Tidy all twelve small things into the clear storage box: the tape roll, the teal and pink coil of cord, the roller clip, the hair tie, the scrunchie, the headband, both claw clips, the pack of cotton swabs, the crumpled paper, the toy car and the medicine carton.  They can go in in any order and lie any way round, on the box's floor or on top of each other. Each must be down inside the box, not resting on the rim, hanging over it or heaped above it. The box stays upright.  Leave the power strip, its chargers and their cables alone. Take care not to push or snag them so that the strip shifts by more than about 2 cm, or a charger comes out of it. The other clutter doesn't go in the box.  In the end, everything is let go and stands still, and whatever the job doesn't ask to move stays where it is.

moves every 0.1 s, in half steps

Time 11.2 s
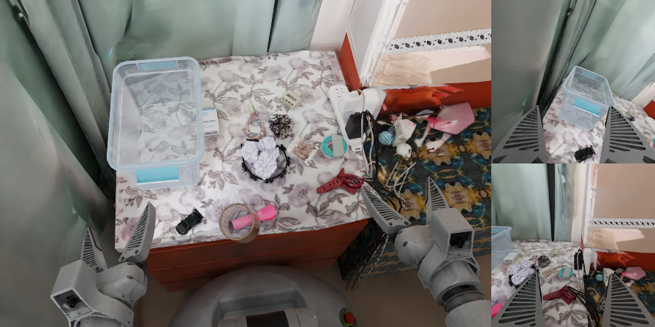C562 R574673331492539592599496510119e572619171 L442669312486536592591469526119e480616156

R485516522496496497500
R472532542492490497500
R474520541496492497500
R474520543496492497478
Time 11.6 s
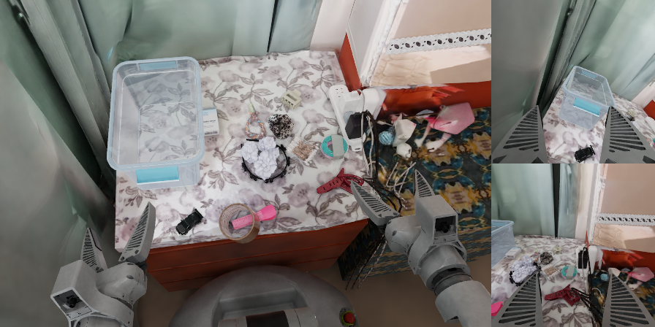C562 R570678337489543589599495515113e575630177 L442669312486536592591469526119e480616156

R467532548492490497478
R460534555493488495492
R470518540497492495500
R472518541496490497500
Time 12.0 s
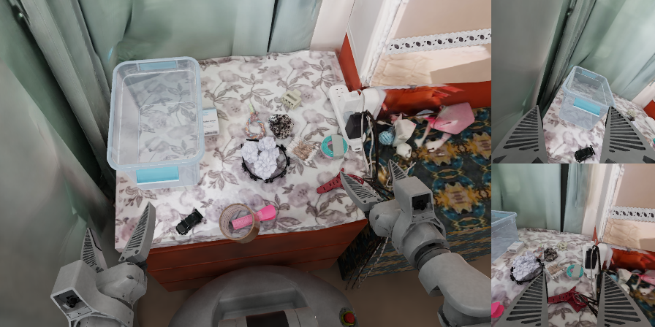C562 R564684345485548586597493521096e578643188 L442669312486536592591469526119e480616156

R469530548492488497500
R464534556491486495500
R472518541496490497500
R472520541495488495500
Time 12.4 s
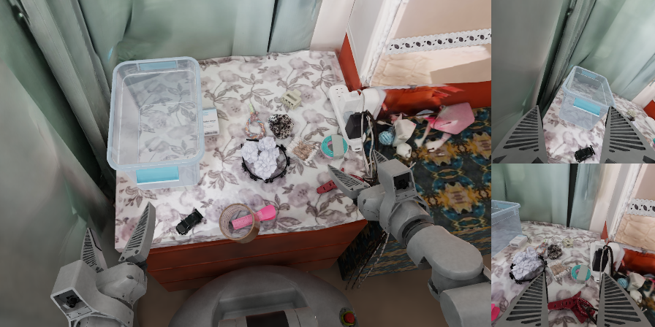C562 R559691353480553582595491529096e582654203 L442669312486536592591469526119e480616156

R463534545487482494500
R462532551487480492500
R466528554485476490500
R464534554481472489500
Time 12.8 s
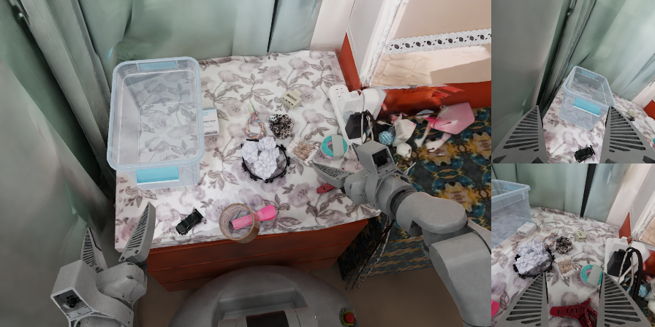C562 R552699361471564571589491544096e590662225 L442669312486536592591469526119e480616156

R482516540489482492500
R485512536489482492500
R475528535481474489500
R482524544480472485500
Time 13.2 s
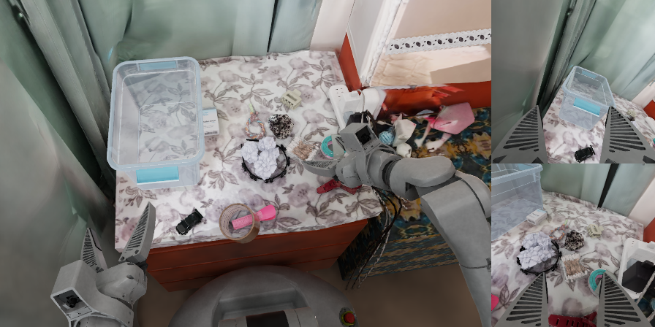C562 R546705367464574557580492560096e598662247 L442669312486536592591469526119e480616156

R490514543482474487500
R500504532489484492500
R502502529491486493500
R492512517489482492500
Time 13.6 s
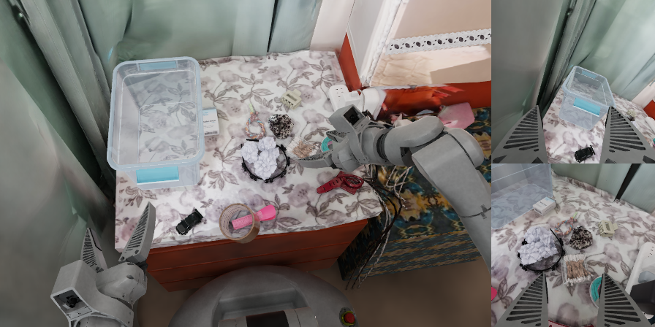C562 R544709371462581544570495571096e604656266 L442669312486536592591469526119e480616156

R499504524491484493500
R499498520495490495500e521466553
R500498516495492495500e518468547
R504500517495490493500
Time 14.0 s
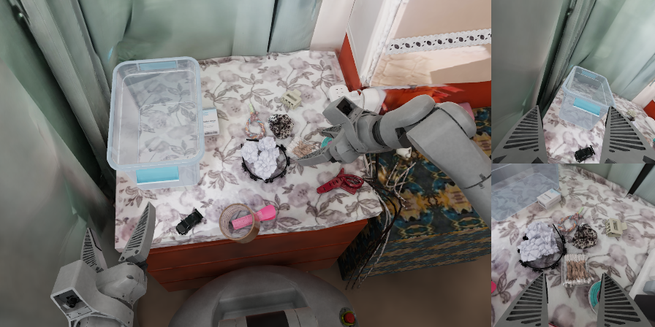C562 R543711373461585535564497577096e608650276 L442669312486536592591469526119e480616156

R500498516495490495500
R498498516494490497500
R496500514494490497500
R498498514495492495500
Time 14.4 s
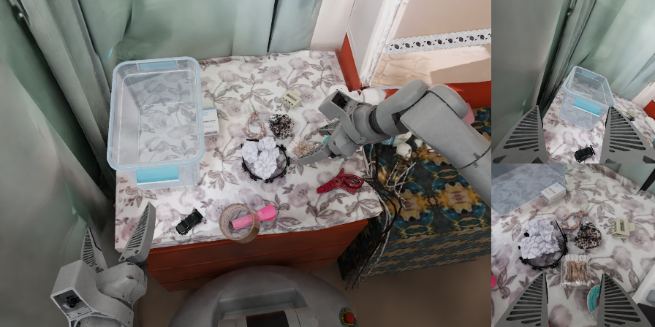C562 R543712374461588529558499581096e609646283 L442669312486536592591469526119e480616156

R500496512
R502492512
hold
hold
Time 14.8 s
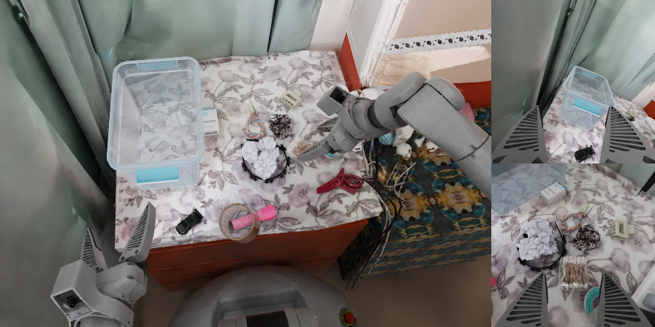C562 R543711376462588527557499582096e610643286 L442669312486536592591469526119e480616156

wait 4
Re521480507
Re540458514
R510492514e546444519
R513488520e546440521
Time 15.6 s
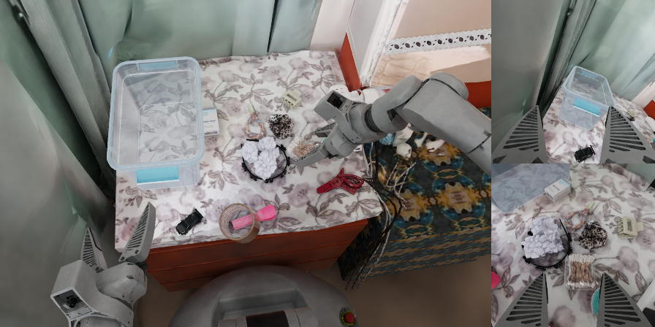C562 R541713373462589525556501583096e616636289 L442669312486536592591469526119e480616156

R513486520e542438520
R513482524506502501500e538434519
R511480526506502501500e533432521
R508478527506502499500e527430524
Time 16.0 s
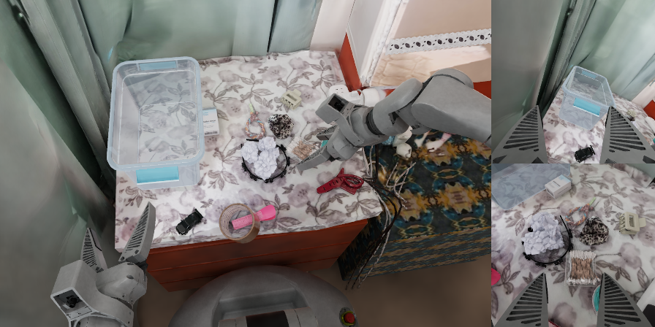C562 R542714372462589524556502583096e622625292 L442669312486536592591469526119e480616156

R504474531506502499500e521428525
R501468535508502501500e517426525
R499466538510502503500e512444518
R497464538510502503500
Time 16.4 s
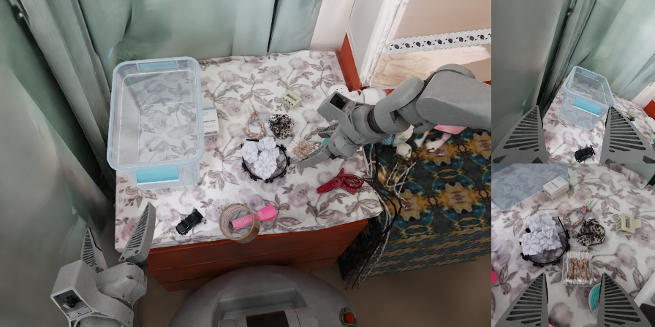C562 R543713374462589526556500583096e626612295 L442669312486536592591469526119e480616156

R497480522
R499496504
R498498500
hold
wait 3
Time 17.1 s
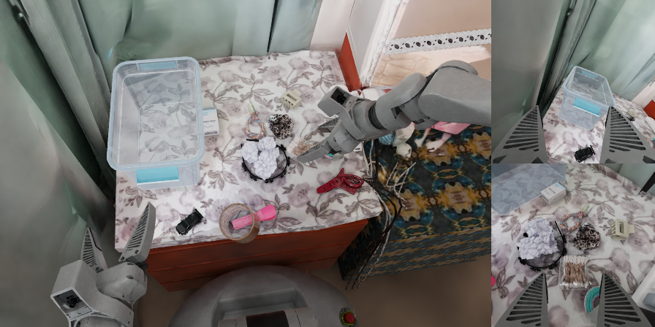C562 R543711376462588527557499582096e626612296 L442669312486536592591469526119e480616156

hold
hold
R495524505
R490550511
R489556507
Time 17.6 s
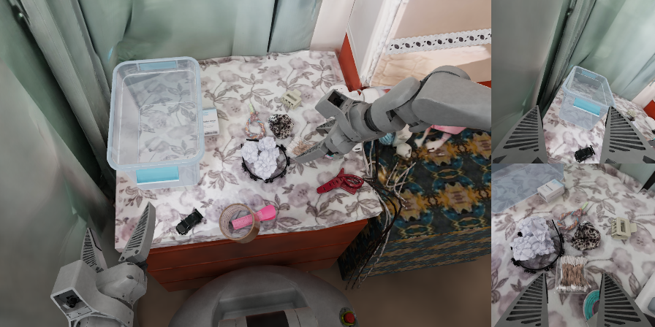C562 R542716378462588528557499582096e624614297 L442669312486536592591469526119e480616156

R490544503
R492532501
R494528499
R496518499498500500495
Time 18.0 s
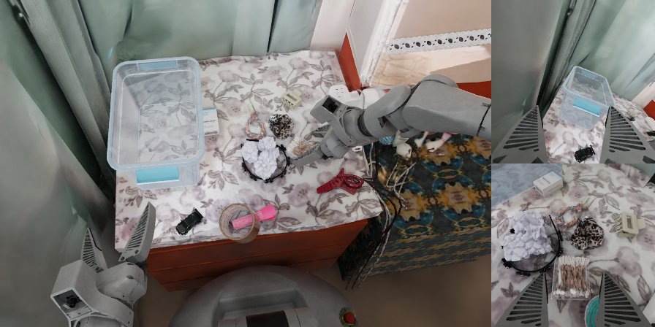C562 R541722379462588528557499582096e622616298 L442669312486536592591469526119e480616156

R498508498498500500495
R499504496498498500493
R499504494498498500493
R501504496500500500493
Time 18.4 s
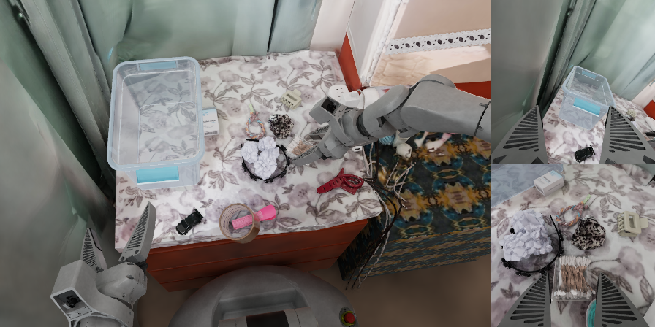C562 R540722379462588527557499582084e622617298 L442669312486536592591469526119e480616156

R502502498500500500493
R502502498500500500493
R500502498500500500493
R500502498500500500493
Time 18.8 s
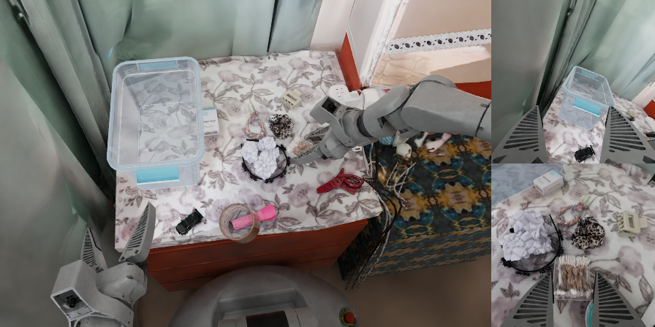C562 R540722379462588528557499582072e622617298 L442669312486536592591469526119e480616156

R500502498500500500493
R500502498498500500493
R498504498498500500493
R498502498500500500493
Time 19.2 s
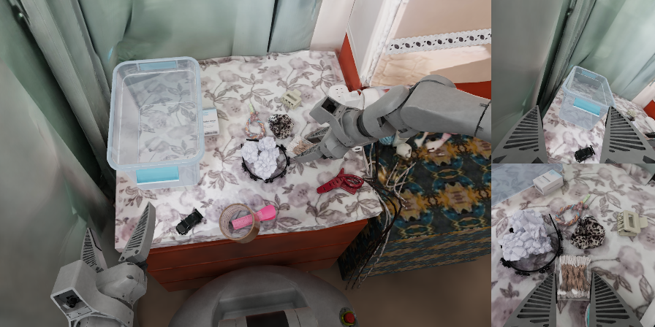C562 R540722379462588527557499582060e622617298 L442669312486536592591469526119e480616156

R500502498500500500493
R500502498500500500493
R500502498500500500493
R500500500500500500493
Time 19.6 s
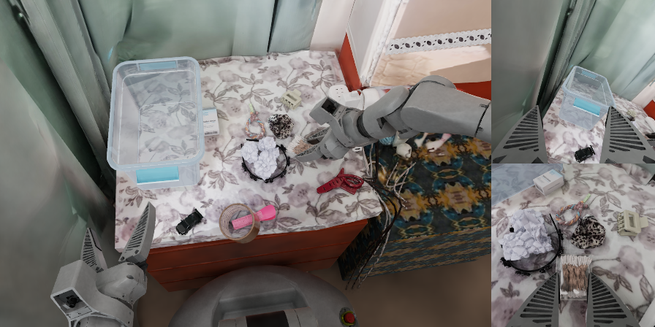C562 R540723378462588528557499582051e622617298 L442669312486536592591469526119e480616156

R500500500500500500493
R500500500500500500493
R500500500500500500495
R500500500500500500495
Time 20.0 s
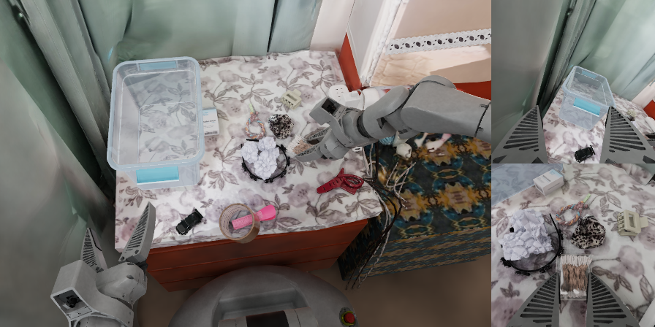C562 R540723378462588528557499582050e622616298 L442669312486536592591469526119e480616156

R501472494500500500507
R501444490
R505412493
R507398491
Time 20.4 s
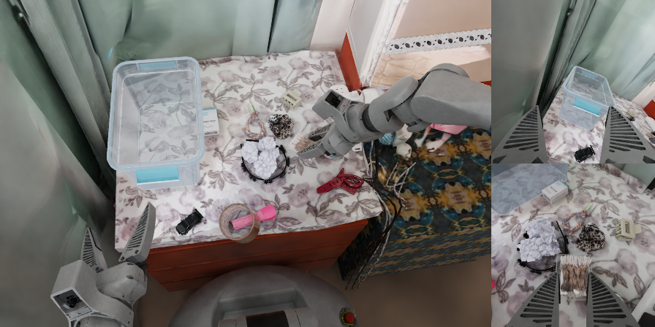C562 R540711375462588527557500582050e625612297 L442669312486536592591469526119e480616156

R508434497
R507476505
R504496503
hold
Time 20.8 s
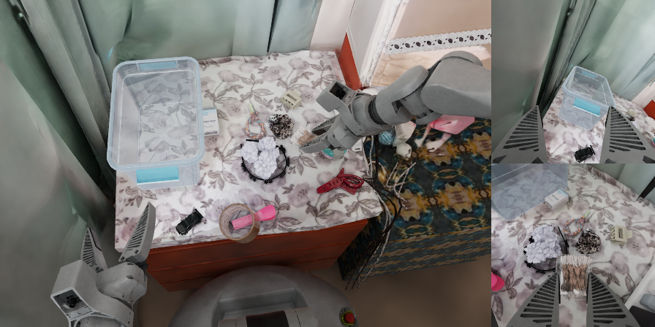C562 R541705375462588527557499582050e626609297 L442669312486536592591469526119e480616156

hold
R478472501500498498500
R455446502502496498500
R431420504506492499500
R425412504506492497500
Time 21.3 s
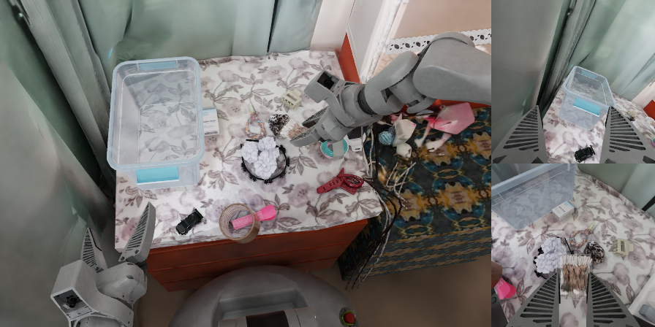C562 R534697375462588527555498583050e624607301 L442669312486536592591469526119e480616156

R417408504508490497500
R415410502508490497500
R421432501506492497500
R429452504505494497500
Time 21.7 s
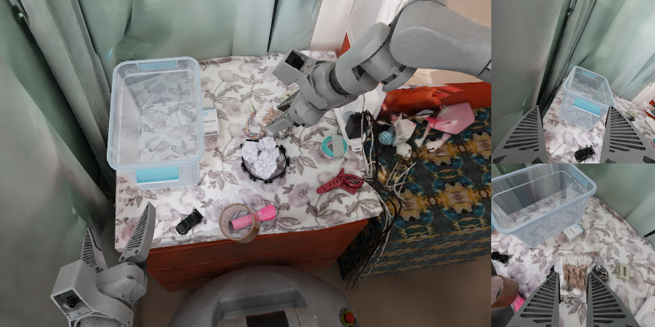C562 R518681375462588529551493586050e614603310 L442669312486536592591469526119e480616156

R431462502505494497500e452468540
R451472503504496499500e470466526
R446476509506496501500
R434482509506496499500
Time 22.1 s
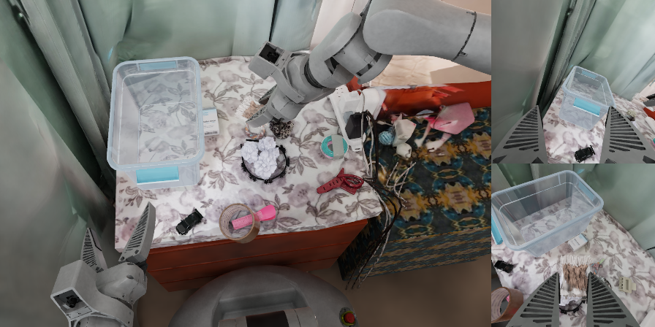C562 R507675375463588531548490587050e607598316 L442669312486536592591469526119e480616156

R423488499504494499500
R448492499
R450498499502496498500e459476518
R437502501503496496500e447474521
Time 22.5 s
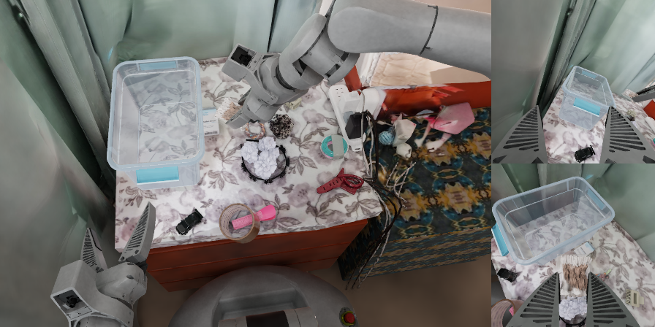C562 R494675375463588531545488588050e596596321 L442669312486536592591469526119e480616156

R418488507506496499500
R441492502
R446500496502496498500
R435500501502496498500
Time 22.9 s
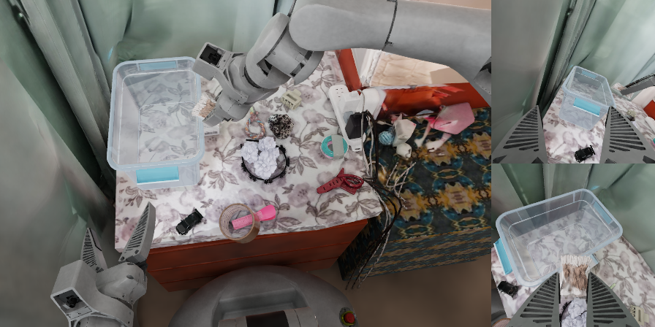C562 R482674375463587532543485589050e585594324 L442669312486536592591469526119e480616156

R423500499504494499500
R448502499e455484506
R447504501502496498500e453484503
R431500504504496499500
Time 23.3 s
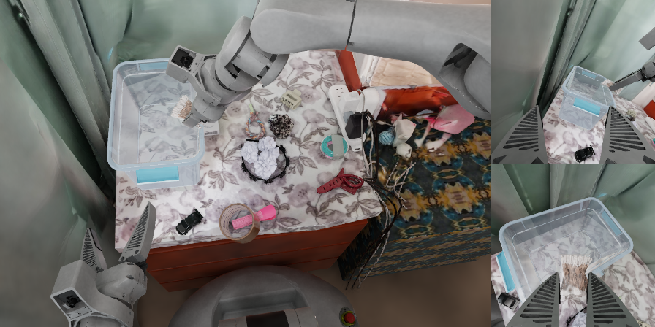C562 R470675376464587533541483590050e574592325 L442669312486536592591469526119e480616156

R419504501504494499500
R446506496
R454524498
R451542505502498500500
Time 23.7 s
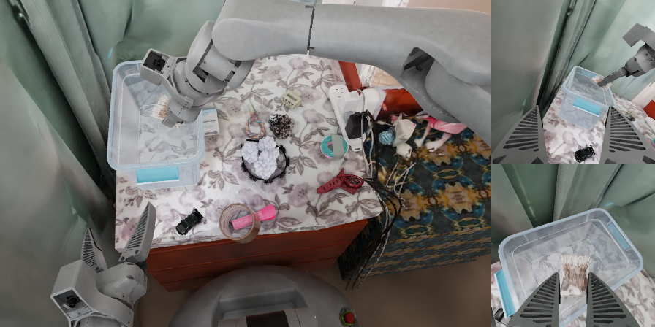C562 R460676376464587534539481590050e564593325 L442669312486536592591469526119e480616156

R441554500502496498500
R458536496
R472544496
R481562505
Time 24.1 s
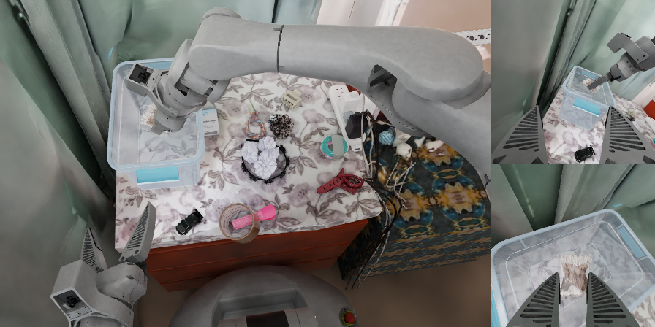C562 R452686378464586535537479590050e555598322 L442669312486536592591469526119e480616156

R479576503
R484552500
R486552498
R487564504
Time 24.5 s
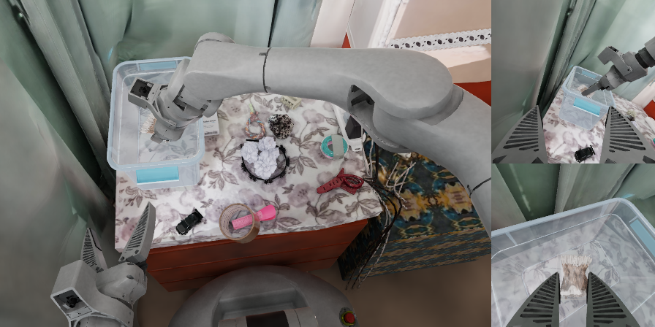C562 R450696379464586535537479590050e551603320 L442669312486536592591469526119e480616156

R487578504
R488554500
R488552498
R487564504
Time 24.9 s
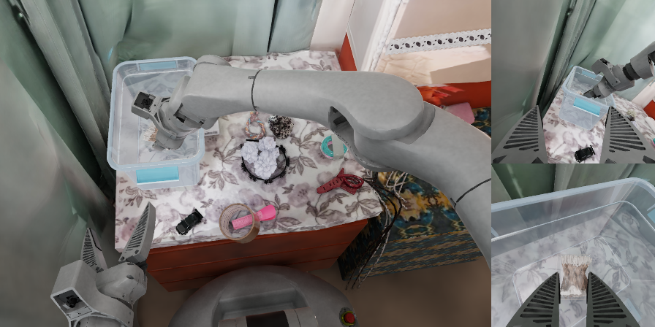C562 R448709381464587535537479590050e546610316 L442669312486536592591469526119e480616156

R490558501
R488544496
R490540499
R492528497500498500535
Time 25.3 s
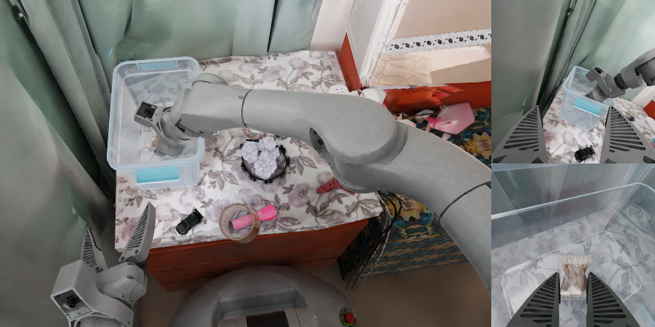C562 R447718382464587535537480590057e541615311 L442669312486536592591469526119e480616156

R495512495500498500535
R496504497500498500520
hold
hold
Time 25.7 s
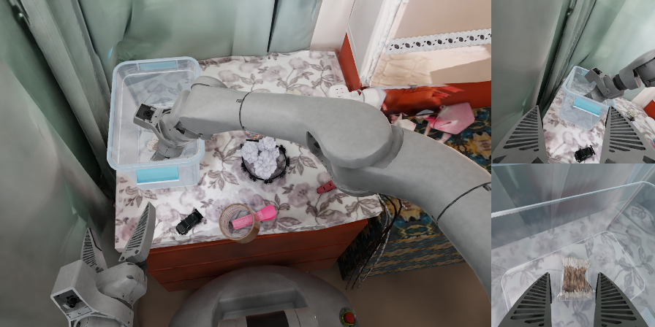C562 R446719382464587534537480591083e540616311 L442669312486536592591469526119e480616156

hold
hold
R507468491
R516436484
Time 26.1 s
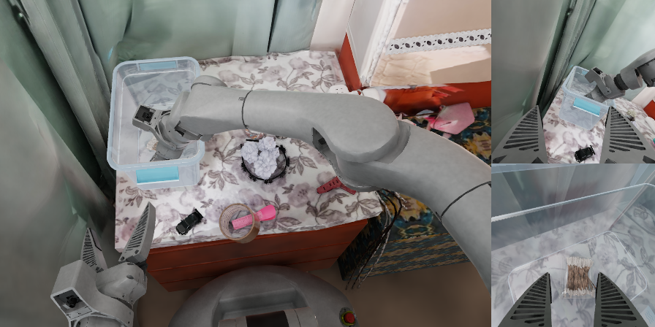C562 R446716379463587533536480591083e543614313 L442669312486536592591469526119e480616156

R527400494
R535386497
R535378513
R533380525e537444525
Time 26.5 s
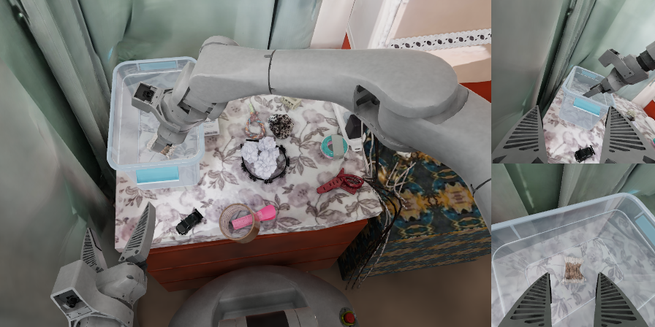C562 R451694378463587533536481591083e554602321 L442669312486536592591469526119e480616156

R530378532e525442520
R531384535
R517426521
R505470511
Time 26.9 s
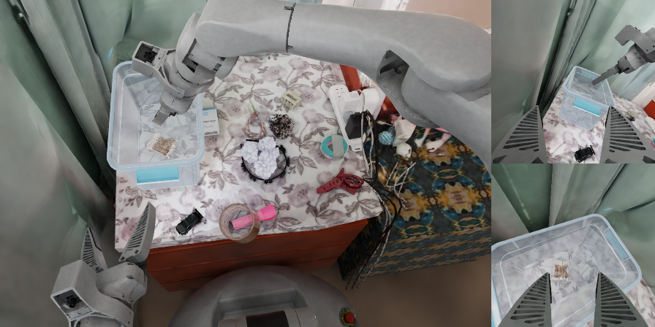C562 R456677383463587534536479591083e557593323 L442669312486536592591469526119e480616156

R500494498
R500496498
R500496500
R500496500
R500496500
R500496500
R500496500
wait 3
R527496508499500504524
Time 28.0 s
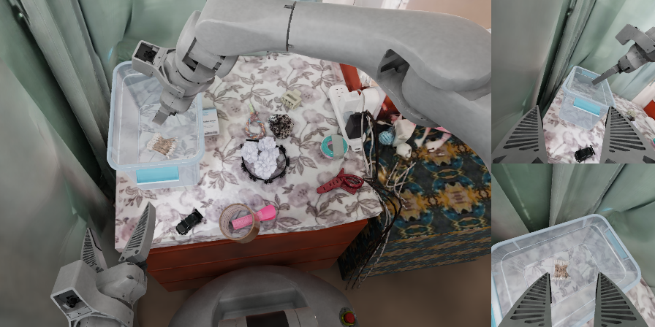C562 R457677383463587534536480591088e559593324 L442669312486536592591469526119e480616156

R556494518501498508524
R559496524501498508513
R561498527501498508500
R567500528501498508500
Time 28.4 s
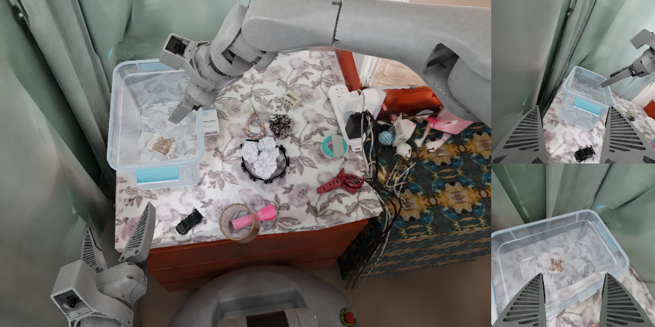C562 R467676386457584533535482592106e573593325 L442669312486536592591469526119e480616156

R574498531501500510500
R552498521501500506500
R552506521501498506500
R559512522501496510500
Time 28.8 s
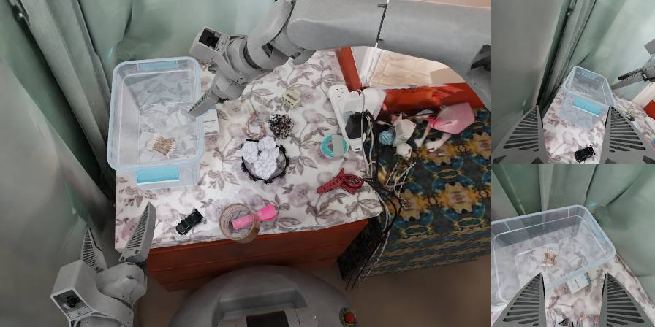C562 R478675391452581533535483592106e587594324 L442669312486536592591469526119e480616156

R573516528502498512500
R550514517501500508500
R531538512499498508500
R520560515500496512500
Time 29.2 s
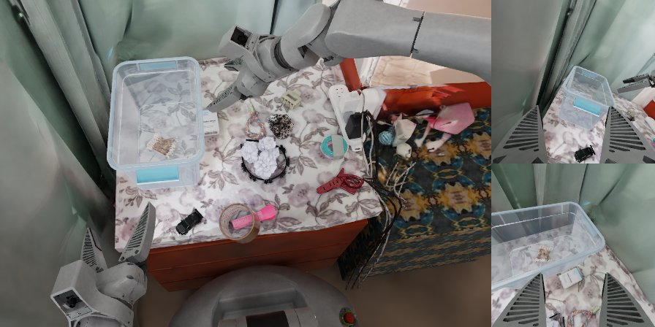C562 R486678395446578533534484593106e597596321 L442669312486536592591469526119e480616156

R526576514500496512500
R511578510501498510500
R495580505499498510500
R486578500499496510500
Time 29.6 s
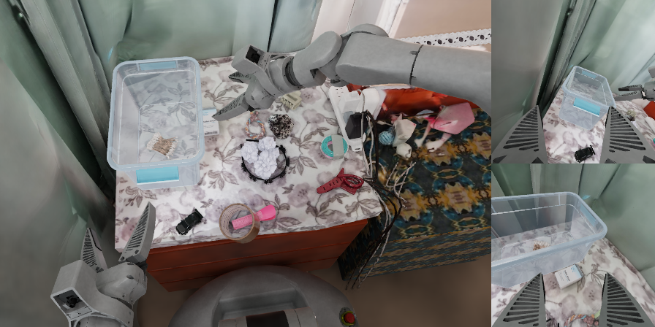C562 R487693399439572532533487593106e599607317 L442669312486536592591469526119e480616156

R488558496499498506500
R490550497499498504500
R490544501499498504500
R490544497499498504500
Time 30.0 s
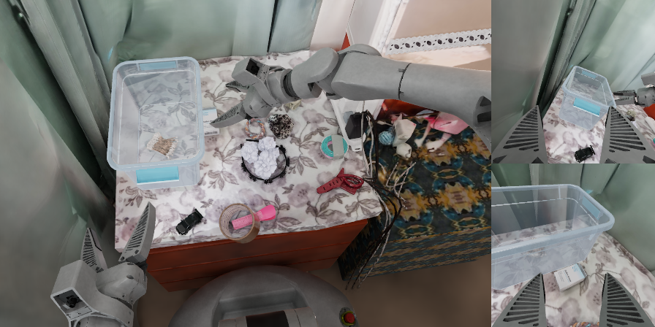C562 R485701399436570531533488594106e596613316 L442669312486536592591469526119e480616156

R490538497
R495534495500498502500
R497526495
R499524496
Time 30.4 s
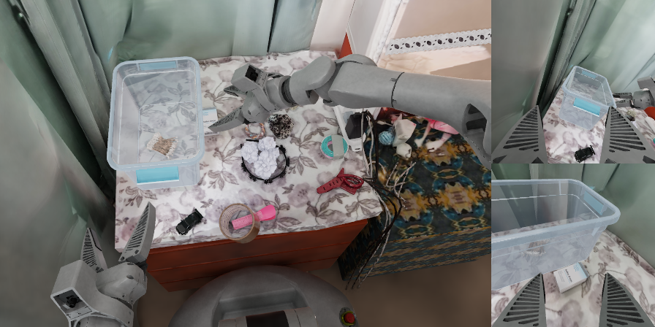C562 R484706400434569531532488594106e594616316 L442669312486536592591469526119e480616156

R496520497500498502500
R497518495
R499518496
R497518495
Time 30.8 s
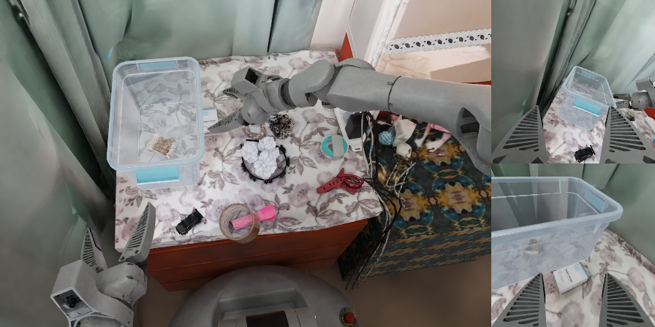C562 R483708400434568531532489594106e593618315 L442669312486536592591469526119e480616156

R499516496
R499512496
R501510496
R501508494
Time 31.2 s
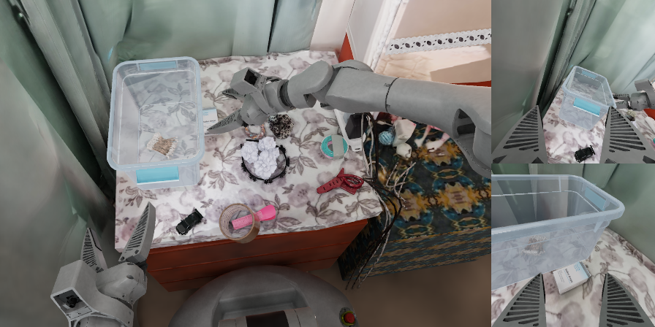C562 R483709400434568531532489594106e592619315 L442669312486536592591469526119e480616156

R503506494
R503506494
R503508496
R501506496
R501506496
R503506496
R503508496
R501508496
R501506496
R501506494
R503506494
R503508496
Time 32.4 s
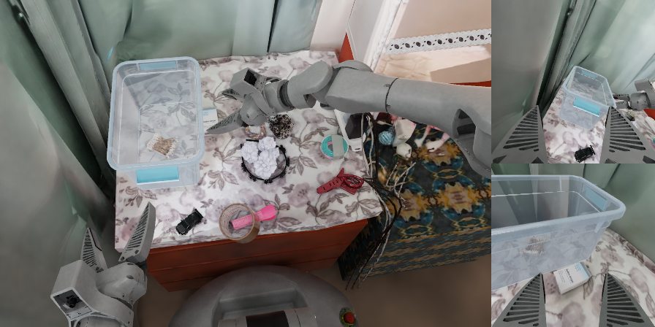C562 R483709400433568531532489594106e591619315 L442669312486536592591469526119e480616156

R503508496
R503506496
R503506496
R503508496
R492534499
R482560501
R478562497
R478550497
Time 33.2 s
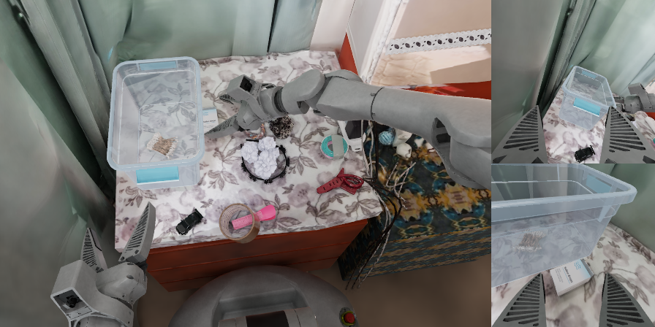C562 R480716402434568531532489594106e586623315 L442669312486536592591469526119e480616156

R484536498
R486530496
R492518497500498502495
R497508495500498502495
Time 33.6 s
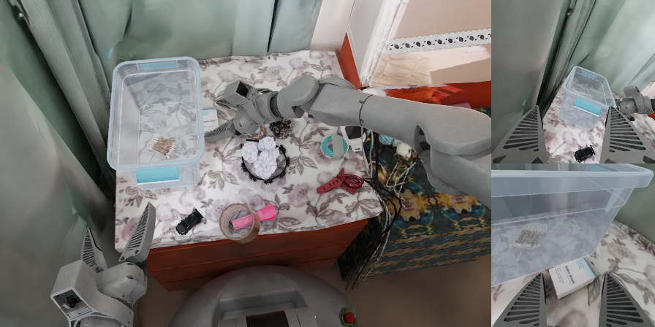C562 R478721402433568530532489594104e580627313 L442669312486536592591469526119e480616156

R499504496500500500493
R498502498500500500493
R500502500502500500493
R502502500502500500493
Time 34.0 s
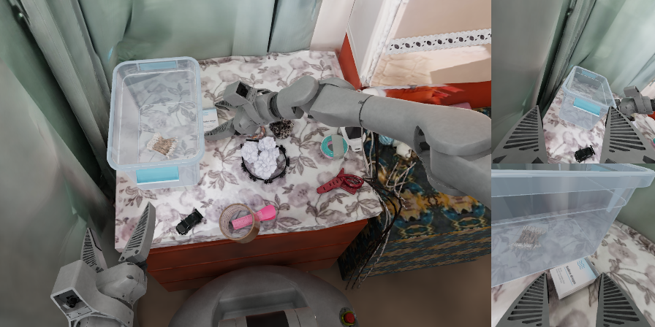C562 R478722401433568530532489594092e580627313 L442669312486536592591469526119e480616156

R500502498500500500493
R502504500500500500493
R502504500500500500493
R500502498500500500493
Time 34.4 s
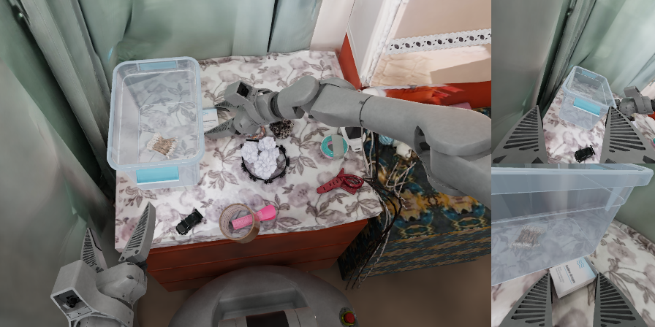C562 R478722402433568530532489594079e580627313 L442669312486536592591469526119e480616156

R499502496500500500493
R498502498500500500493
R502502500500500500493
R502502500502500500493
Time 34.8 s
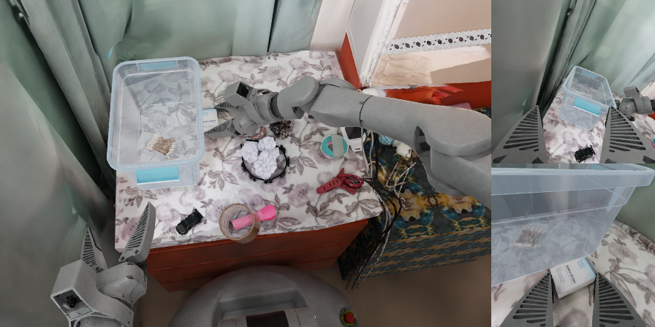C562 R478722401433568530532489594075e580627313 L442669312486536592591469526119e480616156

R500502500500500500495
R500502500500500500495
R513474492500500500507
R529444484
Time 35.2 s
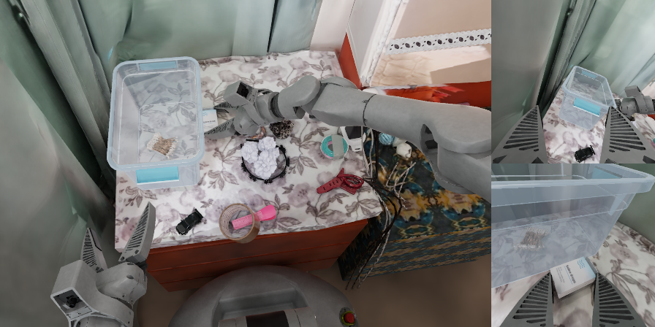C562 R478718400432568529531490594075e584625314 L442669312486536592591469526119e480616156

R548414489
R558404488
R541440496
R522482505
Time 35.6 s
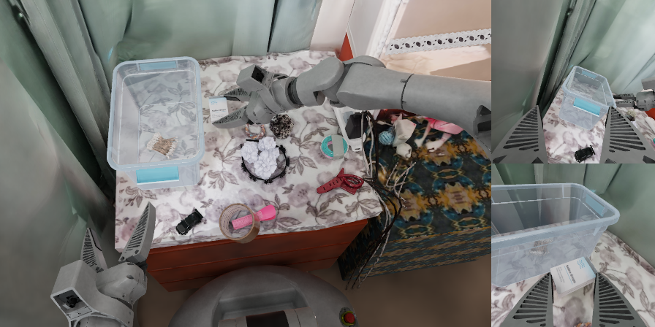C562 R486704398433567530531490594075e598615315 L442669312486536592591469526119e480616156

R506504501
R504504499
R504504499
R504504501
R504506501
R504506501
R502504498
R502504498
R502504498
R502506498
R502506498
R509476493501498494500
R514446486501496490500
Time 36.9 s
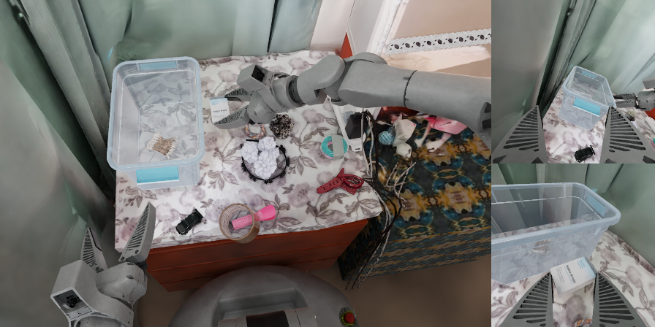C562 R487701396434569529530489595075e599612315 L442669312486536592591469526119e480616156

R518412486502496488500
R522398485502496486500
R509394477502496484500
R496396469503494482500
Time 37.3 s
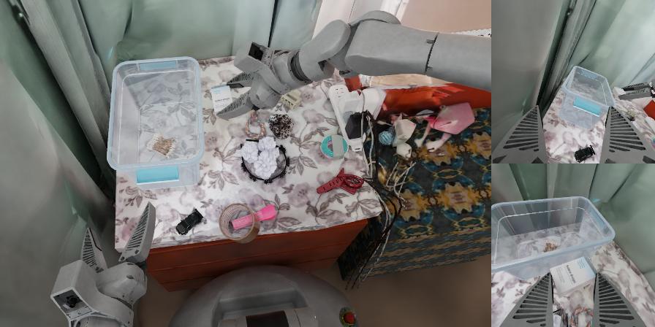C562 R489682390440576526526487596075e602599318 L442669312486536592591469526119e480616156

R473422464504494484500
R455450461504494486500
R450470457502494488500
R445482460502494488500
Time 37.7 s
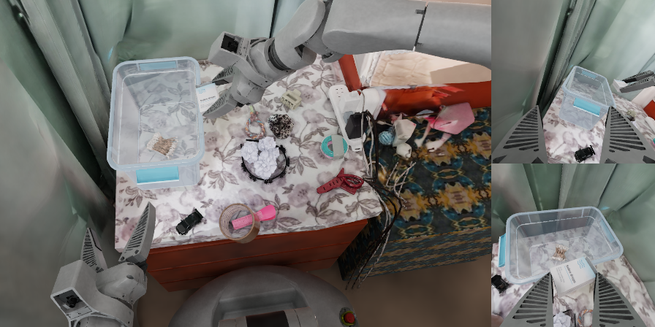C562 R481673382447581525521484596075e595591322 L442669312486536592591469526119e480616156

R441494459501496490500
R439498461501496490500
R439508463501496490500
R436516467503496490500
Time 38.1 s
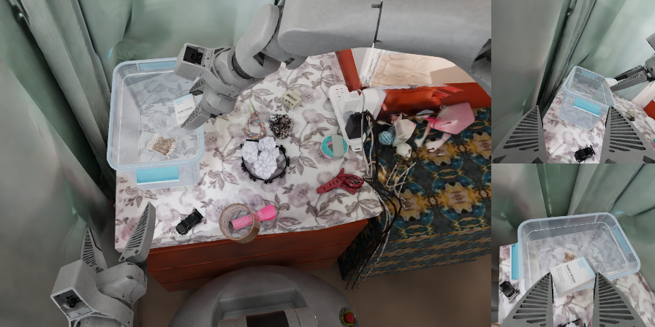C562 R469673375452584524517482597075e583589325 L442669312486536592591469526119e480616156

R438522467501496492500
R443540474501496494500
R448552485501498494500
R453560489
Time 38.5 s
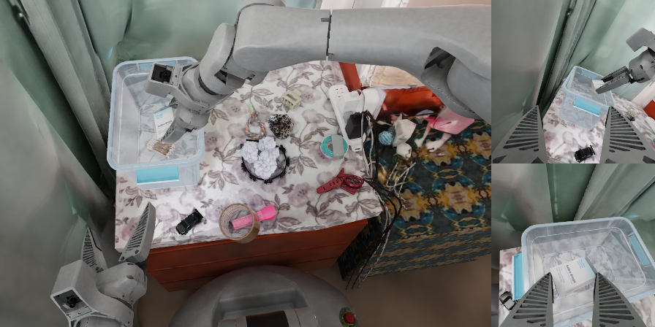C562 R458680371455586524515481597075e570592325 L442669312486536592591469526119e480616156

R462566499
R469574506500498498500
R473576504
R471574504
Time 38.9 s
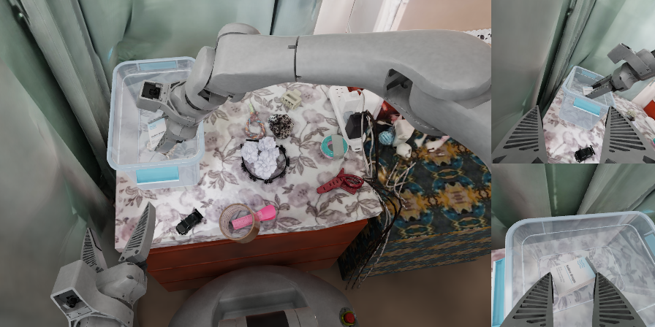C562 R452693373456586524514480597075e561600323 L442669312486536592591469526119e480616156

R473574506
R473574506
R473574504
R473574504
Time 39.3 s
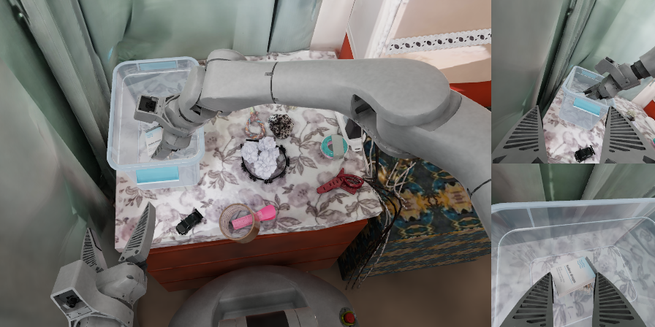C562 R448705375456586524514480597075e554607320 L442669312486536592591469526119e480616156

R478562501
R482548499
R490526499500498500529
R497512495500500500529
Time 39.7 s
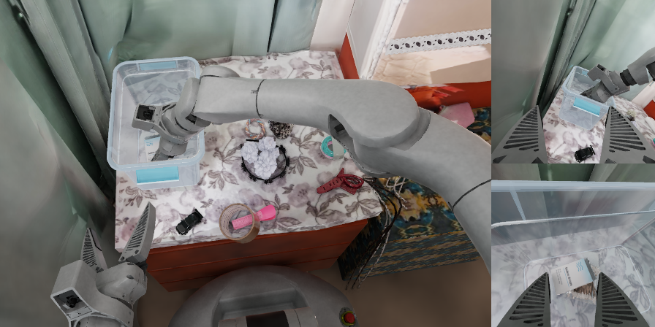C562 R444713376456586523514481597087e548612316 L442669312486536592591469526119e480616156

R500506498500500500516
R502506498
R502504498
R502504498
R500504498
R509476493
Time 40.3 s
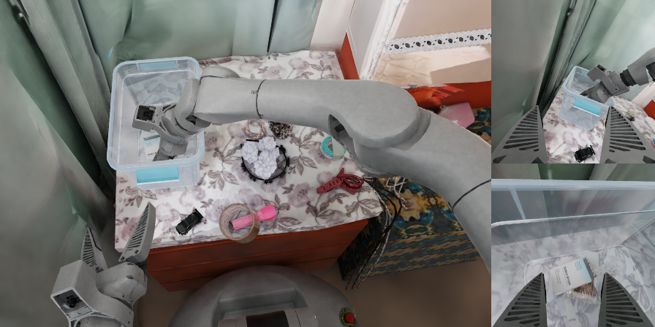C562 R444713375456587523514481597102e549611316 L442669312486536592591469526119e480616156

R519446491
R533414499
R542402500
R550398505e563448527
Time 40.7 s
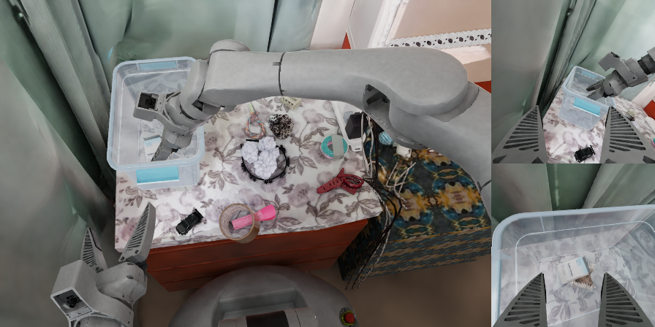C562 R450697372455587522514482597102e559602322 L442669312486536592591469526119e480616156

R555398510e562450521
R561404513
R561404515
R537440513
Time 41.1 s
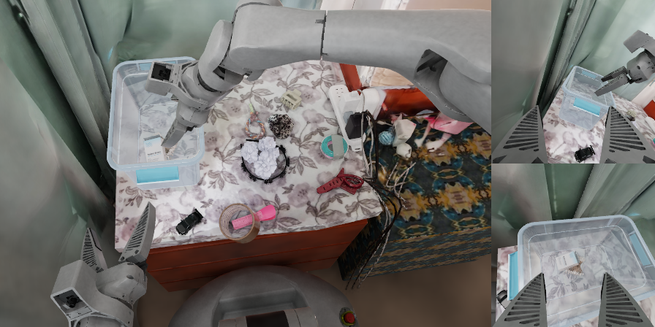C562 R459680373456587523514481597102e569593325 L442669312486536592591469526119e480616156

R513478508
hold
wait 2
R532502500499498496500
R562502503497498494500
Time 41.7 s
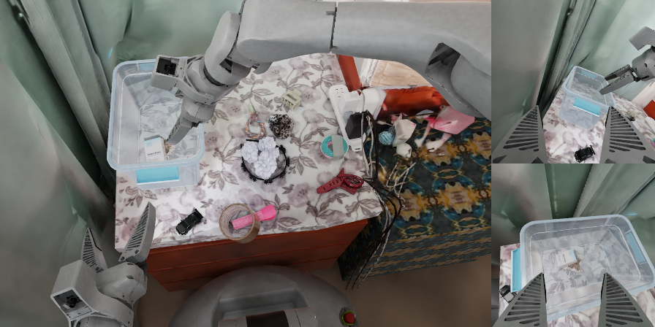C562 R464677373456587522513482598102e573590325 L442669312486536592591469526119e480616156

R559502510499500494500
R559500510499500494500
R569502510497498492500
R577502513497498492500
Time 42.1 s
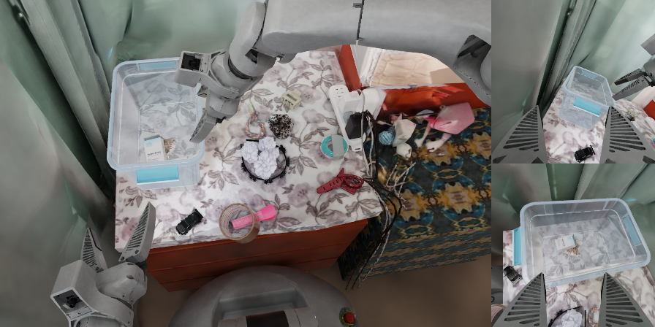C562 R477677374461590519511484598102e580587325 L442669312486536592591469526119e480616156

R577502513497498492500
R577502511497500492500
R573502510499500494500
R573508510497498494500
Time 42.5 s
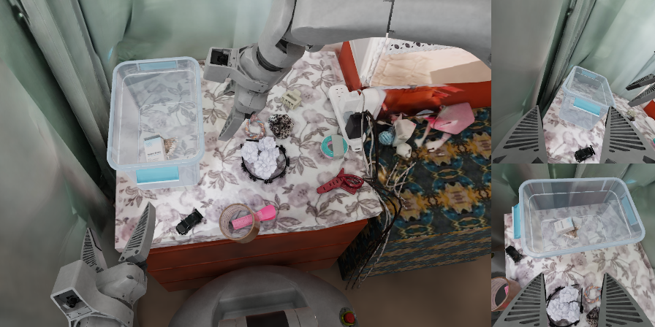C562 R492678375466592516509486599102e588584324 L442669312486536592591469526119e480616156

R573514510497498492500
R571514510497498492500
R570520508497498494500
R567524509497498494500
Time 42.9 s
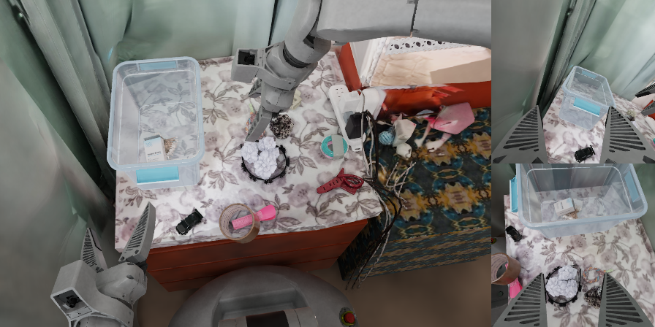C562 R507682376471595513507488599102e595582322 L442669312486536592591469526119e480616156

R568526507497498492500
R565528509497498492500
R565532509497498494500
R563534509497498494500
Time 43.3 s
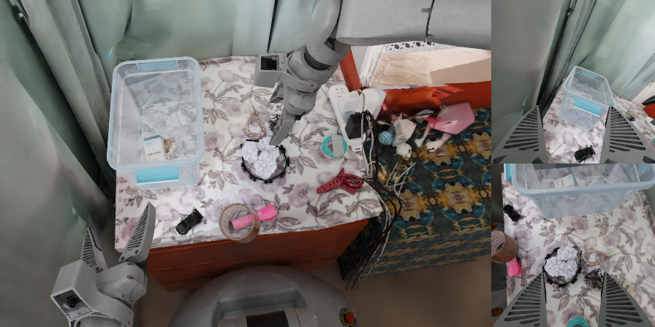C562 R518687377475596511505490599102e599583321 L442669312486536592591469526119e480616156

R563536509497500494500
R563536509497498494500
R566538507497498492500
R566540505495498491500
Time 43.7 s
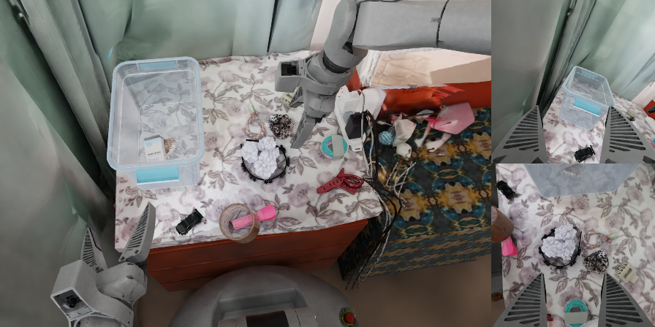C562 R533695379481598508503493600102e603584319 L442669312486536592591469526119e480616156

R564540503495498493500
R564540505497498494500
R564542503497498492500
R566542503495498491500
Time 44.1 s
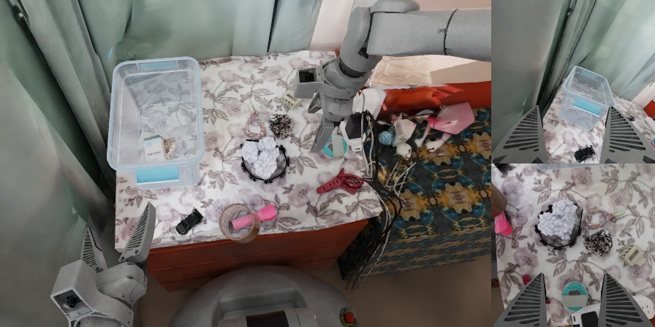C562 R546702380487599505501495600102e605586318 L442669312486536592591469526119e480616156

R560538502495498493500
R538526501
R532524500499500496500
R534524501
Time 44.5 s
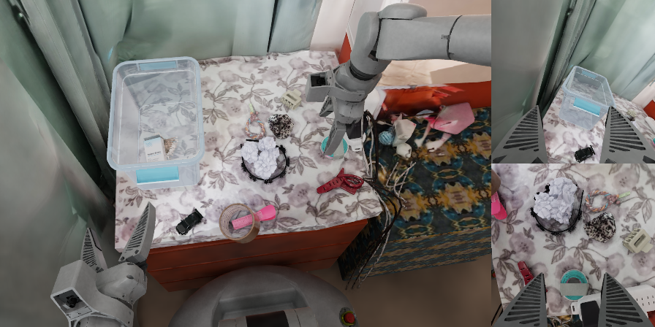C562 R553706381490599503501497600102e606588318 L442669312486536592591469526119e480616156

R535524499497498495500
R529520498
R522516499
R518514499498500498500
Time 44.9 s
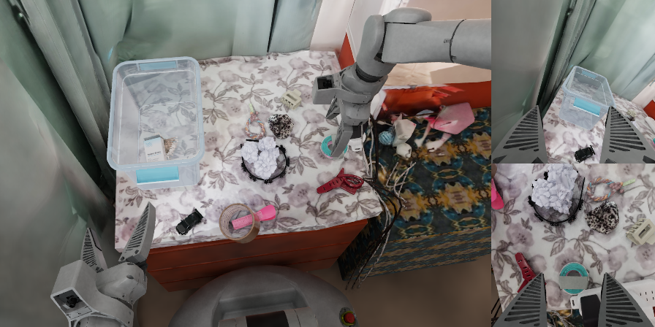C562 R558709381491600502500498600102e606589317 L442669312486536592591469526119e480616156

R518514499
R514514498
R514512498498498498500
R516512498
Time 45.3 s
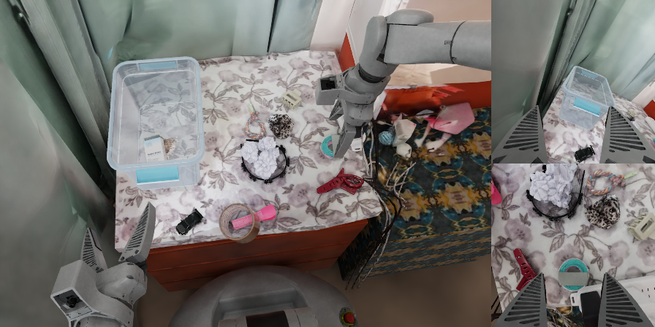C562 R560710381492600501500499600102e606590317 L442669312486536592591469526119e480616156

R514512498
R510510497
R508508497
R506506497
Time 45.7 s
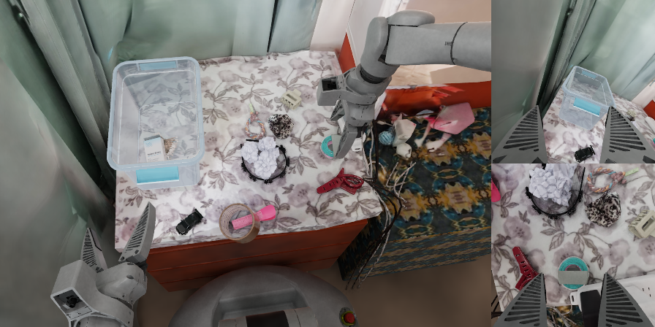C562 R561711381492600501500499600102e606590317 L442669312486536592591469526119e480616156

R506506497
R506506499
R506506499
R502504498
R502504498
R502504498
R502504498
R502504498
R502502498
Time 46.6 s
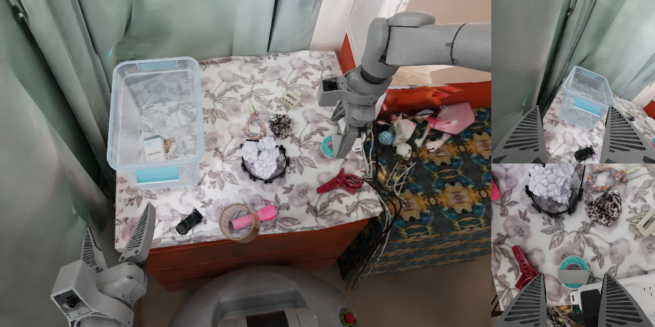C562 R562712381492600501500499600102e606591317 L442669312486536592591469526119e480616156

hold
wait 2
R500526500
R500548500
R500552500
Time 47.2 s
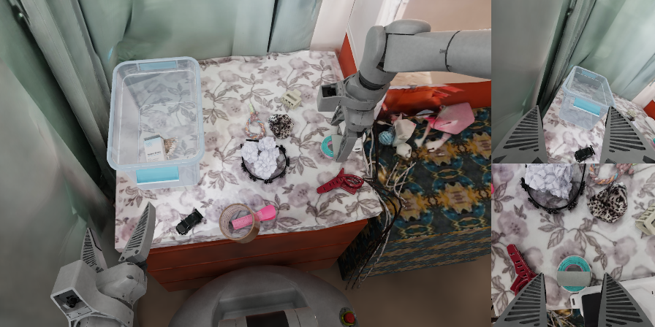C562 R562716381493600500500500600102e606593317 L442669312486536592591469526119e480616156

R498542500
R496528501
R495522503
R495512505502500498495
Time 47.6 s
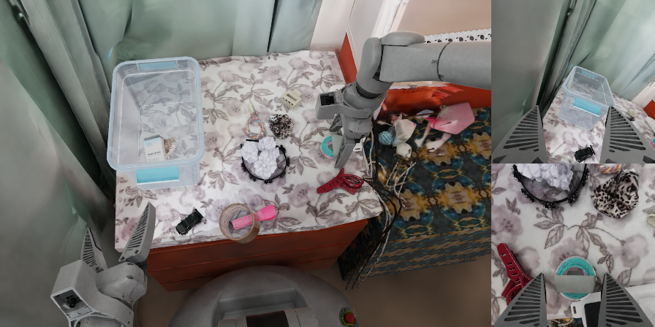C562 R563723380493600500500500600101e604597317 L442669312486536592591469526119e480616156

R495504505502500498495
R495498505502500500493
R497498504500500500493
R497498504500500500493
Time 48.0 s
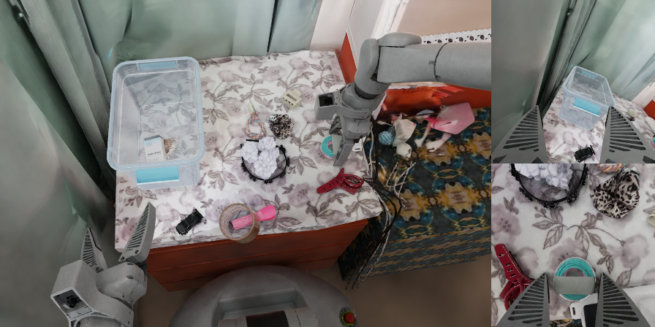C562 R563723381494600500499500600090e604598318 L442669312486536592591469526119e480616156

R495498503502500502493
R496498501502500502493
R497498504502500500493
R495498505500500500493
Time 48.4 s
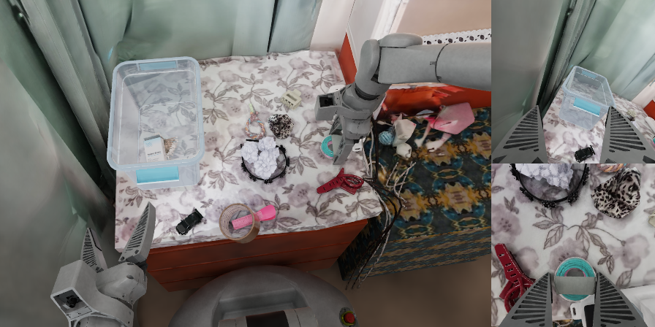C562 R563724380494600501499499600078e604598317 L442669312486536592591469526119e480616156

R495498505500500500493
R495498503500500500493
R496498501500500502493
R496498501500500502493
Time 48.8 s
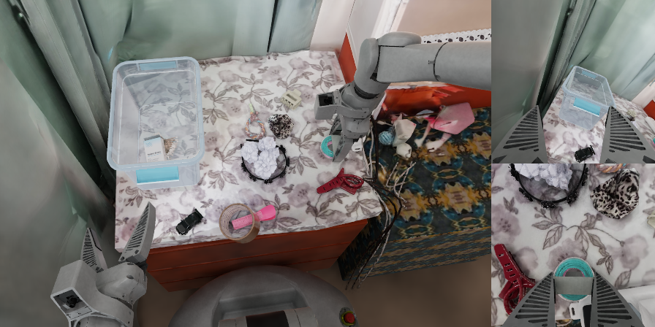C562 R562723381494600500499500600067e603598318 L442669312486536592591469526119e480616156

R498498502502500500493
R498498502502500500493
R496498499500500500493
R498498502500502502495
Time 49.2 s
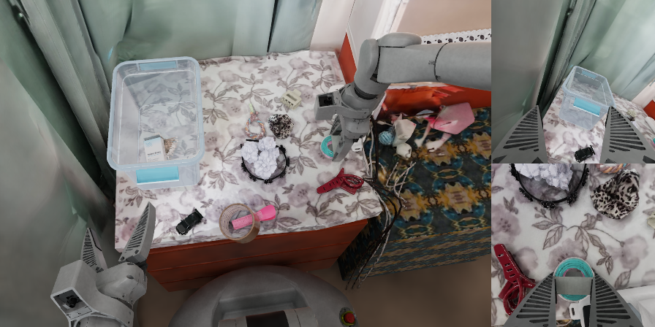C562 R562723381494600501499499600064e604597318 L442669312486536592591469526119e480616156

R498498502500502502495
R488470500500500500507
R476440497
R470412500
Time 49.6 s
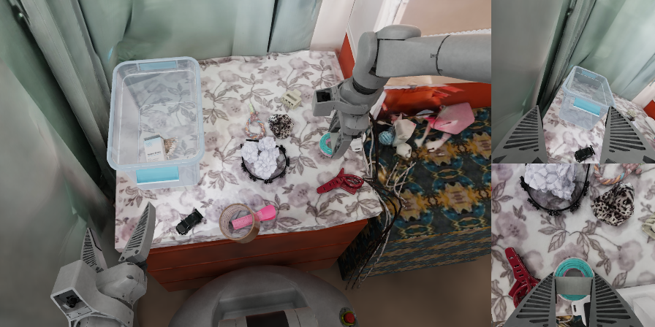C562 R560719380494600500498500600064e604594318 L442669312486536592591469526119e480616156

R467398501
R479432505
R491470509
R498494502
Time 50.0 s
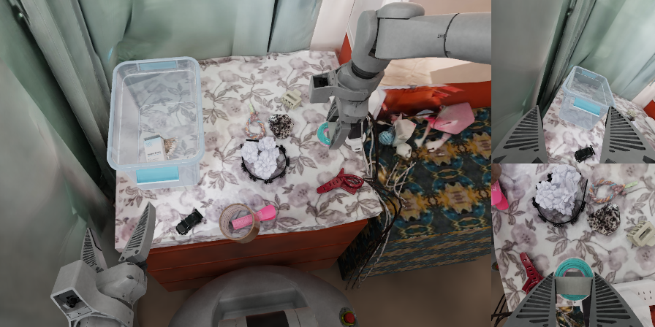C562 R557706380494600501498499600064e604587318 L442669312486536592591469526119e480616156

R498496500
R498496500
R498496502
R498496502
R498496502
R498496502
R498496502
R498496502
R498498502
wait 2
R471484504504502503500
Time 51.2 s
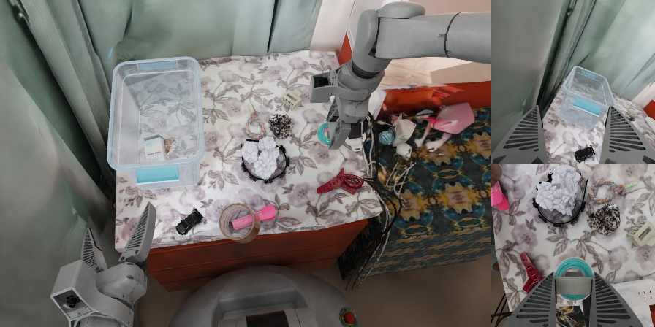C562 R556706380493600501499499600064e604587318 L442669312486536592591469526119e480616156

R445468504508502503500
R451470505508500501500
R453472505508502501500
R443468506510502501500
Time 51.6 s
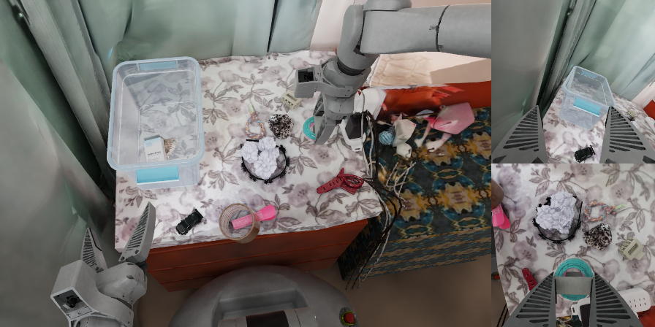C562 R547701380492600505501495600064e602584319 L442669312486536592591469526119e480616156

R437464505510500501500
R457474504508500501500
R457474504508502501500
R445468504508502501500
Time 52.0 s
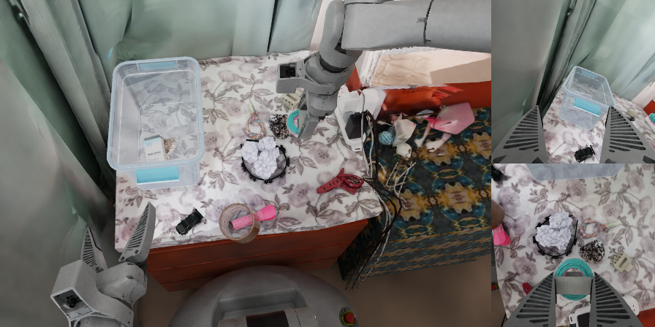C562 R537695381491599511502489599064e599582321 L442669312486536592591469526119e480616156

R435464505510500501500
R457476504508500501500
R457476504508500501500
R445468504508502501500
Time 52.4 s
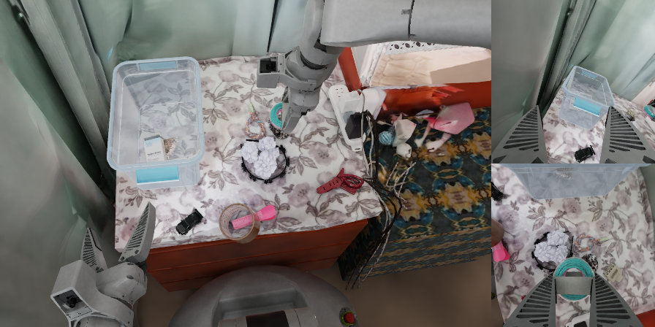C562 R526688382489598517504483599064e594581322 L442669312486536592591469526119e480616156

R435464503510502501500
R459478504508502501500
R459482502506500501500
R445476502508502501500
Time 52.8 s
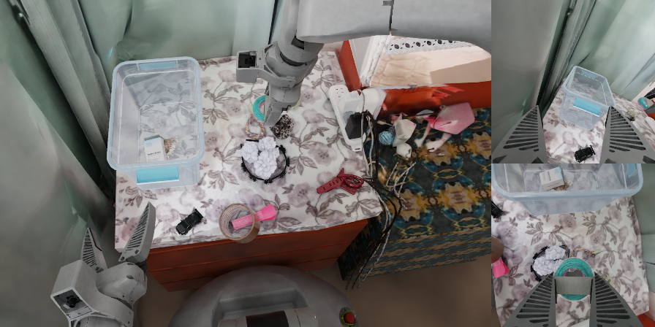C562 R515682383488597522505478597064e588580324 L442669312486536592591469526119e480616156

R433468505510502501500
R458482500506500499500
R455486502506500501500
R441482504508502501500e453486503
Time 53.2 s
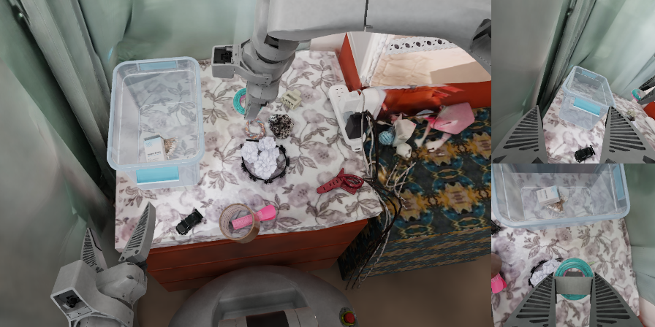C562 R503676383487595528507473596064e579579325 L442669312486536592591469526119e480616156

R431480502510502501500e441482502
R450480509510500501500
R449486507508500501500
R438488507510502501500
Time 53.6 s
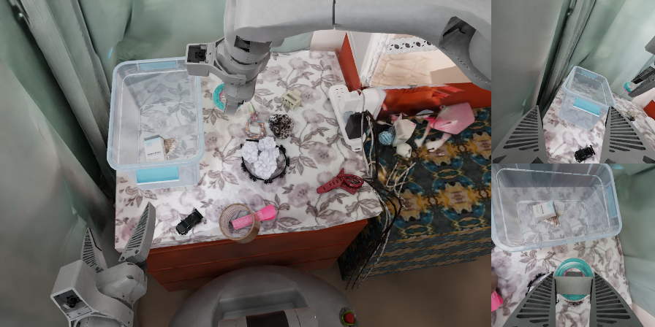C562 R491673385487593534508467594064e570577325 L442669312486536592591469526119e480616156

R425492502510502501500e434494493
R450500499506502501500e452486493
R444494508510500501500
R434496511510502501500
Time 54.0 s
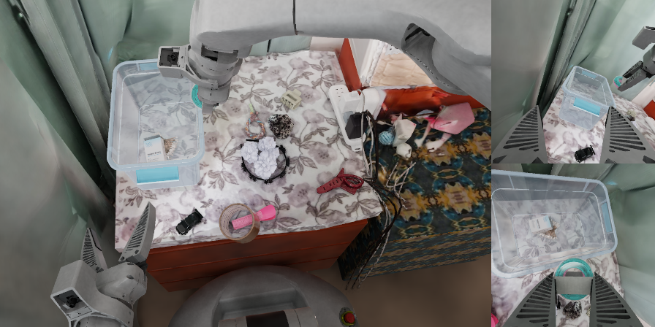C562 R481672385486591539510462592064e560577324 L442669312486536592591469526119e480616156

R423504501510502501500
R448506499506500501500e453500487
R452520497504500501500e456504486
R438520509510500503500
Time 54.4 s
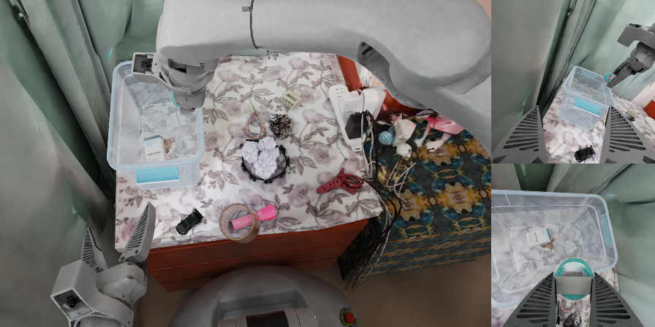C562 R470673386486589543512458590064e549579321 L442669312486536592591469526119e480616156

R427532502510500503500
R454530498
R472544498504500501500
R480562501
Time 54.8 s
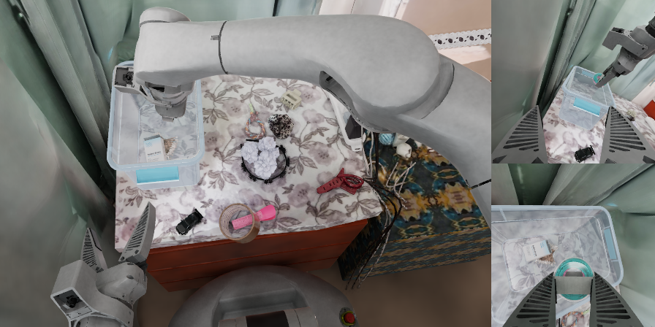C562 R459680386485587547513454588064e540586317 L442669312486536592591469526119e480616156

R480576499502500500500
R484552498
R492554497
R497566504
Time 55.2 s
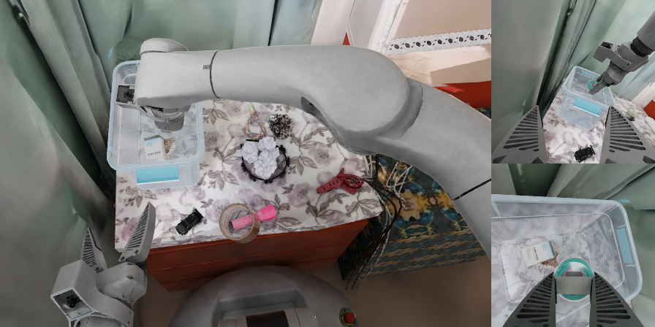C562 R457692386485587548513454588064e537594315 L442669312486536592591469526119e480616156

R500580500
R497558495
R497556495
R498566500
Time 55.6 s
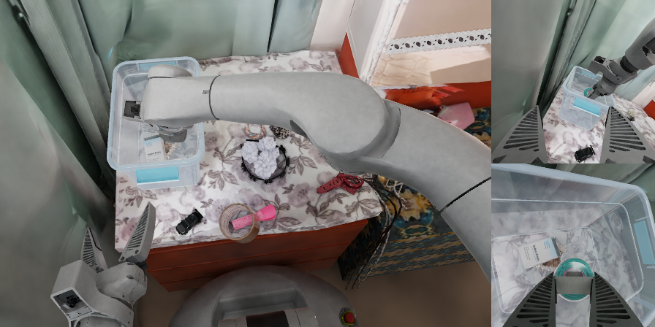C562 R457702387485586548513453587064e535602313 L442669312486536592591469526119e480616156

R499562496
R497550494e489548476
R497544495e489546474
R504538488498502500524
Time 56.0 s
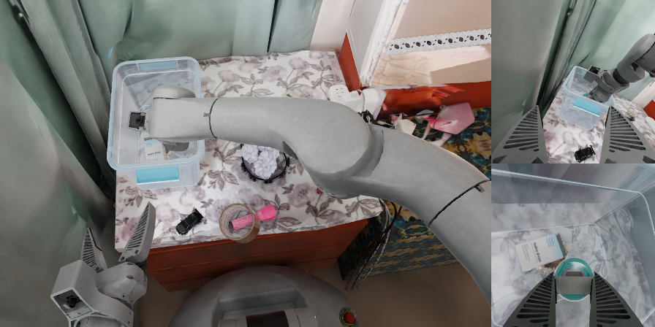C562 R457713387485586548513453587068e533611308 L442669312486536592591469526119e480616156

R501516492500500500524
R498502500500500500514
hold
hold
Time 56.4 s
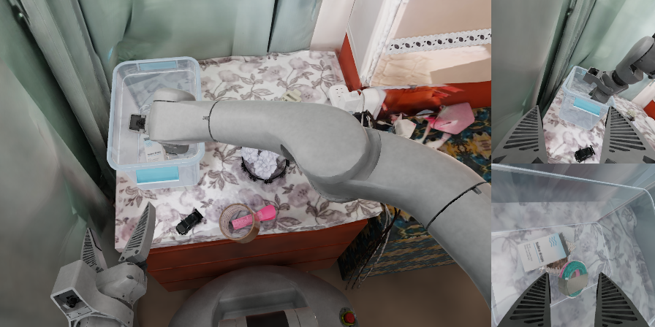C562 R457713386485586548514454588086e532612307 L442669312486536592591469526119e480616156

hold
hold
R503478490
R505452480
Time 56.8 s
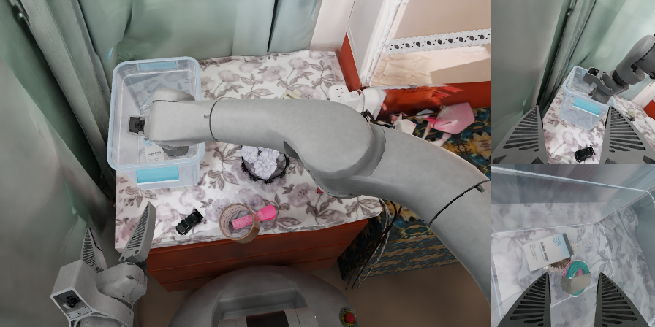C562 R457712384485587547513454588086e534610309 L442669312486536592591469526119e480616156

R513422482
R521410481
R529406480
R537406481
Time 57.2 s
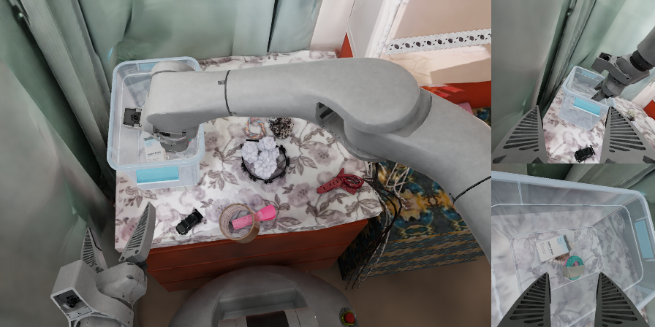C562 R459697378485587547513455588086e541601316 L442669312486536592591469526119e480616156

R545410482
R551412485
R553414485e557420528
R553412485e555406522
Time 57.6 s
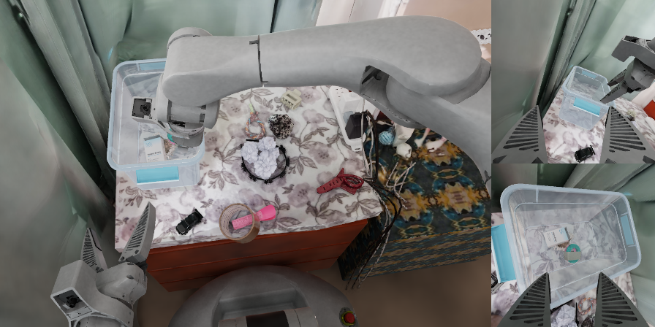C562 R468682371485588546513456589086e552591322 L442669312486536592591469526119e480616156

R525430508508500501500
R507468511
R500492502
R500496502
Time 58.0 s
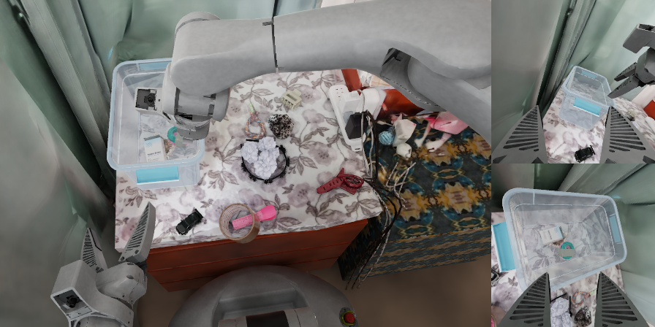C562 R472674372485586548513453587086e557584324 L442669312486536592591469526119e480616156

R498496502
R498496502
R500496502
R500496502
R498496502
R498496502
R500496502
R500496502
R500496502
R508490487488494510534
R516484470479486521534
R527480469476486527519e624472509
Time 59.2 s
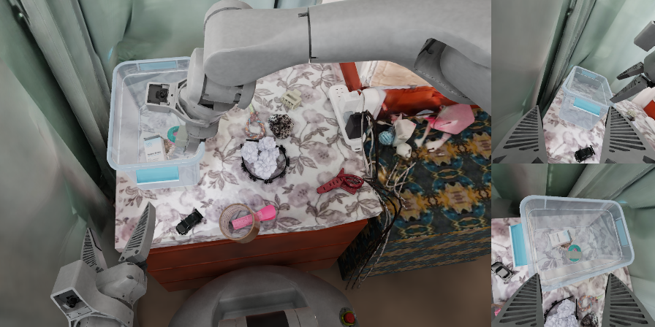C562 R473673368477588541511461591117e565583325 L442669312486536592591469526119e480616156

R529484468474486527500e623474499
R526478473476486527500
R527482469476486525500
R531492464474486525500
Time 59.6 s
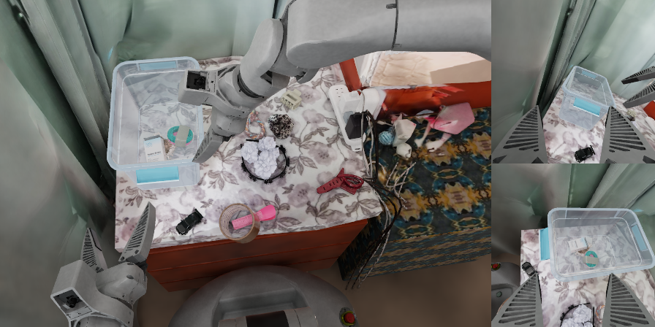C562 R478671360455587518504482598119e590582323 L442669312486536592591469526119e480616156

R530496462474486527500
R534514456479490521500
R537530451484494514500
R538538447486494512500
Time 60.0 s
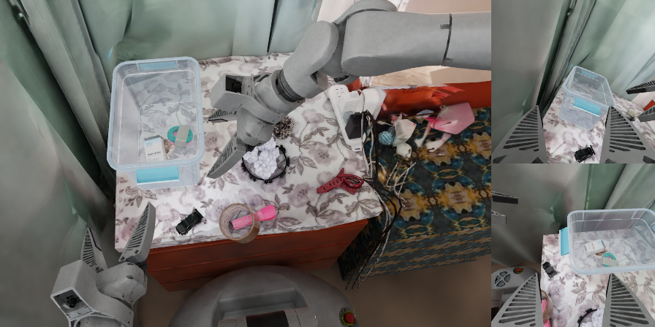C562 R483673352444582504499495600119e605586318 L442669312486536592591469526119e480616156

R535542450491496509500
R533546450495498503500
R531548452498498502500
R523532469
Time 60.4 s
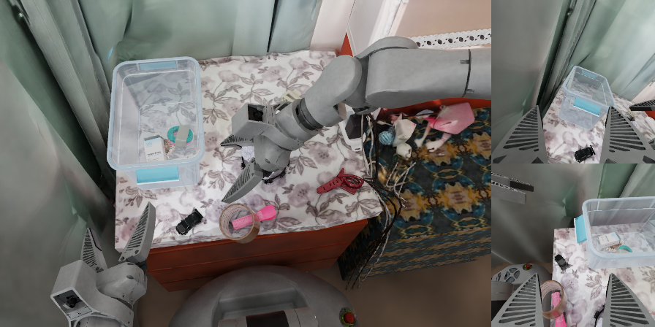C562 R491683341440580498496499600119e614592312 L442669312486536592591469526119e480616156

R523534469
R526542461
R530548456
R521532469
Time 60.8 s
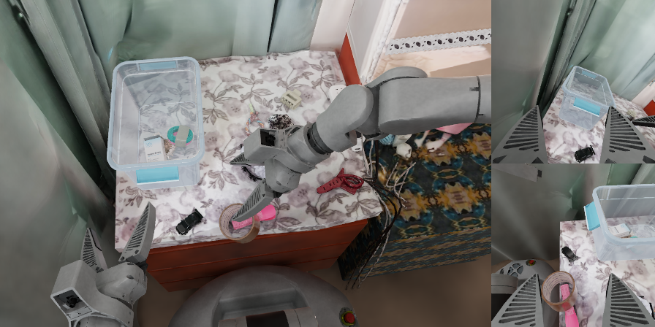C562 R495690334440580498496499600119e619596308 L442669312486536592591469526119e480616156

R518528474
R517526476
R515526478
R510520483
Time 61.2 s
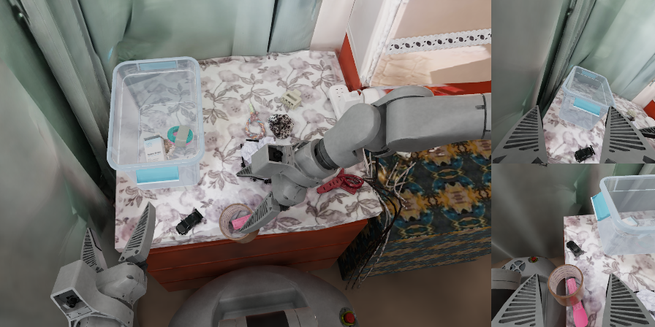C562 R498695330440580498496499600119e622598304 L442669312486536592591469526119e480616156

R510516485
R510514487
R507512491
R505510493
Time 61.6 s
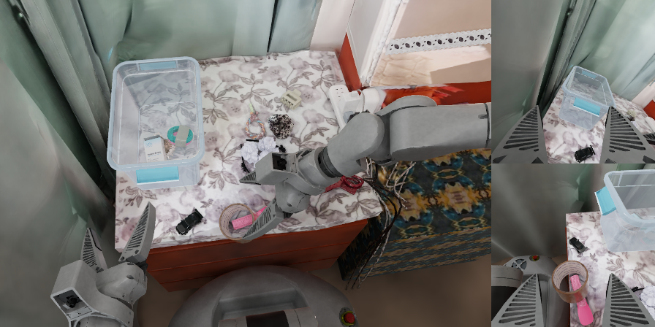C562 R500698327440580498496499600119e624599302 L442669312486536592591469526119e480616156

R505508493
R505508493
R505508493
R503506494
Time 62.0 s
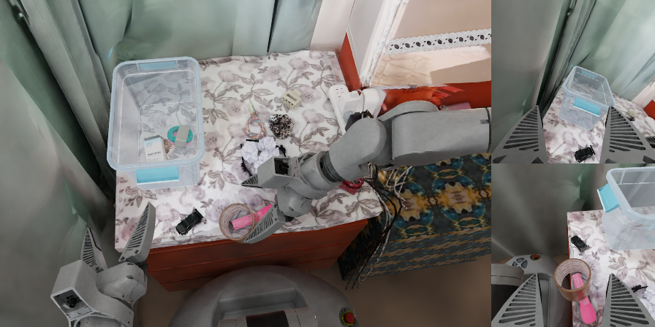C562 R501699325440580498496499600119e625600301 L442669312486536592591469526119e480616156

R502504498
hold
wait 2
R490530499
R480558497
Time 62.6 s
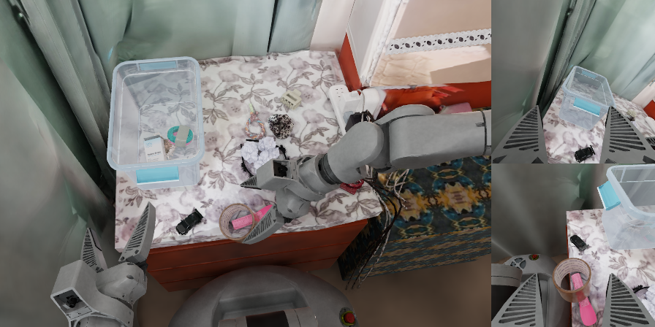C562 R500703326440580499497499600119e624601302 L442669312486536592591469526119e480616156

R481556493
R483546494
R484546498
R486540496
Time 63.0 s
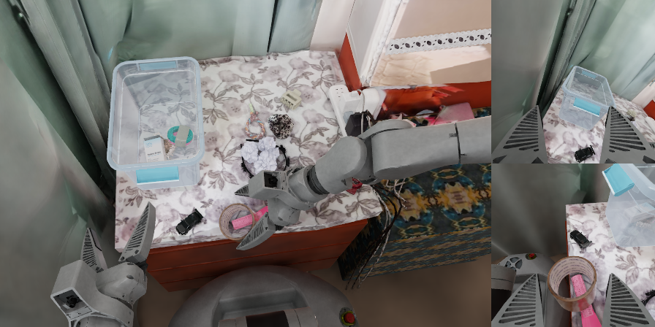C562 R497712325440580499497499600119e620606304 L442669312486536592591469526119e480616156

R489530494
R494516497500500500495
R498506500500500500495
R500502502500500500493
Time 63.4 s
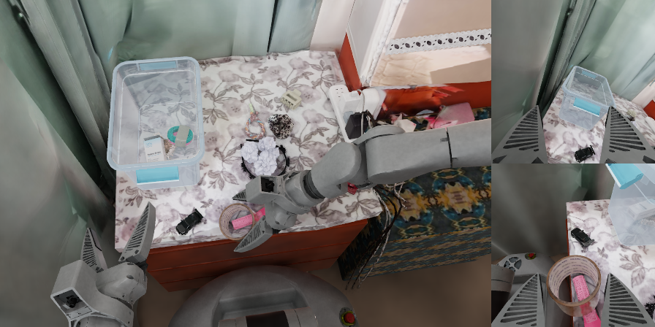C562 R496715325440580498496499600114e618608305 L442669312486536592591469526119e480616156

R500502502500500500493
R500500500500500500493
R500500500500500500493
R500500500500500500493
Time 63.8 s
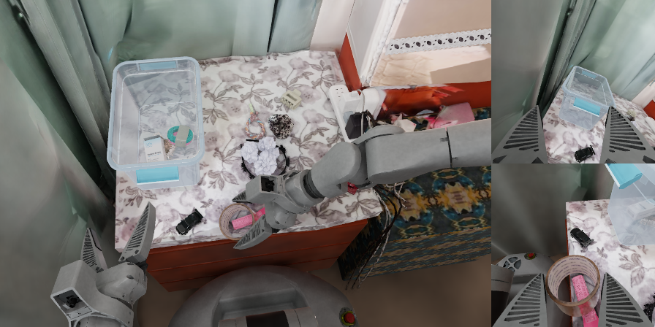C562 R496715325440580499497499600101e618608305 L442669312486536592591469526119e480616156

R500500500500500500493
R500500500500500500493
R500500500500500500493
R500500500500500500495
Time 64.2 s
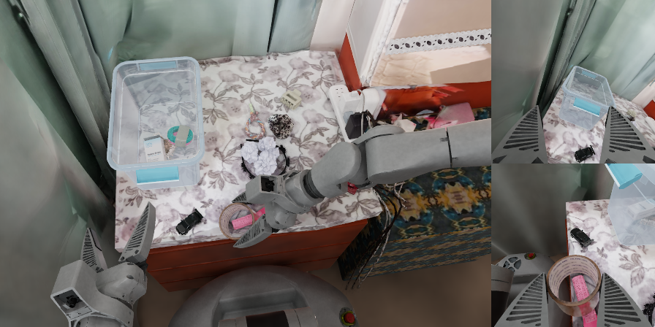C562 R496715325440580499497499600096e618608305 L442669312486536592591469526119e480616156

R500500500500500500495
R498472512500500500507
R499442524
R496410542
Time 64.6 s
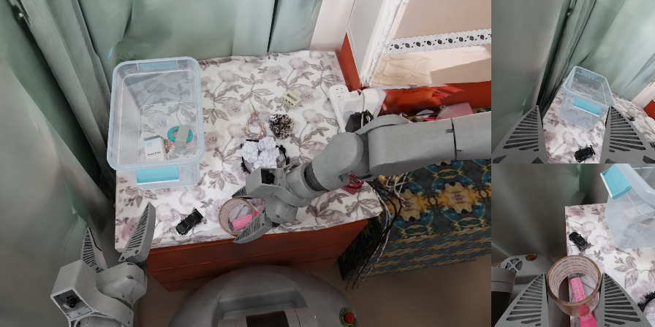C562 R496708327440580498497500600096e619605306 L442669312486536592591469526119e480616156

R497398548
R497434534
R500476516
R500496500
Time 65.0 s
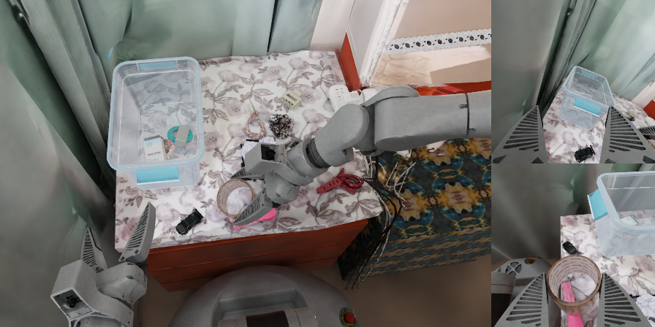C562 R495698332440580499497499600096e619600307 L442669312486536592591469526119e480616156

R500496500
R500496500
R500496500
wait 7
R492468511504508501500
R485438522506516501500
R479414535510522501500
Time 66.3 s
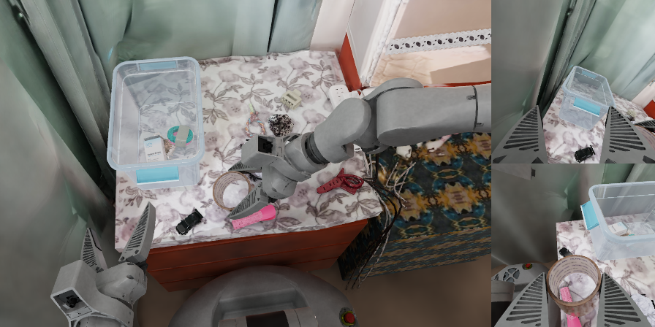C562 R494692334440580503502498600096e619597307 L442669312486536592591469526119e480616156

R479402537512526500500
R476398541514526500500
R474398541514526498500
R464408554516528498500
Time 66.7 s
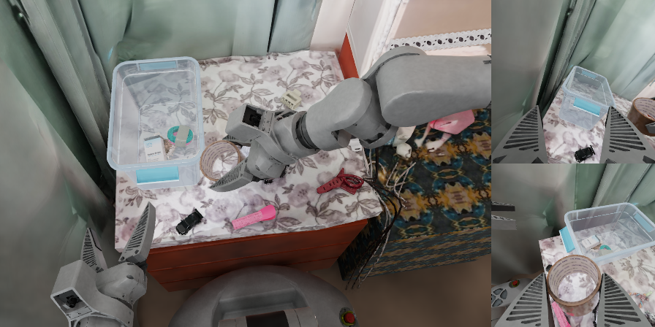C562 R488669342443579523525490596096e615589312 L442669312486536592591469526119e480616156

R455418564518530501500
R453446564514526500500
R451466562510522501500
R451476560510520501500
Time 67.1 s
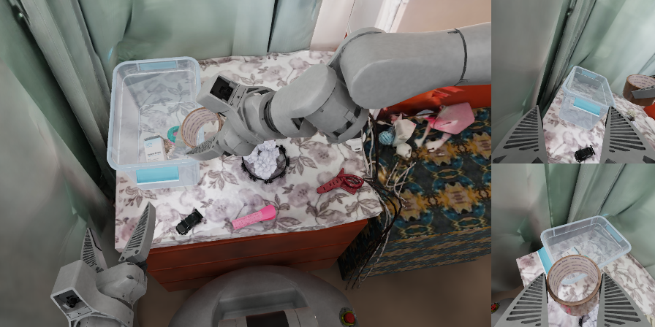C562 R479659355449576540542482589096e603583319 L442669312486536592591469526119e480616156

R468486538508512501500
R466496538506510501500
R460502553506516501500
R453504558506518501500
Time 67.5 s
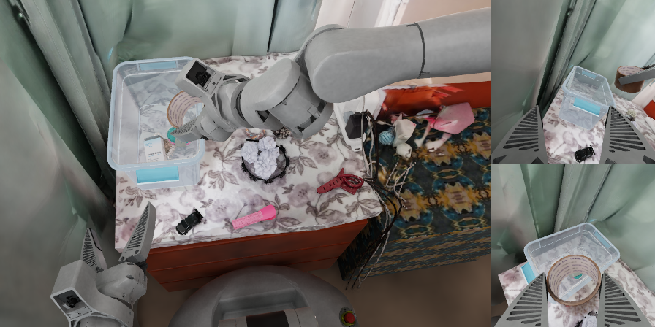C562 R472658364453574548551478583096e594583323 L442669312486536592591469526119e480616156

R469504534504510501500
R469514534504508501500
R463524549506512501500
R458530557506514499500
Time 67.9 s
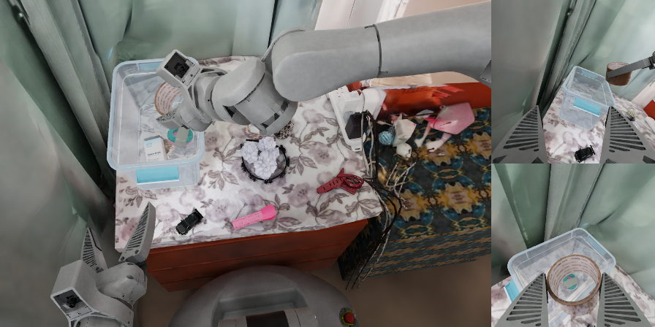C562 R464660373456572554557476578096e584585325 L442669312486536592591469526119e480616156

R473524533502508498500e457498506
R478532529502506500500e465500503
R470538540504506501500
R465548546504506501500
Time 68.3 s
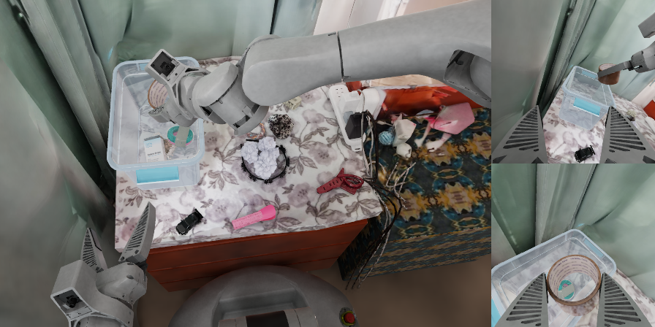C562 R459666381459570558561474575096e575587326 L442669312486536592591469526119e480616156

R479538523
R483544520
R477556531
R477568533
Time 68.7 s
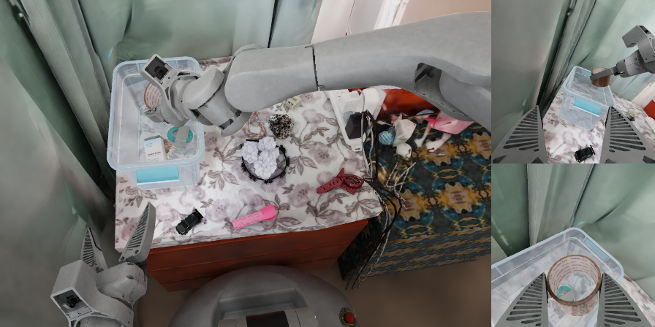C562 R454675387459570558562474574096e569593325 L442669312486536592591469526119e480616156

R485546518
R485546518
R478556529
R475568533
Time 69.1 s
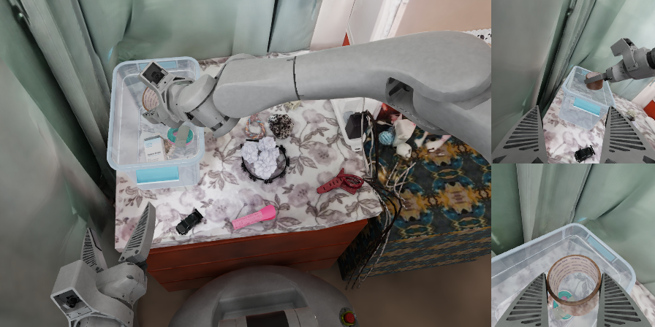C562 R451683391459570558562474574096e564598324 L442669312486536592591469526119e480616156

R483546518
R485546518
R480556529
R477566531
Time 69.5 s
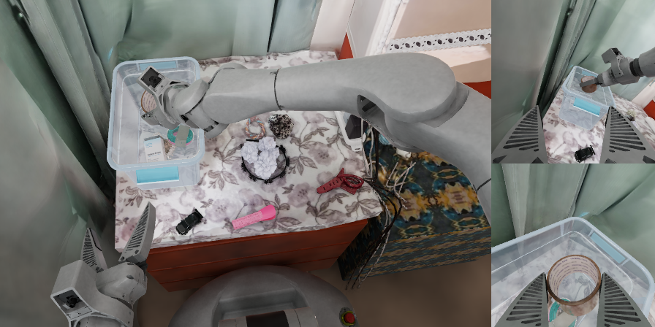C562 R447692397459570558562474574096e557604321 L442669312486536592591469526119e480616156

R484544516
R482546516
R478556529
R483548520
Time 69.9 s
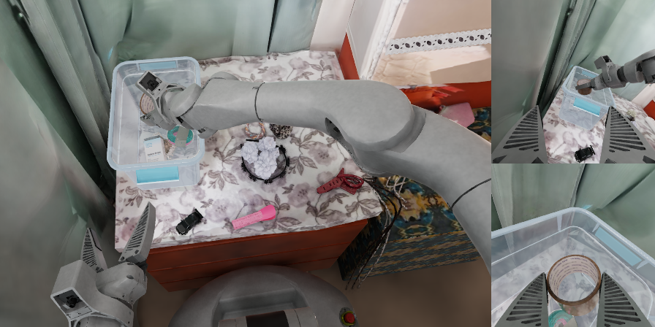C562 R443703403459571558562474574096e547612315 L442669312486536592591469526119e480616156

R484536510
R486534514
R491524507500500498514
R492512497500500500514
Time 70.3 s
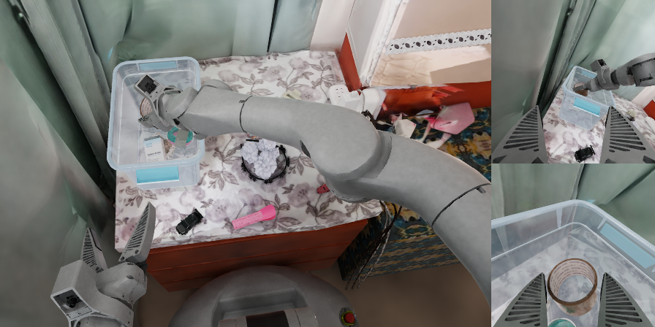C562 R441708405459571558562475574104e539617309 L442669312486536592591469526119e480616156

R498506498500498500509
R502504500
R504504503
R504502503
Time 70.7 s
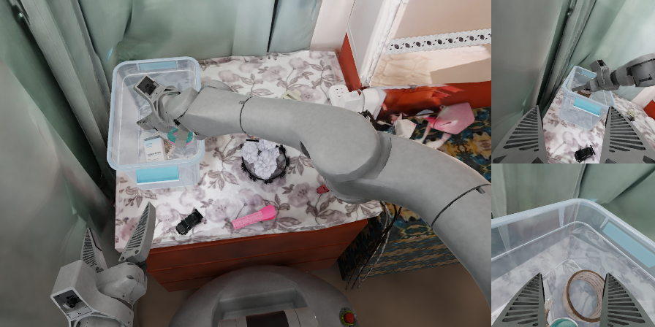C562 R441708404459571557562475575109e540617310 L442669312486536592591469526119e480616156

R504502503
R514482488
R526460473
R539436467
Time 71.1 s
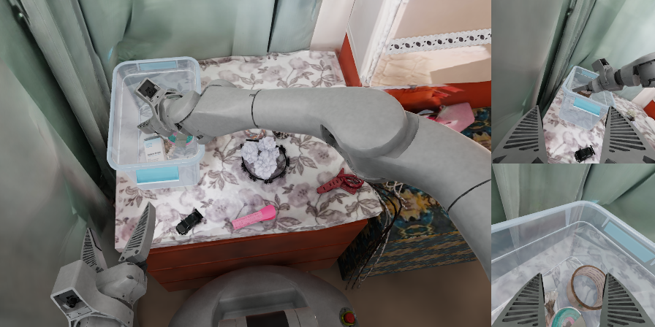C562 R443704399459571557561475575109e549612316 L442669312486536592591469526119e480616156

R546426462e589456545
R547424456e584460534
R553432453
R551430453
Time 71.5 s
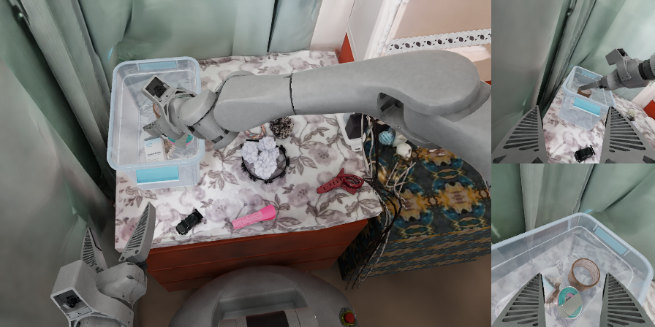C562 R451690388459571557561475575109e565604323 L442669312486536592591469526119e480616156

R547426452
R547426452
R547426452
R530456476
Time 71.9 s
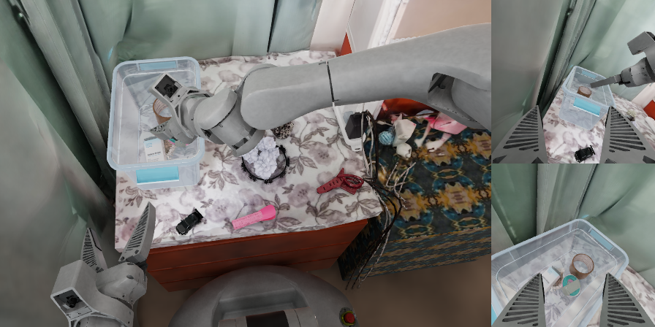C562 R459676378458571557561475575109e576596325 L442669312486536592591469526119e480616156

R512484498
R506498503
R504500503
R503500505
R503500505
R504500503
R504500503
R501500504
R501500504
R501500504
R502500502
hold
R511504477496504497495 L498512473
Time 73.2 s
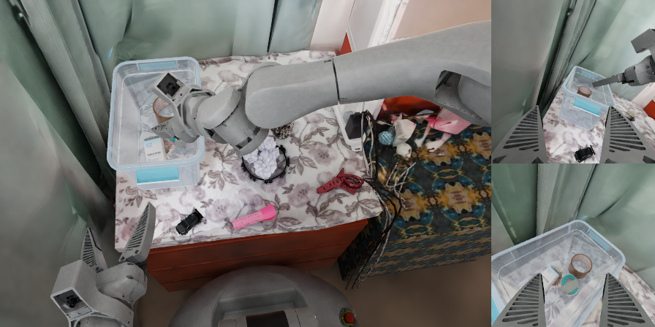C562 R461675377459571557562475575108e577595325 L442669311486536592591469526119e480615155

R519508452490506499495 L498526445
R517506452490506501500 L496532441e468432469
R519506452488506500500e508478501 L494532439e454436469
R520508442486508500500e508468503 L499534435
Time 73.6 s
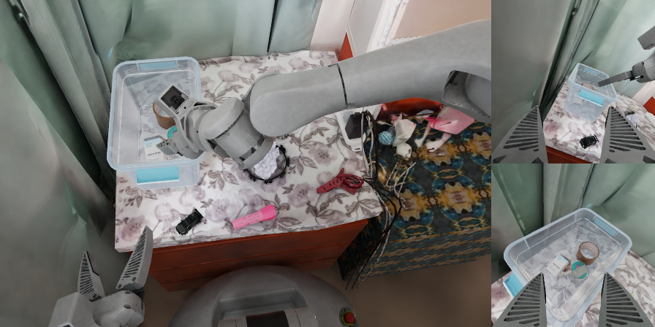C562 R464677365462577552565482574103e579594325 L441674300486536592591469526119e476604150

R522502445488508498500 L500538429
R515500466492504499500 L499526451e460460486
R515504462492504499500 L495524451e447462487
R517506448488508500500e504460503 L502528442
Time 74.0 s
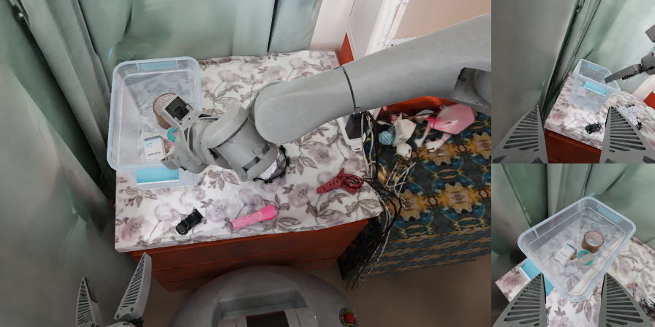C562 R468678355465581547567487573103e580590325 L441679290486536592591469526119e470595148

R519508438486508500500e502452502 L500536431
R509494467494504501500 L497524453e472478496
R511508463494504501500 L495518461e466482495
R520526446488508498500e496478499 L502520458
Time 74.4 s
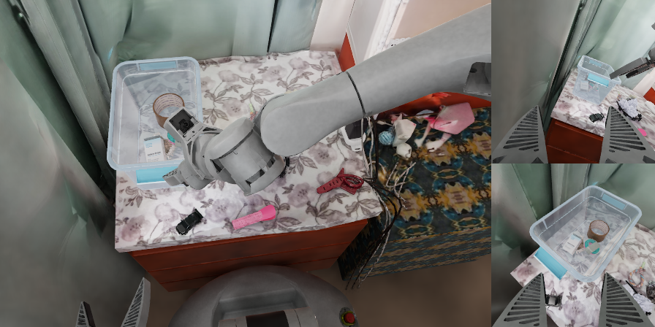C562 R471680345466584542570493571103e580585325 L440684280486536592591469526119e466591147

R521534436486508498500e492472501 L500524454
R505532450492504501500 L500514474
R500548454492504501500 L497504492e482496499
R503558452490504499500e473504502 Le478496499
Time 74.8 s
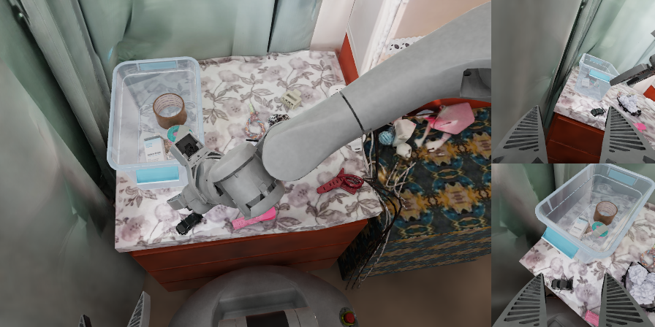C562 R472686335468587537573498569103e579584325 L440686276486536592591469526119e465590147

R499566462494502499500e464498501
R487562476498500500500
R486560484
R492542487
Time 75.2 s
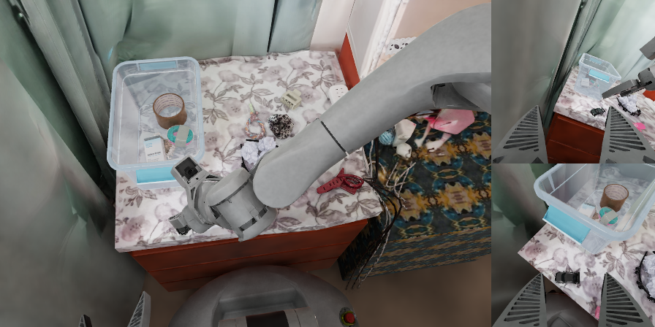C562 R471699329469588535573499568103e572587326 L440686276486536592591469526119e464590147

R494538487e466486499
R493538491e460476498
R488526498
R492522499
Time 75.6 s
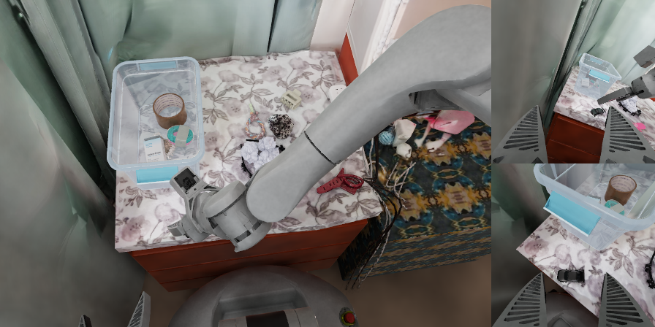C562 R470705328469588535573499568103e566585325 L440686275486536592591469526119e464590147

R496524497
R497522495e472484496
R499518496e468474496
R494506503 Le490498501
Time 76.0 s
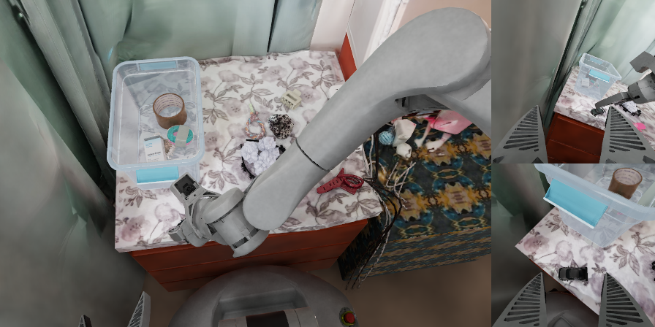C562 R469709326469589534573500568103e562584325 L440686275486536592591469526119e463590147

R497508504 Le490498501
R500512502
R500514498e480490495
R500512498e478484495
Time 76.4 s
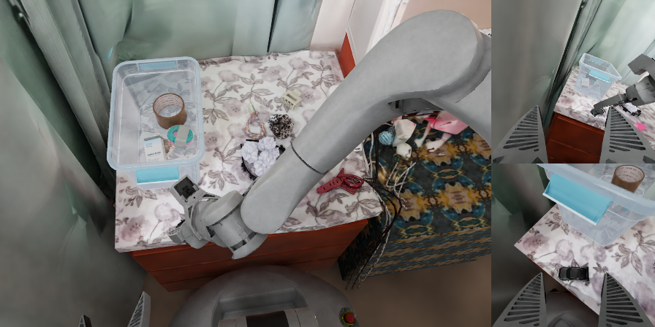C562 R469711326469589534573500568103e560583324 L440686275486536592591469526119e462590147

R497502504
R499500506
R503502505
R503504505
R504504503
R504502503
R504502503
R504502503
R504502503
R504504503
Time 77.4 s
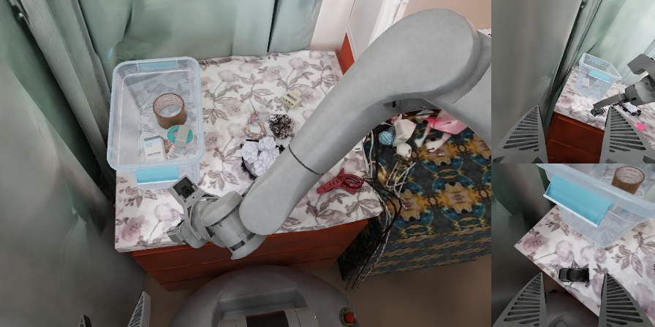C562 R468711326469588535573499568103e559582324 L440686275486536592591469526119e462590147

hold
hold
hold
R495524505
R491546509
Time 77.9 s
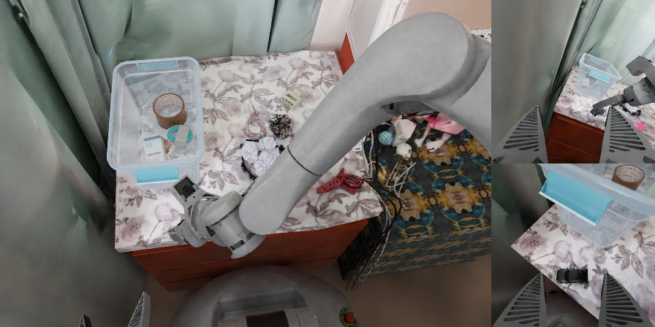C562 R468714328469588535574499568103e558584324 L440686275486536592591469526119e462590147

R491548505
R492540501
R494530501
R494524499
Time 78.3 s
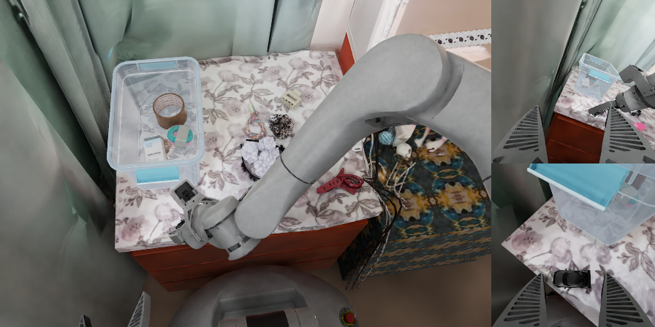C562 R467721329469588535574499568103e556589323 L440686275486536592591469526119e462590147

R496514499500500500495
R498506498500500500495
R498502500500500500493
R500500500500500500493
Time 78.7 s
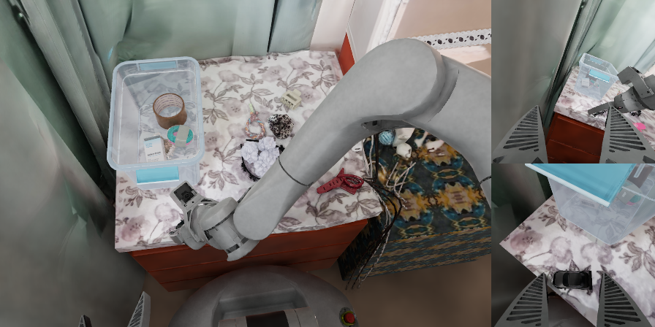C562 R467722329469588535574499567096e556591323 L440686275486536592591469526119e462590147

R500502498500500500493
R500502498500500500493
R500502498500500500493
R500500498500500500493
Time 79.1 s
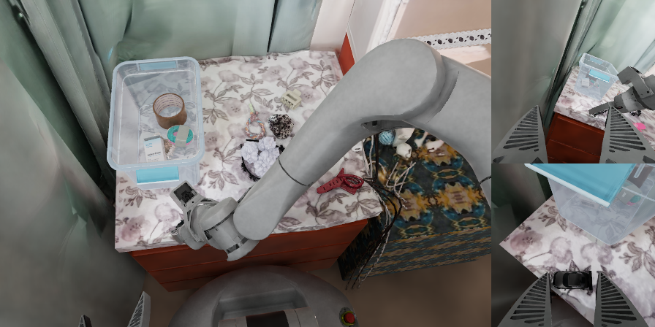C562 R466722329469588535574499567083e556591323 L440686275486536592591469526119e462590147

R500500498500500500493
R500500498500500500493
R500500500500500500493
R500500500500500500493
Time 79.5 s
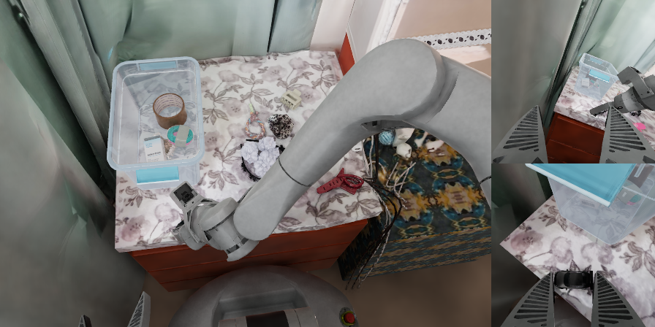C562 R466722329469588535574499567072e556591323 L440686275486536592591469526119e462590147

R500500500500500500493
R500500500500500500493
R500500500500500500493
R500500500500500500495
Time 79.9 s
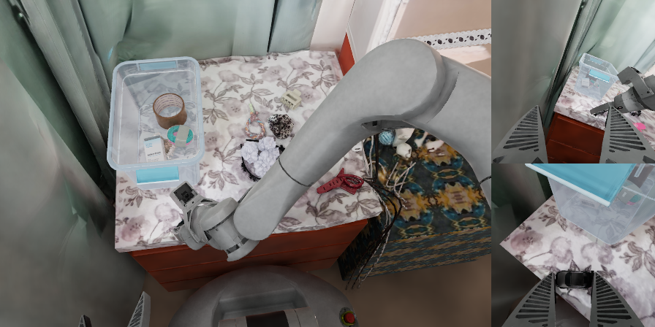C562 R466722329469588535574499567066e556590323 L440686275486536592591469526119e462590147

R500500500500500500495
R503472505500500500507
R509444509
R512412518
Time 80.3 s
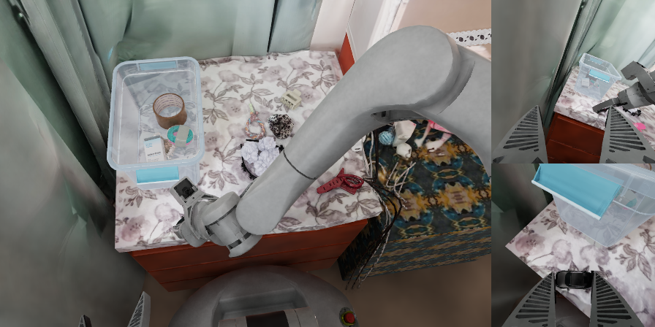C562 R467715329469589534574500568066e558586324 L440686275486536592591469526119e462590147

R515398522
R507434519
R504476513
R502496502
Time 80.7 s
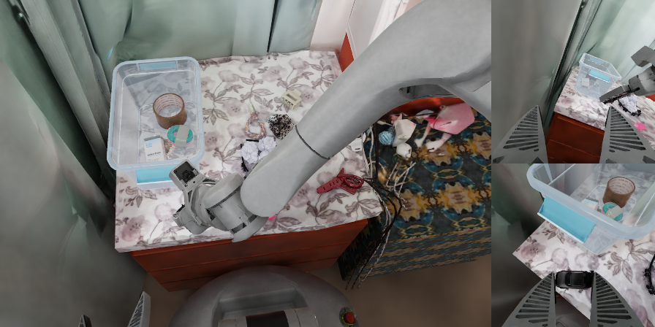C562 R469705331469588535574500567066e561577324 L440686275486536592591469526119e462590147

hold
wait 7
R500468500503492494500
R500438500507482491500
R499408504512474488500
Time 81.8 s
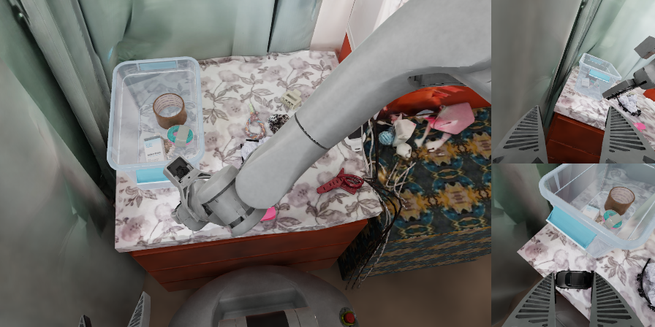C562 R469697331470589535568494573066e561569323 L440686275486536592591469526119e462590147

R503394505512472486500
R498394514512470486500
R497404524512470484500
R492422545514470484500
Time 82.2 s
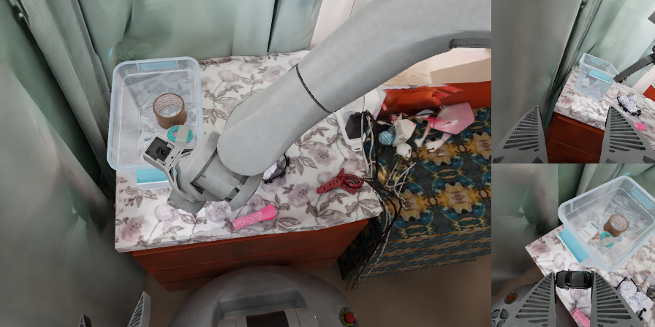C562 R469679333472589536552483583066e561554318 L440686275486536592591469526119e462590147

R487440561514470484500
R486464569512472486500
R484480570510476487500
R489494563508482487500
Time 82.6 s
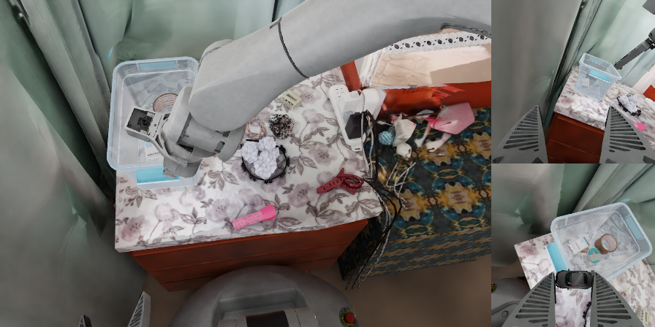C562 R465670348474588539531470590066e557549315 L440686275486536592591469526119e462590147

R489506563508482487500
R485516565508480487500
R487522561506480489500e476540511
R486532555506480489500e478550513
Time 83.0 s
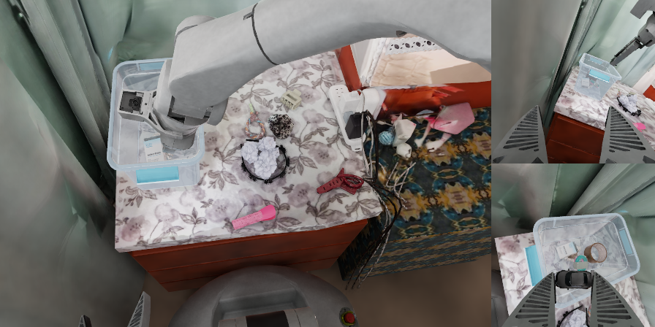C562 R462670361475588541517462591066e552552315 L440686275486536592591469526119e462590147

R485546550506480487500
R486546540506480489500
R487554535506482489500
R483562534506480489500e475568509
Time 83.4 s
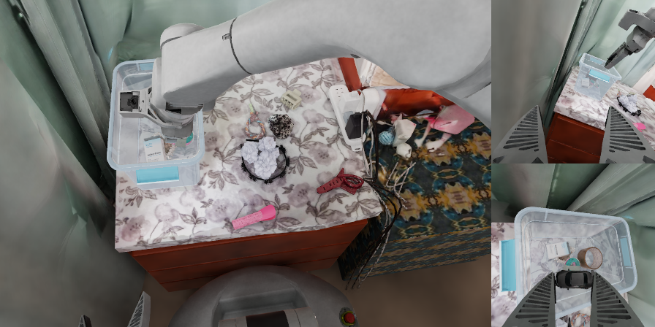C562 R459679373476587543499455589066e545562317 L440686275486536592591469526119e462590147

R482566530506480489500e479576509
R487574522504482488500
R487576520506480489500
R481574520505480491500
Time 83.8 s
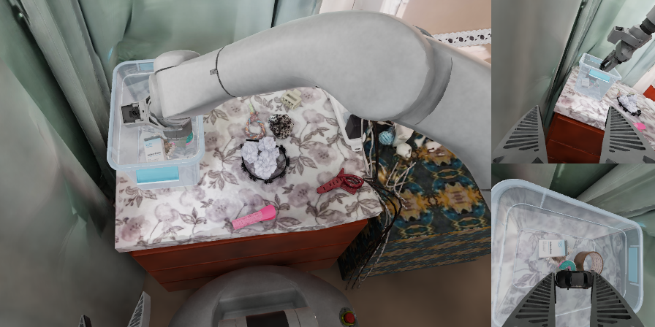C562 R456691381477586545483451586066e540576317 L440686275486536592591469526119e462590147

R479574519505480491500e480586495
R481574522506480489500e483596492
R496558501499490492500
R496542497499494496500
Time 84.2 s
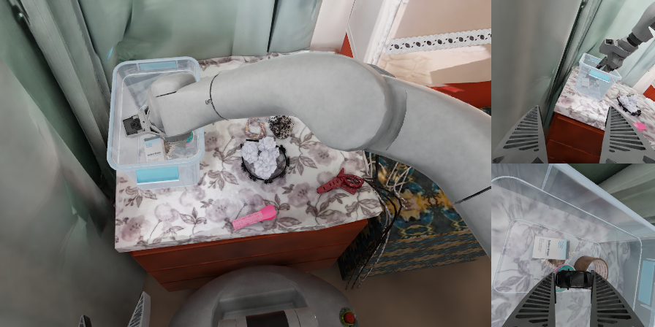C562 R453701385477586546472449581066e537589316 L440686275486536592591469526119e462590147

R493536507501490496500
R495528503501492496519
R497514494500498498519e502524498
R501508494500498498512e504516501
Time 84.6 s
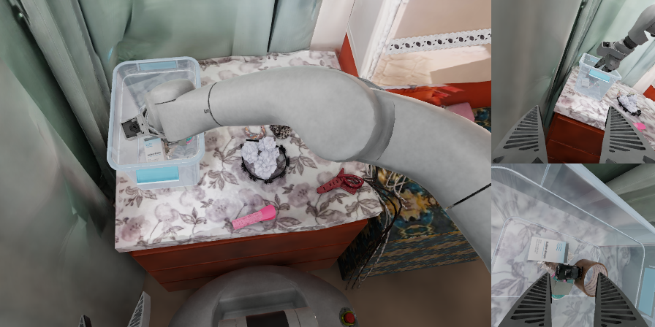C562 R451704387477585546468448579083e536593315 L440686275486536592591469526119e462590147

R509514493
R507510495
R505508497
R505506497
R510482483
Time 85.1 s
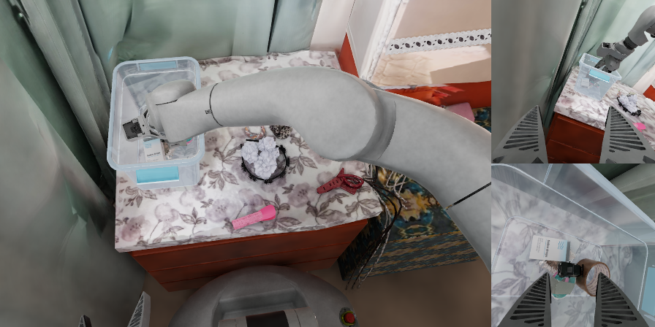C562 R452704386477586546468449580084e537592315 L440686275486536592591469526119e462590147

R518458472
R525428469
R533414468e547428523
R539408467e554432522
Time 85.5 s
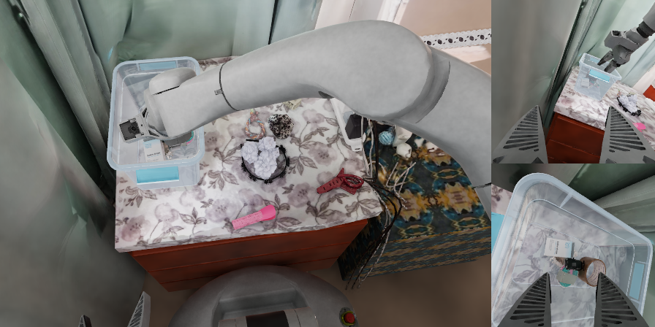C562 R455692378477586545467450580084e542581319 L440686275486536592591469526119e462590147

R553416471
R553416469
R551414471
R532446486
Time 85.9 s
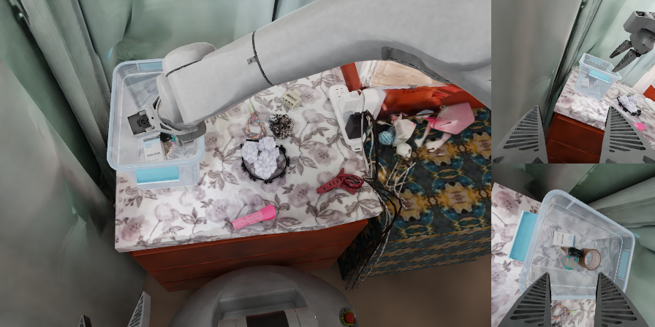C562 R465675371477586545467450580084e553566321 L440686275486536592591469526119e462590147

R512480500
hold
hold
hold
R512502486487500508495
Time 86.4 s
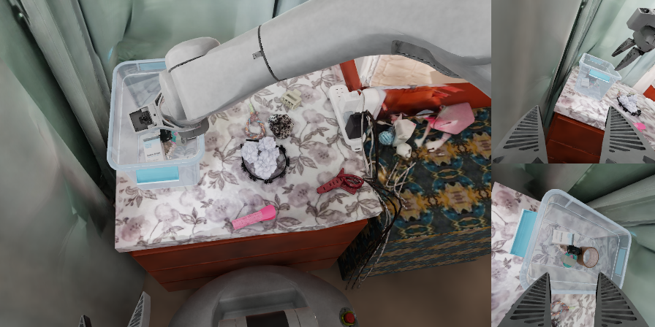C562 R466674370477587544468450580083e556565321 L440686275486536592591469526119e462590147

R524502475473502516495
R534500476467502522493
R537502479467502522493
R538504475469502520493
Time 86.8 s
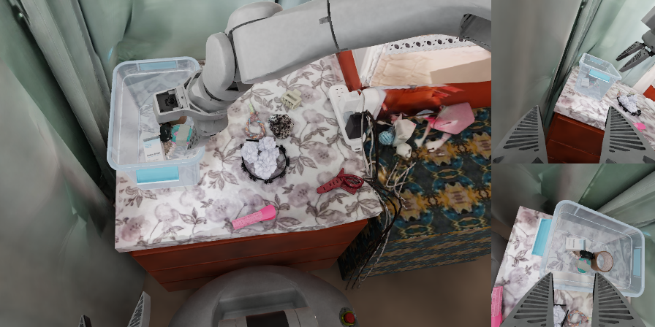C562 R471673364464590525474465590072e573565323 L440686275486536592591469526119e462590147

R536508471469500520493
R541514465467500522493
R545518466467502522500
R550526461467502520500
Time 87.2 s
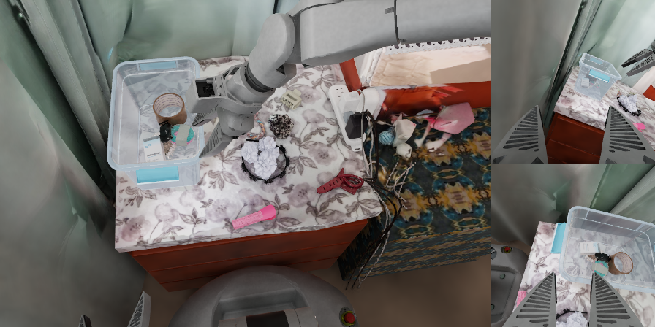C562 R479676357451587505479482596063e590570322 L440686275486536592591469526119e462590147

R553532455467502520500
R534524471480500513500
R532530472487500508500
R540540461485500508500
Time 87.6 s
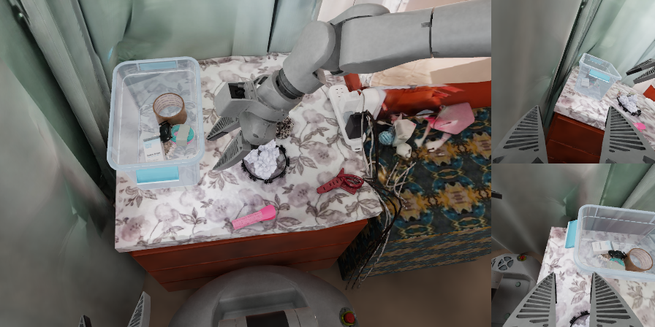C562 R486681351444582494480494598063e602577319 L440686275486536592591469526119e462590147

R551550455483500508500
R546552458489500505500
R542556459
R540558461e538536477
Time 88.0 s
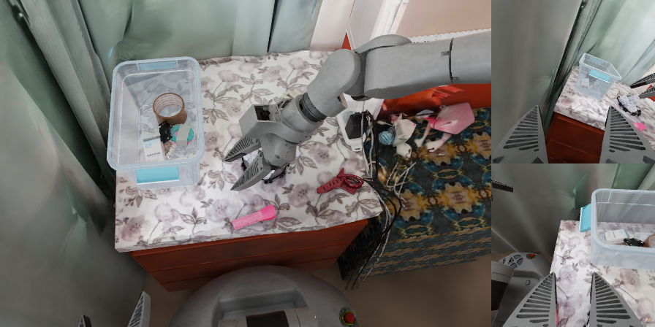C562 R495691344442580489480499598063e610583315 L440686275486536592591469526119e462590147

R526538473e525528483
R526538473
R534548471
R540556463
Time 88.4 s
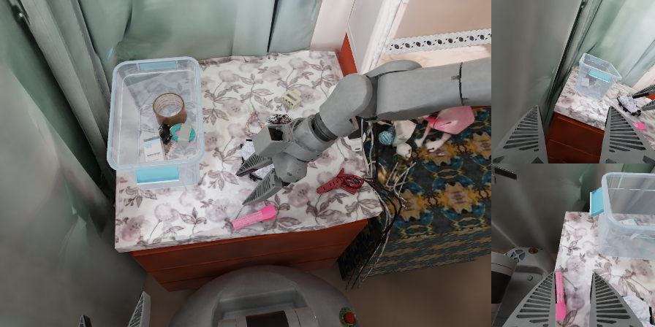C562 R501699339442580489480499598063e614588312 L440686275486536592591469526119e462590147

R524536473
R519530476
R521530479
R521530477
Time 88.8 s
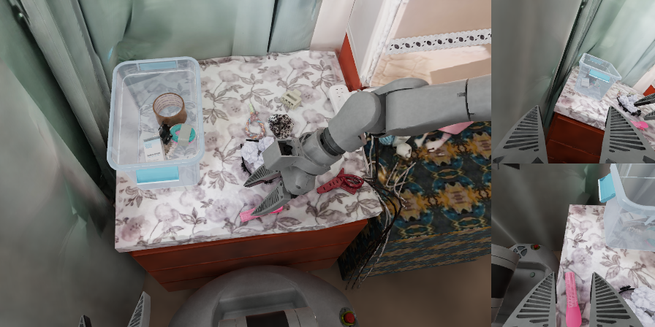C562 R505705335441580489481499598063e617590310 L440686275486536592591469526119e462590147

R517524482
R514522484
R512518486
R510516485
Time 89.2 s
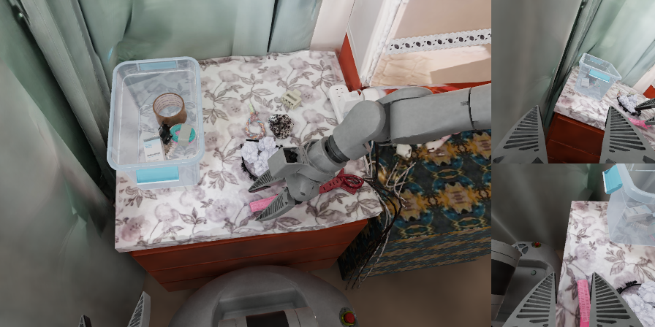C562 R507708333441580489481499598063e619592308 L440686275486536592591469526119e462590147

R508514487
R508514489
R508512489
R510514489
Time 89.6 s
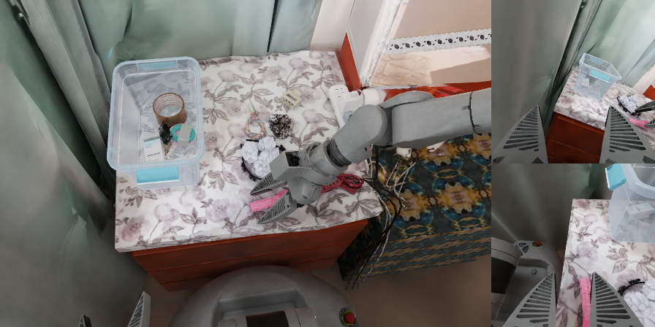C562 R508709333441580489481499598063e619592308 L440686275486536592591469526119e462590147

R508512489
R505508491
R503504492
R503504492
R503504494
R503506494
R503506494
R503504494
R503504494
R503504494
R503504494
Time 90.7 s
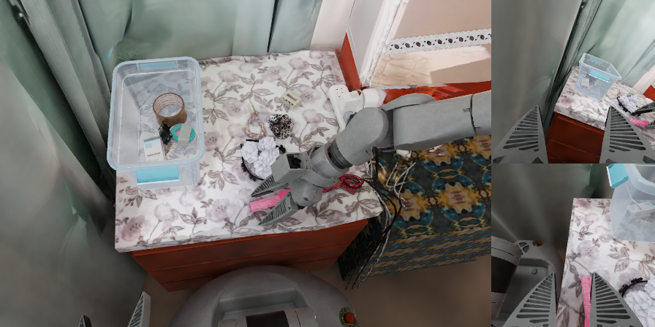C562 R509710332441580489481499598063e620593307 L440686275486536592591469526119e462590147

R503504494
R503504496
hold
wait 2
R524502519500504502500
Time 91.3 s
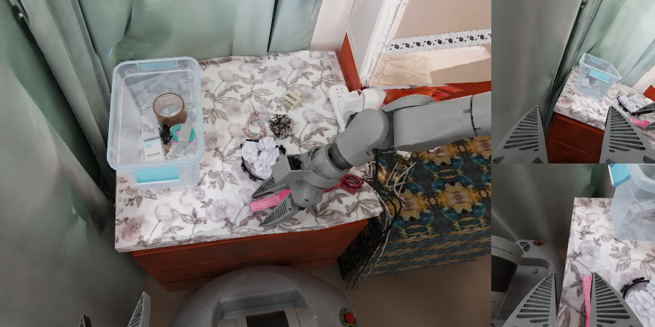C562 R509711331441580489480499598063e620593307 L440686275486536592591469526119e462590147

R545502541500508502500
R546502543498510500500
R531518535500508500500
R522536531500508500500
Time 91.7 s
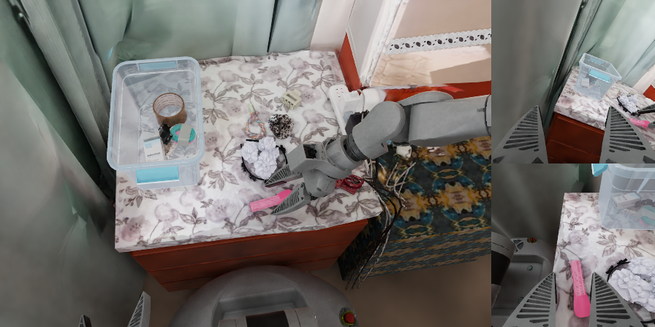C562 R517712339440580492486499599063e623594304 L440686275486536592591469526119e462590147

R506546515
R490542503
R482532497
R486524498
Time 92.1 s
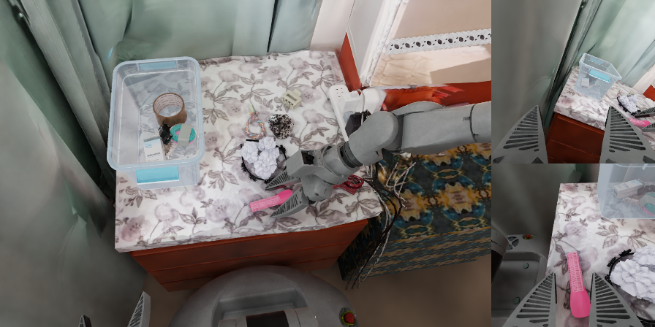C562 R517721340441580493488499599063e620599306 L440686275486536592591469526119e462590147

R490512501500500500495
R494502501500500500495
R495496503500500500493
R495496503500500500493
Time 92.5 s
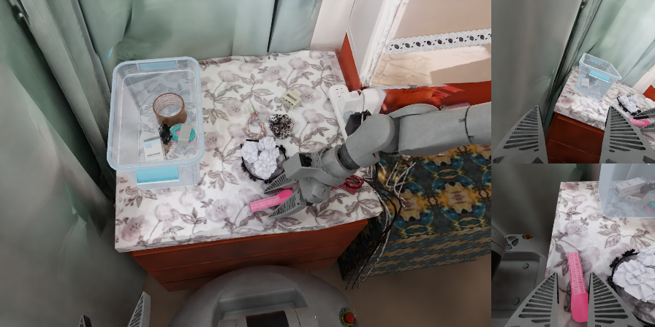C562 R516723340441580493487500599054e619600306 L440686275486536592591469526119e462590147

R497496504500500500493
R497496506500500502493
R497496506500500502493
R498498502500500500493
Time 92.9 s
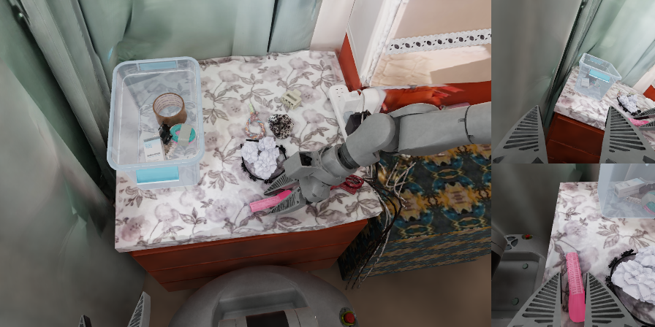C562 R516722340440580493488499599042e619600306 L440686275486536592591469526119e462590147

R498498500500500500493
R498498502500500500493
R497496504500500500493
R498496502500500500493
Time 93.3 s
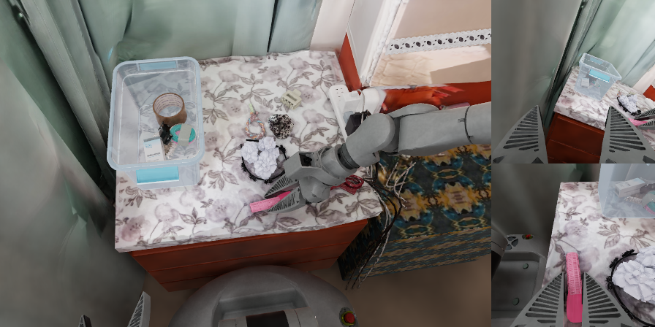C562 R516722340440580493487500599030e619600306 L440686275486536592591469526119e462590147

R498498502500500500493
R498498502500500500493
R497496504500500500493
R497496504500500500493
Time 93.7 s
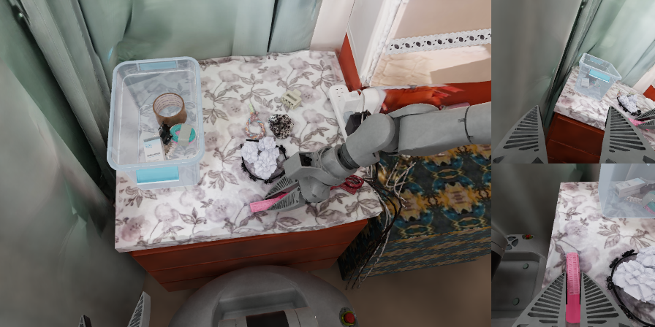C562 R516722340440580493487500599023e619600306 L440686275486536592591469526119e462590147

R497498504500500500493
R497498504500500500495
R498496502500500500507
R497468506
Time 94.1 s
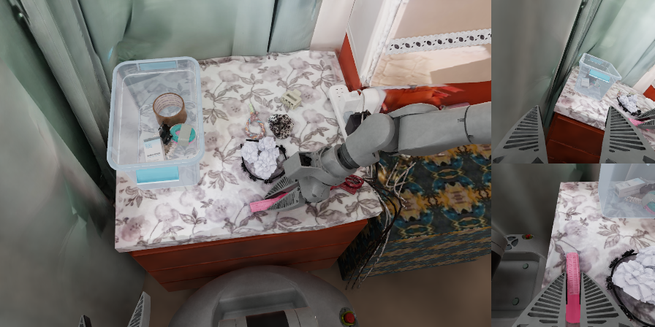C562 R516722340440580493487500599023e620599306 L440686275486536592591469526119e462590147

R498440512
R499412520
R499398522
R500434516
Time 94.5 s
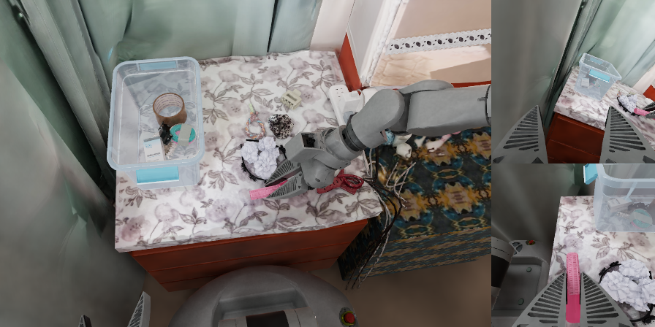C562 R516708342440580492487500599023e622592305 L440686275486536592591469526119e462590147

R501474510e507496493
R500494502
hold
hold
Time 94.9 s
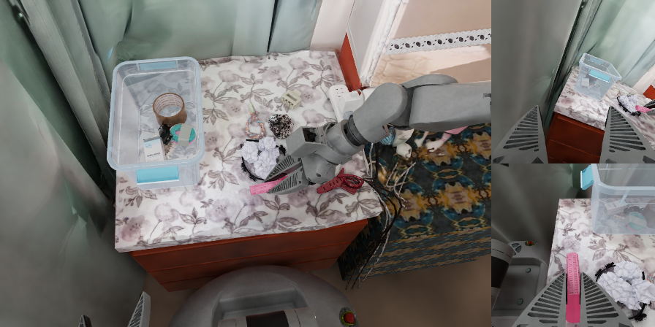C562 R516705344440580493488499599023e623591305 L440686275486536592591469526119e462590147

hold
hold
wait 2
R485470506505506497500
R470442512511510495500
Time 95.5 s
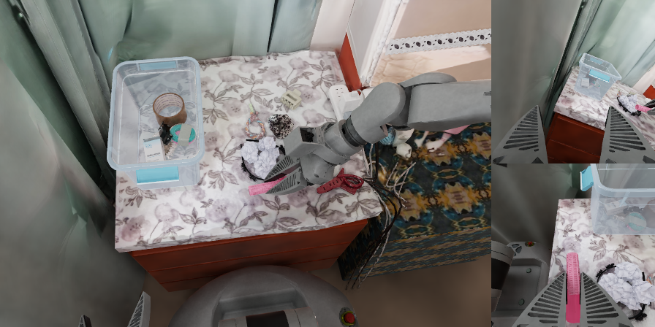C562 R514702343442581496490498599023e623589305 L440686275486536592591469526119e462590147

R456410526517512494500
R453398530519514491500
R445396533522514489500
R439404530522514489500
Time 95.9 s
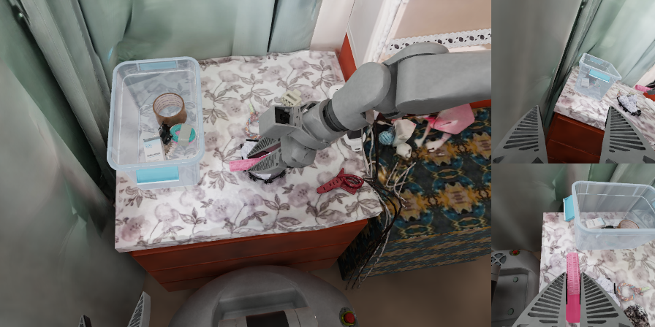C562 R503682349447584512501486599023e619579309 L440686275486536592591469526119e462590147

R440434528519510491500
R444458526516508490500
R444468526513510492500
R463480521511506493500e452490526
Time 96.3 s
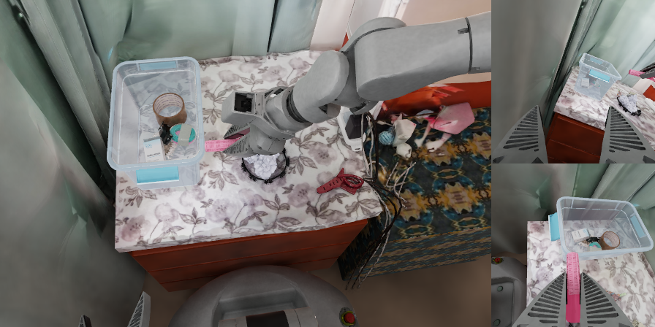C562 R491672354452584524506476597023e606572316 L440686275486536592591469526119e462590147

R459492518511504493500
R448500525509508493500
R434498527511508493500
R455500518509506495500
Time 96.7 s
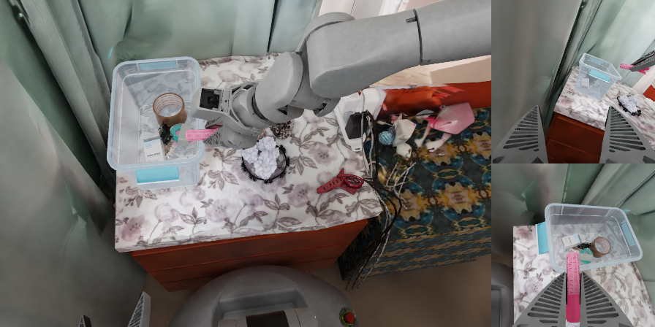C562 R481671359457584533510469594023e592572322 L440686275486536592591469526119e462590147

R455506516509506495500
R444506526509508495500
R431506529511508493500
R455506518509504495500
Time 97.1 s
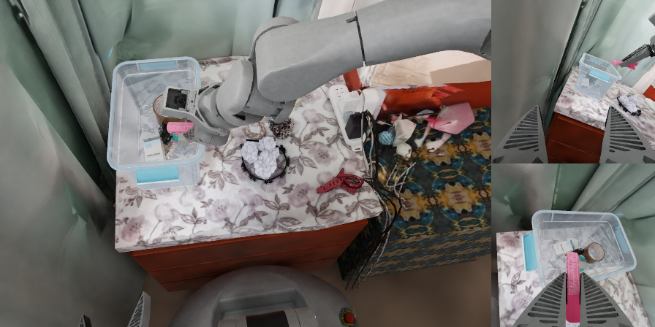C562 R472671364461583540514463592023e579572324 L440686275486536592591469526119e462590147

R457518518506502497500
R451526532506506497500
R443532534507506495500
R461522519505504497500
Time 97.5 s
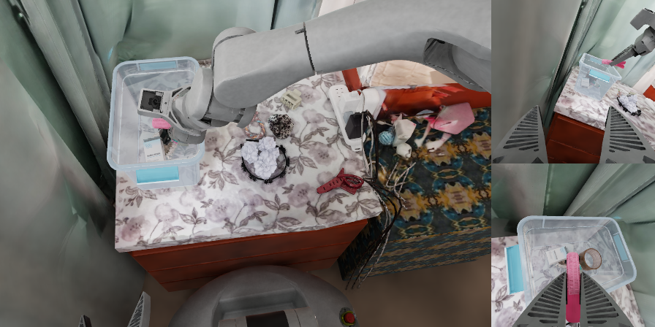C562 R461676370465582545516458589023e565577325 L440686275486536592591469526119e462590147

R469532520
R469546532502502498500
R467558534502502498500
R475540519
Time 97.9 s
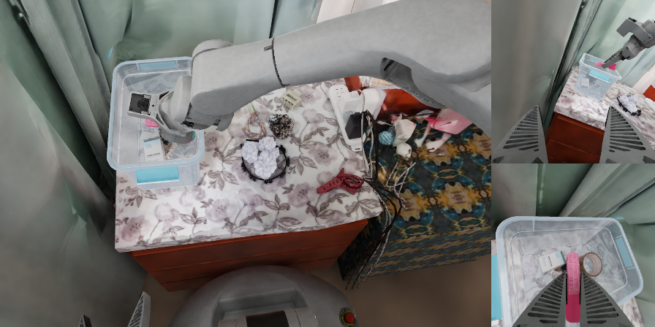C562 R456683375466582547517456588023e558583324 L440686275486536592591469526119e462590147

R479544517
R478554529
R475564531
R481544520
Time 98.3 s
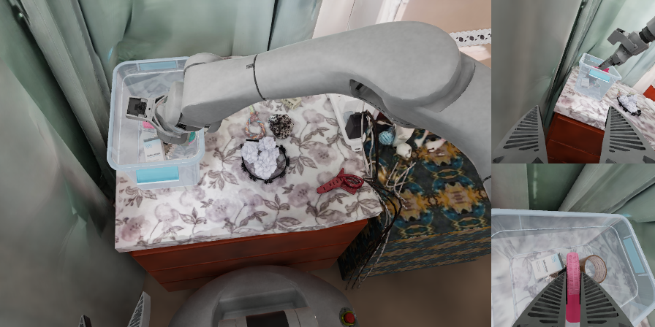C562 R451693381466582547517456588023e551591322 L440686275486536592591469526119e462590147

R481544520
R478554529
R481546520
R482534512e476544481
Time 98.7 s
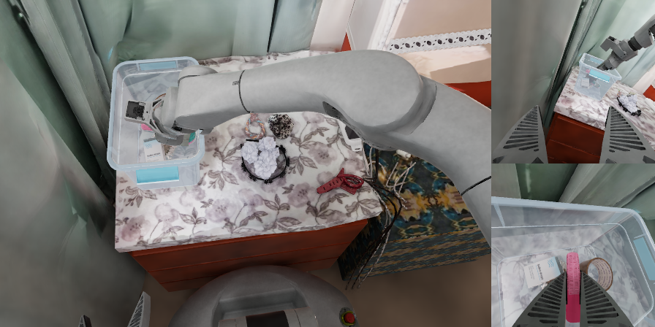C562 R448702386466582547517456588023e546598319 L440686275486536592591469526119e462590147

R486530516e476544481
R495526505498502500519
R498512500500502500519
R498502500500500500512
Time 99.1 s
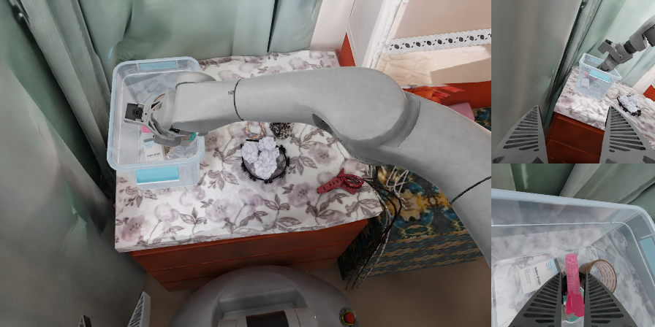C562 R447705387467582547517457588040e543603317 L440686275486536592591469526119e462590147

hold
hold
hold
hold
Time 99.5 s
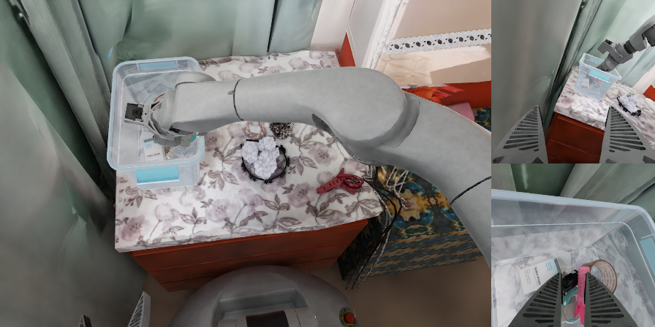C562 R446705387466582547517457589041e544603317 L440686275486536592591469526119e462590147

R510474489
R520450475
R539424469
R551414467
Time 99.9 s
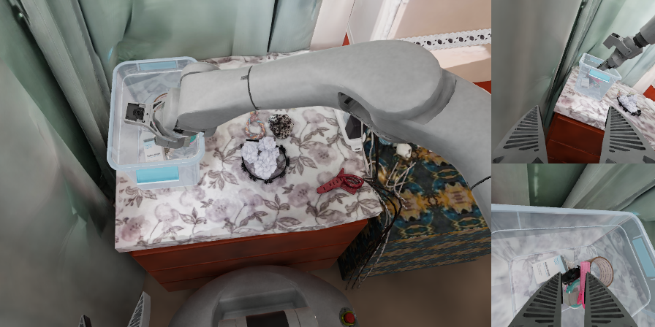C562 R449698381466582546517457589041e549596321 L440686275486536592591469526119e462590147

R565414471
R572418474
R576420476
R576420478
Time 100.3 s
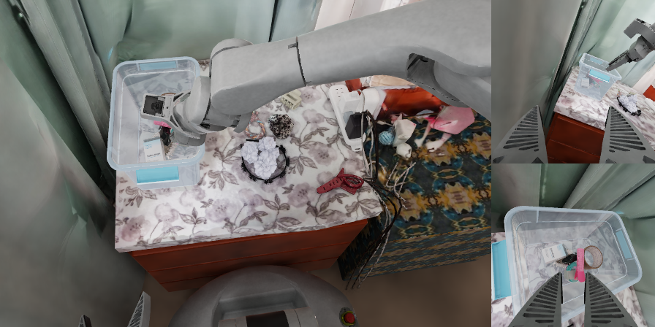C562 R464681372466582546517457589041e566584325 L440686275486536592591469526119e462590147

R548450491e550476503
R518478504e518498501
R506498503
hold
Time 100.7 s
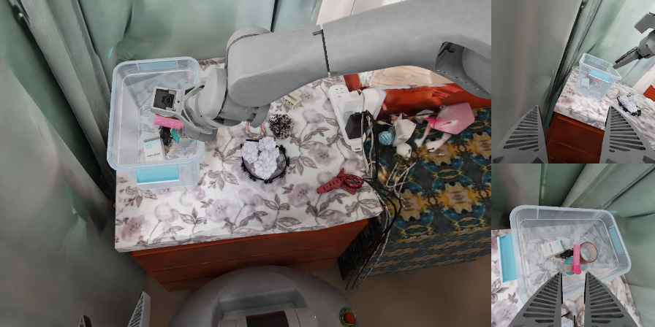C562 R468676372466582546517457589041e571581326 L440686275486536592591469526119e462590147

hold
hold
R525500495493492489522
R550502491487486478522
R565496495484484473512
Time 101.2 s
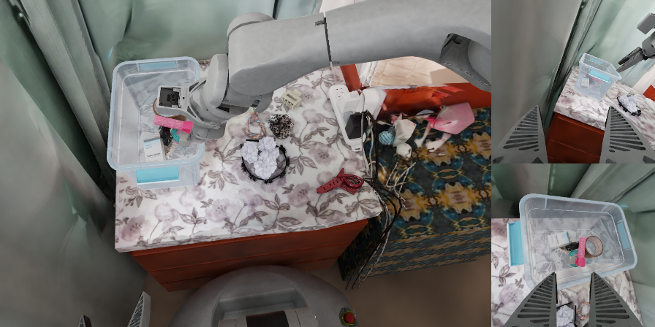C562 R474677370472588538506462592061e571577325 L440686275486536592591469526119e462590147

R563494495483482475500
R563494495483484475500
R562494493483484475500
R564496493483482475500
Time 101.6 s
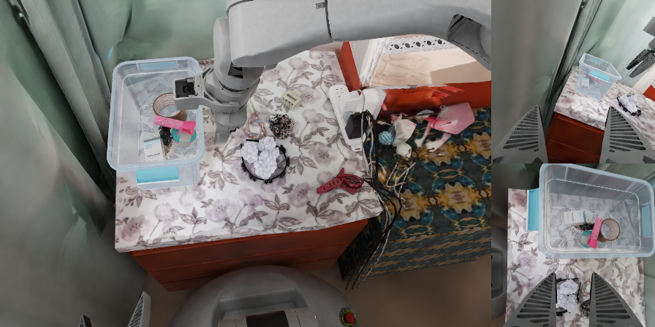C562 R488677367485596523488475596062e570568324 L440686275486536592591469526119e462590147

R562498493483482475500
R564500491485484478500
R564504489485484480500
R549506493488488484500
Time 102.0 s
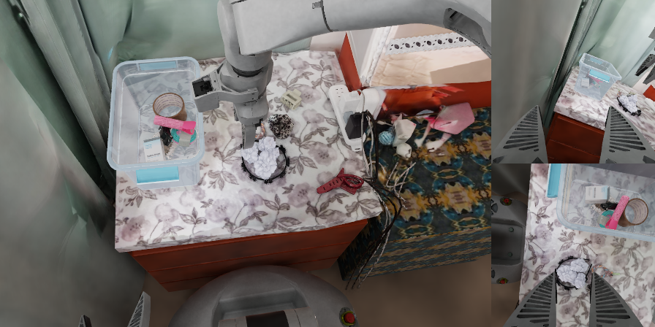C562 R501678365497599511476488596062e568564323 L440686275486536592591469526119e462590147

R546510492491490489500
R558518488491490489500
R566522487491492489500
R564526489495494491500
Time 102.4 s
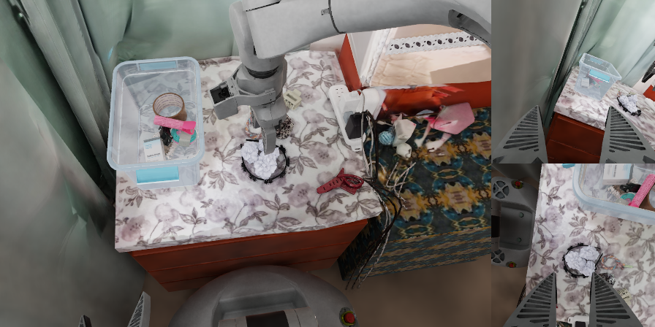C562 R514682363506600505468497595062e571563323 L440686275486536592591469526119e462590147

R562532487497496495500
R562534489496498497500
R562534491
R560536490
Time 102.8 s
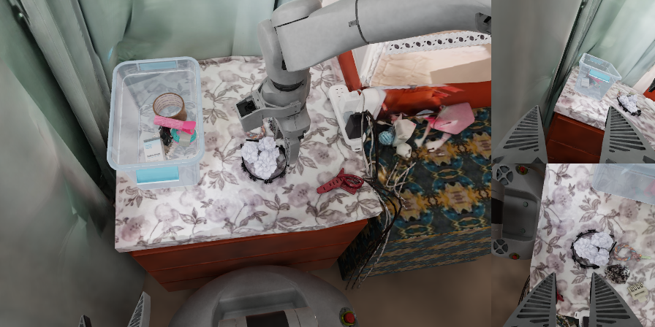C562 R526689360508600503467499594062e579564322 L440686275486536592591469526119e462590147

R560538490
R560538490e551518497
R560540488e551520495
R563544485
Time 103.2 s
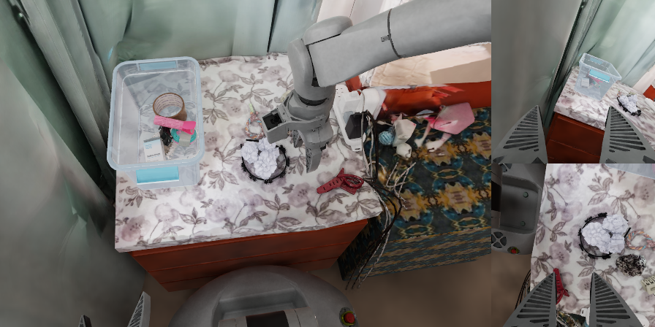C562 R538697359508600504467499594062e589566322 L440686275486536592591469526119e462590147

R563542485
R559540486
R554538487
R534526491
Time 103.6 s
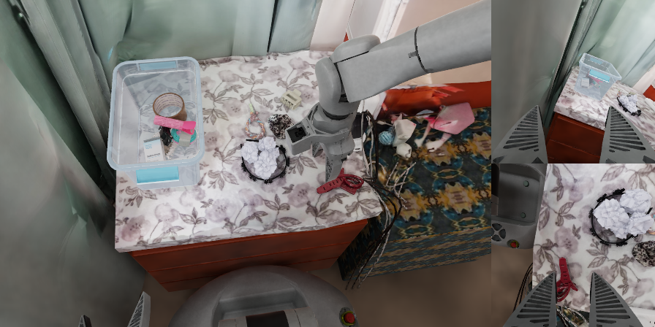C562 R550704357508600504467499594062e596568320 L440686275486536592591469526119e462590147

R527520492
R529520492
R529520492
R521516493
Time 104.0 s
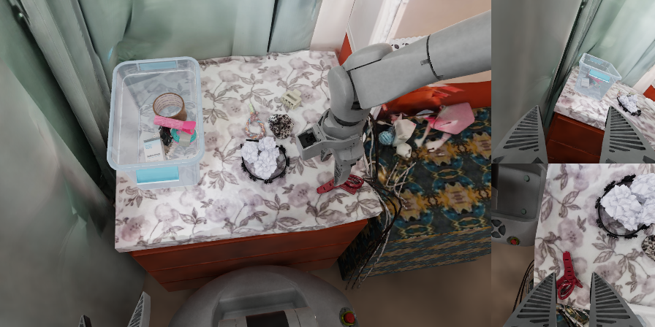C562 R555708356508600504467499594062e600570319 L440686275486536592591469526119e462590147

R519514495
R515512494
R513510496
R511510495
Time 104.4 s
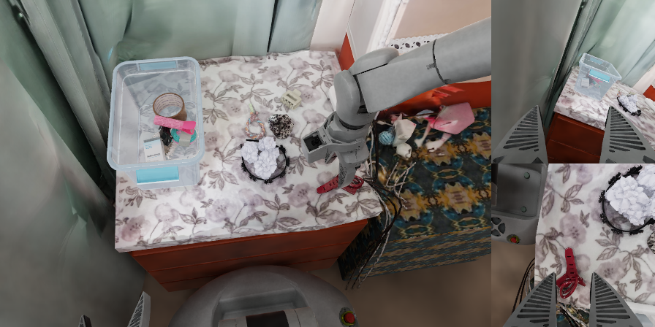C562 R558710355508600504467499594062e602570318 L440686275486536592591469526119e462590147

R511510495
R511508495
R511508495
R508506497
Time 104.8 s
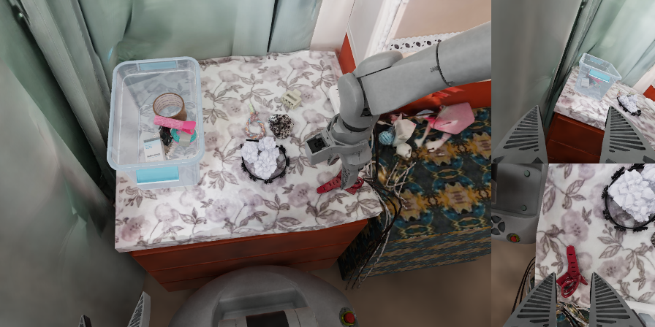C562 R559711355508600504467499594062e603571318 L440686275486536592591469526119e462590147

R504504499
R502504498
R502502498
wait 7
R502524500
R502548500
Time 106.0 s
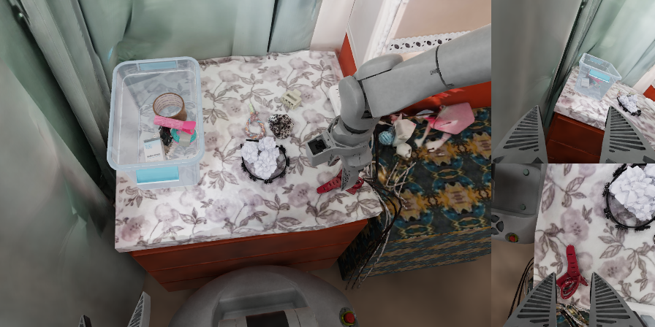C562 R560714355508600504467499594062e603572318 L440686275486536592591469526119e462590147

R503552496
R501542496
R498530498
R498524498
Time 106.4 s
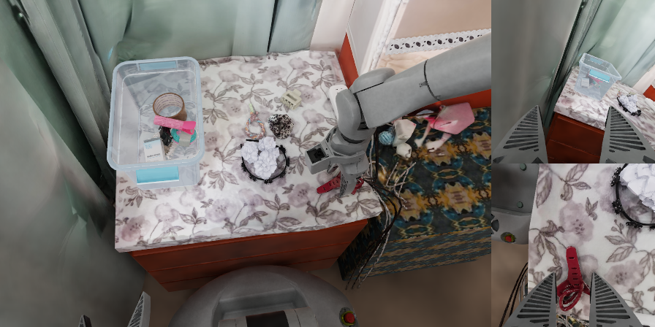C562 R561721354508600503467500594062e602577319 L440686275486536592591469526119e462590147

R496514499500498500495
R496504501500498500495
R496500501500500500493
R498500502500500500493
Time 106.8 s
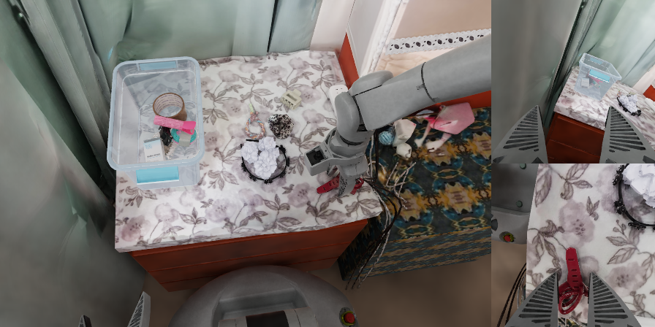C562 R561722354508600503466499594055e601578319 L440686275486536592591469526119e462590147

R498500500500500500493
R498500500500500500493
R498500500500500500493
R498500500500500500493
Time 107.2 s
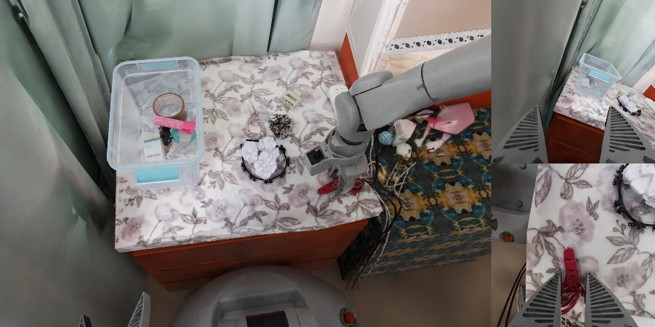C562 R561722355508600504466499594041e601578319 L440686275486536592591469526119e462590147

R498500500500500500493
R498500500500500500493
R498500500500500500493
R498500500500500500495
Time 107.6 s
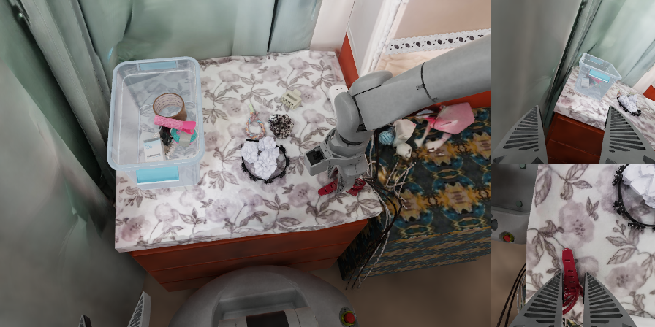C562 R560722355508600504466499594037e601578320 L440686275486536592591469526119e462590147

R498500500500500500495
R489482507500500500507
R478466511
R467446520
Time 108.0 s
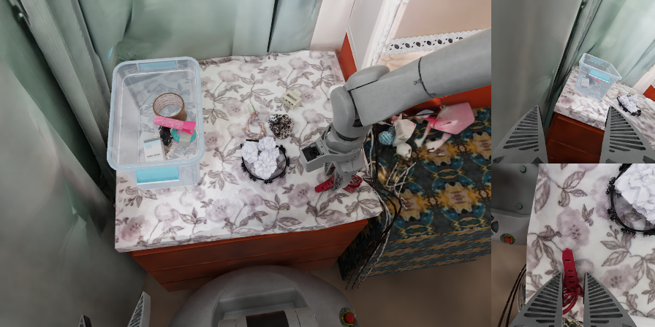C562 R557718356508600503466500594037e599576320 L440686275486536592591469526119e462590147

R464436523
R462432529
R462430529
R479456519
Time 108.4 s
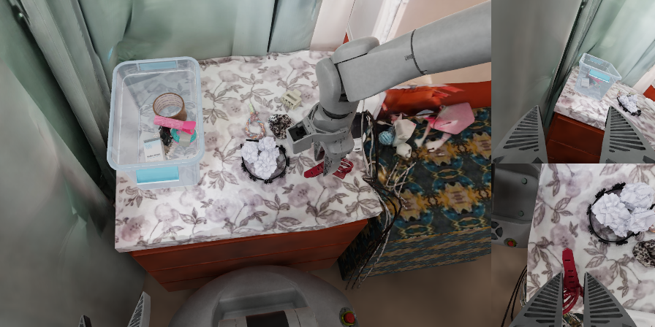C562 R549706360508600504466499594037e595571321 L440686275486536592591469526119e462590147

R495484509
R504496501
R504498501
R502498498
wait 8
R473482504501504504500
R447464507503508508500
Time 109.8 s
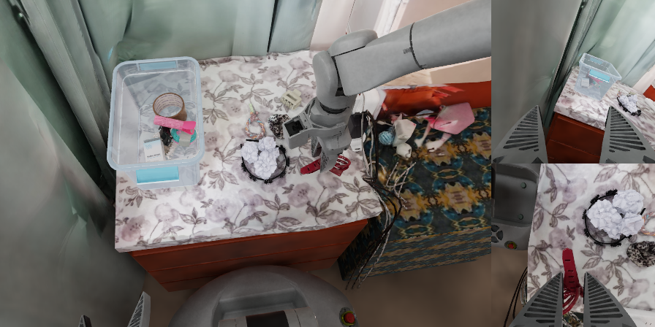C562 R546703360506600503468499595037e594569321 L440686275486536592591469526119e462590147

R421448513504510513500
R411442516504512515500
R408438519504512515500
R410438520506512515500
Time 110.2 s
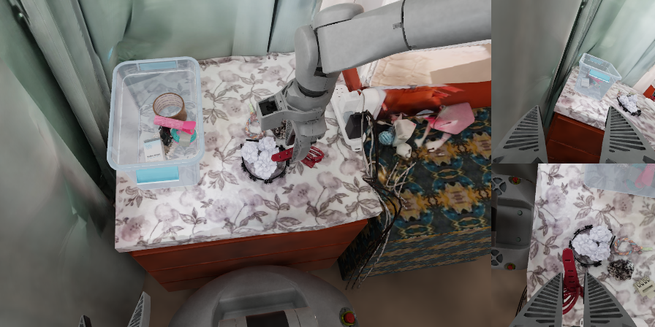C562 R527691362496600505477495597037e590567321 L440686275486536592591469526119e462590147

R408438519506512515500
R409440517506512513500
R409440517506512513500
R409440517504510515500
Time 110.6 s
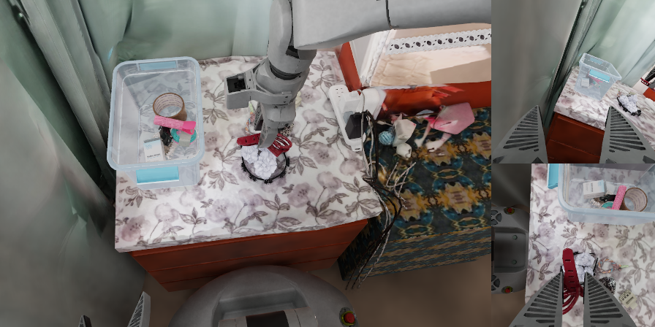C562 R508679364486599508486490599037e584565322 L440686275486536592591469526119e462590147

R421452517504510513500
R431464515505510511500
R436472511503508508500
R460484509501504504500
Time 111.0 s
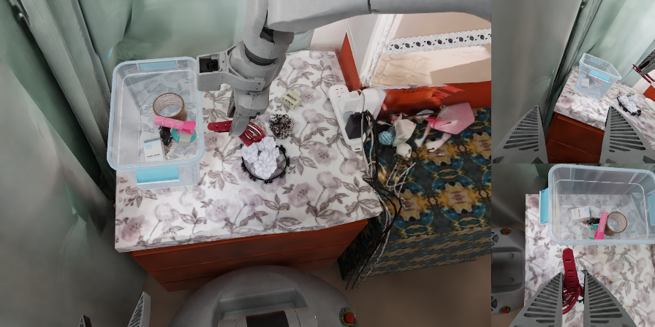C562 R494671366480597511493488599037e578565323 L440686275486536592591469526119e462590147

R456488508503504506500e481518505
R438486507503508508500e473524506
R432488509501510510500
R459496506501506506500
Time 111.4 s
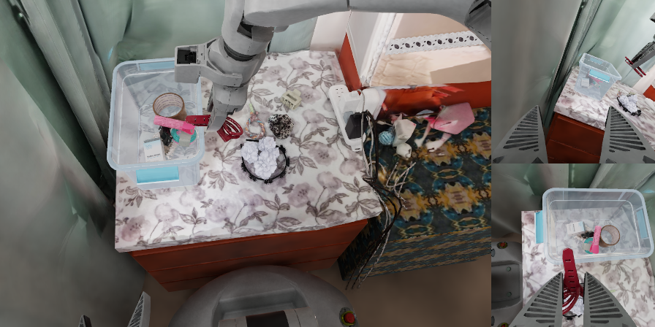C562 R483668367475596513498486599037e573568324 L440686275486536592591469526119e462590147

R456500508503504506500
R438498509503506508500
R424498508503508510500
R455502504501506506500
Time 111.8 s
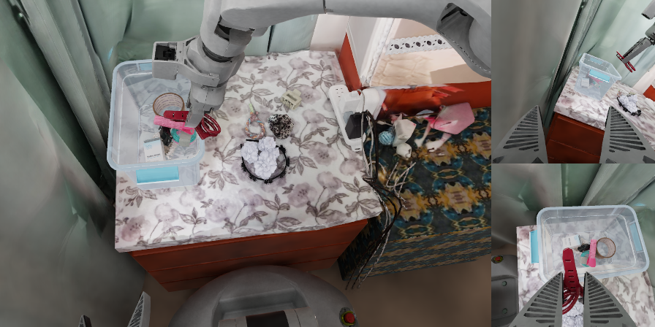C562 R472667368470594516503485599037e566571324 L440686275486536592591469526119e462590147

R455510504501504504500
R438510509501506506500
R424514508501508510500
R453510505501504506500
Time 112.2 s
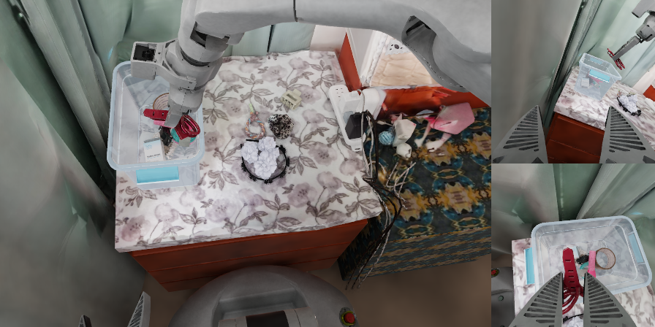C562 R462668370467593518508484598037e560575324 L440686275486536592591469526119e462590147

R461526505501502504500
R450542509503504506500
R442552508503506508500
R455562504499504506500
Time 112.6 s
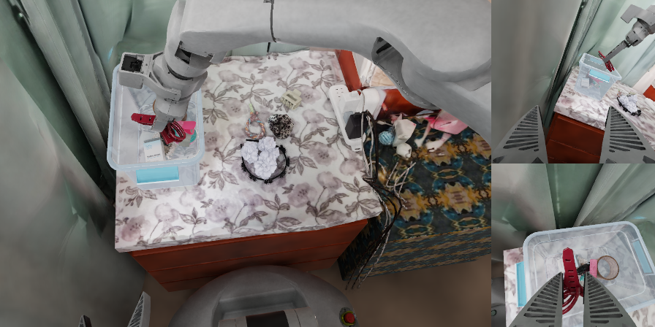C562 R452676371463591520512483598037e553583323 L440686275486536592591469526119e462590147

R469570504
R479576505
R484548500
R488550498
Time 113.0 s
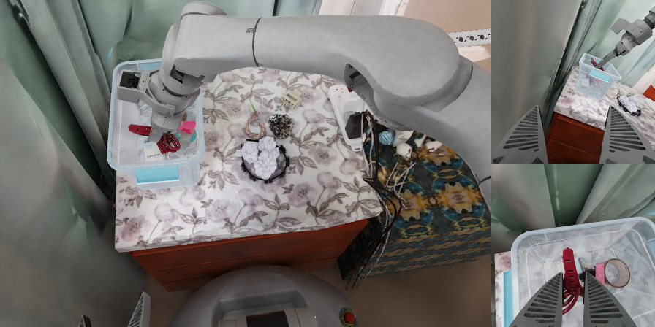C562 R448688372463591520513484598037e548591321 L440686275486536592591469526119e462590147

R489564505
R490578503
R490550499
R490550499
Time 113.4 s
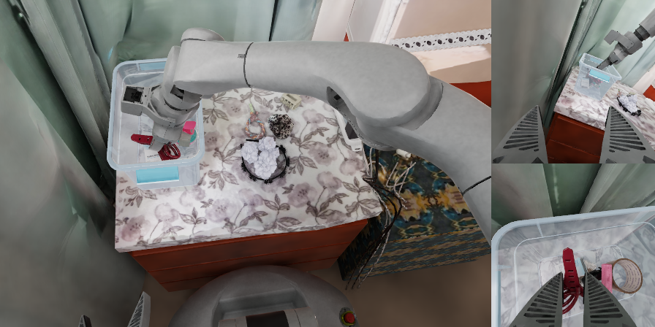C562 R447699373463591520513484598037e545598318 L440686275486536592591469526119e462590147

R489564505
R492550499
R490536497
R494536503
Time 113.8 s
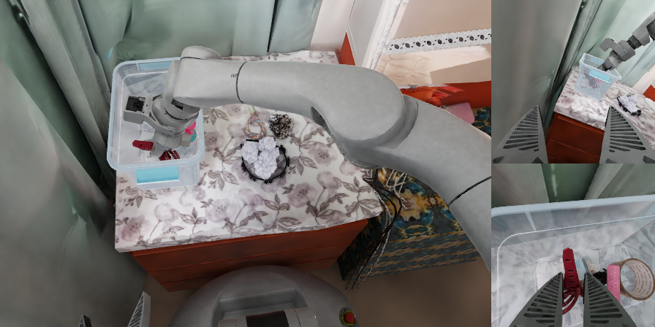C562 R445708374463591520513484598037e541604315 L440686275486536592591469526119e462590147

R496526499502500500514e494530487
R496512497502500500514
R504508499500500500509
R504506503
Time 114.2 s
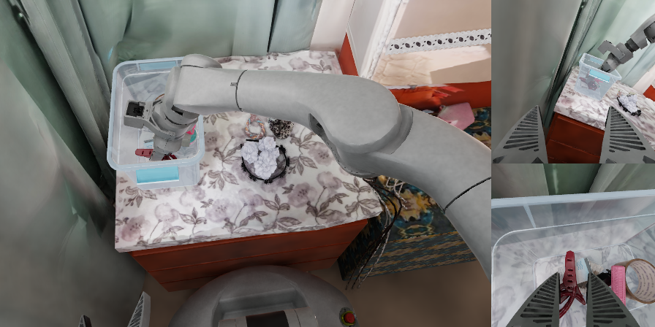C562 R445710373463591520512484598049e541608314 L440686275486536592591469526119e462590147

R501502504
hold
hold
R508474499
R515448494
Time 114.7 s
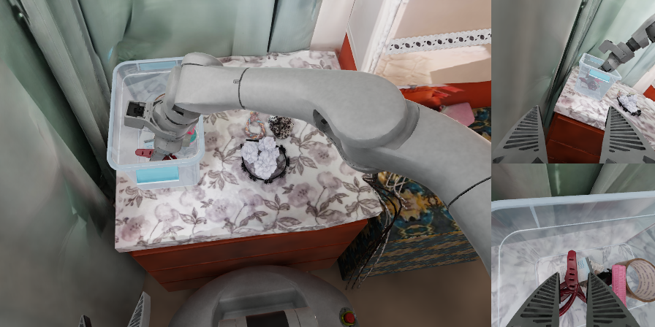C562 R446707372463591519512484598049e543605316 L440686275486536592591469526119e462590147

R531418498
R542406500
R556406504
R564410507
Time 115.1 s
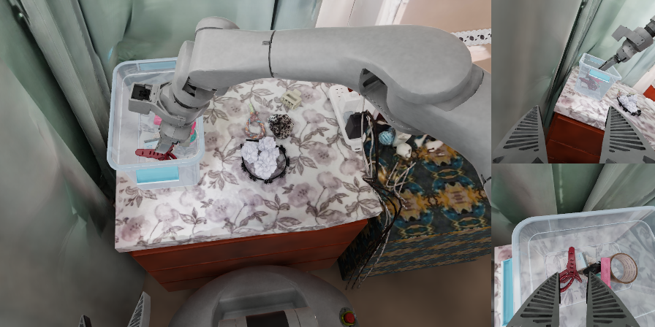C562 R454691369463591519512484598049e555594323 L440686275486536592591469526119e462590147

R570414508
R572414508
R545446508
R517478510
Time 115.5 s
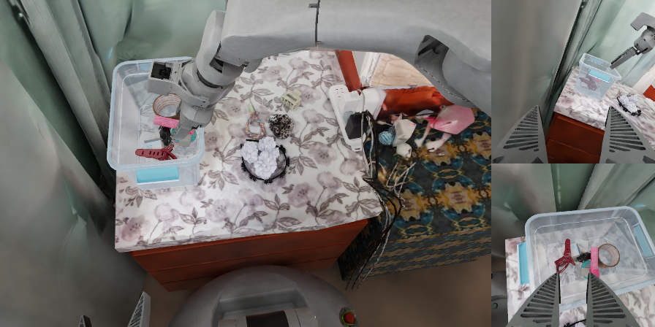C562 R464678370463591520512484598049e567585325 L440686275486536592591469526119e462590147

R501496504
R499496504
R499496504
R500498502
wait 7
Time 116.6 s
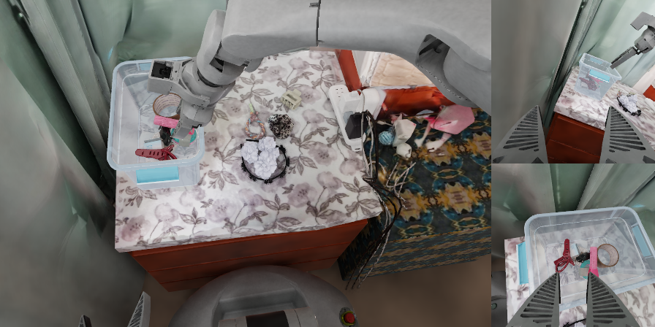C562 R464678370463591520512483598049e567585325 L440686275486536592591469526119e462590147

R526496516499506504540
R550492531499512506540
R546494531499512506522
R546496531501510506500
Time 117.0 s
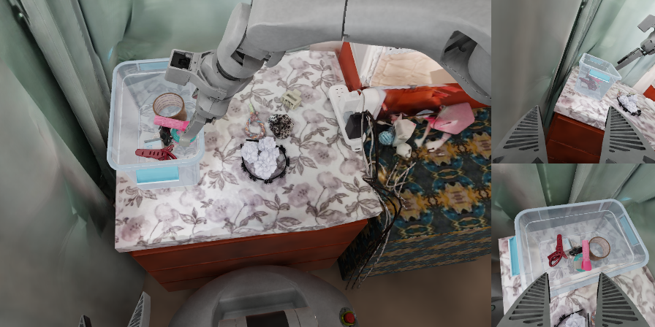C562 R472677374462590522518484597088e574585326 L440686275486536592591469526119e462590147

R554496534501512508500
R563494539499514510500
R539498524499508506500
R539502524499510506500
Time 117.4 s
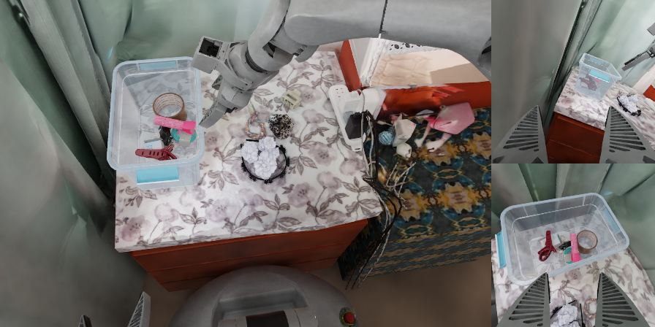C562 R482675381459587526527485595088e587586324 L440686275486536592591469526119e462590147

R552506530501512506500
R565508539501514508500
R563516537499514508500
R566526535499516508500
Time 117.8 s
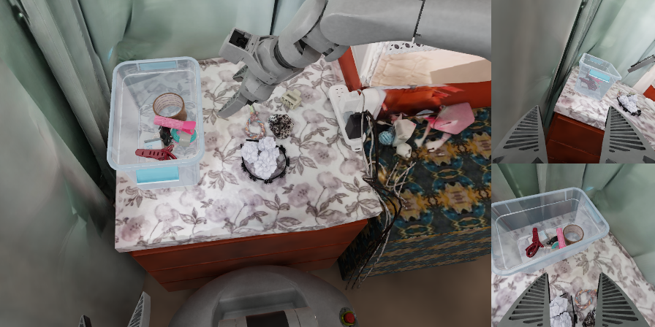C562 R493677388457585530537486592088e597589321 L440686275486536592591469526119e462590147

R564528533499514508500
R564534535501514508500
R560538533501514508500
R560544531499514508500
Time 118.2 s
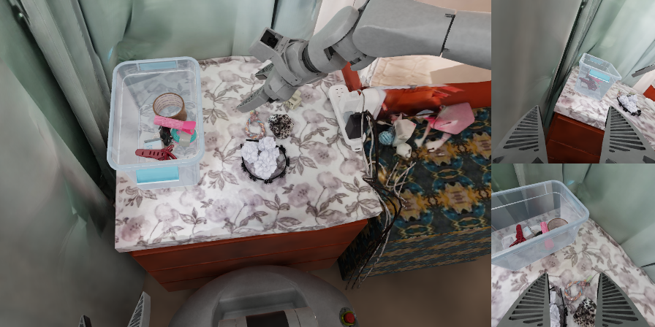C562 R505682395455582535547488588088e605594317 L440686275486536592591469526119e462590147

R538530517499510504500
R538532517499510504500
R543538524499510508500
R556550530499514508500
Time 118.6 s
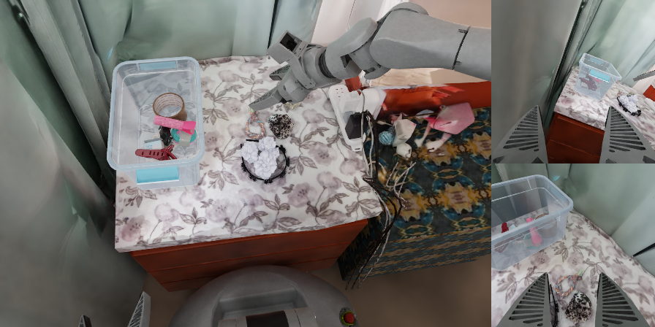C562 R513688400454580538554491584088e610598314 L440686275486536592591469526119e462590147

R536534515499508504500
R538534515499508504500
R547538527501512506500
R557552528499514508500
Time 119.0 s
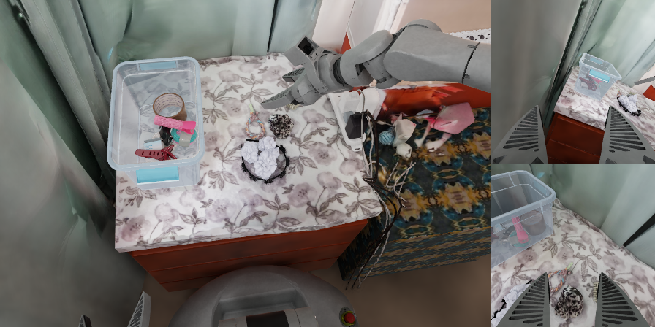C562 R520693404453578542559493580088e613601311 L440686275486536592591469526119e462590147

R536536515499508504500
R537536513499508504500
R545540525499510506500
R553546526499512506500
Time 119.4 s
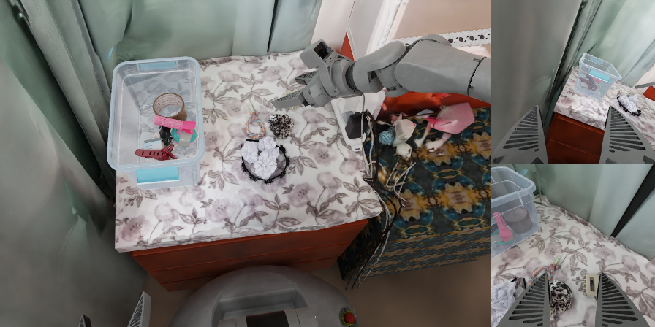C562 R529701410453576546566496575088e615606308 L440686275486536592591469526119e462590147

R535534513499508504500
R527530508499506504500
R527528510499506504500
R527526510499506504500
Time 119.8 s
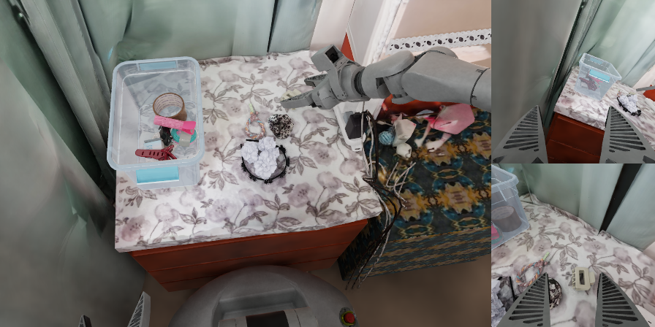C562 R535706413454574548570497571088e616609307 L440686275486536592591469526119e462590147

R521522507
R517518506500504502500
R513516506
R510514503
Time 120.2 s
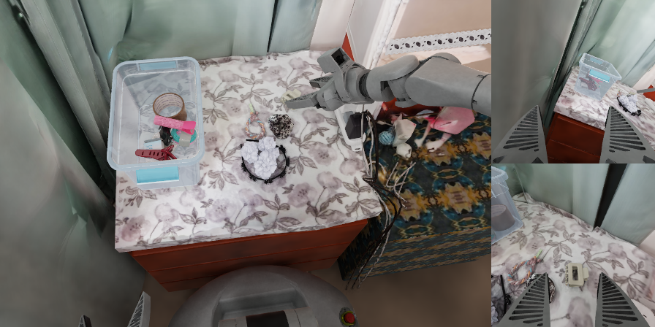C562 R538708414454574549572498570088e616611306 L440686275486536592591469526119e462590147

R508510503500502502500
R506510501
R506510501
R508508503500502502500
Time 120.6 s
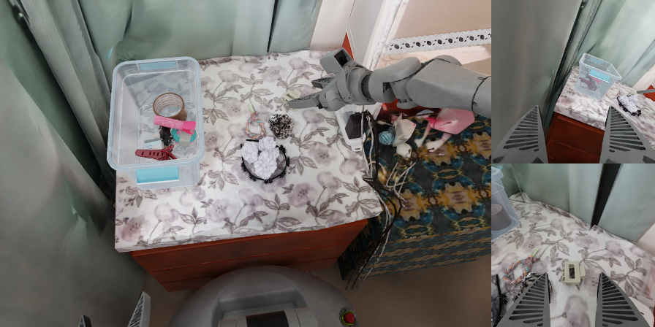C562 R540710415454574550573499569088e616611306 L440686275486536592591469526119e462590147

R504508501
R500504500
hold
hold
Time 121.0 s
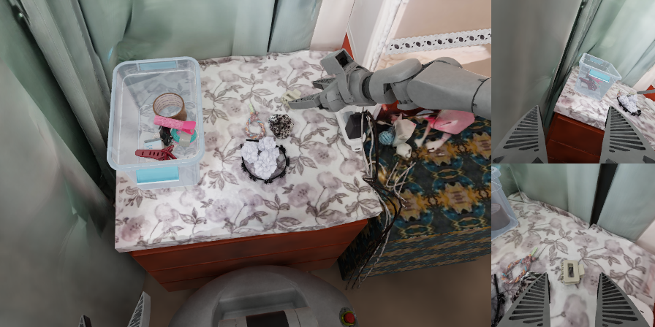C562 R540710415454573550573499568088e615612306 L440686275486536592591469526119e462590147

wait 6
R493526507
R484548516
R482552512
R485542508
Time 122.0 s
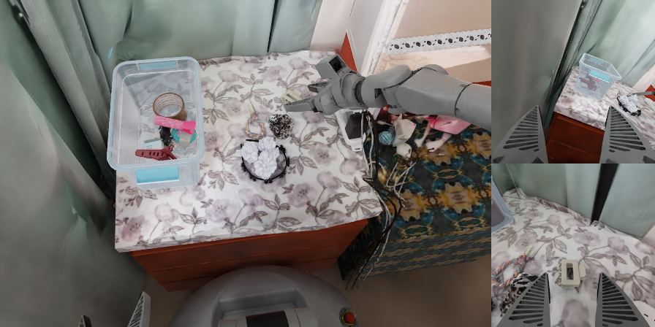C562 R538718418454573550573499568088e611616307 L440686275486536592591469526119e462590147

R489530507
R491522507
R495512503500498500495
R498506500500498500495
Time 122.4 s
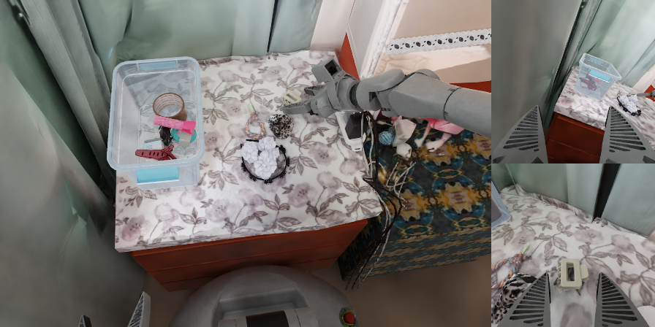C562 R536722419454573550573500568085e607619308 L440686275486536592591469526119e462590147

R500502500500500498493
R500500500500500498493
R502500500500500500493
R502498502500500500493
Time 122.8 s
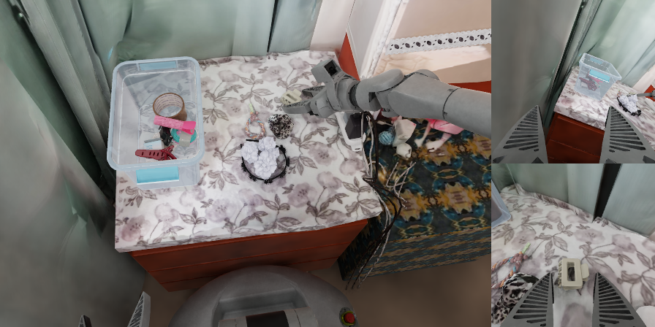C562 R536722419454573550573500568075e607619308 L440686275486536592591469526119e462590147

R502498502500500500493
R502500502500500498493
R502500500500500498493
R502500500500500498493
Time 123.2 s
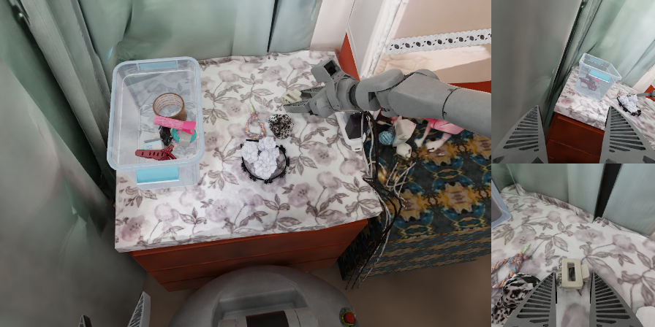C562 R536722419454573550573500568061e607619308 L440686275486536592591469526119e462590147

R504498503500500500493
R504498503500500500493
R504498503500500498493
R502498502500500498495
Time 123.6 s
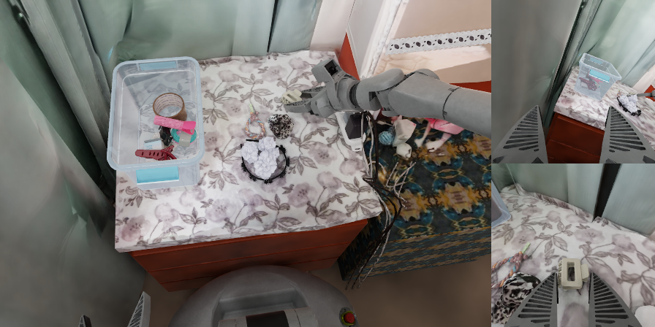C562 R536722419454574549573500568058e607619308 L440686275486536592591469526119e462590147

R502498502502500500495
R501470490502500500507
R501442478
R504412474
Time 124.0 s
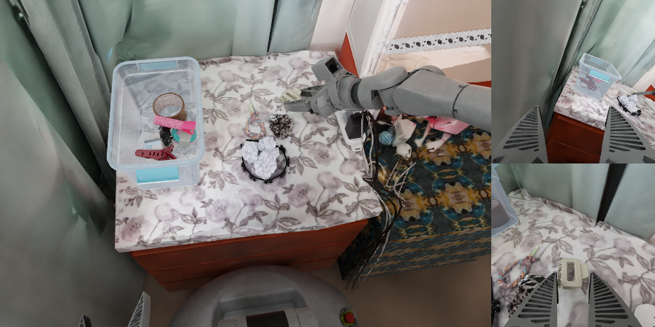C562 R535715415453573549573500569058e612615307 L440686275486536592591469526119e462590147

R504400470
R506434485
R508472501
R508496503
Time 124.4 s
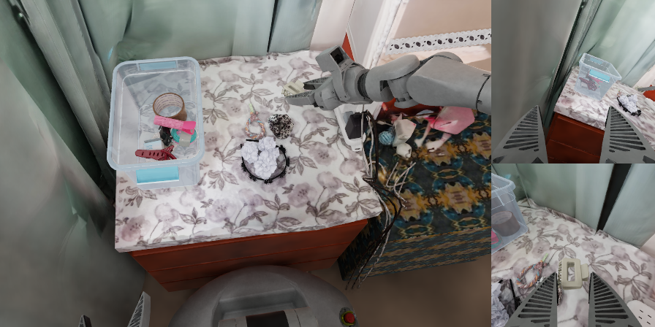C562 R535704412453573550573500569058e618609305 L440686275486536592591469526119e462590147

R504498501
hold
hold
hold
R477484489498498498500
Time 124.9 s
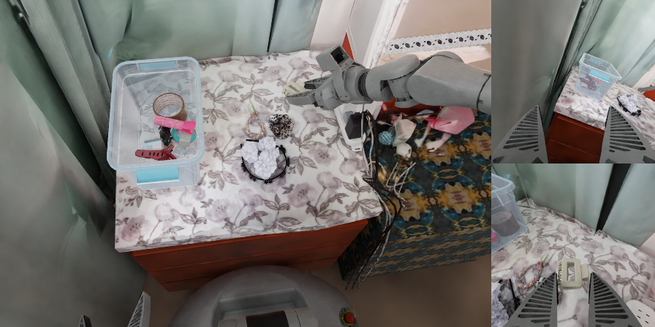C562 R535704412454573550573500568058e618609305 L440686275486536592591469526119e462590147

R453468475496496497500
R426450465496492497500
R415444460496492497500
R409440457498490498500
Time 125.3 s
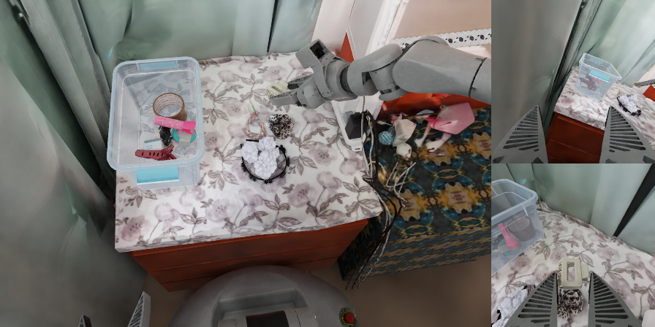C562 R521695404453576545570501571058e615604309 L440686275486536592591469526119e462590147

R411440457498490498500
R411440457496490497500
R411440457496490497500
R422450463498492498500
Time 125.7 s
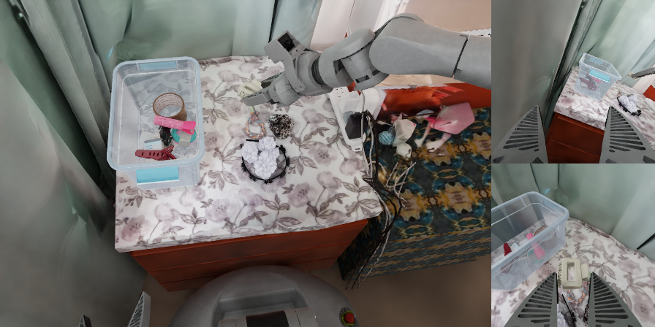C562 R505684396452578540566502575058e610600314 L440686275486536592591469526119e462590147

R434458466498492498500
R438464469498492498500
R435468471498492500500
R436472469498494500500
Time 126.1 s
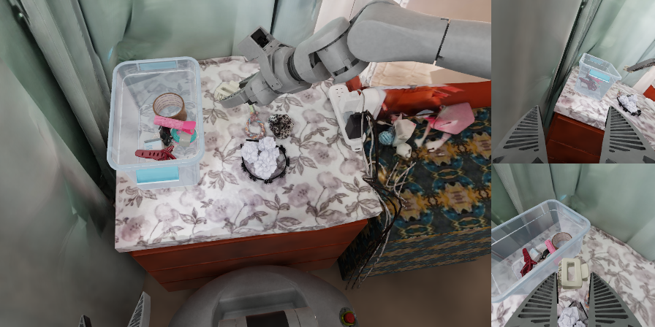C562 R492677389450579536562503578058e603596318 L440686275486536592591469526119e462590147

R438474469498494498500
R434480468498494498500
R432486468498494498500
R432488466498494498500
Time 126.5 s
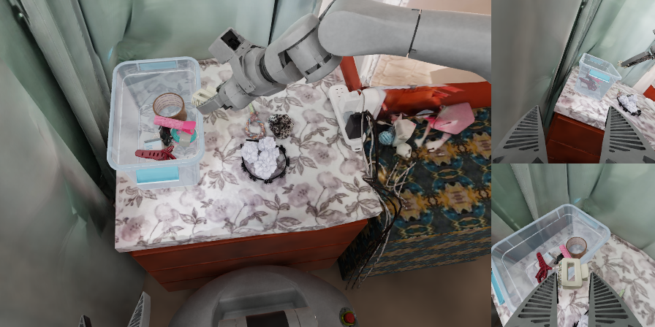C562 R479674382450580533560504580058e594595322 L440686275486536592591469526119e462590147

R432494468498494498500
R430498468498494500500
R430502466496494499500
R431516472496494499500
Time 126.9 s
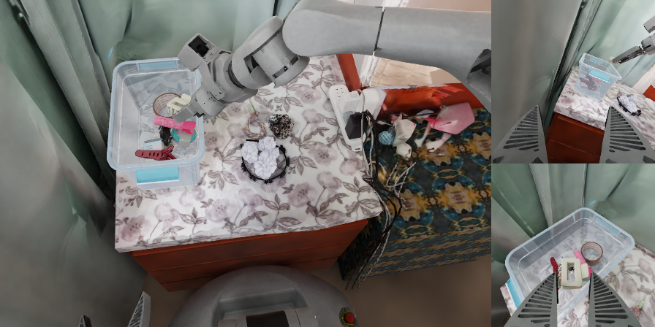C562 R466673376450581530557505582058e584594324 L440686275486536592591469526119e462590147

R433530476498494498500
R433536476498494498500
R441550486e442536496
R450562497e447542492
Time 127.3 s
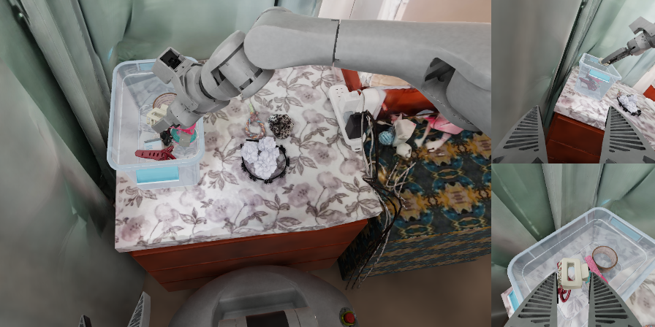C562 R456679374450582528554504584058e573598325 L440686275486536592591469526119e462590147

R454566496
R460568500
R465570505
R467574507
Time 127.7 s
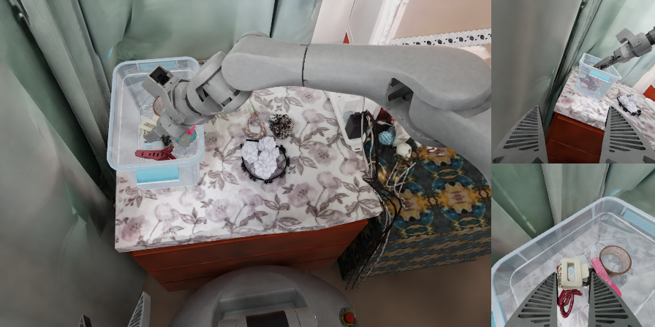C562 R447693376450582528554504584058e563606322 L440686275486536592591469526119e462590147

R467572507
R467572507
R477546503
R484532498
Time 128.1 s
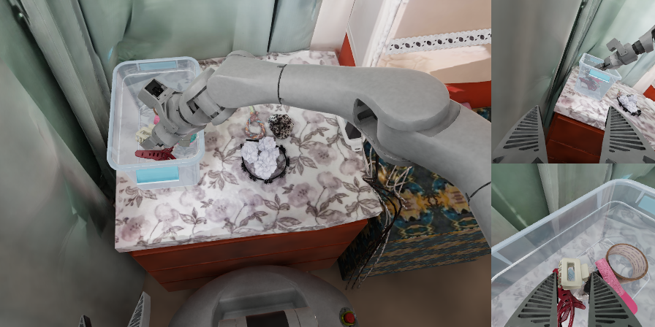C562 R442704378450582528554505584058e555611319 L440686275486536592591469526119e462590147

R486532502
R490524501498498500515
R492510497498498500515
R498504498500498500510
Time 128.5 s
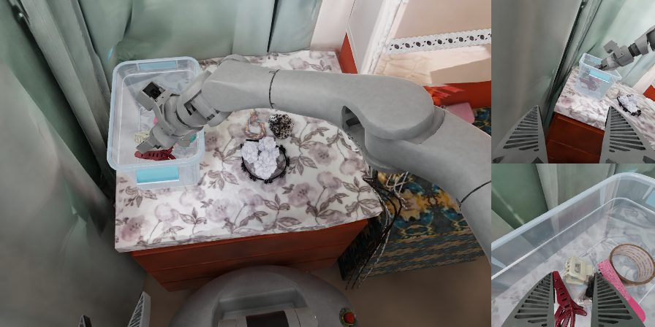C562 R441707378450582527554506584071e551613317 L440686275486536592591469526119e462590147

R503506496
R502504498
hold
hold
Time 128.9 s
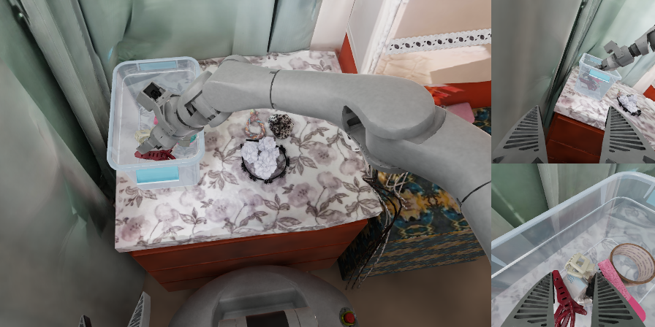C562 R441707378450582527554506584072e553612318 L440686275486536592591469526119e462590147

R511478493
R522452487
R540426489
R554416491
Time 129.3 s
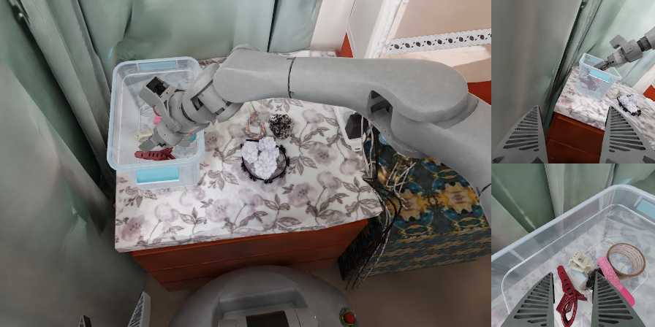C562 R446697375449582526553506585072e561608321 L440686275486536592591469526119e462590147

R565414495
R573418498
R577422499
R579424499e581470501
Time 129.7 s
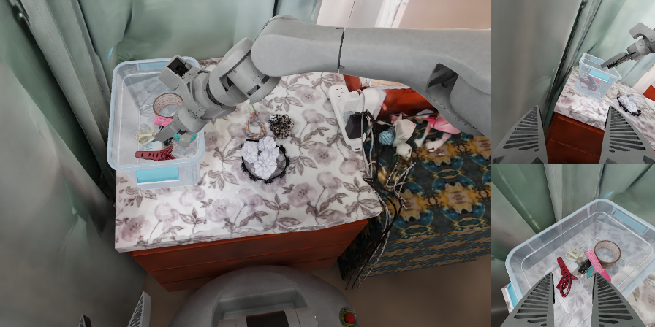C562 R458684373449582526553506585072e576600324 L440686275486536592591469526119e462590147

R548454503e547486498
R522488503
R504500499
hold
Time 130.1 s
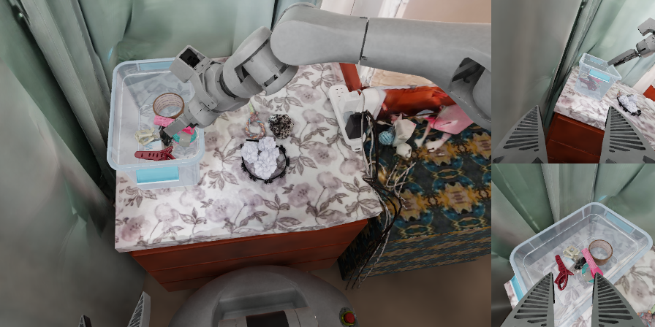C562 R464678373449582527553506584072e582598324 L440686275486536592591469526119e462590147

hold
hold
R527500498496516499540
R551500497492530499540
R561500498492536499531
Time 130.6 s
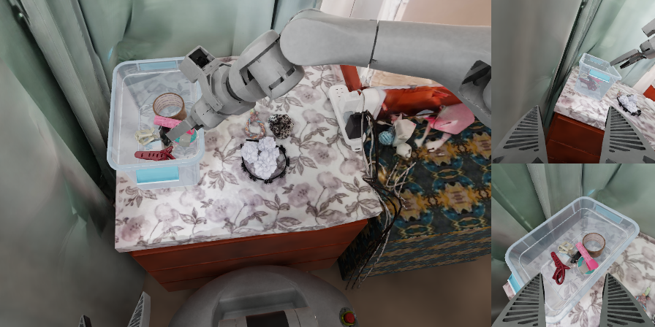C562 R470678372454584530564508576111e586599323 L440686275486536592591469526119e462590147

R561502498492538499513
R561500498492536501506
R561500498492536501500
R561504500492538501500
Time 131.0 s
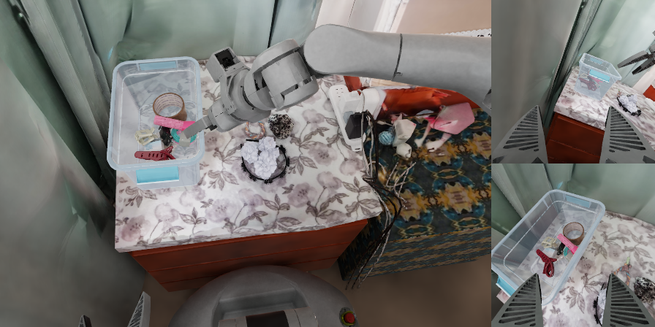C562 R483678371464586536582511556119e594601321 L440686275486536592591469526119e462590147

R559506500492538501500e533482493
R555514498492536501500e529474494
R550508507494536499500
R546518504494538499500
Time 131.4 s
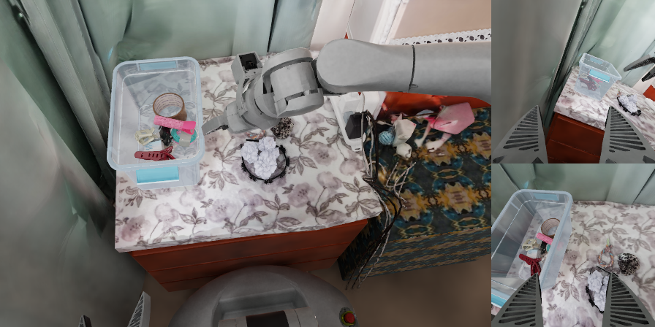C562 R494681370474589539594513532119e599598320 L440686275486536592591469526119e462590147

R545534496492538499500
R541534498492538501500
R534528505494536501500
R530530502496532499500e485472508
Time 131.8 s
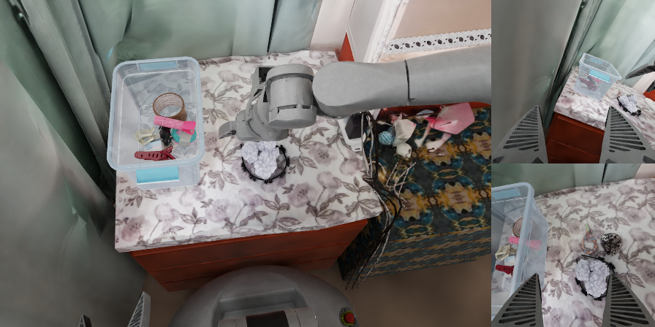C562 R501688369484591538599514508119e599595320 L440686275486536592591469526119e462590147

R524530501496528499500e482478510
R512518504498522502500
R505510505500512500500
R510516499498510500500e487480506
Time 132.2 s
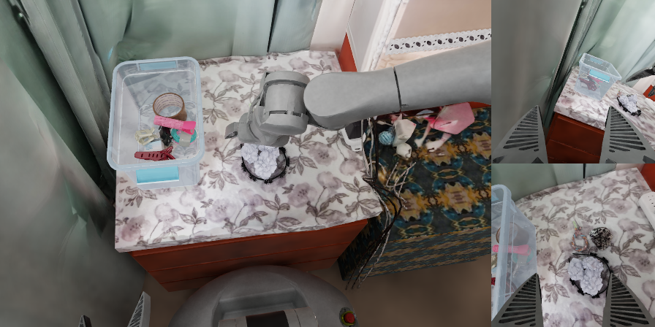C562 R506694368490592537599513492119e597592321 L440686275486536592591469526119e462590147

R513522496496512499500e485474508
R505506509500512500500
R503504508500510500500
R506510503500508500500
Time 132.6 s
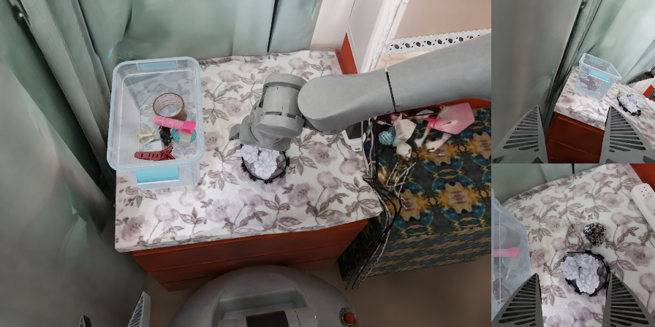C562 R507696369493593537598513485119e594590322 L440686275486536592591469526119e462590147

R506512499498508500500e489484505
R506514497498506500500e489480505
R501502508502506502500
R501504506500506502500
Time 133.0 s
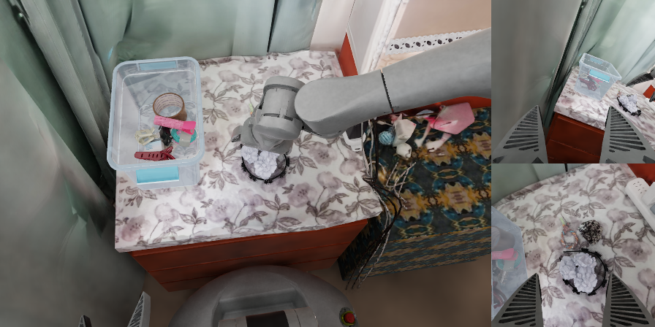C562 R509698368495593535597513480119e593588323 L440686275486536592591469526119e462590147

R502506502
hold
hold
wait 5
R499528506
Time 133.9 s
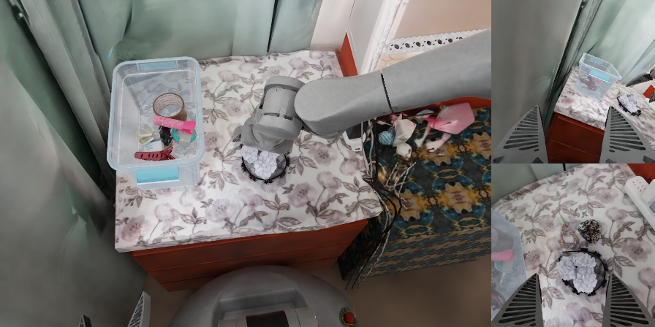C562 R509699369495593535597513479119e593589323 L440686275486536592591469526119e462590147

R498558512
R501576510
R499550504
R500548502
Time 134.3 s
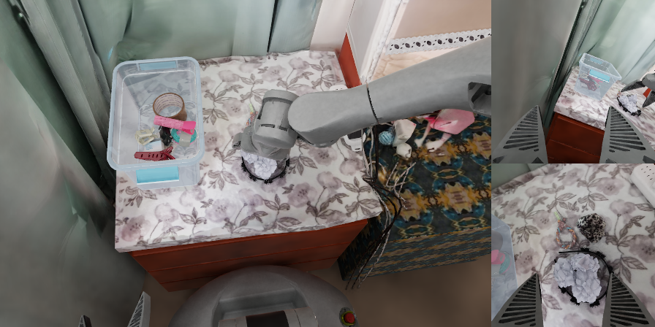C562 R508710371495593535597514478119e590595323 L440686275486536592591469526119e462590147

R499556510
R501556504
R500542502
R500522500500498498495
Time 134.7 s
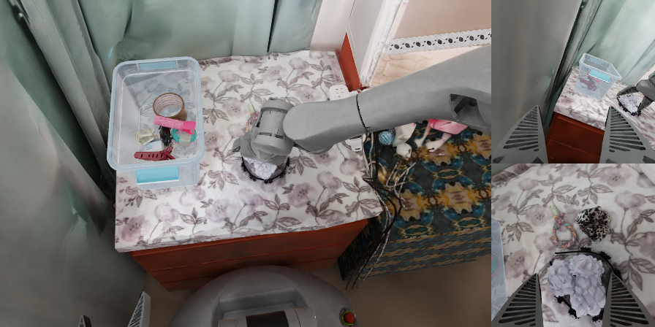C562 R508719373495593535597514478119e588600322 L440686275486536592591469526119e462590147

R500510498500498498495
R500502498500500500493
R502502498500500500493
R502500500500500500493
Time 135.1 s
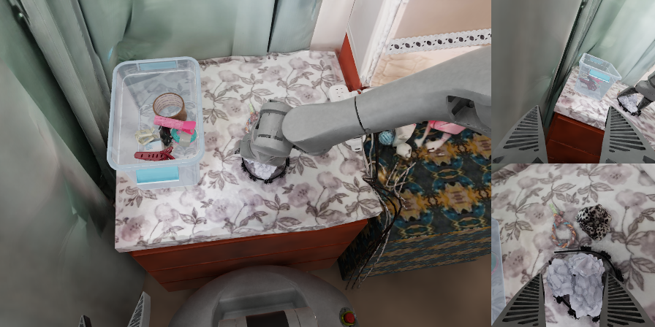C562 R508720373495593535597513478107e587601322 L440686275486536592591469526119e462590147

R502500500500498500493
R500500500500498500493
R500500500500500498493
R502500500500500498493
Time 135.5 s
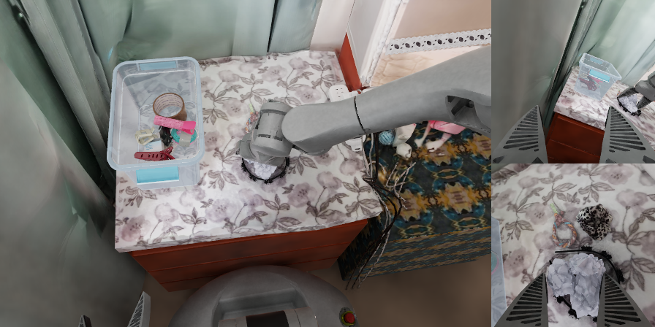C562 R508720373495593535597513479095e587601322 L440686275486536592591469526119e462590147

R502500500500500500493
R504500499500500500493
R502500498500500500493
R500500500500500500493
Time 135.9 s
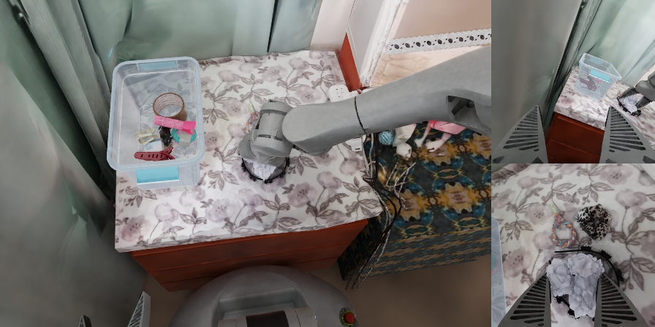C562 R508720373495593535597513479085e587601322 L440686275486536592591469526119e462590147

R502500500500500500493
R502500500500500500493
R502500500500500500493
R500500500500498500493
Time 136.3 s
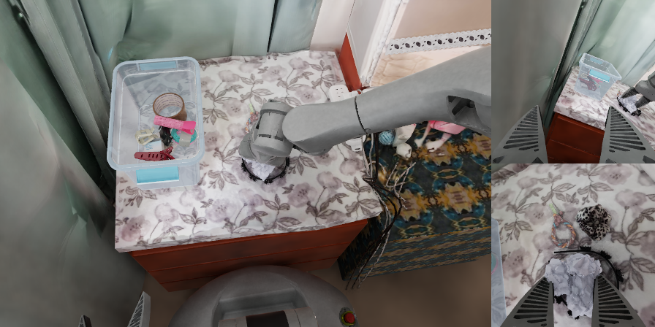C562 R508720373495593535597513478071e588601322 L440686275486536592591469526119e462590147

R500500500500498500493
R500500500500500498493
R502500500500500498493
R502500500500500498495
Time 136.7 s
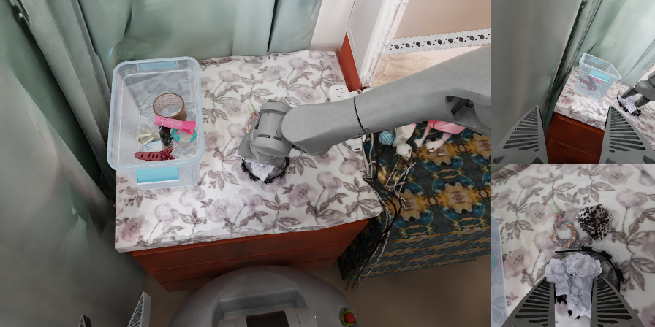C562 R508720373495593535597513479067e587601322 L440686275486536592591469526119e462590147

R504500501500500500495
R502472500500500500507
R500442502
R495412507
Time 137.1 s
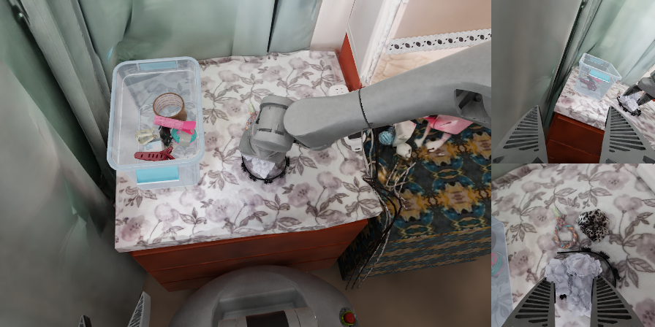C562 R508715372495594535597513479068e588598323 L440686275486536592591469526119e462590147

R495398507
R497432508
R499472506
R502496498
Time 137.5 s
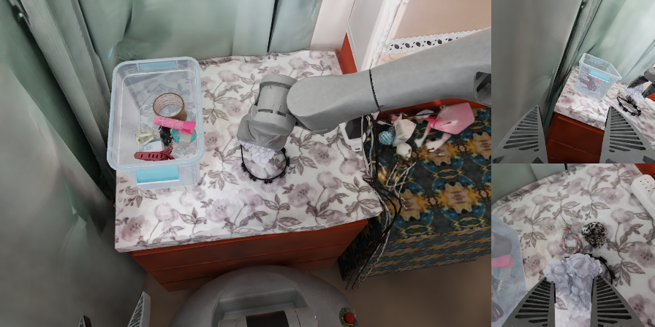C562 R507703373495593535597513479068e590591323 L440686275486536592591469526119e462590147

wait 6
R487470506504494499500
R472444510508490497500
R457416518515486496500
R453404522517482494500
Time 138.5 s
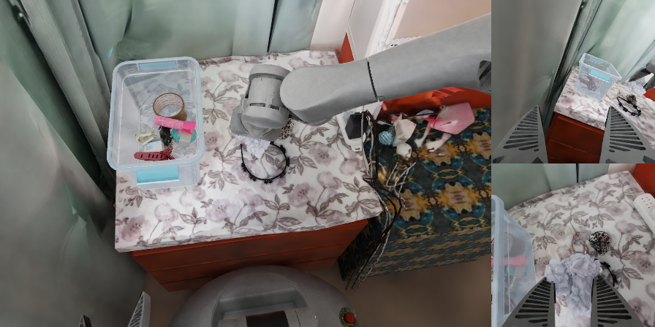C562 R502691375495591541598512486068e587585324 L440686275486536592591469526119e462590147

R446400523517482494500
R444402524517482494500e457432502
R431416529517480492500e443436500
R420424535519480493500
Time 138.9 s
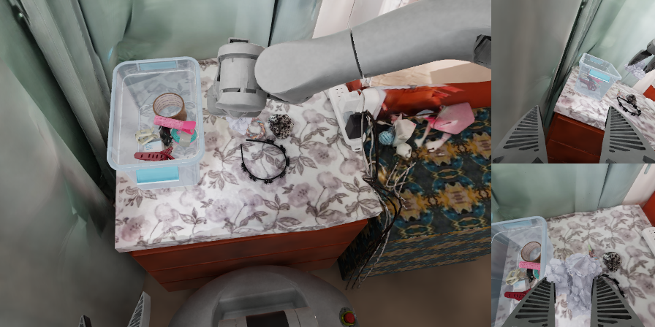C562 R490673380493586550600508500068e578574325 L440686275486536592591469526119e462590147

R421452531517482494500
R425472530513484496500
R430484524511486495500
R426494524511486495500e434496493
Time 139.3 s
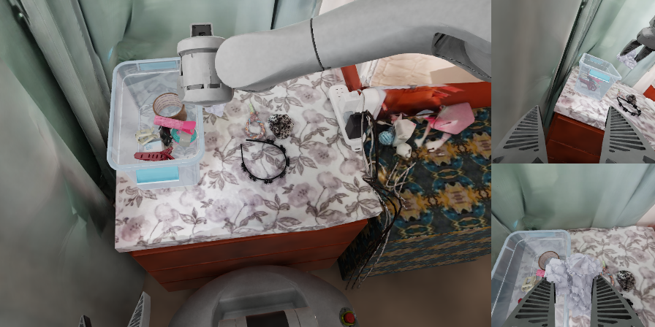C562 R476667386491582557599504511067e567572324 L440686275486536592591469526119e462590147

R424502524511486495500e431502490
R428500524511488495500
R430512526511488495500
R433526529511486495500
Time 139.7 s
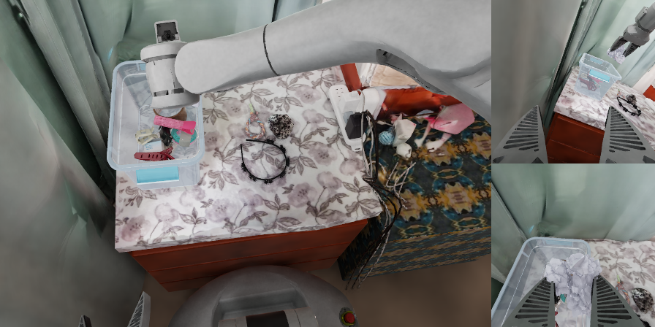C562 R463668392488577562598499519067e554575322 L440686275486536592591469526119e462590147

R438532526511484495500
R448544525511484495500
R458558526513486496500
R462562525511486495500
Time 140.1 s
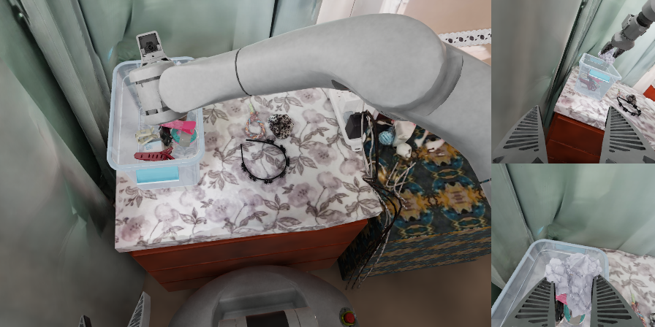C562 R453676399484572568596494529067e546584320 L440686275486536592591469526119e462590147

R471566522509486495500
R481572522509488495500
R485574520509488495500
R485574518508488497500
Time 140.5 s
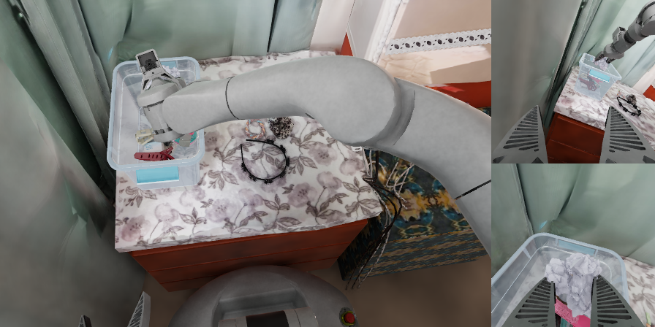C562 R450688405481568571593488536067e541595317 L440686275486536592591469526119e462590147

R487574518508488497500e491586479
R488562512506490497500e493578477
R497558504502494498500
R496532499502496498540
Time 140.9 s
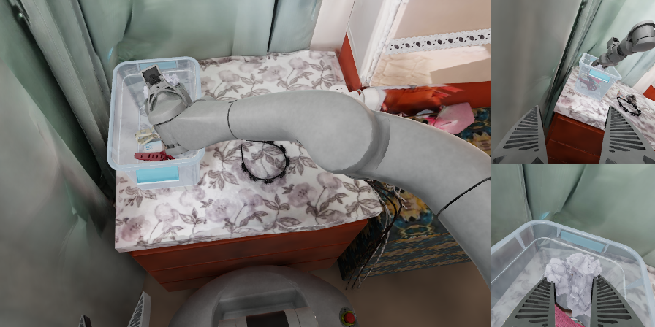C562 R449698408478565573590485541067e540607314 L440686275486536592591469526119e462590147

R496512497500498500540
R496502499500498500528
R498502500500500500509
hold
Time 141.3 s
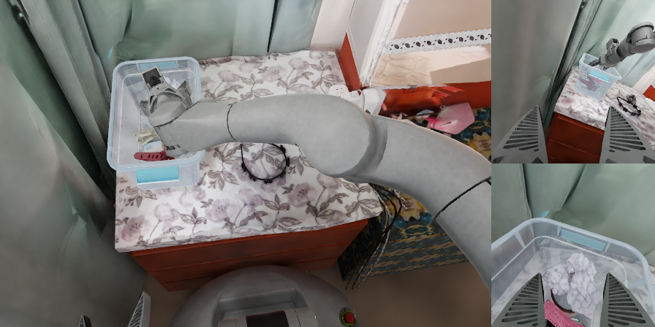C562 R449699408478564573590485541110e540608313 L440686275486536592591469526119e462590147

R498504498
R498504498
hold
R502482484
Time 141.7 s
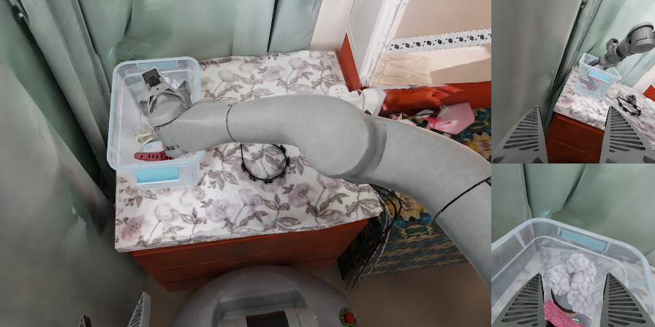C562 R448699408478564573590485541111e539608313 L440686275486536592591469526119e462590147

R508462471
R510428471
R512412473e544432532
R509402481e539434526
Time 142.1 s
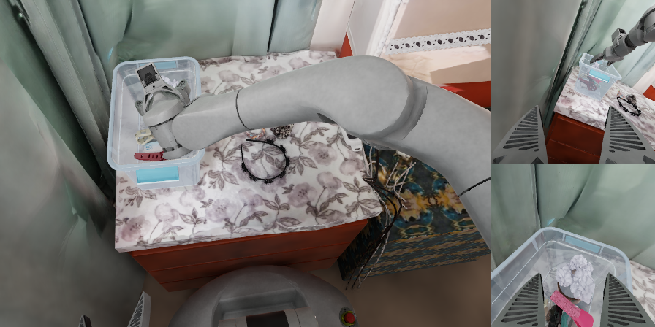C562 R450688400478565573590485541111e545597319 L440686275486536592591469526119e462590147

R514404488
R509440495
R502476502
hold
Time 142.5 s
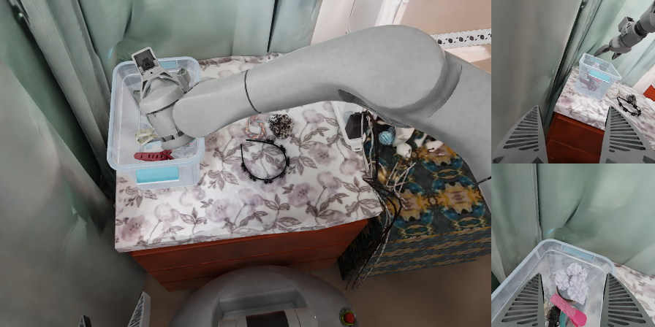C562 R451676399478564573590485541111e550587322 L440686275486536592591469526119e462590147

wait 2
R529500492492498499495
R559500484484498498495
R556496490486498500493
R556494490486498500493
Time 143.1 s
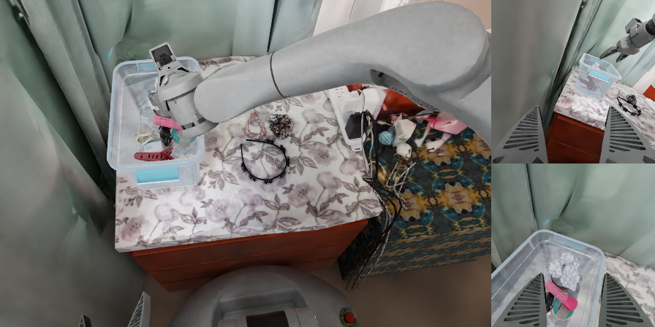C562 R461677395478571567589487543102e558582324 L440686275486536592591469526119e462590147

R563498483482498499493e554444506
R571496484482498499493e558442502
R547490497490498499493
R548494493488498498493
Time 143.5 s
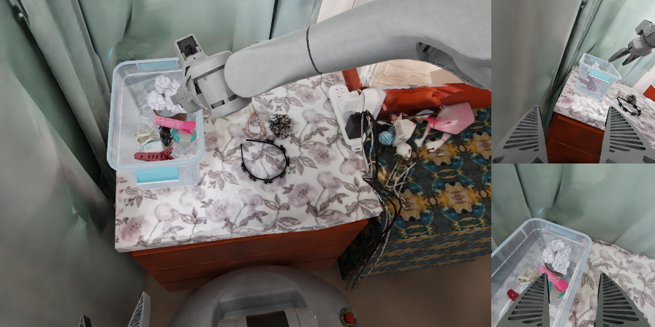C562 R472676392477578558589492546089e568574325 L440686275486536592591469526119e462590147

R561502482484498498493
R575502484482498497493
R550500491488498500493
R548508491490500501493
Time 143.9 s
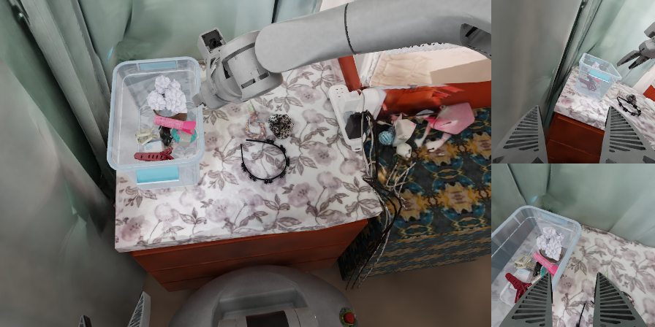C562 R482677389477584550588495548079e577570324 L440686275486536592591469526119e462590147

R559518482490498499493
R571524482488498498493
R544512490492500499493
R542520492496500499493
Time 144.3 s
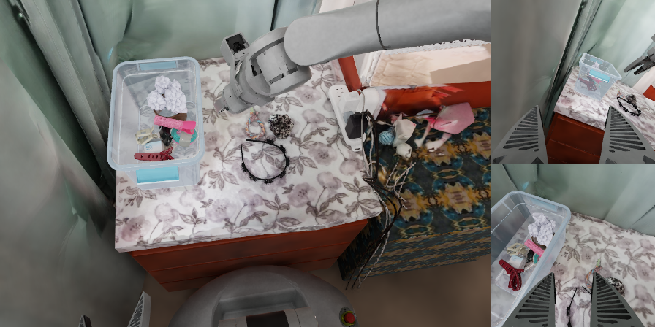C562 R494680386478587544587498549065e586569323 L440686275486536592591469526119e462590147

R551534485496498501493
R561542484494500501493
R538526491496500501493
R534532491498500500493
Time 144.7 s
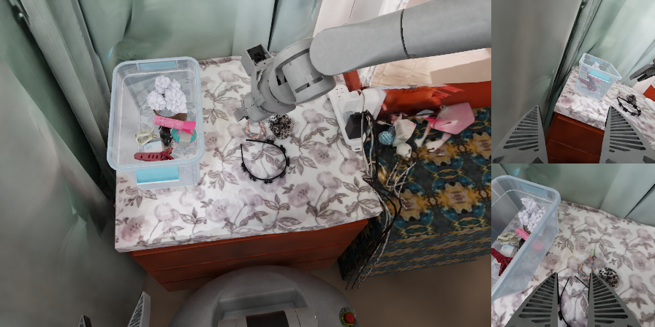C562 R504687383478588541587499549053e593570321 L440686275486536592591469526119e462590147

R544546486500500500493
R553554481498500502493
R532536486498500502493
R532536488500502502493
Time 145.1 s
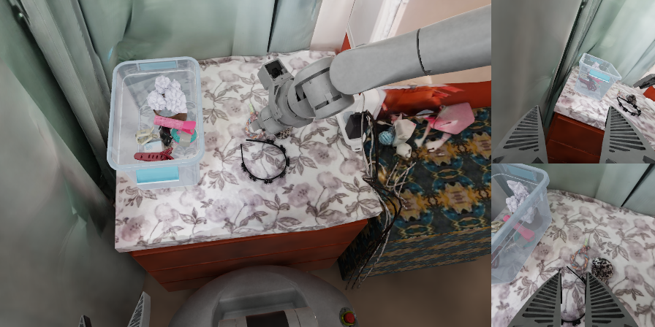C562 R512694381478588541587499549041e599574320 L440686275486536592591469526119e462590147

R540546487e536532489
R547554482
R534540485
R528534488
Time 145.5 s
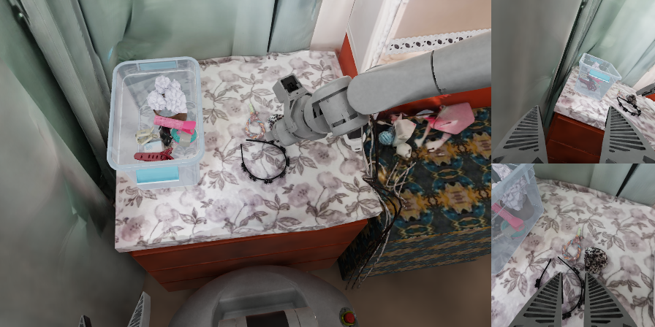C562 R520702379478588542587499549039e605578318 L440686275486536592591469526119e462590147

R524530489
R524530489
R518524490
R515520492
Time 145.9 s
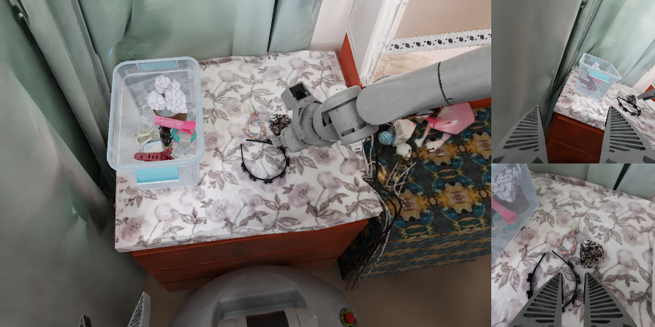C562 R524707378478588542587499549039e607580317 L440686275486536592591469526119e462590147

R513518492
R511514493
R507512493
R507512495
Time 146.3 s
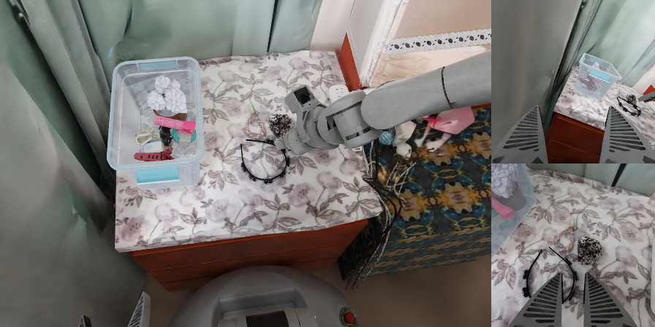C562 R526709377478588542587499549039e609581316 L440686275486536592591469526119e462590147

R507514493
R507514495
R505510495
R503506496
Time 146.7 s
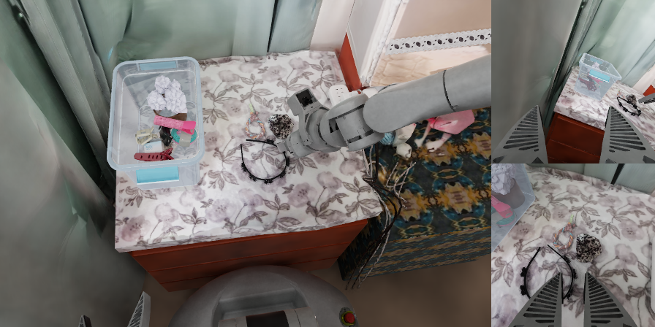C562 R527710377478588541587499548039e609582316 L440686275486536592591469526119e462590147

R501504496
R501504496
R500504498
R500504498
R500504498
R500504498
R500504498
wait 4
R497524506
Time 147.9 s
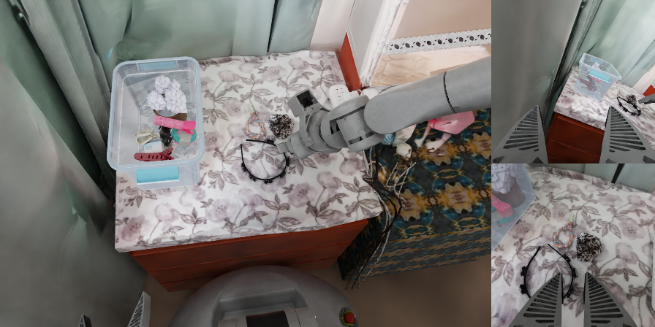C562 R527711377478588541587499549039e609582316 L440686275486536592591469526119e462590147

R494548511
R493550507
R489538505
R489526507
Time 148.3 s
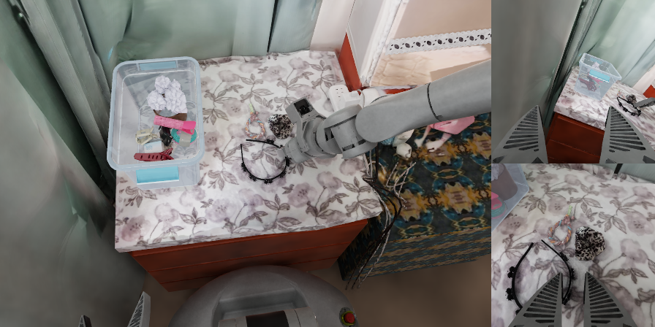C562 R527720378478588541587499548039e606588317 L440686275486536592591469526119e462590147

R491520507
R491510505500498500495
R492500501500498500495
R494496501500500500495
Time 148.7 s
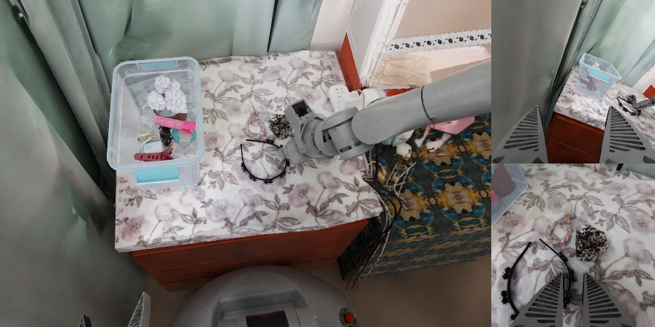C562 R527722379478589541587499549033e605589318 L440686275486536592591469526119e462590147

R494496501500500500495
R496498499500500500495
R498498500500500500495
R498498500500500500495
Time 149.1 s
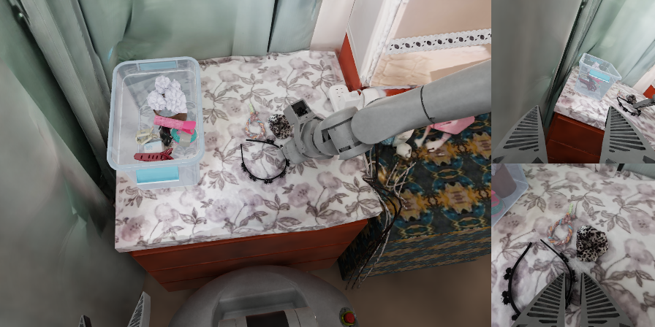C562 R526722379478588541587499549024e605589318 L440686275486536592591469526119e462590147

R498498500500500500495
R498498500500500500495
R498498500500500500495
R498498500500500500495
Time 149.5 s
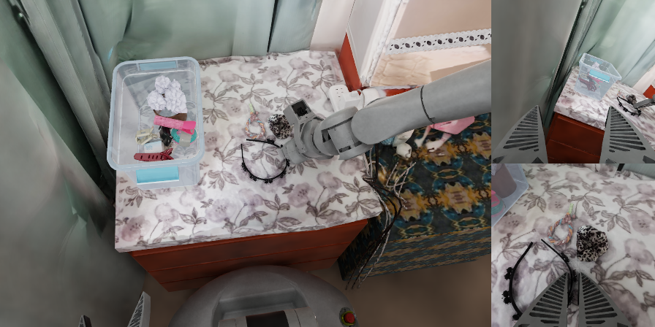C562 R526722379478588541587499549016e605589318 L440686275486536592591469526119e462590147

R498498502500500500495
R500498500500500500495
R500500500500500500495
R500500502500500500495
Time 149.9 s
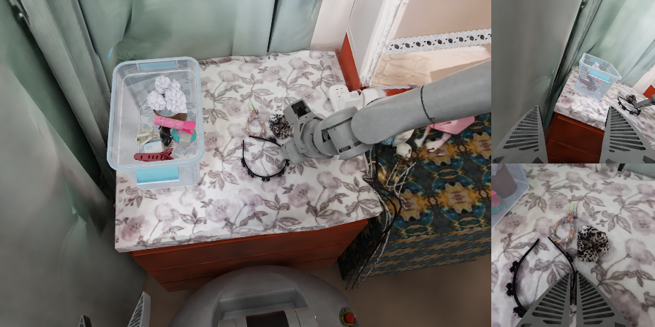C562 R526722378477588541587500549007e605589318 L440686275486536592591469526119e462590147

R500500502500500500495
R500500502500500500495
hold
hold
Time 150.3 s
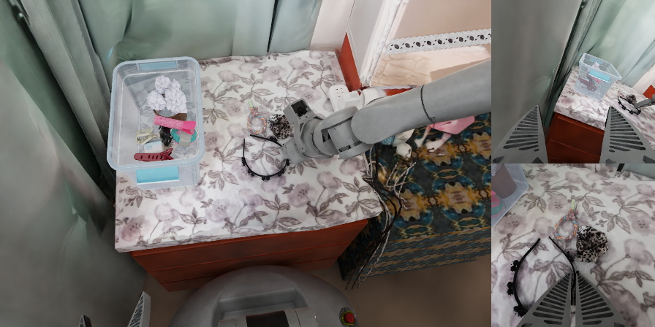C562 R526722379478588541587499549004e605589318 L440686275486536592591469526119e462590147

hold
R497470495500500500508
R495442493
R494412499
R496396501
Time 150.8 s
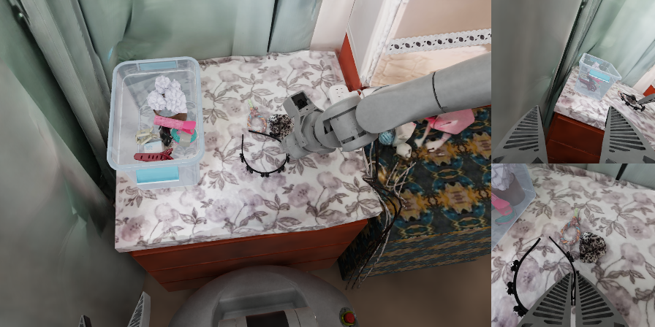C562 R525711377478589540587500549004e607583317 L440686275486536592591469526119e462590147

R497430504e520472489
R499472508e511496493
R506500501
R504502499
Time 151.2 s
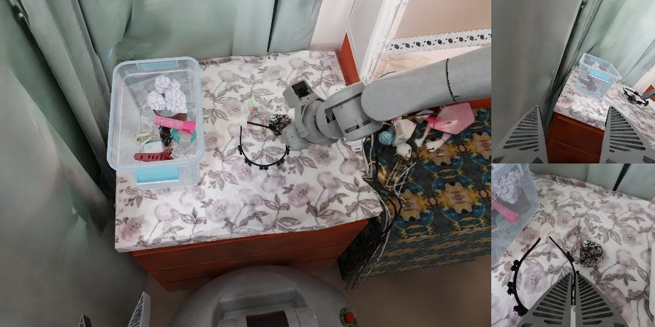C562 R524704377477588541587500549004e609579316 L440686275486536592591469526119e462590147

R504500501
R504500501
R504500501
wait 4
R486472500503498496500
R472442498503496494500
R450412499503494492500
R447400501505494491500
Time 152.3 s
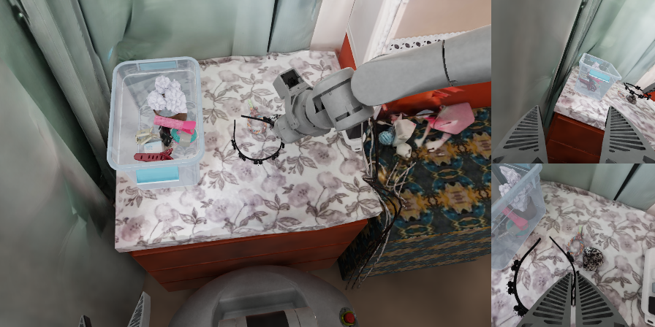C562 R520695377481589541586496550004e606574317 L440686275486536592591469526119e462590147

R441396500507492491500
R440398498505492491500
R428408498506492489500
R417418502508492489500
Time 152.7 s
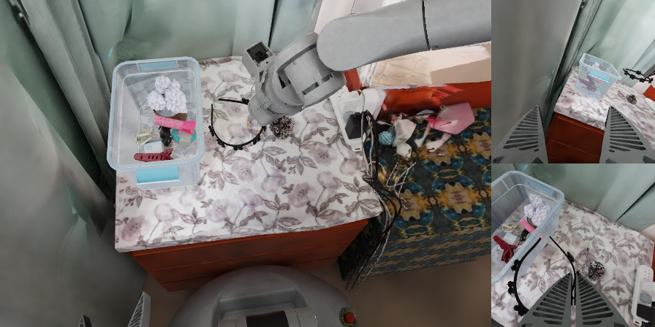C562 R508675376485589544583488554004e595563319 L440686275486536592591469526119e462590147

R417448498505494491500
R424472497505494493500
R426482494503494492500
R453494491e439482500
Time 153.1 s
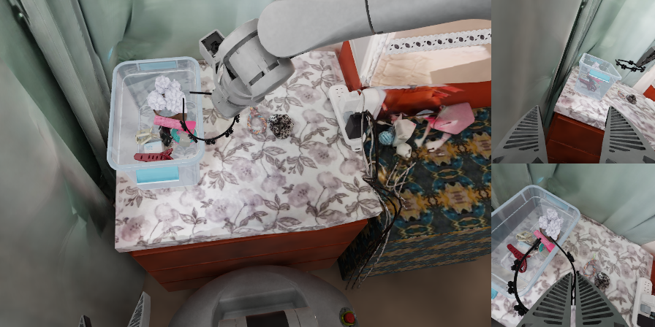C562 R492667376488588546580481557004e577559321 L440686275486536592591469526119e462590147

R450500493503498496500e438486497
R434496499505498495500
R420496497503496494500
R449504493
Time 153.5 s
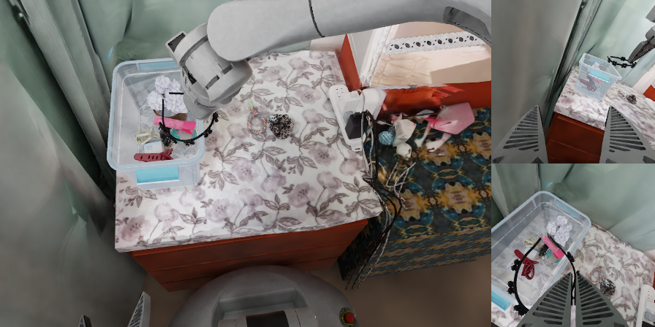C562 R481666376491587548578477558004e564558321 L440686275486536592591469526119e462590147

R451510491501496496500
R436514493503496494500
R422516491503496494500e413530486
R449514491e443518488
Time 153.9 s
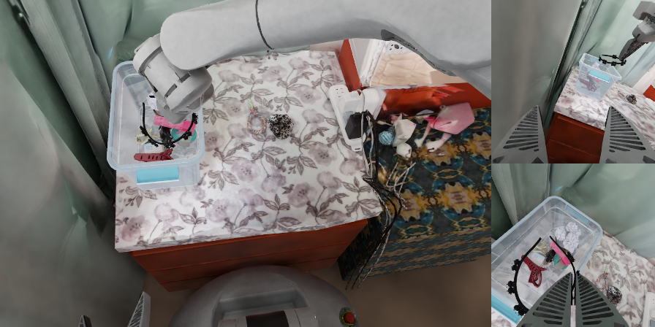C562 R469668375493586550576473559004e551563319 L440686275486536592591469526119e462590147

R460532496500498498500
R459552502499498496500
R452564499499496496500
R465572501
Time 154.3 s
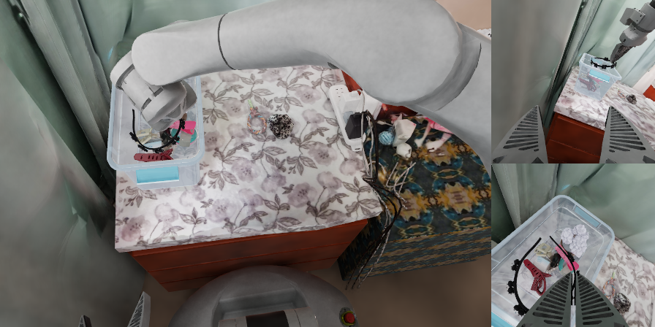C562 R462676377494586550575470559004e542572317 L440686275486536592591469526119e462590147

R481580503e478578499
R487580504e486580498
R493556495
R494556497
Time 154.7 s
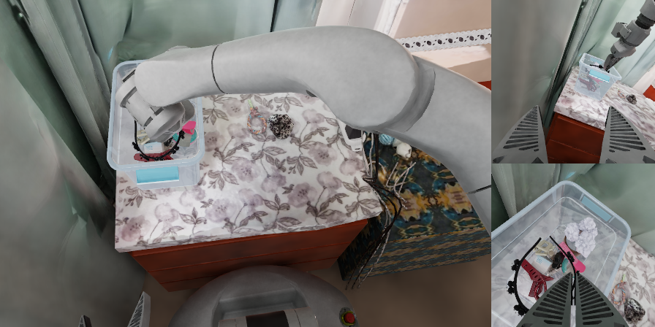C562 R460688379494586550575470560004e539583317 L440686275486536592591469526119e462590147

R495566507
R496554501
R492540497
R494536503e495546491
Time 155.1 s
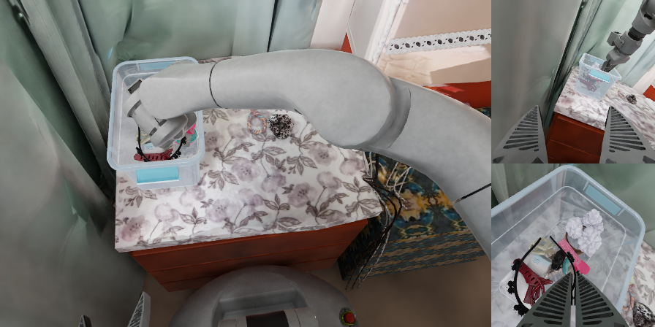C562 R459697381494586550574470560004e537591316 L440686275486536592591469526119e462590147

R496526499500500500522e497538494
R501518492498502500522
R499506496498500500513
R496502497
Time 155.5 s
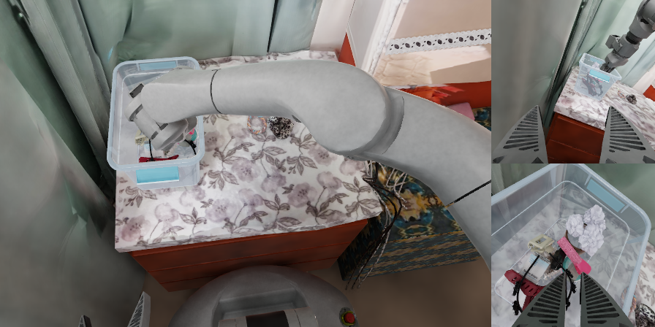C562 R460700381495586550574470560025e537595315 L440686275486536592591469526119e462590147

R495502495
R495502495
R495502495
R498476488
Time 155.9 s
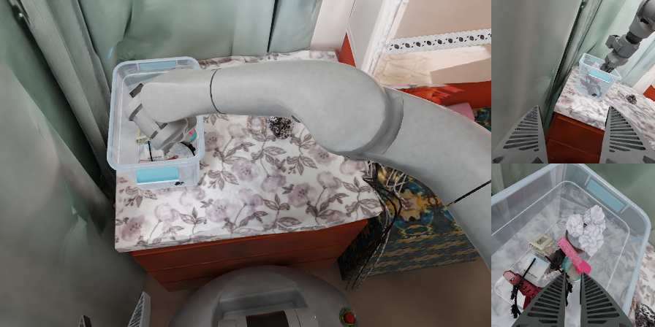C562 R460700380495587550574470560025e537594315 L440686275486536592591469526119e462590147

R501452482
R515422496
R527410506
R541408522
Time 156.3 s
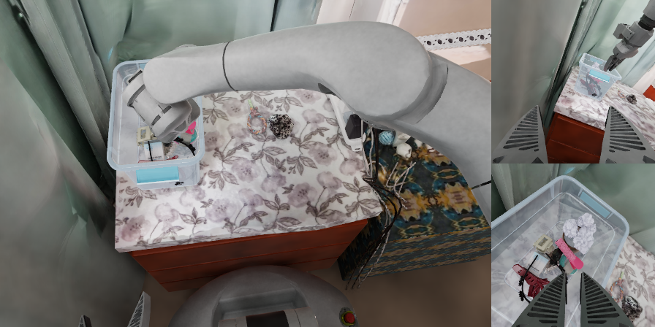C562 R464686379495587549574470561025e543583319 L440686275486536592591469526119e462590147

R550414529
R533448521
R509478509
R496496497
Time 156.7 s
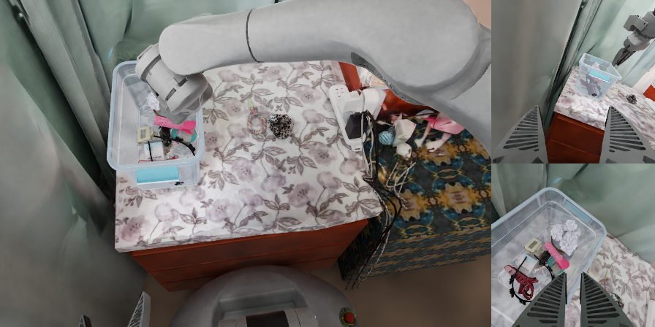C562 R470677382495586550574470560025e550576321 L440686275486536592591469526119e462590147

R495498495
R495498495
R494498497
R496500497
R496500497
R495500495
R495500495
R494498497
R494498497
R494498497
R524494503500506514540
R551490509500514526540
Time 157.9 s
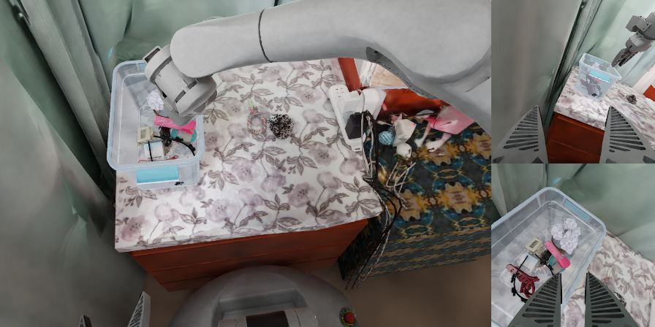C562 R472677382491586550577474559052e556574322 L440686275486536592591469526119e462590147

R570488518502516531540
R576494521502516529534e622470505
R557498512499512522523e587472496
R550498515501510520509
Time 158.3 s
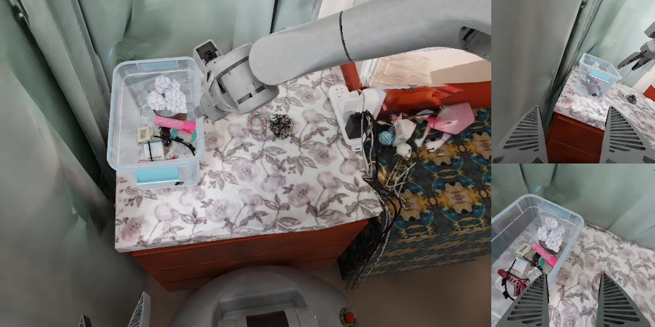C562 R485677385481583552585487551094e578570324 L440686275486536592591469526119e462590147

R558508516501508520500
R565518513499510518500
R559524512500508514500
R559534510499506510500
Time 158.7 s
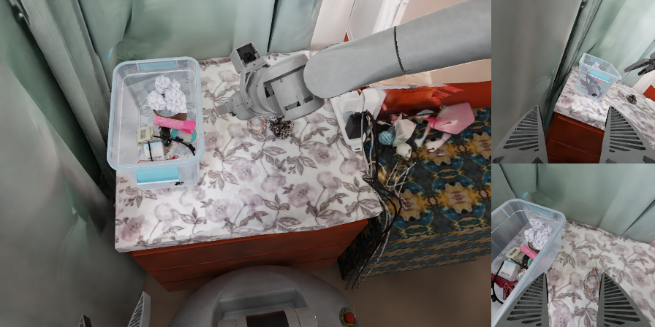C562 R498681388475581554588496547095e593573322 L440686275486536592591469526119e462590147

R557538508497506510500
R551542507499504506500
R551550507
R548550505
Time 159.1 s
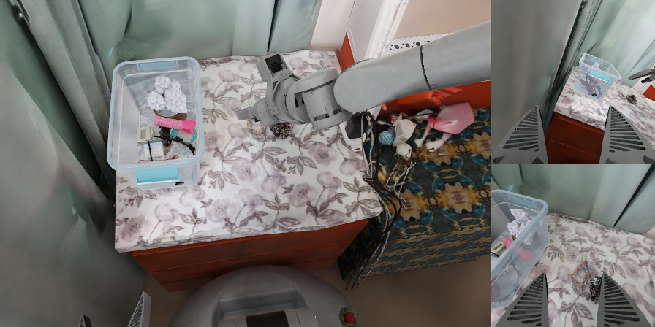C562 R509690389474580554589498545095e602577319 L440686275486536592591469526119e462590147

R548550507
R547550509
R545546508
R529530506
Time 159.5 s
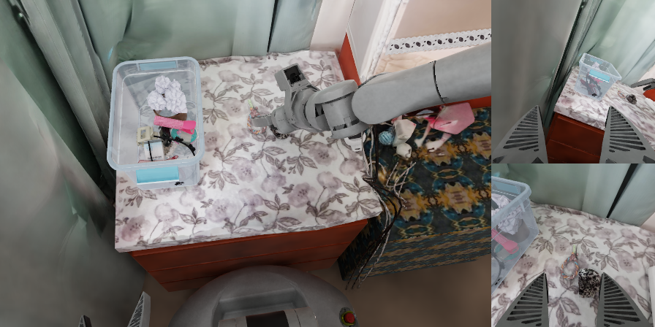C562 R518698391474580554589498545095e606581317 L440686275486536592591469526119e462590147

R523524505
R522524505
R524526503
R518520503e515518492
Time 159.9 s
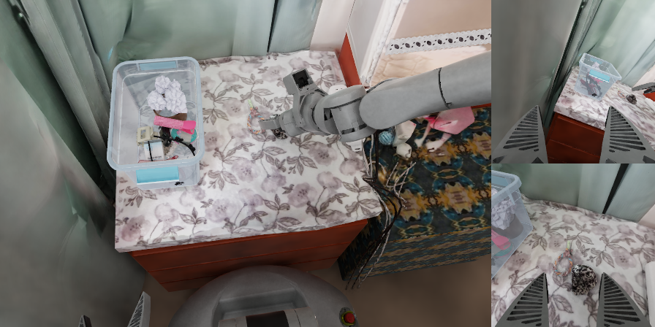C562 R522702392474580554589498545095e608583316 L440686275486536592591469526119e462590147

R514518502
R512516502
R508512501
R508510501
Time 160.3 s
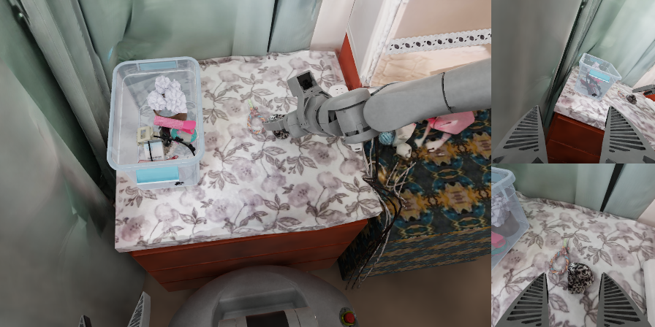C562 R524704392474580554589498545095e610585315 L440686275486536592591469526119e462590147

R508510499
R508512499
R508512501
R506508501
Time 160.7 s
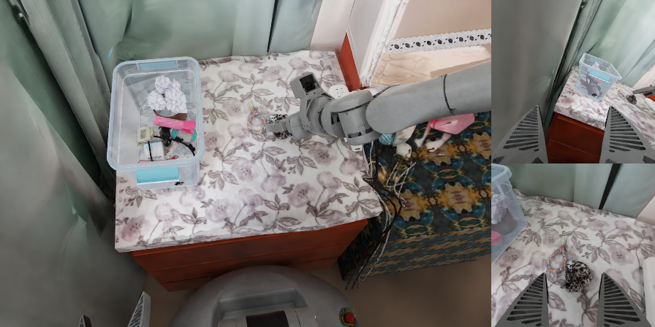C562 R526706392474580554589498545095e610586315 L440686275486536592591469526119e462590147

R502504500
hold
hold
hold
hold
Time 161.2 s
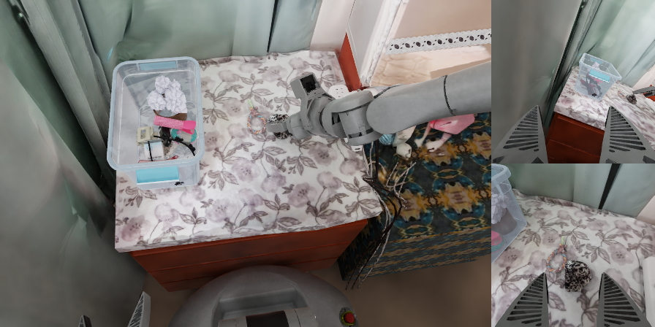C562 R526707392474580554589499545095e610586315 L440686275486536592591469526119e462590147

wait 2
R497528510
R493556519
R490550515
R486540510
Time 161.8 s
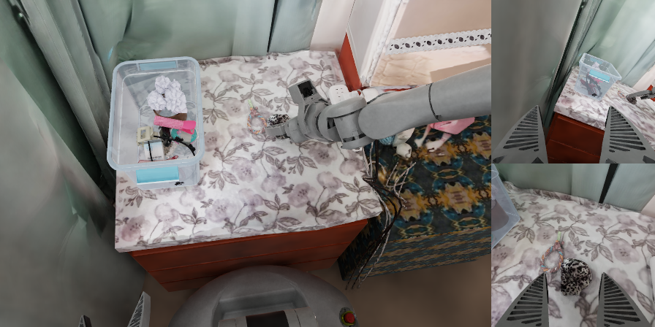C562 R526714395474580554589498545095e607591316 L440686275486536592591469526119e462590147

R488536512
R488532510
R489526509
R491512505500498502495
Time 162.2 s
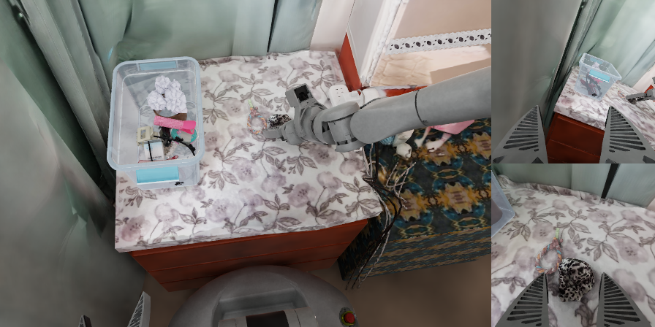C562 R525721397474580554589499545094e604596318 L440686275486536592591469526119e462590147

R494502501500500502495
R496496501500500500493
R498496502500500500493
R498496502500500500493
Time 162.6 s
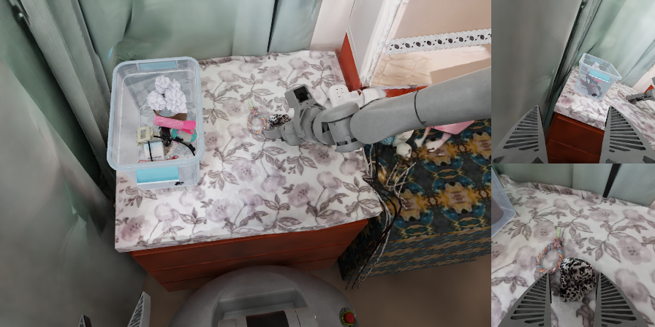C562 R525722397474580553589499545082e604596318 L440686275486536592591469526119e462590147

R498496502500500500493
R498496502500500500493
R497496504500500500493
R497496504500500500493
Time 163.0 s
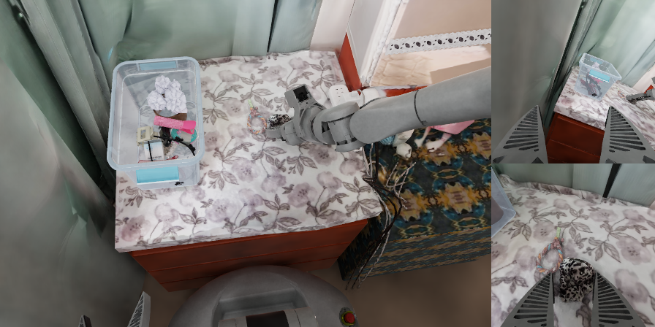C562 R525722397474580553589499545072e604596318 L440686275486536592591469526119e462590147

R498498502500500500493
R498498500500500502493
R498498502500500502493
R498498502502500500493
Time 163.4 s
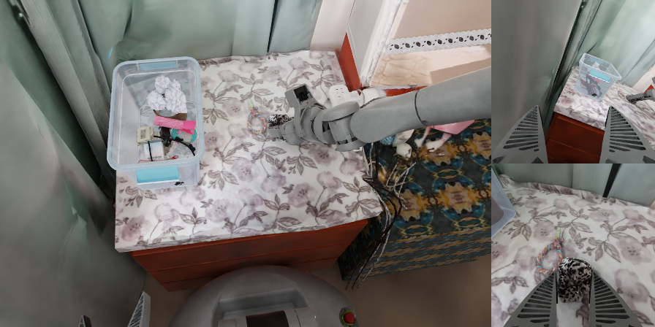C562 R525722397473580553589499545058e604596318 L440686275486536592591469526119e462590147

R498498502502500500493
R498498500500500500493
R498500498500500500493
R498500498500500500493
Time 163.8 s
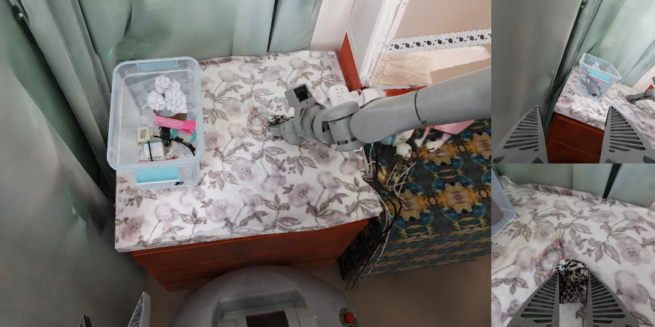C562 R524721398473580554589499546046e604596318 L440686275486536592591469526119e462590147

R498500498500500500493
R500500500500500500493
R500500500500500500493
R500500500500500500495
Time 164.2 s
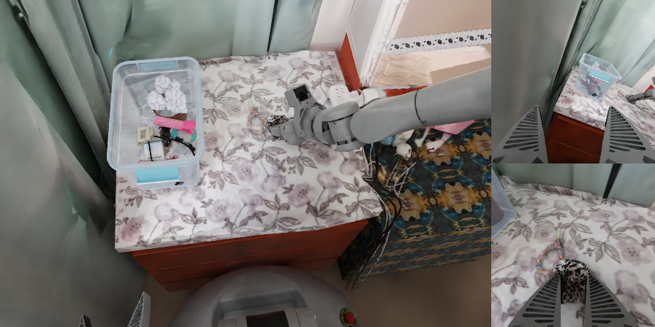C562 R524721398473580554589499546042e604596318 L440686275486536592591469526119e462590147

R500500500500500500495
R499470494500500500507
R497442490
R500414488
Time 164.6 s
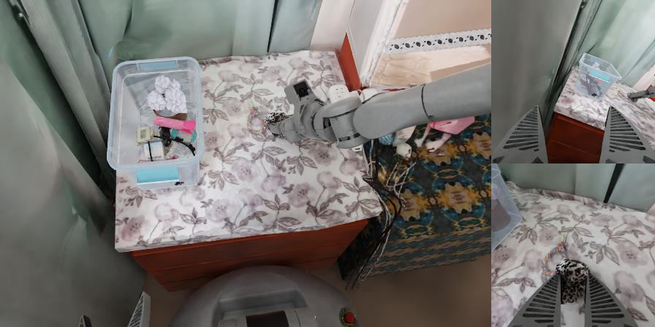C562 R524716396473580553589500546042e605593317 L440686275486536592591469526119e462590147

R502400486
R505436493e526472487
R506476501e513498492
R504500499
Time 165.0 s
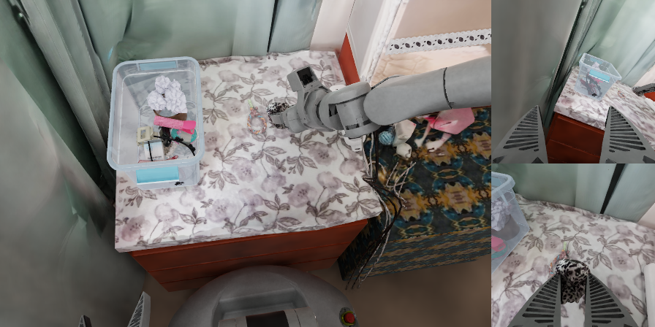C562 R524704395473580554589500546042e610586315 L440686275486536592591469526119e462590147

R501504496
R500502498
hold
R473478494501496494500
R445456488501490490500
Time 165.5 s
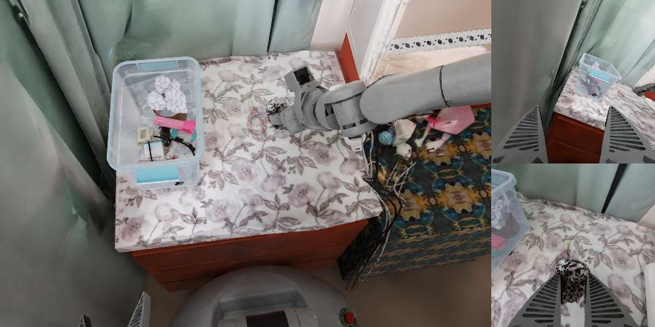C562 R521702394474581553588497547042e607585316 L440686275486536592591469526119e462590147

R417434484502484486500
R411428484502482484500
R405422485503482482500
R409424485503482482500
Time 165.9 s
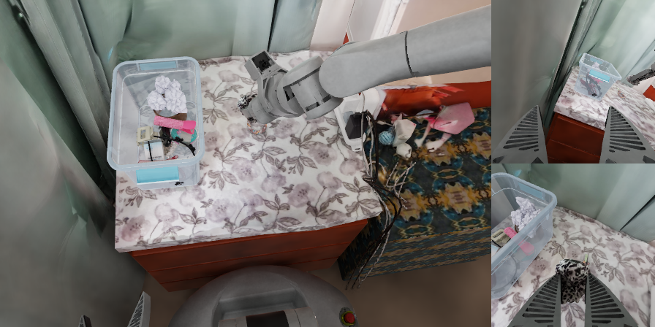C562 R506690390477583551583490555042e596577321 L440686275486536592591469526119e462590147

R405426485504480482500e415462516
R407430485504480482500e410468512
R420452483502484484500
R429466486502488486500
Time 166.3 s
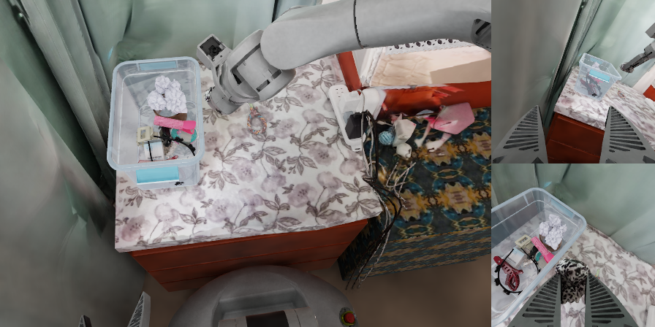C562 R486676387480585549573479565042e577570324 L440686275486536592591469526119e462590147

R431472486502488488500
R453480491501492492500
R449492489501492492500
R435498487501490490500
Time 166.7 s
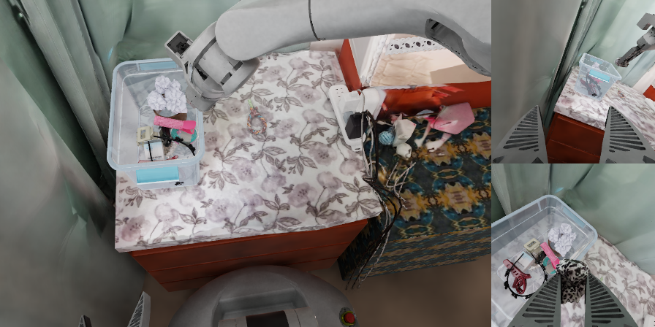C562 R477672386483585549568474569042e566568324 L440686275486536592591469526119e462590147

R422502479499486490500
R448504483499490492500
R455524490501494494500
R450544495501494494500
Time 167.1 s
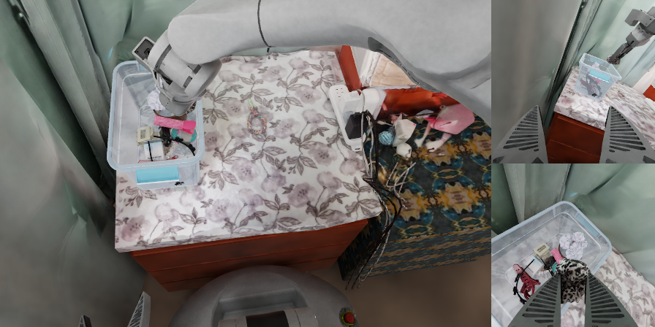C562 R464674384484586549562470573042e551572321 L440686275486536592591469526119e462590147

R447558492499490492500
R469542492499494494500e455554488
R484550496e475558492
R493568505
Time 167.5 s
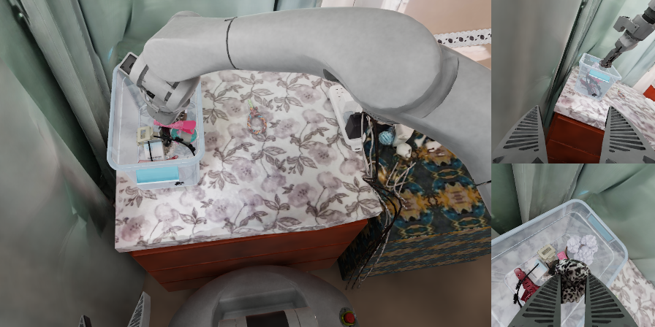C562 R458681385485586549558468575042e543582319 L440686275486536592591469526119e462590147

R491582505498498498500
R490558501
R492556501
R495566509e479570479
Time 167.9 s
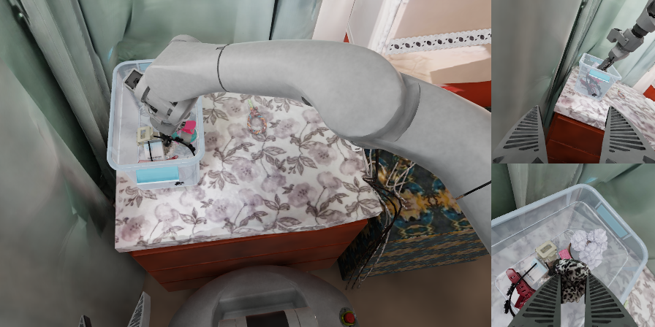C562 R457693386485586548558468575042e538591316 L440686275486536592591469526119e462590147

R495558505e481566479
R499556492
R496546497
R498528500498500500540
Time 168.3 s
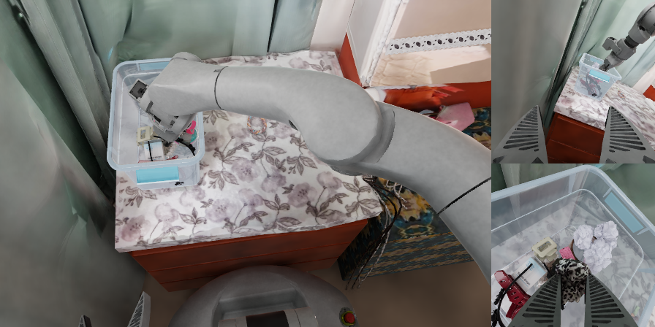C562 R456703388485586548558468575050e535602312 L440686275486536592591469526119e462590147

R499512496500500500540
R502504498500500498524
R502502500500500500505
hold
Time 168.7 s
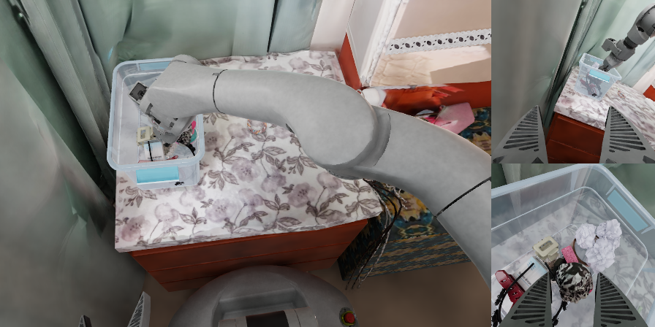C562 R456705387485587548558468575081e535603312 L440686275486536592591469526119e462590147

hold
hold
R503468492
R506438483
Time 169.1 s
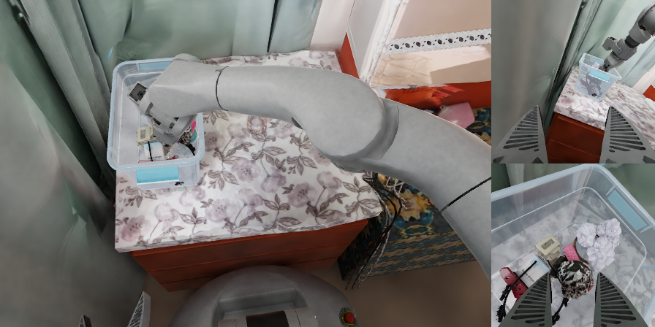C562 R456703386485587547558468575081e536601313 L440686275486536592591469526119e462590147

R511406495e536446531
R520392505e533446525
R529394520
R530394530
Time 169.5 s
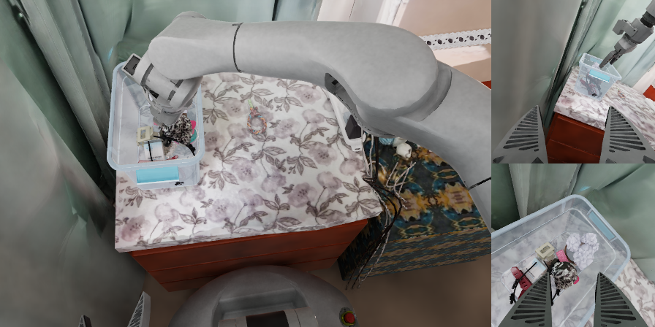C562 R459684386485587548558468575081e543590319 L440686275486536592591469526119e462590147

R515434522
R505476507
hold
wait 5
R528492504497506504500
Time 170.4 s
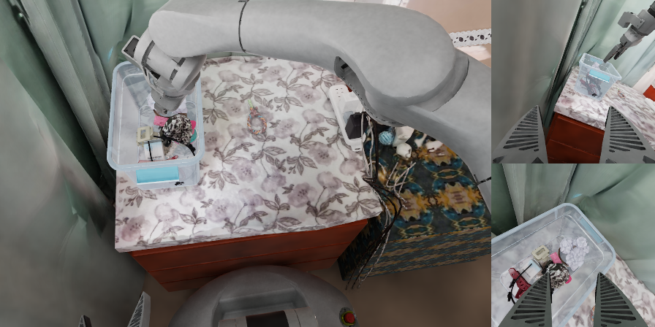C562 R461675389485586548558468575082e544585320 L440686275486536592591469526119e462590147

R555482510497514506500
R550482519499512504500
R550488519499512506500
R562490517497514510500
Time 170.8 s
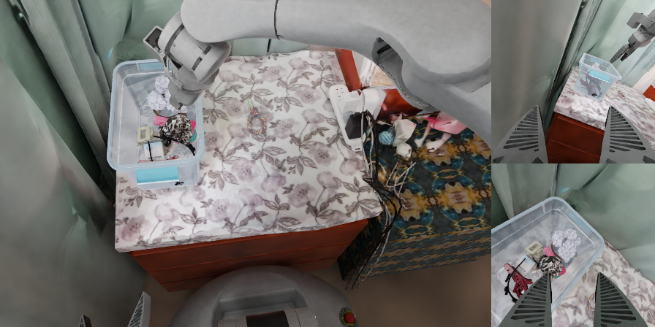C562 R472673389486587547565473571082e556583323 L440686275486536592591469526119e462590147

R570488522499516508500
R568504522499518508500
R566520519497520510500
R562530517495518509500
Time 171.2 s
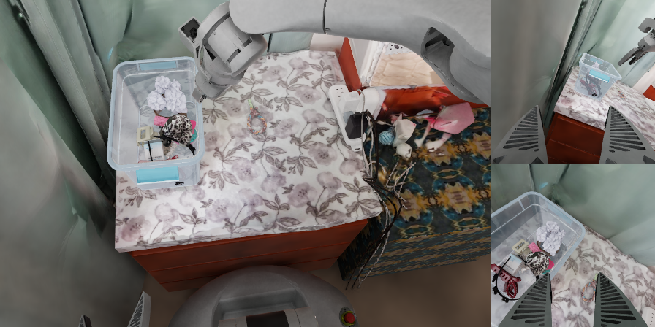C562 R484674393485587547575479563082e570583326 L440686275486536592591469526119e462590147

R557544514497518510500
R553558511497518508500e549518499
R551562509495518507500e539516497
R539556508497516510500
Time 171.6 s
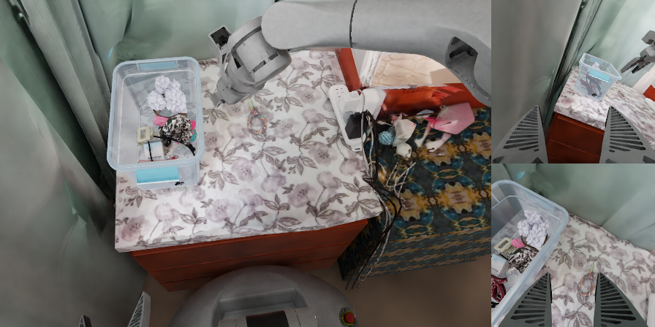C562 R494683395486588546583485554082e579587325 L440686275486536592591469526119e462590147

R539564508497516510500
R540570506495516507500
R538568505495516507500
R538568505495516507500
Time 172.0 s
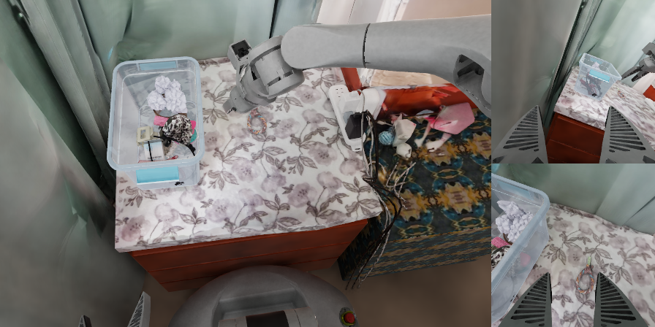C562 R499694396485588545588491546082e584593324 L440686275486536592591469526119e462590147

R538566505497514506500
R526544504497510504500
R520536501497508504500e506508497
R520534503497508504500e506506497
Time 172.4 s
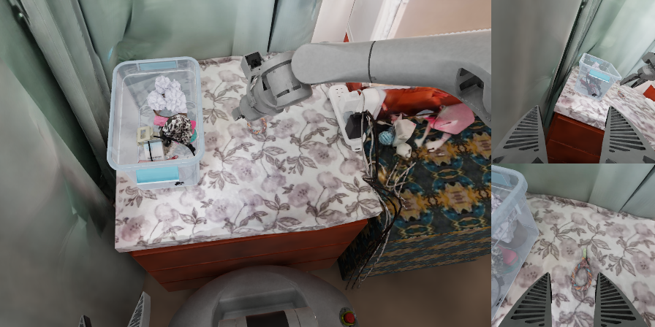C562 R505704397485588544592496539082e587598323 L440686275486536592591469526119e462590147

R517528506500508502500
R515526506500506502500
R516528500498506502500
R514522502
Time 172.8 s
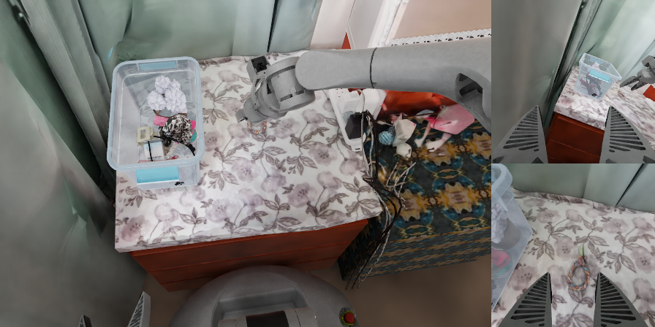C562 R507707398485588544594498535082e588600323 L440686275486536592591469526119e462590147

R512518502
R512518502500504502500
R512516502
R510516499
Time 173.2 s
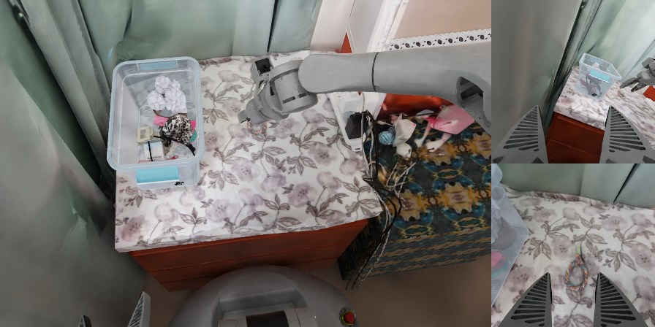C562 R508710398485588544594499533082e589601322 L440686275486536592591469526119e462590147

R508516499500502500500
R508514501
R506510501
R506506501
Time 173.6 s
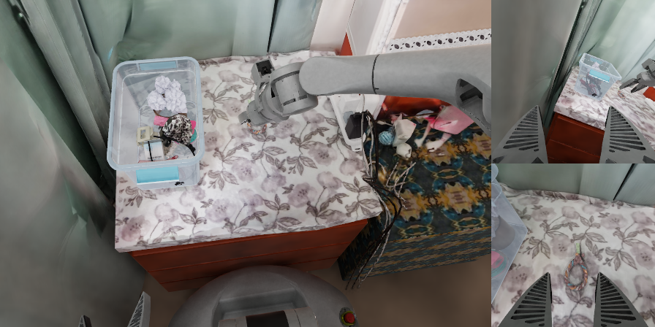C562 R508711398485588544595499533082e589602322 L440686275486536592591469526119e462590147

R506506501
R506506501
R504506501
R504506501
R502504500
R502504500
R502504500
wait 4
R499524506
R496548512
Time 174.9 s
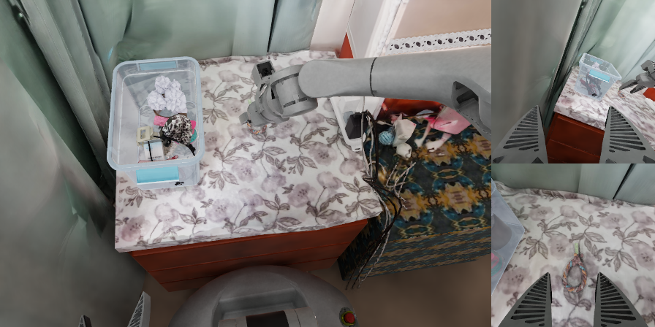C562 R509714399485588545595499533082e588604322 L440686275486536592591469526119e462590147

R495550507
R495540505
R495530503
R498524502
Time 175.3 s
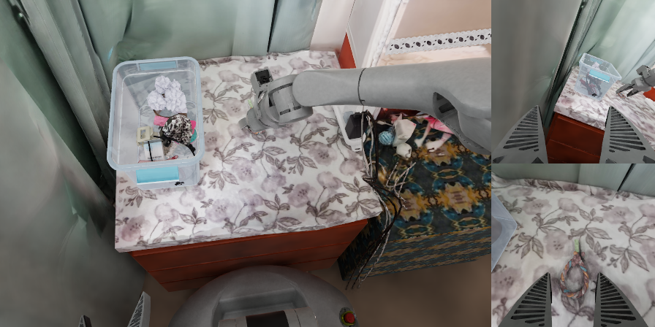C562 R508721401486588545595499533082e585608321 L440686275486536592591469526119e462590147

R498512502498500500495
R500504500500500500495
R498502498500500500493
R498502498500500500493
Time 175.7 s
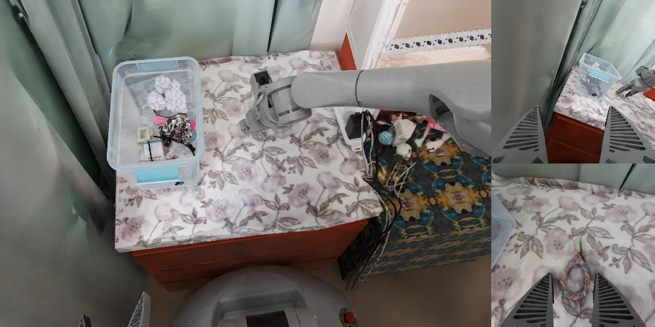C562 R508723401485588545595499533072e584609321 L440686275486536592591469526119e462590147

R502500498500500500493
R502500498500500500493
R502500500498500500493
R502500500500500500493
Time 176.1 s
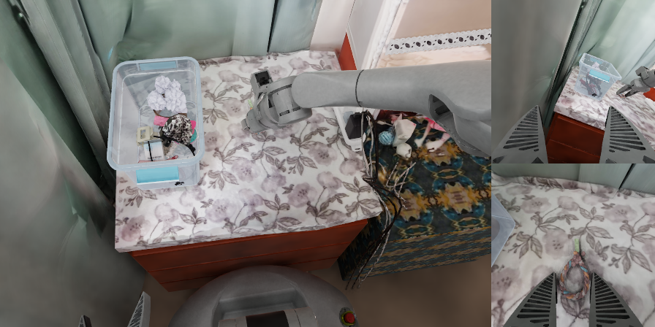C562 R508723401485588545595499533060e584609321 L440686275486536592591469526119e462590147

R498500498500500500493
R500498498500500500493
R502500500500500500493
R502500500500500500493
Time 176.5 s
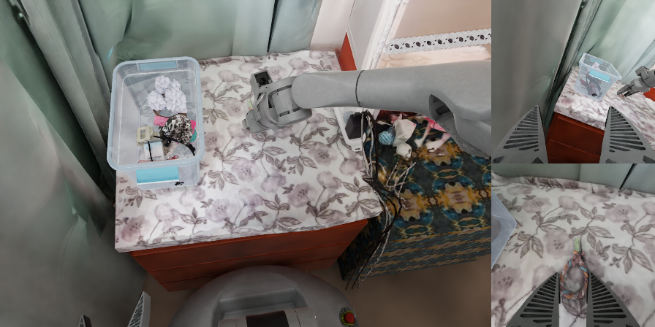C562 R508723401485588544594499533048e584609321 L440686275486536592591469526119e462590147

R502498500500500500493
R502500500500500500493
R500500500500500500495
R500498500500500500495
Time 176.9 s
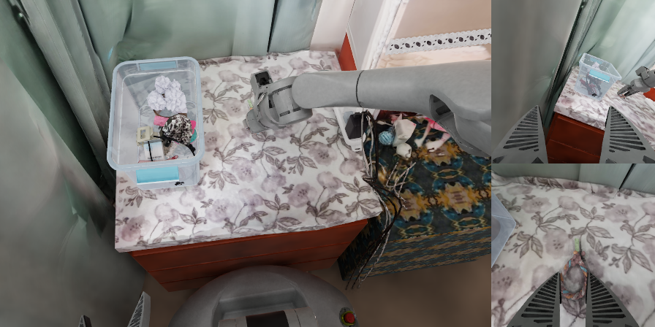C562 R508723401485588545594499533046e584608321 L440686275486536592591469526119e462590147

R497470492500500500507
R494442483
R492408483
R490392482
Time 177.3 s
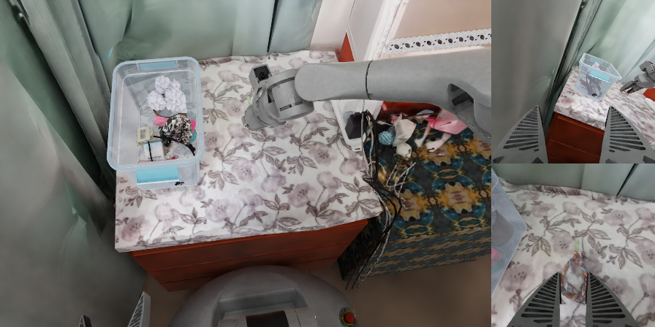C562 R507712396485589544594499533046e588603322 L440686275486536592591469526119e462590147

R495428491
R498472500
R502494500
R500496500
R500496500
R500496500
R500496500
R500496500
R500496500
R500496500
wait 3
R483468492498500502500
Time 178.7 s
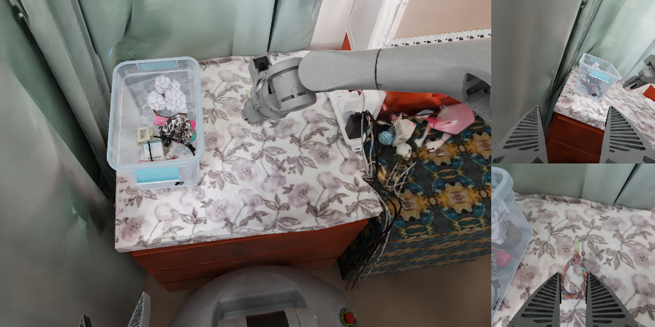C562 R506705395485589544595500533046e590598322 L440686275486536592591469526119e462590147

R470440484495500503500
R458414480495498505500
R455404475495496505500
R447400472495496505500
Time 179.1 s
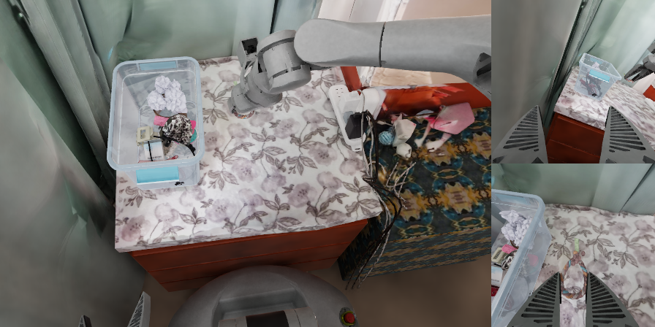C562 R499691391482590540594504533046e589592323 L440686275486536592591469526119e462590147

R442406470495498505500e477434507
R438432467495498505500e471440506
R439450473497496506500
R439464471497496506500
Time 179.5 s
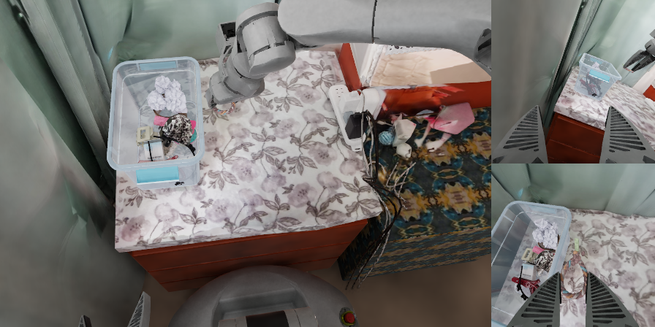C562 R488676384478591536594509534046e584582325 L440686275486536592591469526119e462590147

R460476482
R460488480498500502500e471478502
R447494472495500503500e463480503
R432490468497498506500
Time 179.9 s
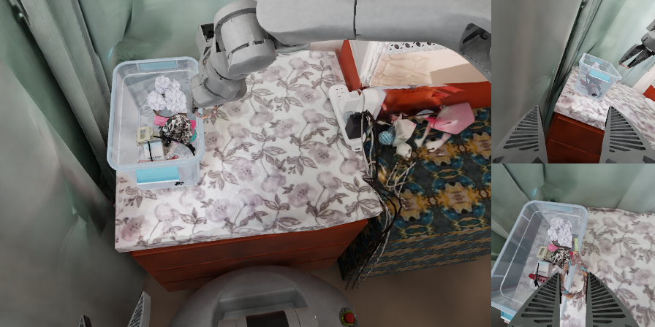C562 R476673377475591533593513535046e577579325 L440686275486536592591469526119e462590147

R456496480
R455502477497500504500
R446508470
R433510462495498503500
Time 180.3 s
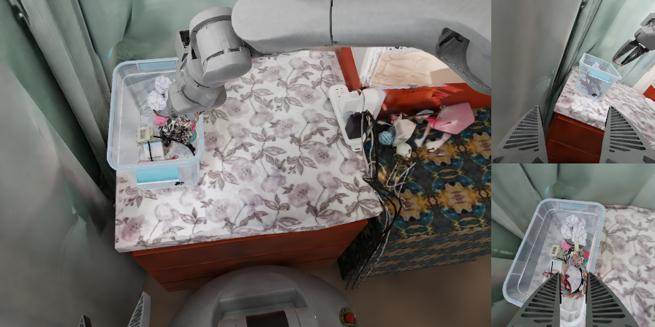C562 R466672372473591531592516535046e571580325 L440686275486536592591469526119e462590147

R455508474
R460524482
R450538483497500504500
R441548478
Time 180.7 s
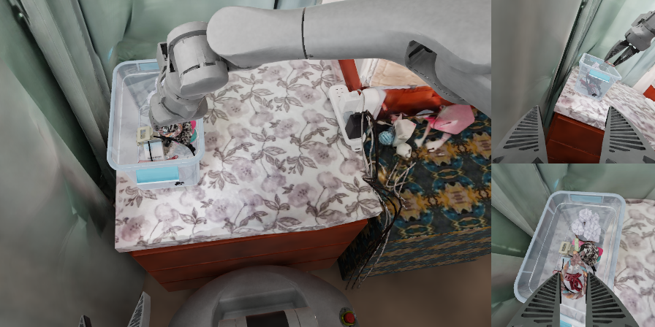C562 R458676369471591530592517535046e565583325 L440686275486536592591469526119e462590147

R462532487
R472542496498498502500
R475560509
R475578505
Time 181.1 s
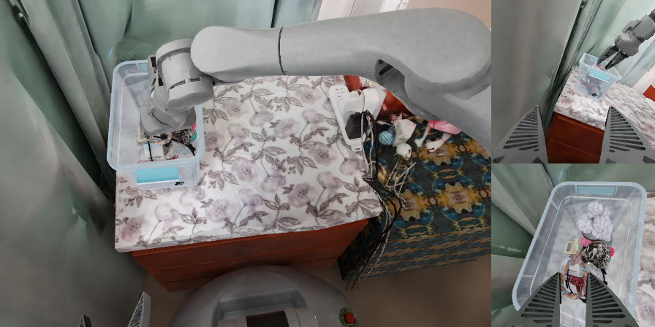C562 R451684369470591529592519535046e558589324 L440686275486536592591469526119e462590147

R482552497
R486552500
R484566510
R489556505
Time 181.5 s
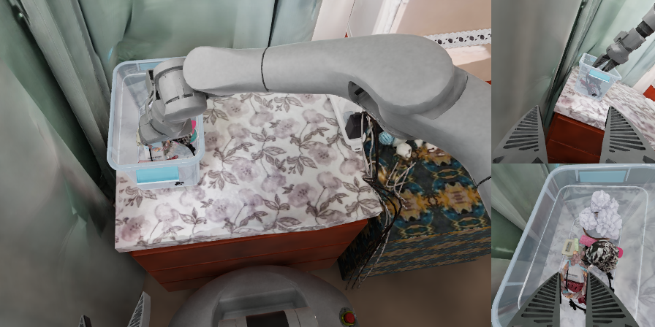C562 R448696371470591529592519535046e552597321 L440686275486536592591469526119e462590147

R490542499
R491538505
R496530501500500500524e491530491
R499514496500500500524e499518496
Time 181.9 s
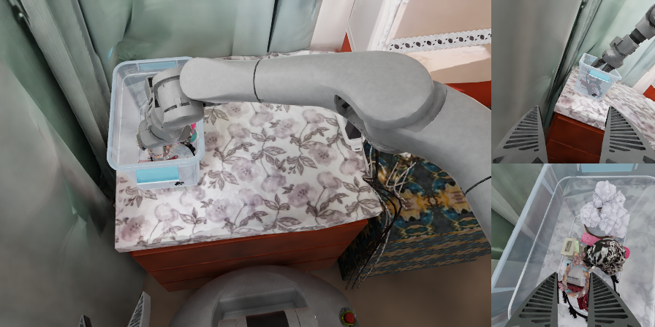C562 R446701371470591529591519536061e549601320 L440686275486536592591469526119e462590147

R503508496498500500514
R502504500
hold
R499504496
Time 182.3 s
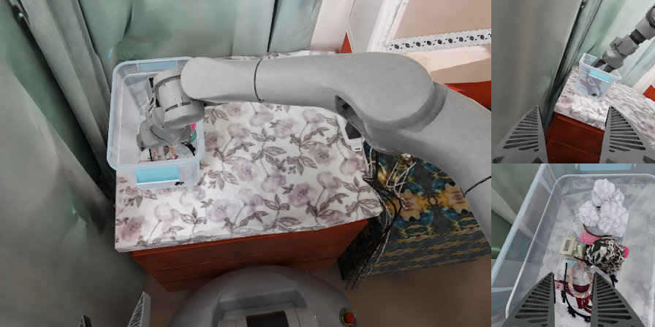C562 R447702371470591529592519535069e549602320 L440686275486536592591469526119e462590147

R499504496
R503478492
R507452491
R506422499
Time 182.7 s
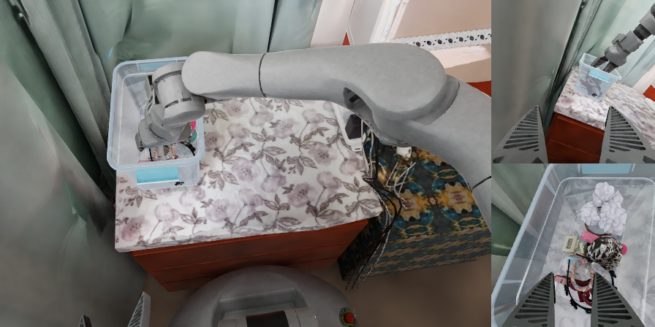C562 R447696369470591528591519536069e551598321 L440686275486536592591469526119e462590147

R503408505
R496400512
R492402515
R494440513
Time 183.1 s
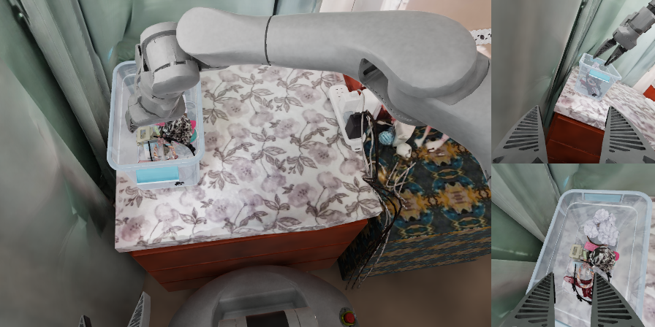C562 R447678371470591528591520535069e552589322 L440686275486536592591469526119e462590147

R497480508
hold
hold
hold
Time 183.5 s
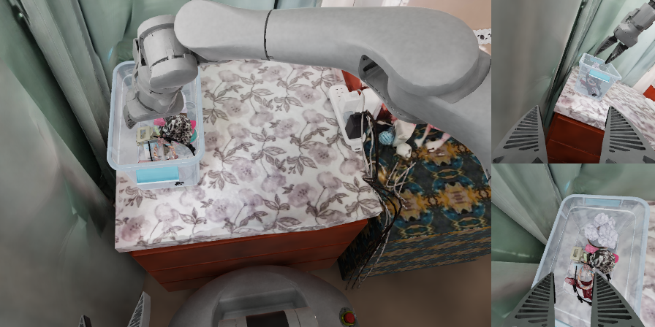C562 R446676371470591528591519536069e552588322 L440686275486536592591469526119e462590147

R526478486500500500540
R552454473500500500540
R562438476502500502534
R564436479502502502515
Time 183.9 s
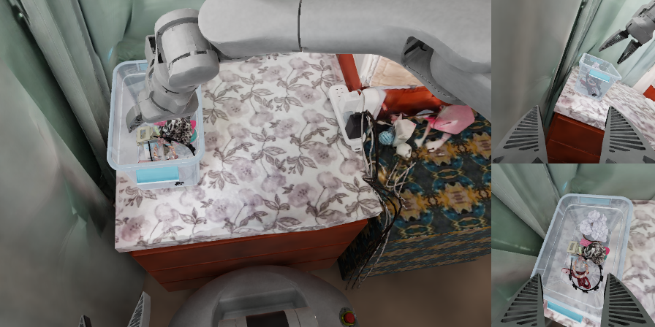C562 R456669365470591528591519536116e564582325 L440686275486536592591469526119e462590147

R566436477500502500507
R564436477
R538460489e543456496
R512484502e517472496
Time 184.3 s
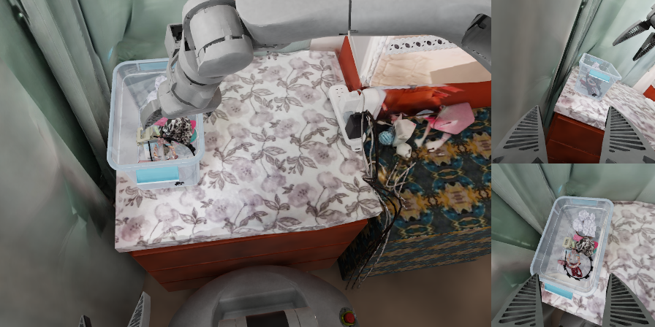C562 R465659361470591528591519536119e575574325 L440686275486536592591469526119e462590147

R501494504
hold
hold
hold
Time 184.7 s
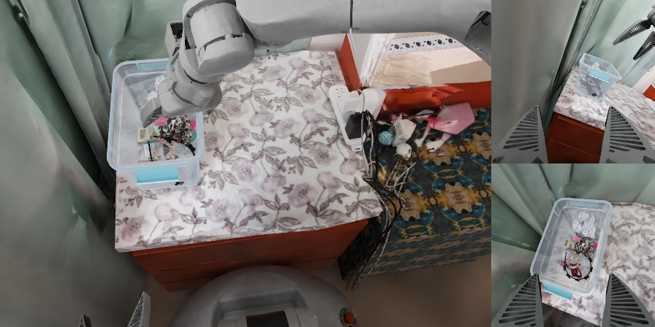C562 R465659361470591528591519536119e575573325 L440686275486536592591469526119e462590147

hold
hold
hold
hold
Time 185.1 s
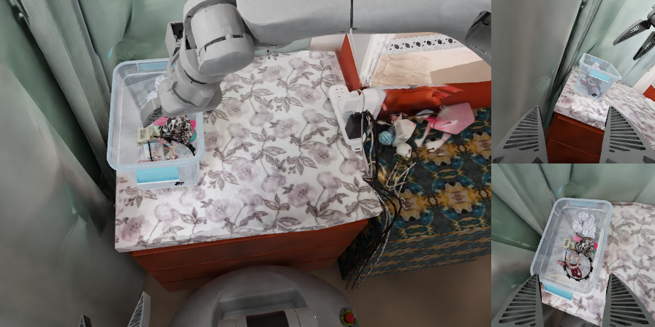C562 R465659361470591528591519536119e575573325 L440686275486536592591469526119e462590147

hold
hold
hold
hold
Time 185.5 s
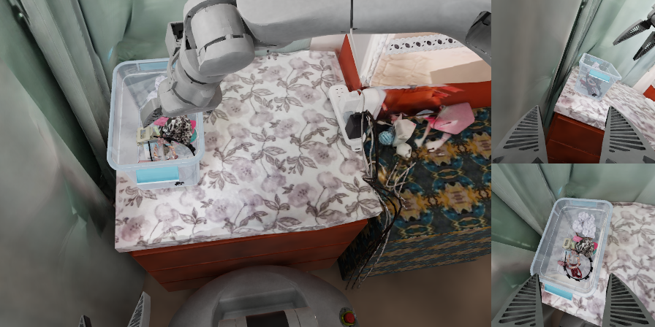C562 R465659361470591528591519536119e575573325 L440686275486536592591469526119e462590147

hold
hold
hold
hold
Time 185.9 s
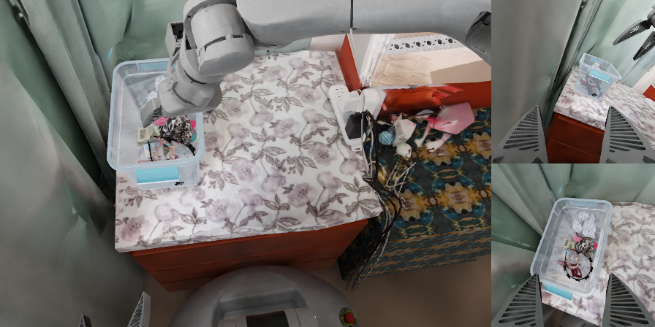C562 R465659361470591528591519536119e575573325 L440686275486536592591469526119e462590147

done
